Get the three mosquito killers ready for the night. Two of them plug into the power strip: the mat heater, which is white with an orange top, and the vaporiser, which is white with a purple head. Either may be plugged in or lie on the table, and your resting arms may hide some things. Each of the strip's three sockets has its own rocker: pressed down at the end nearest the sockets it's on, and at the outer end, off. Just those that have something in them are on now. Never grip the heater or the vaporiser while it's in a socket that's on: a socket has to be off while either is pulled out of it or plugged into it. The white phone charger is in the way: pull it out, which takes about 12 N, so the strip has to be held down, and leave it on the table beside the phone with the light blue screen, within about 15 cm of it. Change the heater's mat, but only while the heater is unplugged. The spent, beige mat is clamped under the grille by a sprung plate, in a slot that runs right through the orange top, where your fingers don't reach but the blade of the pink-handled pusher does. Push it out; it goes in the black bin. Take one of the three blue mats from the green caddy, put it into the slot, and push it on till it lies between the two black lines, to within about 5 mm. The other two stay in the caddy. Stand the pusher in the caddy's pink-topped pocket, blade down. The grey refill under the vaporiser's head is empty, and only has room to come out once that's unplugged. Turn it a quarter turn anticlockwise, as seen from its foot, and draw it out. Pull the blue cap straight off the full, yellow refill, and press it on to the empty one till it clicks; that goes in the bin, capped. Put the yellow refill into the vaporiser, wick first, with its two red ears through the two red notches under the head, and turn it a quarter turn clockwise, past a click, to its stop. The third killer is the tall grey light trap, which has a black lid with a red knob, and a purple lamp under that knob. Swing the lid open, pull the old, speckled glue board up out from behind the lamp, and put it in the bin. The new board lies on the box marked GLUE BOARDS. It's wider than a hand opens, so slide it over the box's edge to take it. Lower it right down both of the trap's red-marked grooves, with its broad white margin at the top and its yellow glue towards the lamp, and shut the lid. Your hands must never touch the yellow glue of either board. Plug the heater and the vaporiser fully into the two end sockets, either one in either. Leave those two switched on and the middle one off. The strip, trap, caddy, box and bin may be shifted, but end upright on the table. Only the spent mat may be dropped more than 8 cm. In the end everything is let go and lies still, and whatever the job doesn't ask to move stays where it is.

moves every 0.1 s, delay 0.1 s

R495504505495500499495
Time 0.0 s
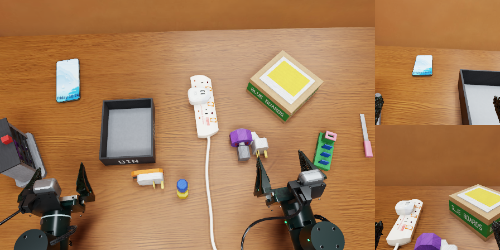C567 R550659298481500598598508519097 L426664292488510599599498512096

R491507510491500498495
R486510518485501497500
R486502522484503496500
R486499526483504496500
R487498527483505496500
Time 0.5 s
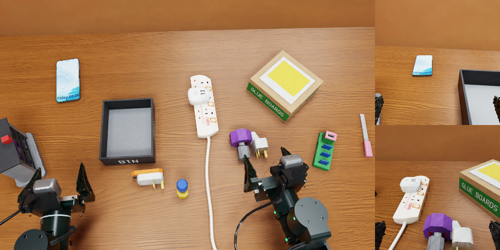C567 R543668304477524594597508521092 L426664292488510599599498512096

R485498528484505497500
R483497529484505497500
R483500529483505497500
R482499529483504498500
R480498530484504498500
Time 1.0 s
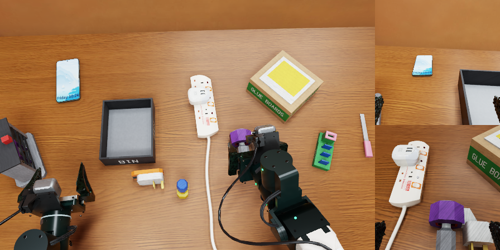C567 R536675313483556581598505517092 L426664292488510599599498512096

R478498531484503499500
R477499531483503499500
R476500531483503499500
R474500532484502499500
R473502532484501499500
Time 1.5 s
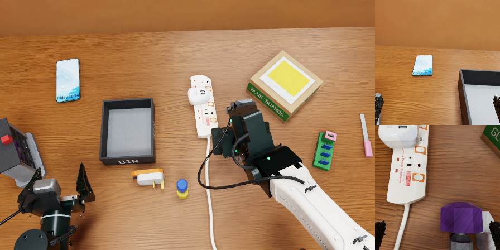C567 R528681323491580559599502512092 L426664292488510599599498512096

R472504531483501499500
R470505531482500500500
R469506531482500500500
R470506530484500501500
R476503523490500502500
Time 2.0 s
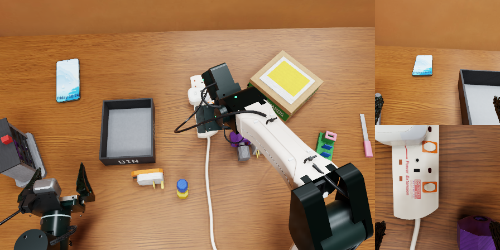C567 R520686334498595530599499511092 L426664292488510599599498512096

R480505518494500502500
R483506514495500502500
R484508513495500501500
R486509510496500501500
R488504508
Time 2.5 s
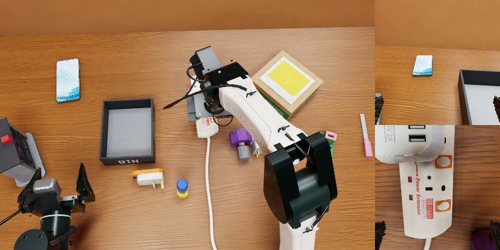C567 R516691339499598519600499510092 L426664292488510599599498512096

R490503506
R492503505
R492506505
R492508505
R493509504
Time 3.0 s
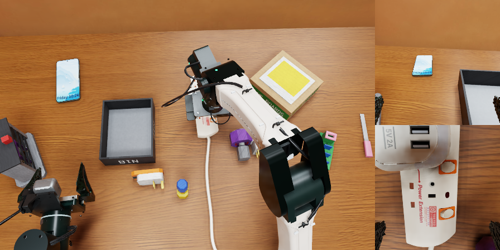C567 R515693341499598518600500509092 L426664292488510599599498512096

R494508503
R494507501
R495507500
R495506500
R495505500
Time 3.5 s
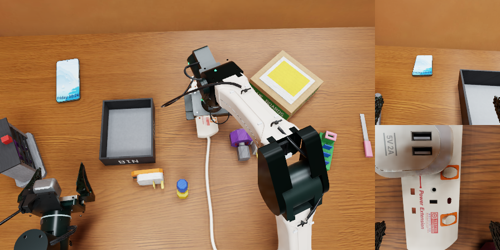C567 R514694342498598519600500509092 L426664292488510599599498512096

R495506499
R495505500
R495505500
R495505499
R495505499
R495505499
R495505500
R495505499
R495505500
R496504500
R496503500
R496503500
R496503500
R496503500
R496503500
R496503500
R496502500
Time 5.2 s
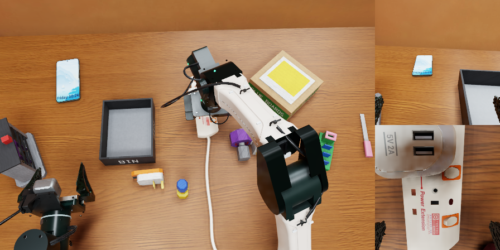C567 R514694342498598518600500510092 L426664292488510599599498512096

R497501501
R498499501
hold
hold
R501510500499500498500
R503520499498501497500
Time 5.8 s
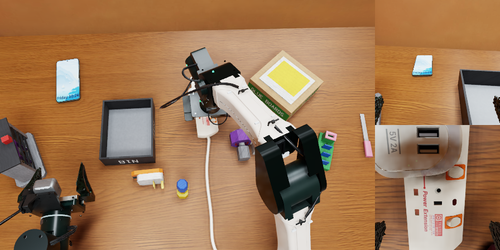C567 R513695341498598518600500510092 L426664292488510599599498512096

R503520498497501497500
R504521497497501497500
R504519499
R504515499
R505516498
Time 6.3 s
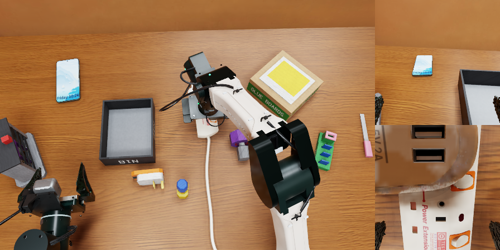C567 R512701342499599516600500509092 L426664292488510599599498512096

R504515498
R505515499
R505514498
R505510497
R505506497
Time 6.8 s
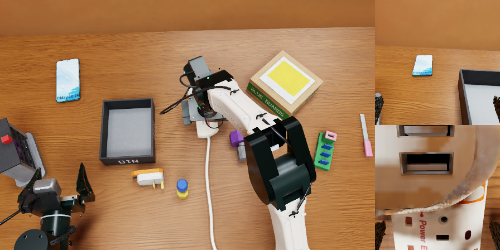C567 R512706343499599516600500509092 L426664292488510599599498512096

R503501501501500499500
R500497504502500501500
R500497503
R501497501
R501497501
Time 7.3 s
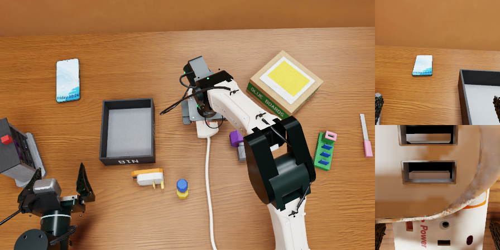C567 R512707343498599517600500509092 L426664292488510599599498512096

R501497501
R501497501
R502497501
R502497501
R501497501
R501497501
R502498501
R501497501
R501497501
R501498501
R502497501
R502497501
R501498501
R501498501
R502497501
R502497501
R501497501
R501498501
R501497501
R501497501
R501498501
R501497501
R501497501500500500460
R502497501500500500460
R501497501501500500460
R501497501501500500460
R501497501500500500460
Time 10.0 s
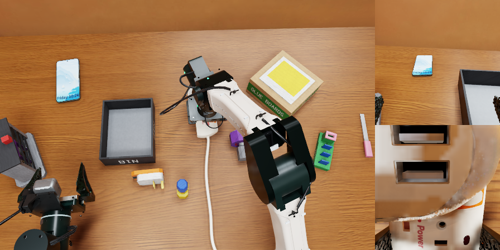C567 R512707343499599517600499509064 L426664292488510599599498512096

R501497501500500500460
R501497501
R501498501
R501497501
R501497501
R502491497502500500490
R503485492504499500490
R504486481504499500490
R503487471502498500490
R502488467502497499490
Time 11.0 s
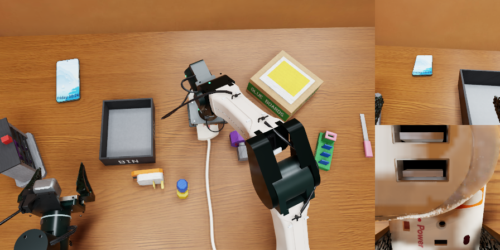C567 R513707340498598518600500510064 L426664292488510599599498512096

R501488467502497500490
R501488467502497500490
R502489467502497500490
R502489467502498500490
R502490467502498500490
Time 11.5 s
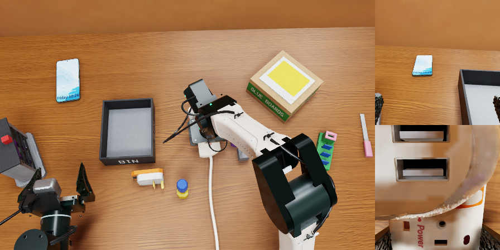C567 R513707328498598518599499513064 L426664292488510599599498512096

R502490468502498500490
R502490471
R502490478502498500490
R502492483
R501494487501499501490
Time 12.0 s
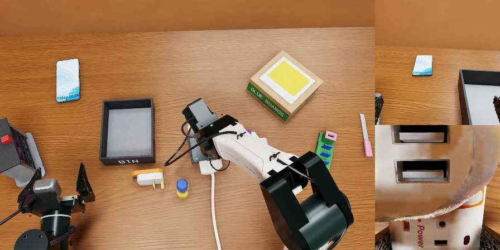C567 R514707316498598517599499516064 L426664292488510599599498512096

R501495487
R501496488500499500490
R501497487
R501498486499498500490
R501499485
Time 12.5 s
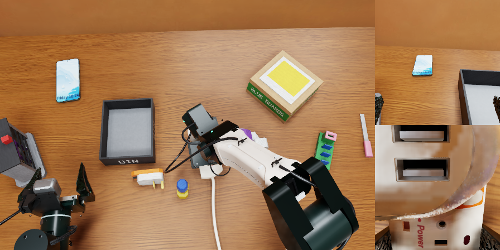C567 R514707313498598518599499517064 L426664292488510599599498512096

R502500485
R502500487
R502500489
R502500490
R502500490
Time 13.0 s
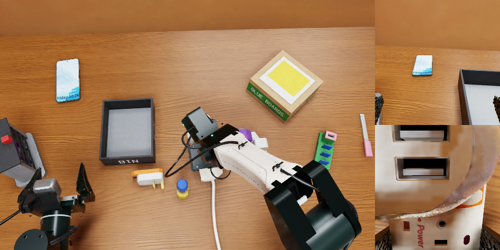C567 R513707311497598518598499517064 L426664292488510599599498512096

R502500490
R502500491
R502500491
R502500492
R502500493
R502500493
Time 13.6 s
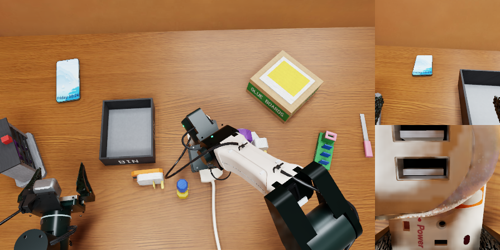C567 R513707310497598518598499517064 L426664292488510599599498512096

R502500493
R502500493
R501499497499500500517 L508502503497504502478
R500499501500500500517 L515503505495507504478
R499492497499500501515 L526504509491512508490
R499484494498500501500 L532500512490516511500
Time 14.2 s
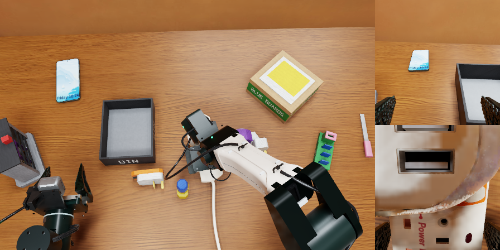C567 R513707309497598517598500518080 L429667293492516598600500508075

R499471494 L535494513490517512500
R496457500503500503500 L536491514491518513500
R495450504508505507500 L538490514492519513500
R495449505512510510500 L538490515492520512500
R499459501513516511500 L539490515492520512500
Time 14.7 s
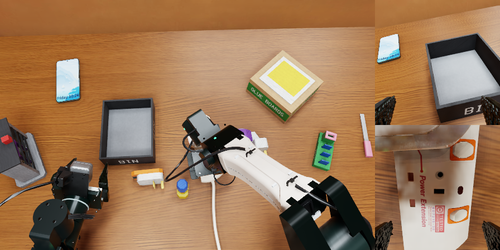C567 R515698304497599514599500517080 L442671298510537592598513485075

R504472496512519510500 L540490516492521511500
R509485492509522509500 L541492515491521511500
R509489495510523509500 L541494515491522511500
R510488497512525510500 L542493515491522511500
R511487497512525510500 L542493515491522510500
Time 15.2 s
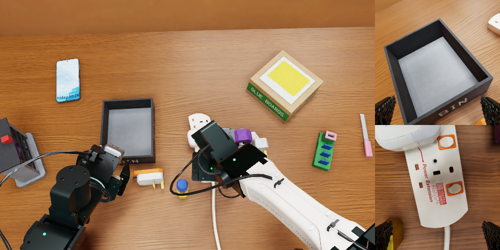C567 R516690300488595528599514496080 L455674303524557579589521458075

R512487496512525509500 L543493515491522510500
R512487496512525509500 L543491516492522509500
R512488496511526510500 L543493516492522509500
R512488496511526510500 L543494516492522508500
R512488496512526510500 L543495515491523508500
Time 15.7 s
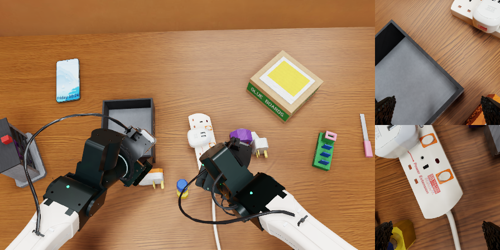C567 R518687294485589542592529473080 L469676309531576558572521434075

R513487496512526510500 L543495515491523508500
R514487497512527510500 L544495516491523507500
R514487498512527511500 L545496516491523507500
R515487497513528511500 L545497516491523507500
R515486497513528511500 L544498516491523507500
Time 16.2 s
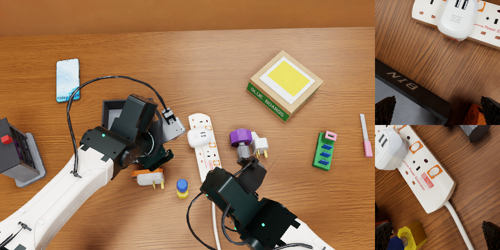C567 R521685289486582555577544454080 L483678314530590532550514415075

R513488501510522508500 L544499516491522506500
R512491506507516504500 L542500515491521505500
R510494507505510501500 L534499511495517502500
R508495506504507499500 L529502509497514500500
R507496505504505498500 L524504506497511500500
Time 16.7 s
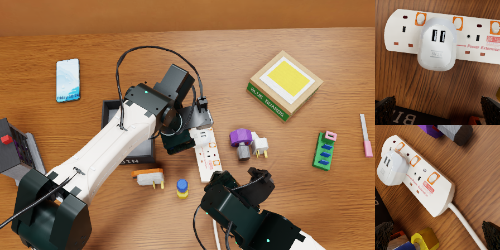C567 R523683287489577563563554445080 L496680320525596511529504404075

R507495505504504498500 L523506506497510500500
R507496505503503498500 L521508504496509500500
R506496504503503498500 L517507503498507499500
R506496504503503498500 L515506502499505498500
R506496504503503498500 L512506501500504498500
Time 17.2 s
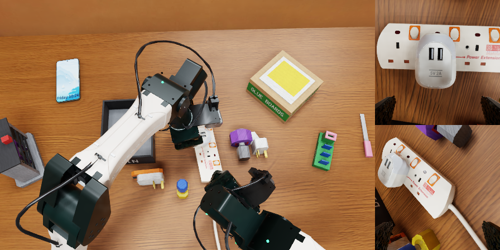C567 R523683287490577564563554444080 L501683322522597505521500402075

R506496504503503498500 L513507502500503497500
R506496504503503498500 L513509502500503497500
R505496504502502498500 L511509500499503498500
R504497503 L509508498499503498500
R504497504 L508507498499503498500
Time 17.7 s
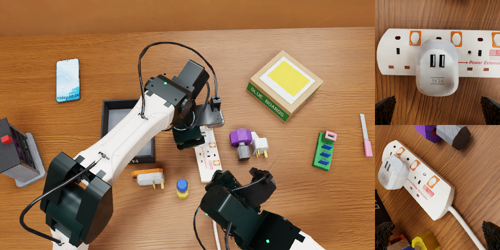C567 R523683288491576564563554444080 L502684323523597506521501402075

R504496504 L508506498499503498500
R504496504 L507506496498503499500
R504496504 L507506496498503499500
R504496504 L507506496498503499500
R504496504 L507506497498502499500
R503496503 L506506497498502499500
R502497503 L505505497498502499500
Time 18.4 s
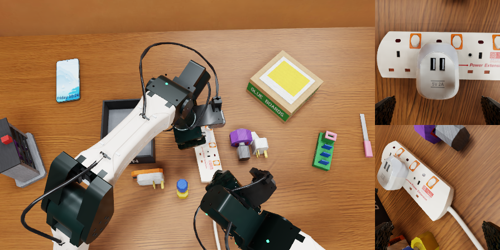C567 R524683288492576564563554444080 L503685323523597506520501402075

R501497503 L505504498
R500497502 L505503498
R500497502 L505503498
R500497502 L505503498
R500497502 L505503498
R500497502 L505503498
R500497502 L505503498
R500497502 L505503498
R500497502 L504502499
R500497502 L503500500
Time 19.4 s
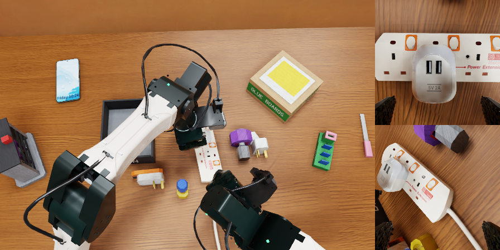C567 R524683288493576565563554444080 L504686322523597504519500402075

R500497502 L502498501
R500497502 L502498501
R499497502 L501498502
R499498501 L501498502
R498498501 L501498502
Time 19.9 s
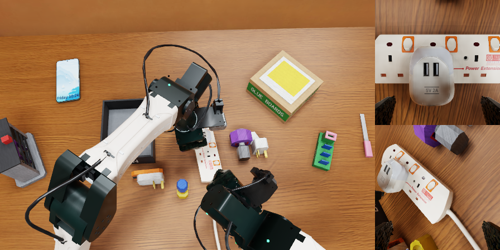C567 R525683288493576565563554444080 L504687322524597503518499402075

R498498501 L501498502
R498498501 L503505505
R498498501 L506513507
R498498501 L506512507
R498498501 L505513504
R498498501 L505510504
R498498501 L505510503
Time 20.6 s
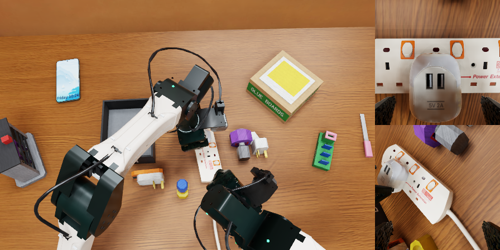C567 R525683288493576565563554444080 L505691323523597503518498402075

R499498501 L502510500
L500511498
L500512498
L500513498
L499516496
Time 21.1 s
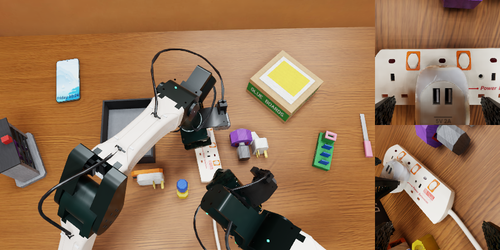C567 R524682288493575565563554444080 L508693325525597505517501402075

L498517495
L497515495
L496512495498499501500
L496510495
L496509495498498501500
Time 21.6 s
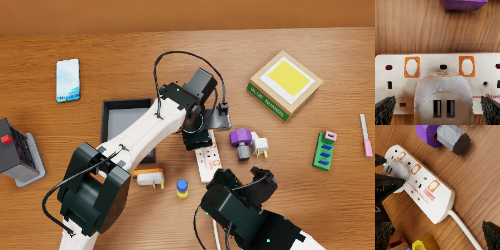C567 R524682288493575565563554444080 L508695325526596506517501401075

L496507495498498501500
L496507495498498501500
L496507495498499501500
L496507495498499501500
L496506495498498501500
L496506495498498501500
L496507495498498501500
L496506495498498501500
L496506495498499502500
L496506495
L496506495
L496506496498498501500
L496506496498498501500
L496506496498498501500
L496506496498498501500
L496506496498498501500
L496505496
L497503498
hold
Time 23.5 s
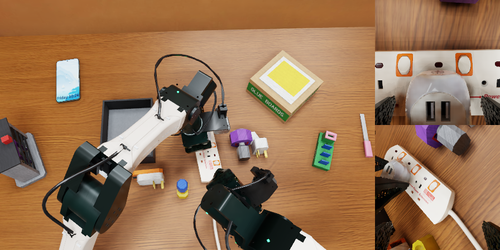C567 R524682288493575565563554444080 L508697324525597504517500401075

hold
hold
R493504508501504502460 L499499500500499500460
R486508517501509503460 L499499500500499500460
R482514525501515503460 L500499500500500500460
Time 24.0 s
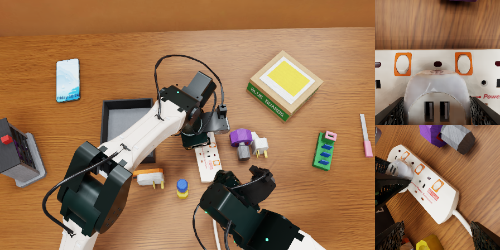C567 R522682290492575566561556444050 L508698324525597504518500402051

R482517529501519503460 L500499500500500500460
R485513528502519503471 L499499500500500500460
R487515529502519504495 L499499500500500500460
R488517531503519504500
R494515523502515502500
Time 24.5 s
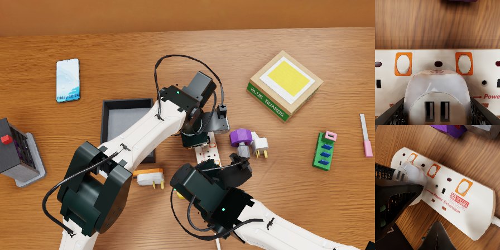C567 R512689302501575567548558434000 L508698324525597504518500402048

R501517516502510501500
R505518514502507501500
R507520511501505499500
R510522506499503496500
R510521503498502496500
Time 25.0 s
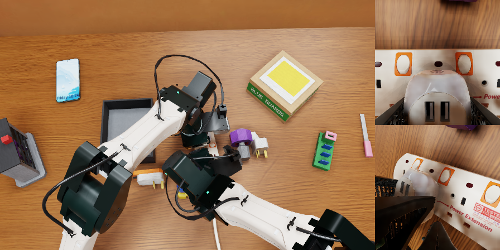C567 R509694310504573569538563432000 L508698324525597504518500402049

R511521501498501495500
R510521498498500495500
R510521494497500495500
R511522491496500495500
R512523491496500495500
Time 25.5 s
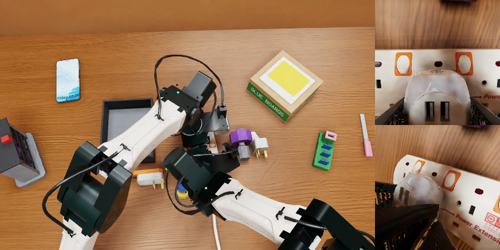C567 R509696313504571570537564432000 L508698324525597504518500402049

R515525488495500493500
R518528485493500492500
R519530482492500491500
R519530481491500492500
R517529481491499492500
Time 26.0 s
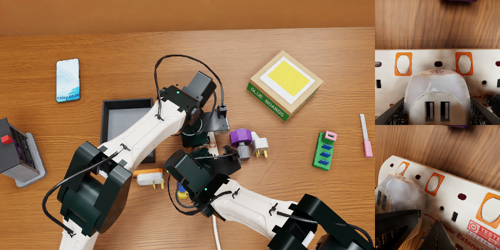C567 R510701312506573568539561431000 L508698324525597504518500402049

R516525483492499493500
R516527481490499493500
R516530479489499493500
R516532477488498494500
R515534476487498494500
R516533476487498494500
R515535474486497494500
R514536472485497495500
R514536472485497495500
R514536472485497495500
R514536473485497495500
R514536472485497495500
R514536472485497495500
R514536473485497495500
R514536472485497495500
R514536472485497495500
R514536472485497495500 L503492502502500498490
R514536472485497495500 L506485504503500497490
R514536473485497495500 L508477506504500495490
R514536473485497495500 L510469508506501493490
R514536472485497495500 L512461510507501492490
R514536472485497495500 L514455510508501491490
R514536473485497495500 L515447511509501490490
R514536472485497495500 L517440512510501489490
R514536472485497495500 L515440511509501490490
R514536473485497494500 L513440510508501491490
R515536473485497494500 L515442511508501490490
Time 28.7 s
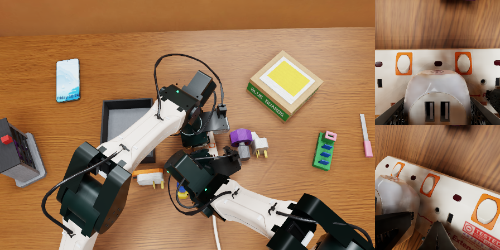C567 R510701311506574567539561430000 L507695324524597504518499402049

R516536473486497494500 L515455511508501490490
R516536473486497494500 L511475510506501494490
R516536473486497494500 L508484509505500496490
R516536473486497494500 L507484509505500496490
R516536473486497494500 L507485509505500496490
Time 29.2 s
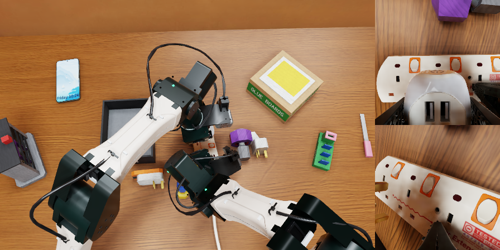C567 R510701311506574567539561430000 L509686324529595506518501402049

R516536473486497494500 L507485509505500496490
R516536473486497494500 L507485509505500497490
R516536473486497494500 L507485509505501497490
R516536473486497494500 L507485510505500497490
R516536473486497494500 L507484510505500497490
R516536473486497494500 L507484510505500497490
R516536473486497494500 L507485510505500497490
R516536473486497494500 L507484510505500497490
R516536473486497494500 L507485510505500497490
R516536473486497494500 L507485510505500497490
R516536473486497494500 L507484510505500497490
R516536473486497494500 L507485510505500497490
R516536473486497494500 L507484510505500497490
R516536473486497494500 L507485510505500497490
R516536473486497494500 L507485510505500497490
R516536473486497494500 L507485510505500497490
R516536473486497494500 L507485510505500497490
R516536473486497494500 L507485510505500497490
R516536473486497494500 L506486509505501497490
R516536473486497494500 L504490506503500498490
R516536473486497494500 L502494504
R516536473486497494500 L502494504
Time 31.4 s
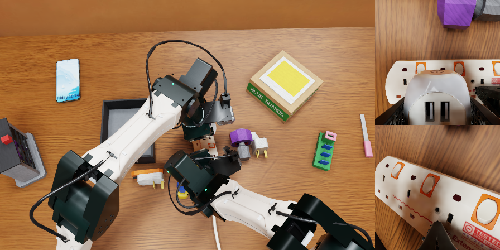C567 R510701311506574567539561430000 L510684325531595508518503402049

R516536473486497494500 L502495503
R516536473486497494500 L501496503
R516536473486497494500 L501496502
R516536473486497494500 L501496502
R511524482490498496500 L501490503502501499490
R506513490495499498500 L500484504503501499490
R500501499499500500500 L500479505503501498490
R500500500500500500500 L500482505503501498490
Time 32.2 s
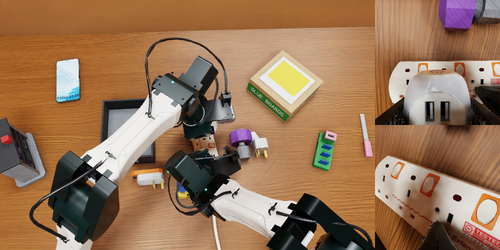C567 R510701311506574567539561430000 L510682326531595509518503402049

R497492498501500501500 L491484515503498496490
R495483497502500502500 L481485525502495494490
R493478497503500503500 L476486530502493493490
R493475495504501504500 L472487533503492492490
R495477490503501502500 L473491532502492491490
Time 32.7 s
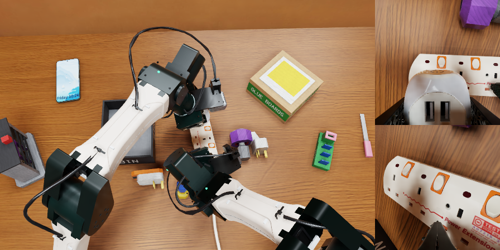C567 R509697311504573568538562431000 L505678333535593512525504403049

R498479487 L472492531502492490490
R498484491 L480494520501494493490
R501481495501501500500 L479496518501494493490
R504479496499500498500 L476498519500494493490
R505473497499500498500 L470499522500492491490
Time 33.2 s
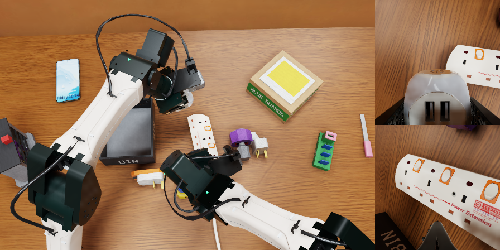C567 R509691309504574568538561431000 L495676343541589520535504406049

R502479499 L474501516499494494490
R507492509497498496500 L473503514499494494490
R514504517493498492500 L472504514499494493490
R520510523490497488500 L469504517500493492490
R513513514491496490500 L473505511499494494490
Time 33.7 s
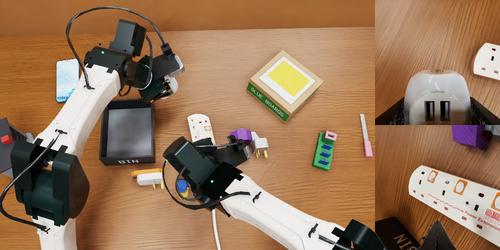C567 R512684313508575565540558429000 L483673353547584528545504411049

R510515510491495491500 L471505510499494494490
R509515509491495492500 L470505510499494493490
R513517513490495491500 L466502513500493492490
R509515507492496493500 L472503509499494494490
R506517501494496494500 L471505507499494494490
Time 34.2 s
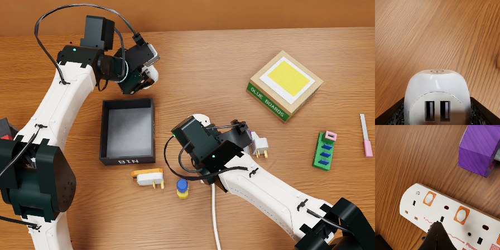C567 R517687320513580559547547425000 L469672360550579535554504416049

R503520497495497495500 L470505508500494493490
R505524497495498496500 L465505509501494492490
R506522496495499497500 L471505506499495494490
R506518494495500497500 L470506504499495494490
R506516492495500497500 L469506504501495493490
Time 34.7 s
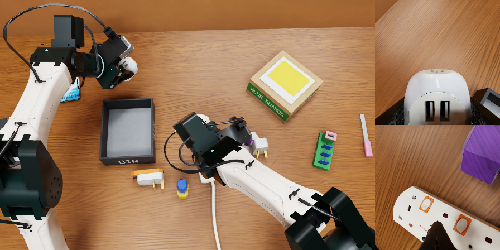C567 R517691322514581557550544425000 L456671365551574543561503421049

R506515492496500497500 L465506506502494492490
R506514492496500497500 L471508501499495494490
R506514492496500497500 L470506501500495494490
R506514492496500497500 L468507501501495494490
R506514492496500497500 L464509501501494493490
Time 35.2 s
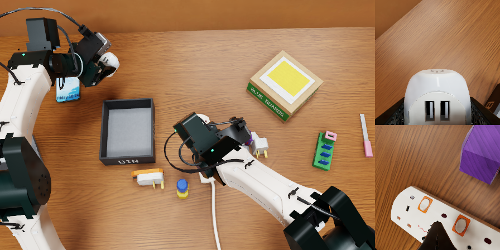C567 R517691322514581557550544425000 L443671368552569551567504426049

R506514492496500497500 L470509499500495494490
R505513492496500497500 L471515498500495494490
R504509494497500498500 L471521498501496494490
R502504497 L470525496500496493490
R502503497 L477537495498497494490
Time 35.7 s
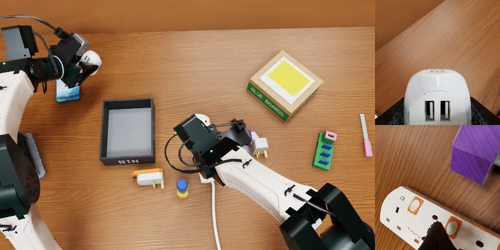C567 R518694320515582555551541424000 L430672370551563559573505432049

R502503497 L489548495497498496490
R502503497 L500556494494500496490
R502503497 L504552493492501496490
R502503497 L504549493492501496490
R502502498 L503543494494500497490
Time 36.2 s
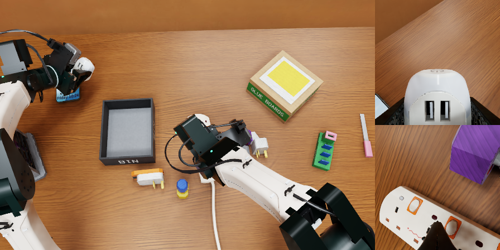C567 R518694320515583554551541424000 L424681370550560562575506434049

R501502498 L504540493495500497490
R501501499 L504541492494500496490
R501501499 L504537492493501496490
R501501499 L504535492493501496490
R501501499 L504533492494501497490
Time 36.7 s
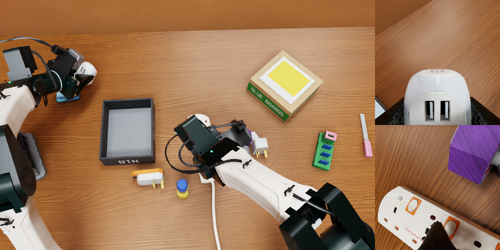C567 R518694320515583554551540424000 L424686371550560563575506435049

R501501499 L504533493494501497490
L504534492494501497490
L504536492494501497490
L504533492494501497490
L504530492494500497490
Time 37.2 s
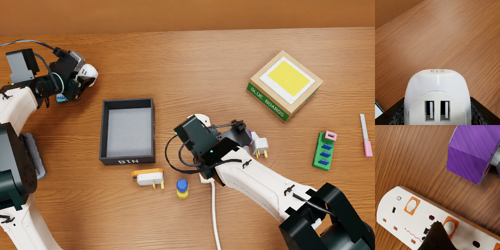C567 R518694320516583554551540424000 L424689371550560562575505434049

L504528492495500497490
L504527492495500497490
L504526491494501497490
L504525491494501497490
L504525491494501497490
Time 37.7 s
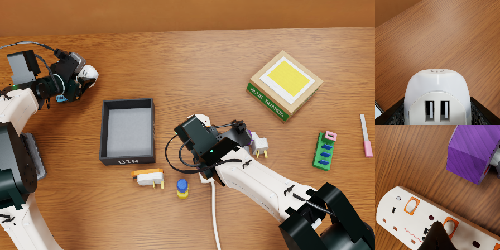C567 R518694320516583554551540424000 L424690371550560563575506435049

L504525491494501497490
L504525491494501497490
L504525492494501498490
L504525492494501498490
L503523492494500498490
L503519493495500498490
L503518493496500498490
L503518493496501498490
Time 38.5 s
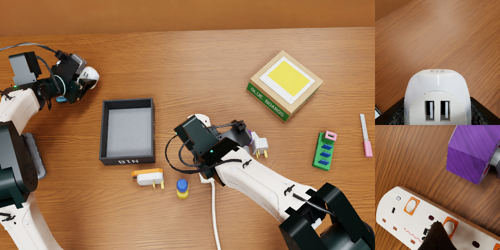C567 R518694320516583554551540424000 L424692370551560562575504434049

L503517493496501498490
L503515494496501498490
L502515495496500498490
L502515495496500499490
L502516495496500499490
L502515495497500499490
L502515495496500499490
L502516495496500499490
L502515495496500499490
L502515495496500499490
L502515495497500499490
L502518494496500498490
L503521494495500498490
L503523494495500498490
L502525493494500498490
L502526493494500498490
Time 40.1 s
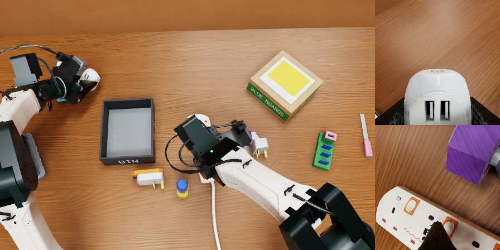C567 R518694320516583554551540424000 L424694370551561561575503434049

L503524493495500498490
L503524493495500498490
L503525493494500498490
L503525493494500498490
L503525493494500498490
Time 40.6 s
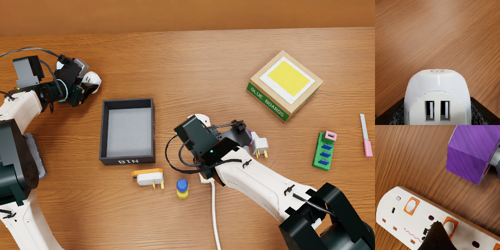C567 R518694320516583554551540424000 L424697369551562560575501434049

L503524493495500498490
L502523493495500498490
L503524493495500498490
L503525493494500498490
L503524493495500498490
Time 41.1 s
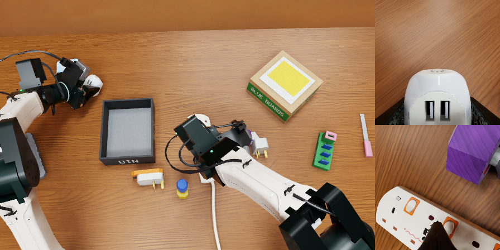C567 R518694320516583554551540424000 L424700369552563558575499434049

L503525492494500498490
L503528492494500498490
L500500500500500500490
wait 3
R500502501500501500500
R500505501500502501500
R500507501
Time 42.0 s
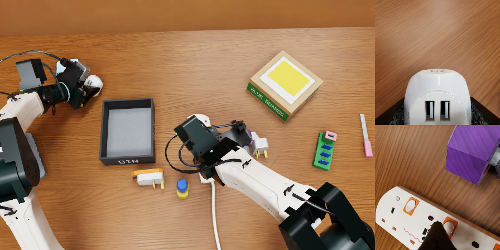C567 R519695320516583553551539424000 L424700369552563558575498434049

R499507501500502501500
R499505502
R498505503500502501500
R498505503
R498503503
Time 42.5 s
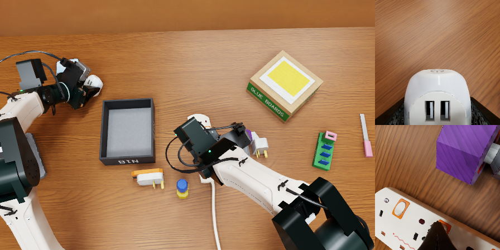C567 R519698319518584551551537422000 L424700369552563558575498434049

R498503503501501501500
R498504503500502501500
R498504503
R498502503
R497499504
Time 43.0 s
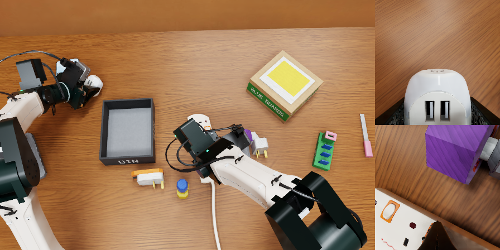C567 R519701319519585549550535421000 L424700369552563558575498434049

R497499504
R497499504
R497500504
R497500504
R498503502501501501500
R499505500500500501500
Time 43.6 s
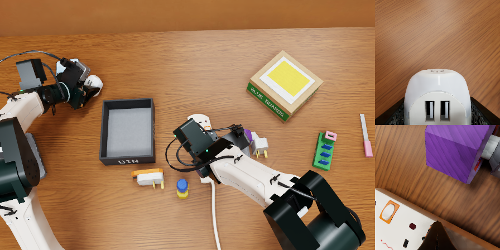C567 R519701319519585549550535421000 L424700369552563558575498434049

R499507499499500501500
R500508498498500500500
R499509497
R500512495497500501500
R501514494496500500500
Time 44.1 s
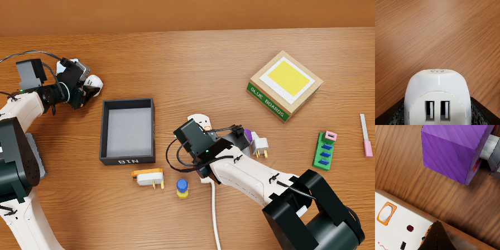C567 R520702319520585549550535421000 L424700369552563558575498434049

R501516492495500500500
R501518491494499500500
R500500500500500500500
R500500500500500500500
R497499501
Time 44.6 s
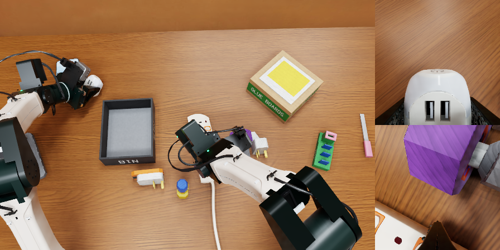C567 R522704319523585548550533419000 L424700369552563558575498434049

R496498500
R491486500502498502500 L500501500500500500526
R486474501503497503500 L500501500500500500526
R485462500504498504500 L500500500500500500522
R482449503507498506500
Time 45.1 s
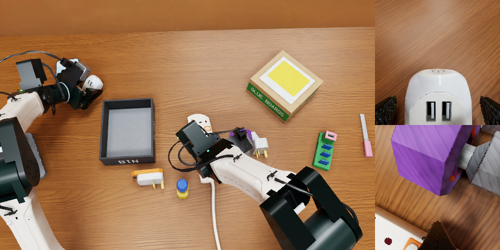C567 R523705317524586546550529419000 L424701369552563558575498434073

R477453511510496509500 L499489498502501501500
R475463517512495511500 L498477495503502501500
R479476514509495508500 L492465489504502502500
R483481509506496506500 L487453486506502502500
R486482507505496504500 L492449479508500502500
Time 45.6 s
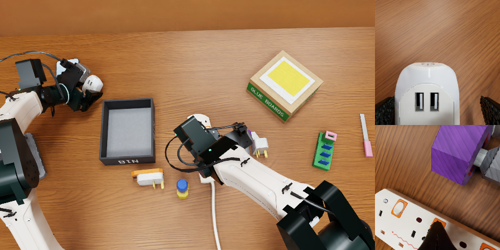C567 R520696318520585550551535421000 L424698365552565555575495434073

R487482507505497504500 L500454473508497500500
R487481507506497504500 L509465472506497499500
R487481507506497504500 L518473473505495498500
R487481507506497504500 L525479474504492498500
R487481507506497504500 L532482471503491497500
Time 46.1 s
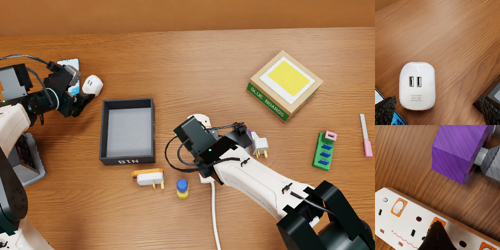C567 R520696318519585549551534421000 L425685355549561563578502438073

R487481507506497504500 L524486480501493497500
R487481507506497504500 L521487481501491497500
R489484506505498504500 L523488480502489497500
R492489506503499503500 L530488474502488497500
R496494503 L521488482502491497500
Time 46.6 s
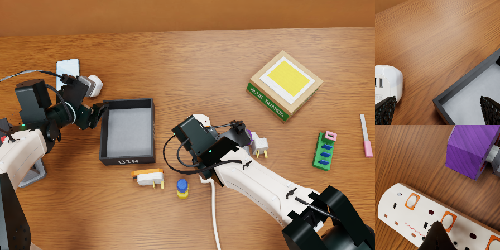C567 R518692319516583553551539424000 L438681346544558568583502445073

R497497502 L518488483502490498500
R498497502 L520488480502489498500
R498497502 L525487477503489498500
R498497502 L520485483504490498500
R498497502 L513489487503490498500
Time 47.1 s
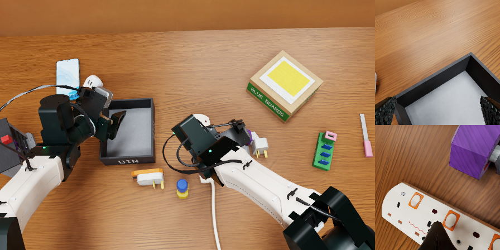C567 R517692319515583553551539424000 L448677338540556573587502451073

R498497502 L509493488502490499500
R498498501 L509493488502491499500
L507491490503492499500
L505492493503493499500
L503493494503494499500
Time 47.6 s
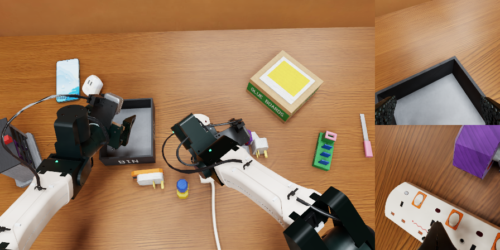C567 R517691319515583554551540424000 L456674332534554577591503459073

L503495494503495499500
L503494494503496500500
L504494494503496500500
L504494494502496500500
L501496495502497499500
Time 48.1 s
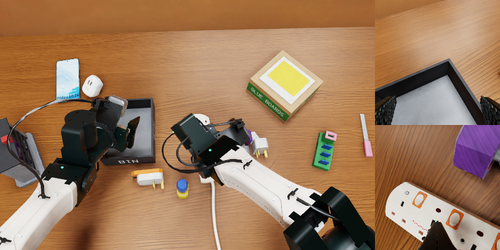C567 R517691320515583554551540424000 L458673330531553579592503462073

L498497497502497499500
L497499497
L498498498
L499497498
L499497499
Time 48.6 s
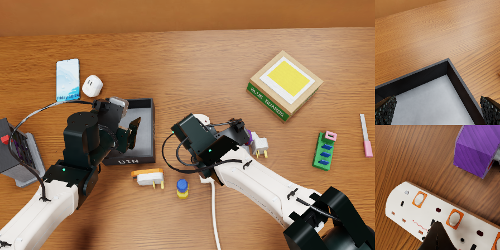C567 R517691320514583554551540424000 L459673330530553580593503464073

L499497498
L499497498
L499497498
L499496499
L499496499
L500497499
L500498499
L500498499
L500498499
L500498499
L500498499
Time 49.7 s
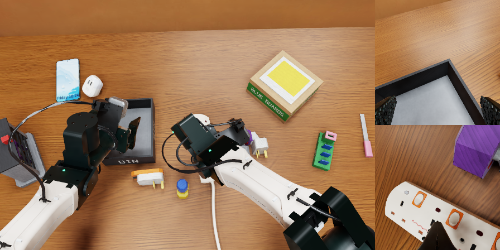C567 R517691319515583554551540424000 L458672330529552580593503464073

L500498499
hold
hold
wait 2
R506497498500496498540
R511495495499492496540
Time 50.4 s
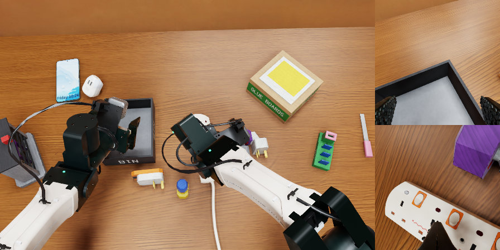C567 R517691319514583554551540424008 L459672330529551581593503464073

R518493489499485493530
R525497483497480490508
R529501481497477487500
R528502481497475486500
R526505480497474485500
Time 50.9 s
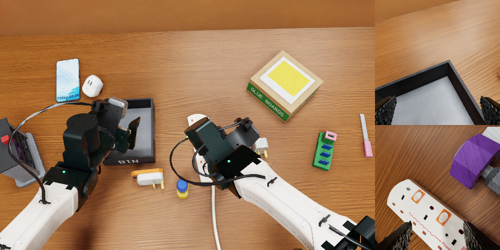C567 R522685315508581558567538437046 L459672330529551581593503464073

R525506480497474485500
R524508480498474485500
R523509480499474485500
R521512480499474484500
R520513480499474484500
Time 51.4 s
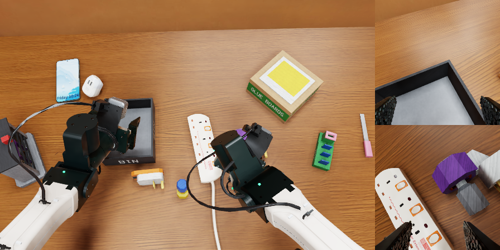C567 R530682309502579562588529461046 L459672330529551581593503464073

R519515480500475484500
R518516481501475484500
R517518481501475483500
R516520482501475482500
R512524488500478484500
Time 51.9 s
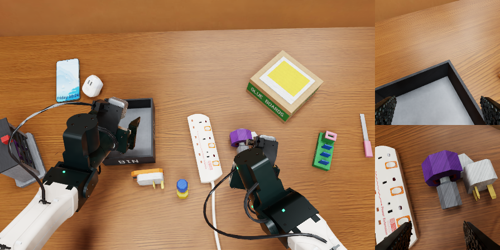C567 R536683302496575566598515490046 L459672330529551581593503464073

R509526494500482487500
R507526496498487489500
R506525497497491492500
R505522499497495495500
R505524499495497496500
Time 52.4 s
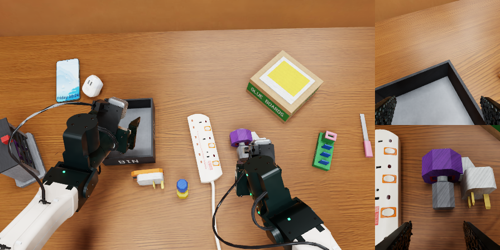C567 R538686303492572569600503508046 L459672330529551581593503464073

R505525499495498497500
R505524499495499497500
R506522497495499498500
R506520495495499498500
R506518494495499498500
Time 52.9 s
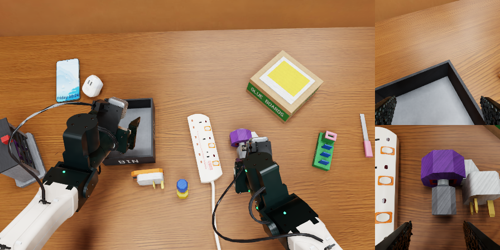C567 R537688305492572569600502509046 L459672330529551581593503464073

R505518493495499498500
R505517493495500498500
R506517494496500498500
R506517494496500498500
R506517493496500498500
R506517493495500498500
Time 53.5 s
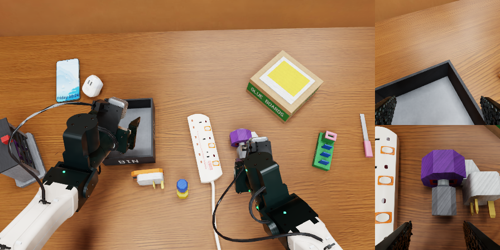C567 R537689305492572569599502510046 L459672330529551581593503464073

R506517494495500498500
R505516494496500498500
R505516494496500498500
R505516494496500498500
R505515494496500498500
R506516494496500498500
R506515494496500498500
R505515494496500498500
R505515494496500498500
R505515494496500498500
R505515494496500498500
R505515494496500498500
R505513495497500499500
R504508497
R502504499
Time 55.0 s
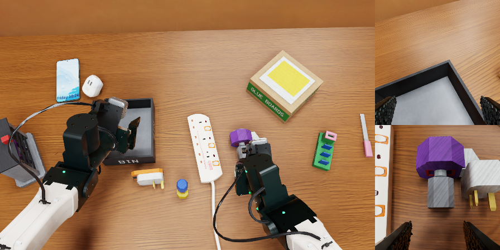C567 R539692303493574566600501510046 L459672330529551581593503464073

R500502499
R500502499
R500507502
R500511505500500499500
R501515506
R503516505499500498500
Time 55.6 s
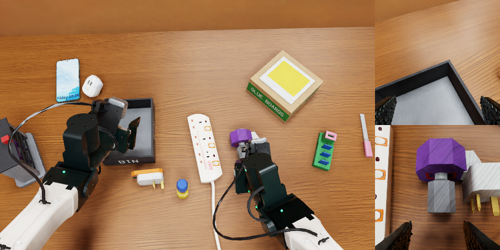C567 R538693305492574567600501510046 L459672330529551581593503464073

R503516507
R502517508
R502513505
R501512503
R500510505
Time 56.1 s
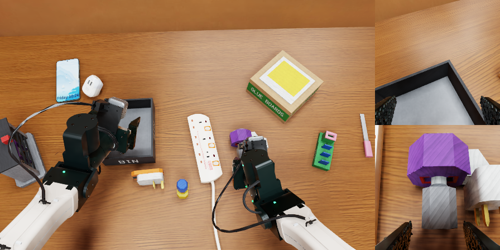C567 R538699309494574567600500509046 L459672330529551581593503464073

R500511505
R501508503
R501507503
R500506505
R500507505
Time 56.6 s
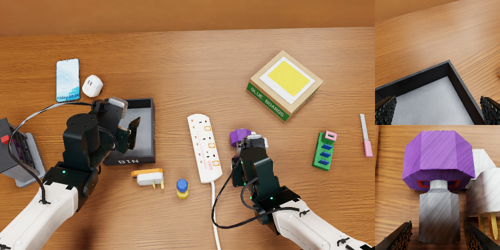C567 R538701311494574567600500509046 L459672330529551581593503464073

R500508505
R500505505
R500503503
R499500503
R499499503
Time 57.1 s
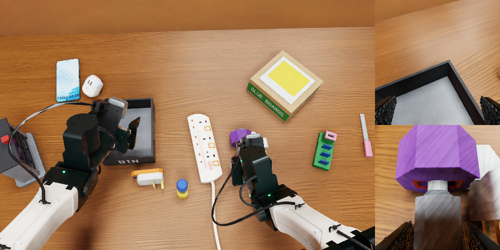C567 R538704312494574566600499509046 L459672330529551581593503464073

R499499503
R499498503
R499499503
R499498503
R499498503
R499498503
R499498503
R499498503
R499498503
R499498503
R499498503
R499498503
R499498503
R499498503
R499497503
R500497502
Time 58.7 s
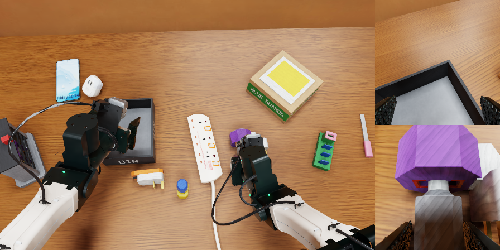C567 R538704312494575566600500510047 L459672330529551581593503464073

R500497503
R499497502
R499497502
R499497502
R499497502
R499497502
R499497502
R499497502
R499497502
R499498501
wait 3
R500500500500499500460
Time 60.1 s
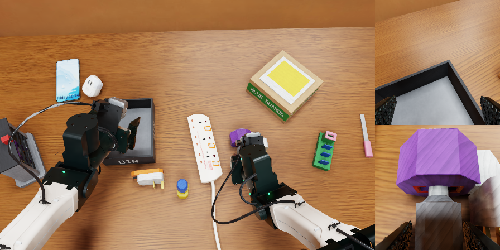C567 R538704313494574567600500510047 L459672330529551581593503464073

R500499500500499500460
R500499500500500500471
R500499500500500500471
R500499500500500500471
hold
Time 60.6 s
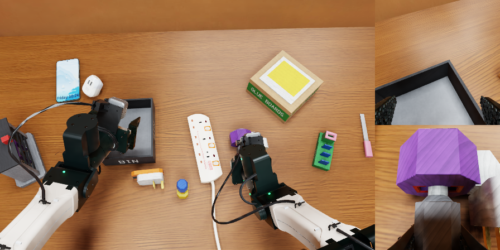C567 R538704313494574567599499510029 L459672330529551581593503464073

hold
R499486503503500500490
R498472507505501500490
R498462508512500501490
R498457510518501502490
R499466503518500501490
R501481493515499500490
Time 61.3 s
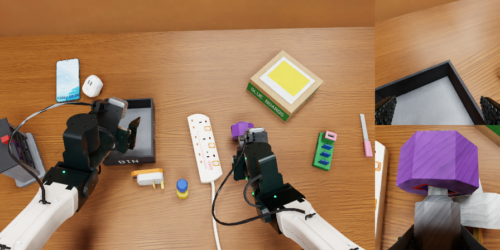C567 R538692315492566575600501510029 L459672330529551581593503464073

R502498489507499498490
R504505491502500497490
R502504495
R502503495
R502503495
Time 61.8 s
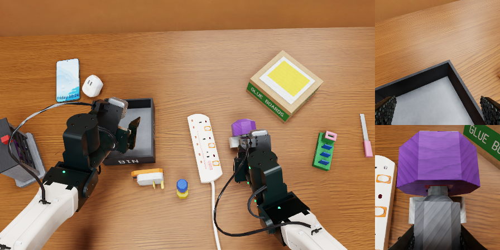C567 R538689314490559580599501511029 L459672330529551581593503464073

R502503495
R502504495
R502504495
R501502497
hold
hold
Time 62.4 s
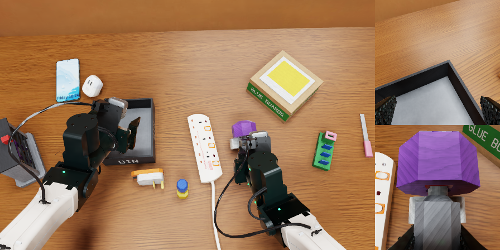C567 R538690313491560580599500511029 L459672330529551581593503464073

hold
R501501498
hold
hold
hold
hold
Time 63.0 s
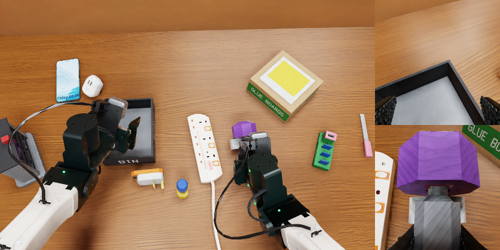C567 R538690313491559580599500511029 L459672330529551581593503464073

hold
hold
hold
R498488503501501501490 L500499497496498498513
R496477506502501502490 L501498494492496496513
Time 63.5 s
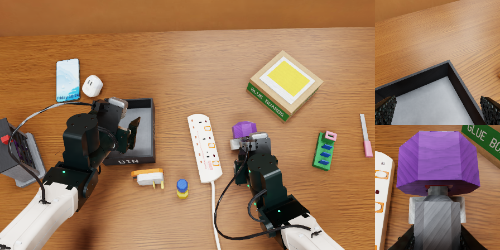C567 R538690313492559580599499511029 L458672329529552581593503465077

R489468502503496503490 L503493492488493492506
R482458502506490505490 L505483495487490489500
R475461496507483506490 L505476497488488487500
R469468491506478506490 L505475497488487486500
R465475486505474505490 L505478496486487486500
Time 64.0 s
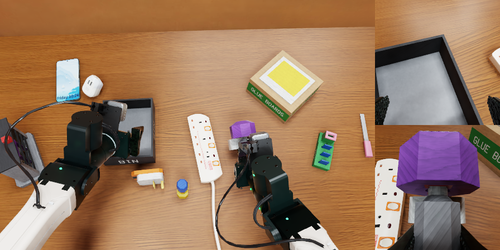C567 R536682310486557581599500517029 L459674323527566570596490472086

R464479483504472504490 L505479495486486486500
R463482481504471504490 L506479496486486486500
R463485479503471504490 L507480495485487486500
R463485478503470504490 L507480495485487485500
R464485477503470504490 L509483494484488485500
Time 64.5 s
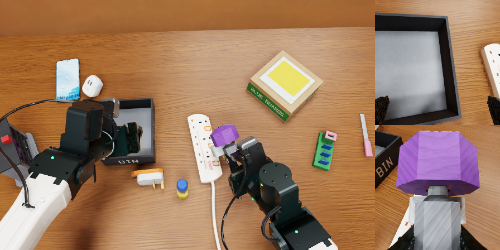C567 R525674304458549576588502547029 L460670317525579556596472496086

R464483477503470504490 L510487493483488485500
R463481477503470505490 L510489493482487485500
R463477477504470506490 L509489493482487484500
R462472478505470507490 L509489494481487484500
R462469478505470507490 L509489493481488484500
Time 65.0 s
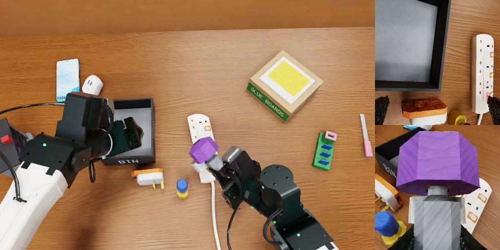C567 R514671296434545560568503573029 L462666311530587540590460519086

R463469478506470507490 L509489494481487484500
R464469478506470507490 L509488493481487485500
R464469477506470507490 L509488493481487485500
R464468477506470507490 L508488493481487485500
R465468476506470507490 L509489492481487484500
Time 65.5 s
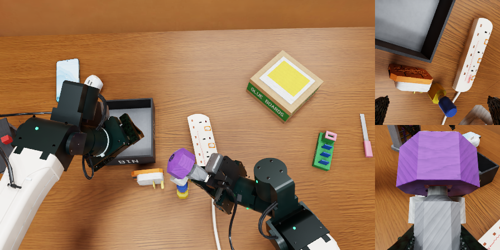C567 R502665289416539537541502591029 L464663305538590522578456544086

R475474483504478506490 L509489492481487484500
R485479488503485505490 L509489492480487484500
R492484493502491504490 L509488492480487484500
R493485496501493504490 L510488493480487484500
R494486497501494504490 L510487492480487484500
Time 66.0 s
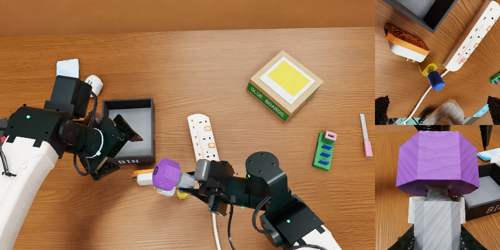C567 R496661284409535523524499597029 L465660299550587507562459566086

R494486498501495503490 L510487492480487484500
R495487498500495503490 L510487492480487484500
R495487499500496503490 L510487493479487484500
R495487498500496503490 L510487493479487484500
R495487499500496503490 L510486493479487484500
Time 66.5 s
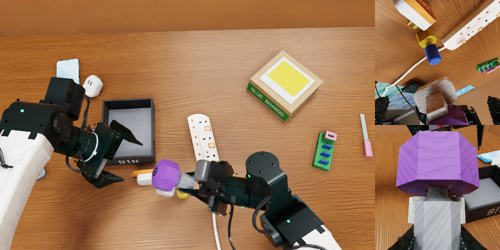C567 R496661284409535522523499597029 L467658294562578495545470584086

R495487499500496503490 L511486492479487484500
R495488499500496503490 L511487492478487484500
R495487499500496503490 L511490491477486484500
R495488499500496503490 L511493489476486484500
R495488498500496503490 L514498489479489487500
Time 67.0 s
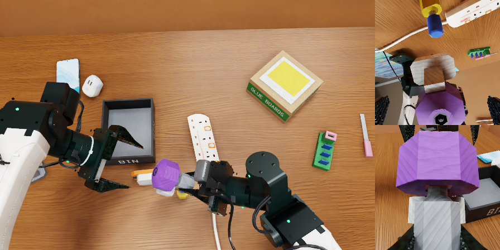C567 R496661284409534522523499597029 L470654289575566488529485595086

R495488498500496503490 L516500492484491490500
R495488499500496503490 L516501494488493492500
R495488498499496503490 L513499494491495493500
R495488498499496503490 L511498495493496494500
R495488498499496503490 L511498496495497495500
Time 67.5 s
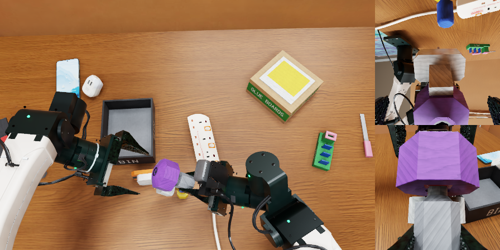C567 R496660284409534522523498597029 L474656287580558486519497598086

R495488498499496503490 L511499496496498496500
R495488498499496503490 L511500495495499496500
R496490499499496502490 L511500496495499496500
R497494499 L509500496496499496500
R499498499 L506498497496498497500
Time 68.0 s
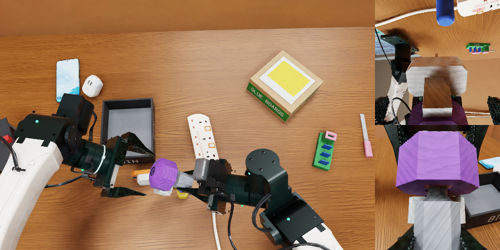C567 R494658284407532520520498598029 L477657287581557486519497598086

L504497496496498497500
L503496497497499497500
L503497497497499497500
L503497497497499497500
L503497497497499497500
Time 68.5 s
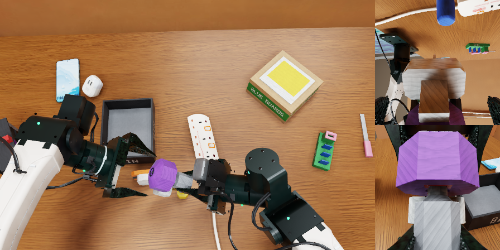C567 R494657284407532519519499598029 L478657286581557486518498598086

L503497497497500497500
L503497498497500497500
L503497498497500497500
L503497498498500496500
L503497499498500496500
L503497498497500497500
L503497498497500497500
L503497498498500497500
L503497499498500497500
L503497498497500497500
L503497498497500497500
L503497499498500497500
L503497499498500496500
L503497498498500497500
L503498498497500497500
L503497498497500497500
L503497498497500497500
L503497498498500497500
L503497499498500497500
L507500496496500495500
L511502494495500494500
L513504492494500494500
L512503492494500495500
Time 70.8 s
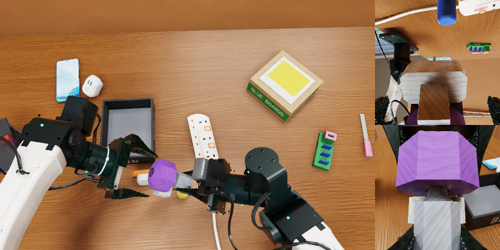C567 R494657283407532518519500598029 L479659286582556486519498598086

L512503493495500496500
L513503494496500496500
L513503493495499496500
L512502493494499497500
L510500493494499497500
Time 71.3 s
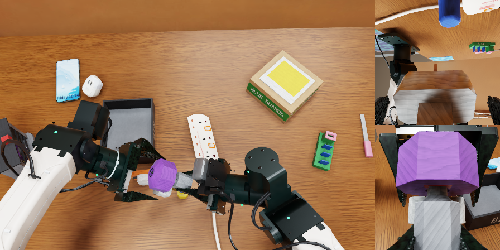C567 R494657283407532518519500598029 L483662285582555484520498598086

L509500494495499497500
L509501494495499497500
L509501494495499497500
L507500494495499497500
L504499495495499498500
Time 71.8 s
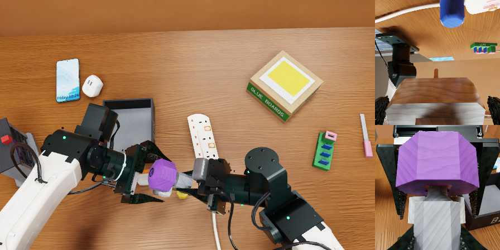C567 R494657283407532518519500598029 L486663284582554484520499598086

L503498495496499498500
L501498498497499499500
L500498499499499500500
hold
hold
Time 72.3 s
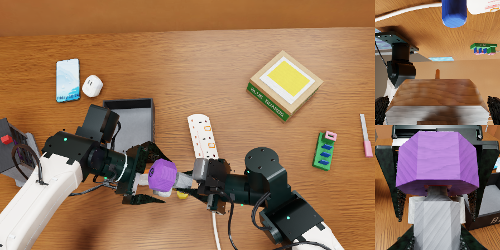C567 R494657283407532518519500598030 L487664284582554484519500598086

hold
hold
hold
L500499499499500499460
L500499499499500499460
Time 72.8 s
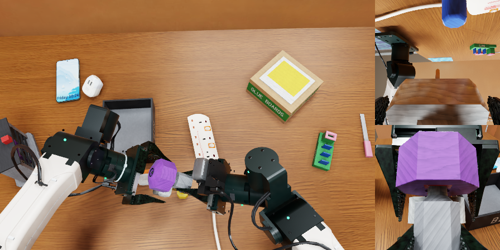C567 R494657283407532518519500598030 L487664284582555485518500598086

L500499499499500499460
L500499499499500499460
L500499499499500499460
L500499499499500499460
hold
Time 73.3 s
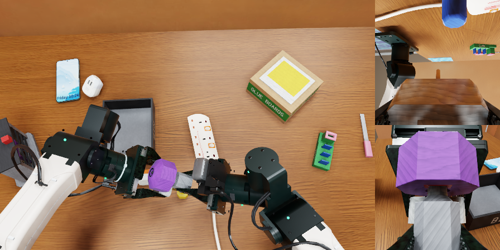C567 R494657283407532518519500598030 L487664284582555485518500598062

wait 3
R502502500
R505504500500501500490
R507506499499502500490
R508509499
R510511499499503499490
R512514499498503498490 L499502501
R513516498498503498490 L499503501
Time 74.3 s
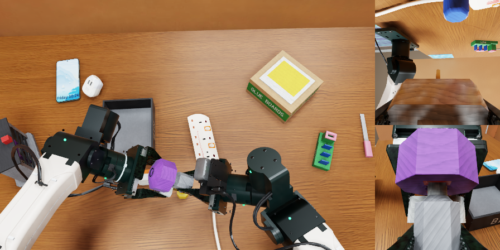C567 R495657283407531518519500598030 L487663283584553484518501598062

R512515499499503498490 L499503501
R512516499499503498490 L499503501
R513518499499503498490 L498503501
R514519499499503498490 L498503502
R514519499498504498490 L497503503
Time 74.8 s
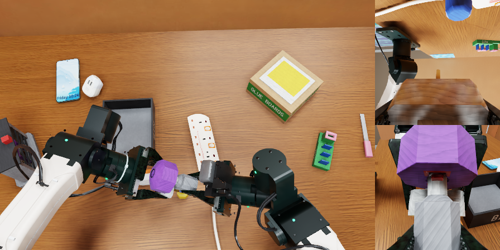C567 R497657282406531517518500598030 L488663283583552483520501598062

R515520500498504498490 L496503503
R515521500497504497490 L495503504
R516523501497505497490 L494503506501498502490
R500500500500500500490 L493504507501497502490
R500500500 L492504508501497502490
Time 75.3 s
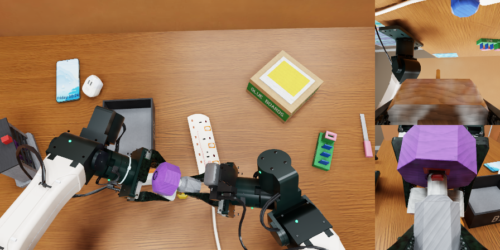C567 R499658281406529515516498599030 L489662281583552481522501598062

L492504509501497503490
R501501501 L492504508502497503490
L492504509502497503490
R501502501499503499490 L494503507501498502490
R502503502498504498490 L496502504
R502504503497506498490 L498501502500499501490
R503504504496507497490 L499500501
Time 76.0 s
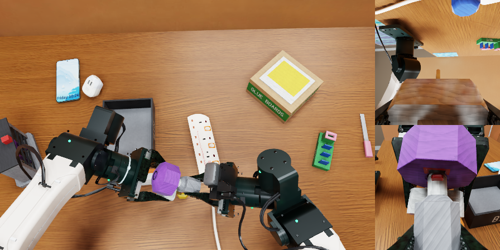C567 R498657281406529515516499599030 L489662281584552481522502598062

R503505503495509496490
R503506503495509496490
R505507503497508496490
R507509503497507497490
R509509503499505498490
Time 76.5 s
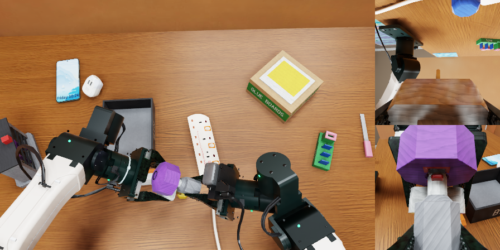C567 R499658281407533519520502598030 L489662281583552481521502598062

R510510502499505498490
R509511502499504498490
R511513502499504498490
R512515501499503498490
R512516500499503498490
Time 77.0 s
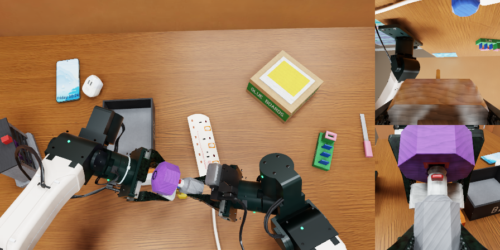C567 R500657281408533519521503598030 L489662282583552481521502598062

R513516500499503498490
R512517498499503498490
R512516498499503498490
R512516498499502499490
R511517498
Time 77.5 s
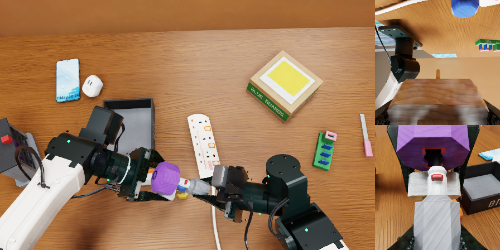C567 R503659280408533521523502597030 L489662282583552482520502598062

R511519498497502498490
R511520496497501498490
R511520494499500498490
R508518494 L501498500
R505517493 L501498500
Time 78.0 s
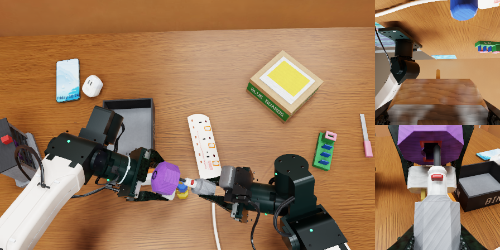C567 R506659281408532521523501597030 L489663282583553482520502598062

R503516494497499499490 L501498500
R503517495496499499490 L501498500
R503518495496500499490 L501498500
R503517495496500498490 L501498500
R503518495496500498490 L501498500
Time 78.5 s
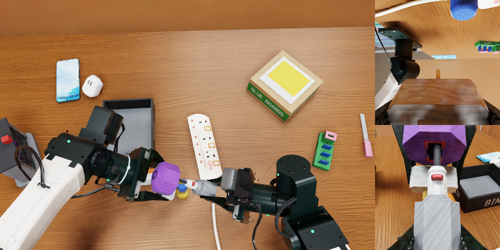C567 R507659280407531521522499598030 L489663282583553482520502598062

R503517496496500498490
R503516496496500499490
R503516496496501499490
R503516496496501499490
R502517496496501498490
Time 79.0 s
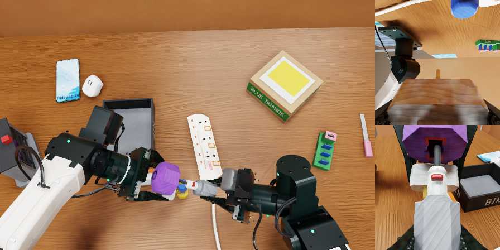C567 R507660280407531521521499598030 L489662282583553482521502598062

R502517496496501498490
R502517496496501498490
R503517496496501498490
R503516497496501498490
R502513498497501499490
R502511498
R502511498497501499490
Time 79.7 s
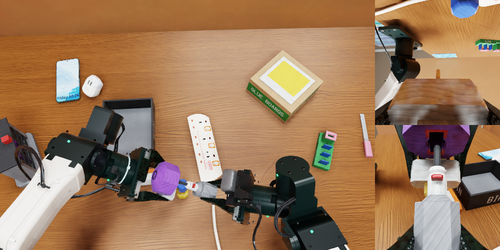C567 R507661279407532520521500598030 L489662282583552482521502598062

R502510498
R502510498
R502510498
R502510498
R502510498
R502510498
R502508499
R501504500
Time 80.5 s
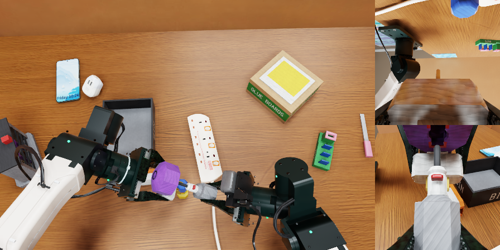C567 R507663279408533520522502598030 L489662282583552482521502598062

R501502501
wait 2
L494495506501500498490
L487489512501500497490
L479493513504501504490
L474501510508503511490
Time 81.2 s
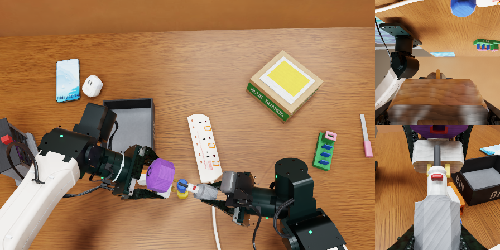C567 R508664279408533520522502598030 L485660283584552482519504598062

L477510505509504515490
L480516504509504516490
L482517502507503517490
L482516501506502517490
L481515501506502517490
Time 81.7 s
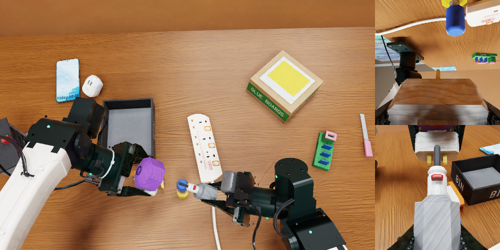C567 R508664279408533520522502597030 L479661284576563483521501598062

L481514500506502517490
L481512500506502518490
L481511500507502518490
L481511500507502518490
L481511499506501518490
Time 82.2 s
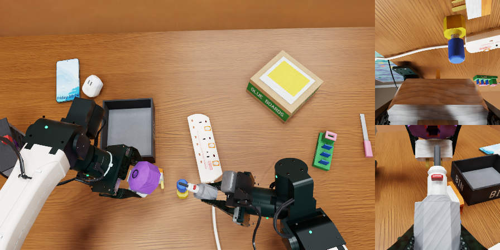C567 R508664279408533520522502597030 L473665284562577485522501597062

L481512498506501518490
L481512498505501518490
L476515498506501522490
L471519498506501526490
L467522498507501530490
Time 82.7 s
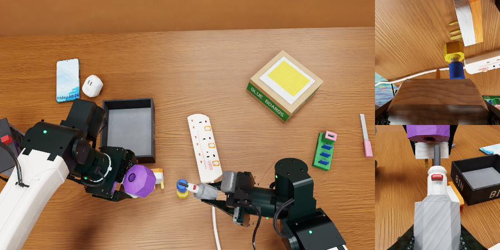C567 R508664279408533520522502597030 L467668284547588490525498597062

L464524498507500532490
L461526497507499533490
L459526498507499533490
L458525500508499533490
L458524501509499534490
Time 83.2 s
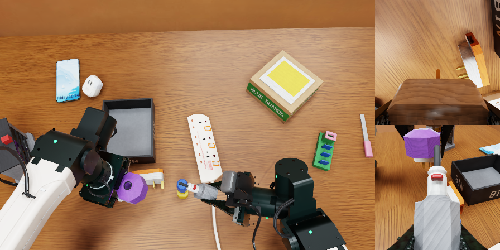C567 R508664279408533520522502597030 L458674283517598496529499596062

L457523501509499534490
L457521501510499534490
L456520501510499535490
L456519502511499535490
L455519502511499535490
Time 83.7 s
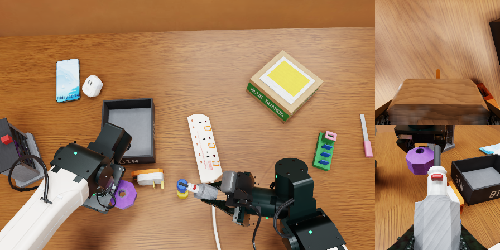C567 R508664279408533520522502597030 L448683283484599504531501595062

L456520502511500535490
L464514502508500528490
L472515501506499522490
L478515502506499517490
L481518499504500514490
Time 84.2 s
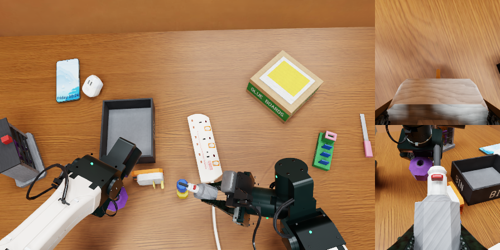C567 R508664279408533520522502597030 L439690283460591512531501595062

L482516498503500513490
L484510498502500512490
L486509497502500511490
L487510497502500510490
L487511497502501510490
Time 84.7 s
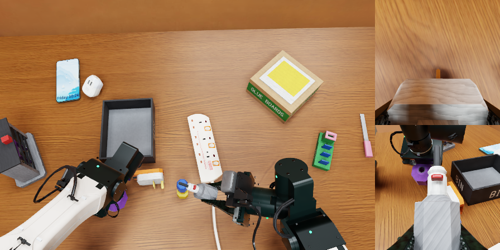C567 R508664279408533520522502597030 L438694284457589513531501595062

L487512497501501510490
L487511497501501510490
L487509496501501510490
L487506496501501510490
L487504496502500510490
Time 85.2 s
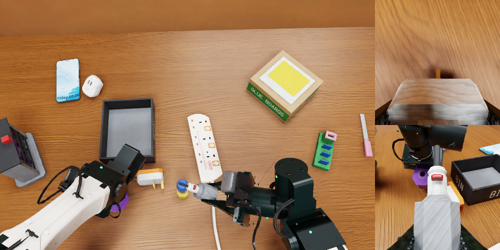C567 R508664279408533520522502597030 L438698284456589513531501595062

L487503497502500509490
L487502497502500509490
L487502497502501509490
L487502497502501509490
L487502497502501509490
L487502497502501509490
L487502497502501509490
L489500499502500508490
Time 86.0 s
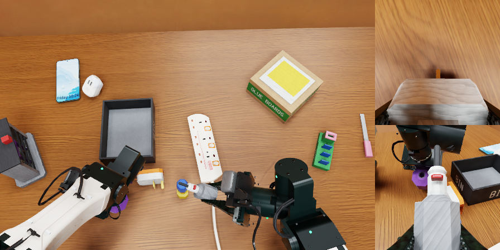C567 R508664279408533520522502597030 L437699283455588513531502595062

L491499500502500508490
L491500500502500507490
L491500500502500507490
L491499500502500507490
L491499500502500507490
L491500500502500507490
L491500500502501507490
L491500500502501507490
L491500500502501507490
L491500500501500507490
L491500499501500507490
L491500500501501507490
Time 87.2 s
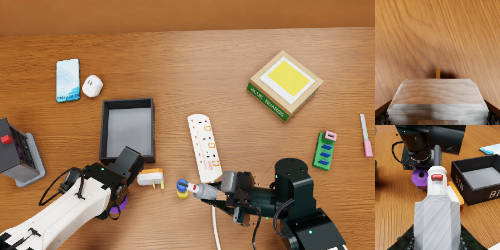C567 R508664279408533520522502597030 L437699283454588513531502595062

L492499500502501506490
L492499500502501506490
L491499500502500506490
L491502498500500507490
L490504497499501508490
L489507496497501509490
L489507495497501509490
L489507495497501509490
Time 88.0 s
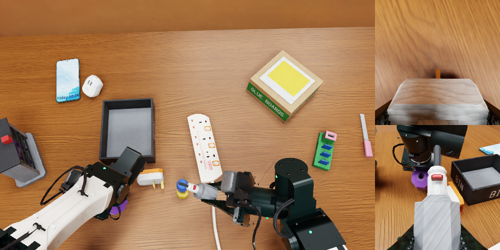C567 R508664279408533520522502597030 L437700282453587511531505595062

L489507496497501509490
L489505496498501509490
L500500500500500500490
L500500500500500500490
hold
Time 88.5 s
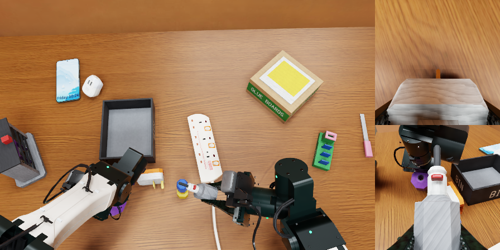C567 R508664279408533520522502597030 L436701282449586510531508595062

hold
L501500501500500500526
L501500501500500500526
L501500501501500500521
L499499502
L498498502
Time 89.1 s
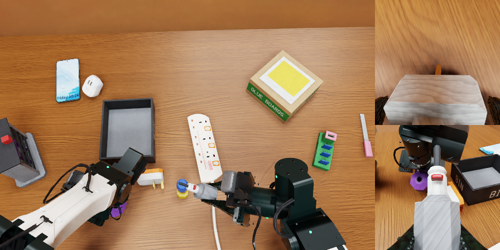C567 R508664279408533520522502597030 L436702282451587508531508595086

L497498502
L497498502
L497498503
L502488505503500500500
L508478507504500499500
L513465505505500499500
L517458503506500499500
L512469503506499499500
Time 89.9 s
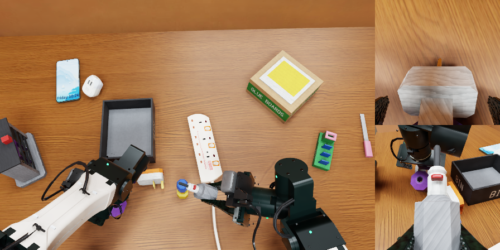C567 R508664279408533520522502597030 L438697281452588507532509594086

L514470504507499496500
L515467501505500493500
L519462502506501491500
L522461505507501487500
L524462505507502484500
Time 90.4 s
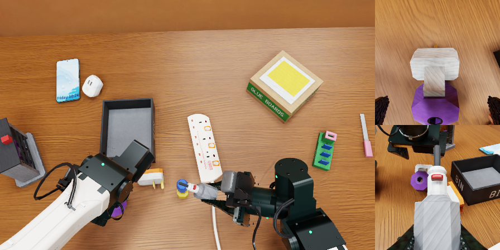C567 R508664279408533520522502597030 L445682281460591512533502594086

L519471503505502487500
R495499504504500500490 L520470503505503485500
R491499509508500499490 L522469503504505483500
R493501506505500499490 L517475503504505487500
R490505508506501498490 L518472503505505486500
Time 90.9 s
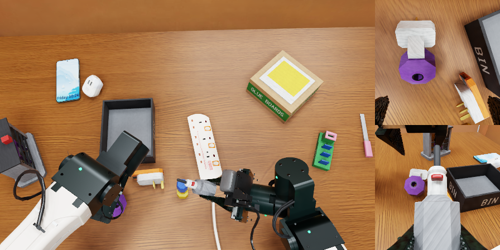C567 R507662281408530523523495597030 L453671282479596518533489594086

R486503514511501498490 L519470504504505484500
R488503512508501498490 L516472504504504486500
R488506514508502497490 L518469504505504485500
R486503516512503497490 L520467503505504483500
R488502513510502497490 L516472504504504486500
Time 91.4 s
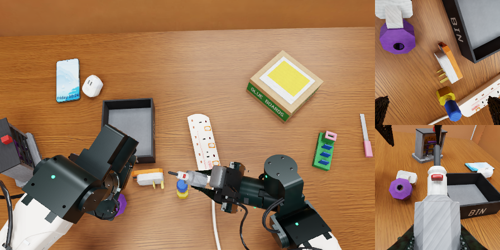C567 R502662286408528527523482596030 L461660283501597524534477591086

R488505514511503496490 L518470503505504485500
R486502518515503497490 L521468504505505483500
R488503514512502497490 L518472504505504485500
R489505514511502496490 L519470505506504484500
R488502514512502497490 L520471505506504484500
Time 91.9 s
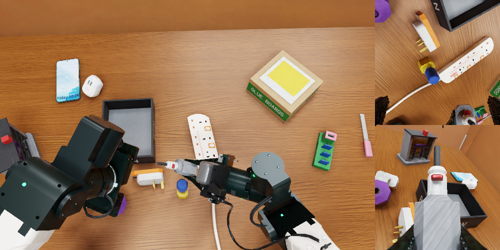C567 R497661293409523534524465590030 L468649285522593529531465588086

R487501514513502497490 L520471506506503484500
R491500510508502497490 L519480507505503487500
R495500505505501498490 L517489507504502489500
R496496503504501499490 L515495507502501491500
R496496502 L509500504500500495500
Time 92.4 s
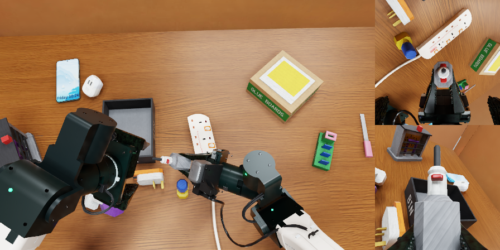C567 R494662297410521538525455586030 L476641288541585534528453584086

R496496501 L505506502
R496496501 L504510503
R496496501 L504514504
R496496500 L503517504498498501500
R496496500 L503518503498498502500
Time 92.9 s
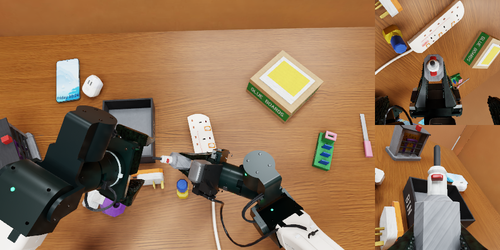C567 R494662297410521538525454585030 L478640289546581535526449582086

R496496500 L503516502497498502500
R496496500 L501513502497498502500
R496496500 L500512502498498502500
R497496501 L499511502498498502500
R498496502 L499511501498498502500
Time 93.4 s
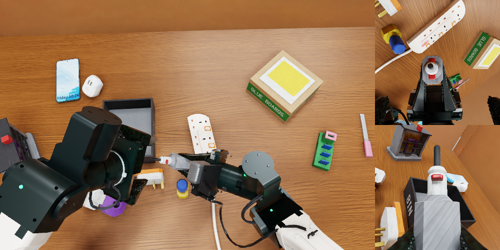C567 R493662297410521538525453585030 L480642290547581535525450583086

R498496502 L499510501498498502500
R498496502 L499510501498499502500
R498496502 L499510501498499502500
R498495502 L499510501498499502500
R498495502 L499510501498499502500
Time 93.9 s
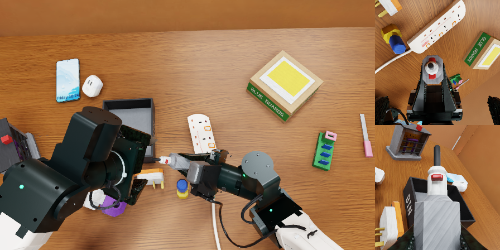C567 R493662297410521538525453585030 L480642290547581535525450583086

R498495502 L499510501498499502500
R499495502 L499510501498499502500
R499495502 L499510501498499502500
R499495502 L499510501498499502500
R499495502 L499508501
R499495502 L499505501
R499495502 L499502501
R499495501 L499502501
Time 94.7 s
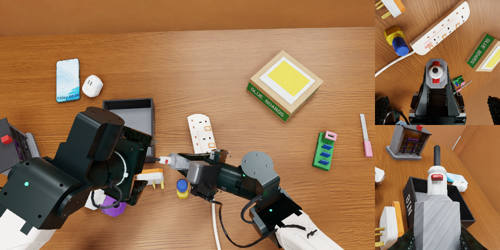C567 R493662297410521538525453584030 L480644290546582534525452584086

R499496501 L499502501
R499498500 L499502501
hold
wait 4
R501501500 L501508505500498503460
R501504500 L501516510500496506460
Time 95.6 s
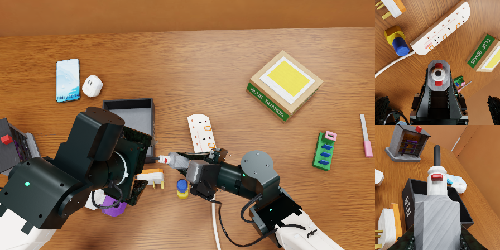C567 R493661297410521538525452584030 L480645290546582534525452584076

R501505500 L502518510499496506475
R502507500 L502516507500496505493
R502507499 L503512506501497502500
R502507499 L504512505
R502506499 L504514506
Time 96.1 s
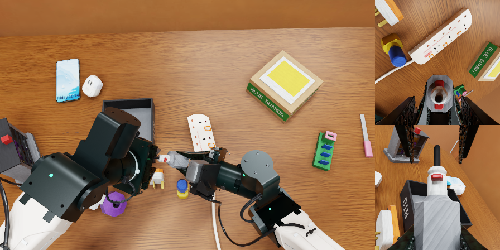C567 R492661297410520539525451584030 L482651293541584535525453584041

R502506499 L505515505
R503506499 L503510503
R502506499 L502508502
R502506499 L503507503
R502506499 L503509503
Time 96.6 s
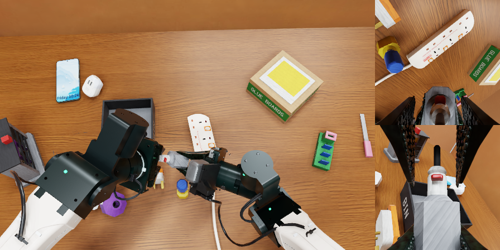C567 R492661297410520539525451584030 L484655295540584535524453585041

R502506499 L502507502
R502506499 L500504501
R502506499
R502505498 L500498499501501500500
R502505498 L501495497501501499500
R502505498 L502493496501502498500
R502505498 L502492495502502497500
R502505498 L502492496502502497500
R502505498 L501492496502502498500
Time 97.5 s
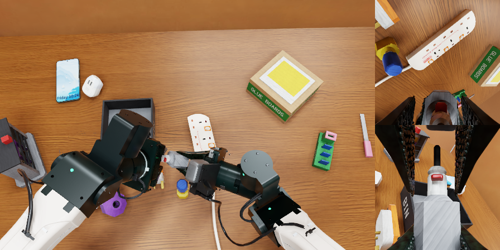C567 R492661298410520539525451584030 L485657296540584535524453585041

R502505498 L502492496501502498500
R502505498 L502493497
R502505498 L502493497501502498500
R502505498 L502493497501502498500
R501503498 L502493496
L502493497
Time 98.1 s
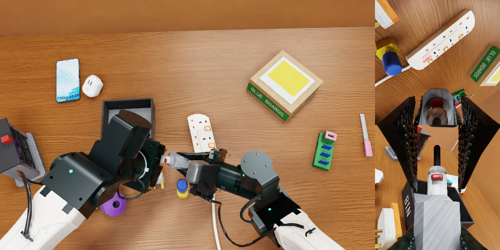C567 R493662297410521538525452584030 L484657296541584536524452585041

L502493497
L502493497
L502493497
L502493497
L502493497
L501493497
L501495498
L500497499
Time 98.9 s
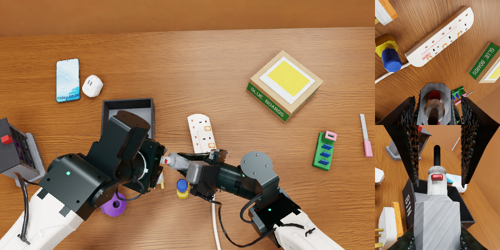C567 R493662297410521538525452584030 L485656295542583536524452584041

hold
hold
hold
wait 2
L500498501
L501498501
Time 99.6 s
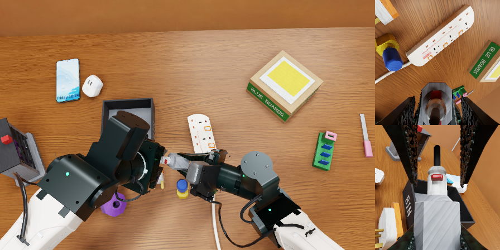C567 R493662297410521538525452584030 L485656295543583535525452584041

L501498501
L501498501
L501498501501500500460
L500498501501500500460
L500498501501500500484
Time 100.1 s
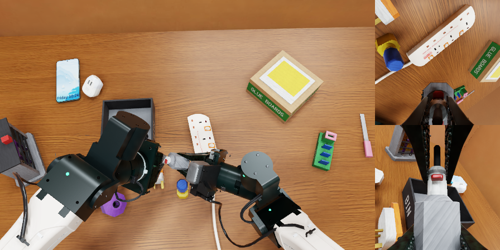C567 R493662297410520538525452584030 L485656294542583535525452584016

L501497502501500499485
L501497502501500499485
L501498501
L501497501
L501497502
L501497502
L501497501
L501497501
L501497502
L501498501
L501497502
L500498502
L501497501
L501497501
L501497502
L501497502
L501497501
L501498501
L501497502
L501497501
L501497501
L501498501
L501497502
L501497501
L501497501
L500497502
L501497501
R500500500500500499531 L501497502
R500500500500500499531 L501497502
R500499501500500500524 L500497502
R500496503 L500497502
R500496503 L500497502
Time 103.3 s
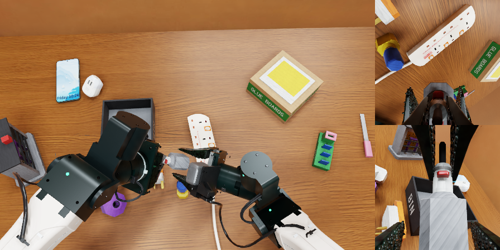C567 R493663296410522537523453585059 L485656294543583535525452584015

R500496503 L500498502
R500496503 L500497502
R500496504 L501498501
R508491501 L497484501504499498490
R515485499502502502500 L493470501506499497490
R528484499502503502500 L487461497506499499490
R536490498501504501500 L484458495506500500490
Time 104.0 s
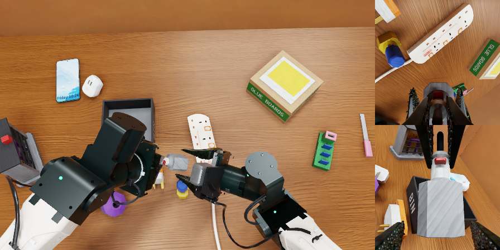C567 R495662295410522537523453585059 L484654293543583535525451584015

R539502503497505499500 L489476502506503505490
R538508508496505498500 L496493510507506510490
R533511511495505498500 L499506514506506514490
R533510512496505498500 L499515517505506517490
R533509515496505498500 L501516518506507518490
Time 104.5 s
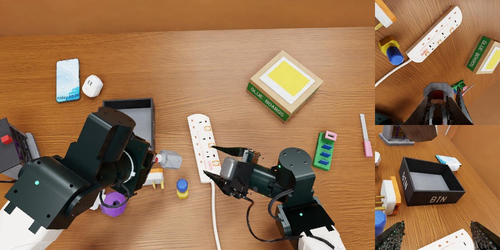C567 R511663298414527544531459586059 L481644292541583538532447579015

R532507517497505497500 L500515519506507517490
R533503519498505497500 L501515520507507518490
R535500521500505497500 L501515522507508519490
R531500520501504497500 L501514521507507518490
R518496515503502497500 L502516523508508519490
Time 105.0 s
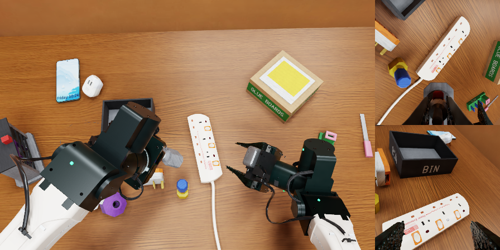C567 R527671303421536549540470587059 L483652297527589537552454571015

R508492510505500498500 L503518525509509521490
R503491508505500499500 L504524527509510524490
R503492508503500499500 L503529526509511526490
R503492508 L503531526509511527490
R503492508 L502531525509512528490
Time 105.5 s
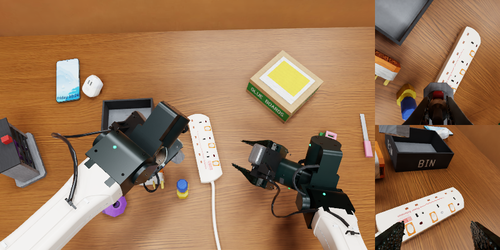C567 R529672304421537549539468586059 L485662304511591540573465559015

R503493508 L500533525508512528490
R503493508 L500534524508512528490
R503493508 L499533525509512528490
R503493508 L499531524509512527490
R503493508 L496522519508508522490
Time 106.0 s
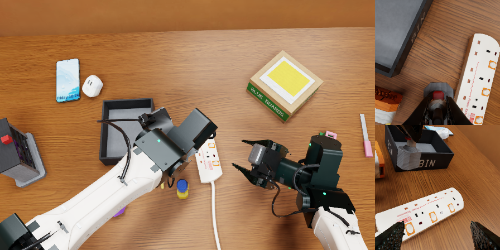C567 R529672304421537549539468586059 L489675311492588546589486543015

R503493508 L493521513506505516490
R503494506 L493520509505502511490
R502497503 L492525505503501510490
R501498502 L491529501501500510490
L491524500500500509490
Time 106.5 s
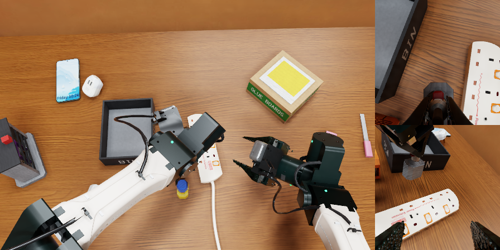C567 R530670306422537550539467586059 L490680315486584553593493536015

L491521500500499508490
L492519501501499507490
L491521501501499507490
L491523500500499507490
L491523499500499507490
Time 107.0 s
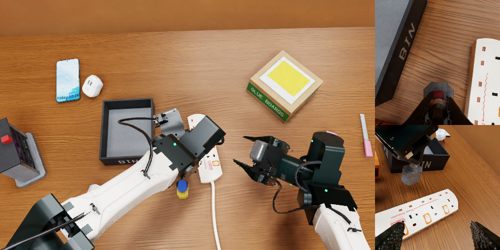C567 R530670306422537550539466586059 L490684316485584553594494535015

L491520499500498507490
L491517499500498507490
L491514500500498506490
L491513500501498506490
L492513500501498506490
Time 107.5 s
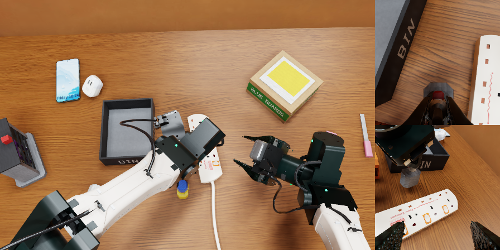C567 R530670306422537550539466586059 L490686316485584552594495535015

L491513500501498506490
L491513499500498506490
L491513499500498506490
L492513499500498506490
L492513499500499506490
L491513499500498506490
L491513499500498506490
L491513499500498506490
L492513499500498506490
L492513499500498506490
L492511499500499505490
L493508499501499504490
L493507499501499504490
L494506500501499503490
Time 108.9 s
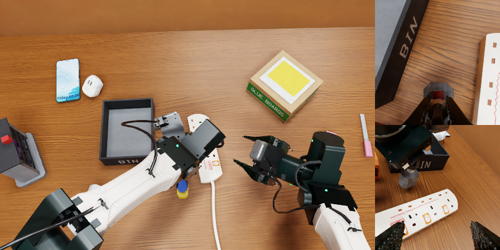C567 R530670306422537550539466586059 L489688315483584552594498535015

L495505501501499503490
L495505501501499503490
L495505501501499503490
L495505501501499503490
L495505501501499503490
L495505500501499503490
L496505500
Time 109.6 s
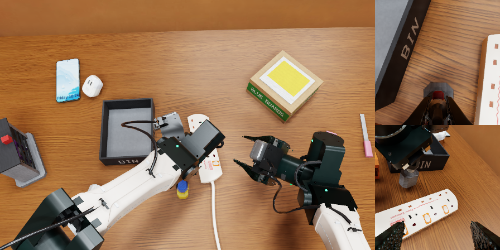C567 R530670306422537550539466586059 L488688316482583552594498535015

L498503500
hold
hold
hold
L499505499
L499508499499500502490
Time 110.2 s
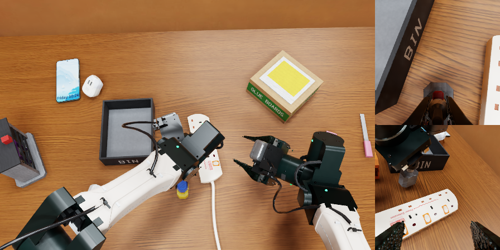C567 R530670306422537550539466586059 L488689316480583553593500536015

L499508498
L499508498498500502490
L499507498498500502490
L499507499
L499508498498500502490
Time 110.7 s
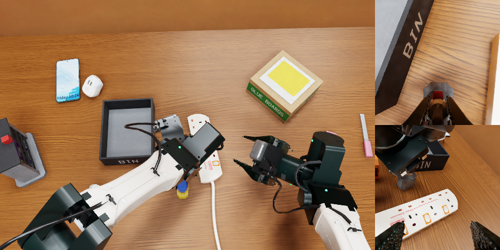C567 R530670306422537550539466586059 L487692315478583551593502536015

L499508498498500502490
L499507499
L499508498498500502490
L500500500500500500490
hold
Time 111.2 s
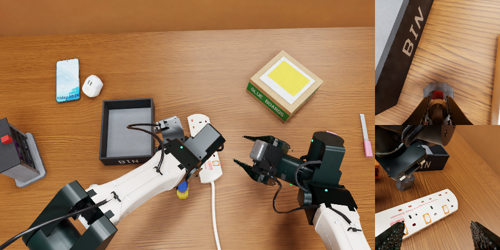C567 R530670306422537550539466586059 L487694315477583550593504536015

hold
hold
R500501500500500500494 L500501500500500500535
R500501500500500500494 L500501500500500500535
L500500500500500500525
hold
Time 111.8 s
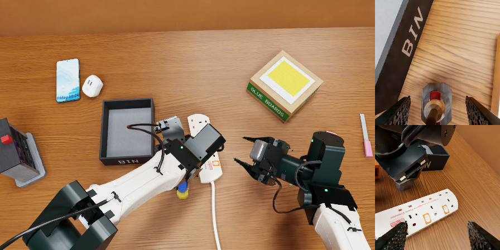C567 R530670306422537550539466586054 L487694315477583551593504535049

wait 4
L501488499501499498500
L503476499502498496500
R495501496498504500500 L505465494502498496500
R490501493495508500500 L510452492504498494500
R484504486490514500500 L508442500504499489500
R481509482485519501500 L499438508503499485500
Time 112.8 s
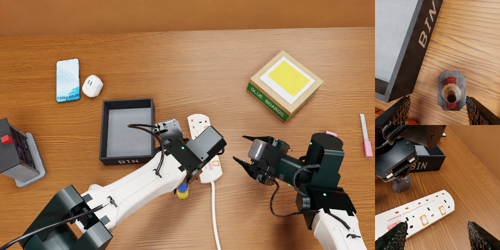C567 R528668306424537553542466584054 L486690311474584547593509535049

R489511488486517501500 L498452509502499486500
R495512493486518501500 L490471517498500487500
R495516493485518500500 L485488522494503487500
R491514489486518499500 L478495528491504486500
R497513492490515499500 L488493519494505488500
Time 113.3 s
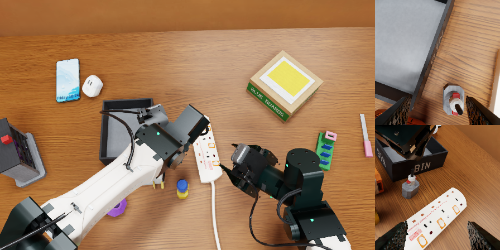C567 R521668301433544560555476580054 L479681317482588544592500539049

R499512494490517499500 L490495517493507488500
R497513492489518499500 L489498520493508487500
R493511490488518499500 L484500526492507486500
R493507490488523499500 L492498520495506489500
R491502491488526499500 L506496511498506491500
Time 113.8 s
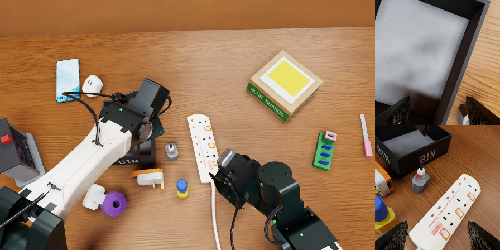C567 R517671297441552562565485574054 L468683324491593535592494539049

R490495494490530500500 L513491506500506493500
R491493497491532500500 L512490506501504494500
R492494496491533500500 L510489507502503495500
R491494496491534501500 L509490507502502495500
R488490495492533503500 L509490507502502495500
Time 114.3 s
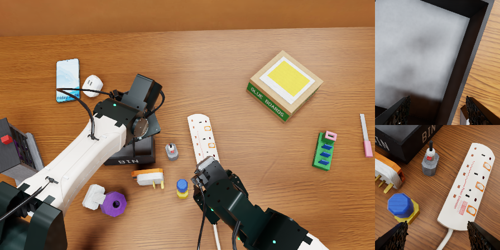C567 R509675288464571561583493556054 L467684325495595532593493536049

R486489495493533504500 L509489507502502495500
R484490493493532505500 L509490507502502495500
R482492492494531505500 L509489507502502495500
R480493491493530505500 L509489507502502495500
R480495491493528505500 L509489507502501495500
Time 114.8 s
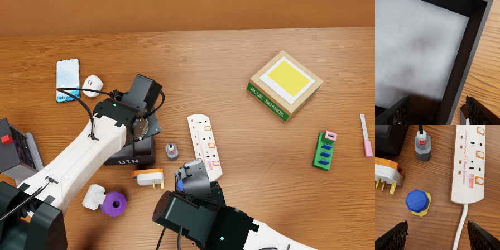C567 R502675283490582556597495525054 L467684325496595532593492535049

R485495494497521506500 L509489507502501496500
R487500497498517506500 L509489507502501496500
R490503497498514503500 L509490507502501496500
R490506497497511501500 L508490506502501496500
R493506498498507501500 L507491506502501496500
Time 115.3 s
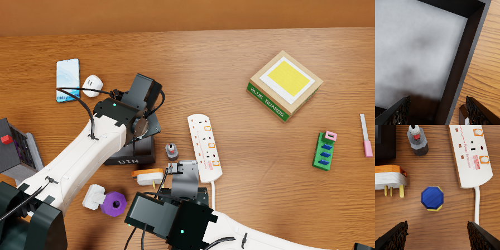C567 R497676281501586550600499499054 L467684325496595532593492535049

R496505500500503501500 L507491506502501496500
R498505501 L507491506502501496500
R500506503 L507490506502501496500
R501509503 L507490506502501496500
R504509502 L507491506502501496500
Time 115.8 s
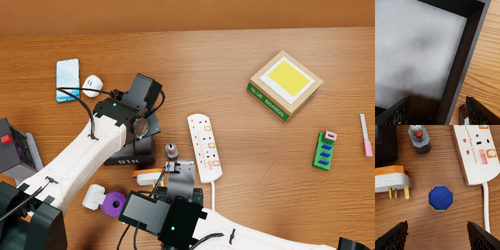C567 R495678282501587549600502495054 L467684325496595532593492535049

R507509501500499496500 L507491505502501496500
R508508500500499496500 L507491505501501496500
R507508499500499496500 L507491505502501496500
R507507499500499496500 L507492505502501497500
R507507499500499496500 L506493505501501497500
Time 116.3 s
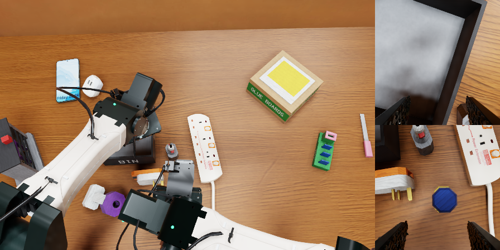C567 R494679282500587549600503494054 L468684325497595532593491535049

R507507499500499496500 L505492505501501497500
R507507499500499496500 L505492505501501497500
R508507499500499496500 L506493504501501497500
R506505500500499496500 L506494504501501497500
R504503501501499497500 L506494504501501497500
R503502501 L505494504501501497500
R503501501 L505494504501501497500
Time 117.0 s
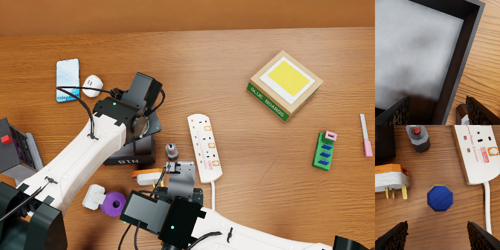C567 R495680282501587549600501495054 L468683326497594533593491535049

R503501501 L506494503501501497500
R503501501 L506494503501501497500
R503501501 L506494503501501497500
R503501501 L505494504501501497500
R503501501 L505494504501501497500
R502500501 L505494504
L505494504
L505494504
L503495503
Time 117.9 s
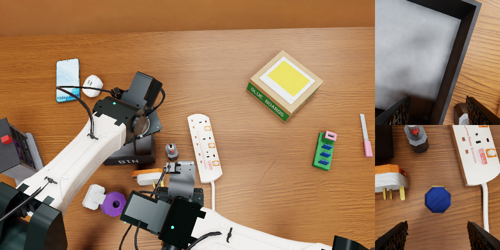C567 R495680282502587549600500495054 L469683326498594533593490535049

L502498501
hold
hold
hold
R501507505
R501513510499500500500
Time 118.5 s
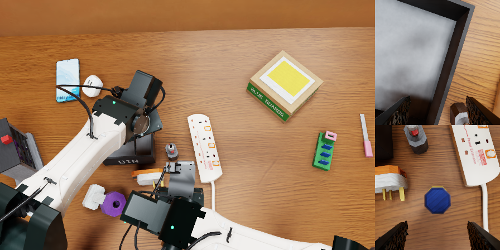C567 R496680282502587550600500495054 L469682327500594534593488534049

R502513510
R502513508
R500512507
R500513507
R500510504
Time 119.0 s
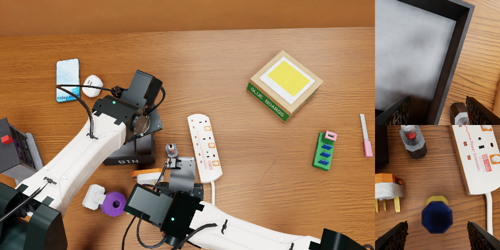C567 R496685286503586550600499495054 L469682327500594533593488534049

R500508503
R499508503
R499509504
R499510503
R499510503
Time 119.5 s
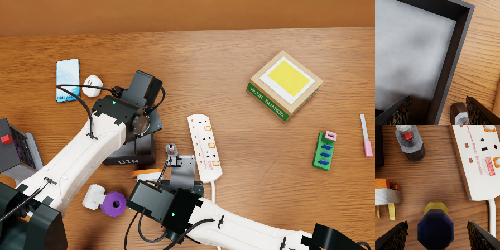C567 R496688288503586550600499495054 L469682327500594533593488534049

R499508502
R500505501
R499503500
R498502499
R498501499498500502500
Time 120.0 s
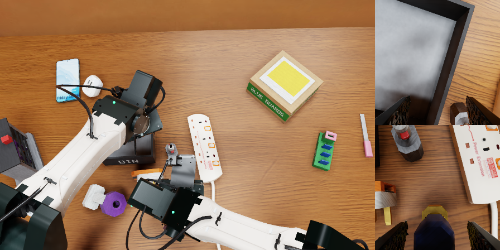C567 R496690289504586550600498496054 L469682327500594533593488534049

R498501499498501502500
R498501499
R498501499498501502500
R498501499498500502500
R498501499498500502500
R498501499498500502500
R498501499
R498501499
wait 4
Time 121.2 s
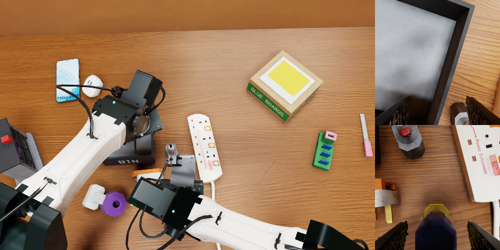C567 R496691289503587549600499496054 L469682327500594533593488534049

hold
hold
R500499501501501501460 L500499500500500500506
R500499501501501501460 L500500500500500500506
R501500500500501500467
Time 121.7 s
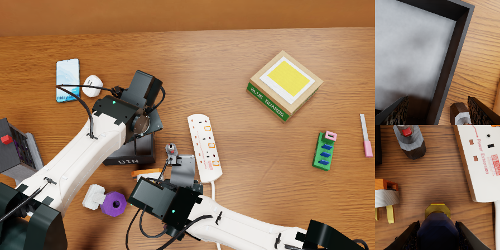C567 R496691289502587549600500496030 L469682327500594534593488534053

R501500500500501500473
R501500500500501500473
R501500500500501500473
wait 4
R497486502501500503490
R494472503501500505490
R494458503502500506490 L501496496503503500500
R491445504503500507490 L503493492507507499500
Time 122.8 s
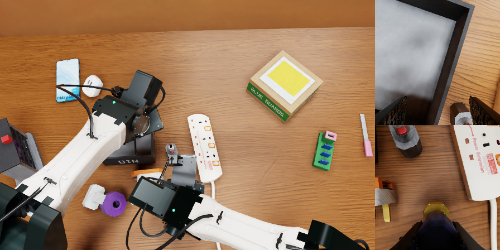C567 R497689288504588547600498495028 L470682327500594534593488534055

R492444506500502512490 L501489484511512499500
R495450506495505515490 L500487475512517500500
R499462505490507517490 L500485472514519500500
R498471503487508519490 L500487472514520501500
R498477501485508520490 L500490471513521501500
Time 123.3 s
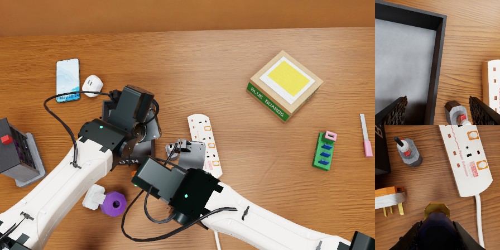C567 R499675290500592540599506488028 L471675324510585552597479515055

R497478499485508520490 L501492471513521501500
R495475498485507522490 L502493471513522501500
R494471499485507523490 L502493471514522502500
R494469499485508524490 L502493471514522502500
R493469499486508525490 L502494472514521502500
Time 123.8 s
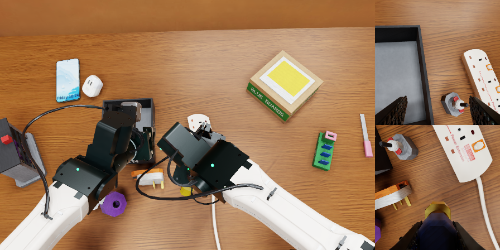C567 R503673291488597521594518472028 L471669317525572565597477488055

R492469499486507525490 L502495472514521501500
R493469498486507524490 L503496473514522501500
R492468499486507525490 L502496473513521501500
R492468499486507525490 L503496473514522501500
R492468499486507525490 L504496473514522501500
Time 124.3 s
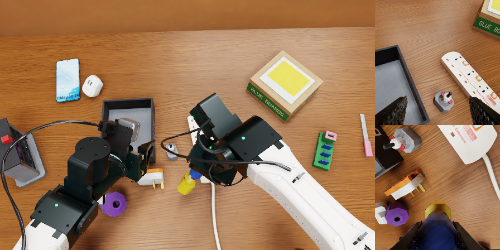C567 R506667292466594502581530450028 L473661308545553572589483457055

R492468499487507525490 L504497472514522501500
R492469500486507524490 L505497472514523500500
R493470500486507524490 L506497472515523500500
R492470502486507525490 L508497471515524500500
R493471502485507525490 L508497470514524500500
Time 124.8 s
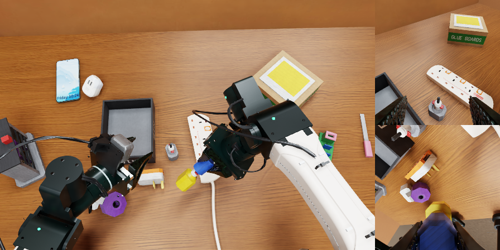C567 R508661293447584492566536434028 L473654302561536570577494436055

R493471502485507524490 L508497470514524500500
R493470503486507525490 L509496470515524500500
R493469504487508525490 L509497470515524499500
R495469505487508525490 L509498469514524499500
R496469504486508525490 L509499469514524499500
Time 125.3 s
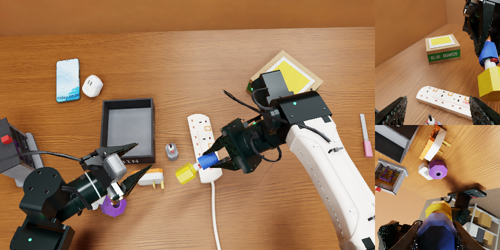C567 R510655294426565484546533417028 L475646294580517557556513418055

R496470504485508525490 L510498469514524499500
R494474504491506519490 L514502475510520500500
R493479503497503514490 L516507481505516500500
R493484502500501510490 L515511488502511500500
R494487501500500508490 L512514492498508501500
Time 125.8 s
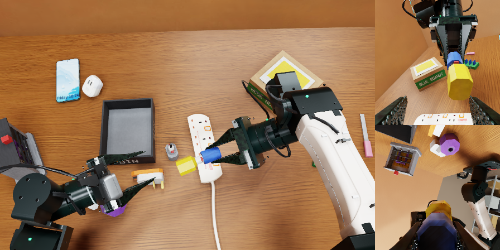C567 R510650295415549483533526409028 L479640287592505540536532413055

R495488501500500507490 L509516495496504501500
R495489501501500506490 L509514497496502501500
R496490501500500506490 L509512498497501501500
R496490501500500505490 L508512501496500501500
R496490501500500505490 L507511503497499500500
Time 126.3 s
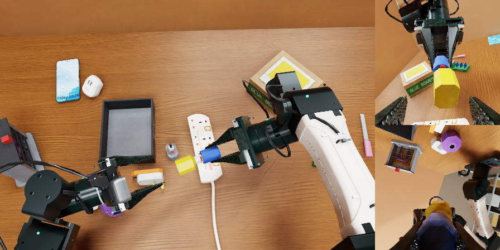C567 R510650295414548483532527409028 L484641286594505533530532410055

R496490501501500505490 L505509504498498500500
R496490501501500505490 L503509503497498500500
R496490501500500505490 L501510502496498501500
R496490501501500505490 L500509501496498501500
R496490501501500505490 L500508500496498500500
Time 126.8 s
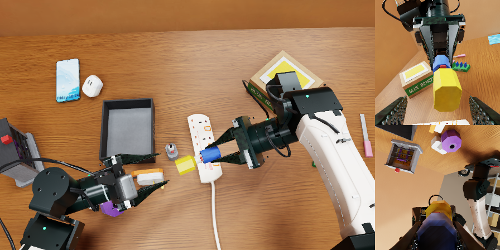C567 R510650295414548483532526409028 L486642287594506533530532410055

R496490501501500505490 L499508500497499500500
R496490501501500505490 L499508500497499500500
R496490501501500505490 L499508500497499500500
R496491501501500505490 L499509500496499501500
R497492501501500504490 L499509500496499501500
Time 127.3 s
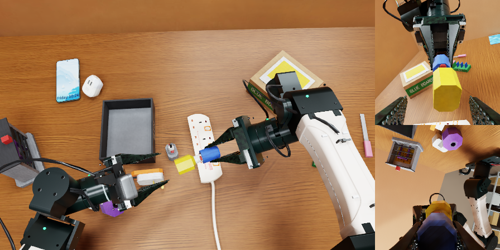C567 R510649295413546483532527409028 L486642287594505534530532410055

R498494501 L499509500496499500500
R499496501 L499508500497499500500
R499496501 L499508500496499500500
R499497501 L499509500496498501500
R499497501 L499509500496498501500
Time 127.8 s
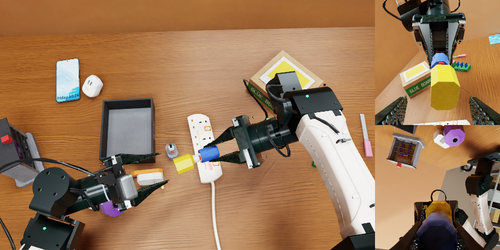C567 R509648295412544483531527409028 L486642287594505534530532410055

R499497501 L499508500496499500500
R499497501 L499507499497499500500
R499497501 L499507499497499500500
R499497501 L499507499497499500500
R500497501 L499507499497499500500
R500497501 L499507499497499500500
R500498501 L499507499497499500500
R500498501 L499507499497499500500
L499507499497499500500
L499507499
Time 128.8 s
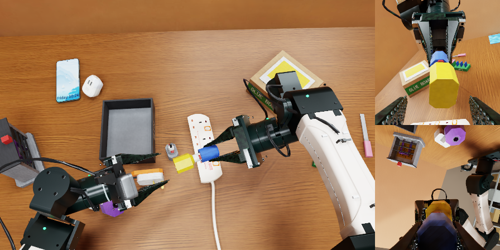C567 R509648295412543483531528409028 L486642287594506534530532410055

L500506500
L500503500
hold
hold
hold
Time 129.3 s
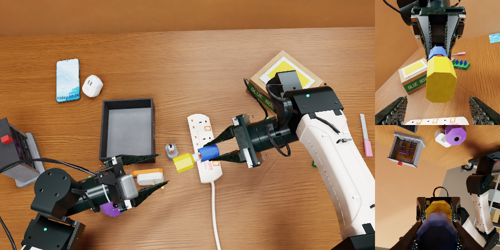C567 R509647295411543483531528409028 L485644287594507535531530410055

hold
L504503501503500499500
L508504502506499497500
L510508504506498496500
L510511507504497496500
L510510509501497498500
L511508510498497500500
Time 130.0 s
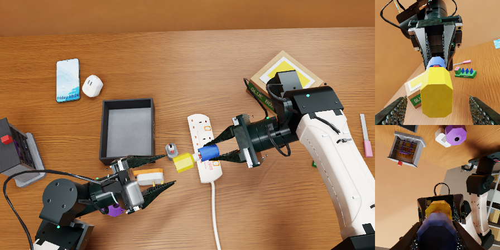C567 R509647295411543484531529409028 L489643287594497534532539414055

L510502509499497500500
L510499509
L508496509
L508493509
L509490509
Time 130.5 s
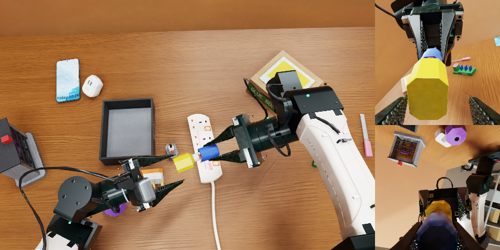C567 R509647295411543483531529409028 L493648288593500536533536413055

L510488509503499499500
L508487509504499499500
L505486508504499499500
L503487507504499499500
L503487506504499499500
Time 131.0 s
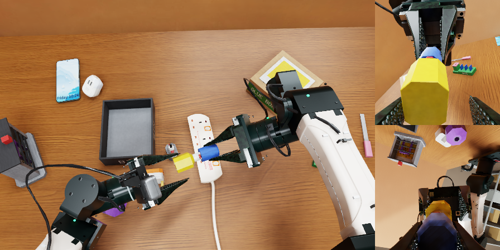C567 R509647295411543484531529409028 L495649289593501536534535413055

L503487506504500499500
L503487505504500499500
L503487505504500499500
L503487505504500499500
L503487505504500499500
L503487505504500499500
L502491504
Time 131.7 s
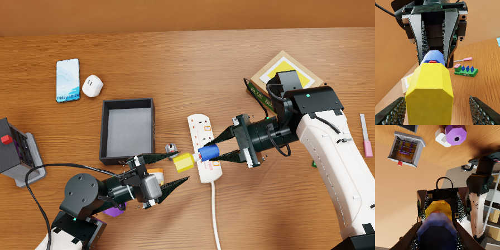C567 R509647295411543484531529409028 L495648290593500537534536413055

L501496503
hold
hold
hold
hold
hold
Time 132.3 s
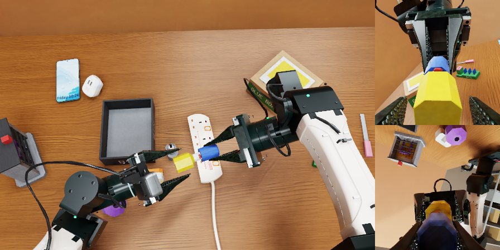C567 R509647295411543484531529409028 L496646291593498537534537414055

hold
hold
hold
L500500500500500500460
L500500500500500500460
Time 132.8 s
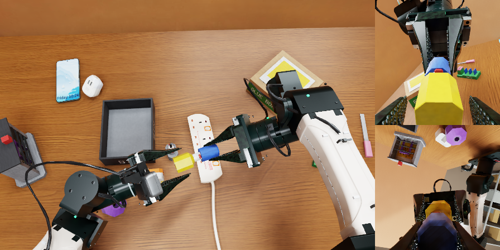C567 R509647295411543484531529409028 L496646291593498537534538414044

L500500500500500500466
L500500500500500500471
L500500500500500500471
L500500500500500500471
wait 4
L494503497
L489506494501500501490
L487506492
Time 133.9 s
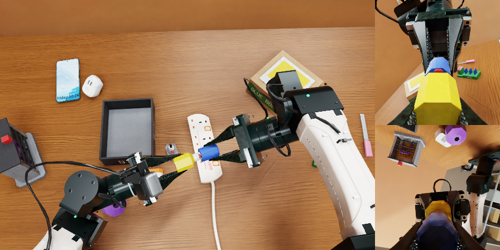C567 R509647295411543484531529409028 L496645291593498536534538414029

L485507491
R501503500 L484509490
R501504500 L484510489
R501504500 L484510489
R501503500 L487512488497502502490
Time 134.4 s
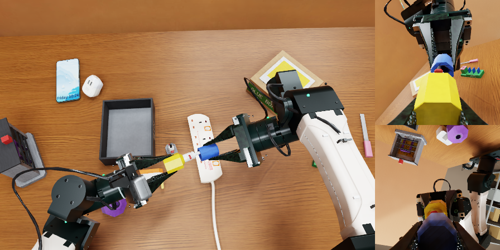C567 R509647295411542484530529409028 L491644290592497538536541416029

R501503499 L489512488496502501490
R500502499 L491512488497502501490
R500502499 L490510490496502501490
R500502500 L489508492495502500490
L492508493496502500490
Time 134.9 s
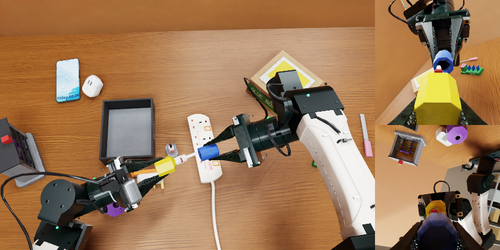C567 R509647295411543484531529409028 L487644289592497538536541416029

L496509492496503500490
L498511492495503500490
L498511493495502500490
L498510493495502500490
L498510494495501500490
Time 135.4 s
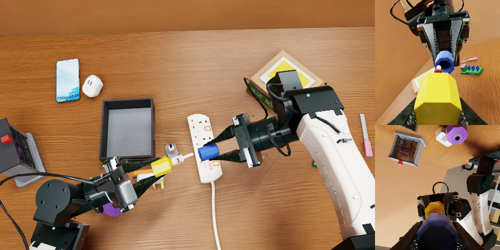C567 R509647295411543484531529409028 L485643288593497538536541416030

L498510494495501500490
L498511494495501500490
L498511495495501500490
L498511495495501500490
L498511495495501500490
L498511495495501500490
L498511495495501500490
L499509495496501500490
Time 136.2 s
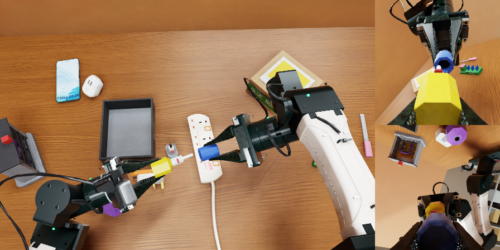C567 R509647295411543484531529409028 L485644288593497538535540416030

L499506496497501500490
L500503497
L500502498
L500503499
L500503499
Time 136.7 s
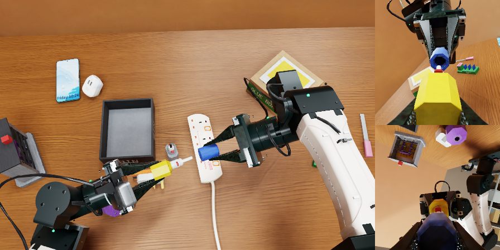C567 R509647295411543484531528409028 L485645287593498537535539415030

L500503499
L500503499
L500503499
L500503499
L500502499
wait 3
R508503501501498498490 L488500508499496501490
R515505502502497496490 L477500516498492502490
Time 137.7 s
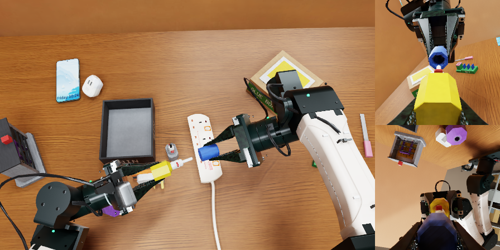C567 R509647295412543483531527409028 L484646287593499537535537414030

R511506507508496492490 L469497522499490502490
R504503512515495490490 L467493523501490503490
R498501512516494488490 L467489525502491504490
R497500508512495490490 L479484518506495503490
R495501507510496489490 L479482519507495504490
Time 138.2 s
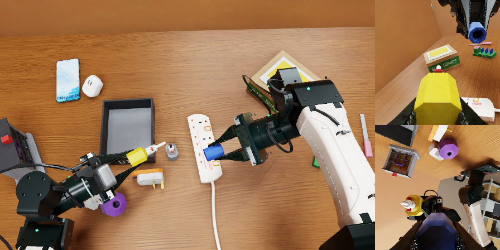C567 R512651297417553482537528412028 L470650296585506552549529418030

R494502509510497488490 L474485521505493504490
R492501510511497487490 L467484527505490505490
R495499508509498490490 L477485520506494505490
R495499508509498489490 L477485520506494505490
R493500509510498488490 L474486523505493506490
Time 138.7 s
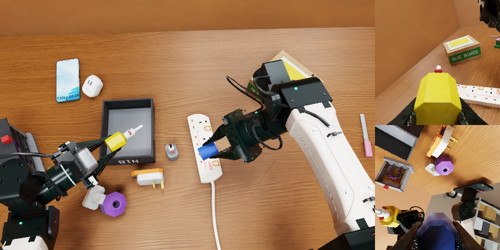C567 R510654298426565483545530416028 L459649303578510562558529424030

R491500511512497487490 L467485528504491506490
R494499509509499490490 L476485521506494506490
R495500510510499489490 L475485522506494506490
R493501511511498488490 L472486524504492507490
R491500512512498487490 L466487528503490507490
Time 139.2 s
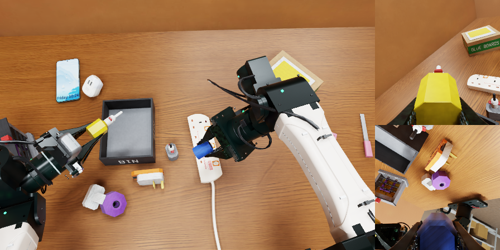C567 R507656300436576487553531421028 L448648310569514571566528430030

R490503514514497484490 L476486521506493507490
R490505516516497480490 L486487514506496506490
R489506517517496478490 L494489509506498505490
R490507519518496477490 L496488508505499504490
R492507521519497477490 L496488508505499504490
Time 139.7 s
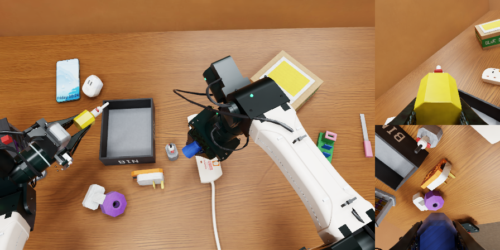C567 R501660302454589495565530430028 L442648314564517575569530434030

R492506521520497477490 L496488508505499504490
R492504521521497477490 L496488508505499504490
R492503522521497477490 L496489508505499503490
R492503523521497477490 L496489508505499503490
R492503524521497477490 L496489508505499503490
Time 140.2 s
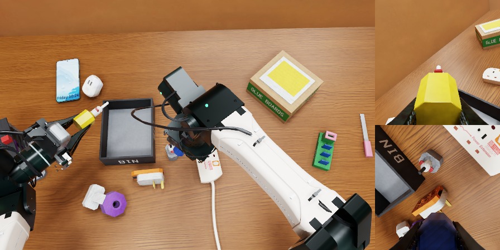C567 R496665305480598509578521442028 L442647315564517575569530434030

R492502523521496477490 L496489507504499503490
R491501523522496477490 L496489507504499503490
R491500523522496478490 L496488507505499503490
R491500522522496478490 L496488507505499503490
R494502521520497481490 L496489507504499503490
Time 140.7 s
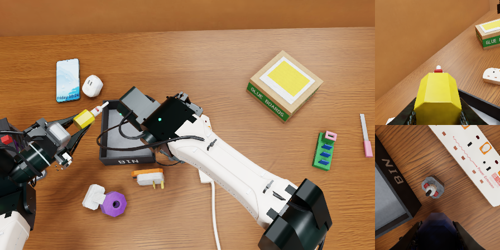C567 R491672310506596527588508452028 L442648315564517575569530434030

R495502519518498485490 L496489507504499503490
R496500517515499489490 L496488507505499503490
R497497514512499492490 L496488507505499503490
R498498511509500495490 L496489507505499503490
R498498509508500497490 L496489507504499503490
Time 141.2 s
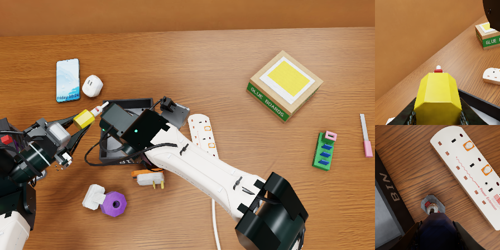C567 R489676313520590540590499456028 L442648315564517575569530434030

R498500507507500498490 L496489507504499503490
R499503505505500498490 L496488507505499503490
R500506503504500497490 L496488507505499503490
R500505502504500497490 L496489507504499503490
R501503502504500497490 L496489507504499503490
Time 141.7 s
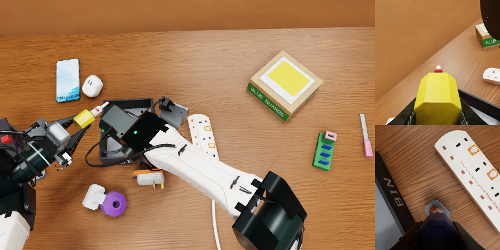C567 R488678315520588542590501456028 L442648315564517575569530434030

R500501502504500497490 L496488507505499503490
R500499503504500498490 L496488507505499503490
R500498503504500498490 L496489507504499503490
R500499503504500498490 L496489507504499503490
R500498502504500497490 L496488507505499503490
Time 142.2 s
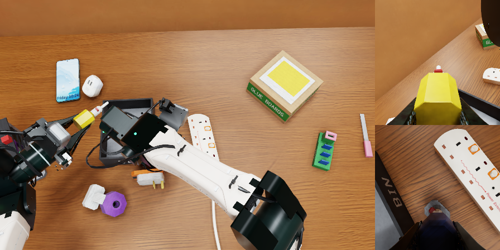C567 R488679315520588543590501456028 L442648315564517575569530434030

R500498502503500497490 L496488507505499503490
R500498503504500498490 L496489507504499503490
R500497503504500498490 L496489507504499503490
R500497502503500498490 L496488507505499503490
R500497503503500498490 L496488507505499503490
R500497503504500498490 L496489507504499503490
R500497503504500498490 L496489507504499503490
R500497502503499498490 L496488507505499503490
R500497502503500498490 L496489507505499503490
R500497502503500498490 L496489507504499503490
R500497503504500498490 L496489507504499503490
R500497503504500498490 L496488507505499503490
R500497502503500498490 L496488507505499503490
R500497502504500498490 L496489507504499503490
R500497503504500498490 L496489507504499503490
R500497503504499498490 L496488507505499503490
R500497503503499498490 L496488507505499503490
R501497502503499498490 L496489507504499503490
R501496502503500498490 L496489507504499503490
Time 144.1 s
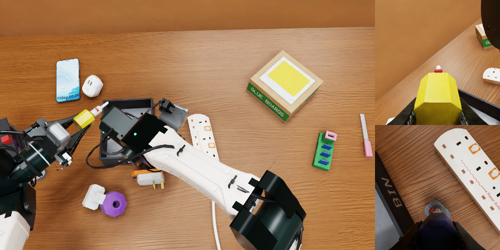C567 R488679315520588543590501456028 L442648315564517575569530434030

R501497502503500498490 L496488507505499503490
R501499503503500498490 L496488507505499503490
R502502504502501498490 L496489507504499503490
R502504504502501497490 L496489507504499503490
R502507504501501497490 L496488507505499503490
R502508504501502497490 L496488507505499503490
R502504504502501498490 L496489507505499503490
R501504504502502498490 L496489507504499503490
R501505504502502498490 L496489507504499503490
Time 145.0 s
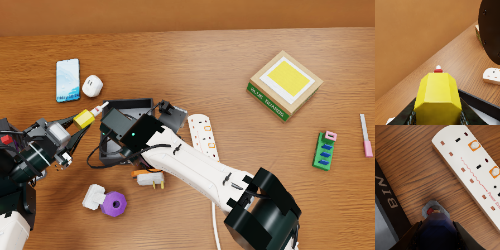C567 R488682315522588541590498456028 L442647315564517575569530434030

R501505504502502498490 L496489507505499503490
R501505505502501498490 L496489507505499503490
R501505505503501498490 L496489507504499503490
R500504505503501498490 L496489507504499503490
R502506504502501497490 L496489507504499503490
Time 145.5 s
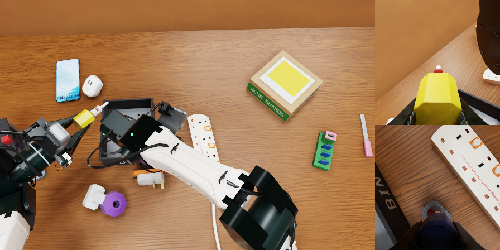C567 R488684315523589541589498455028 L442647315564516575569530434030

R502507505502502497490 L496489507504499503490
R502504505502502497490 L496489507505499503490
R502503505503502498490 L496488507505499503490
R501500505503501499490 L496489507504499503490
R501498505503501499490 L496489507504499503490
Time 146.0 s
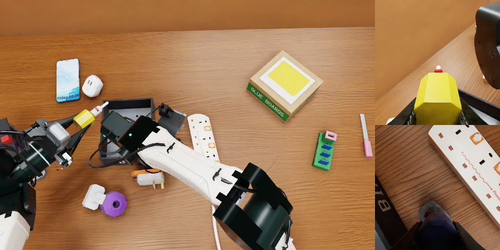C567 R488687315525589539589495454028 L442647315564517575569530434030

R501499505503501498490 L496489507505499503490
R501502505503501498490 L496489507505499503490
R501504505503501498490 L496489507504499503490
R501504505503501499490 L496489507504499503490
R502505505503501499490 L496489507504499503490
R503507504503500498490 L496489507505499503490
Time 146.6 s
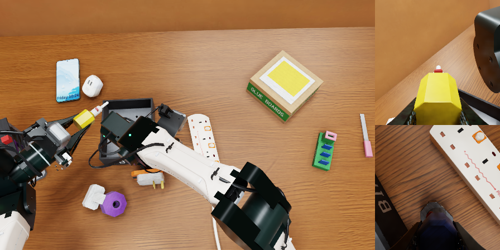C567 R488688315525589539588496453028 L442647315564516575569530434030

R502506503503500498490 L496489507505499503490
R501505501501500499490 L496489507504499503490
R500504500500500500490 L496489507504499503490
R500507499499500499490 L496489507504499503490
R501509497 L496489507504499503490
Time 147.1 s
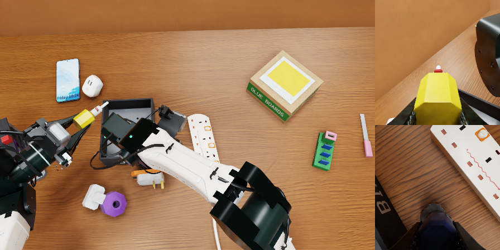C567 R488690315524589539588497453028 L442647315564516575569530434030

R501511497498500499490 L496489507504499503490
R502513497497500499490 L496489507505499503490
R502514495496500498490 L496488507505499503490
R502517494495500498490 L497490506504499503490
R502519493495500498490 L497491506504499503490
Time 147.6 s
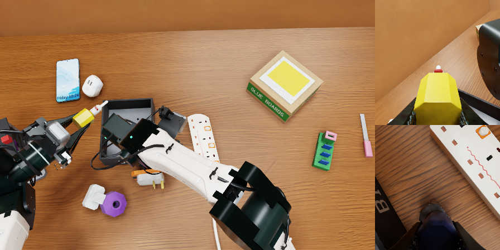C567 R488691315524589539588497453028 L441647315564516575569531434030

R502520493495500498490 L497492506504499503490
R502522491494500498490 L497493505503499503490
R503525490493500497490 L497493505503499502490
R504528489492500497490 L497492505503499502490
R504530488491500497490 L497492505503499502490
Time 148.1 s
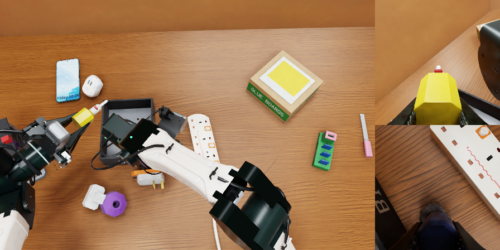C567 R488691315524589539588497453028 L441647315564516575569532434030

R504533486490500497490 L497492505503499502490
R504535484489500497490 L497492505503499502490
R505538483488500497490 L497492505503499502490
R500500500500500500490 L497492505503499502490
L498494504503499502490
L498498503
R500502499 L499499502
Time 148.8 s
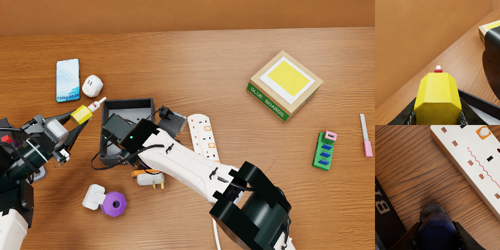C567 R488691315524589539588497453028 L441645316564516576569533435030

R499502499
R499502499
R499502499
R497488500500500502490 L495498511500500502490
R495475502501500503490 L490498521498500503490
R494462503502500504490 L485499531496499504490
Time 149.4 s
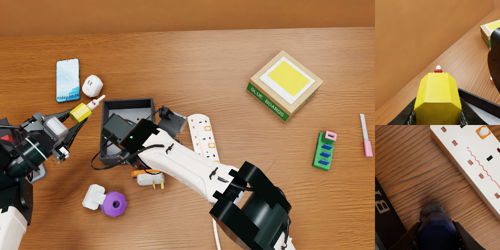C567 R488691315524589538588496453028 L440645318563516576569534436030

R493451506505500505490 L483500535496499504490
R494452507506500504490 L485499531497499504490
R492446508507501506490 L485500532497500504490
R489440509508503509490 L484500533496500505490
R489446509508503509490 L486500529497500504490
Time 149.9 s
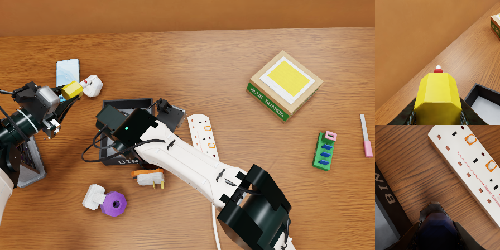C567 R487679314524590536588495453028 L433644333562525575568531434030

R480459510510506514490 L492500516499500504490
R473470510511508517490 L498500504
R467477510511510520490 L500500500
R461480509511511522490
R460481508510511523490
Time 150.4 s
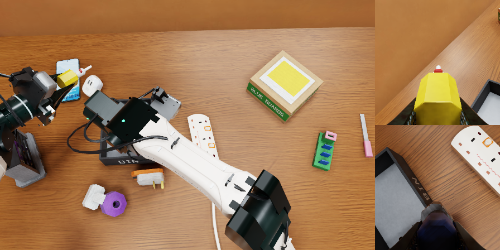C567 R479669317512590542583515446028 L430644338560528575567533434030

R460481507509511523490
R460483507508511524490
R460483506507511524490
R461493505506511524490
R462502503505510523490
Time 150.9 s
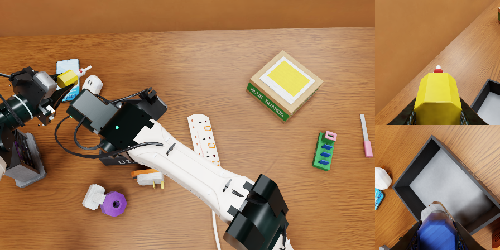C567 R463665320489585551566544439028 L430644338560529575567533433030

R477522499502507514490
R492534495499505506490
R499533496499503502490
R499520497
R498514498
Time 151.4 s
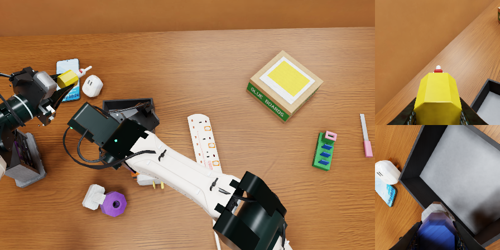C567 R456676321480583553553554435028 L430644338560529574567532433030

R498513499
R498513499
R499512499
R498507499
R498507499
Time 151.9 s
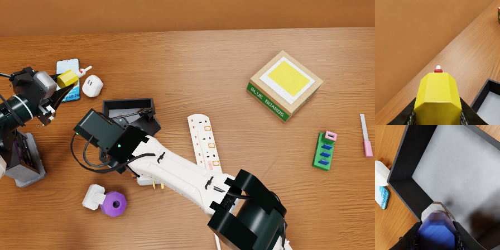C567 R456682321479582553552555435028 L430644338560529574567532433030

R498508499
R498510499
R498511499
R498510499
R498507499
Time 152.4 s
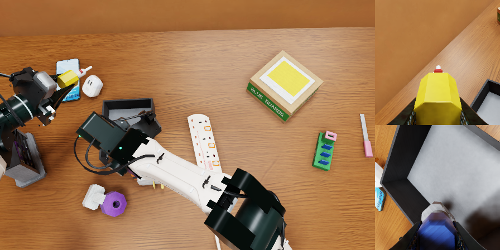C567 R456685321479582553552555435028 L430644338561529574567532433030

R498504499
R498502499
R498501500
R498501499
R497500500
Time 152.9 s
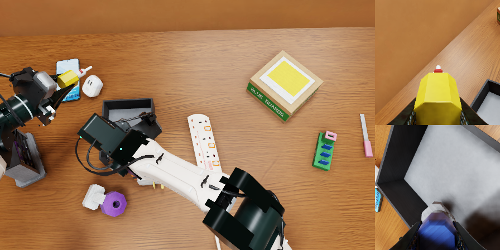C567 R456687321479582553552555435028 L430644338561528574567532433030

R498500500
R497500500
R497500500
R497500500
R497500500
R497499500
R497499500
R497499500
R497499500
R497499500
R497499500
R498498500
R499498501
R501498502
R501498502
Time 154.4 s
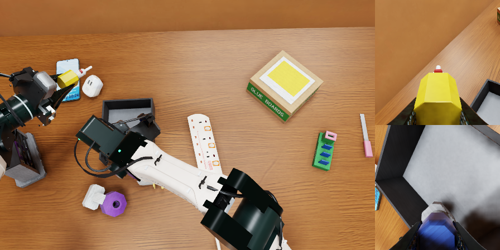C567 R455687320479582553553555435028 L430644338561528574567532433030

R501498502
R501498502
R501498502
R501498502
R501498502
R501498502
R501498501
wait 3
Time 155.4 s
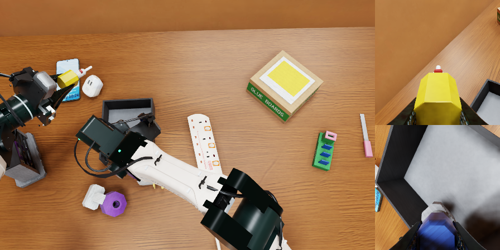C567 R456687320480582554553555436028 L430644338561528574567532433030

R500502501
R500505500500500499490
R501507500
R502511499499500497490
R502512499498500497490
R502512498498500497490
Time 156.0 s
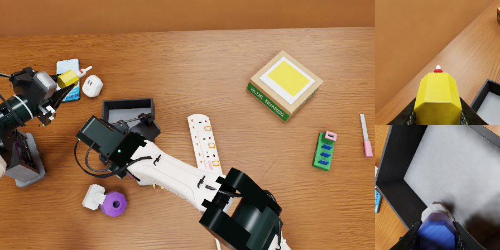C567 R455688321480582554553556436028 L430644338561528574567532433030

R501511498
R501509498
R501511498498499498490
R502514497497499497490
R502517497497499496490
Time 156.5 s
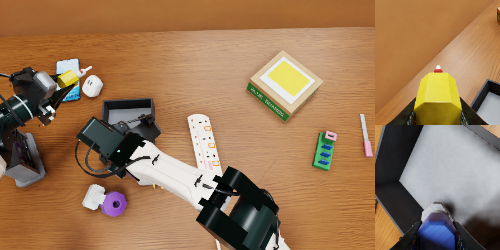C567 R456690321482582554553555435028 L430644338561528574567532433030

R502519497497499496490
R500500500500500500490
R500500500
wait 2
R500501499500500500523
R500501500500500500523
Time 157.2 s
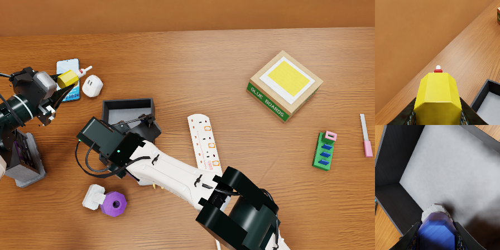C567 R456690321482582555553555435029 L430644338561528574567532433030

R500501500500500500519
hold
hold
R501502499
R501502499
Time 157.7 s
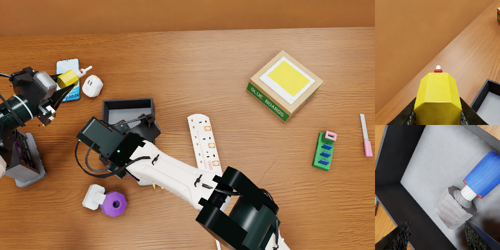C567 R456690321482582555553555436049 L430644338561528574567532433030

R501502499
R502485496500500500500
R502468492501500502500
R503459489502500503500
R499449490503500506500
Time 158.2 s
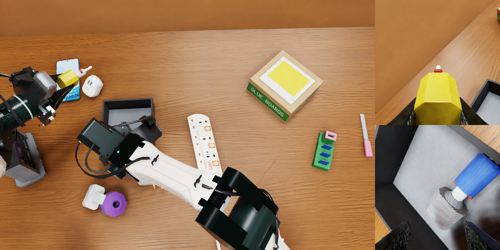C567 R457690319485583553555552434049 L430644338561528574567532433030

R500452492503500505500
R500464493503500504500
R500474494502500502500
R501478495
R500478498502501503500
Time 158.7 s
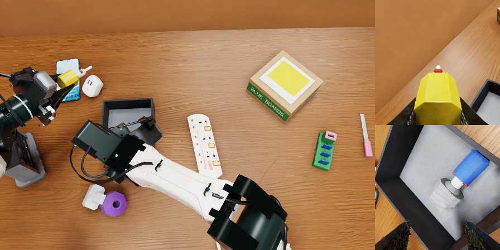C567 R458684316485583553556551435049 L430644338561528574567532433030

R499476501502501504500
R499477500502500504500
R498476501503500504500
R497476501503500505500
R497476501503500505500
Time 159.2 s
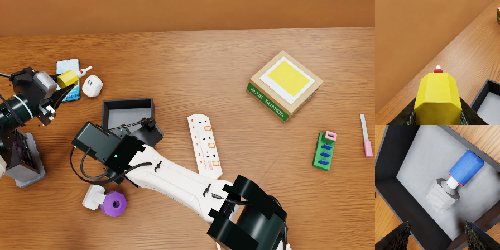C567 R459684315486584553556551434049 L430644338561528574567532433030

R497476501503500505500
R497476501503500505500
R497476501503500505500
R497479501502500504500
R498486501502500503500
R499494500
hold
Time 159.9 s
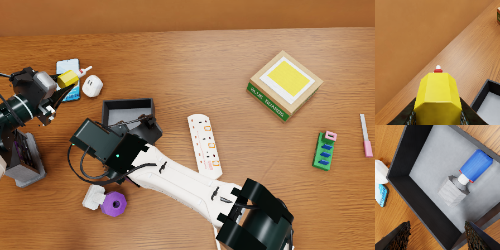C567 R458678315482582555553555435049 L430644338561528574567532433030

hold
hold
R499501497500495498537
R498502494500491496537
R496504490500484493518
R495507485500479490500
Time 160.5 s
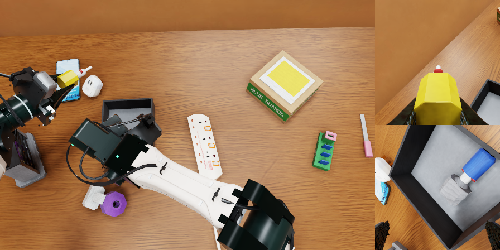C567 R458677315482581555554555437086 L430644338561528574567532433030

R495511482499475488500
R496513481499473487500
R496513481500472488500
R496513480500471488500
R496513480500471488500
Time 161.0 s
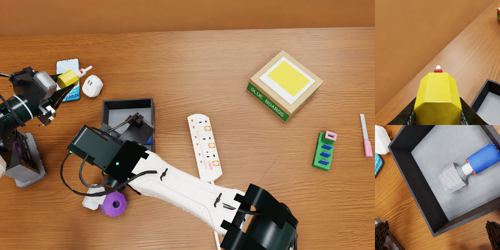C567 R455678310476582552576549457086 L430644338561528574567532433030

R495512479500471488500
R496513480501471488500
R496512479501470489500
R496512479502470489500
R496512479502470489500
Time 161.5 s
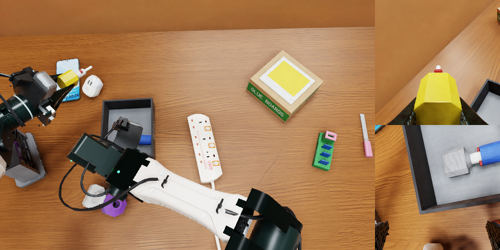C567 R453679305470584546590540486086 L430644338561528574567532433030

R496512479502470490500
R496513479502470490500
R497512479503471491500
R496512479503470491500
R497512478503470491500
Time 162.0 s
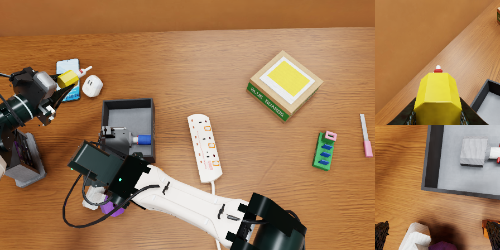C567 R451680299464584540593531519086 L430644338561528574567532433030

R496512479504470491500
R497512478504470492500
R497511478504470492500
R497511478504470493500
R497511479504470493500
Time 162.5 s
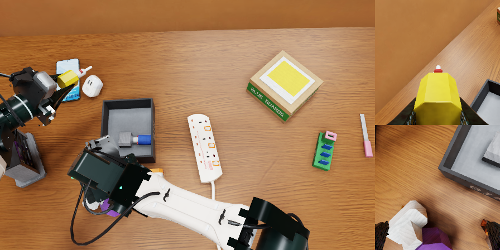C567 R449682293459585534584521550086 L430644338561528574567532433030

R497512478504470493500
R497513478505470494500
R497512477505470494500
R498512477505470494500
R497512477505470495500
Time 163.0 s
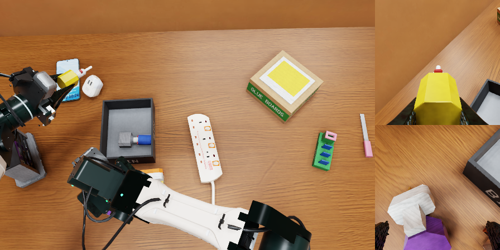C567 R446683288455585527564510576086 L430644338561528574567532433030

R497513477505470496500
R495516480504473496500
R495518483503478496500
R495520487502482497500
R497524489500488496500
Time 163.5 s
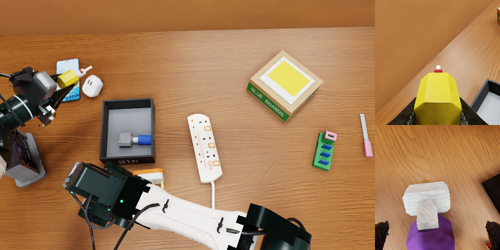C567 R444684283450584522542501591086 L430644338561528574567532433030

R499528491497492495500
R500531492496494495500
R499533493496495495500
R498534494495496495500
R500532493495496495500
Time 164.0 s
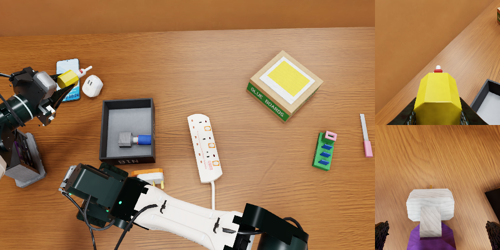C567 R441685283447582521535498594086 L430644338561528574567532433030

R501529493495496495500
R501525493496496496500
R501524493496496496500
R502524493496496496500
R502525493495497495500
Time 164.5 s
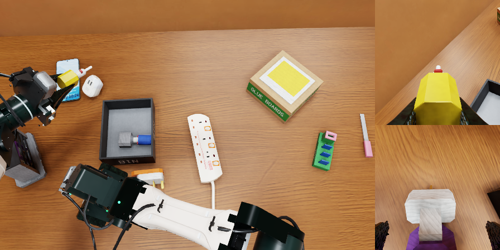C567 R441686283447582521535498594086 L430644338561528574567532433030

R503525493495497495500
R502525493495497495500
R502525493495497495500
R502525493495497495500
R502524493495497496500
R502523493495497496500
R502520494496497496500
R502516495497497497500
R502515495497497497500
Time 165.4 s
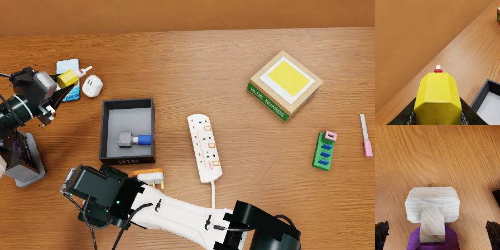C567 R441689282448583519534499594086 L430644338561528574567532433030

R502515495497498497500
R502515495497498497500
R503515495497498497500
R502515495497498497500
R503515495497498497500
R502515495497498497500
R503515495497498497500
R503515495497498497500
R503515495497498497500
R503515495497498497500
R503515495497498497500
R503514496497498497500
R503511497498498498500
R503507498
R502505499
R502504500
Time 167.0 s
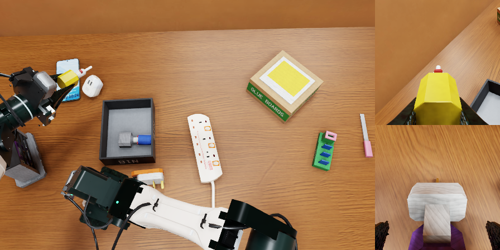C567 R441691281450585516532501595086 L430644338561528574567532433030

R502503500
R496509502500501502500
R489515504499502505500
R489522504499502503500
R493525502
R496519502
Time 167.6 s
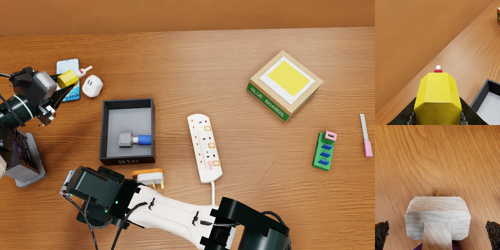C567 R437695282446582517532501595086 L430644338561528574567532433030

R494513502
R492507503
R491506503
R490503504
R489499504
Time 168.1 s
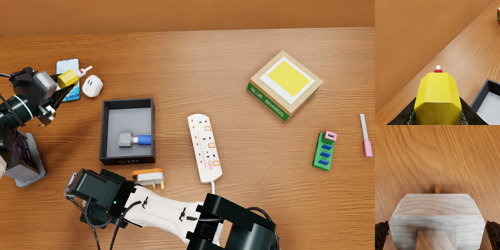C567 R437703282448584516532501595086 L430644338561528574567532433030

R489495504500501503500
R489492504500501504500
R492493502500500503500
R495495501500500502500
R496496501
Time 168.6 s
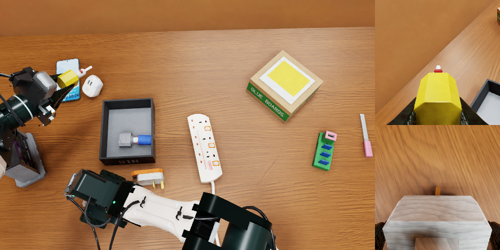C567 R436704282449584516532502595086 L430644338561529574567532433030

R496495501
R496496501
R496496501
R496496501
R496495501
R496496501
R496496501
R496496501
R496496501
R496496501
R496496501
R496496501
R496496501
R496496501
R497496501
R497496501
R497496501
R497497501
R497496501
R497497501
R497497501
R497496501
R497497501
R497497501
R497497501
R495495502
R493493503501500502500
R495494503
R498498501
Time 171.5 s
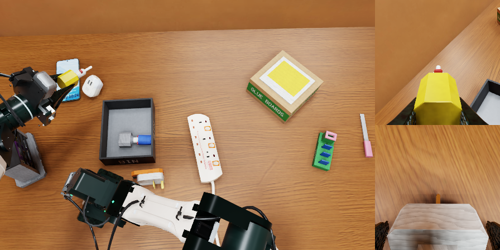C567 R435702283447583516532502595086 L430644338561529574567532433030

R499498501
R499499501
R500501500
R502502499500500499500
R503503499
R503503499
R503503499
R503503499
R503503499
R503503499
R503503499
R503503499
R503503499
R503503499
R503503499
R503503499
R503503499
R502502500
R502502500
R502502500
R502502500
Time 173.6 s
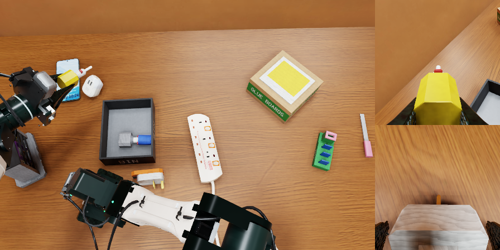C567 R435702283447583516532502595086 L430644338561529574567532433030

R502502500
R502502500
R502502500
R502502500
R502502500
R502502500
R502502500
R502502500
R502502500500500499460
R502502500500500499460
R501502500500500499460
R501501500500500500460
R501501500500500500460
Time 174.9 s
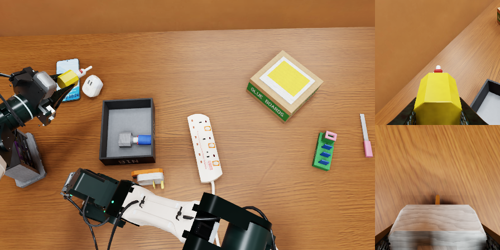C567 R435702283447583516532502595062 L430644338561529574567532433030

R501502500500500500460
hold
R501502500
R501502500
R501502500
R503491501499501500490
R504481503499502500490
R503467503
R500453504500502502490
R501441506501501507490
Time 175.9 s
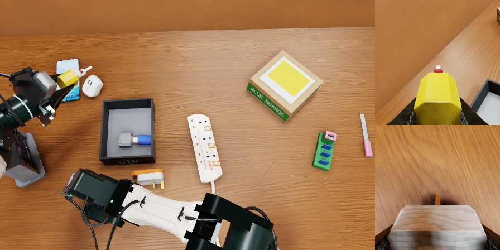C567 R438702281452587514532502595062 L430644338561529574567532433030

R500428508502500513490
R500421508503499516490
R509424508502498517490
R519436507501497515490
R523448505500496513490
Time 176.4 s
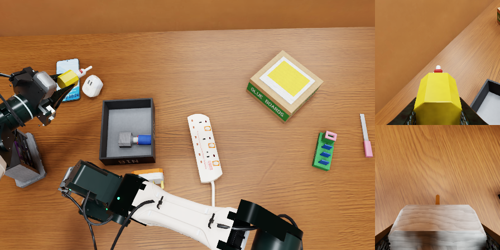C567 R441685281445582513531505595062 L430644338561529574567532433030

R523448503501494514490
R523445502501493515490
R521445502502493515490
R521443502502493516490 L506498492499502497490
R524444500501493515490 L512495485499505495490
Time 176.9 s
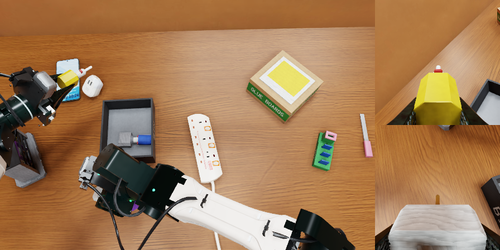C567 R451673282436577510526510596062 L430644338561529574567532433030

R524448500501493514490 L516493480498506494490
R524447499501493515490 L523490470497509491490
R525447497501492515490 L527487464497511489490
R527448496501492515490 L529487460496512488490
R527447496501492516490 L530487459495513487490
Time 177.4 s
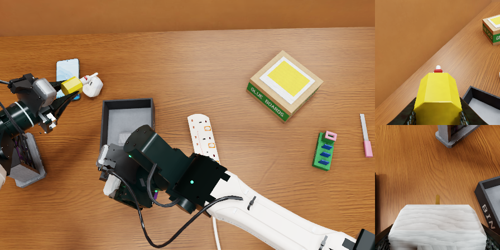C567 R461657283426567505519514597062 L435641331568525569564526428030

R528447495501492516490 L531487458495514486490
R527448494501492515490 L532487459495514486490
R527447493501492515490 L533488458494514486490
R527445493502491516490 L533487458493514486490
R526440494504491517490 L531487459493514486490
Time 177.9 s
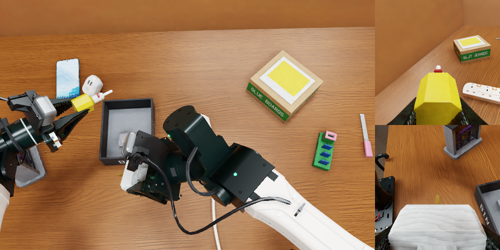C567 R473644284418557499513520597062 L445636317580517558557514419030

R525434494505491519490 L530488459493514486490
R525431493506491520490 L530490458491514485490
R526432492506491519490 L530492458489514485490
R526433491506491519490 L530494457484514484490
R527433491507491519490 L529496458480514484490
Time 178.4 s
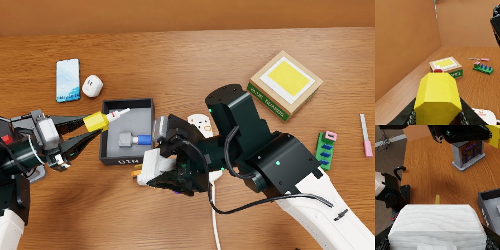C567 R483630284411546493505525597062 L456628304589503545544515411030

R527434490507490519490 L527498461476514484490
R527435489508490519490 L526499464472513484490
R526437490509490520490 L526499467469512483490
R524443492509491519490 L524498471471511483490
R515457494509492515490 L524493473475510484490
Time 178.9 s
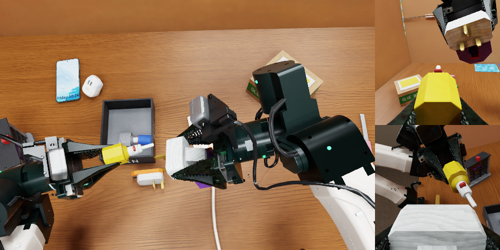C567 R495613284406532487497528596062 L468624286597494525525506403030

R507468494510494512490 L522490478478507484490
R503476494509495509490 L519488480484505485490
R503480495507497507490 L511489488491501488490
R503481496506498507490 L511492498493499490490
R503482496505499506490 L512493503494498492490
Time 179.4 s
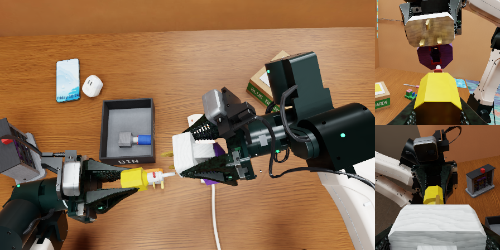C567 R496608283405526484490524597062 L477622276598486513511486402030

R503482496505499506490 L513493503498497493490
R503483496504499505490 L511490502503495494490
R503483496504499505490 L509489504505494495490
R504483496504499505490 L507488505506494496490
R504483496504499505490 L507487506507494496490
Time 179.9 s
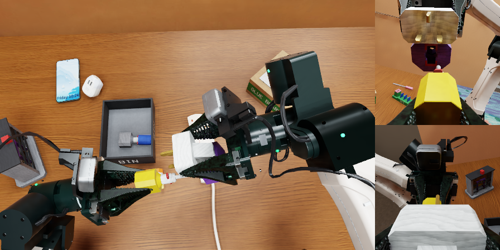C567 R496608283405526484490523597062 L483623276598484513509476403030

R503483496504499505490 L507485505507495496490
R503483496504499506490 L507484505507495496490
R503483496504499506490 L504485505506495497490
R503483496503499505490 L502487504505495497490
R504484495503499505490 L500488503505496497490
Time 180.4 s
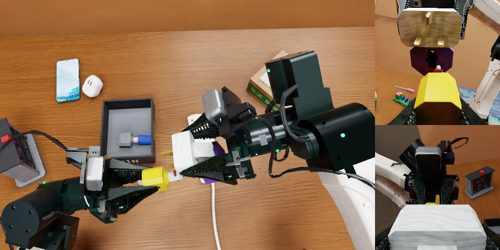C567 R496608283405526484489522597062 L485622277598484513509477403030

R504483495503499505490 L500488502505496497490
R504483496503499505490 L500489502504497497490
R503483496503499505490 L500488502504497497490
R503483496504499505490 L500489502504497497490
R503483497504499505490 L500489502504497497490
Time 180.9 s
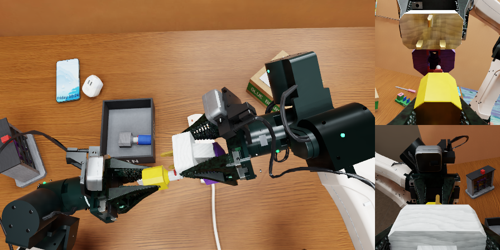C567 R496608283405526483490523597062 L485622277598483514510478403030

R503483497504499505490 L500489502504497497490
R503483497504499505490 L500489502503497497490
R503482496504499505490 L500489502503497497490
R503482496504499506490 L499490502503497497490
R503485496503499505490 L499491502503497498490
R503488496503500504490 L500492502503498498490
R503488497503500504490 L500492501503498498490
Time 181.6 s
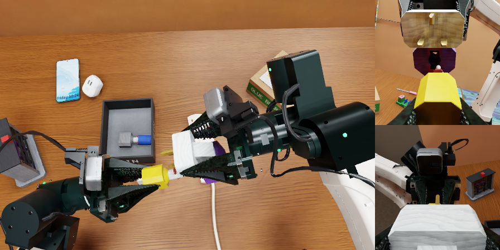C567 R496607283404524483489522597062 L485621277597482515511479403030

R503489496503500504490 L500493501502498498490
R503489496502500503490 L500493501502498498490
R503490495501500503490 L500493501502498498490
R504490495501500503490 L500493501502498498490
R504490495501500503490 L500493501502498498490
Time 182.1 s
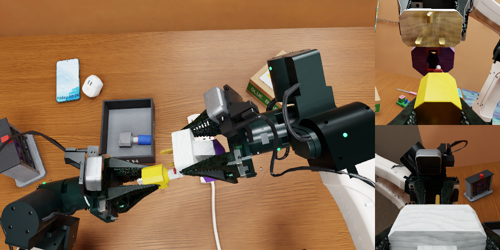C567 R496606283404524484489521597062 L486621277597482515511479403030

R503490495501500503490 L499493501502498499490
R503490494501499503490 L499495501
R503490494501499503490 L500497500
R503490495502499503490
R503489496503500503490
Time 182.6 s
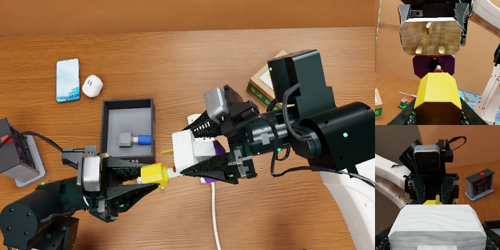C567 R497606283404524483489522597062 L485619278597481516512481403030

R503489496503500503490
R501494497502500502490 L501508504497501499490
R500497499501500500490 L502515506494501497490
R499500499500500499490 L503521508490501497490
L503528510486501497490
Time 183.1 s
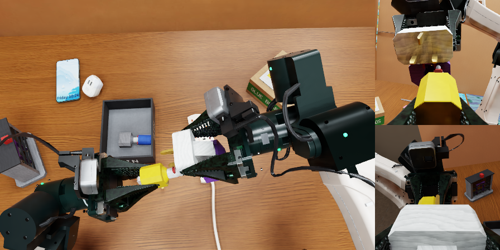C567 R496606283404524484489521597062 L486617277596477515512487402030

L502526508487501496490
R500497498 L503521506488501498490
R500497497 L503517504489501499490
R500497498 L502514502491500500490
R500497498 L501515502492500501490
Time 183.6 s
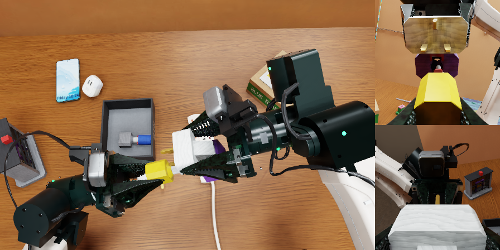C567 R496607284405525484490522597062 L487621280595474515510480403030

R500497498 L500512501494500501490
R500497498 L499508499496500500490
R500497498 L499505498498500500490
R500497498 L499502497499500500490
R500497498 L499500497500500500490
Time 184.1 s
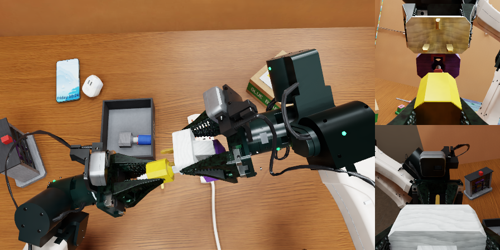C567 R496607284405525484490522597062 L487621280595474516510479403030

R500497498 L499501498
R500497498 L499503499
R500497498 L500503500
R500497498 L500504500
R501498498 L500504500
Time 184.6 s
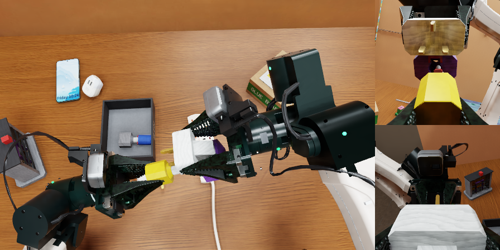C567 R496607284405525484490522597062 L487620279595474515510480403030

R501498498 L500503500
R500499499 L500503500
R500498499 L500503500
L500503500
L500503500
L499503500
L499503500
L500503500
L500503500
L499503500
L499503500
L500503500
L500503500
L499503500
L499503500
L500503500
L500503500
L499503500
L499503500
L500503500
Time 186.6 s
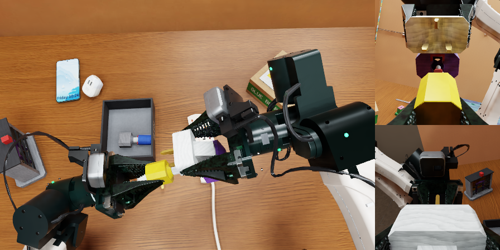C567 R497606283405525484490522597062 L487621279595474515510479403030

L502502500499499499490
L505500501
L505500501
L505499502500498498490
L506497502500497497490
L505498502500498498490
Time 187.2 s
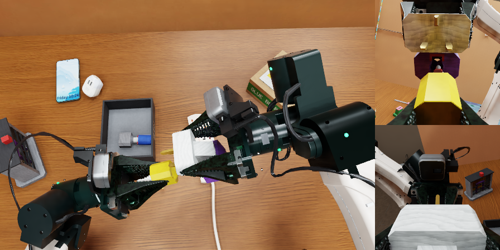C567 R497606283405525484490522597062 L489621279595473516510478403030

L505499503500497498490
L506499503500497498490
L505500503500497498490
L503500503
L502501503
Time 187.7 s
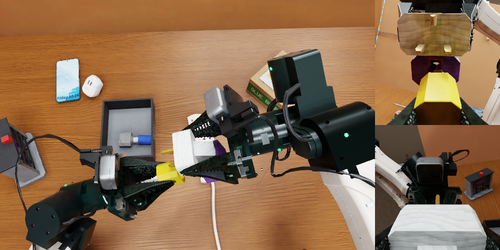C567 R497606283405525484489522597062 L492620279594470518511478403030

L502502503
L502502502
L502502502
L501502502
L501502502
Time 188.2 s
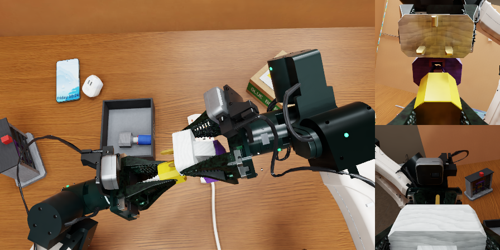C567 R497606283405525484489522597062 L492620279593470519513478403030

L501502501
L501502501
L501502501
L501502501
L501502501
L501502501
L500502502
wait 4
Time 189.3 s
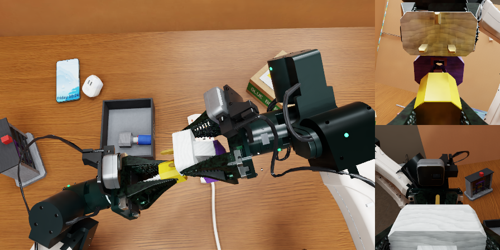C567 R497606283405525484489522597062 L493621280593470520513477403030

L499502503499502502490
L498503504498504505490
L498503505498506506490
L499503501498506505490
L500505500497504503490
L500505500497502502490
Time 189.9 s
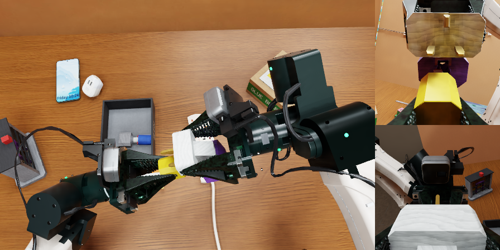C567 R497606283405525484490522597062 L492620281595474516511478403030

L499504500497502501490
L500500497499501500490
L500497495501501499490
L500496495
L499497497
L499497497
L499497497
L499497497
L499497497
L499498497
L500498498
hold
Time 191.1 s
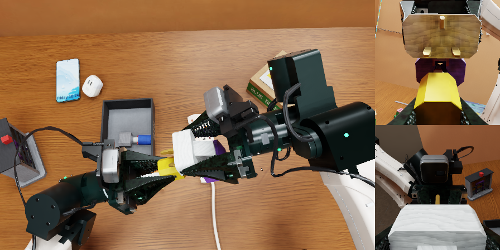C567 R497606283405525484490522597062 L492620281595474516510479403030

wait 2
L501501500
L501502500498500500490
L501502500
L501502500
L500502501
L500503501
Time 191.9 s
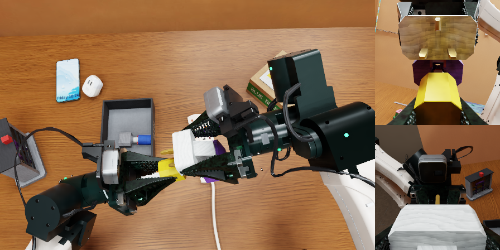C567 R497606283405525484489522597062 L492619280595473515510480403030

L503502502
L505502502
L507500503
L507498504
L508498504
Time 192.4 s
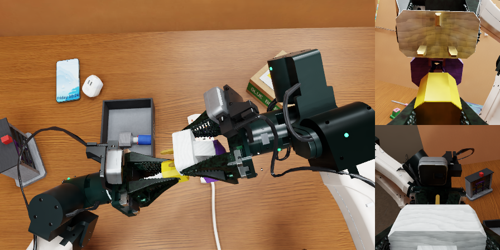C567 R497606283405525484489522597062 L494620280595474515509477403030

L508499505
L509499504
L509499504
L509499504
L509500504
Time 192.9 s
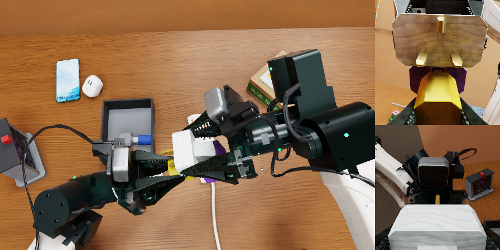C567 R497606283404525484489522597062 L497618280595473515509476403030

L509500504
L509500504
L507499503502500501490
L500500500500500500490
L500500500
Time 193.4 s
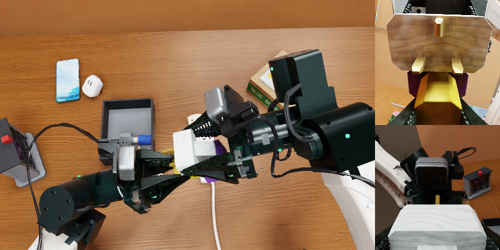C567 R497607284405526485491521597062 L499618281595474516510477403030

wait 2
L500500500519494503490
L500500500537489506490
L500500500553484508490
L501501500561482509490
L501501500565480510490
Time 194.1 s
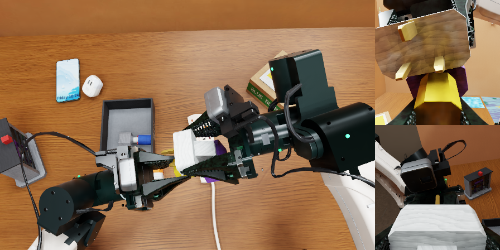C567 R497607283405526485490521597062 L498618281595473516517501401030

L501501501567479510490
L501501501568479510490
L501501501568479510490
L501501501568479510490
L501501501568479510490
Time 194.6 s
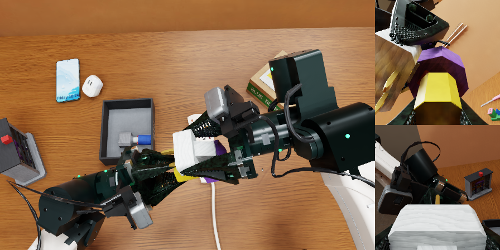C567 R497606283404525484490521597062 L498618281595473516531577444030

L501501501549484507490
R500502501 L501501501531490505490
R500502501 L501501501516495503490
R500502501 L501502502508497502490
R500502501 L501502502504498501490
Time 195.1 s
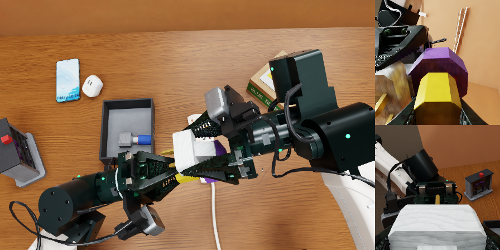C567 R497606283404525484489521597062 L498617280595472516530595490030

R500502501 L501502501504499501490
R500502501 L501502501503499501490
R500502501 L501502501503499501490
R500502501 L501502501503499501525
R500502501 L501502501503499501525
R500502502 L501502501503499501520
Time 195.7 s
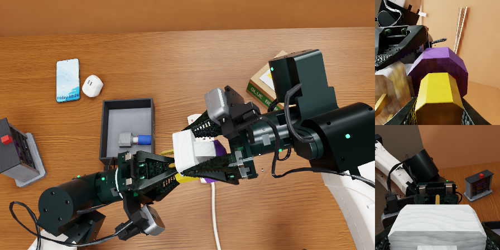C567 R497606283404524484489520597062 L498617280595472516529595492043

R500503503 L501502501
R501503503 L501502501
R501503503 L501502501
R501503502 L501502501
R501503502 L501502501
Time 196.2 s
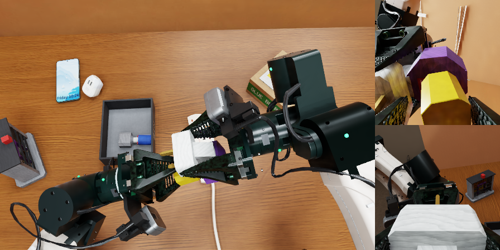C567 R496606283404524483488521597062 L498617280595472516529596496053

R501503502 L493509501497500501500
R501503502 L485516500496500502500
R501503503 L473520497495501502500
R501503503 L465523493494502502500
R502497506497505498490 L473517492495504502500
R502490510494510497490 L485511495494505502500
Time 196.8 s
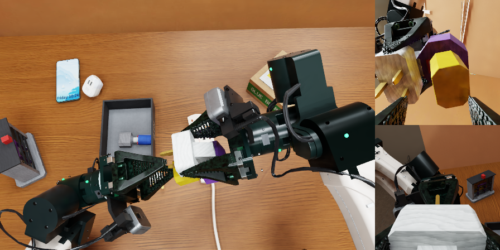C567 R496606283404524483488522597062 L490618281593469518531595501053

R503480513490515496490 L494511497493504503500
R504471513486520495490 L497513499492503503500
R505472513485523495490 L498512499494503502500
R506478514484524495490 L498511499494502502500
R506490515483525494490 L498512500494502502500
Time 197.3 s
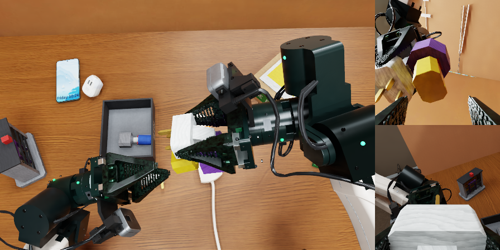C567 R496599288404526496506535593062 L487618279594470516531595500053

R505496518483526494490 L498511501494501502500
R506502520484526494490 L498511501494501502500
R507505520484527494490 L498511500495501502500
R508509521485527494490 L498511500495501502500
R508512521485527494490 L498511500495501502500
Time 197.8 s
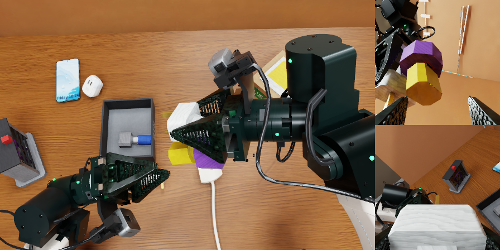C567 R497600294407535514532554578062 L487618279594470515530595500053

R509515523486527494490 L498511501495501502500
R509518524485528494490 L498511501495501502500
R510520525486528494490 L499510500495501501500
R510521525486528494490 L499510500495501501500
R511523526485528493490 L499510500495500501500
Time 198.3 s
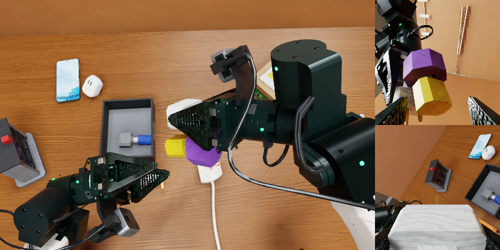C567 R497605299415545528553564556062 L487618280594471515530595499053

R511524527485528493490 L499510500495500501500
R511527529485528493490 L499510500496500501500
R511525529486528493490 L499509500496500501500
R511524527486528493490 L499509500496500501500
R511522526487528493490 L499509500496500501500
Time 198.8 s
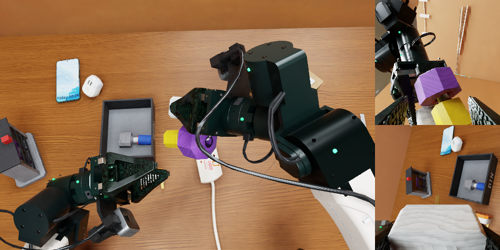C567 R498615306429559539570568524062 L487618280594471515530595498053

R512518527488528494490 L499509500496500501500
R512515527490528494490 L499509500496500501500
R512514527490528494490 L499507500497500501500
R512515526490528494490 L499504500
R512516527490528494490
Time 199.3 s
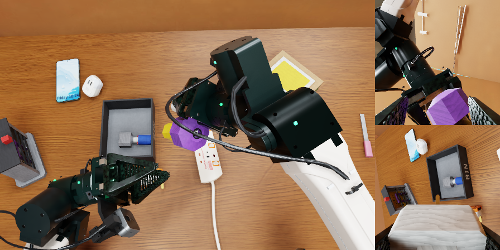C567 R499627312447575540578562488062 L487620280595472516529596496053

R512516526490527494490
R512517526491527494490
R511517526491527493490
R511518525491526493490
R510518526491526493490
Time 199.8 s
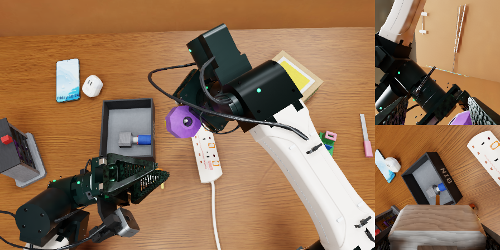C567 R501638319466588534572547450062 L487621280595472517529596495053

R511520525491526493490
R511521525491526493490
R512523525491526493490
R513525526491526493490
R513529526492526492490
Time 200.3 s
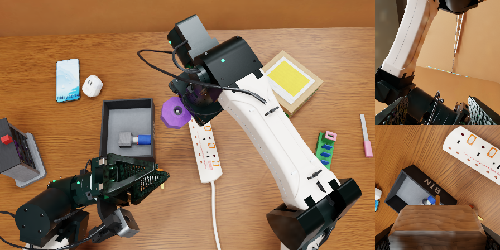C567 R500650325481596521558528424062 L487621280595472516529596495053

R515532526491526492490
R517536525492525492490
R517538523493523492490
R516533520495519493490
R515533518496517493490
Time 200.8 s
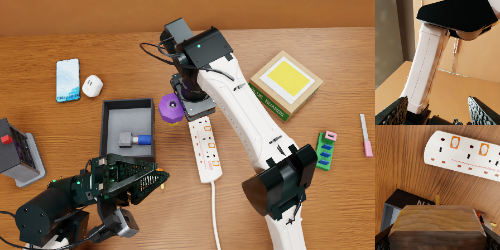C567 R500666330492599507537509408062 L487621280595472516529596495053

R515533517496516493490
R515533516496515493490
R514525515498511494490
R513520514501508496490
R511515514504505497490
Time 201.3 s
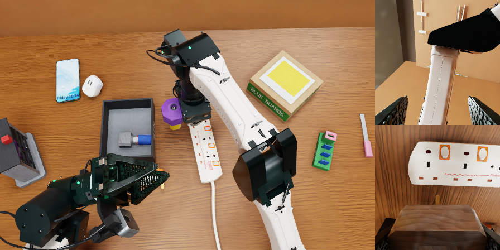C567 R501679332498600497523498403062 L487621280595472516529596495053

R513517509502504496490
R515515504500503495490
R515508505501503496490
R514507506502503496490
R514508506502502496490
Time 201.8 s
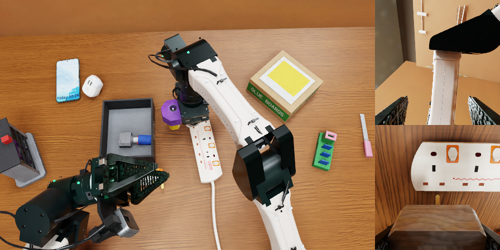C567 R501685334498600497520498402062 L487621280595472516529596495053

R515508506502502496490
R515508505502502496490
R514507506502502496490
R514503506503502496490
R514500506503502497490
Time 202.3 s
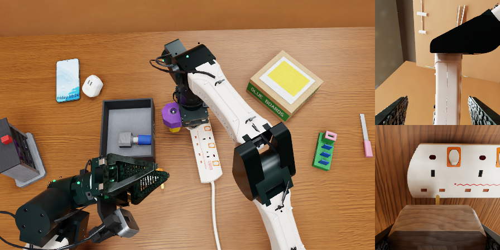C567 R501689334498600497520497402062 L487621280595472516529596495053

R515499505502502496490
R514497506503502497490
R514496507503502497490
R514496506503502497490
R514495506503502497490
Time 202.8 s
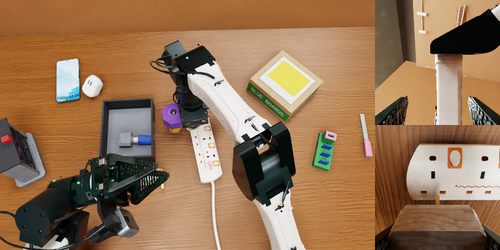C567 R501690334498600497520497402062 L487621280595472516529596495053

R514495506503501496490
R514495506503501496490
R514495507503502497490
R514495507504502497490
R514495507503501497490
R514495506503501496490
R514494506503501497490
R513494507504501497490
R513494507504501497490
R514494506503501497490
R514494506503501497490
R514494506503501497490
R514494506503501496490
R514494507503501496490
R512494506504501497490
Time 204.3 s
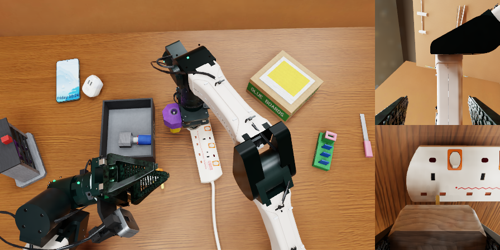C567 R501691334498600496519497402062 L487621280595472516529596495053

R510494506504501497490
R511494505503501497490
R510493505504501497490
R510493506504501497490
R515489509507500496490
R520485512510500496490
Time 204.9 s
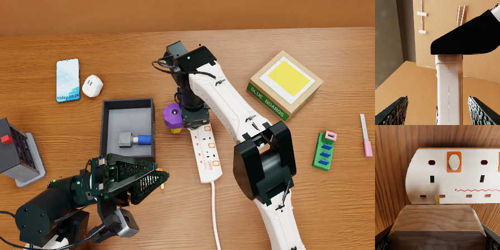C567 R502691334498600496519497402062 L487621280595472516529596495053

R520486511509500495490
R518486509508500496490
R513488508507500496490
R511489506505499497490
R509492505504500497490
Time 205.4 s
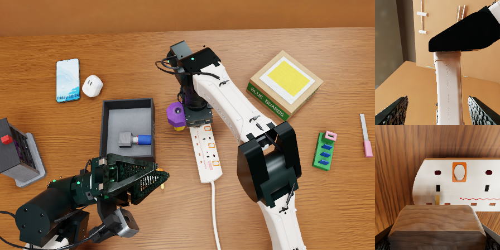C567 R504691335499600500518500402062 L487621280595472516529596495053

R508495504503500497490
R507498503502500497490
R506500503502500497490
R504503502501500497490
R503505501500500498490
R504506501
R504506502
R505506502
R505506501500500497490
R505506501500500497490
R505506502500500497490
R506506502500500497490
R505506502500500497490
R505506501500500497490
R505506502500500497490
R506506502
R506506502
R505506501
R505506501
R505506501
R505506502
R505506502
R506506502
R506506502
R505506502
R505506501
R505506501
R505506502
R505506502
R505506502
R505506502
R507508502499500495490
R508511502499500494490
R507509504500500495490
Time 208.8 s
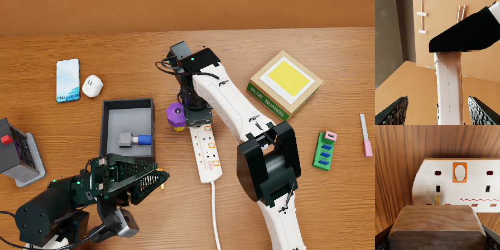C567 R504692335500600500518500402062 L487621280595472516529596495053

R506505505501500496490
R505502505502500497490
R504502504502500497490
R504502504501500497490
R503497502502500499490
R501493503503500500490
R501493502
R501493502
R502493502
R502493502
R502493502
R502493502
R502493502
R502493502
R502493502
R502493502
R501493501
R501494501
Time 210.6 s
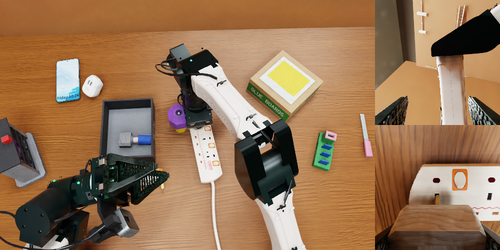C567 R505694335502600499518498402062 L487621280595472516529596495053

R501494501
R501495501
R500495500
R500495500
R500495500
R501497500
R501498500
R501498500
R500498500
R500498500
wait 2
R500498500
R499499501
R498501501
R498502502500500501490
R499503502
R499504501
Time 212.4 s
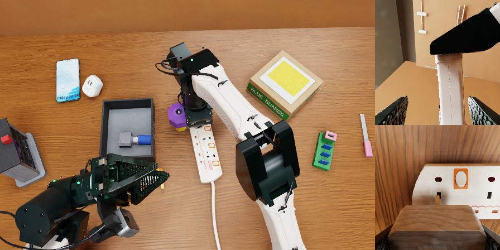C567 R505693336502600500518500402062 L487621280595472516529596495053

R498504500
R499506499
R499507498498500500490
R500507497
R500508497497500500490
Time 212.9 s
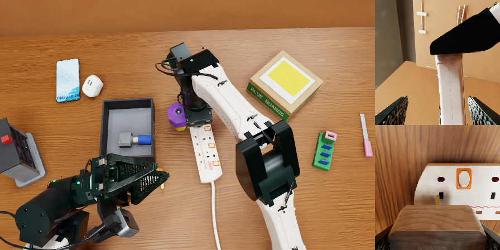C567 R505694336501600501518501402062 L487621280595472516529596495053

R500511497497500499490
R500512497497500500490
R500515497497500500490
R500517497497500500490
R499515497
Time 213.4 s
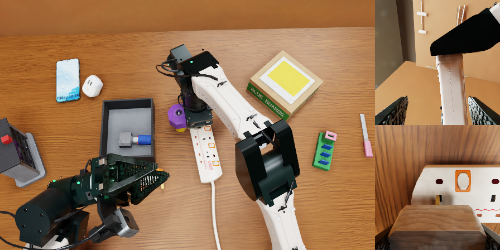C567 R505695336502600501518500402062 L487621280595472516529596495053

R499518497497500500490
R500500500500500500490
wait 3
R497506495497500500490
R495511490494499501490
R495510491494499502490
R495510490494500502490
R495510489493500503490
R494510488493500503490
R493510487492500504490
R492510487492500504490
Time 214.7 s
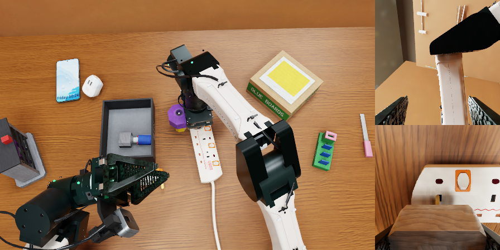C567 R505695336501600501518501402062 L487621280595472516529596495053

R492510487492500504490
R493510488493500503490
R493510487492500504490
R492510487492500504490
R495514493496500502490
R498517498499499499490
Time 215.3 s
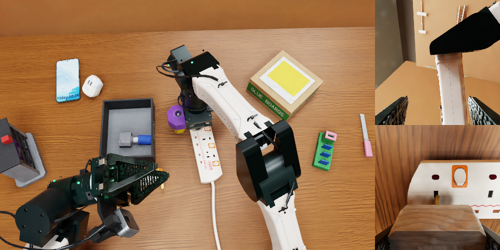C567 R504695335499600499518499402062 L487621280595472516529596495053

R500520500500499497490
R501522502501499496490
R502525500499499496490
R503527497497499495490
R503530496495500495490
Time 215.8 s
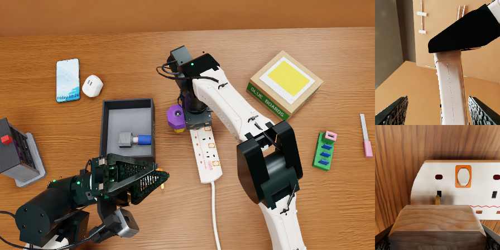C567 R504695335499600502518502402062 L487621280595472516529596495053

R503530496495500495490
R504533495495499495490
R504535494494499495490
R504535494494499495490
R504535494494500495490
R504535494494500495490
R504535494494499495490
R504535494494499495490
R504535494494499495490
R504535494494500495490
R504535494494500495490
R504535494494499495490
R507523495495500495490
R509511495497500494490
R510511496497500494490
R511512497498500493490
R512511497498500492490
R511511496497500493490
R511511496497500493490
R511511497498500493490
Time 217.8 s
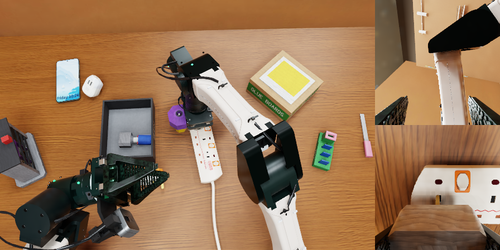C567 R505695336502600503518502402062 L487621280595472516529596495053

R511511497498500492490
R511511497498500493490
R509511496497500494490
R507511496497500495490
R499515497497500499490
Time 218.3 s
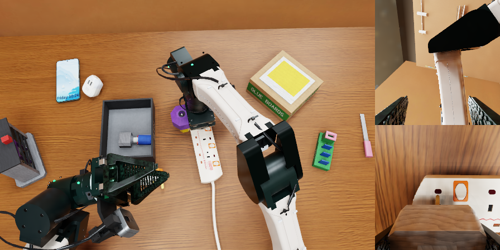C567 R507695336507600504518503402062 L487621280595472516529596495053

R492518499497500503490
R489521499496500505490
R487522498495499506490
R490522495494499504490
R492525494494500503490
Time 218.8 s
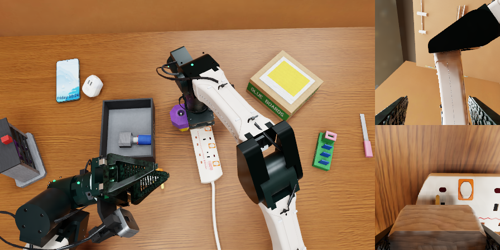C567 R507695337505600505518504402062 L487621280595472516529596495053

R492528493493500503490
R493530492492500502490
R493531491492499502490
R494533490491499502490
R495536488490500501490
R495536488490500501490
R495536488490500501490
R495536488490500501490
R495536488490500501490
R495536488490500501490
R495536488490500501490
R495536488490500501490
R495536488490499501490
R495536488490500501490
R494524488491500503490
R493512487492500504490
R491512485491500506490
R488512484490500507490
R486513484489500508490
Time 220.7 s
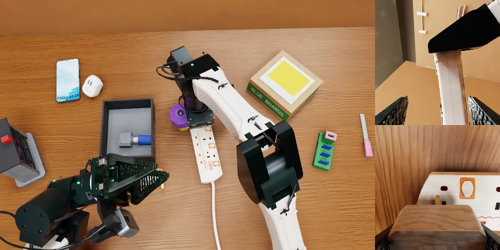C567 R506695337505600506518505402062 L487621280595472516529596495053

R486513483489500509490
R486513483489500508490
R487513484489500508490
R488513485490500507490
R490513487491500506490
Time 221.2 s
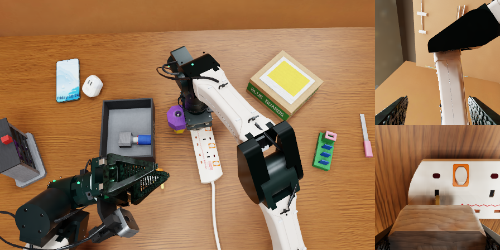C567 R504695335499600501518501402062 L487621280595472516529596495053

R490513486491500506490
R489513486491500506490
R494516493494500502490
R500519499497500498490
R505522504500500495490
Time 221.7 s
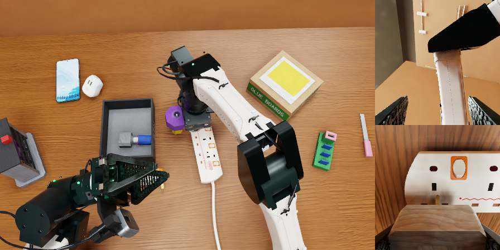C567 R502695334495600499518500402062 L487621280595472516529596495053

R507523505500500493490
R507524504500500493490
R508526501498500493490
R506529495495500494490
R506532493494499494490
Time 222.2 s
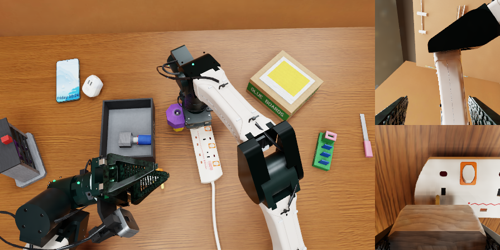C567 R503695336497600503518504402062 L487621280595472516529596495053

R506532493493500494490
R507535492493500494490
R507537491492499493490
R507537491492499493490
R507537491492500493490
R507537491492500493490
R507537491492499493490
R507537491492499493490
R507537491492500493490
R507537491492500493490
R507537491492500493490
R507537491492499493490
R507537491492500493490
R507537491492500494490
R507537491492500494490
R507537491492500494490
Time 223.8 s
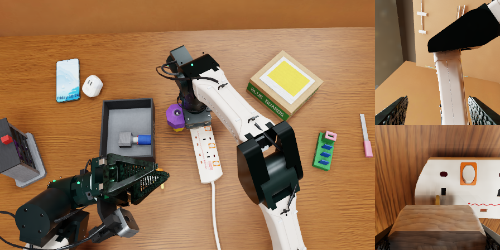C567 R503695336498600504518504402062 L487621280595472516529596495053

R509524491493500494490
R512511492495500493490
R513511492495500492490
R514512492495500492490
R510512495497500494490
R508512494496500495490
R508511494496500495490
R509511494496500495490
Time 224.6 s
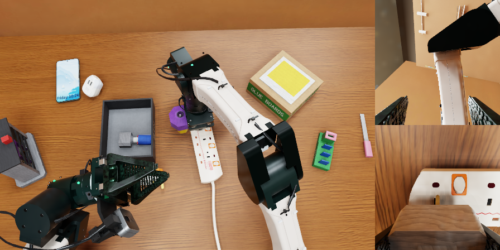C567 R506695335504600503518502402062 L487621280595472516529596495053

R508511494496500495490
R507510494496500496490
R506510494496500496490
R505510495496500497490
R498514499497500500490
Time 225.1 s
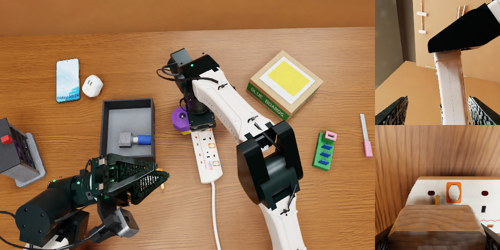C567 R508695334508600502518500402062 L487621280595472516529596495053

R492517502498500503490
R488520504498500505490
R487521503497500506490
R487521503497500506490
R488524500496500505490
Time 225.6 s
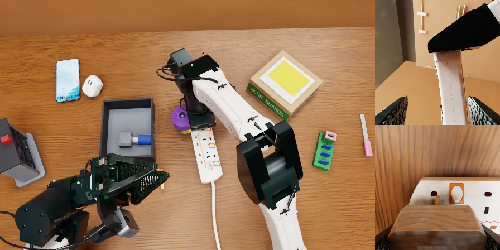C567 R508695335508600503518502402062 L487621280595472516529596495053

R489527498494500505490
R490530496493500504490
R490530495493500504490
R491532494492500504490
R491535493491500504490
R491535493491500504490
R491535493491500504490
R491535493491500504490
R491535493491500504490
R491535493491500504490
R491535492491500504490
R490535493491500503490
R490535492491500504490
R491535493491500504490
R490527495492500504490
R489518497493500505490
R488513498494500505490
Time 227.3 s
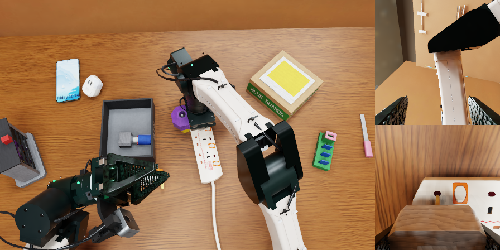C567 R508695336508600504518503402062 L487621280595472516529596495053

R488508498495500506490
R488504498495500506490
R488499498496500506490
R488495500497500506490
R491492501498500505490
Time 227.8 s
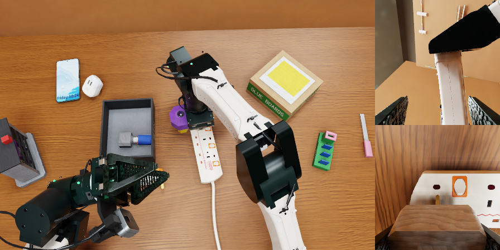C567 R506695335505600502518501402062 L487621280595472516529596495053

R492490503499500504490
R492489503499500504490
R493492504500500504490
R493497503500500504490
R494500502499500503490
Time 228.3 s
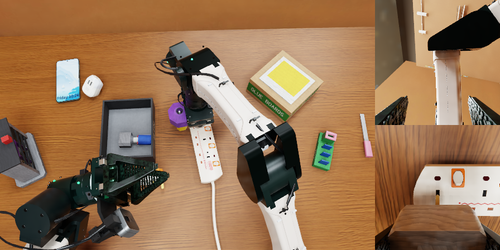C567 R506691335503600502518501402062 L487621280595472516529596495053

R494500502499500503490
R494500502499500503490
R494500502499500503490
R494500502499500503490
R494500502499500503490
R494500502499500503490
R495502501
R497504500
R499504500
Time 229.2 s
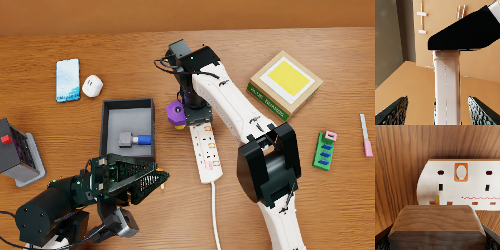C567 R504690336501600502518502402062 L487621280595472516529596495053

R499503500
R499503500
R499503500
R500503500
R500503500
R500503500
R499503500
R499503500
R500502500
hold
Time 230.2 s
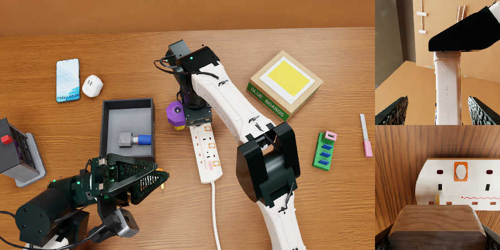C567 R504690336501600501518501402062 L487621280595472516529596495053

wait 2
R499504500
R500507499498500499490
R500508499
R500510499
R501509499498500499490
R501508499
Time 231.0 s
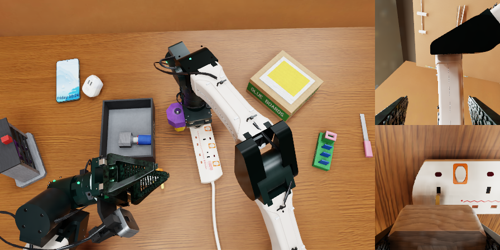C567 R504692336502600500518499402062 L487621280595472516529596495053

R501510499
R501510499498500499490
R501511497497500499490
R501513497497500498490
R500512498
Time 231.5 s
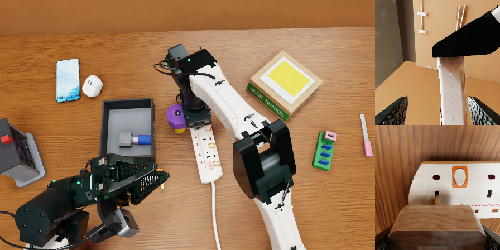C567 R504695335503600498518497402062 L487621280595472516529596495053

R501512498497500499490
R502514498497500498490
R501515498497500498490
R500500500500500500490
hold
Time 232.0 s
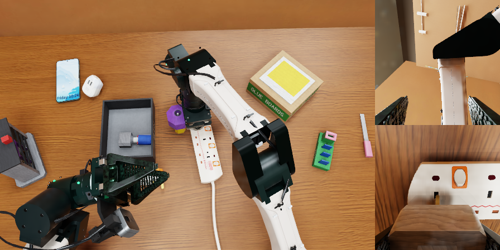C567 R504695335503600497518497402062 L487621280595472516529596495053

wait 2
R501504500500500499490
R502507500499500498490
R502508500
R503509501
R504510501499500497490
R504511501500500497490
R504511502500500496490
R506511500499500496490
R506511501499500495490
R506512501499500495490
R506512502500500495490
R506513501500500495490
R507514500499500495490
R506514499498500496490
R505515498498500496490
R505515498498500496490
R505515498498500496490
R505515498498500496490
R505515498498500496490
R505515498498500496490
R505515498498500496490
R505515498498500496490
R505515498498500496490
R506512499498500496490
R507509499499500495490
R508508500500500495490
R509507500500500495490
R510507500500500494490
R510507500500500494490
R509506500500500494490
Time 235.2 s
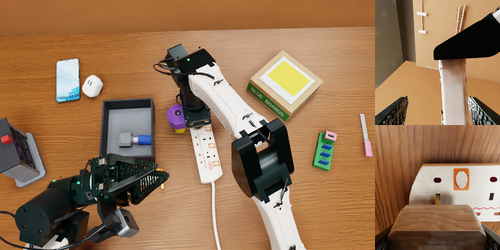C567 R505696336505600497518496402062 L487621280595472516529596495053

R508499500501500496490
R507496502502500497490
R507496502502500496490
R507497501502500496490
R506498502502500497490
R504499500501500498490
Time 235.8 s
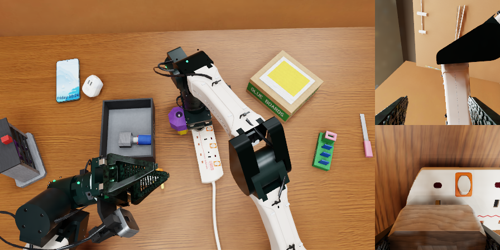C567 R506698336507600496518495402062 L487621280595472516529596495053

R502500498500500499490
R502500498
R503500498
R503499498
R502498498
R503498498
R503498498
R503498498
R503498498
R503498498
R503497498
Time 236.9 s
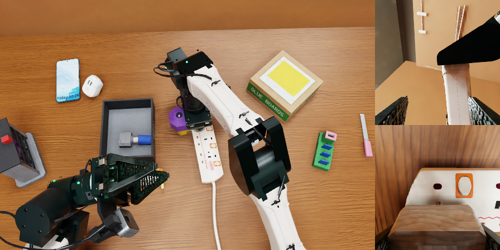C567 R506699336508600496518494402062 L487621280595472516529596495053

R502497499
R501496499
R501496500
R502496500
R502496500
R501496500
R501496500
R501496500
R502496500
R501496500
R501496500
R501496500
R501496500
R501496500
R502496500
R501499500502500501490
R500501500503500503490
R500503498503501503490
R499504498503500504490
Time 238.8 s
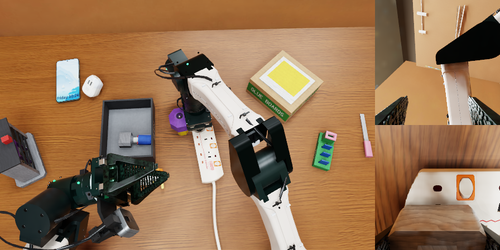C567 R506700336507600498518496402062 L487621280595472516529596495053

R499506497501500503490
R500500500500500500490
R500500500500500500490
hold
hold
R500500501500500500527 L499500503495500501500
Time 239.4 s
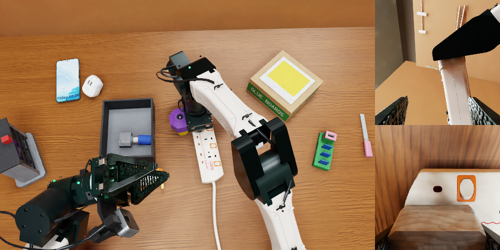C567 R506700336505600500518499402062 L487621280595472516529596495053

R500500501500500500527 L499501506490499501500
R500500501500500500522 L497500509485498502500
L496496511482497502500
R498487503502500501500 L494492513481496501500
R497473505503500502500 L494489513482496501500
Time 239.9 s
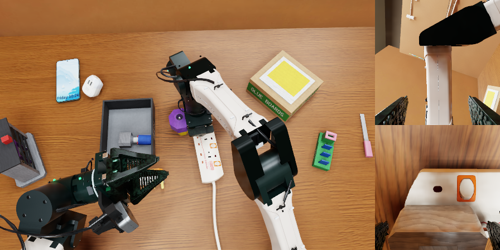C567 R506700336505600500518499402087 L487625283595481523525594476053

R497459506504500502500 L495490514481496501500
R497449506504500503500 L495490514482496501500
R497460505505500503500 L496488509489497500500
R500459503505499502500 L496488508491497500500
R506455497503498501500 L497490508489497500500
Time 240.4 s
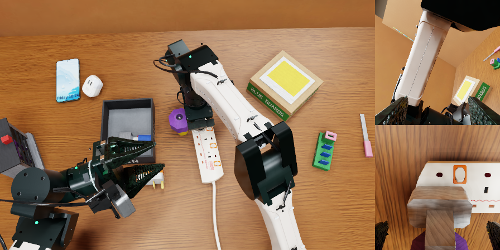C567 R506690336506600500518499402087 L485626289595494532523583449053

R507447499505497502500 L497490509489497500500
R514449497507494502500 L496489509489497500500
R523449493507492501500 L496490510488497501500
R530448488507491500500 L497491510488497501500
R532454481506487498500 L497491511487497501500
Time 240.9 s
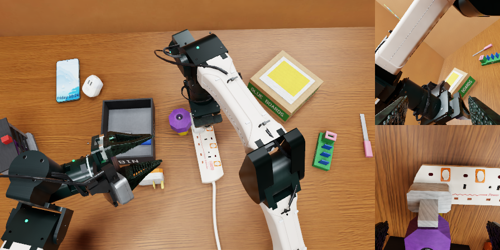C567 R510677333506600501522500402087 L483627292593503536523571434053

R531460475505483497500 L496493513485497501500
R525468477505483497500 L497492511487498501500
R517471476506480497500 L497492512486498501500
R511474473508478496500 L497493513483497502500
R503477469509475495500 L496493515481497502500
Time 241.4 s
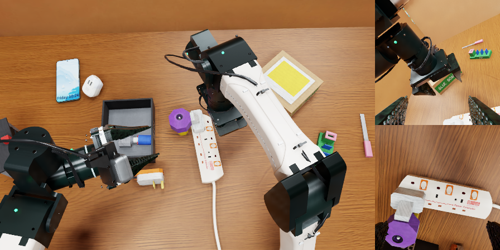C567 R520666324510599507539502408087 L482628296591516538524553419053

R496477466509473495500 L496493515481497502500
R490481466509471495500 L496493516482497502500
R489485467509472495500 L497493516481497502500
R488488468509472494500 L497493516481497502500
R486489468508473494500 L497493516481497501500
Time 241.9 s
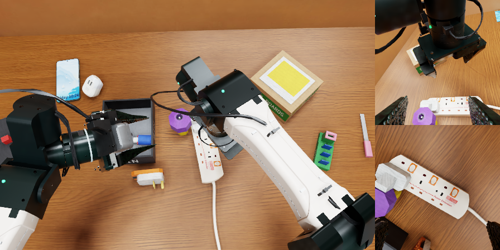C567 R518662311511597519566507426087 L480630302588534534527524407053

R485491469509473494500 L496493516481497501500
R484492469509474495500 L496494516481497501500
R482494469509474495500 L497494517481497502500
R481495470509474495500 L497494516481497502500
R478499471509474495500 L499493513489498500500
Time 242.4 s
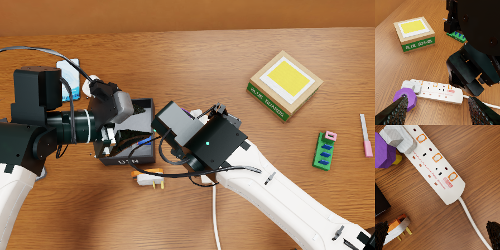C567 R509661298509594532588508453087 L478631307584548525532493405053

R476501472509474494500 L500493509497499499500
R474506475509476495500 L501493503
R472509478508478495500 L501492501
R479507484507483496500 L501493501
R477511489506486497500 L501492501
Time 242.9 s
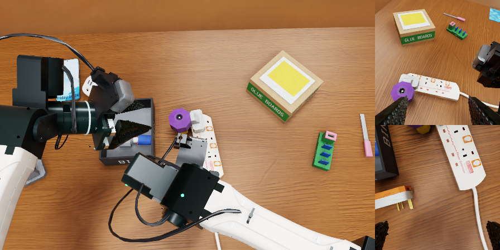C567 R497665287502591542599506484087 L477631309583551523534487407053

R474519493505488496500 L501492501
R470526493504488495500 L501492501
R481521494502491495500 L501493501
R482520495502491496500 L501493501
R478520497503492497500 L502494501
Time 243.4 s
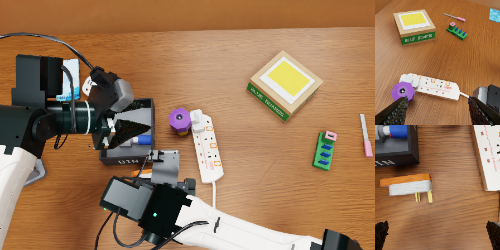C567 R486673285498589546600504498087 L477630309583551523534487407053

R474524497503491496500 L502495501
R482520496502493496500 L502495501
R487515500502494498500 L502495501
R489511502502495499500 L502495501
R491513502502495498500 L502495501
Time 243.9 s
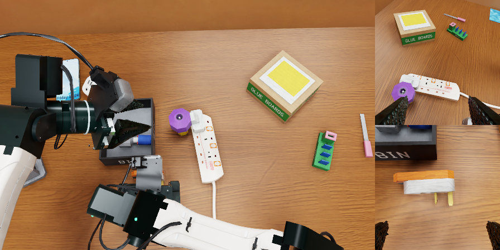C567 R477681285495587548600503505087 L477630309583551524534488407053

R494515501501495497500 L502496501
R497510500501496497500 L502496501
R500508500501497498500 L502496500
R500508502501498498500 L502496500
R501509503 L502496500
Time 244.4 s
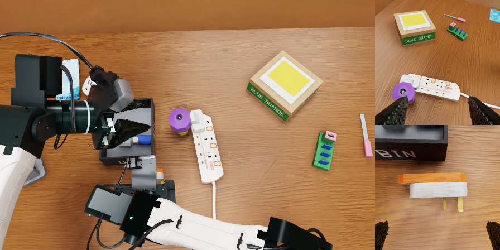C567 R475685286495587549600502507087 L477630309583551524534488407053

R502510504 L502496500
R502509504 L502496500
R502507503 L502496500
R503505503 L502496500
R504504502 L502497500
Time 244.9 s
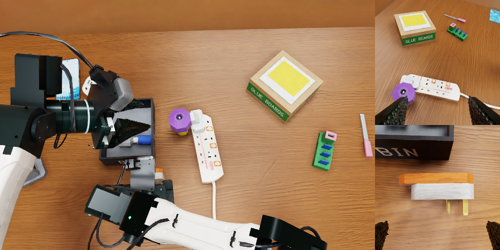C567 R473688286494587549600501509087 L477630310583550524534488407053

R504503502 L501498500
R504502503 L501498499
R504502503 L501498499
R504502503 L501498499
R504502502 L501498499
R504502502 L501498499
R503502503
R503502503
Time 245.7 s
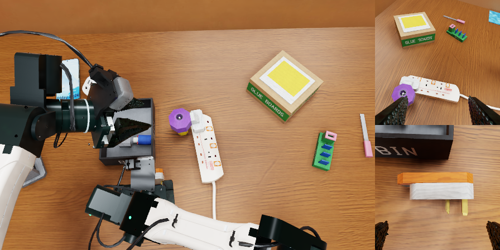C567 R474688286495587549600501509087 L478629310584550523534487407053

R503502503
R503502503
R503502502
R503502503
R503501502
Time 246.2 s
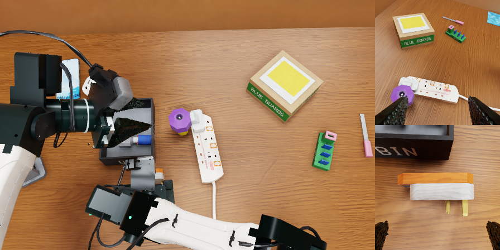C567 R474688287495587549600501509087 L478629310584549523533487407053

R503501502
R503501502
R503501502
R503501502
R503501502
R502501501
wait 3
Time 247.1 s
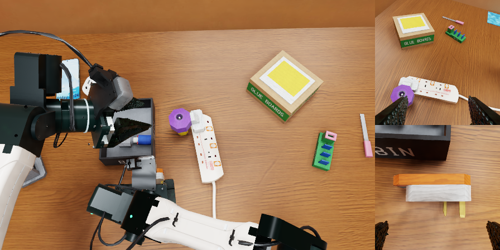C567 R475689287496587549600500509087 L478629310584549523533487407053

hold
R500506505500500501508
R500513510500500501508
R501512508
R502515506
R499514505
R500514505
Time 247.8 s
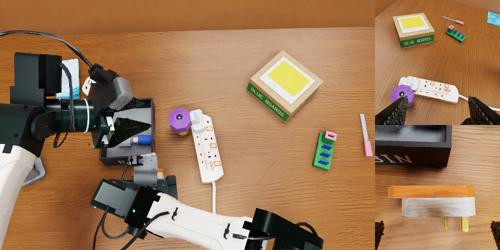C567 R474692290495586550600501509095 L478629310584549523533487407053

R501511502
R500509501
R498508502
R499510502
R500511502
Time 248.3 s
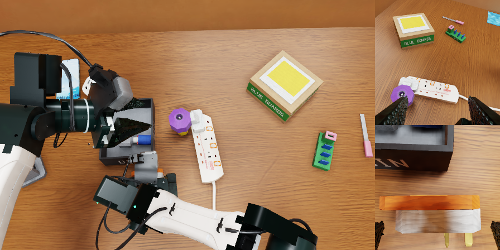C567 R474696293495586551600501509095 L478629310584549523533487407053

R499511502
R499509501
R499506499
R499504498
R499503497
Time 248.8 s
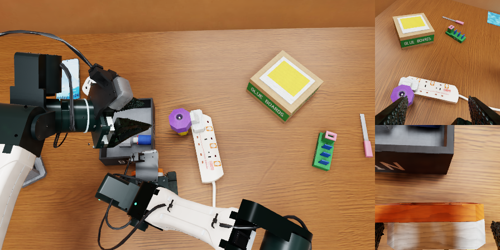C567 R474699294495586551600500509095 L478629310584549523533487407053

R499503497
R499503498
R498502498
R498502498
R498502497
R498502497
R498502497
R498502497
R498502497
R498502498
R498502498
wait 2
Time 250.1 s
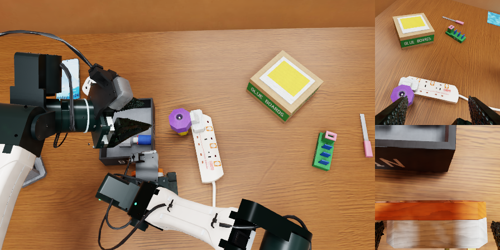C567 R474699294495587550600500509095 L478629310584549523533487407053

hold
hold
R499500500500500500460
R499499500500500500460
R499499500500500501460
R499499500501500501460
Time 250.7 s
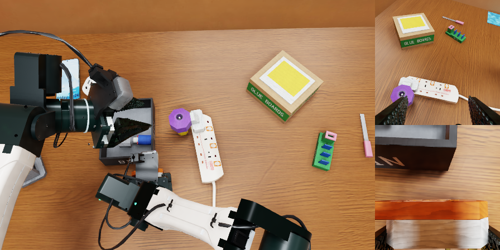C567 R474700294495587549600500509069 L478629310584549523533487407053

R499499500501500500460
R500499500500500500460
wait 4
R495486498501500502490
R490474495502499504490
R489463495502499505490
R489452496503500506490
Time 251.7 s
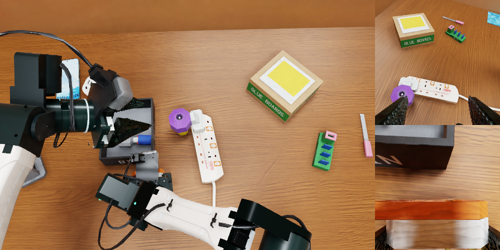C567 R475699293496587549600499509070 L478629310584549523533487407053

R490451498503500506490
R491453500504500506490
R492463501504500506490
R491472501504500506490
R490475502504500507490
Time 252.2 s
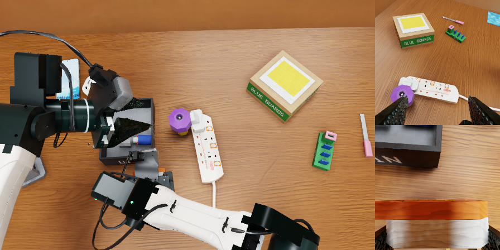C567 R477692292500588547599495510070 L478629310584549523533487407053

R490475502504500507490
R490475502504500507490
R490475502504500507490
R490475502504500507490
R491478501504500506490
R494486500503500503490
R498495500
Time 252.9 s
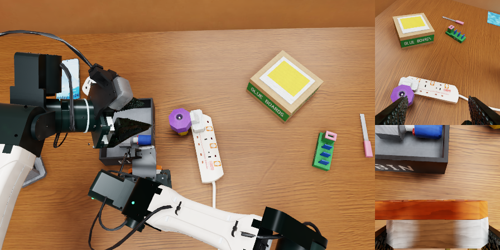C567 R475687292495587549600500510070 L478629310584549523533487407053

hold
hold
hold
R501497503503497500490 L500500500500500500533
R502495504504492501490 L500500500500500500533
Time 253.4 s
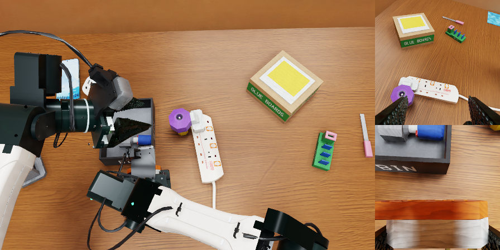C567 R474686292494587549599501510070 L478629310584549523533487407062

R503491505506485502490 L500500500500500500516
R508492503507480499490
R510494501509477497490
R511497501509476495490
R513498502510476494490
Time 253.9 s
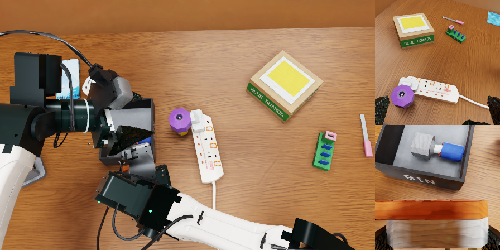C567 R471679293477579556595507529070 L478629310584549523533487407086

R512498502511476494490
R512498501513476493490
R511498500514477493490
R511498500515478492490
R512498500516479492490
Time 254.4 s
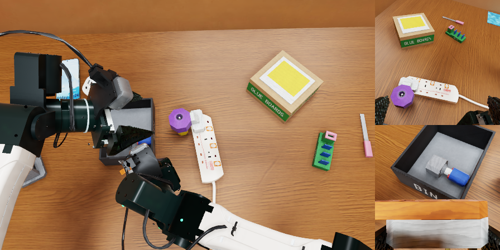C567 R473672295460567563584500554070 L478629310584549523533487407086

R512498500517479491490
R512499500518480491490
R511499500519481491490
R511500499519482490490
R511500498520483489490
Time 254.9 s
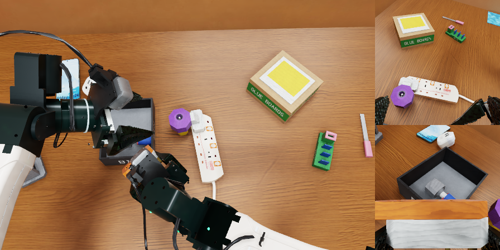C567 R475664295446550568571483569070 L478629310584549523533487407086

R511499498520484490490
R511499497521486490490 L493506492496501500500
R511499497522487489490 L486511484492501500500
R510501497521488489490 L480515478490502500500
R510502497520489489490 L479516473489503499500
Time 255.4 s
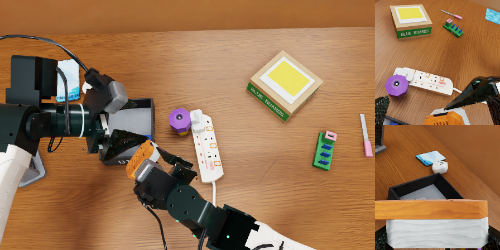C567 R478657295437531571559459570070 L474632306583553520535479409086

R509505498516491490490 L484514477493504498500
R508505497516492490490 L488516478494504497500
R508504497516493491490 L491519478493504497500
R508505496515494491490 L492518479492504497500
R508505497515494491490 L502515486496504497500
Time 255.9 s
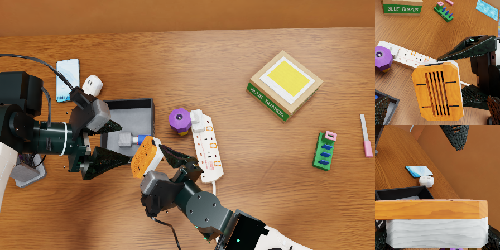C567 R480652295434517573552441561070 L466637297582556511535466413086

R508506497515495492490 L510514493499503497500
R507506497513495492490 L514513494498502497500
R506509496511496492490 L515509492497501497500
R504510497507496493490 L514506491496500497500
R503512498504497494490 L513504491496500497500
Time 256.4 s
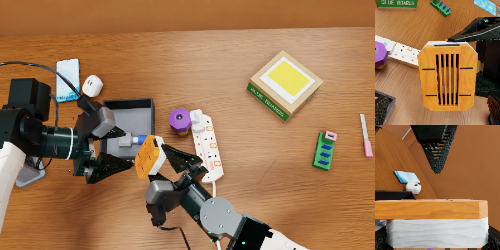C567 R482649294432507573548429551070 L467642297583556509532466412086

R503512498501497495490 L512504491496500497500
R503513498500497496490 L512505492497500497500
R503513498500497497490 L510504491497500497500
R502514499500498497490 L508502490496500497500
R502515499499498497490 L506501491497500498500
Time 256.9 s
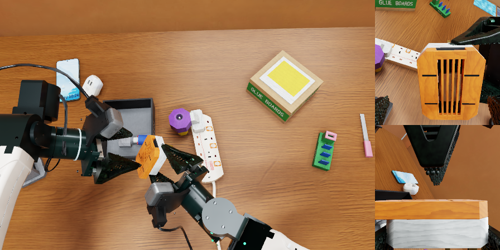C567 R483648294432506573546426549070 L471644297583555508532465412086

R502514499499498497490 L506501491498500498500
R502515499499498496490 L505501491498500498500
R502515499499498496490 L505501491498500498500
R502514499499498496490 L504501492498500498500
R502514499499498496490 L504502492498501498500
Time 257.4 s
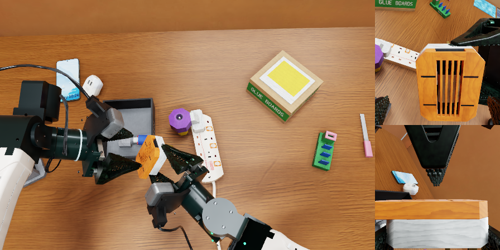C567 R483648294432505573547426549070 L471644297583555509533464413086

R502514499499498497490 L504502491
R502513499500498497490 L504502492
R502513499500498497490 L504501492498501498500
R502514499499498497490 L504502491498501498500
R502514499499498497490 L504502492498501498500
R502514499499498497490 L504502492498501498500
R502514499499498497490 L504501492498501498500
R502514499499498497490 L504501492498501498500
R502514499499498497490 L504501492
R501512499499498497490 L504501492
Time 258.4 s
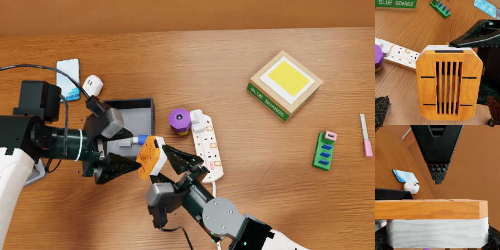C567 R483650294432506573546426549070 L471644297583555509533464413086

R499508499 L504502492498501498500
R499505499 L504501492
R499504500 L504499494
R500504500 L503499495
R500504500 L503499495
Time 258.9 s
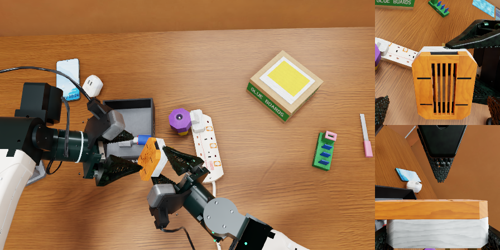C567 R483651294431507572544426550070 L471645296583555508532463413086

R500504500 L503499496
R500504500 L503499496
R500504500 L503499496
R500502500500500500490 L506501496
R500499500 L509503495498500498500
L512504495497499498500
L512504496497499498500
L513505497497499498500
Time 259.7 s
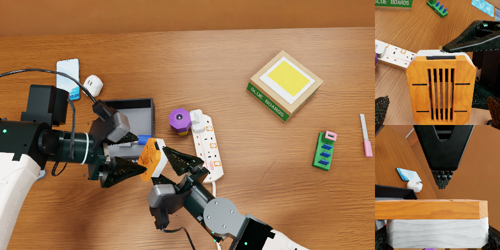C567 R483651294431507572544426550070 L474646295584555507531464412086

L512506497497499499500
L512507497496499499500
L511507497497499500500
L508506497497498500500
L507506497497498500500
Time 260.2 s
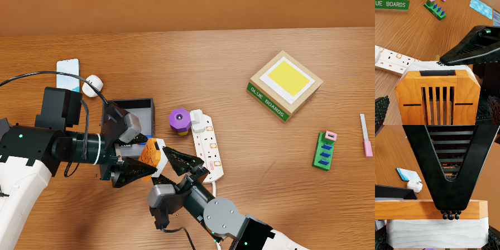C567 R483651294431507572544426550070 L479648296584553506530463412086

L506506498
L507507498
L504506498
R500498500 L502504498
R500498500 L500503499
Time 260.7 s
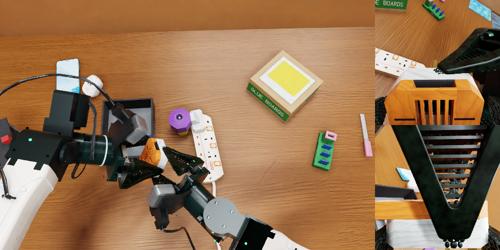C567 R483651294431508572544426550070 L482649295585552506530461413086

R500498500 L500502500
R500498500 L500501501501500501500
hold
hold
hold
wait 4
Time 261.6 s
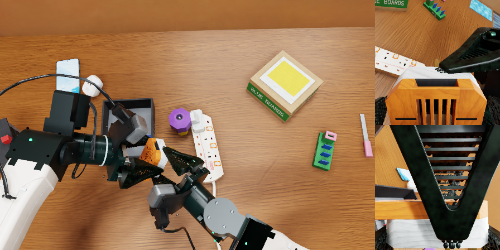C567 R483651294431508572544426550070 L482650295585553506531460414086

hold
hold
L500499501500500500460
L500499500500500500460
L500499501500500500460
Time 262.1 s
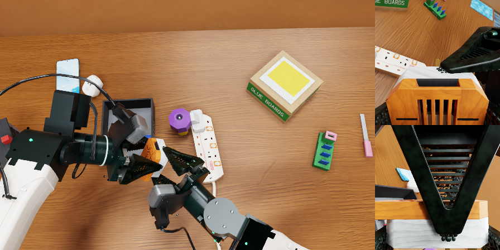C567 R483651294431507572544426550070 L482650296584553506531461414064

L500499500500500500460
L501499500500500500460
L501499500500500500460
hold
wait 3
R499499500500500500527
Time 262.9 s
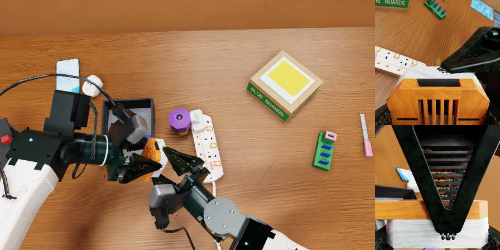C567 R483651294431507572544426550070 L482650296584553506531461414062

R499499500500500500527
R500499500500500500523
R500502500 L499498501
R500503500 L499498501
R499504500 L499497501
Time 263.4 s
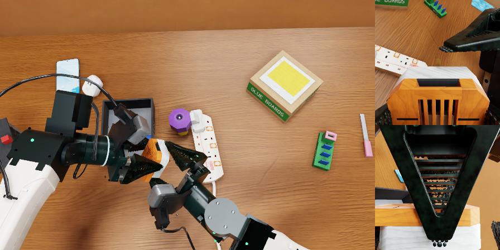C567 R483650294431506572545426550096 L482650295584555506532461413062

R499504500 L499497501
R499504500 L499498501
R504505495 L493491503501500498490
R508506489498501499500 L486485506501500497490
R523510487494502496500 L478478506503500497490
R535518488490503493500 L473474506507501496490
R534518492491503495500 L479477504508502496490
R535519499490503495500 L489484505514503497490
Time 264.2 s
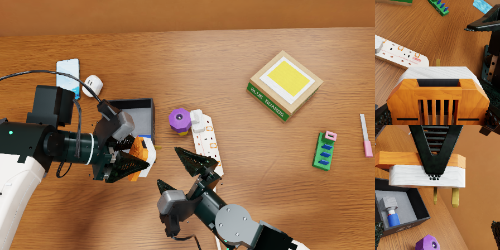C567 R490648290432512572543427553096 L474646295583556507535459416062

R537527504486503491500 L497490505518504498490
R536526504485502491500 L499493503518503499490
R533516503486501494500 L499496498516501500490
R532509504486500495500 L500501497515500501490
R529506503488499495500 L500504497513500502490
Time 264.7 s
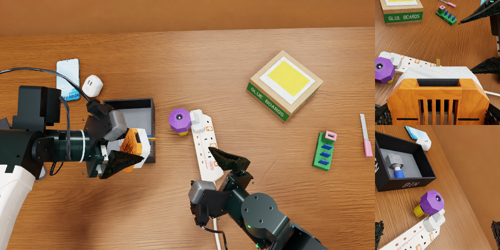C567 R508657292442534574539432562096 L473642299583553518533481408062

R528507502488497495500 L501507497512499502490
R529510502487496493500 L502508497512499502490
R526509502488496494500 L502508497510499502490
R525509502488495493500 L502507498511499502490
R528513502486495492500 L501507500512498502490
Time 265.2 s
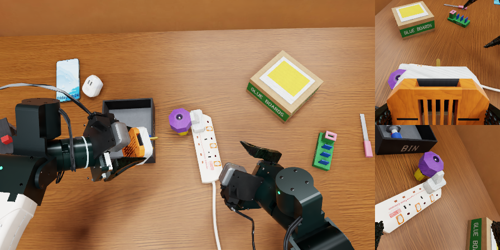C567 R525659296451552570539441571096 L474642299582549530533504406062

R526513502488495493500 L501507499511498502490
R527511503488494493500 L501507499511498502490
R529512503487494492500 L501508501512498503490
R527511505489495492500 L500509501511497503490
R528512505489495492500 L500509502512497503490
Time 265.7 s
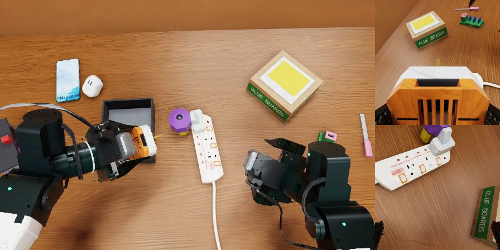C567 R540664298460571558536454581096 L476643301580543541533525409062

R532513504488496492500 L500509502513497503490
R532512505489497492500 L500509502512497503490
R533513506488497492500 L500509502512497503490
R536514505487497491500 L500509503514497503490
R536515505487498491500 L499509503513497504490
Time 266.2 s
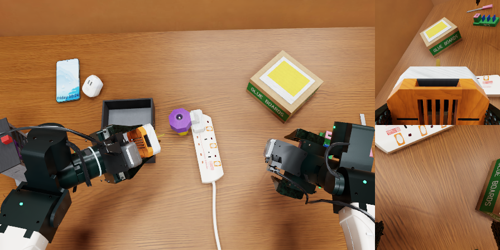C567 R553668300468582547534464587096 L477643302579535550534542416062

R538516504486499490500 L499510504513497504490
R540517503485499490500 L499509505515497505490
R538517503486500490500 L499510504514497505490
R539518502485500490500 L499510504515497505490
R541518501483501490500 L499509505516496505490
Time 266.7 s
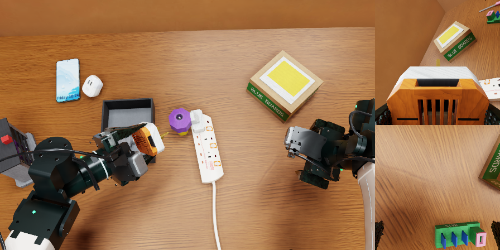C567 R569672305481593531533476591096 L479643303578524558533562429062

R540518501484501491500 L498510505514496505490
R541520500483501491500 L498510505515496505490
R540519499483501491500 L498509506515496505490
R537519499484501491500 L498512506513496505490
R525516496488500494500 L497515506507496504490
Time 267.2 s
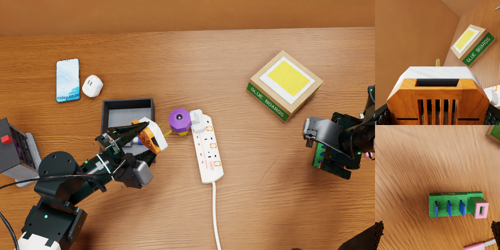C567 R584676308492598516534487593096 L480642304577512562533577445062

R519517495490500495500 L497515506508496504490
R516518494490500497500 L498512506510496504490
R515521495490500498500 L498513506510496505490
R514520495491500498500 L497514506507496505490
R509518495493499499500 L496513505504496504490
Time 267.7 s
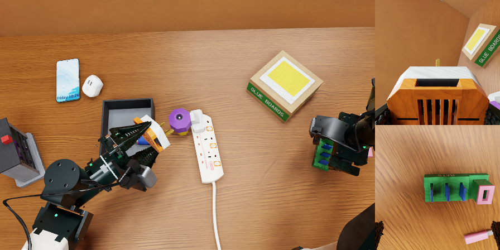C567 R592680309499600507536494593096 L482643305577503564531585458062

R505517495495499500500 L496511504502496503490
R503517495496499500500 L496510503500496502490
R501520493495499501500 L496510504499496502490
R500523490494499502500 L496510504499496502490
R498524488493499503500 L496510503499497502490
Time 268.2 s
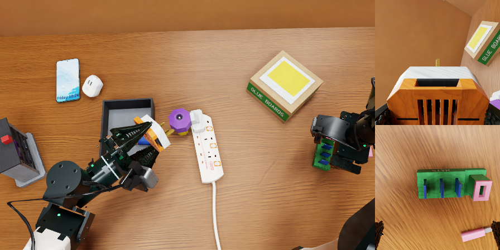C567 R594682310503600507536493593096 L482644305576502565530587462062

R497522487492499503500 L496510503499497502490
R497520487493499503500 L496510503499497502490
R497518488493499503500 L496510503499497502490
R497518488493499503500 L496510503499497502490
R497518488493499503500 L496510503499497502490
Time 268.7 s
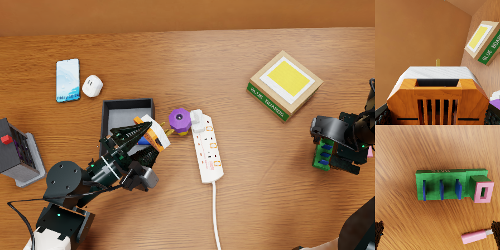C567 R595684310503600506536493593096 L482644305576502565530587462062

R497518488493499503500 L496508503499497502490
R497518488493499503500 L497504502
R497517488493499503500 L498502502
R497517488493499503500 L499502501
R498514489494499502500
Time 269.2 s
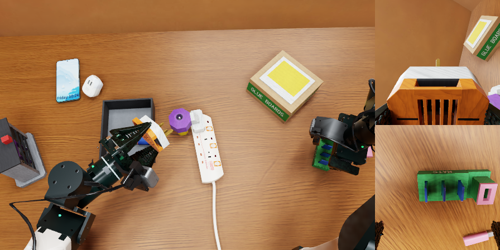C567 R594684310502600505536494593096 L481646306575503567530588462062

R498511490495499502500
R498511490495499502500
R498511491496499502500
R498511491496499502500
R498511491496499502500
R499510492496499502500
R498510492496499502500
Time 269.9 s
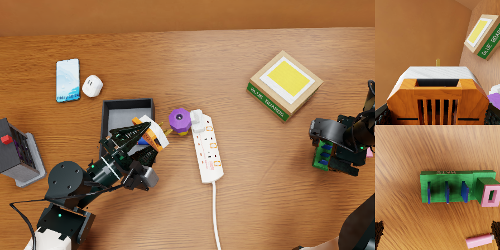C567 R594686309501600504536496593096 L481646306574504567530588463062

R498508494497499501500
R498507494497499501500
R498506495497499501500
R499506496
R499506496
R499506496
R499506496
R499506496
R499505496
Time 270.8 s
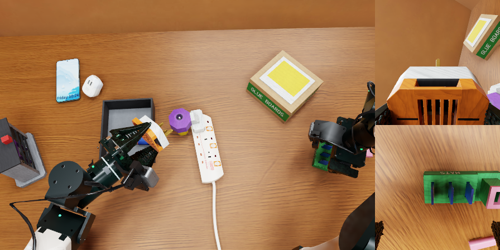C567 R594687308501600502535498594096 L481646306574504567530588462062

R499503497
R499502498
hold
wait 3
R500500499500500500460
R500500499500500500460
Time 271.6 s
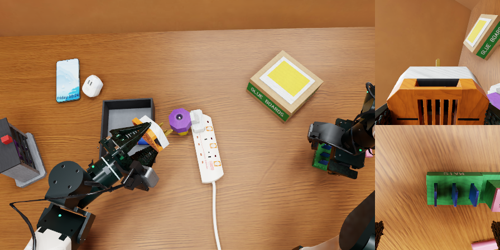C567 R594688307500600501535499594086 L481646306574504567530588462062

R500500499500500500460
R500499500500500500461
R500499500500501500473
R500499501500500500492
hold
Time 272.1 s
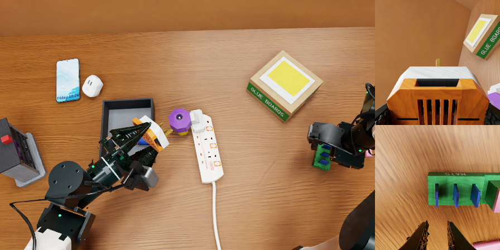C567 R594688307500600500535500594019 L481646306574504567530588462062

hold
R501499502
R501499502
R501499502
R500503501501501500500
R499507501
R498511500
R497513500500502501500
R498516500
R498517500
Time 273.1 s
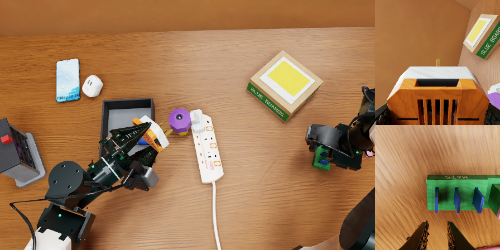C567 R594692307500600501535499594019 L481646306574504567530588462062

R497516499
R497510499
R498508500
R498508501
R498510500
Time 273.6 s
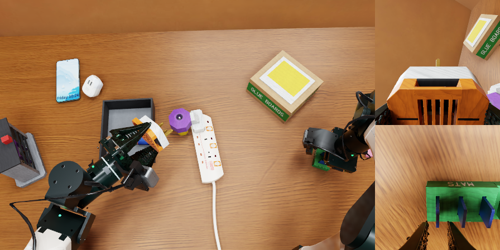C567 R594697307500600500535500594019 L481646306574504567530588462062

R498510500
R498510500
R498508500
R498505500
R498502501
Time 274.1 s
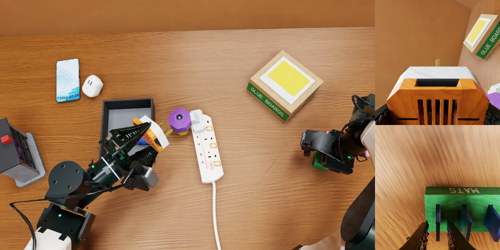C567 R594700307500600500535500594019 L481646306574504567530588462062

R498501501
R499501501
R498501501
R498501501
hold
R498501501
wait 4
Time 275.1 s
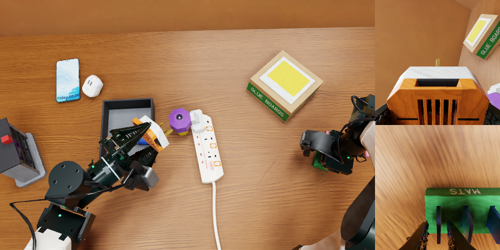C567 R594701307500600500536500593019 L481646306574504567530588462062

R499500501501500501481 L508502502504499502490
R499500501501500501481 L515505503507498505490
L520508506510496508490
R498501499 L518509509511493509490
R498487504502498501500 L510505509509493507490
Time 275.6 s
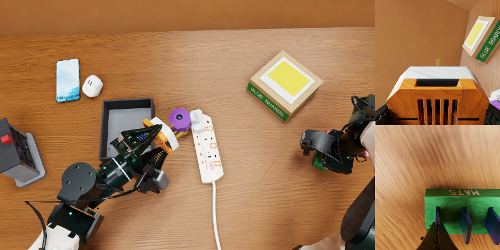C567 R594701307500600501536499593002 L487648305575503566525591467062

R497474508505497501500 L501502508506494504490
R499460509505497500499 L496497507504495501490
R502447511507498499499 L497496505503497500490
R501440511508499498499 L498498504
R498440509508499499499 L499498503
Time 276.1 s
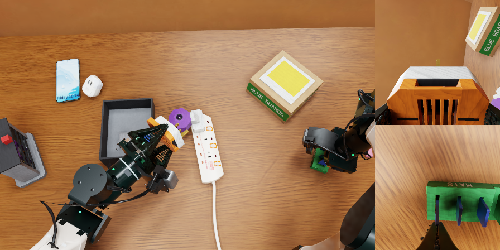C567 R592695306497600498536503593002 L489649307572503569522594473062

R497447507507500499499 L499498502
R485455504510501503499 L499498502
R473461501511503507499 L499498502
R465464499512504510499 L499498502
R459468497511504513499 L499498502
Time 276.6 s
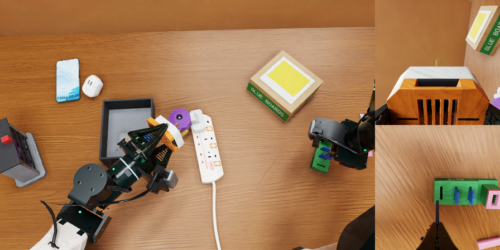C567 R589679305493600503538500592002 L489649307572503570521594474062

R455473494510505515499 L499498502
R456478493509505515499 L499499502
R455477493510505515499
R453475492510505516499
R455475493510505515499
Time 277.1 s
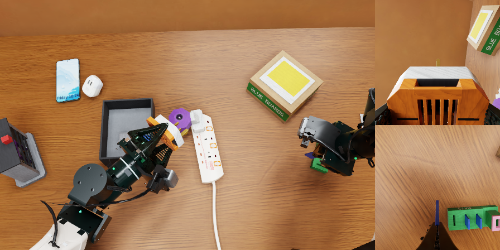C567 R573670303476596516545496589002 L489649307571502570522594474062

R454475492510505516499
R453475492510506517499
R455476492509505516499
R455475493510506517499
R454476493510506517499
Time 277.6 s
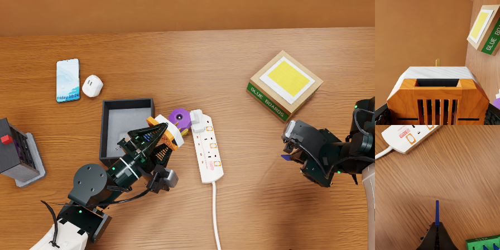C567 R557663299461588528551495586002 L489649307571502570522594475062

R457477492509506517499
R456476490508506518499
R455477490508506518499
R457478489507506517499
R458478488505507518499
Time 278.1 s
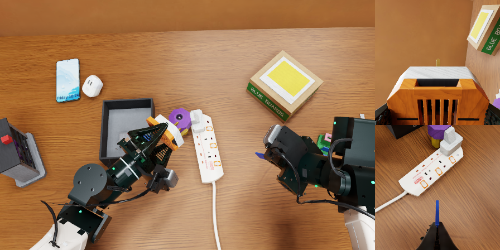C567 R540655297448574543557492582002 L489649307571502570522594475062

R459480487504507519499
R461482487503507518499
R463483487502508517499
R464483489502510516499
R468485492501511515499
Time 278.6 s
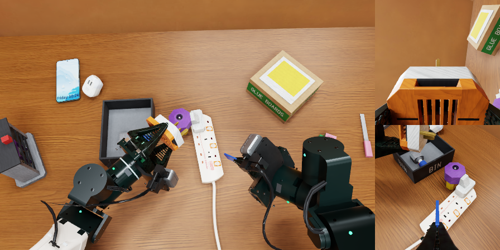C567 R522647292434555552559494581002 L489649307571502570522594475062

R471487494501513515499
R474488498502514514499
R478489500502514512499
R491492503501513508499
R495495509501512505499
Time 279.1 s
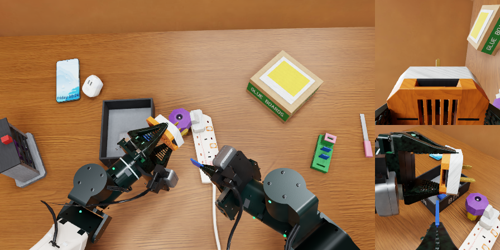C567 R506642288428539557562502578002 L489649307571502570522594475062

R495497512502510504499
R492496511502507504499
R493501509501506502499
R495500508501504501499
R497499507502504501499
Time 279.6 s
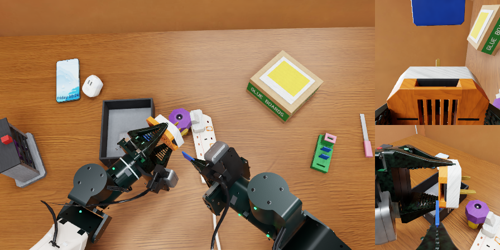C567 R501642291430535562568505573002 L489649307571502570522594475062

R497499507502503500499
R497498506502502500499
R496498506
R498496504
R500495502
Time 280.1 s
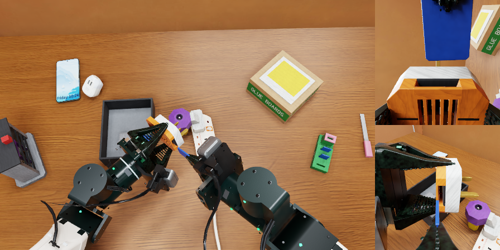C567 R499644294431536563569505573002 L489649307571502570522594475062

R501493501502502501499
R501493501502502501499
R501493501502502501499
R501493501503501501499
R501492500503501501499
R501493500
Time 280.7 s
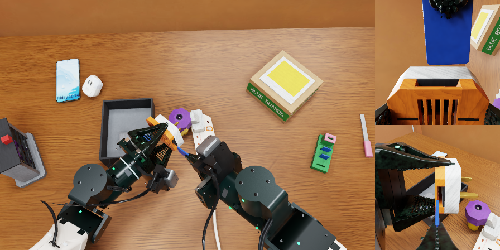C567 R499645294431536563569505572002 L489649307571502570522594475062

R501494500
R501494500
R501494500
R501494500
R501494500
R501494500
R501494500
R501495499
R500495499
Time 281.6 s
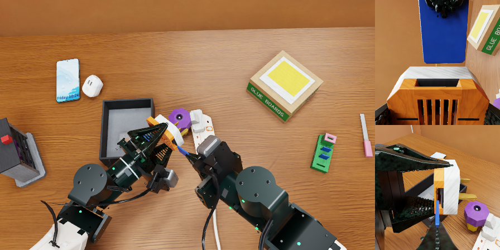C567 R499644294432535564570505572002 L489649307571502570522594475062

R500496499
R500496500
R500497500
R500496500
R500497500
R500497500
R500497500
R500497500
R500497500
R499498502
R497498503501501501499
R495501505
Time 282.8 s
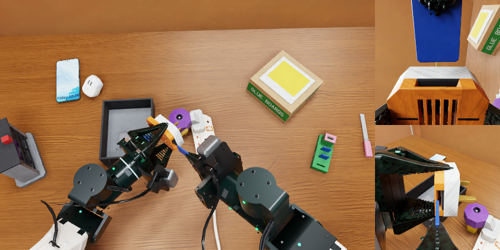C567 R499643294432534565570504572002 L489649307571502570522594475062

R494505506
R496506505
R498505503
R499503501
R499502501
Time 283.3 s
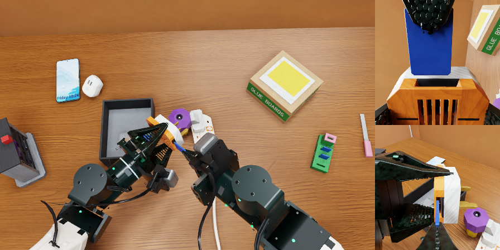C567 R497643296432533565570504571002 L489649307571502570522594475062

R499502501
R499502501
R499502501
R499503501
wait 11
R501501500
R501502500
R501502500500500499499
R501503500
R501503500
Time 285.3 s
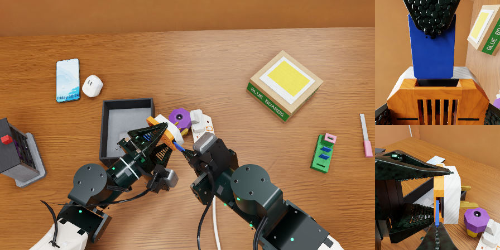C567 R497644296432533565570504571002 L489649307571502570522594475062

R501503500
R499503502
R497504504
R496504505
R495502505
R495502505
R494501505
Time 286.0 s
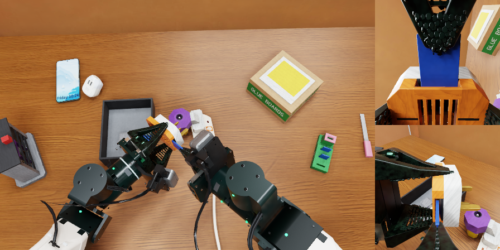C567 R496645298433534565571504571002 L489649307571502570522594475062

R494501505
R494501505
R495500504
R497499502
R498498500
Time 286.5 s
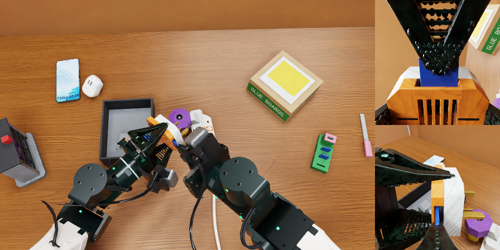C567 R494646300433534566571504571002 L489649308571502570522594475062

R499497500
R499498500
R498497500
R499498500
R499497500
R499498500
R499497500
R499497500
R499497500
R499497500
R499497500
R499497500
R499497500
R499497500
R499498500
R499497500
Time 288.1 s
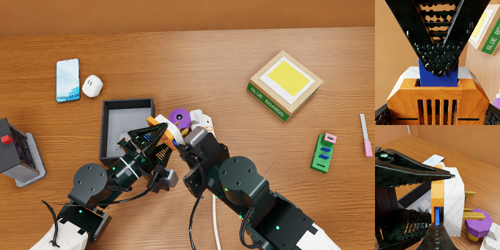C567 R494646300433534566571504571002 L489649308571502570522594475062

R499498500
R499497500
R499498500
R499498500
R499498500
R499498500
R499498500501500501515
R499498500501500501515
R500498500501500501511
R500498500
R500498500
R500498500
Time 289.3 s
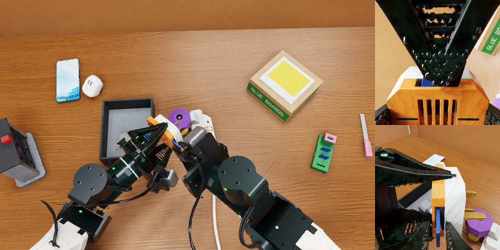C567 R494647300433535565571504571016 L489649308571502570522594475062

R502497498
R504497496
R505497495500500500500
R507497493
R507497493
R506494494
R505496495
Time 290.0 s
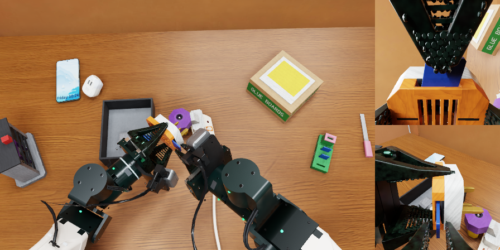C567 R495646298433535565571504571016 L489649308571502570522594475062

R503497497
R502498498
R502499498
R502499498
R502499498
R502499498
R502499498
R502499498
hold
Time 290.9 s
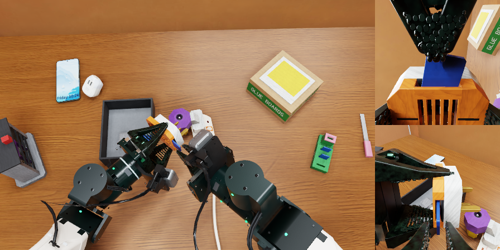C567 R496645298433534565571504571016 L489649308571502570522594475062

hold
R500502500
R500502500
R500502500
R500502500
R500502500
R500502500
R500502500
R500502500
R500502500
R500502500
R500502500
R500502500
R500502500
R500502500
R500502500500500500484
R500502500500500500484
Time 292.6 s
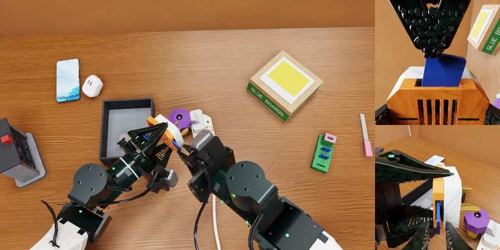C567 R496644297433534565571504571009 L489649308571502570522594475062

R500502500
R500502500
R500502500
R500502500
hold
hold
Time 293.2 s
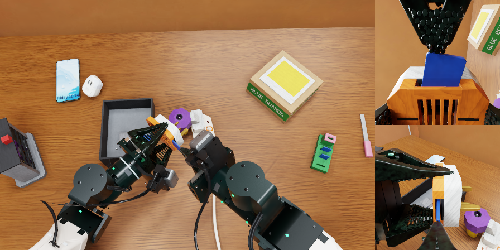C567 R496645297433534565571504571000 L489649308571502570522594475062

R498502502
R496503505
R494506506
R494507506
R497505504
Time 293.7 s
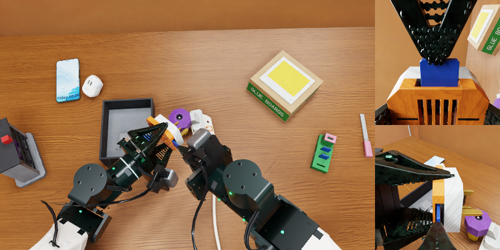C567 R495645299432533566571504571000 L489649308571502570522594475062

R497504504
R496504505
R495505506
R495505506
R497503504
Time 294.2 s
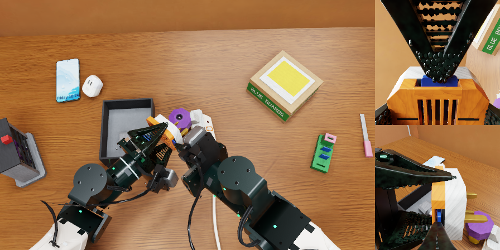C567 R493647301432534566571504571000 L489649308571502570522594475062

R499501503
R500499502
hold
R500499502
R500499502
R500499502
R500499502
R500499502
R500498501
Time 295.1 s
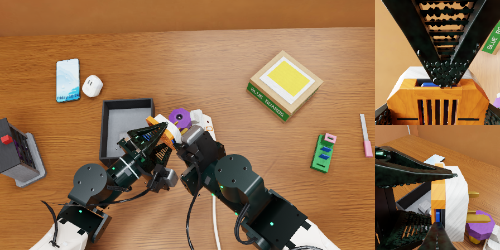C567 R492648301433534565571504571000 L489649308571502571522594475062

R500498501
R500498501
R500498501
R500498501
hold
R500498501
R500498501
R500498501
R500498501
R499498501
R499498500
R500498500
R500498500
R500498500
R500498500
R505488495501500501514
R511478489502500502505
R522474481503501503500
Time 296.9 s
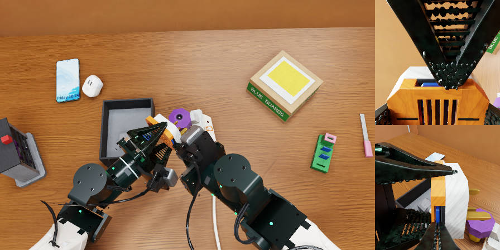C567 R492649301433536565571504571003 L488649308571502571522594475062

R529470477504502504500
R526477481503502503505
R529493491501504502505
R534507499499506500505
R540516500498507499505
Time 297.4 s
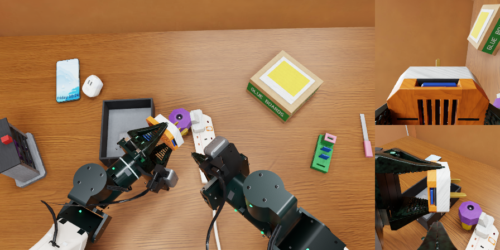C567 R504642294435534568573504568000 L489649308571502570522594475062

R529520497497504498505
R528523497496503498505
R531525497496503498505
R536529498495505498500
R525522496497502499500
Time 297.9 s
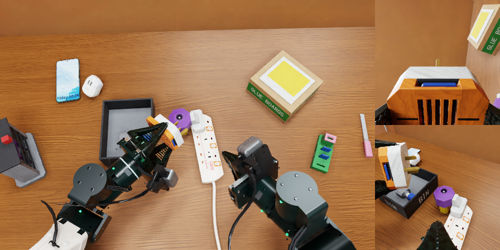C567 R518646296443537574580504560001 L489649308571502570522594475062

R524521496497501499500
R528526497495502499500
R533528497495503499500
R522522496496500499500
R521520495497499500500
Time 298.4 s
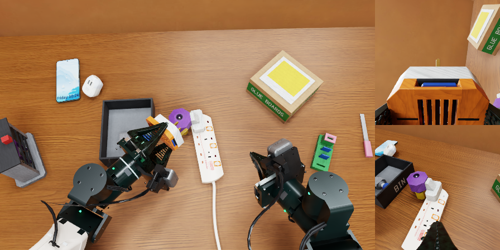C567 R535653298454541579587505548001 L489649308571502570522594475062

R525521495497500500500
R531525496497502500500
R519519495
R518520496498498500500
R522522496497499500500
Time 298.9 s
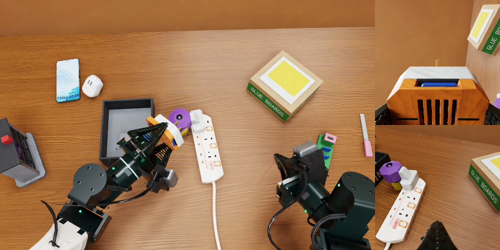C567 R549659298462543582592504540001 L489649308571502570522594475062

R530525497496502500500
R519520497
R519519497498499500500
R523520497498501501500
R530522498498503501500
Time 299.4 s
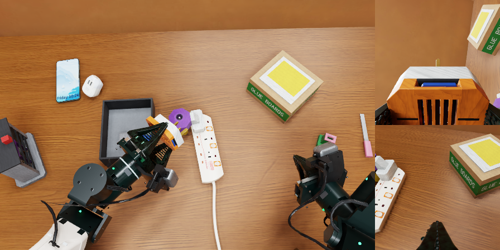C567 R562665299469548582594505532001 L489649308571502570522594475062

R520516498
R521514499500501499500
R525514501500502499500
R533515502500504498500
R524510501
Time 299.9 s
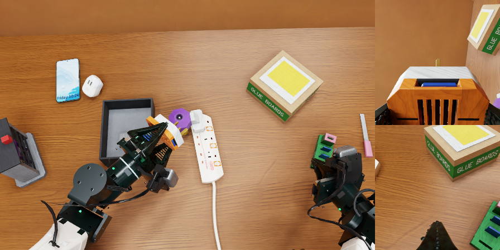C567 R576673300476552582597507524001 L489649308571502570522594475062

R525507502501503498500
R530504504502504497500
R537507505501506498500
R528505503501504499500
R528506503501504498500
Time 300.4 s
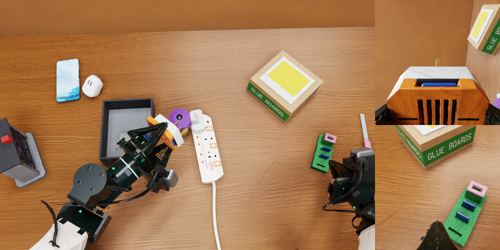C567 R589680301483555582598507516001 L489649308571502570522594475062

R533507504501505497500
R539510504500507498500
R529507502499506499500
R530508502499506499500
R535509503499507498500
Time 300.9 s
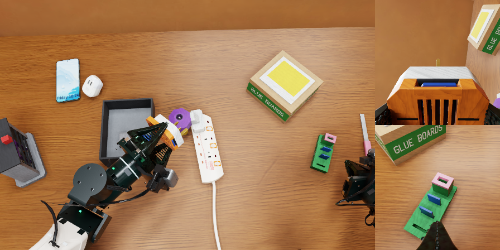C567 R602685302490556582600505508001 L489649308571502570522594475062

R542513503498508498500
R531510501498507499500
R531509501498507499500
R534510503498508499500
R537511503498508500500
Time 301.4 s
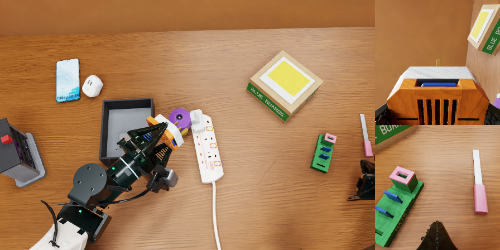C567 R614689304498558581600502501001 L489649308571502570522594475062

R527509501498507501500
R522508503499506501500
R519508505500506500500
R517509506500505501500
R513508505499505502500
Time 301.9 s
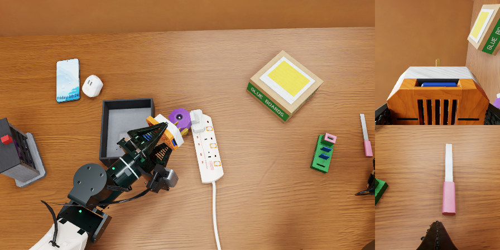C567 R626695306505560580600499494001 L489649308571502570522594475062

R509504504500503502500
R506502505500503502500
R503502506
R502503508
R500504509
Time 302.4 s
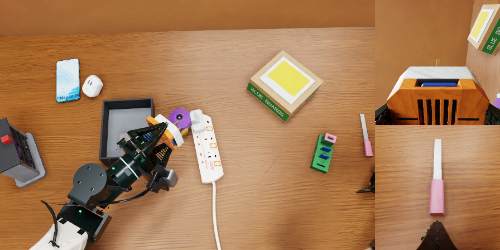C567 R629697307508561579600500490001 L489649308571502570522594475062

R499505511
R499503509
R499501507
R499499505
R499498505
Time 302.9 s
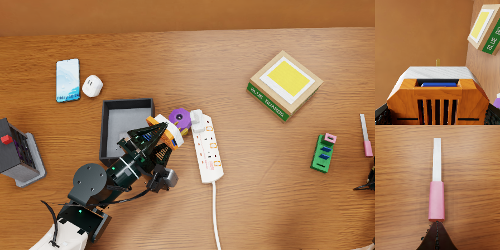C567 R629699309508561579599501490001 L489649308571502570522594475062

R499499504
R499499504
R499499504
R499498504
R499498504
R498499504
R498499503
R498499503
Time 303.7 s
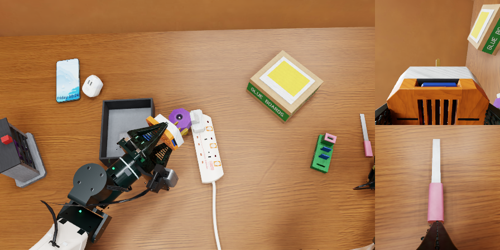C567 R630699310508561579599501489001 L489649308571502570522594475062

R498499503
R498499503
R498499503
R498499502
R498499502
R499499502
hold
hold
R499499502
R499499502
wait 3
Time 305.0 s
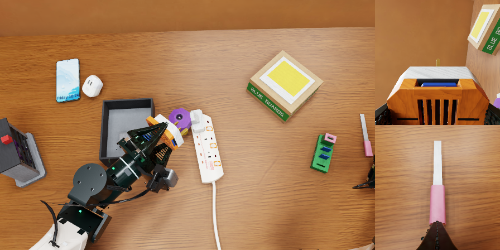C567 R629699310508561579599501489001 L489649308571502570522594475062

R500501503500500500540
R500503506500500500540
R500503506500500500521
R501504506
R502504506
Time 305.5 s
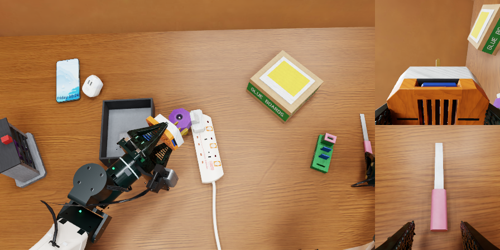C567 R629699312507561579599501490042 L489649308571502570522594475062

R502504506
R501505506
R501505506
R501504506
R501504506
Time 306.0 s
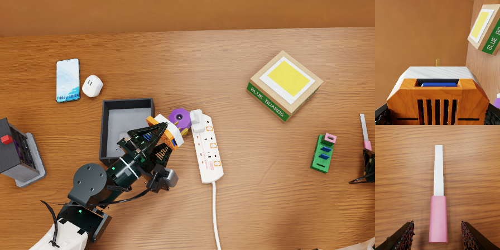C567 R629701315507561579600501490043 L489649308571502570522594475062

R501504506499501500500
R501504506
R501505505
R502506505
R502505503
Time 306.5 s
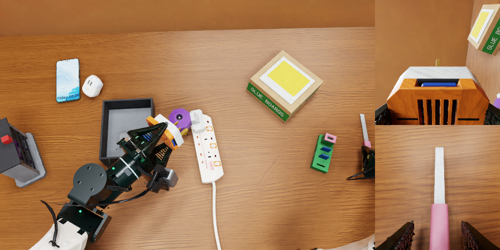C567 R629702318507561579599501490043 L489649308571502570522594475062

R501505504
R501505505
R501504504
R501506504
R502506504
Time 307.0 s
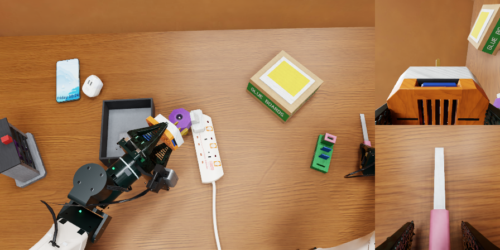C567 R630704320507561579599501490043 L489649308571502570522594475062

R501505504
R500506501
R501507500
R501508499
R500510499
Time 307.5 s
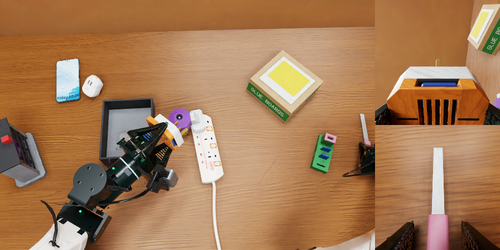C567 R630705321508561579599501490043 L489649308571502570522594475062

R500510499
R499509498
R499510498
R498513497
R497514496498501502500
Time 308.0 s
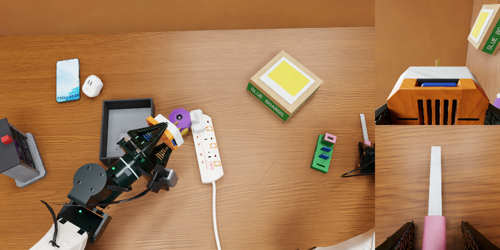C567 R631707322508559580599500490043 L489649308571502570522594475062

R496517495497501502500
R500500500500500500500
R500500500
hold
hold
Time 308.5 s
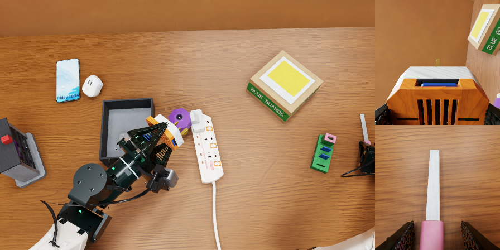C567 R631706323509558581599499490043 L489649308571502570522594475062

R499502499
R499502498
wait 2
R499504498
R498507498499500501500
R497508498
R497511497498500502500
R496514496498500503500
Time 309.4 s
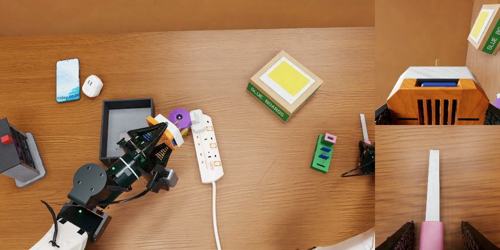C567 R631707323509558581599499490043 L489649308571502570522594475062

R495515496497500503500
R494518495497500504500
R500500500500500500500
hold
hold
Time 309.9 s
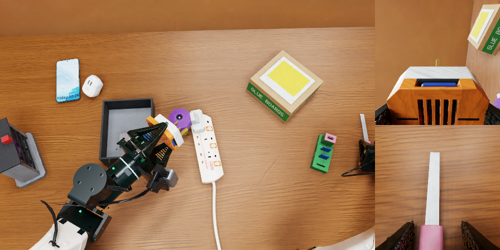C567 R632707324508557582600500491043 L489649308571502570522594475062

hold
R500501499500500500460 L486501504504504503490
R500501499500500500460 L473502509509508505490
R500501499500500500481 L465505510513512508490
R500501499500500500484 L470514505512518511490
R500501499500500500484 L487516496507517510490
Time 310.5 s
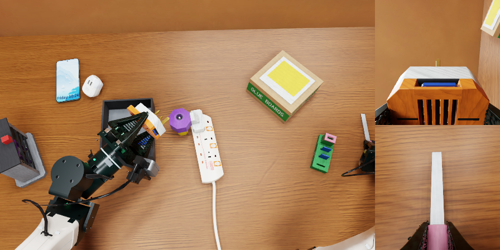C567 R632707324508557582600500491017 L477646313571496570520597485062

R500501499500500500484 L501511490504515507490
R500490500 L509504489503512504490
R500479500500500499490 L506503493502508503490
R500464500 L503503497501505502490
R501451501502500497490 L502503499501503502490
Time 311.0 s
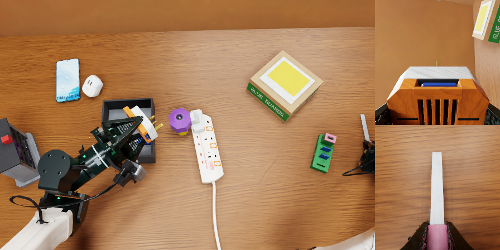C567 R631706323506559580600503491017 L475649312579497561513598487062

R505454504504500494490 L501502501
R495457501503499498490 L501502501
R480465495500498504490 L501502501
R473465493500497506490 L501502501
R468464493501496507490 L501502501
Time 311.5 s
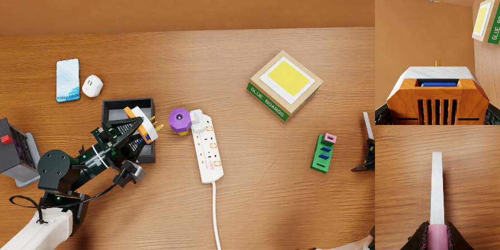C567 R628696321504562578599506490017 L475649312580498560513598487062

R462470491500495510490 L501502501
R457475490499495512490 L500502501
R455477489500495513490 L500502501
R454478488500495513490
R454479487499495514490
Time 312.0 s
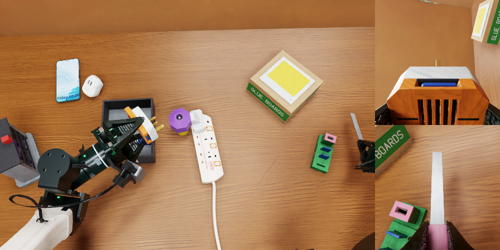C567 R613686316491566574598521494017 L475649312580498559511599488062

R453480487499495514490
R454479487500495514490
R453479487500495514490
R466484492501496510490
R466485492501497510490
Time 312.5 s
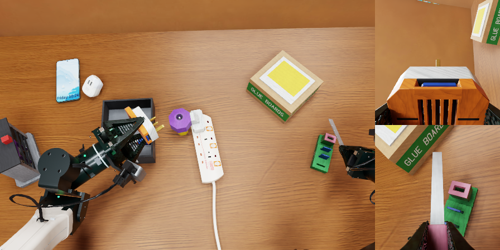C567 R597680310475568569593537497017 L475649312581498559511599488062

R461485488499497513490
R454481486499496515490
R467484491501497511490
R466485491501497511490
R461486488499497513490
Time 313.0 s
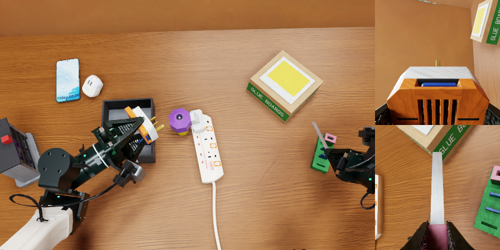C567 R585675306465567565588548498017 L475649312581498559511599488062

R454483485499496515490
R466486490500497511490
R466487490500497512490
R461487487498497514490
R454483484498497516490
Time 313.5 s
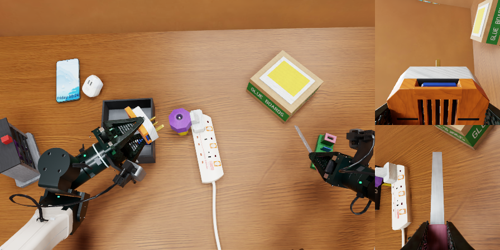C567 R572670301453565560580560499017 L475649312581498559511599488062

R467486489500498513490
R467487489499498514490
R462487487497497515490
R454484484497497517490
R466486488499498513490
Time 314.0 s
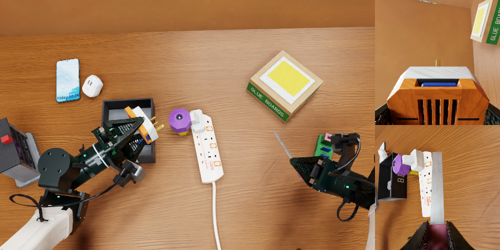C567 R558665297441560555571570499017 L475649312581498559511599488062

R466487487497499515490
R462488486496498516490
R455485482495497518490
R468487487496499515490
R469487488495499516490
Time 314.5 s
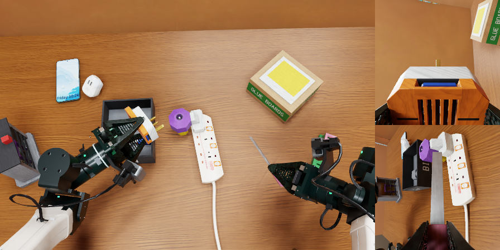C567 R544660291431553550561580500017 L475649312581498559511599488062

R464488487494499517490
R457485482493498518490
R468489484492499516490
R469491484489500517490
R466491485489499517490
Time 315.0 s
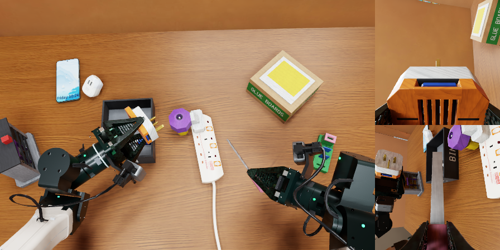C567 R531654288423543547549587502017 L475649312581498559511599488062

R460490481487498518490
R473495484486500514490
R474499486484502514490
R471498489486501513490
R465495486485500514490
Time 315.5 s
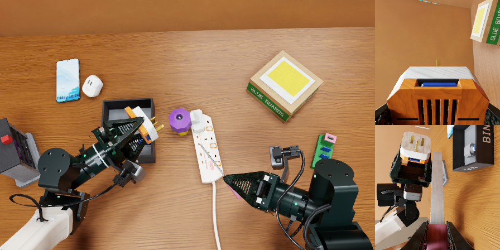C567 R517648282413530539533594502017 L475649312581498559511599488062

R478500491485503510490
R479503494485504510490
R477501496488504510490
R474499494489503510490
R484503499490505506490
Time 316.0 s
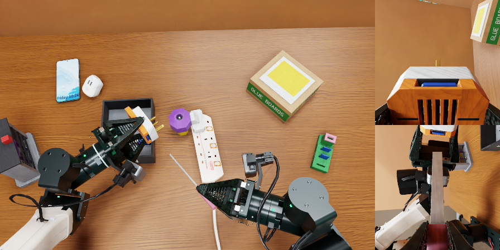C567 R505643277407519531519598496017 L475649312581498559511599488062

R489507508491506503490
R490509513494505502490
R489510512495504501490
R491510509496503501490
R494509508497502500490
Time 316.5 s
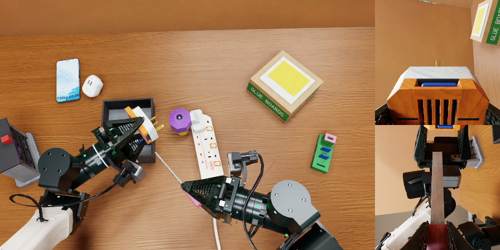C567 R497642277406515531512599488017 L475649312581498559511599488062

R496509508
R496508507
R497506507
R497504507
R498503505
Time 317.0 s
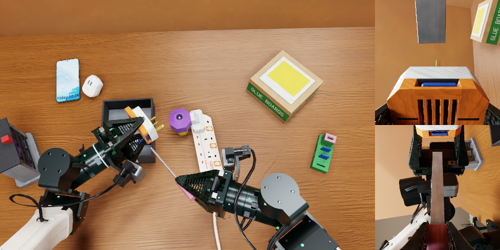C567 R494644281406516531512598485017 L475649312581498559511599488062

R500502502
hold
hold
hold
hold
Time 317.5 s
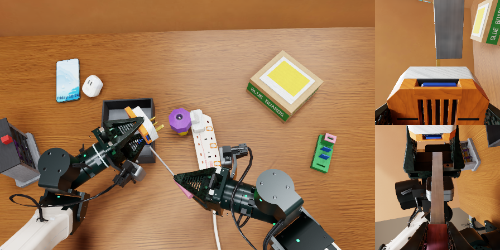C567 R494646282406518531513598484017 L475649312581498559511599488062

hold
hold
R500502500
R500503500
R500503500
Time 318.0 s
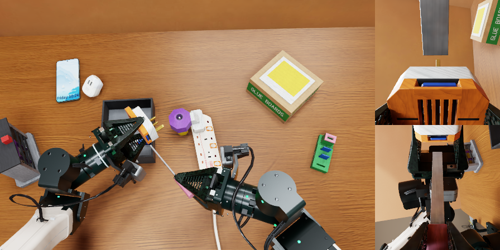C567 R494644282407516532512598485017 L475649312581498559511599488062

R500503500
R498502502500503500490
R497501505501505500490
R496502507500505500490
R497504510500504499490
R496507510499503499490
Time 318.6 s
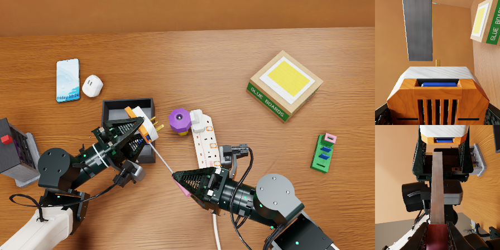C567 R493643283407514535510599487017 L475649312581498559511599488062

R497506507
R498505504
R499504501
R499504501
R499504500
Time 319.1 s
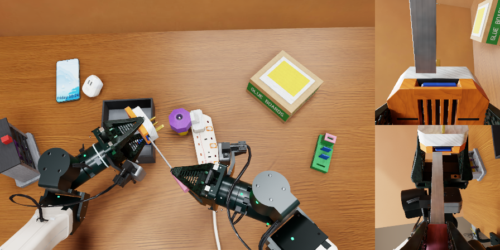C567 R492644285408514537510599487017 L475649312581498559511599488062

R499504500
R499504500
R499504500
R499504500
R499504500
R499503500
R500502500
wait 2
R500502500
R500502500499499499490
R500502500
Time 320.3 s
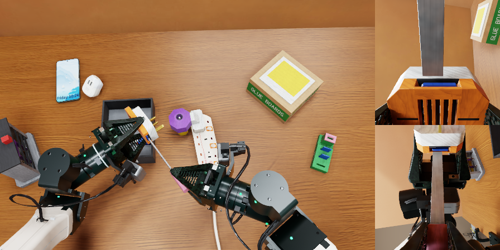C567 R492645285408515537511598486017 L475649312581498559511599488062

R499500501
R500499501
hold
R500497500
R500497500
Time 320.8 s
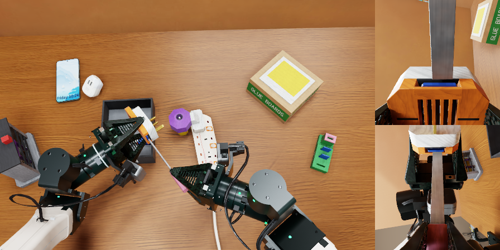C567 R492646285408516537512598485017 L475649312581498559511599488062

R500497500
R500497500
R500497500
R500497500
R500497500
R500496501
R500496501
R500496500
R500496500
R500496500
R500496500
R500496500
R500496500
R500496500
R500496500
R500496501
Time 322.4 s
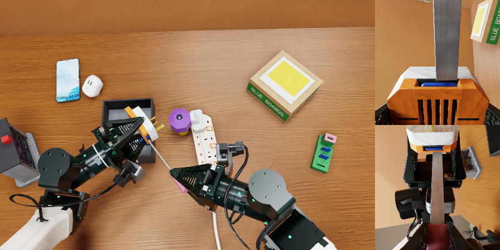C567 R491646285408517536512598485017 L475649312581498559511599488062

R500496501
R500496501
R500496501
R500496501
R500496501
R502487503503502502490
R503479504505503504490
R503482504505503503490
R503488503503503502490
R503494503502502501490
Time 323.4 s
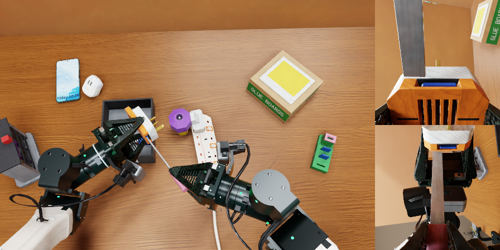C567 R491643285408514536510599487017 L475649312581498559511599488062

R503495503
R502499503500502500490
R502502502
R501505502499501499490
R501508501
R501511501498501499490
R501513501497501498490
R501513501497501498490
R501512501497501498490
R501512501497501498490
R501511501
R501511501
R501510501
R501510501
R501510501
R501510501
R501510501
R501510501
R501510501
R501509501
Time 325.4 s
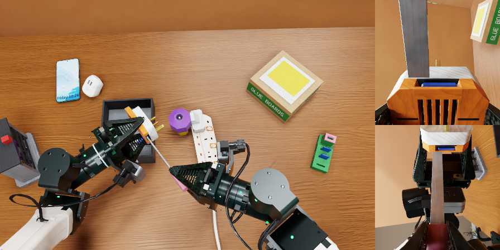C567 R491643285408515536510599487017 L475649312581498559511599488062

R501507500
R501506500
R501506500
R501506500
R501506500
R501506500
R501505500
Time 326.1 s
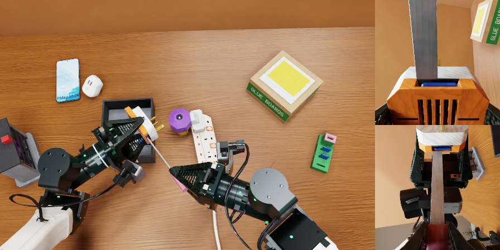C567 R491644285408516536511598486017 L475649312581498559511599488062

R501503500
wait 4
R500499501
R500498502501501501490
R500498502
R500498502
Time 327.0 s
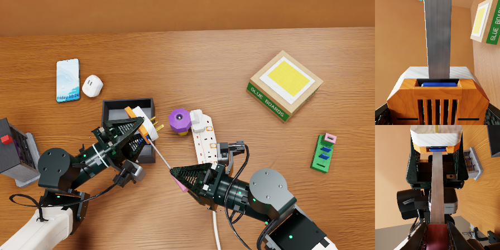C567 R492646285408516536512598485017 L475649312581498559511599488062

R500498501
R500498502
R498498504
R497499506
R497500506
R496499507
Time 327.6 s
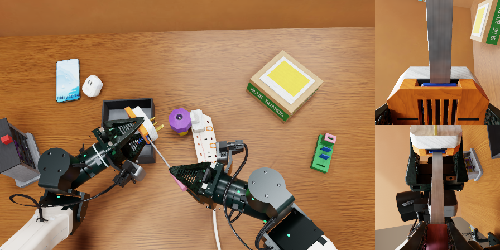C567 R491646286408516537512598485017 L475649312581498559511599488062

R495498507
R496498507
R496496507
R496495508
R496495508
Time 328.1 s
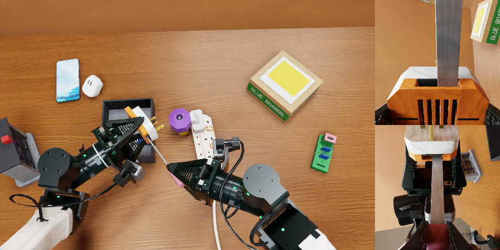C567 R490647288408517537512598485017 L475650312581498559511599488062

R497495506
R498494504
R498493503
R498493503
R498493503
R498493503
R498493503
R499493503
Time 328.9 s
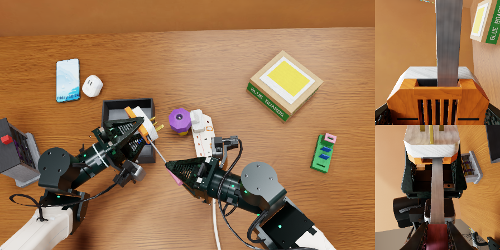C567 R489648289409517537512598485017 L475650312581499559511599488062

R499493502
R500493501
R500493501
R500493501
R500493501
R500493501
R500494501
R500495501
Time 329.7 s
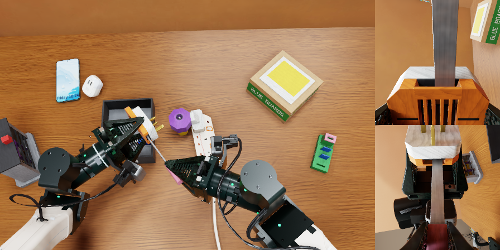C567 R489648289408517537512598485017 L475650312581499559511599488062

R500497501
R500497500
R500497500
R500497500
R500497500
R500498500
R500498500
R500498501
R500498500
R499498502
R498499503
R497499504
R497500505
R498500504
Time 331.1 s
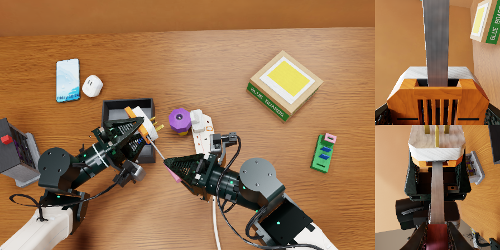C567 R488647290408516537511598485017 L475650312581498559511599488062

R499500502
hold
hold
R504501492501500499490
R507503483501500498490
R516500472
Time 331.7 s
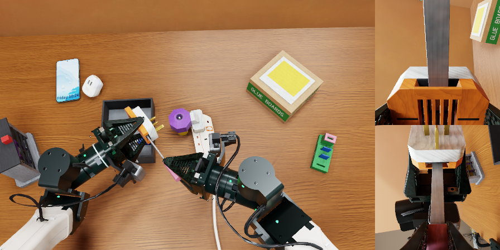C567 R488646290408517537512598485017 L475650312581498559511599488062

R522500466
R516506474
R519510477498501499490
R526515478493503498490
R526515479492503498490
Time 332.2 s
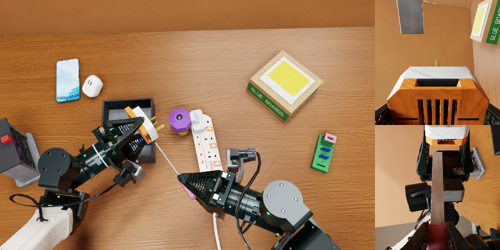C567 R496642281409515538510599487017 L475650312581498559511599488062

R530510492490507501490
R533516503484510502490
R531515507482510503490 L496514505500498504490
R525510504484507504490 L492528511501495509490
R521506501485505504490 L489542516501493513490
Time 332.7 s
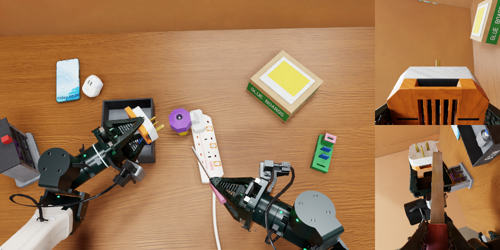C567 R512647281417524551507594467017 L475650312580499559510599488062

R511500497491501504490 L491536513500494511490
R510499497493501504490 L489538513500493512490
R513503499491502504490 L487542513501492514490
R519505502488504503490 L485553517500491516490
R510502500492501503490 L487542512499493513490
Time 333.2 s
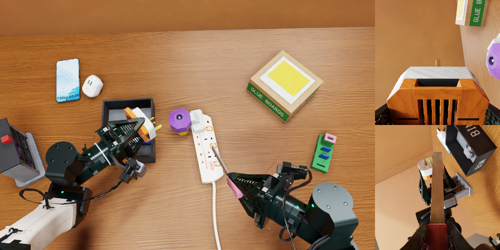C567 R521649283423531557499587451017 L473662317576508564498599490062

R513504502491502503490 L491524506494496504490
R521507504488504503490 L494510501488498495490
R529510509484508503490 L495505501483499488490
R529509511485507503490 L497499501480500484490
R529507511487507502490 L498496502479501482490
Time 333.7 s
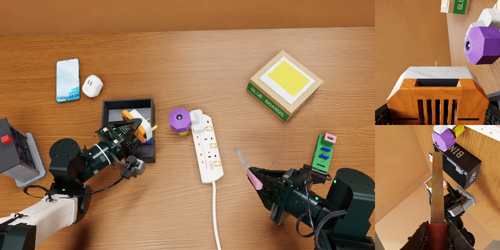C567 R533654287432542560486573433017 L469669319573515567498598480062

R529507512487507502490 L499494502478502481490
R530508513487508502490 L498493503478502480490
R530509513487508502490 L498494503478502480490
R532510513486509501490 L498495503477502480490
R533511513485510500490 L498498504476503480490
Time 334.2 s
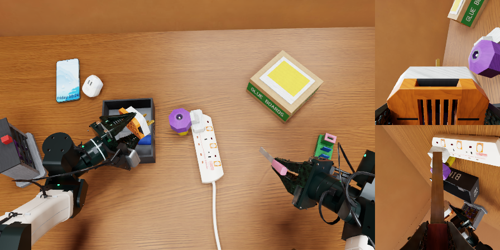C567 R546657293440554559472555421017 L468666321575514565518590460062

R534514514483512500490 L497500505476503480490
R534514513482512500490 L496503505475503480490
R535516512480514501490 L495503506476503480490
R536516512479515502490 L495502506476503480490
R536517511479515502490 L494503507476503480490
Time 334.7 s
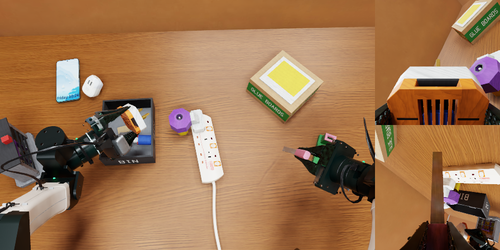C567 R563662301450568553456533416017 L465664324579510561539568438062

R536518511479516503490 L494504507475503480490
R535518511479516503490 L496506505481503486490
R531517509479515503490 L499506502487503491490
R523514506484512502490 L501505500492502496490
R517516503487509501490 L500505500495502498490
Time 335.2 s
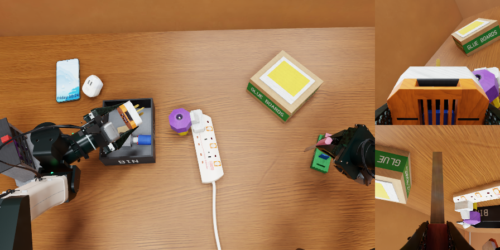C567 R577667307457579545441513421017 L463663326581507559549547427062

R512516501489508502490 L500505501497501499490
R510517501490507502490 L500504501
R508515500491506502490 L499504501
R504513499494504502490 L500505501
R502513498496502502490 L500504501
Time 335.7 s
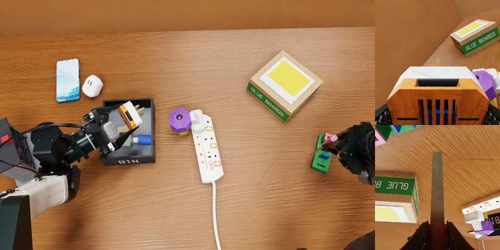C567 R583672309461584538433502426017 L464664325581508558549545425062

R500513498497501501490 L500505501
R498515497497500502490 L499505501
R496517496497500502490 L499505501
R494518495497500503490 L500505501
R493517493496500503490 L500505501
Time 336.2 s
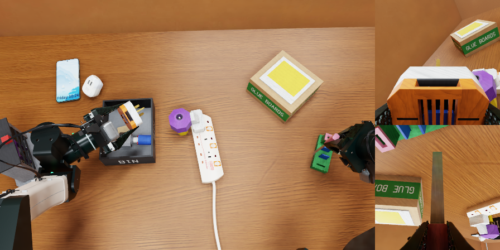C567 R585674310463584539432503427017 L464664325581508558549545425062

R492515492495500504490 L500505501
R493513492495500504490 L499505501
R493513493496500504490 L500505501
R493512493496500503490 L500504501
R493512492496500503490 L499504501
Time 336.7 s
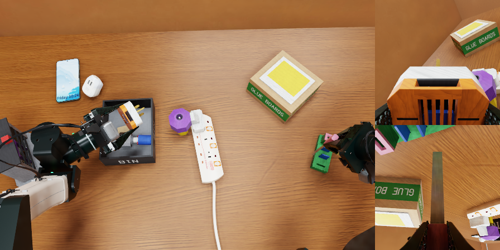C567 R585675310463584539432503427017 L464664325581508558549545425062

R493512492496500503490 L499504501
R493512493496500503490 L500504501
R493512493496500503490 L499504501
R493512492496500504490 L499504501
R492511493496500504490 L499504501
R492511493496500503490 L499504501
R492511493496500503490 L500504501
R492512493496500504490 L500503501
R492511493496500503490 L500502501
R492511493496500503490
R492511493496500504490
R492511493496500504490
R492511493496500503490
R492511493496500503490
R492511493496500503490
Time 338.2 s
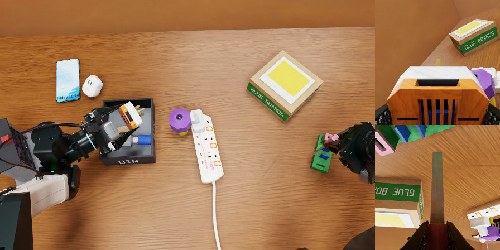C567 R585675310463584539432503427017 L464665326582508557549544424062

R492511493496500503490
R492511493496500503490
R493509494497499503490
R496506497
R498503499
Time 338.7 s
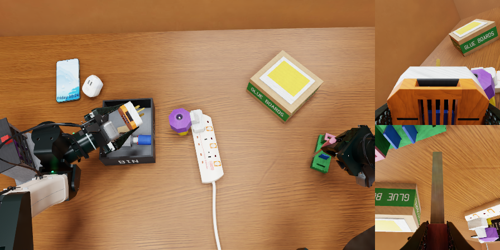C567 R584677309462585536431500428017 L464665326582508557549544424062

R497503499
R497502499
R497502499
R498502499
R498505498
R498507498501498501490
R498510498
R499509499
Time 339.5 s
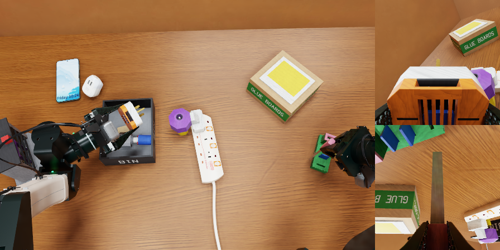C567 R584678309461585536431499427017 L464665326582508557549544424062

R500509499
R500510499502498502490
R500510498502498502490
R499510498502498502490
R501504500502498502490
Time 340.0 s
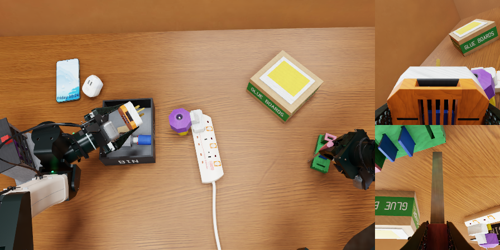C567 R584682308461585536431500427017 L464665326582508557549544424062

R503500500502498502490
R505496501502498501490
R506493502503498500490
R507492502504498500490
R509492501504498500490
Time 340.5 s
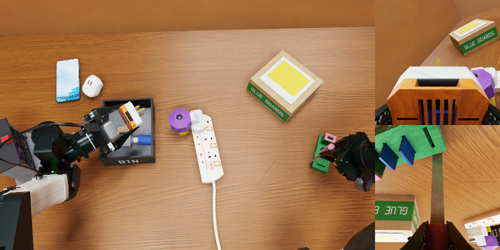C567 R586683307461585536432499427017 L464665326582508557549544424062

R509493500504498500490
R508493501504498500490
R508493501503498500490
R509493500503498500490
R510493500503498500490
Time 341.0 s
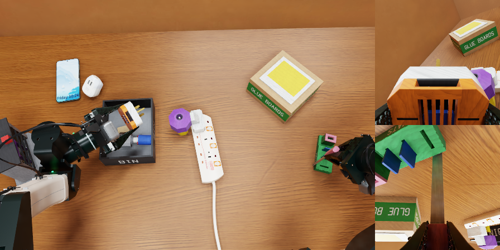C567 R588683306461584536431499427017 L464665326582508557549544424062

R510494501504498499490
R510494502504498499490
R510493502504498499490
R511493501503498499490
R510493501503498499490
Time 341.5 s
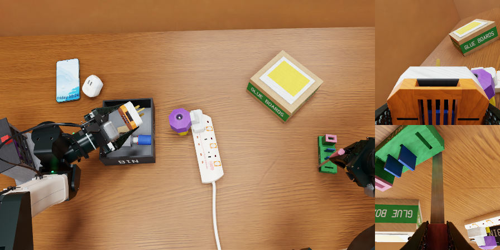C567 R591683304461584537431499427017 L464665326582508557549544424062

R510494502503498499490
R511494502503498499490
R512495502503498499490
R512494502503498499490
R512494502503498499490
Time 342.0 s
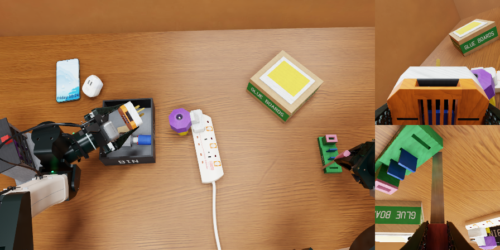C567 R594683303460584537431499427017 L464665326582508557549544424062

R512494502503498499490
R512495502503498499490
R512495503503498499490
R512495503503498498490
R513494503503498498490
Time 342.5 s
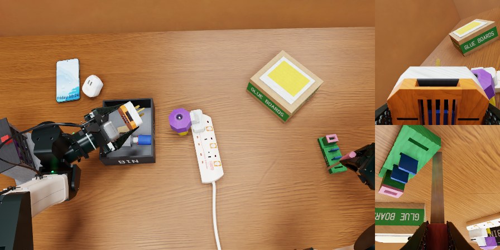C567 R598683302460584537432499427017 L464665326582508557549544424062

R513494503502498499490
R513495503
R512496504502498498490
R513495504502499498490
R513495504502499498490
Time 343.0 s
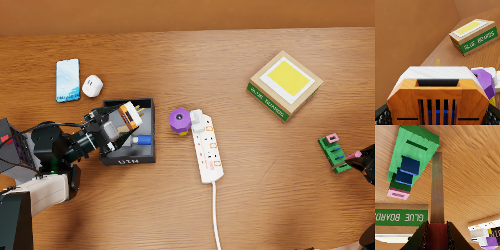C567 R601683303460584537432499427017 L464665326582508557549544424062

R513495503502499498490
R513496503
R513496504
R514496505502498498490
R512496505501498498490
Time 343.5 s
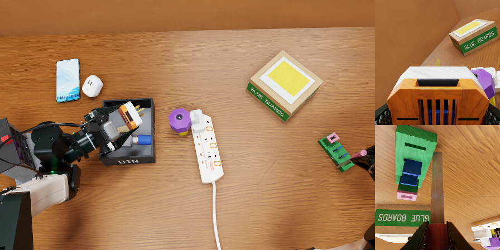C567 R604683304461584537431500427017 L464665326582508557549544424062

R509497503
R505499501500499499490
R504499500
R504499500
R504499500
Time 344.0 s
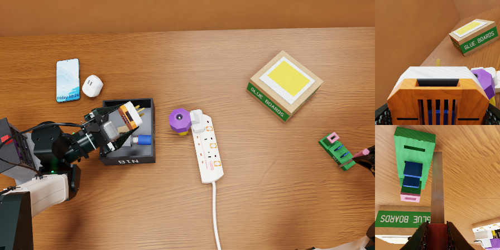C567 R606683304461584536432500427017 L464665326582508557549544424062

R504498501
R504498501
R503498501
R503497501
R503497501
R503497501
R503496501
R503497501
R502498501
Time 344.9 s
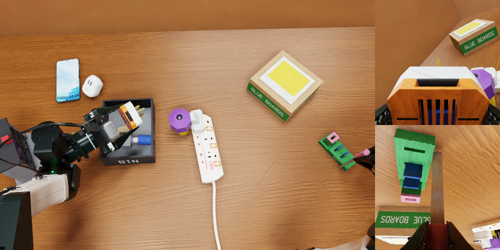C567 R606683304461584536432500427017 L464665326582508557549544424062

R501499501
R501499501
R501499501
R501499501
R501499501
R501499501
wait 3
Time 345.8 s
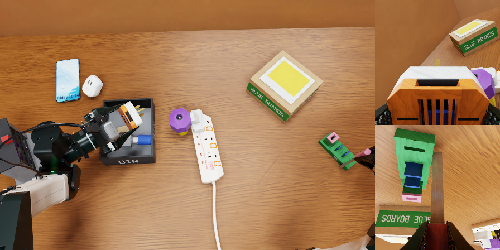C567 R607683304461585537432501427017 L464665326582508557549544424062

hold
R498491500501500500490 L506501498497500504490
R496483500502499499490 L511503496494500508490
R495474498 L518499494495500514490
R494466497503500498490 L524489494500501519490
R496456502503502495490 L524488496502500522490
R498449507502504493490 L522490498503500522490
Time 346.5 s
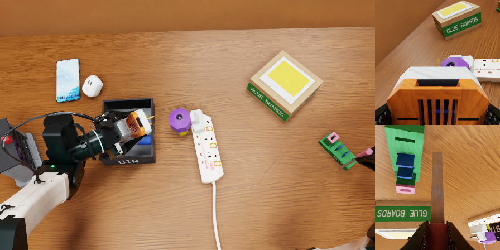C567 R605679303458584534433497426017 L468670323581528552545529415062

R499458508502505494490 L514491501505499518490
R500469516499508494490 L514493501503499518490
R502476524496510495490 L517496498499499520490
R502485527494511496490 L522495496497500522490
R504498525493512497490 L522493497497500522490
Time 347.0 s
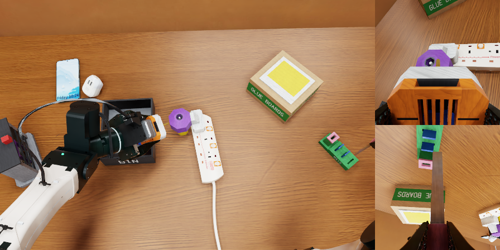C567 R607663309469587539428505431017 L478672319571555544534528410062

R502516515493510500490 L521494498497499522490
R501523508494507501490 L521499498495499522490
R498518502496504501490 L520506497492499523490
R493515499496502502490 L519508497491498523490
R492511499496501502490 L520507497492497522490
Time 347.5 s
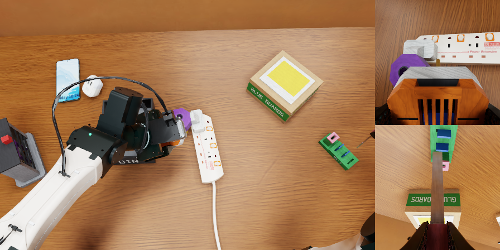C567 R609665314474589537422504437017 L489671315553579532523522405062

R493509499497501502490 L520505497492497522490
R493508500497500502490 L520506496491497522490
R492508500497500502490 L520506496491497521490
R493508500497500502490 L521507496491497521490
R492507500 L521508495491497521490
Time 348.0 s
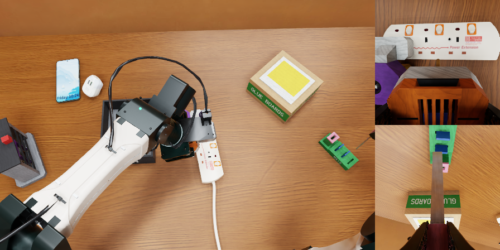C567 R609666314474589537422503438017 L498674312527595515518511402062

R492507500 L522510495491497521490
R492507500 L521512494491498520490
R492507500 L514509498495498514490
R492507500 L507513500499498508490
R492507500 L501514499500499506490
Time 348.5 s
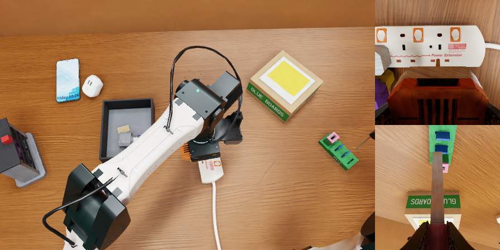C567 R609666314474589537422503438017 L508677310505600501517500401062

R492507500 L498515497500499505490
R494507499 L498518497499500505490
R497504499 L497518496499500505490
R499502499 L495520493498501506490
R499502500 L495522492498501506490
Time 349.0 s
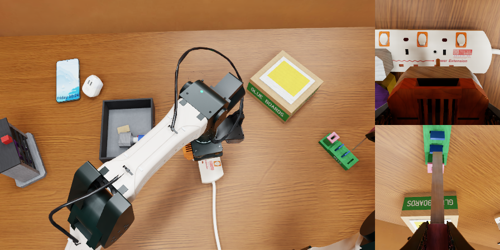C567 R608667314473590535422501437017 L509680312504600502519501402062

R499502500 L494522492497501506490
R499502500 L494521491497501506490
R499502500 L494519492498501506490
R499502500 L494516492498501505490
L494513491498501505490
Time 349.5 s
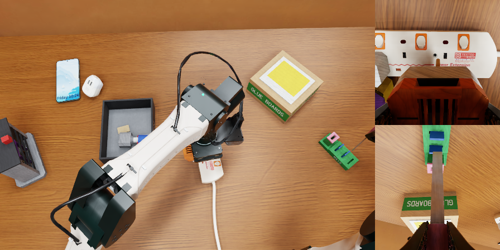C567 R608667313472590535422500438017 L509684312503600502519502402062

L494512491498501505490
L494511492498501505490
L494510492498501505490
L494510492498501505490
L495510492498501505490
L494510492498501505490
L495510492498501505490
L494510492498501505490
L495510492498501505490
L495510492498501505490
L494510492498501505490
L494510492498501505490
L494510492498501505490
L494510492498501505490
L494510492498501505490
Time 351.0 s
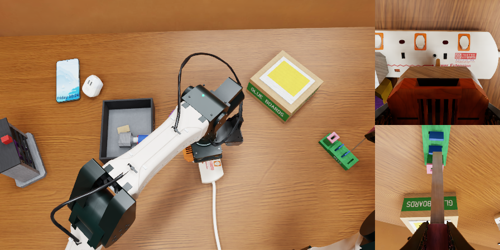C567 R607668313472590535422500437017 L509685312503600502519501402062

L495508493498501504490
L497506495499500503490
L497503497
L498503498
L498502498
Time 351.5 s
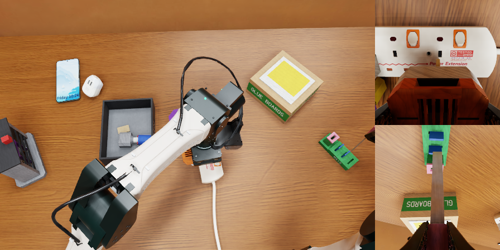C567 R607668313472590535422500437017 L508686310500600501518501402062

L498502498
L498502498
L498502498
R495497507502501502490 L499502498
R491494515504502504490 L499501498
R486493522506503506490 L499501498
R484491525508504508490 L499501498
R486491522507504508490 L499501498
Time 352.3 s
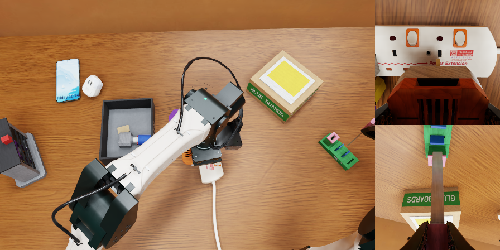C567 R605667318471588538421501438017 L508686310500600501518501402062

R489499514505503507490 L499501498
R493505509503502505490 L499501499
R494509505502501504490 L498501499
R495507504502501504490
R495506502502501503490
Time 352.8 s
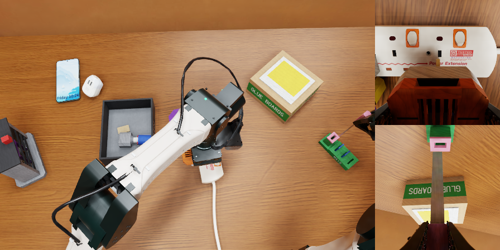C567 R603669322469585542420500441017 L508686310500600501518501402062

R496506502502500503490 L499501499
R496505501 L499501499
R497504502
R497502502
R497500501
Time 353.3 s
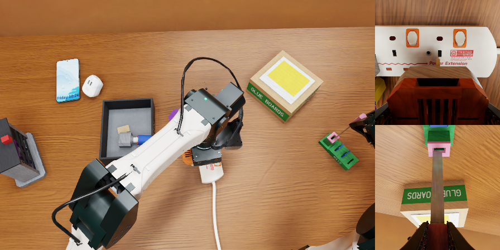C567 R602672323468585543419499441017 L508686310500600501518501402062

R497498501
R498497502
R498497502
R498497502
R498497502
R498497502
R498497502
R498497502
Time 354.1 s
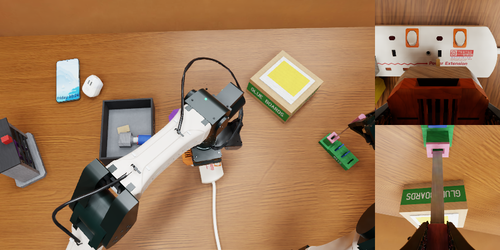C567 R602673323468585543419499441017 L508687310500600501518501402062

R499497501
R499497501
R499498501
R499498501
R499498501
R499498501
R499498501
R499498501
R500498501
R500498501
R500498501
R500498501
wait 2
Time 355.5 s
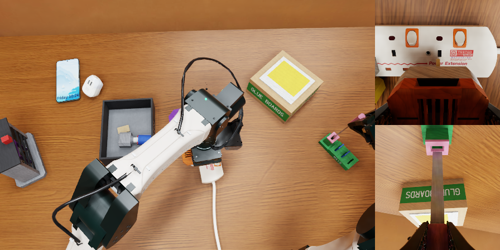C567 R602673323467584543419499441017 L508687310500600501518501402062

R500501500501498499490
R501503500501497499490
R501505500500496499490
R501506500500496499490
R501505500500496499490
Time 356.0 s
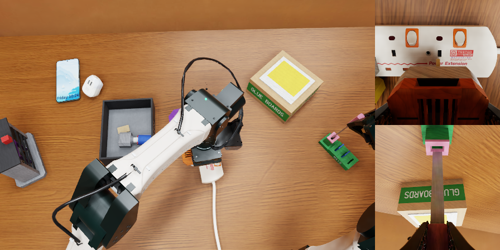C567 R601674323466584543420498439017 L508687310500600501518501402062

R501502500501497498490
R501501500501497499490
R501501500
R501504500
R501506500
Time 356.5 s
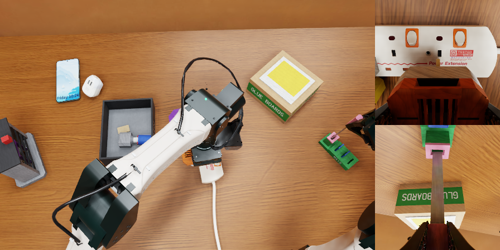C567 R601675323465584542422499437017 L508687310500600501518501402062

R501507499
R500509498
R500511498
R500510498
R500510498
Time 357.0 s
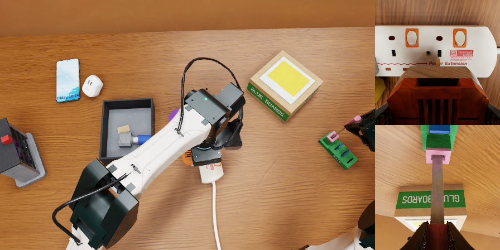C567 R602678324465584542422500437017 L508687310500600501518501402062

R500510498
R500510498
R500510498
R500510498
R500510498
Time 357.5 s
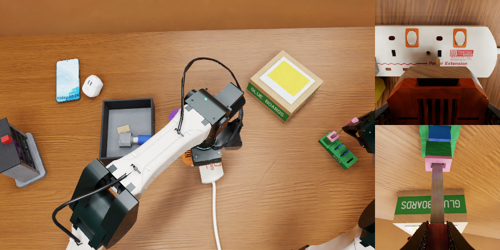C567 R602681324465584542422500437017 L508687310500600501518501402062

R499507498499500500490
R499504498499501501490
R500502498
R500502498
R500502498
R500502498
R500502498
R500502498
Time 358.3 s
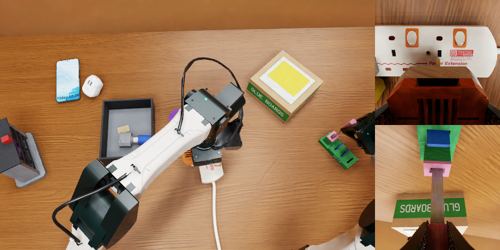C567 R602682324465584542422499437017 L508687310500600501518501402062

hold
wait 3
L501503500
L502506501
L502506500
L502508500499501501490
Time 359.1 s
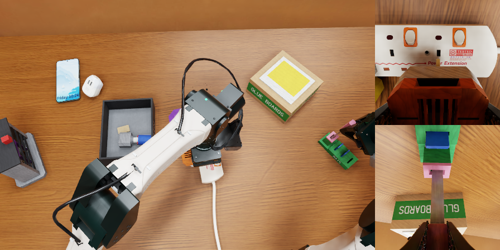C567 R601683323465584542422498437017 L508687310499600500518500402062

L502508501
L502506501499500500490
L501506501499500500490
L501506502
L501507502499500501490
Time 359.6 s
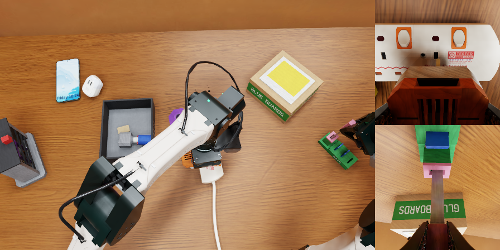C567 R601683323465584542422498437017 L508691309497600498518498402062

L501508502
L501508502499500501490
L500500500
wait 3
L502500502501500499490
L504500503
L503501503501500499490
L504501503
L504501504501500498490
L504502504
L505502504
L505502505
L505503505502500498490
L506503505
L506503505
L506504506
L505505505
L505507504
L504507504
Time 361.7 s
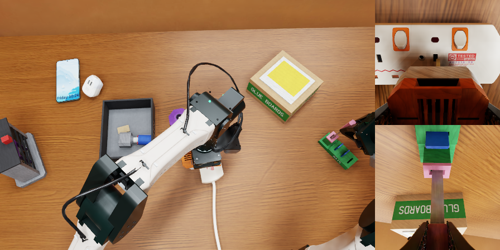C567 R601683323464584542422498437017 L508692309496600497518498402062

L503506503
L501503501
L502500502
L502499502
L502499502
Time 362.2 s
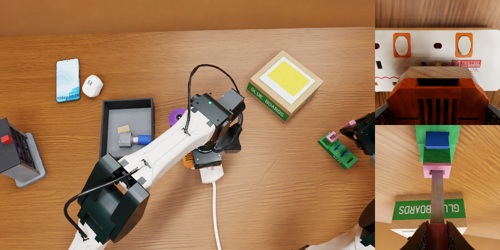C567 R601683323465584542422498437017 L508694310497600498518498402062

L502499502
L502499502
L502499502
L501499501
L501499501
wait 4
L501498501
L501498501
L501498501
L501498501
L501498501
L501498501
L501498501
L501498501
L501498501
hold
L501501501
L501504501501500498490
L500507501502500497490
L498507499502500496490
L498502498502500496490
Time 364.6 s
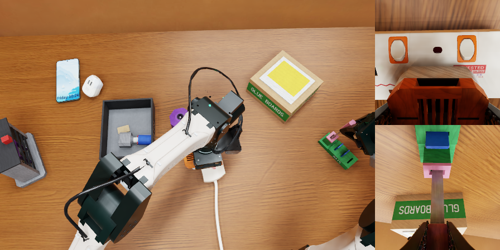C567 R601683323465584542422498437017 L509697310499600499518500402062

L498502497501501496490
L498505497
L497507496498501499490
L496510495497501500490
L495513495497501501490
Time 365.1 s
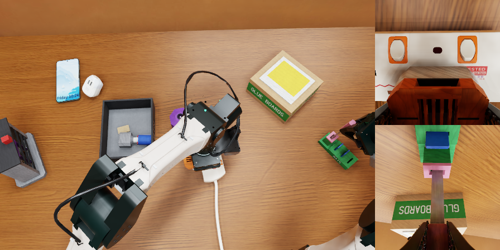C567 R601683323465584542422498437017 L509698310502600502518502402062

L495513495496501501490
L500500500500500500490
hold
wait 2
R500500500500500500533 L499500501500500500527
R500499500500500499533 L498500502500500500527
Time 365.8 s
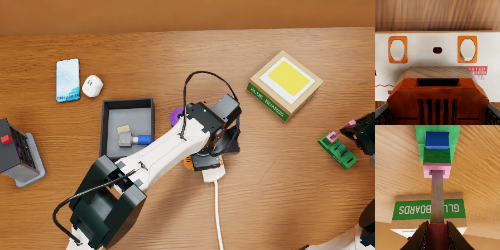C567 R601683323465584542422498437017 L509698310503600503518502402062

R500499500500500500524 L498500502500500500522
L496501500
R507487497501501498500 L498487502500500500500
R514476494501502496500 L500473503502500499500
R519462489502502495500 L500459504
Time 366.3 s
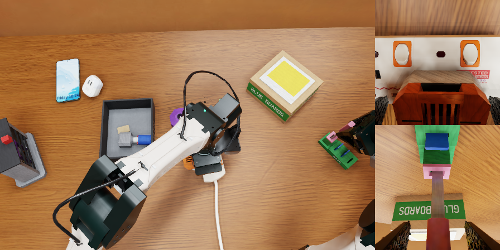C567 R601683323465584542422498437049 L510698311504600504518503402087

R524451487504501494500 L500450503502500498500
R525444481505499495500 L491445503504496500500
R525442477504498496500 L483443504506493502500
R512455488506490495500 L469455506508487505500
R498469501509482493500 L459469509509482508500
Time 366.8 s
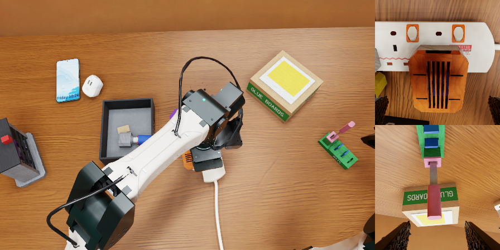C567 R608665313466585540420496441049 L508683310501600504521503402087

R493485506507483495500 L465481507507485507500
R484493512507480496500 L459492502505484511500
R476497517508476496500 L454497499505482513500
R469499518509473496500 L447494500506479514500
R467500517509472496500 L444489503509478514500
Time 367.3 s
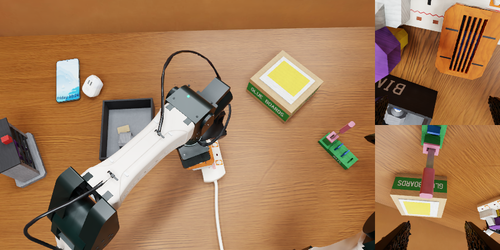C567 R604660314463585538435505425049 L495679312489599511538515409087

R466501515509472496500 L443486504510477514500
R464503513509472496500 L443486502510477515500
R463503511509472497500 L443488502510477515500
R462502509509472497500 L444489502510477515500
R462500509510472496500 L444489501510477515500
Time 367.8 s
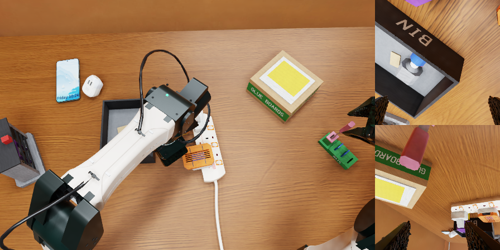C567 R593662318457585531461513409049 L478677314471595515556529423087

R462500508511472496500 L444488501510478516500
R462501507511472497500 L444488501511478516500
R463501506511472497500 L444488501511478516500
R462502506512472498500 L443488500511478516500
R462502505512472498500 L444487500511478516500
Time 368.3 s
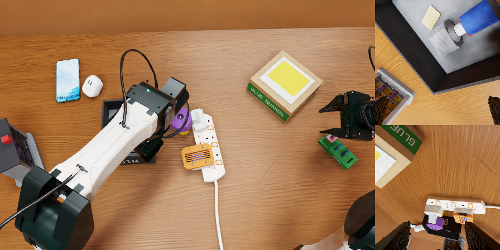C567 R577664320452585522498524403049 L458676316450585513569549446087

R461501503512472498500 L444487499511478516500
R462501502512472499500 L445487499511478516500
R462502501512472499500 L445489499510478516500
R462502500512472499500 L446490499510479517500
R462502498512472500500 L446493498509479517500
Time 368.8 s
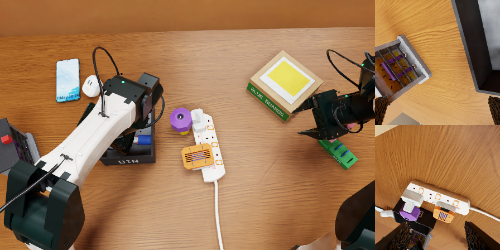C567 R565666321449585515528533410049 L441674317435576507572564471087

R462502497512472500500 L446496498507479518500
R463503496512472501500 L446498498506479518500
R462503495512472501500 L448498499506479518500
R463503494512472502500 L449495502508480517500
R463503493512472502500 L450493505510480517500
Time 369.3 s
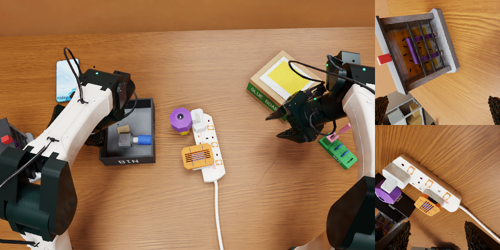C567 R550670319447584505559542431049 L419673316422562491562578500087

R474500495509480502500 L465492505508487513500
R474501494509480503500 L467493504507488513500
R472501493510478503500 L465493503507488513500
R466504490510474503500 L465498502505491511500
R464504488511472504500 L466503499503494509500
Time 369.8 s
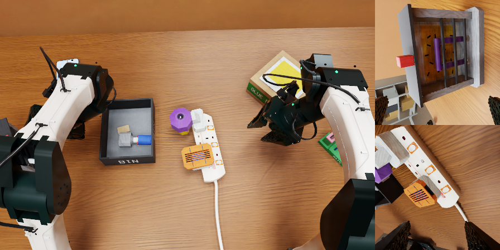C567 R540672316446584498575547454049 L405672316417553480550585519087

R465505487511472504500 L479501499500498506500
R466505486511472505500 L488501496496500505500
R466506485511472505500 L494500496495501504500
R467507484511472506500 L495500496495501504500
R470517485510475506500 L495501495495501504500
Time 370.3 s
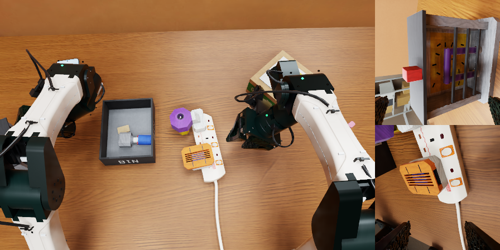C567 R528676311447584489585551487049 L400673317417551479546585526087

R475523488509479506500 L495501495495501504500
R482519489505485505500 L495501495495501503500
R488518492502490504500 L495501496495501503500
R492518496501494504500 L495501496496501503500
R493520497500496503500 L495501496496501503500
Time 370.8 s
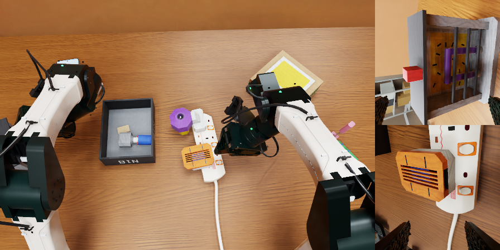C567 R522684308448584487584554509049 L400673317416551479546585526087

R493519496498497503500 L495500495495501503500
R493516496497497503500 L495500495495501503500
R493515496497497503500 L495500496495501503500
R493515496497497503500 L495500496495501503500
R493515496497497503500 L495500496496501503500
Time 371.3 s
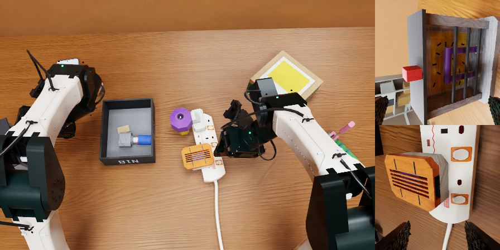C567 R522689308447584488584554510049 L400673317416551479545585526087

R493515496497497503500 L495500496496501503500
R493515496497497503500 L495500496495501503500
R493513496497497503500 L495499495495501503500
R493510496497497503500 L495500496496501503500
R493508496497497503500 L495500496496501503500
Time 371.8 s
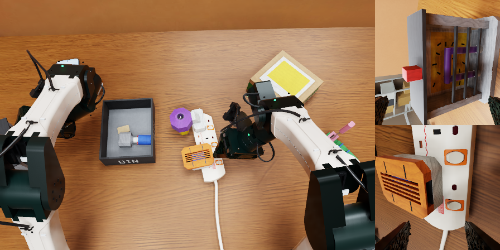C567 R522692308447584487584554511049 L400673317416551479545585526087

R493507496497498503500 L495500496495501503500
R493507496497498503500 L495499496495501503500
R493506496497498503500 L495499496496501503500
R493506496497498503500 L495500497496501503500
R493506496497498503500 L495500496496501503500
R493506496497498503500 L495499496496501503500
R493506496497498503500 L495499496495501503500
R493506496497498503500 L495499496495501503500
R494505497498498502500 L495500496496501503500
R496503498 L495500497496501503500
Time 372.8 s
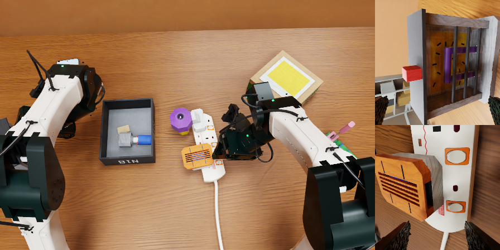C567 R521694307447583485583555510049 L400673317416551479545585525087

R498501499 L495499496496501503500
L495499496495501503500
L495499496496501503500
L495500497496501503500
L495500496496501503500
L495499496496501503500
L495499496495501503500
L495499496495501503500
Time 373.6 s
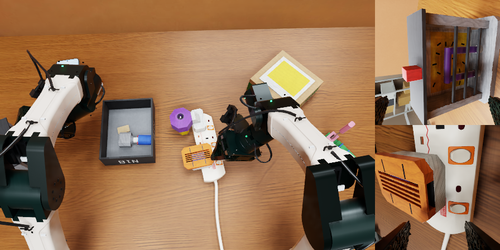C567 R520694307446583484582556511049 L400673317416551479545585525087

L495499496496501503500
L495500497496501503500
L495500496496501503500
L495499496496501503500
L495499496495501503500
R500500500500500500460 L495499496495501503500
R500500500500500500460 L495500497496501503500
R500500500500500500472 L495500497496501503500
R500500500500500500490 L495499496496501503500
L495499496496501503500
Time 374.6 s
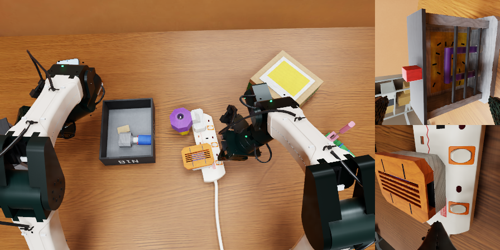C567 R520694307446583484582556511000 L400673317416551479545585525087

L495499496496501503500
L495499496496501503500
R500503500499499500500 L495499496495501503500
R500506499 L495499496495501503500
R501506499 L495500496496501503500
R501506500499499500500 L495500497496501503500
R501507500 L495499496496501503500
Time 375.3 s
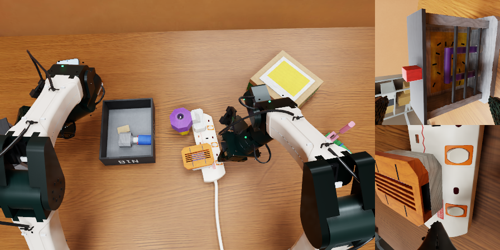C567 R520696306446583483582556511000 L400673317416551479545585525087

R501506500499499499500 L495499496496501503500
R501505500499499499500 L495499496496501503500
R501506500 L495499496495501503500
R501505500 L495499496495501503500
R501505500499499500500 L495499497496501503500
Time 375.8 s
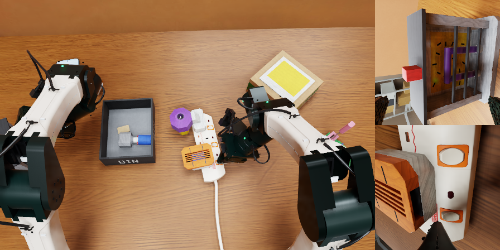C567 R520699306447582481582556511000 L400673317416551479545585525087

R501507499 L495500497496501503500
R501506500499499499500 L495500497496501503500
R501504500 L495499497496501503500
R501502501499499500500 L495499496496501503500
R501502501 L495499496496501503500
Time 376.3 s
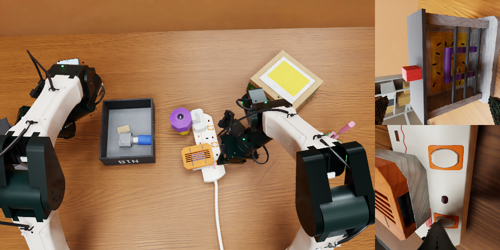C567 R520701306447582479582556511000 L400673317416551479545585525087

R501502501 L495499496496501503500
R501502503 L495499496496501503500
R501502502 L495499496496501503500
R502505501499500498500 L495499496495501503500
R503508500 L495499496495501503500
R503510499499500497500 L495499496496501503500
R504513497498499496500 L495500497496501503500
R505516496498499495500 L495500496496501503500
R500500500500500500500 L495499496496501503500
L495499496495501503500
L495499496495501503500
L495500497496501503500
R502488505502501500500 L495500497496501503500
R505476510504501500500 L495499497496501503500
R507461514505501501500 L495499496496501503500
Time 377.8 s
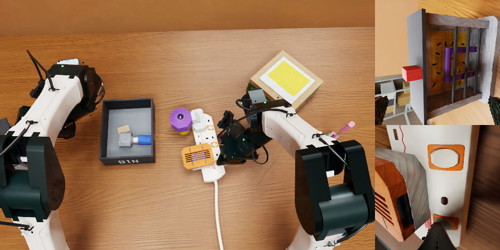C567 R520701305447582477582557511000 L400673317416551479545585525087

R509447519508501501500 L495499496496501503500
R503451535514502502500 L495499496496501503500
R498462547517503502500 L495499496496501503500
R495473550516503501500 L495499496496501503500
R493483550514503501500 L495499496495501503500
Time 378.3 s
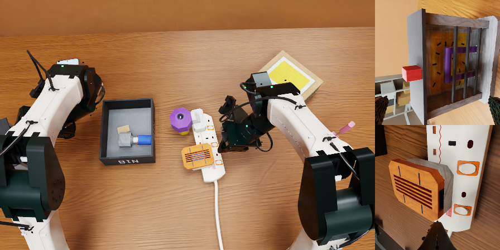C567 R519689313445582483581557516000 L400673317416551479545585525087

R492492549512504501500 L495499496495501503500
R492496543509504500500 L496500497496501503500
R495495529506503500500 L496500497496500502500
R495499524505503499500 L496500497496500502500
R496503522505503499500 L496501497496500502500
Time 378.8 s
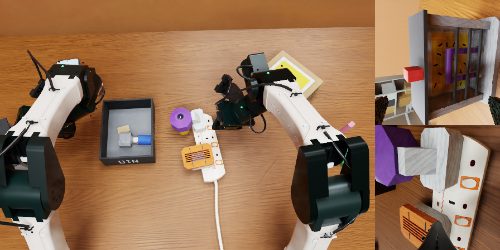C567 R516688327443582495580556522000 L400673317416550479545586525087

R496505522504502499500 L496501497496500502500
R497504519503502499500 L496501497496500502500
R499499516503502499500 L496501497496500502500
R500499513503502499500 L496501497496500502500
R500499511503502499500 L497501497497500502500
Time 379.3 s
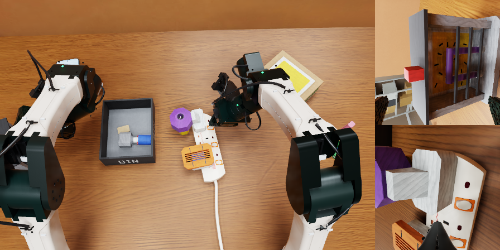C567 R514692332443582497579556523000 L399672317416549479544586524087

R500502510503502499500 L498501499
R501504508502503498500
R502507505500503498500
R503509501499502498500
R503508500498502498500
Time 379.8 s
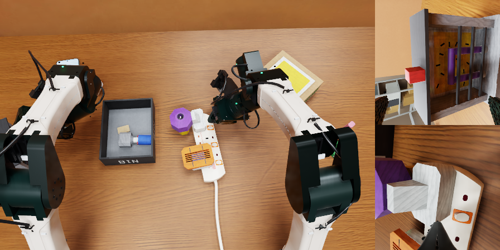C567 R514692334442582501579556526000 L399673317415548478544587523087

R503505500498502498500
R503502501499502498500
R503502501499502498500
R503502501499502498500
R503502501499502498500
R503502501499502498500
R503502501499502498500
R503502501
R502501501
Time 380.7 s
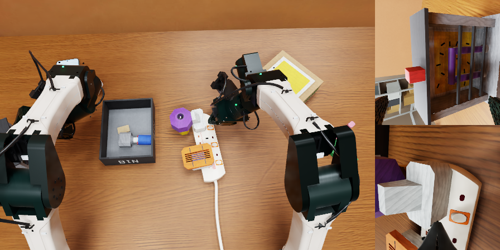C567 R514694334443582500580555524000 L399673316415548478543587522087

hold
hold
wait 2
R500502501501499500500
R500505501501498500500
R500507501
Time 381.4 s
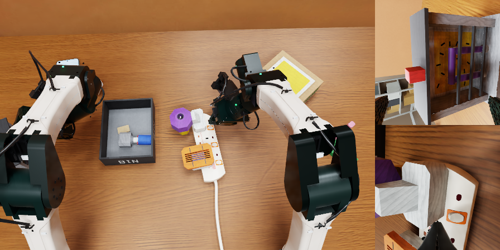C567 R514695334444583500581555523000 L399673316415548478543587522087

R500508501500498500500
R500508501
R500509501501497500500
R500508501501497500500
R500508501501497500500
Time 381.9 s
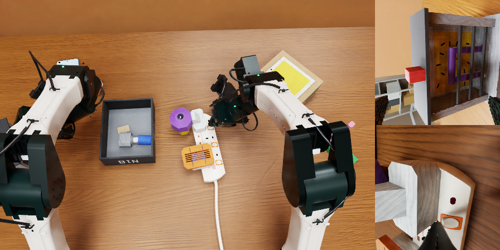C567 R515698334444583498581555522000 L399673316415548478543587522087

R501506501
R500504502502497500500
R500502502
R500502502
R500501502
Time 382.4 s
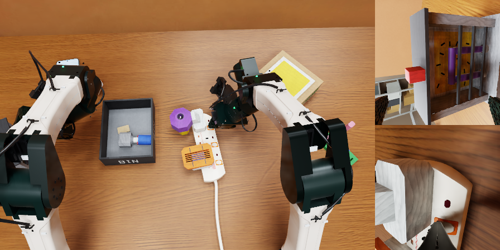C567 R515701333445583496581555523000 L399673316415548478543587522087

R500501502
R500504501501498500500
R501507499501498499500
R501509498500498498500
R502511497
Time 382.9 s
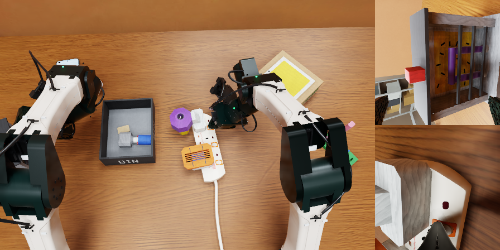C567 R515701334445583496581555523000 L399673316415548478543587522087

R501511497
R502514496499498497500
R502516494498498497500
R503519492497498496500
R503522491497498496500
R503522491497498496500
R500500500500500500500
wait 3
R505488504502501500500
R509474509504502500500
R512458509504502500500
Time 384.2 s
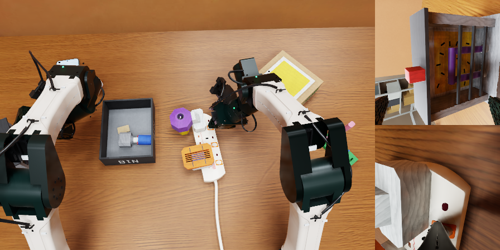C567 R515701333445583496581554523000 L399673316415548478543587522087

R512442511506501501500
R520432517512499501500
R527428521517497500500
R535443527521493498500
R540460531523490496500
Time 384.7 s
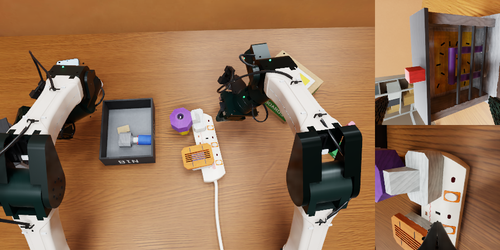C567 R520687334446584495582553522000 L399673316415548478543587522087

R534474526521490495500
R535482525520488494500
R537487525520487494500
R533489523518489495500
R536493523517489494500
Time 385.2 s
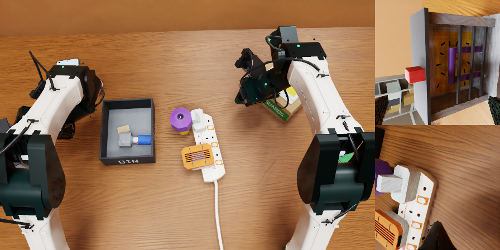C567 R532680343450586507581543540000 L399673316415548478543587522087

R537493526518488493500
R534491526517489494500
R537490527519489494500
R539490528520488494500
R535491525518489494500
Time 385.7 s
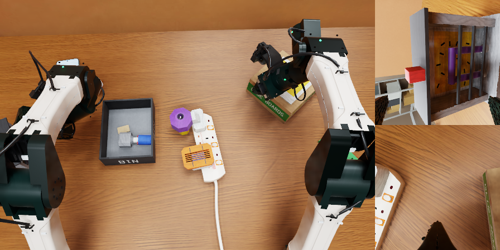C567 R545679352454587518577529557000 L399673316415548478543587522087

R537491526518489493500
R537490528519488493500
R534490526518489494500
R537490525519489494500
R538490526520488494500
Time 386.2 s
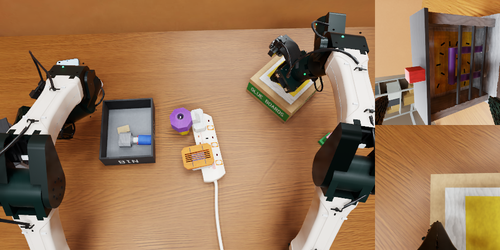C567 R557678360457586529572513568000 L399673316415548478543587522087

R533489524518489495500
R533489524518489495500
R534489526519488495500
R530488524518489496500
R532490523518488495500
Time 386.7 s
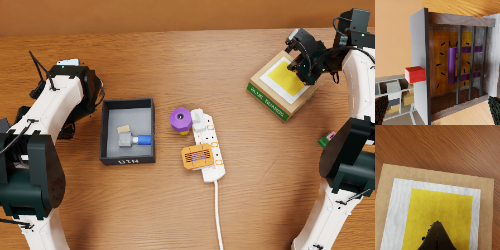C567 R570678369460582540564494577000 L399673316415548478543587522087

R531489522518488495500
R529489522517489495500
R525493518515490496500
R520496514514492497500
R516498511512493498500
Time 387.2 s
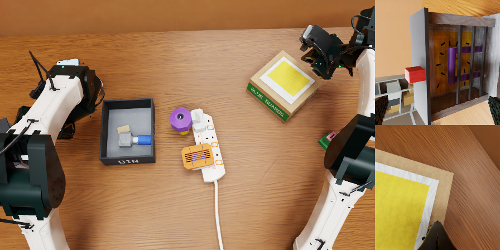C567 R581678378460577550554475581000 L399673316415548478543587522087

R512498507509494499500
R507503502505496501500
R505504501504497501500
R504504499503498501500
R503506497
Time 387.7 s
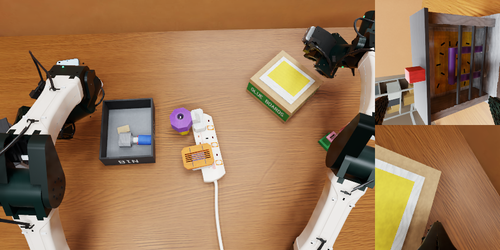C567 R584680380459573554549468581000 L399673316415548478543587522087

R503505497
R503501497
R503497497
R504493498503499501500
R504490499503499501500
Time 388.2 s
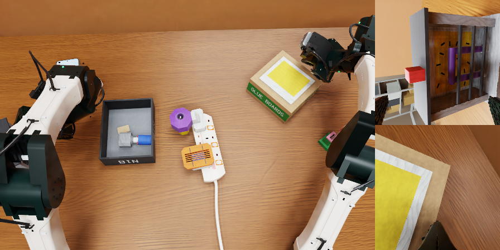C567 R583684380458574553549469582000 L399673316415548478543587522087

R504490499504499501500
R504489499504499501500
R504490499503499501500
R504489499503500501500
R504488499503500501500
R504489499503500501500
R504488499503499501500
R504488499503499501500
R504488499503499501500
R504488499503500501500
R504488499504500501500
R504488499504500501500
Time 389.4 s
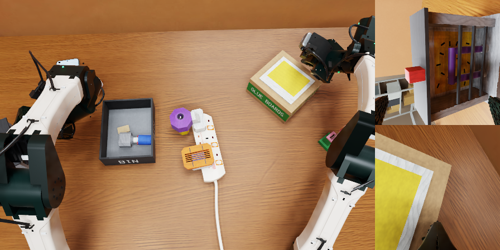C567 R583685380458574553549469582000 L399673316415548478543587522087

R504488499503499501500
R504485499504499501500
R505484500504499500500
R505484500504500500500
R505484500504500500500
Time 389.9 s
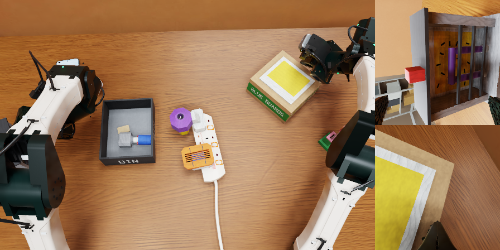C567 R583686379458574552549470582000 L399673316415548478543587522087

R505484500504500500500
R505484500504500500500
R505484500504500500500
R505484500504500500500
R505484500504499500500
R504475499507499500500
R502465499510499500500
R499469497509499500500
R496476496507499500500
R497485496504499501500
R498491496
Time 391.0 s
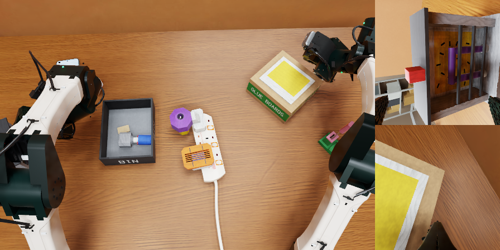C567 R584681379458570557548464580000 L399673316415548478543587522087

R499490498
R500489498
R499494498
R499498498501500500500
R498501498500500500500
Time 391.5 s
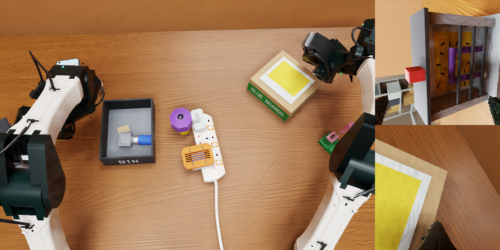C567 R583682379457570557548465580000 L399673316415548478543587522087

R498499499500500499500
R498501499
R499504499499500499500
R499505498
R499504499
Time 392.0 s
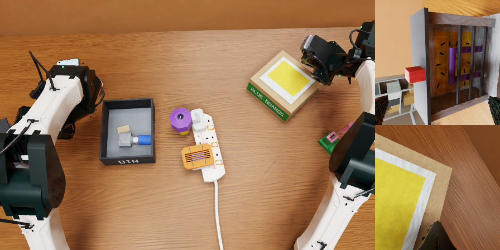C567 R583683378457571556548466580000 L399673316415548478543587522087

R499504499
R499502499
R499502500
R499502500
hold
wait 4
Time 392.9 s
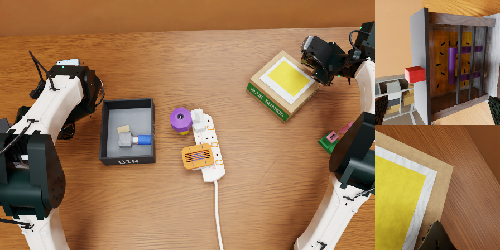C567 R583684378458571556549466580000 L399673316415548478543587522087

hold
hold
hold
hold
hold
hold
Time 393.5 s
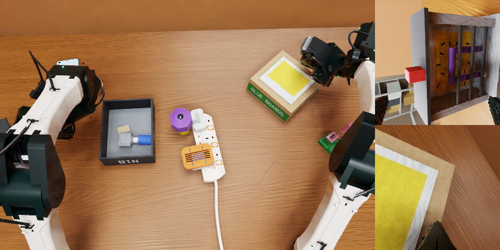C567 R583685378458572556548466581000 L399673316415548478543587522087

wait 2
R502506498497501499500
R504511496496502498500
R503512497496502498500
R502513497496502499500
R502513498496501499500
R502512498496501500500
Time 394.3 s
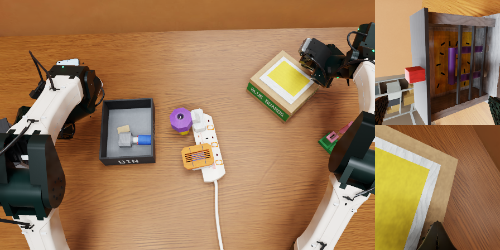C567 R584686377460573555549466581000 L399673316415548478543587522087

R502512498496501500500
R502514498496501500500
R502517498495501500500
R502519497495501500500
R501521496494501501500
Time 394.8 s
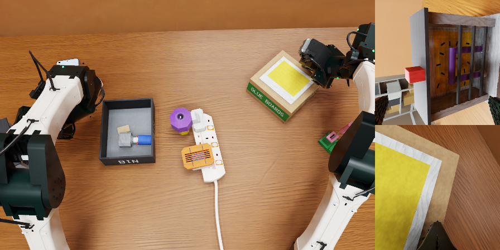C567 R584687377462575554549467581000 L399673316415548478543587522087

R501522496494501501500
R501523496494501501500
R500521496494501501500
R500521496495501501500
R501521496495501501500
R500521496494501501500
R500521496494501501500
R500521496495501501500
R501521496495501501500
R500521496494501501500
R500521496494501501500
R501521496495501501500
R501521496495501501500
R500521496494501501500
R500521496494501501500
R500521496494501501500
R501521496495501501500
R501521496495501501500
R500521496494501501500
R500521496495501501500
R501521496495501501500
R500521496495501501500
R501521496495501501500
R500521496494501501500
R500521496495501501500
R501520496495501501500
R501521496495501501500
R491518496496499504500
R482515496498496507500
R479515492498496507500
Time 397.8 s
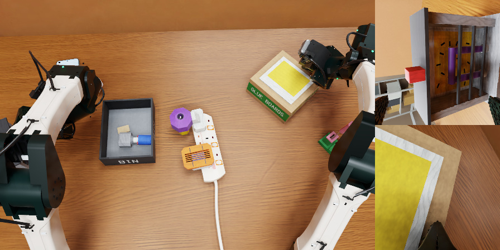C567 R584688377462575554549467581000 L399673316415548478543587522087

R477515486497497506500
R476515482495498505500
R475515480494498504500
R476515481494499504500
R477515480494499503500
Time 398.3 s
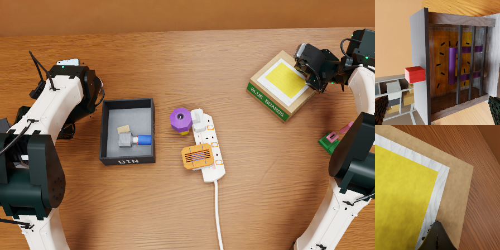C567 R579688374458572555548466581000 L399673316415548478543587522087

R482515484494500503500
R484515485494500503500
R486515486494500502500
R485515484493500502500
R487515486494500502500
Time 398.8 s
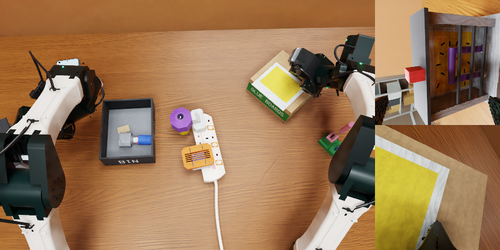C567 R575688371457571555548466581000 L399673316415548478543587522087

R487514487494500502500
R487515486494500502500
R487515485494500502500
R487515485494500502500
R489515487493500502500
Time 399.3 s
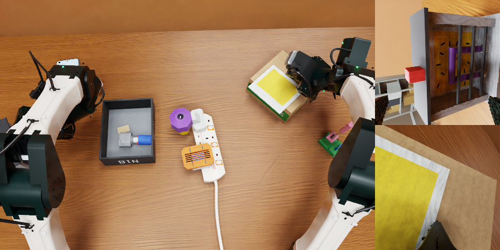C567 R573688369457571555548466581000 L399673316415548478543587522087

R491515489493500502500
R492514491494500501500
R492514491494500501500
R493514491494500501500
R492514491494500501500
R493514491494500501500
R493514491494500501500
R498506496497500500500 L500500500500500500460
R504499500500501499500 L500499500500500500460
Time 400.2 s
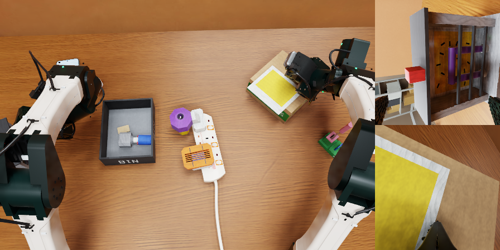C567 R572688368457571555548466581000 L399673316415548478543587522077

R508493503 L500500500500500500460
R513488505 L500500500500500500460
R517473507 L500500500500500500463
R519462510503500500500 L500500500500500500483
R516464494502498503500 L498501498
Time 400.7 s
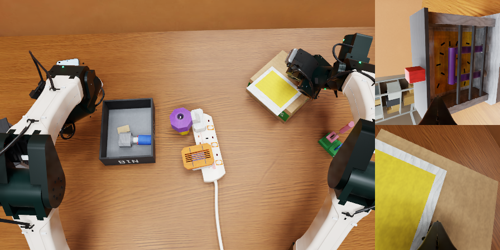C567 R573684368456574552548470583000 L399673316415548478543587522000

R512472479501496506500 L495502497
R506477466499494509500 L493503496
R503474477503495507500 L494500497
R499470474505494508500 L495497497
R497471467504493509500 L494496497
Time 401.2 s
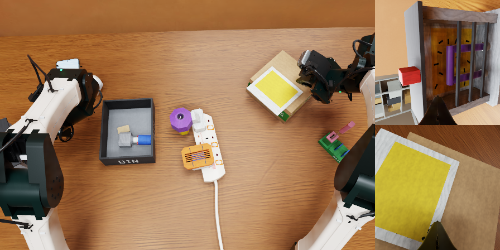C567 R575679359449574545547480586000 L397675315415547476543588521000

R496472459502493511500 L493496496501500501500
R500474472505495508500 L494493497
R499475473505495508500 L493493498
R496476467503494509500 L492495497502501501500
R496476461502494510500 L490495496
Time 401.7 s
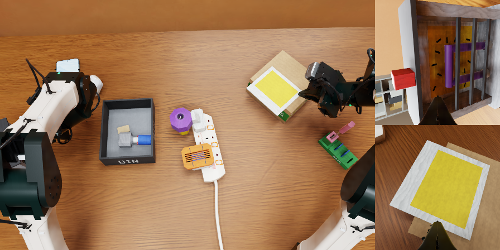C567 R573676345438570536543492590000 L395677313416547475543588520000

R500477473506495507500 L492491497502502501500
R501478477507495506500 L493490498503502501500
R500479477506496506500 L494490498503502501500
R500480477505496506500 L493491498503501501500
R501481481506497505500 L494491498
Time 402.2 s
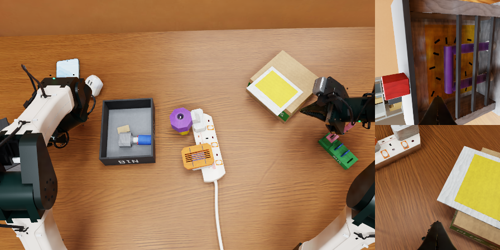C567 R572672332429564528538501593000 L392679312416547475543588520000

R502482486507498504500 L495491498503501502500
R502484488506499504500 L496490499503502502500
R502484490506499503500 L496489500503501501500
R502485494506500502500 L494490499503501501500
R503486498506501501500 L493491498503501501500
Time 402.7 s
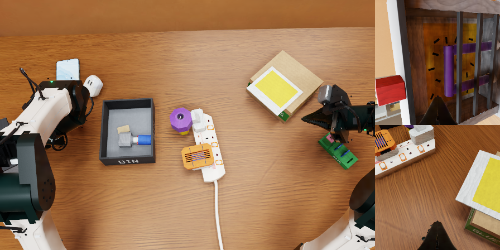C567 R571671326425561525534503594000 L391680311415547475543588520000

R503486499506502501500 L492492497503501501500
R503487499505502502500 L492492497
R503487499505502502500 L494490498
R503487500505502501500 L496489499
R503488499505502501500 L498488501502502502500
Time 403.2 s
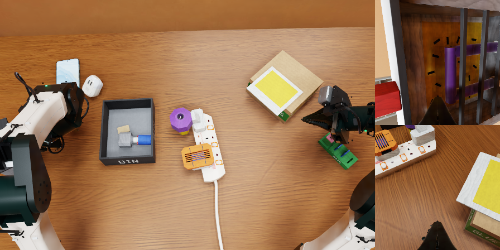C567 R571670326425561525533502594000 L389682310416547475543588520000

R503488499504502501500 L498488501503501502500
R503487499504502501500 L498489501503501502500
R503487500505502501500 L499489501503501501500
R503487500505502501500 L499489501503501501500
R503487500505502501500 L499489501503501501500
R503487500505502501500 L499489501504501501500
R503487500505502501500 L499489501504501501500
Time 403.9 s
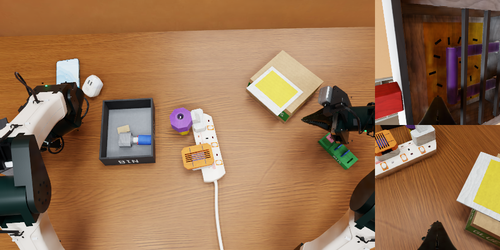C567 R571670326425561525534502594000 L389681310415547475543588519000

R503489500504502501500 L499489501503501501500
R501494500 L499489501503501501500
R500498500 L499489501503501501500
L499489501503501501500
L499489501503501501500
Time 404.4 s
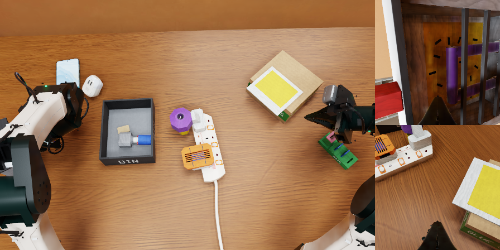C567 R572667326425559529535499594000 L389681310415547475543588519000

L499489501504501501500
L499491501503500501500
L499495501
L499498501
L499498502
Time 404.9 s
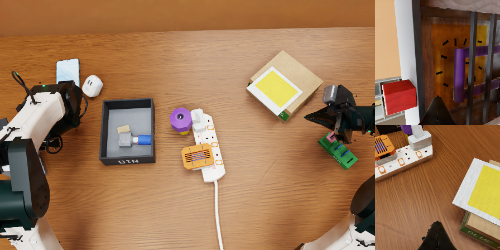C567 R572667326425559529535499594000 L388679310415547477543588521000

L499498502
L499498502
L499498502
L499498502
L499498502
L499498502
L498488504503500501500
L497478506504500501500
L496473504504501501500
L496471503504501501500
L495473500
L494475499
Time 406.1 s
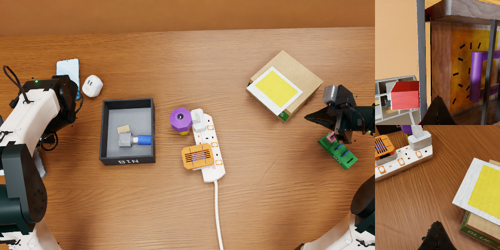C567 R572667326425559529535499594000 L387673310415548478543587524000

L492478497
L490478496501501499500
L488480495
L487482495
L486487494
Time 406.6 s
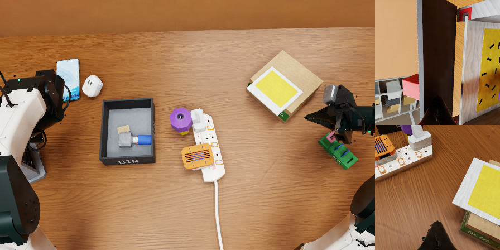C567 R572667326425559529535499594000 L384667308415548477543587524000

L485492492
L486499489497502499500
L488503487495502498500
L491505489494502498500
L496505492495502498500
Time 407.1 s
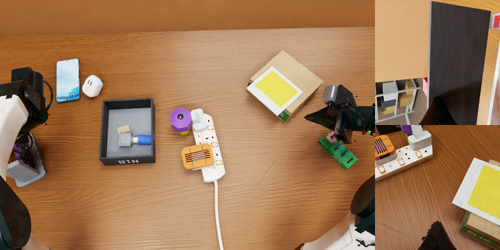C567 R572667326425559529535499594000 L377663306415549479543586527000

L498506493496502498500
L497507493497502499500
L496507492498501499500
L495508492497501498500
L496507493497501498500
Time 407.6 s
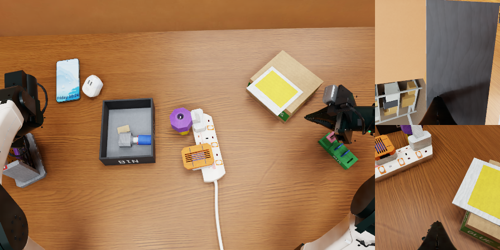C567 R572667326425559529535499594000 L374665304416549478544586526000

L499506494497501498500
L501505495498502498500
L502504496
L502504496
L503504497
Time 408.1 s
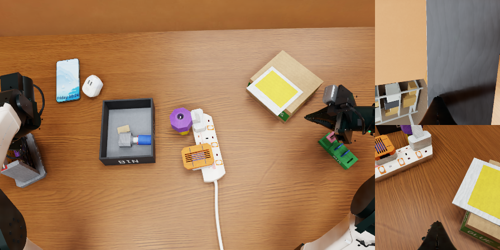C567 R572667326425559529535499594000 L373665303416549478544586524000

L503505497
L503505497
L503505497
L503505497
L503505497
L503504499
L502503500
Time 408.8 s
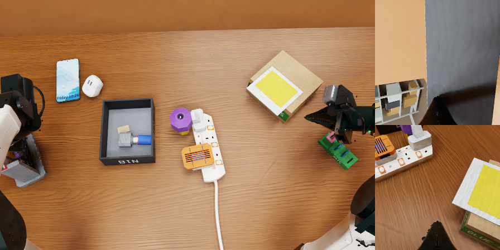C567 R572667326425559529535499594000 L373665303416549478544587523000

L502502500
L502502500
L502502500
L502502501
L502502501
L502502501
L502502501
L501502501
hold
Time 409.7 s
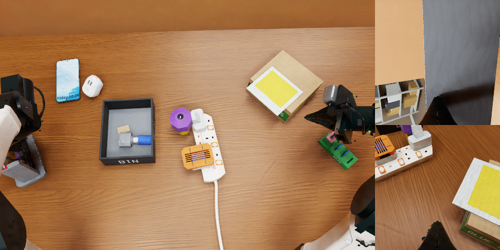C567 R572667326425559529535499594000 L373666302416550478545586523000

hold
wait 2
L507491504501500500514
L513482508503500501511
L516473510507500498507
L516468515512499495500
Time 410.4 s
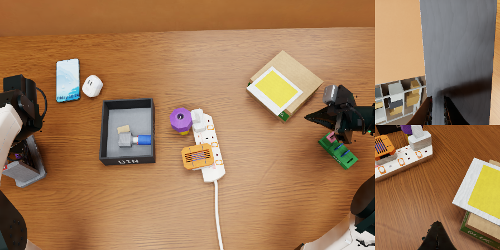C567 R572667326425559529535499594000 L376664302417550477547586520011

L511477511515499488500
L506487509517499482500
L504496506516499478500
L501501506514500476500
L502503507514502475500
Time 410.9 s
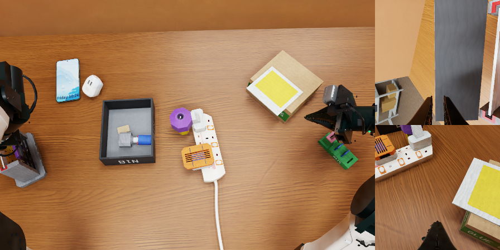C567 R572667326425559529535499594000 L379659303427567485560573533011

L503503508514503475500
L504501510515503475500
L505499511516504475500
L506498513516504475500
L507497514517504475500
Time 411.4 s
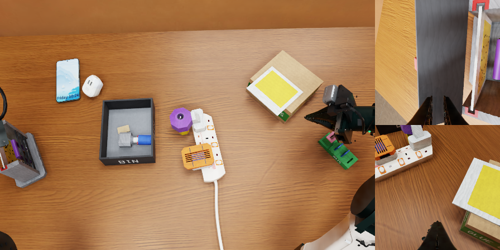C567 R572667326425559529535499594000 L378662302449586495577548542011

L507497515518504475500
L508498514518504475500
L507500516517504478500
L506502517515504482500
L506503516512504486500
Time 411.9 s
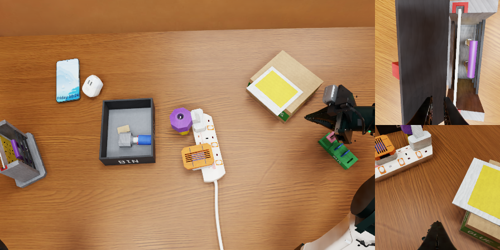C567 R572667326425559529535499594000 L378664303478597512586513549011

L505506513508503490500
L504509510504503493500
L503513507501502495500
L502515504500501496500
L501517504499501496500
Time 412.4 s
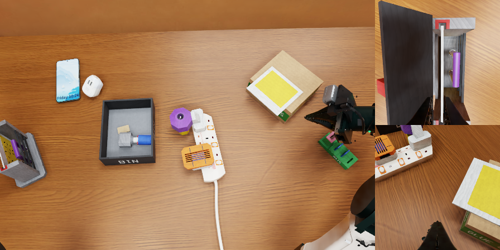C567 R572667326425559529535499594000 L379664307485596522588503547011

L501516503499501496500
L501514503499501496500
L501513502498501496500
L501511502498500496500
L501511502498500497500
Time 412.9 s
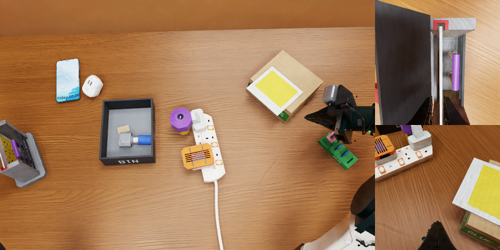C567 R572667326425559529535499594000 L379667307486596523588502547011

L501511502498500497500
L500511502498500496500
L500511502498500496500
L500510502498500497500
L500510502498500497500
L500510502498500497500
L500510502498500497500
L500510502498500497500
L501508502499500497500
L501504502
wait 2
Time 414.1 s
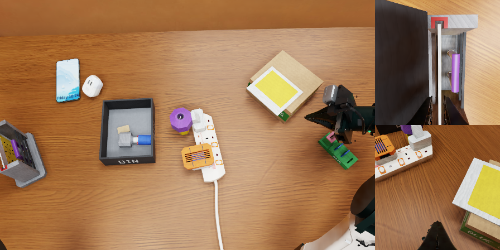C567 R572667326425559529535499594000 L379669307488597521588501547011

hold
L500502504
L501504508500500500500
L500505510
L499504511
L500503510
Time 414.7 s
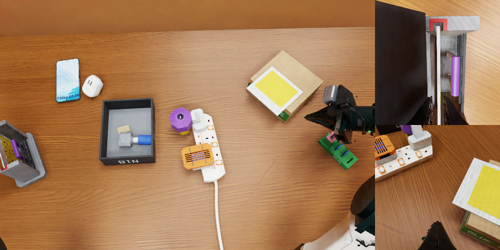C567 R572667326425559529535499594000 L379671308489597520588500547011

L500502509
L501503506
L501505504
L503505502
L504505500
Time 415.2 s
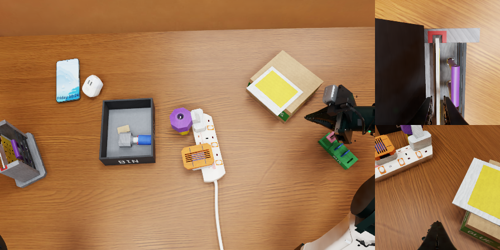C567 R572667326425559529535499594000 L378673310488597522589501547011

L502504499
L501504499
L501503499
L501503499
L501503499
L501503499
L501503500
L501502500
hold
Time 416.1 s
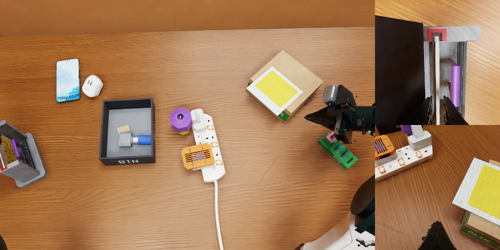C567 R572667326425559529535499594000 L378673310488597522589501547011

hold
L500503500
L501504501
L501505501499500499500
L502506500
L502505500498500498500
L502504500
L502503501
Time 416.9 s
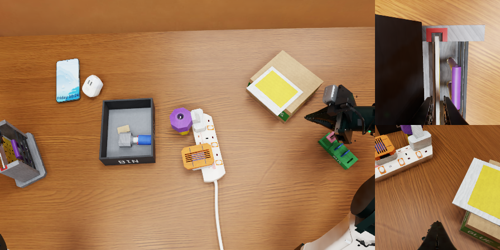C567 R572667326425559529535499594000 L378675310489597520588500547011

L502501501
L502502501
L502505501
L502508500
L502509500
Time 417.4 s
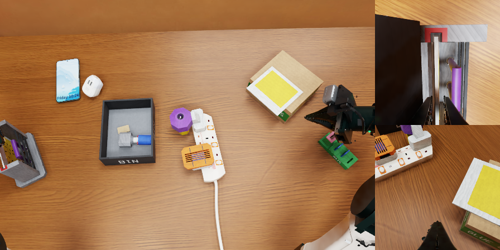C567 R572667326425559529535499594000 L378676310489597520589500547011

L502507499
L501505499
L501504499
L500503499
L500503499
L500503499
L500503499
L500503499
L500503499
L500502499
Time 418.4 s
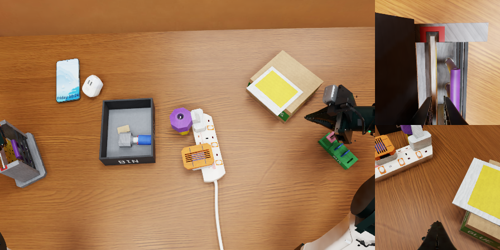C567 R572667326425559529535499594000 L378678311490597521589499546011

hold
hold
hold
L500501499500500500489
L500501499500500500489
L502500500
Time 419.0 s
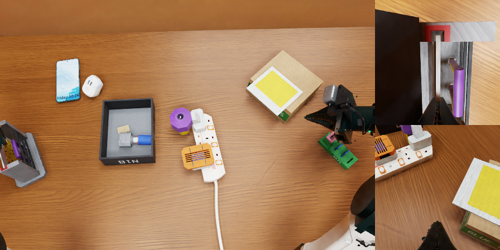C567 R572667326425559529535499594000 L378678310489597520588500547002

L502500501
L502500501
L502500501
L502500501
L499493500
L496485500501501500498
L496476501
L496468504
L496460503503501501498
L496456502503501502498
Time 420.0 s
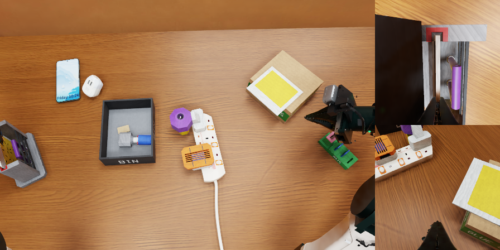C567 R572667326425559529535499594000 L378674310490598519588500547002

L497450502503501502498
L497446502504501502498
L496445502504501502498
L496446502504501502498
L498453503503501501498
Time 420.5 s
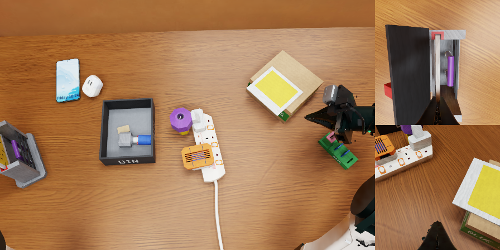C567 R572667326424559529535499594000 L378657310490598518588500547002

L500458504
L500471504503501501498
L499482505503501502498
L499488503503501501498
L499489502
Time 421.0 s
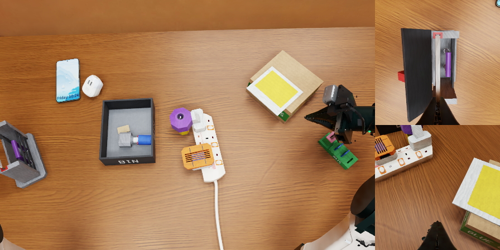C567 R572667326424559529535499594000 L378648310491598517588500547002

L499488502503501501498
L499488502504501502498
L499488502503501502498
L499488501503501501498
L499488502503500501498
L499488502504501502498
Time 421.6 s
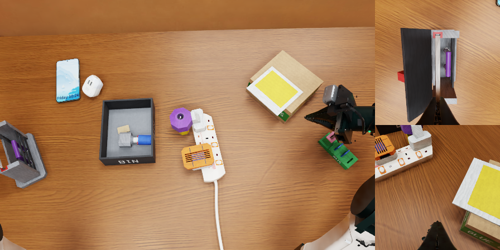C567 R572667326424559529535499594000 L378648310491598517588500547002

L499489502504501502498
L499489501503501502498
L499489501503500501498
L499489501504500501498
L499489501504501502498
L500489502503501502498
L500489501503501501498
L499489501503500501498
L499489501504501502498
L500489502504501502498
L500489501503501501498
L500489501503501501498
L500489501503500501498
L500489501503501501498
L500489501503501501498
L501494502502501501498
L502500502500500500498
L505493503500503501498
L508485504500506501498
L515479506503512504498
L518473509507518508498
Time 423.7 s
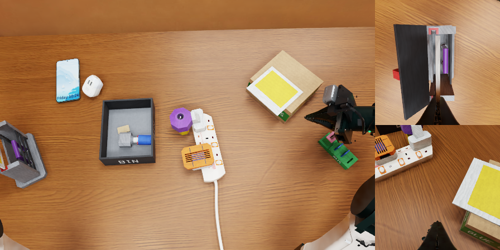C567 R572667326424559529535499594000 L380648310493599514589500545002

L524475508508523510498
L528475505509525511498
L531478501509526511498
L532483501509526511498
L534488502508527511498
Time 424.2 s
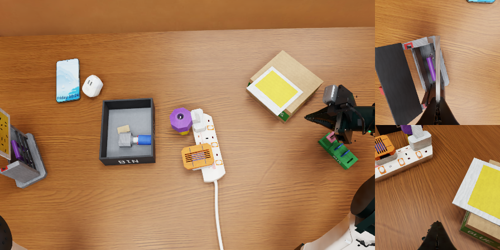C567 R572667326425559529535499594000 L388645315490597523597504523002

L535491502507527510498
L535491502507527510498
L535491503507527511498
L535491503508527511498
L536492503508528511498
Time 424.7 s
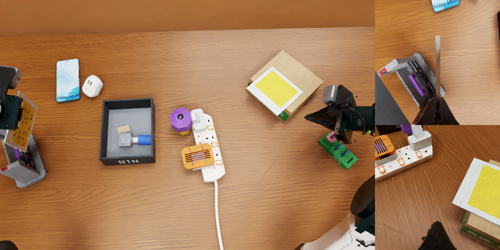C567 R572667326425559529535499594000 L402647319490594533599514491002

L534493502508527511498
L535493503508527511498
L534494503507527511498
L534494504508527511498
L534494504508527511498
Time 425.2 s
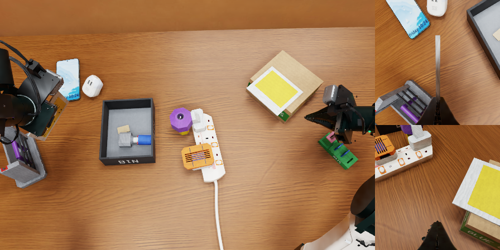C567 R572667326425559529535499594000 L419651323495590543586526456002

L534494503508526511498
L534493503508526511498
L533493504509526511498
L532493504509526511498
L532494503509527511498
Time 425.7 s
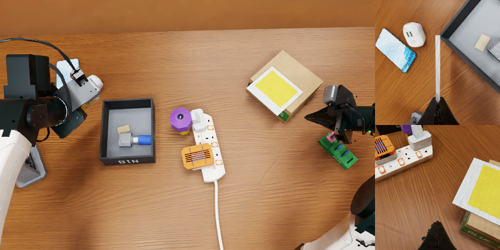C567 R572667326425559529535499594000 L433654326501587549567536435002

L532494503509527510498
L532494504509527510498
L533494504509527509498
L533496504508528509498
L532504504507528509498
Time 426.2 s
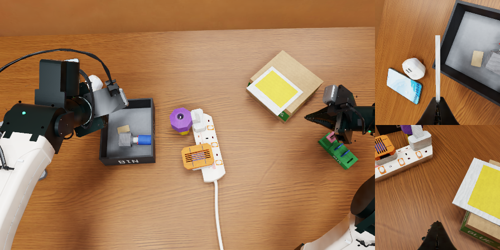C567 R572667326424559529535499594000 L447657330508583555535549420002

L531512504507529509498
L523527502504522507498
L515535499502516505498
L509535498501510503498
L507523497501507502498
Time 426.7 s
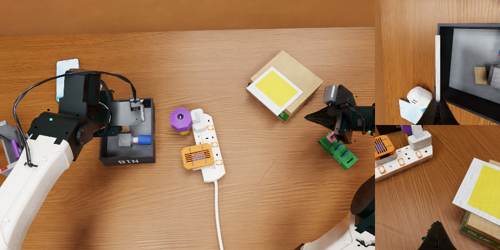C567 R572667326424559529535499594000 L455665332516580557510557418002

L506516498501506501498
L505516498500504500498
L504516499500504499498
L504512499501503499498
L504505499501503499498
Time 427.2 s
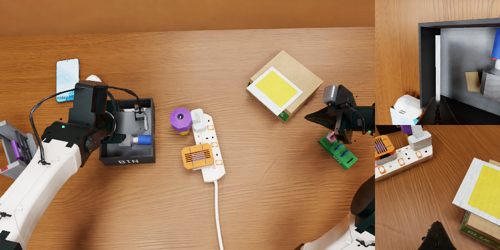C567 R572667326424559529535499594000 L456676331516581557506556418002

L504503499501503499498
L504502501502503499498
L504504500501503499498
L504505500501503500498
L504504500501503499498
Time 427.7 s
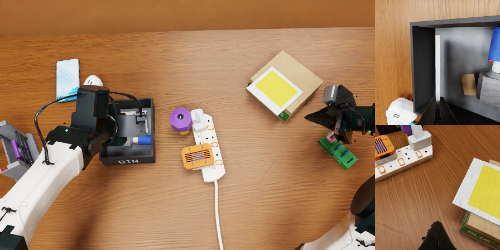C567 R572667326424559529535499594000 L456680331516581557506556418002

L504502500501503499498
L504499500501503499498
L505497501501503499498
L505496501502503499498
L504496501502503499498
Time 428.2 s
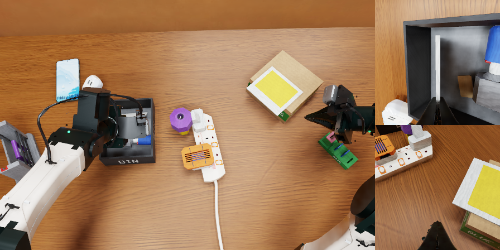C567 R572667326424559529535499594000 L456682331516581556506556417002

L504495501502503499498
L504495501501503499498
L504494501502503499498
L504494501502503499498
L504494501502503500498
L504494501502503500498
L504494501502503499498
L504494501502503499498
L504494501502503499498
L504494501502503499498
L504494501502503499498
L504495501
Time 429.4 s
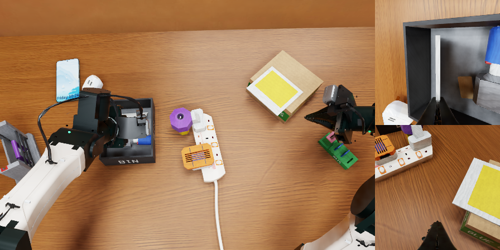C567 R572667326425559529535499594000 L456682331517581556505556418002

L503495501
L502495501
L501496501
L501495501
L501496501
L501496501
L501496501
L501496501
L501496501
L501499500500500500498
L501502500499500501498
L500504500
L500507500498500501498
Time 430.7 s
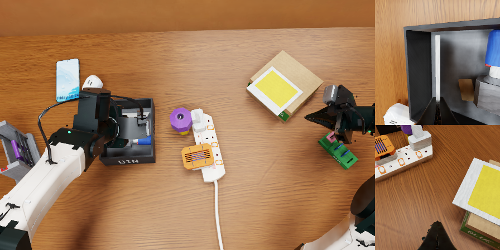C567 R572667326424559529535499594000 L457682331518581556504557418002

L499510500497500501498
L499511500496500501498
L499512500496500501498
L499512500496499501498
L499514499496500501498
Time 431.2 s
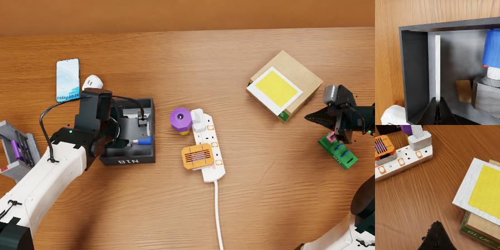C567 R572667326424559529535499594000 L457683331518581555504556417002

L500500500500500500498
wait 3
L500501500500500500516
L500501500500500500516
L500501499500500500511
L500501499
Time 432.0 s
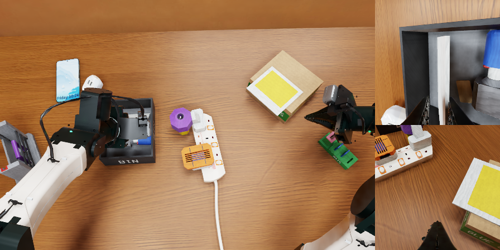C567 R572667326424559529535499594000 L457684331518581555504556417017

hold
hold
L499487498501499499500
L499473497503498499500
L499459490503498498500
L500446487505499498500
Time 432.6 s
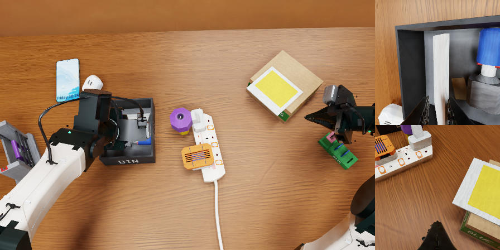C567 R572667326424559529535499594000 L457682328518582554504554416017

L504436485505498497500
L506431484506496497500
L513446498506489492500
L518464513506483488500
L520485521503477485500
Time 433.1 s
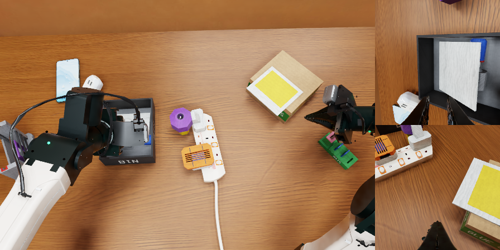C567 R572667326424559529535499594000 L460664321521580556507556417017

L520496524501475484500
L520499525500474483500
L520497525501473482500
L521494524502473480500
L522493524502473479500
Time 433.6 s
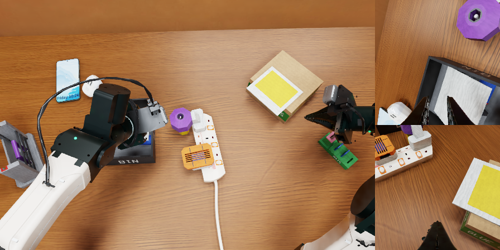C567 R572667326424559529535499594000 L471665327522575562536553423017

L522495522501474478500
L522496522501475478500
L523496520501475478500
L523497519501476477500
L524497518501476477500
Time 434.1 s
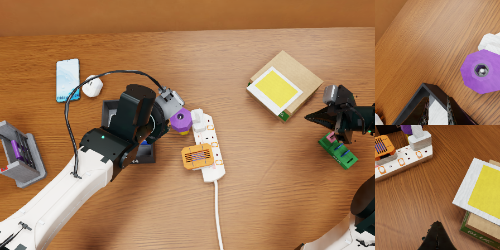C567 R572667326425559529535499594000 L482667333525568569566541436017

L523498517500477476500
L523499515500478476500
L523499515500478475500
L523500513499479475500
L523503511498479475500
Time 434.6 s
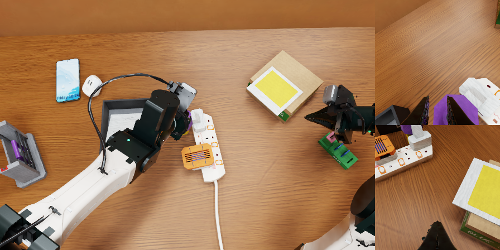C567 R572667326425559529535499594000 L494668336529559575586519453017

L523503510498480475500
L523502509498480474500
L522502508498481474500
L522502508498481474500
L521504506497482474500
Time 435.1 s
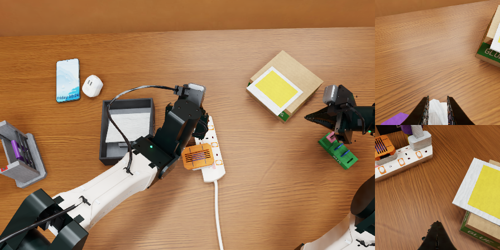C567 R572667326425559529535499594000 L506671337533551579594490468017

L521504505497482473500
L521504504497483473500
L521505504496483473500
L520507502496484473500
L520506502496485473500
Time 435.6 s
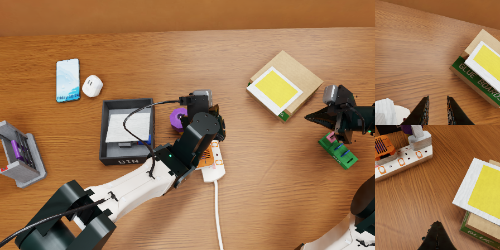C567 R572667326425559529535499594000 L517675335536543583589459482017

L520504501495485473500
L519506500495486473500
L520504500495486472500
L520504500495487472500
L520504500495487472500
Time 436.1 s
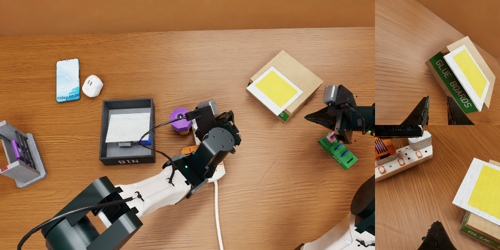C567 R572667326425559529535499594000 L526678332540536584574433493017

L519505499495487471500
L519505498494488471500
L518506498493489472500
L518506499493489472500
L518506499493489471500
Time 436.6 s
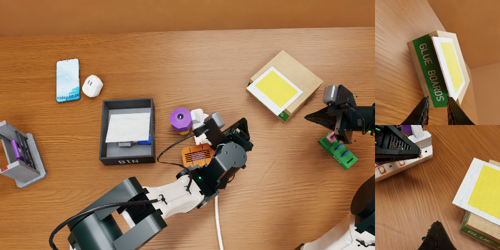C567 R572667326425559529535499594000 L536682328543527586545411505017

L520508508494490474500
L520510517494491478500
L513506519496493485500
L508503522498494490500
L507500523500495493500
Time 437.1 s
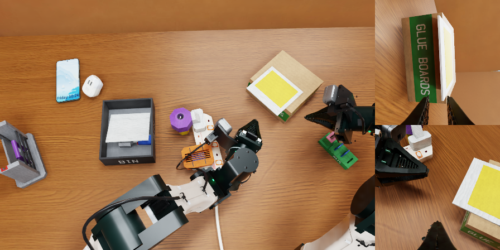C567 R572667326425559529535499594000 L544686329545522587521403514017

L507501525500495496500
L504503524500496498500
L501504520499496499500
L501504518499497499500
L502504517499497499500
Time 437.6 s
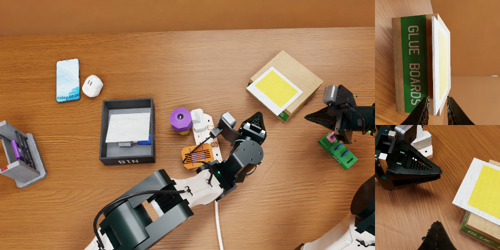C567 R572667326425559529535499594000 L547686334544520588517402514017

L502505517500497499500
L502505517500497499500
L502506517
L501505515
L500504513
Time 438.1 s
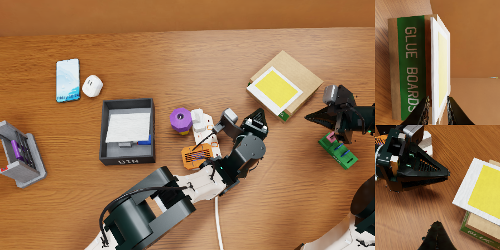C567 R572667326425559529535499594000 L549686338543519588516402513017

L499504511
L498504510
L498504510
L498504510
L498504510
L498504510
L498504510
L498504510
L497504508
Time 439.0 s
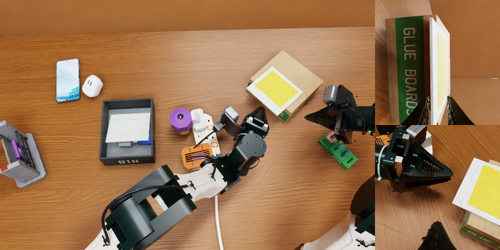C567 R572667326425559529535499594000 L549686339543519588516402514017

L498502504
hold
hold
hold
L502502507500500499527
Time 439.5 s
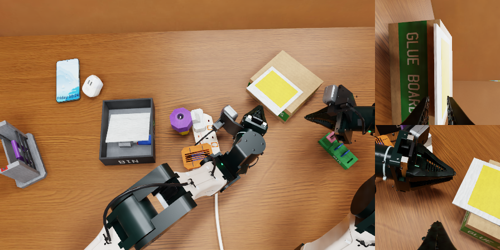C567 R572667326425559529535499594000 L549687340542520588516402514017

L504504513500501499527
L502506512500501500512
L502506511
L505504509
L507502509
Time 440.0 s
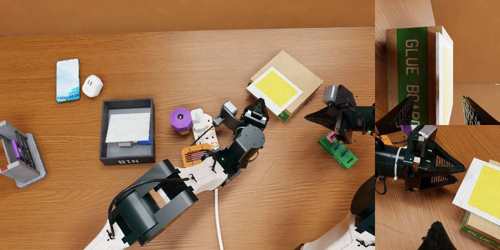C567 R572667326425559529535499594000 L549689345542519589515402514043

L505501506
L503502506
L503502506
L504503507
L504503508
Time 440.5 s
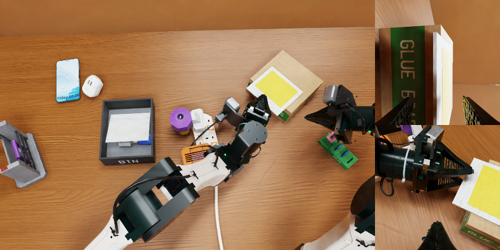C567 R572667326425559529535499594000 L551689347542519589515402514043

L504503506
L502502504
L501501501
hold
hold
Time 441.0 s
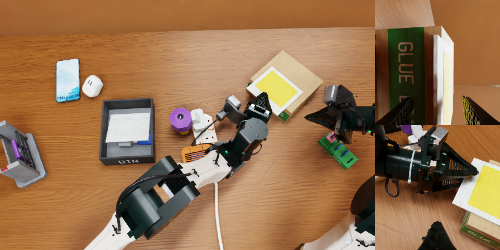C567 R572667326425559529535499594000 L552689349542519589515402514043

L501501500500501501460
L501501500500501501460
L501501500500501501480
L499504500
L499506499
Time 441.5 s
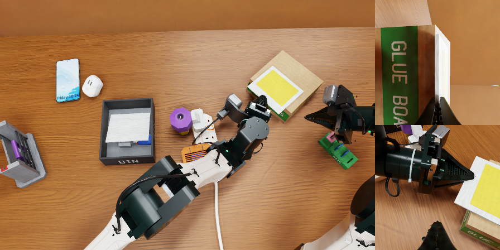C567 R572667326425559529535499594000 L553688350543518589514402513004

L498507499
L498508499
L498508498
L498508499
L498508499
L498508499
L498508498
L498508498
L498497497
L497485496500502503497
L497470496501502503497
L497455496
L482450493499501504497
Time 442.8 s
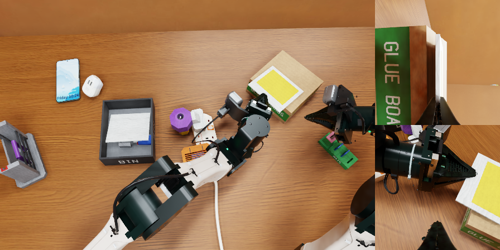C567 R572667326425559529535499594000 L553686350543519588515402514003

L469446491498501505498
L458448490498501505498
L456452491500502504498
L457463489499502505498
L458473487497503507498
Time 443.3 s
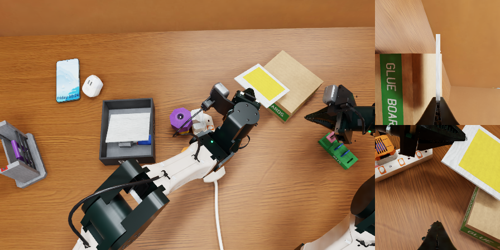C567 R572667326425559529535499594000 L539674347541531586525406522002

L458476486497503507498
L458473487498503506498
L458471487499503506498
L458471486499504506498
L458473485499504506498
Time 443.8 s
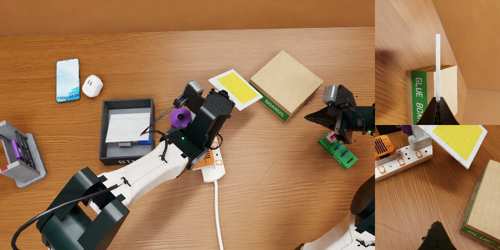C567 R572667326425559529535499594000 L521670344537543582536412531002

L472477488500504504498
L472479488500504504498
L468482486499504506498
L458481485498504507498
L470478489501503504498
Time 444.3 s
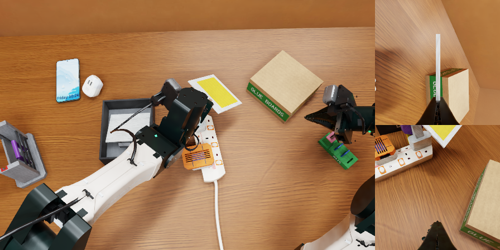C567 R572667326425559529535499594000 L509668341536552578543417535002

L471477488501504504498
L468483485499504506498
L459484484498504508498
L471482489501503505498
L472481489501504505498
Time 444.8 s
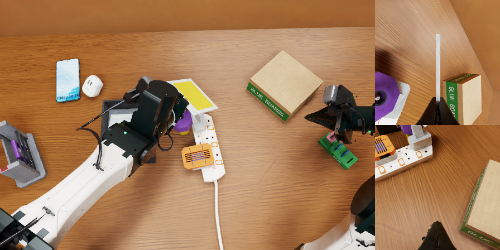C567 R572667326425559529535499594000 L492663337531560574551424540002

L468486486499505507498
L459484485499504508498
L472482489502504505498
L473483488501505505498
L469488485499506507498
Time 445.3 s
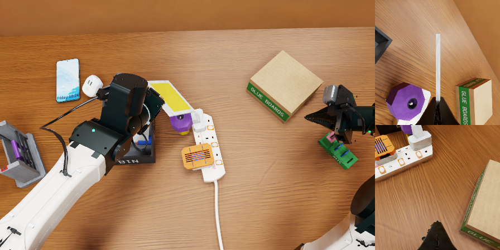C567 R572667326425559529535499594000 L479659334527566570557430544003

L461485486498505508498
L474480490502505505498
L476476492503505505498
L472474492503506506498
L463472492503505507498
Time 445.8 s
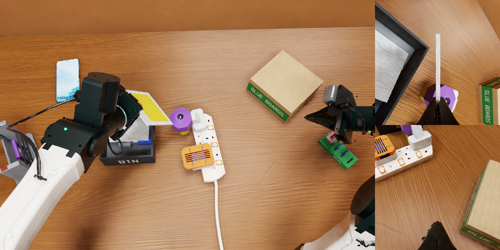C567 R572667326425559529535499594000 L465661329522576561564441549003

L475470496506505505498
L477470495505506505498
L473473493503506506498
L463473492502505507498
L475473495505505506498
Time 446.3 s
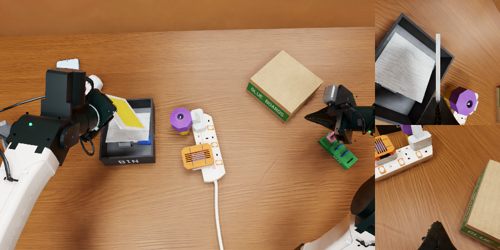C567 R572667326425559529535499594000 L450658326517582555569450552003

L476472495505506506498
L472474493504506507498
L462473492503506509498
L474476495504506507498
L475477496504507508498
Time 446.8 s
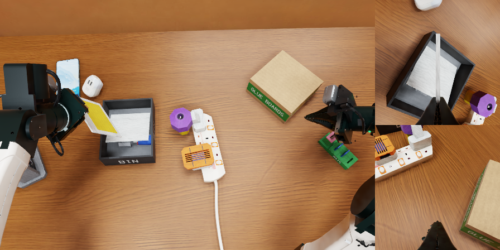C567 R572667326425559529535499594000 L437654323512585551573457554003

L472480494502507508498
L462480493500505509498
L473484497501505508498
L474487497501506508498
L470488495499506509498
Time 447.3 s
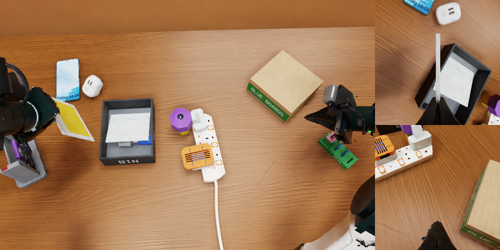C567 R572667326425559529535499594000 L423649320506588548578466552003

L461486493499505510498
L472487497501505508498
L472488496500506509498
L468487494498506510498
L459486493497505511498
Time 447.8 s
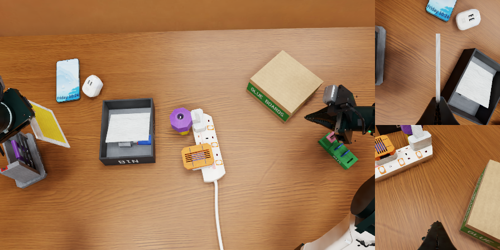C567 R572667326425559529535499594000 L410646317501590543581474552003

L470488496499505510498
L469489496499505510498
L465489493498505511498
L456488491497504512498
L469490493498504510498
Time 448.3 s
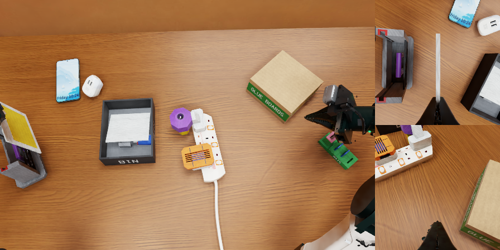C567 R572667326425559529535499594000 L396643314496592538584483551003

L470490494497505511498
L471490494497505510498
L467490494497504511498
L477493494498503509498
L482497495498503508498
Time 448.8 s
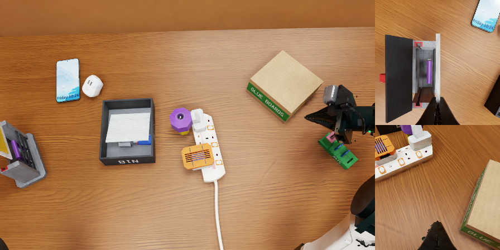C567 R572667326425559529535499594000 L384642312489593534587492549003

L484499495498502507498
L483501496498502506498
L486500497499502506498
L490501499500502506498
L494502500501501505498
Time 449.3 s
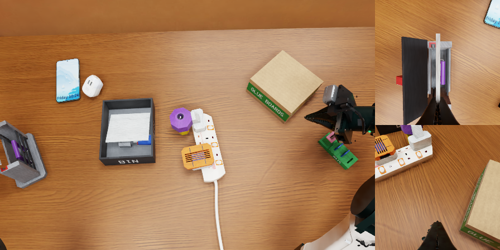C567 R572667326425559529535499594000 L379643310486594532588497547003

L496506498500501504498
L499509495
L499508495
L499503494
L500498494501500503498
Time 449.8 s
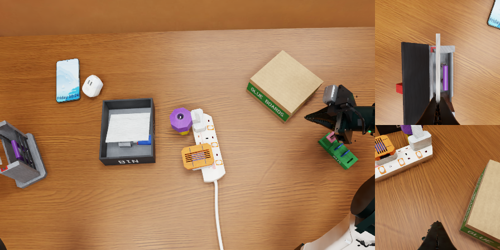C567 R572667326425559529535499594000 L378647311486594532589498546003

L500495494501500503498
L500494495501500504498
L500494495501500504498
L500493495501500504498
L500494495501500504498
L500493495501500504498
L500493495501500504498
L500493495501500503498
L500493495501500503498
L500493495502500503498
L500493495501500504498
L500493495501500504498
L500493495501500504498
L501494495501500503498
L501493495501500503498
L501493496501500503498
L501493496501500504498
L501493495501500504498
L501493495501500503498
L501493496502500503498
L501493496502500503498
L501493495501500503498
L500494495501500504498
L500493495501500504498
L502496495502500504498
L504498495503500504498
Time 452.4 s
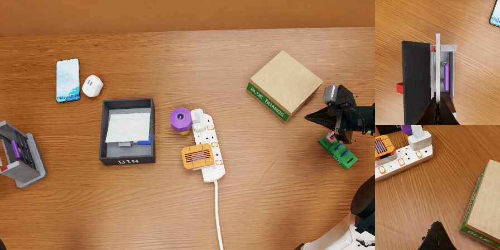C567 R572667326425559529535499594000 L378648311486594531588498547003

L505499494503500504498
L505498494503500504498
L504497495503499504498
L503496495502499504498
L502494495502499503498
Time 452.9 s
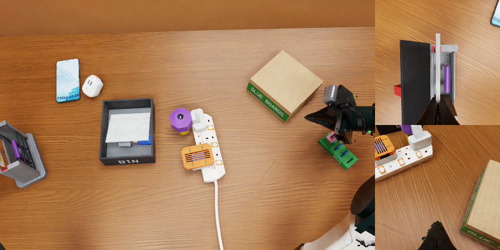C567 R572667326425559529535499594000 L378650311484593533588498547003

L503494495502499503498
L503494495502499503498
L502494495501499503498
L502494495501499503498
L502493495501499503498
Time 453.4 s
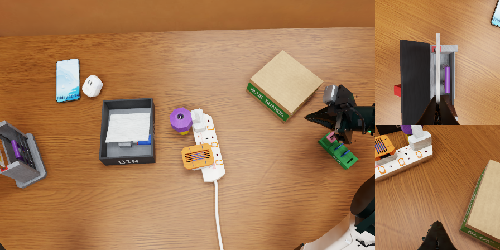C567 R572667326425559529535499594000 L378650311484593533588498547003

L502493495501499503498
L502493495501499503498
L502494495501499503498
L502493495501499503498
L503494496501500503498
L503495496
L503496497
L503496497
L503496497
L503496497
L503496497
L503496497
L503496497
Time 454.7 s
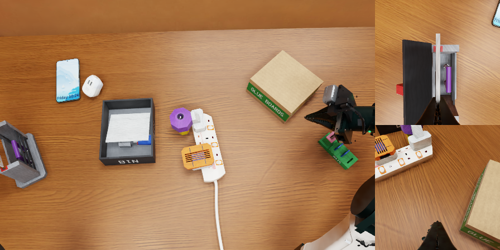C567 R572667326425559529535499594000 L378650310483593533588500547003

L503496498
L502497500
hold
hold
hold
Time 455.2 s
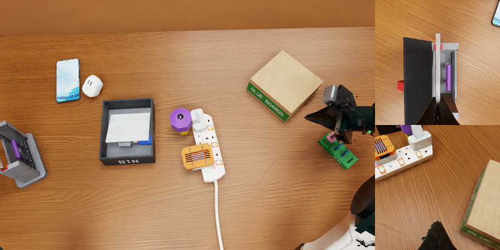C567 R572667326425559529535499594000 L379649309481592534588501547003

L499504501500499499498
L498507502499499499498
L498509502
L497511502498499498498
L497513502497499497498
L497513503496499497498
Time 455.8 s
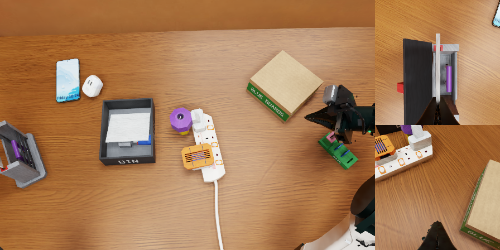C567 R572667326425559529535499594000 L378649310481592534588501547003

L497516503496499497498
L496517504496499496498
L497515503496499497498
L497516503496499497498
L496516504496499497498
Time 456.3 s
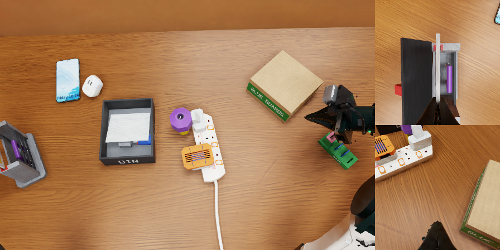C567 R572667326425559529535499594000 L378652310483593532588501547003

L497515503496499497498
L497515504496499497498
L497514503497499497498
L497511503497499498498
L497511503498499498498
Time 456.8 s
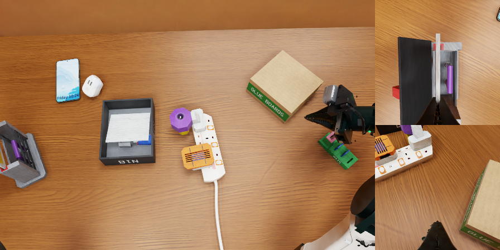C567 R572667326425559529535499594000 L378654311484594530588500547003

L498509501500499499498
L500507498502499500498
L501504496505499502498
L500500500500500500498
L500500500500500500498
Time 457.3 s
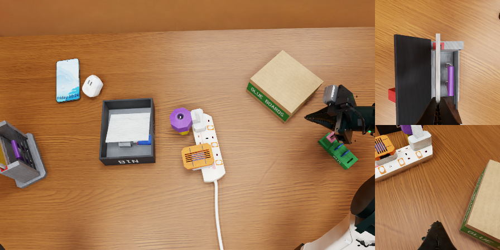C567 R572667326425559529535499594000 L378657310483594531588501547003

L498501502
L499503502
L499503502
L499506502501500501509
L500508502502500503500
L501508501502500503500
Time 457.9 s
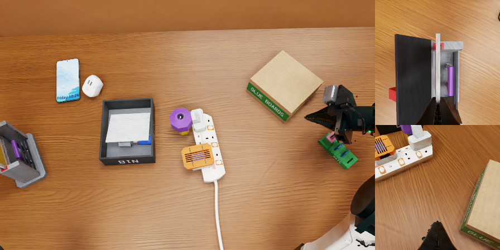C567 R572667326425559529535499594000 L378657310482593532588501547003

L501506501
L500505501
L499506501
L499507501
L499507501
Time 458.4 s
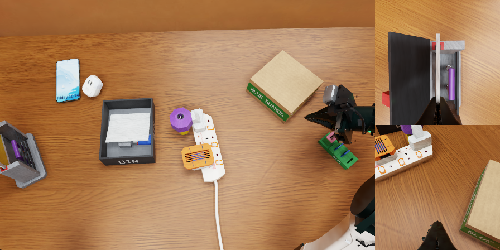C567 R572667326425559529535499594000 L378660310480592533588502547003

L499507501
L499507501
L499507500
L499507500
L499507500
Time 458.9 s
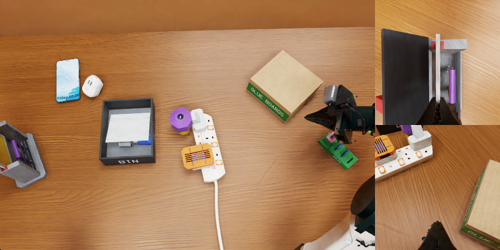C567 R572667326425559529535499594000 L378663310480592533588502547003

L499507500
L499506500
L499506500
L499507500
L499507500
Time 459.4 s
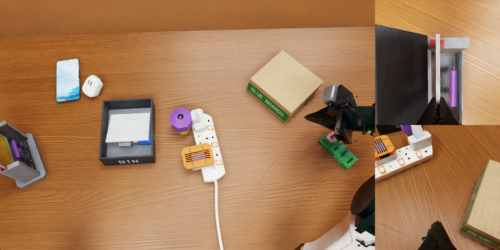C567 R572667326425559529535499594000 L378667310480592533588502547003

L499508500
L499508500
L499508500
L499508500
L499509500
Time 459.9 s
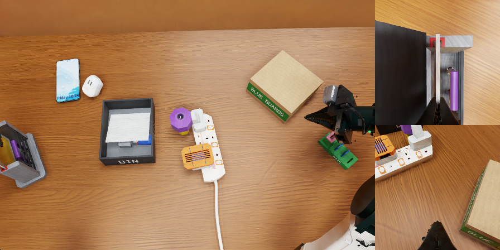C567 R572667326425559529535499594000 L378670310480592533588502547003

L499508500
L499510500
L499512500
L499513500
L500500500500500500500
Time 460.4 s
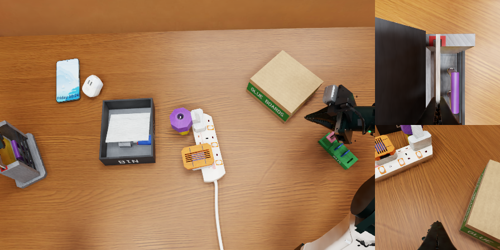C567 R572667326425559529535499594000 L378672310479592534588503547003

L500500500
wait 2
L499502499501500499500
L498505498501500498500
L498507498501500497500
L499509498501500497500
L499511498
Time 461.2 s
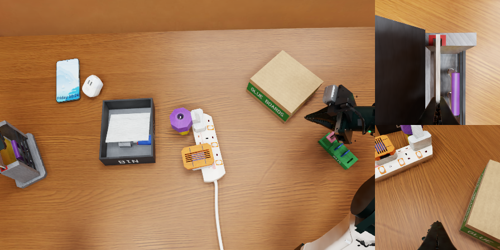C567 R572667326425559529535499594000 L378673310479591535588502547003

L499510499
L499510499
L499511499
L499511499
L499512499
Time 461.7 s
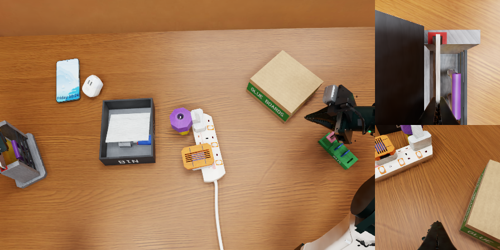C567 R572667326425559529535499594000 L378675310479591535588502547003

L499513499
L499513499
L499511499
L499509499
L499509499
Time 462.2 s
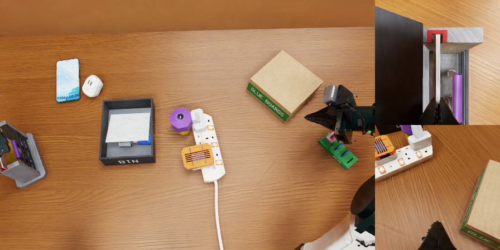C567 R572667326425559529535499594000 L378677310479591536588502547003

L499509499
L499508499
L499508499
L499508499
L499508499
L499508499
L499508499
L500507499
L500505499
L500503499
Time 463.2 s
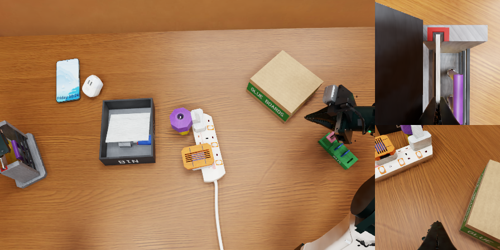C567 R572667326425559529535499594000 L378678310481591536588500548003

L500502499
L500502499
L500502499
L500502499
L500502499
L500502499
L500502499
L500502499
L500502499
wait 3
L499502499499500500514
L500501499499500500506
L499501499
L497502498
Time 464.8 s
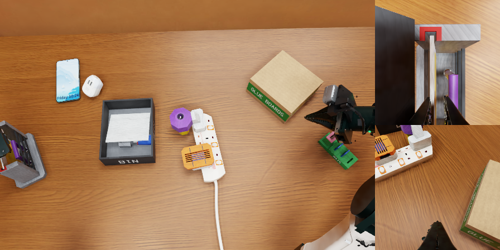C567 R572667326425559529535499594000 L379678310482591537588498547010

L498501499
L498501499
L498501499
L497483500500500502500
L496466501502500503500
L495455503503500504500
L493447508506500506500
L494452508505500505500
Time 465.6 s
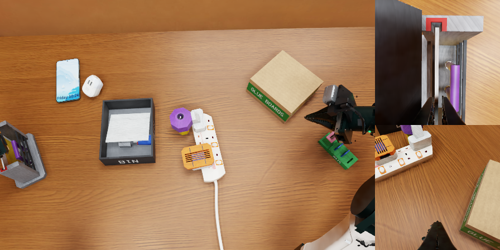C567 R572667326425559529535499594000 L379675308484593533588498547008

L496460505503500503500
L496468505504500504500
L496475507504500504500
L497479506504500504500
L496479506504500504500
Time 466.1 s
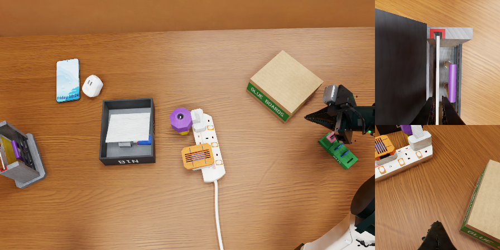C567 R572667326425559529535499594000 L379669308485593532588498547008

L496480506504500504500
L497480506504500504500
L497480506504500504500
L497480506504500504500
L497480506504500504500
L497480506504500504500
L498483505504501503500
L499488503503500502500
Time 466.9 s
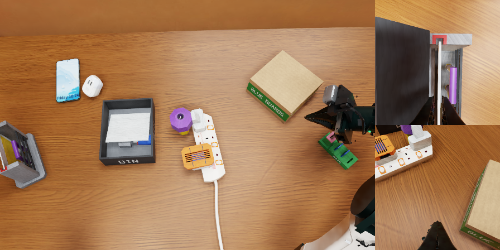C567 R572667326425559529535499594000 L378666309483593533588499547008

L500491501
L501492501
L501492501
L501492501
L501492501
L501492501
L500492501
L500492501
L500492501
L500493500
L501493500
L501493500
L501493501
L498482496500501498491
L496471491498501495491
L489469484497502491500
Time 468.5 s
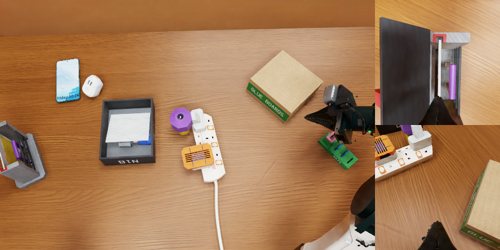C567 R572667326425559529535499594000 L378663308484593532588499548000

L484480479495502485500
L483496475493504480500
L483503476494505479500
L486513480496506480500
L488519485497506483500
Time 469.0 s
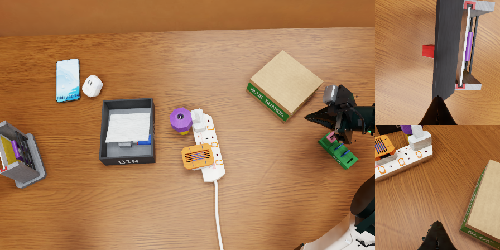C567 R572667326425559529535499594000 L371655294504598519585487551000

L493519492499506487500
L499521500501505491500
L504519505502504495500
L508521505502502495500
L509523503501501494500
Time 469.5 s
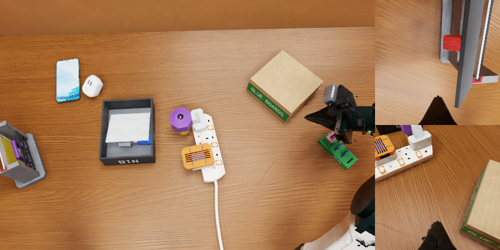C567 R572667326425559529535499594000 L367661290514598516585480548000

L509516502501501494500
L509513502501501495500
L509513503501501496500
L509515503501501496500
L510515503501501496500
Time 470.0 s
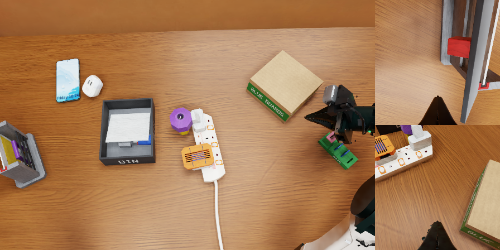C567 R572667326425559529535499594000 L367665290516598515585479548000

L511514503502501496500
L511510503502501496500
L511505503502501496500
L510502504502501497500
L510502504502501497500
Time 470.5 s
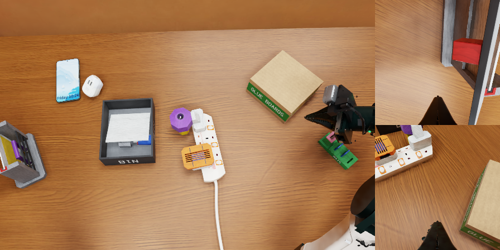C567 R572667326425559529535499594000 L368669290516598515585478548000

L509502503502501497500
L509502503502500497500
L509502503502500497500
L509502503502500497500
L509502503502500497500
L509503503502500497500
L508502503502500498500
L505500502
L504498501
L503498501
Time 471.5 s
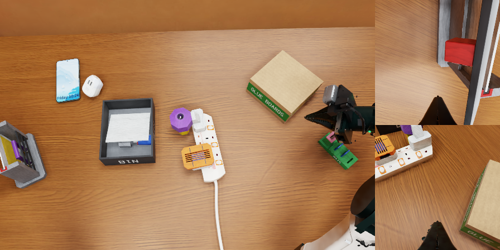C567 R572667326425559529535499594000 L369670291518597515585476547000

L503499501
L503499501
L503499501
L503499501
L503499501
L503499501
L503499501
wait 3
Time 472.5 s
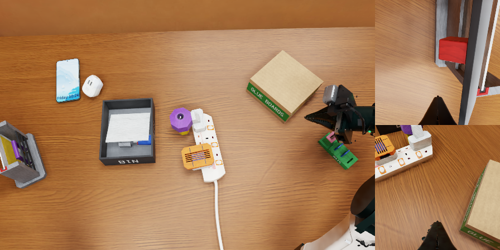C567 R572667326425559529535499594000 L370669291519597517585476547000

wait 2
L512494505
L524487510
L531483513
L526484511499499499500
L520490507499498498500
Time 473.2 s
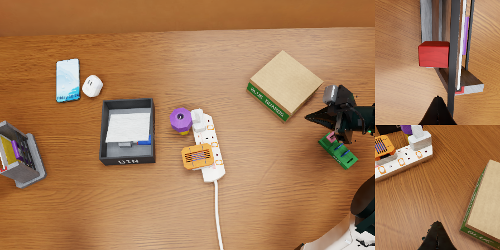C567 R572667326425559529535499594000 L377665295517597518586477545000

L515497507498498498500
L515500509
L516505509
L516509507
L514513507
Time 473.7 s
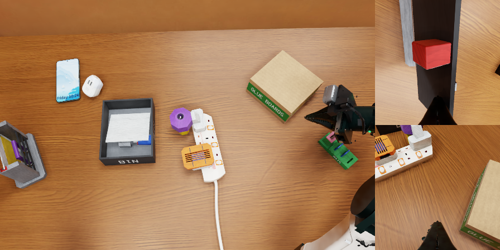C567 R572667326425559529535499594000 L384665299518597516586476546000

L514515507
L512516505
L509515503
L506513501
L503508500
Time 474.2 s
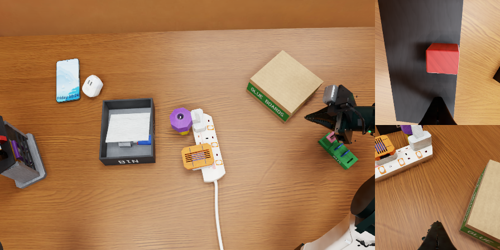C567 R572667326425559529535499594000 L389670302519597516585476546000

L502507500
L501507500
L501508500
L501508499
L500509499
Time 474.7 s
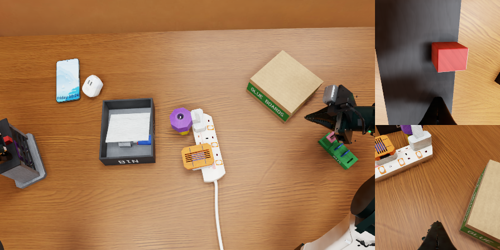C567 R572667326425559529535499594000 L390674302519597516585476547000

L500509499
L500509499
L500509499
L500509499
L500509499
L500509499
L500509499
L500509499
L500509499
L500509499
L500509499
L499499501
L498488502
L497479503
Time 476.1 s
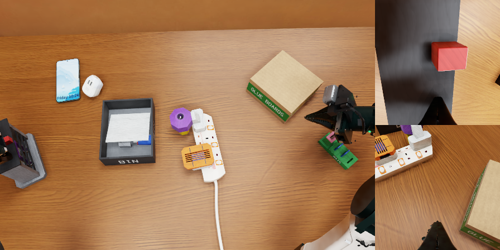C567 R572667326425559529535499594000 L390674302518597517585476547000

L494472507
L495471506502500501500
L496472504
L496472503
L495470504502500502500
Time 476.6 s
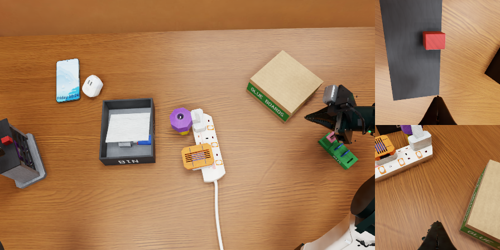C567 R572667326425559529535499594000 L390663301519597517585476547000

L495480504
L495490504
L496496502
L496496503
L496496503
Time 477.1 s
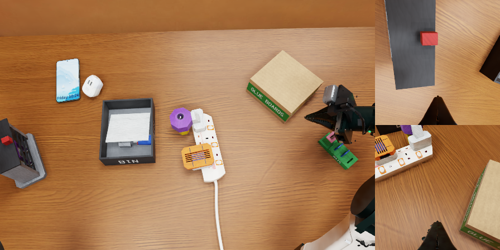C567 R572667326425559529535499594000 L390657302517597518585476547000

L496496503
L496496503
L496496503
L496497503
L496499502
L497500501
L497500501
L497500501
L497500501
L497500501
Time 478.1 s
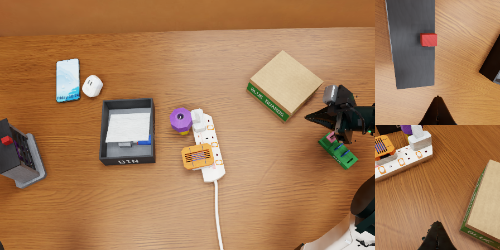C567 R572667326425559529535499594000 L390656302517597519585476546000

L497501502
L497502501
L498501500
hold
hold
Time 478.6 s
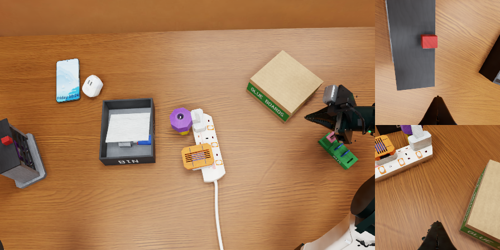C567 R572667326425559529535499594000 L390656303517597519585476546000

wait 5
R500500500500500500540 L499501500500500500540
R500500500500500500540 L499500500500500500540
R500500500500500500523 L500500500500500500523
hold
hold
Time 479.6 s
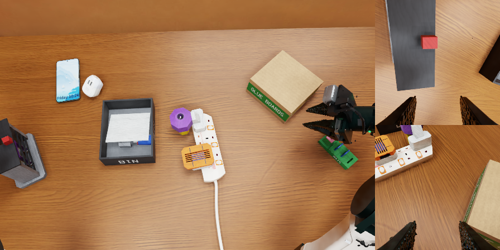C567 R572667326425559529535499594039 L389656303517597518585476546039

hold
hold
hold
hold
hold
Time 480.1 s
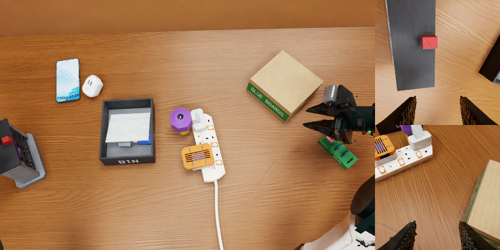C567 R572667326425559529535499594039 L389656303517597518585476546039

hold
hold
hold
hold
hold
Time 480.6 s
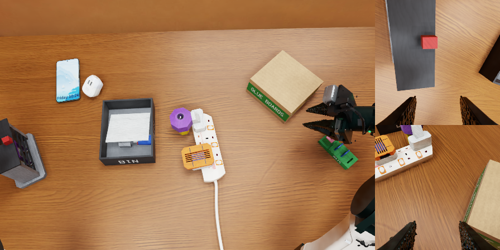C567 R572667326425559529535499594039 L389656303517597518585476546039

done
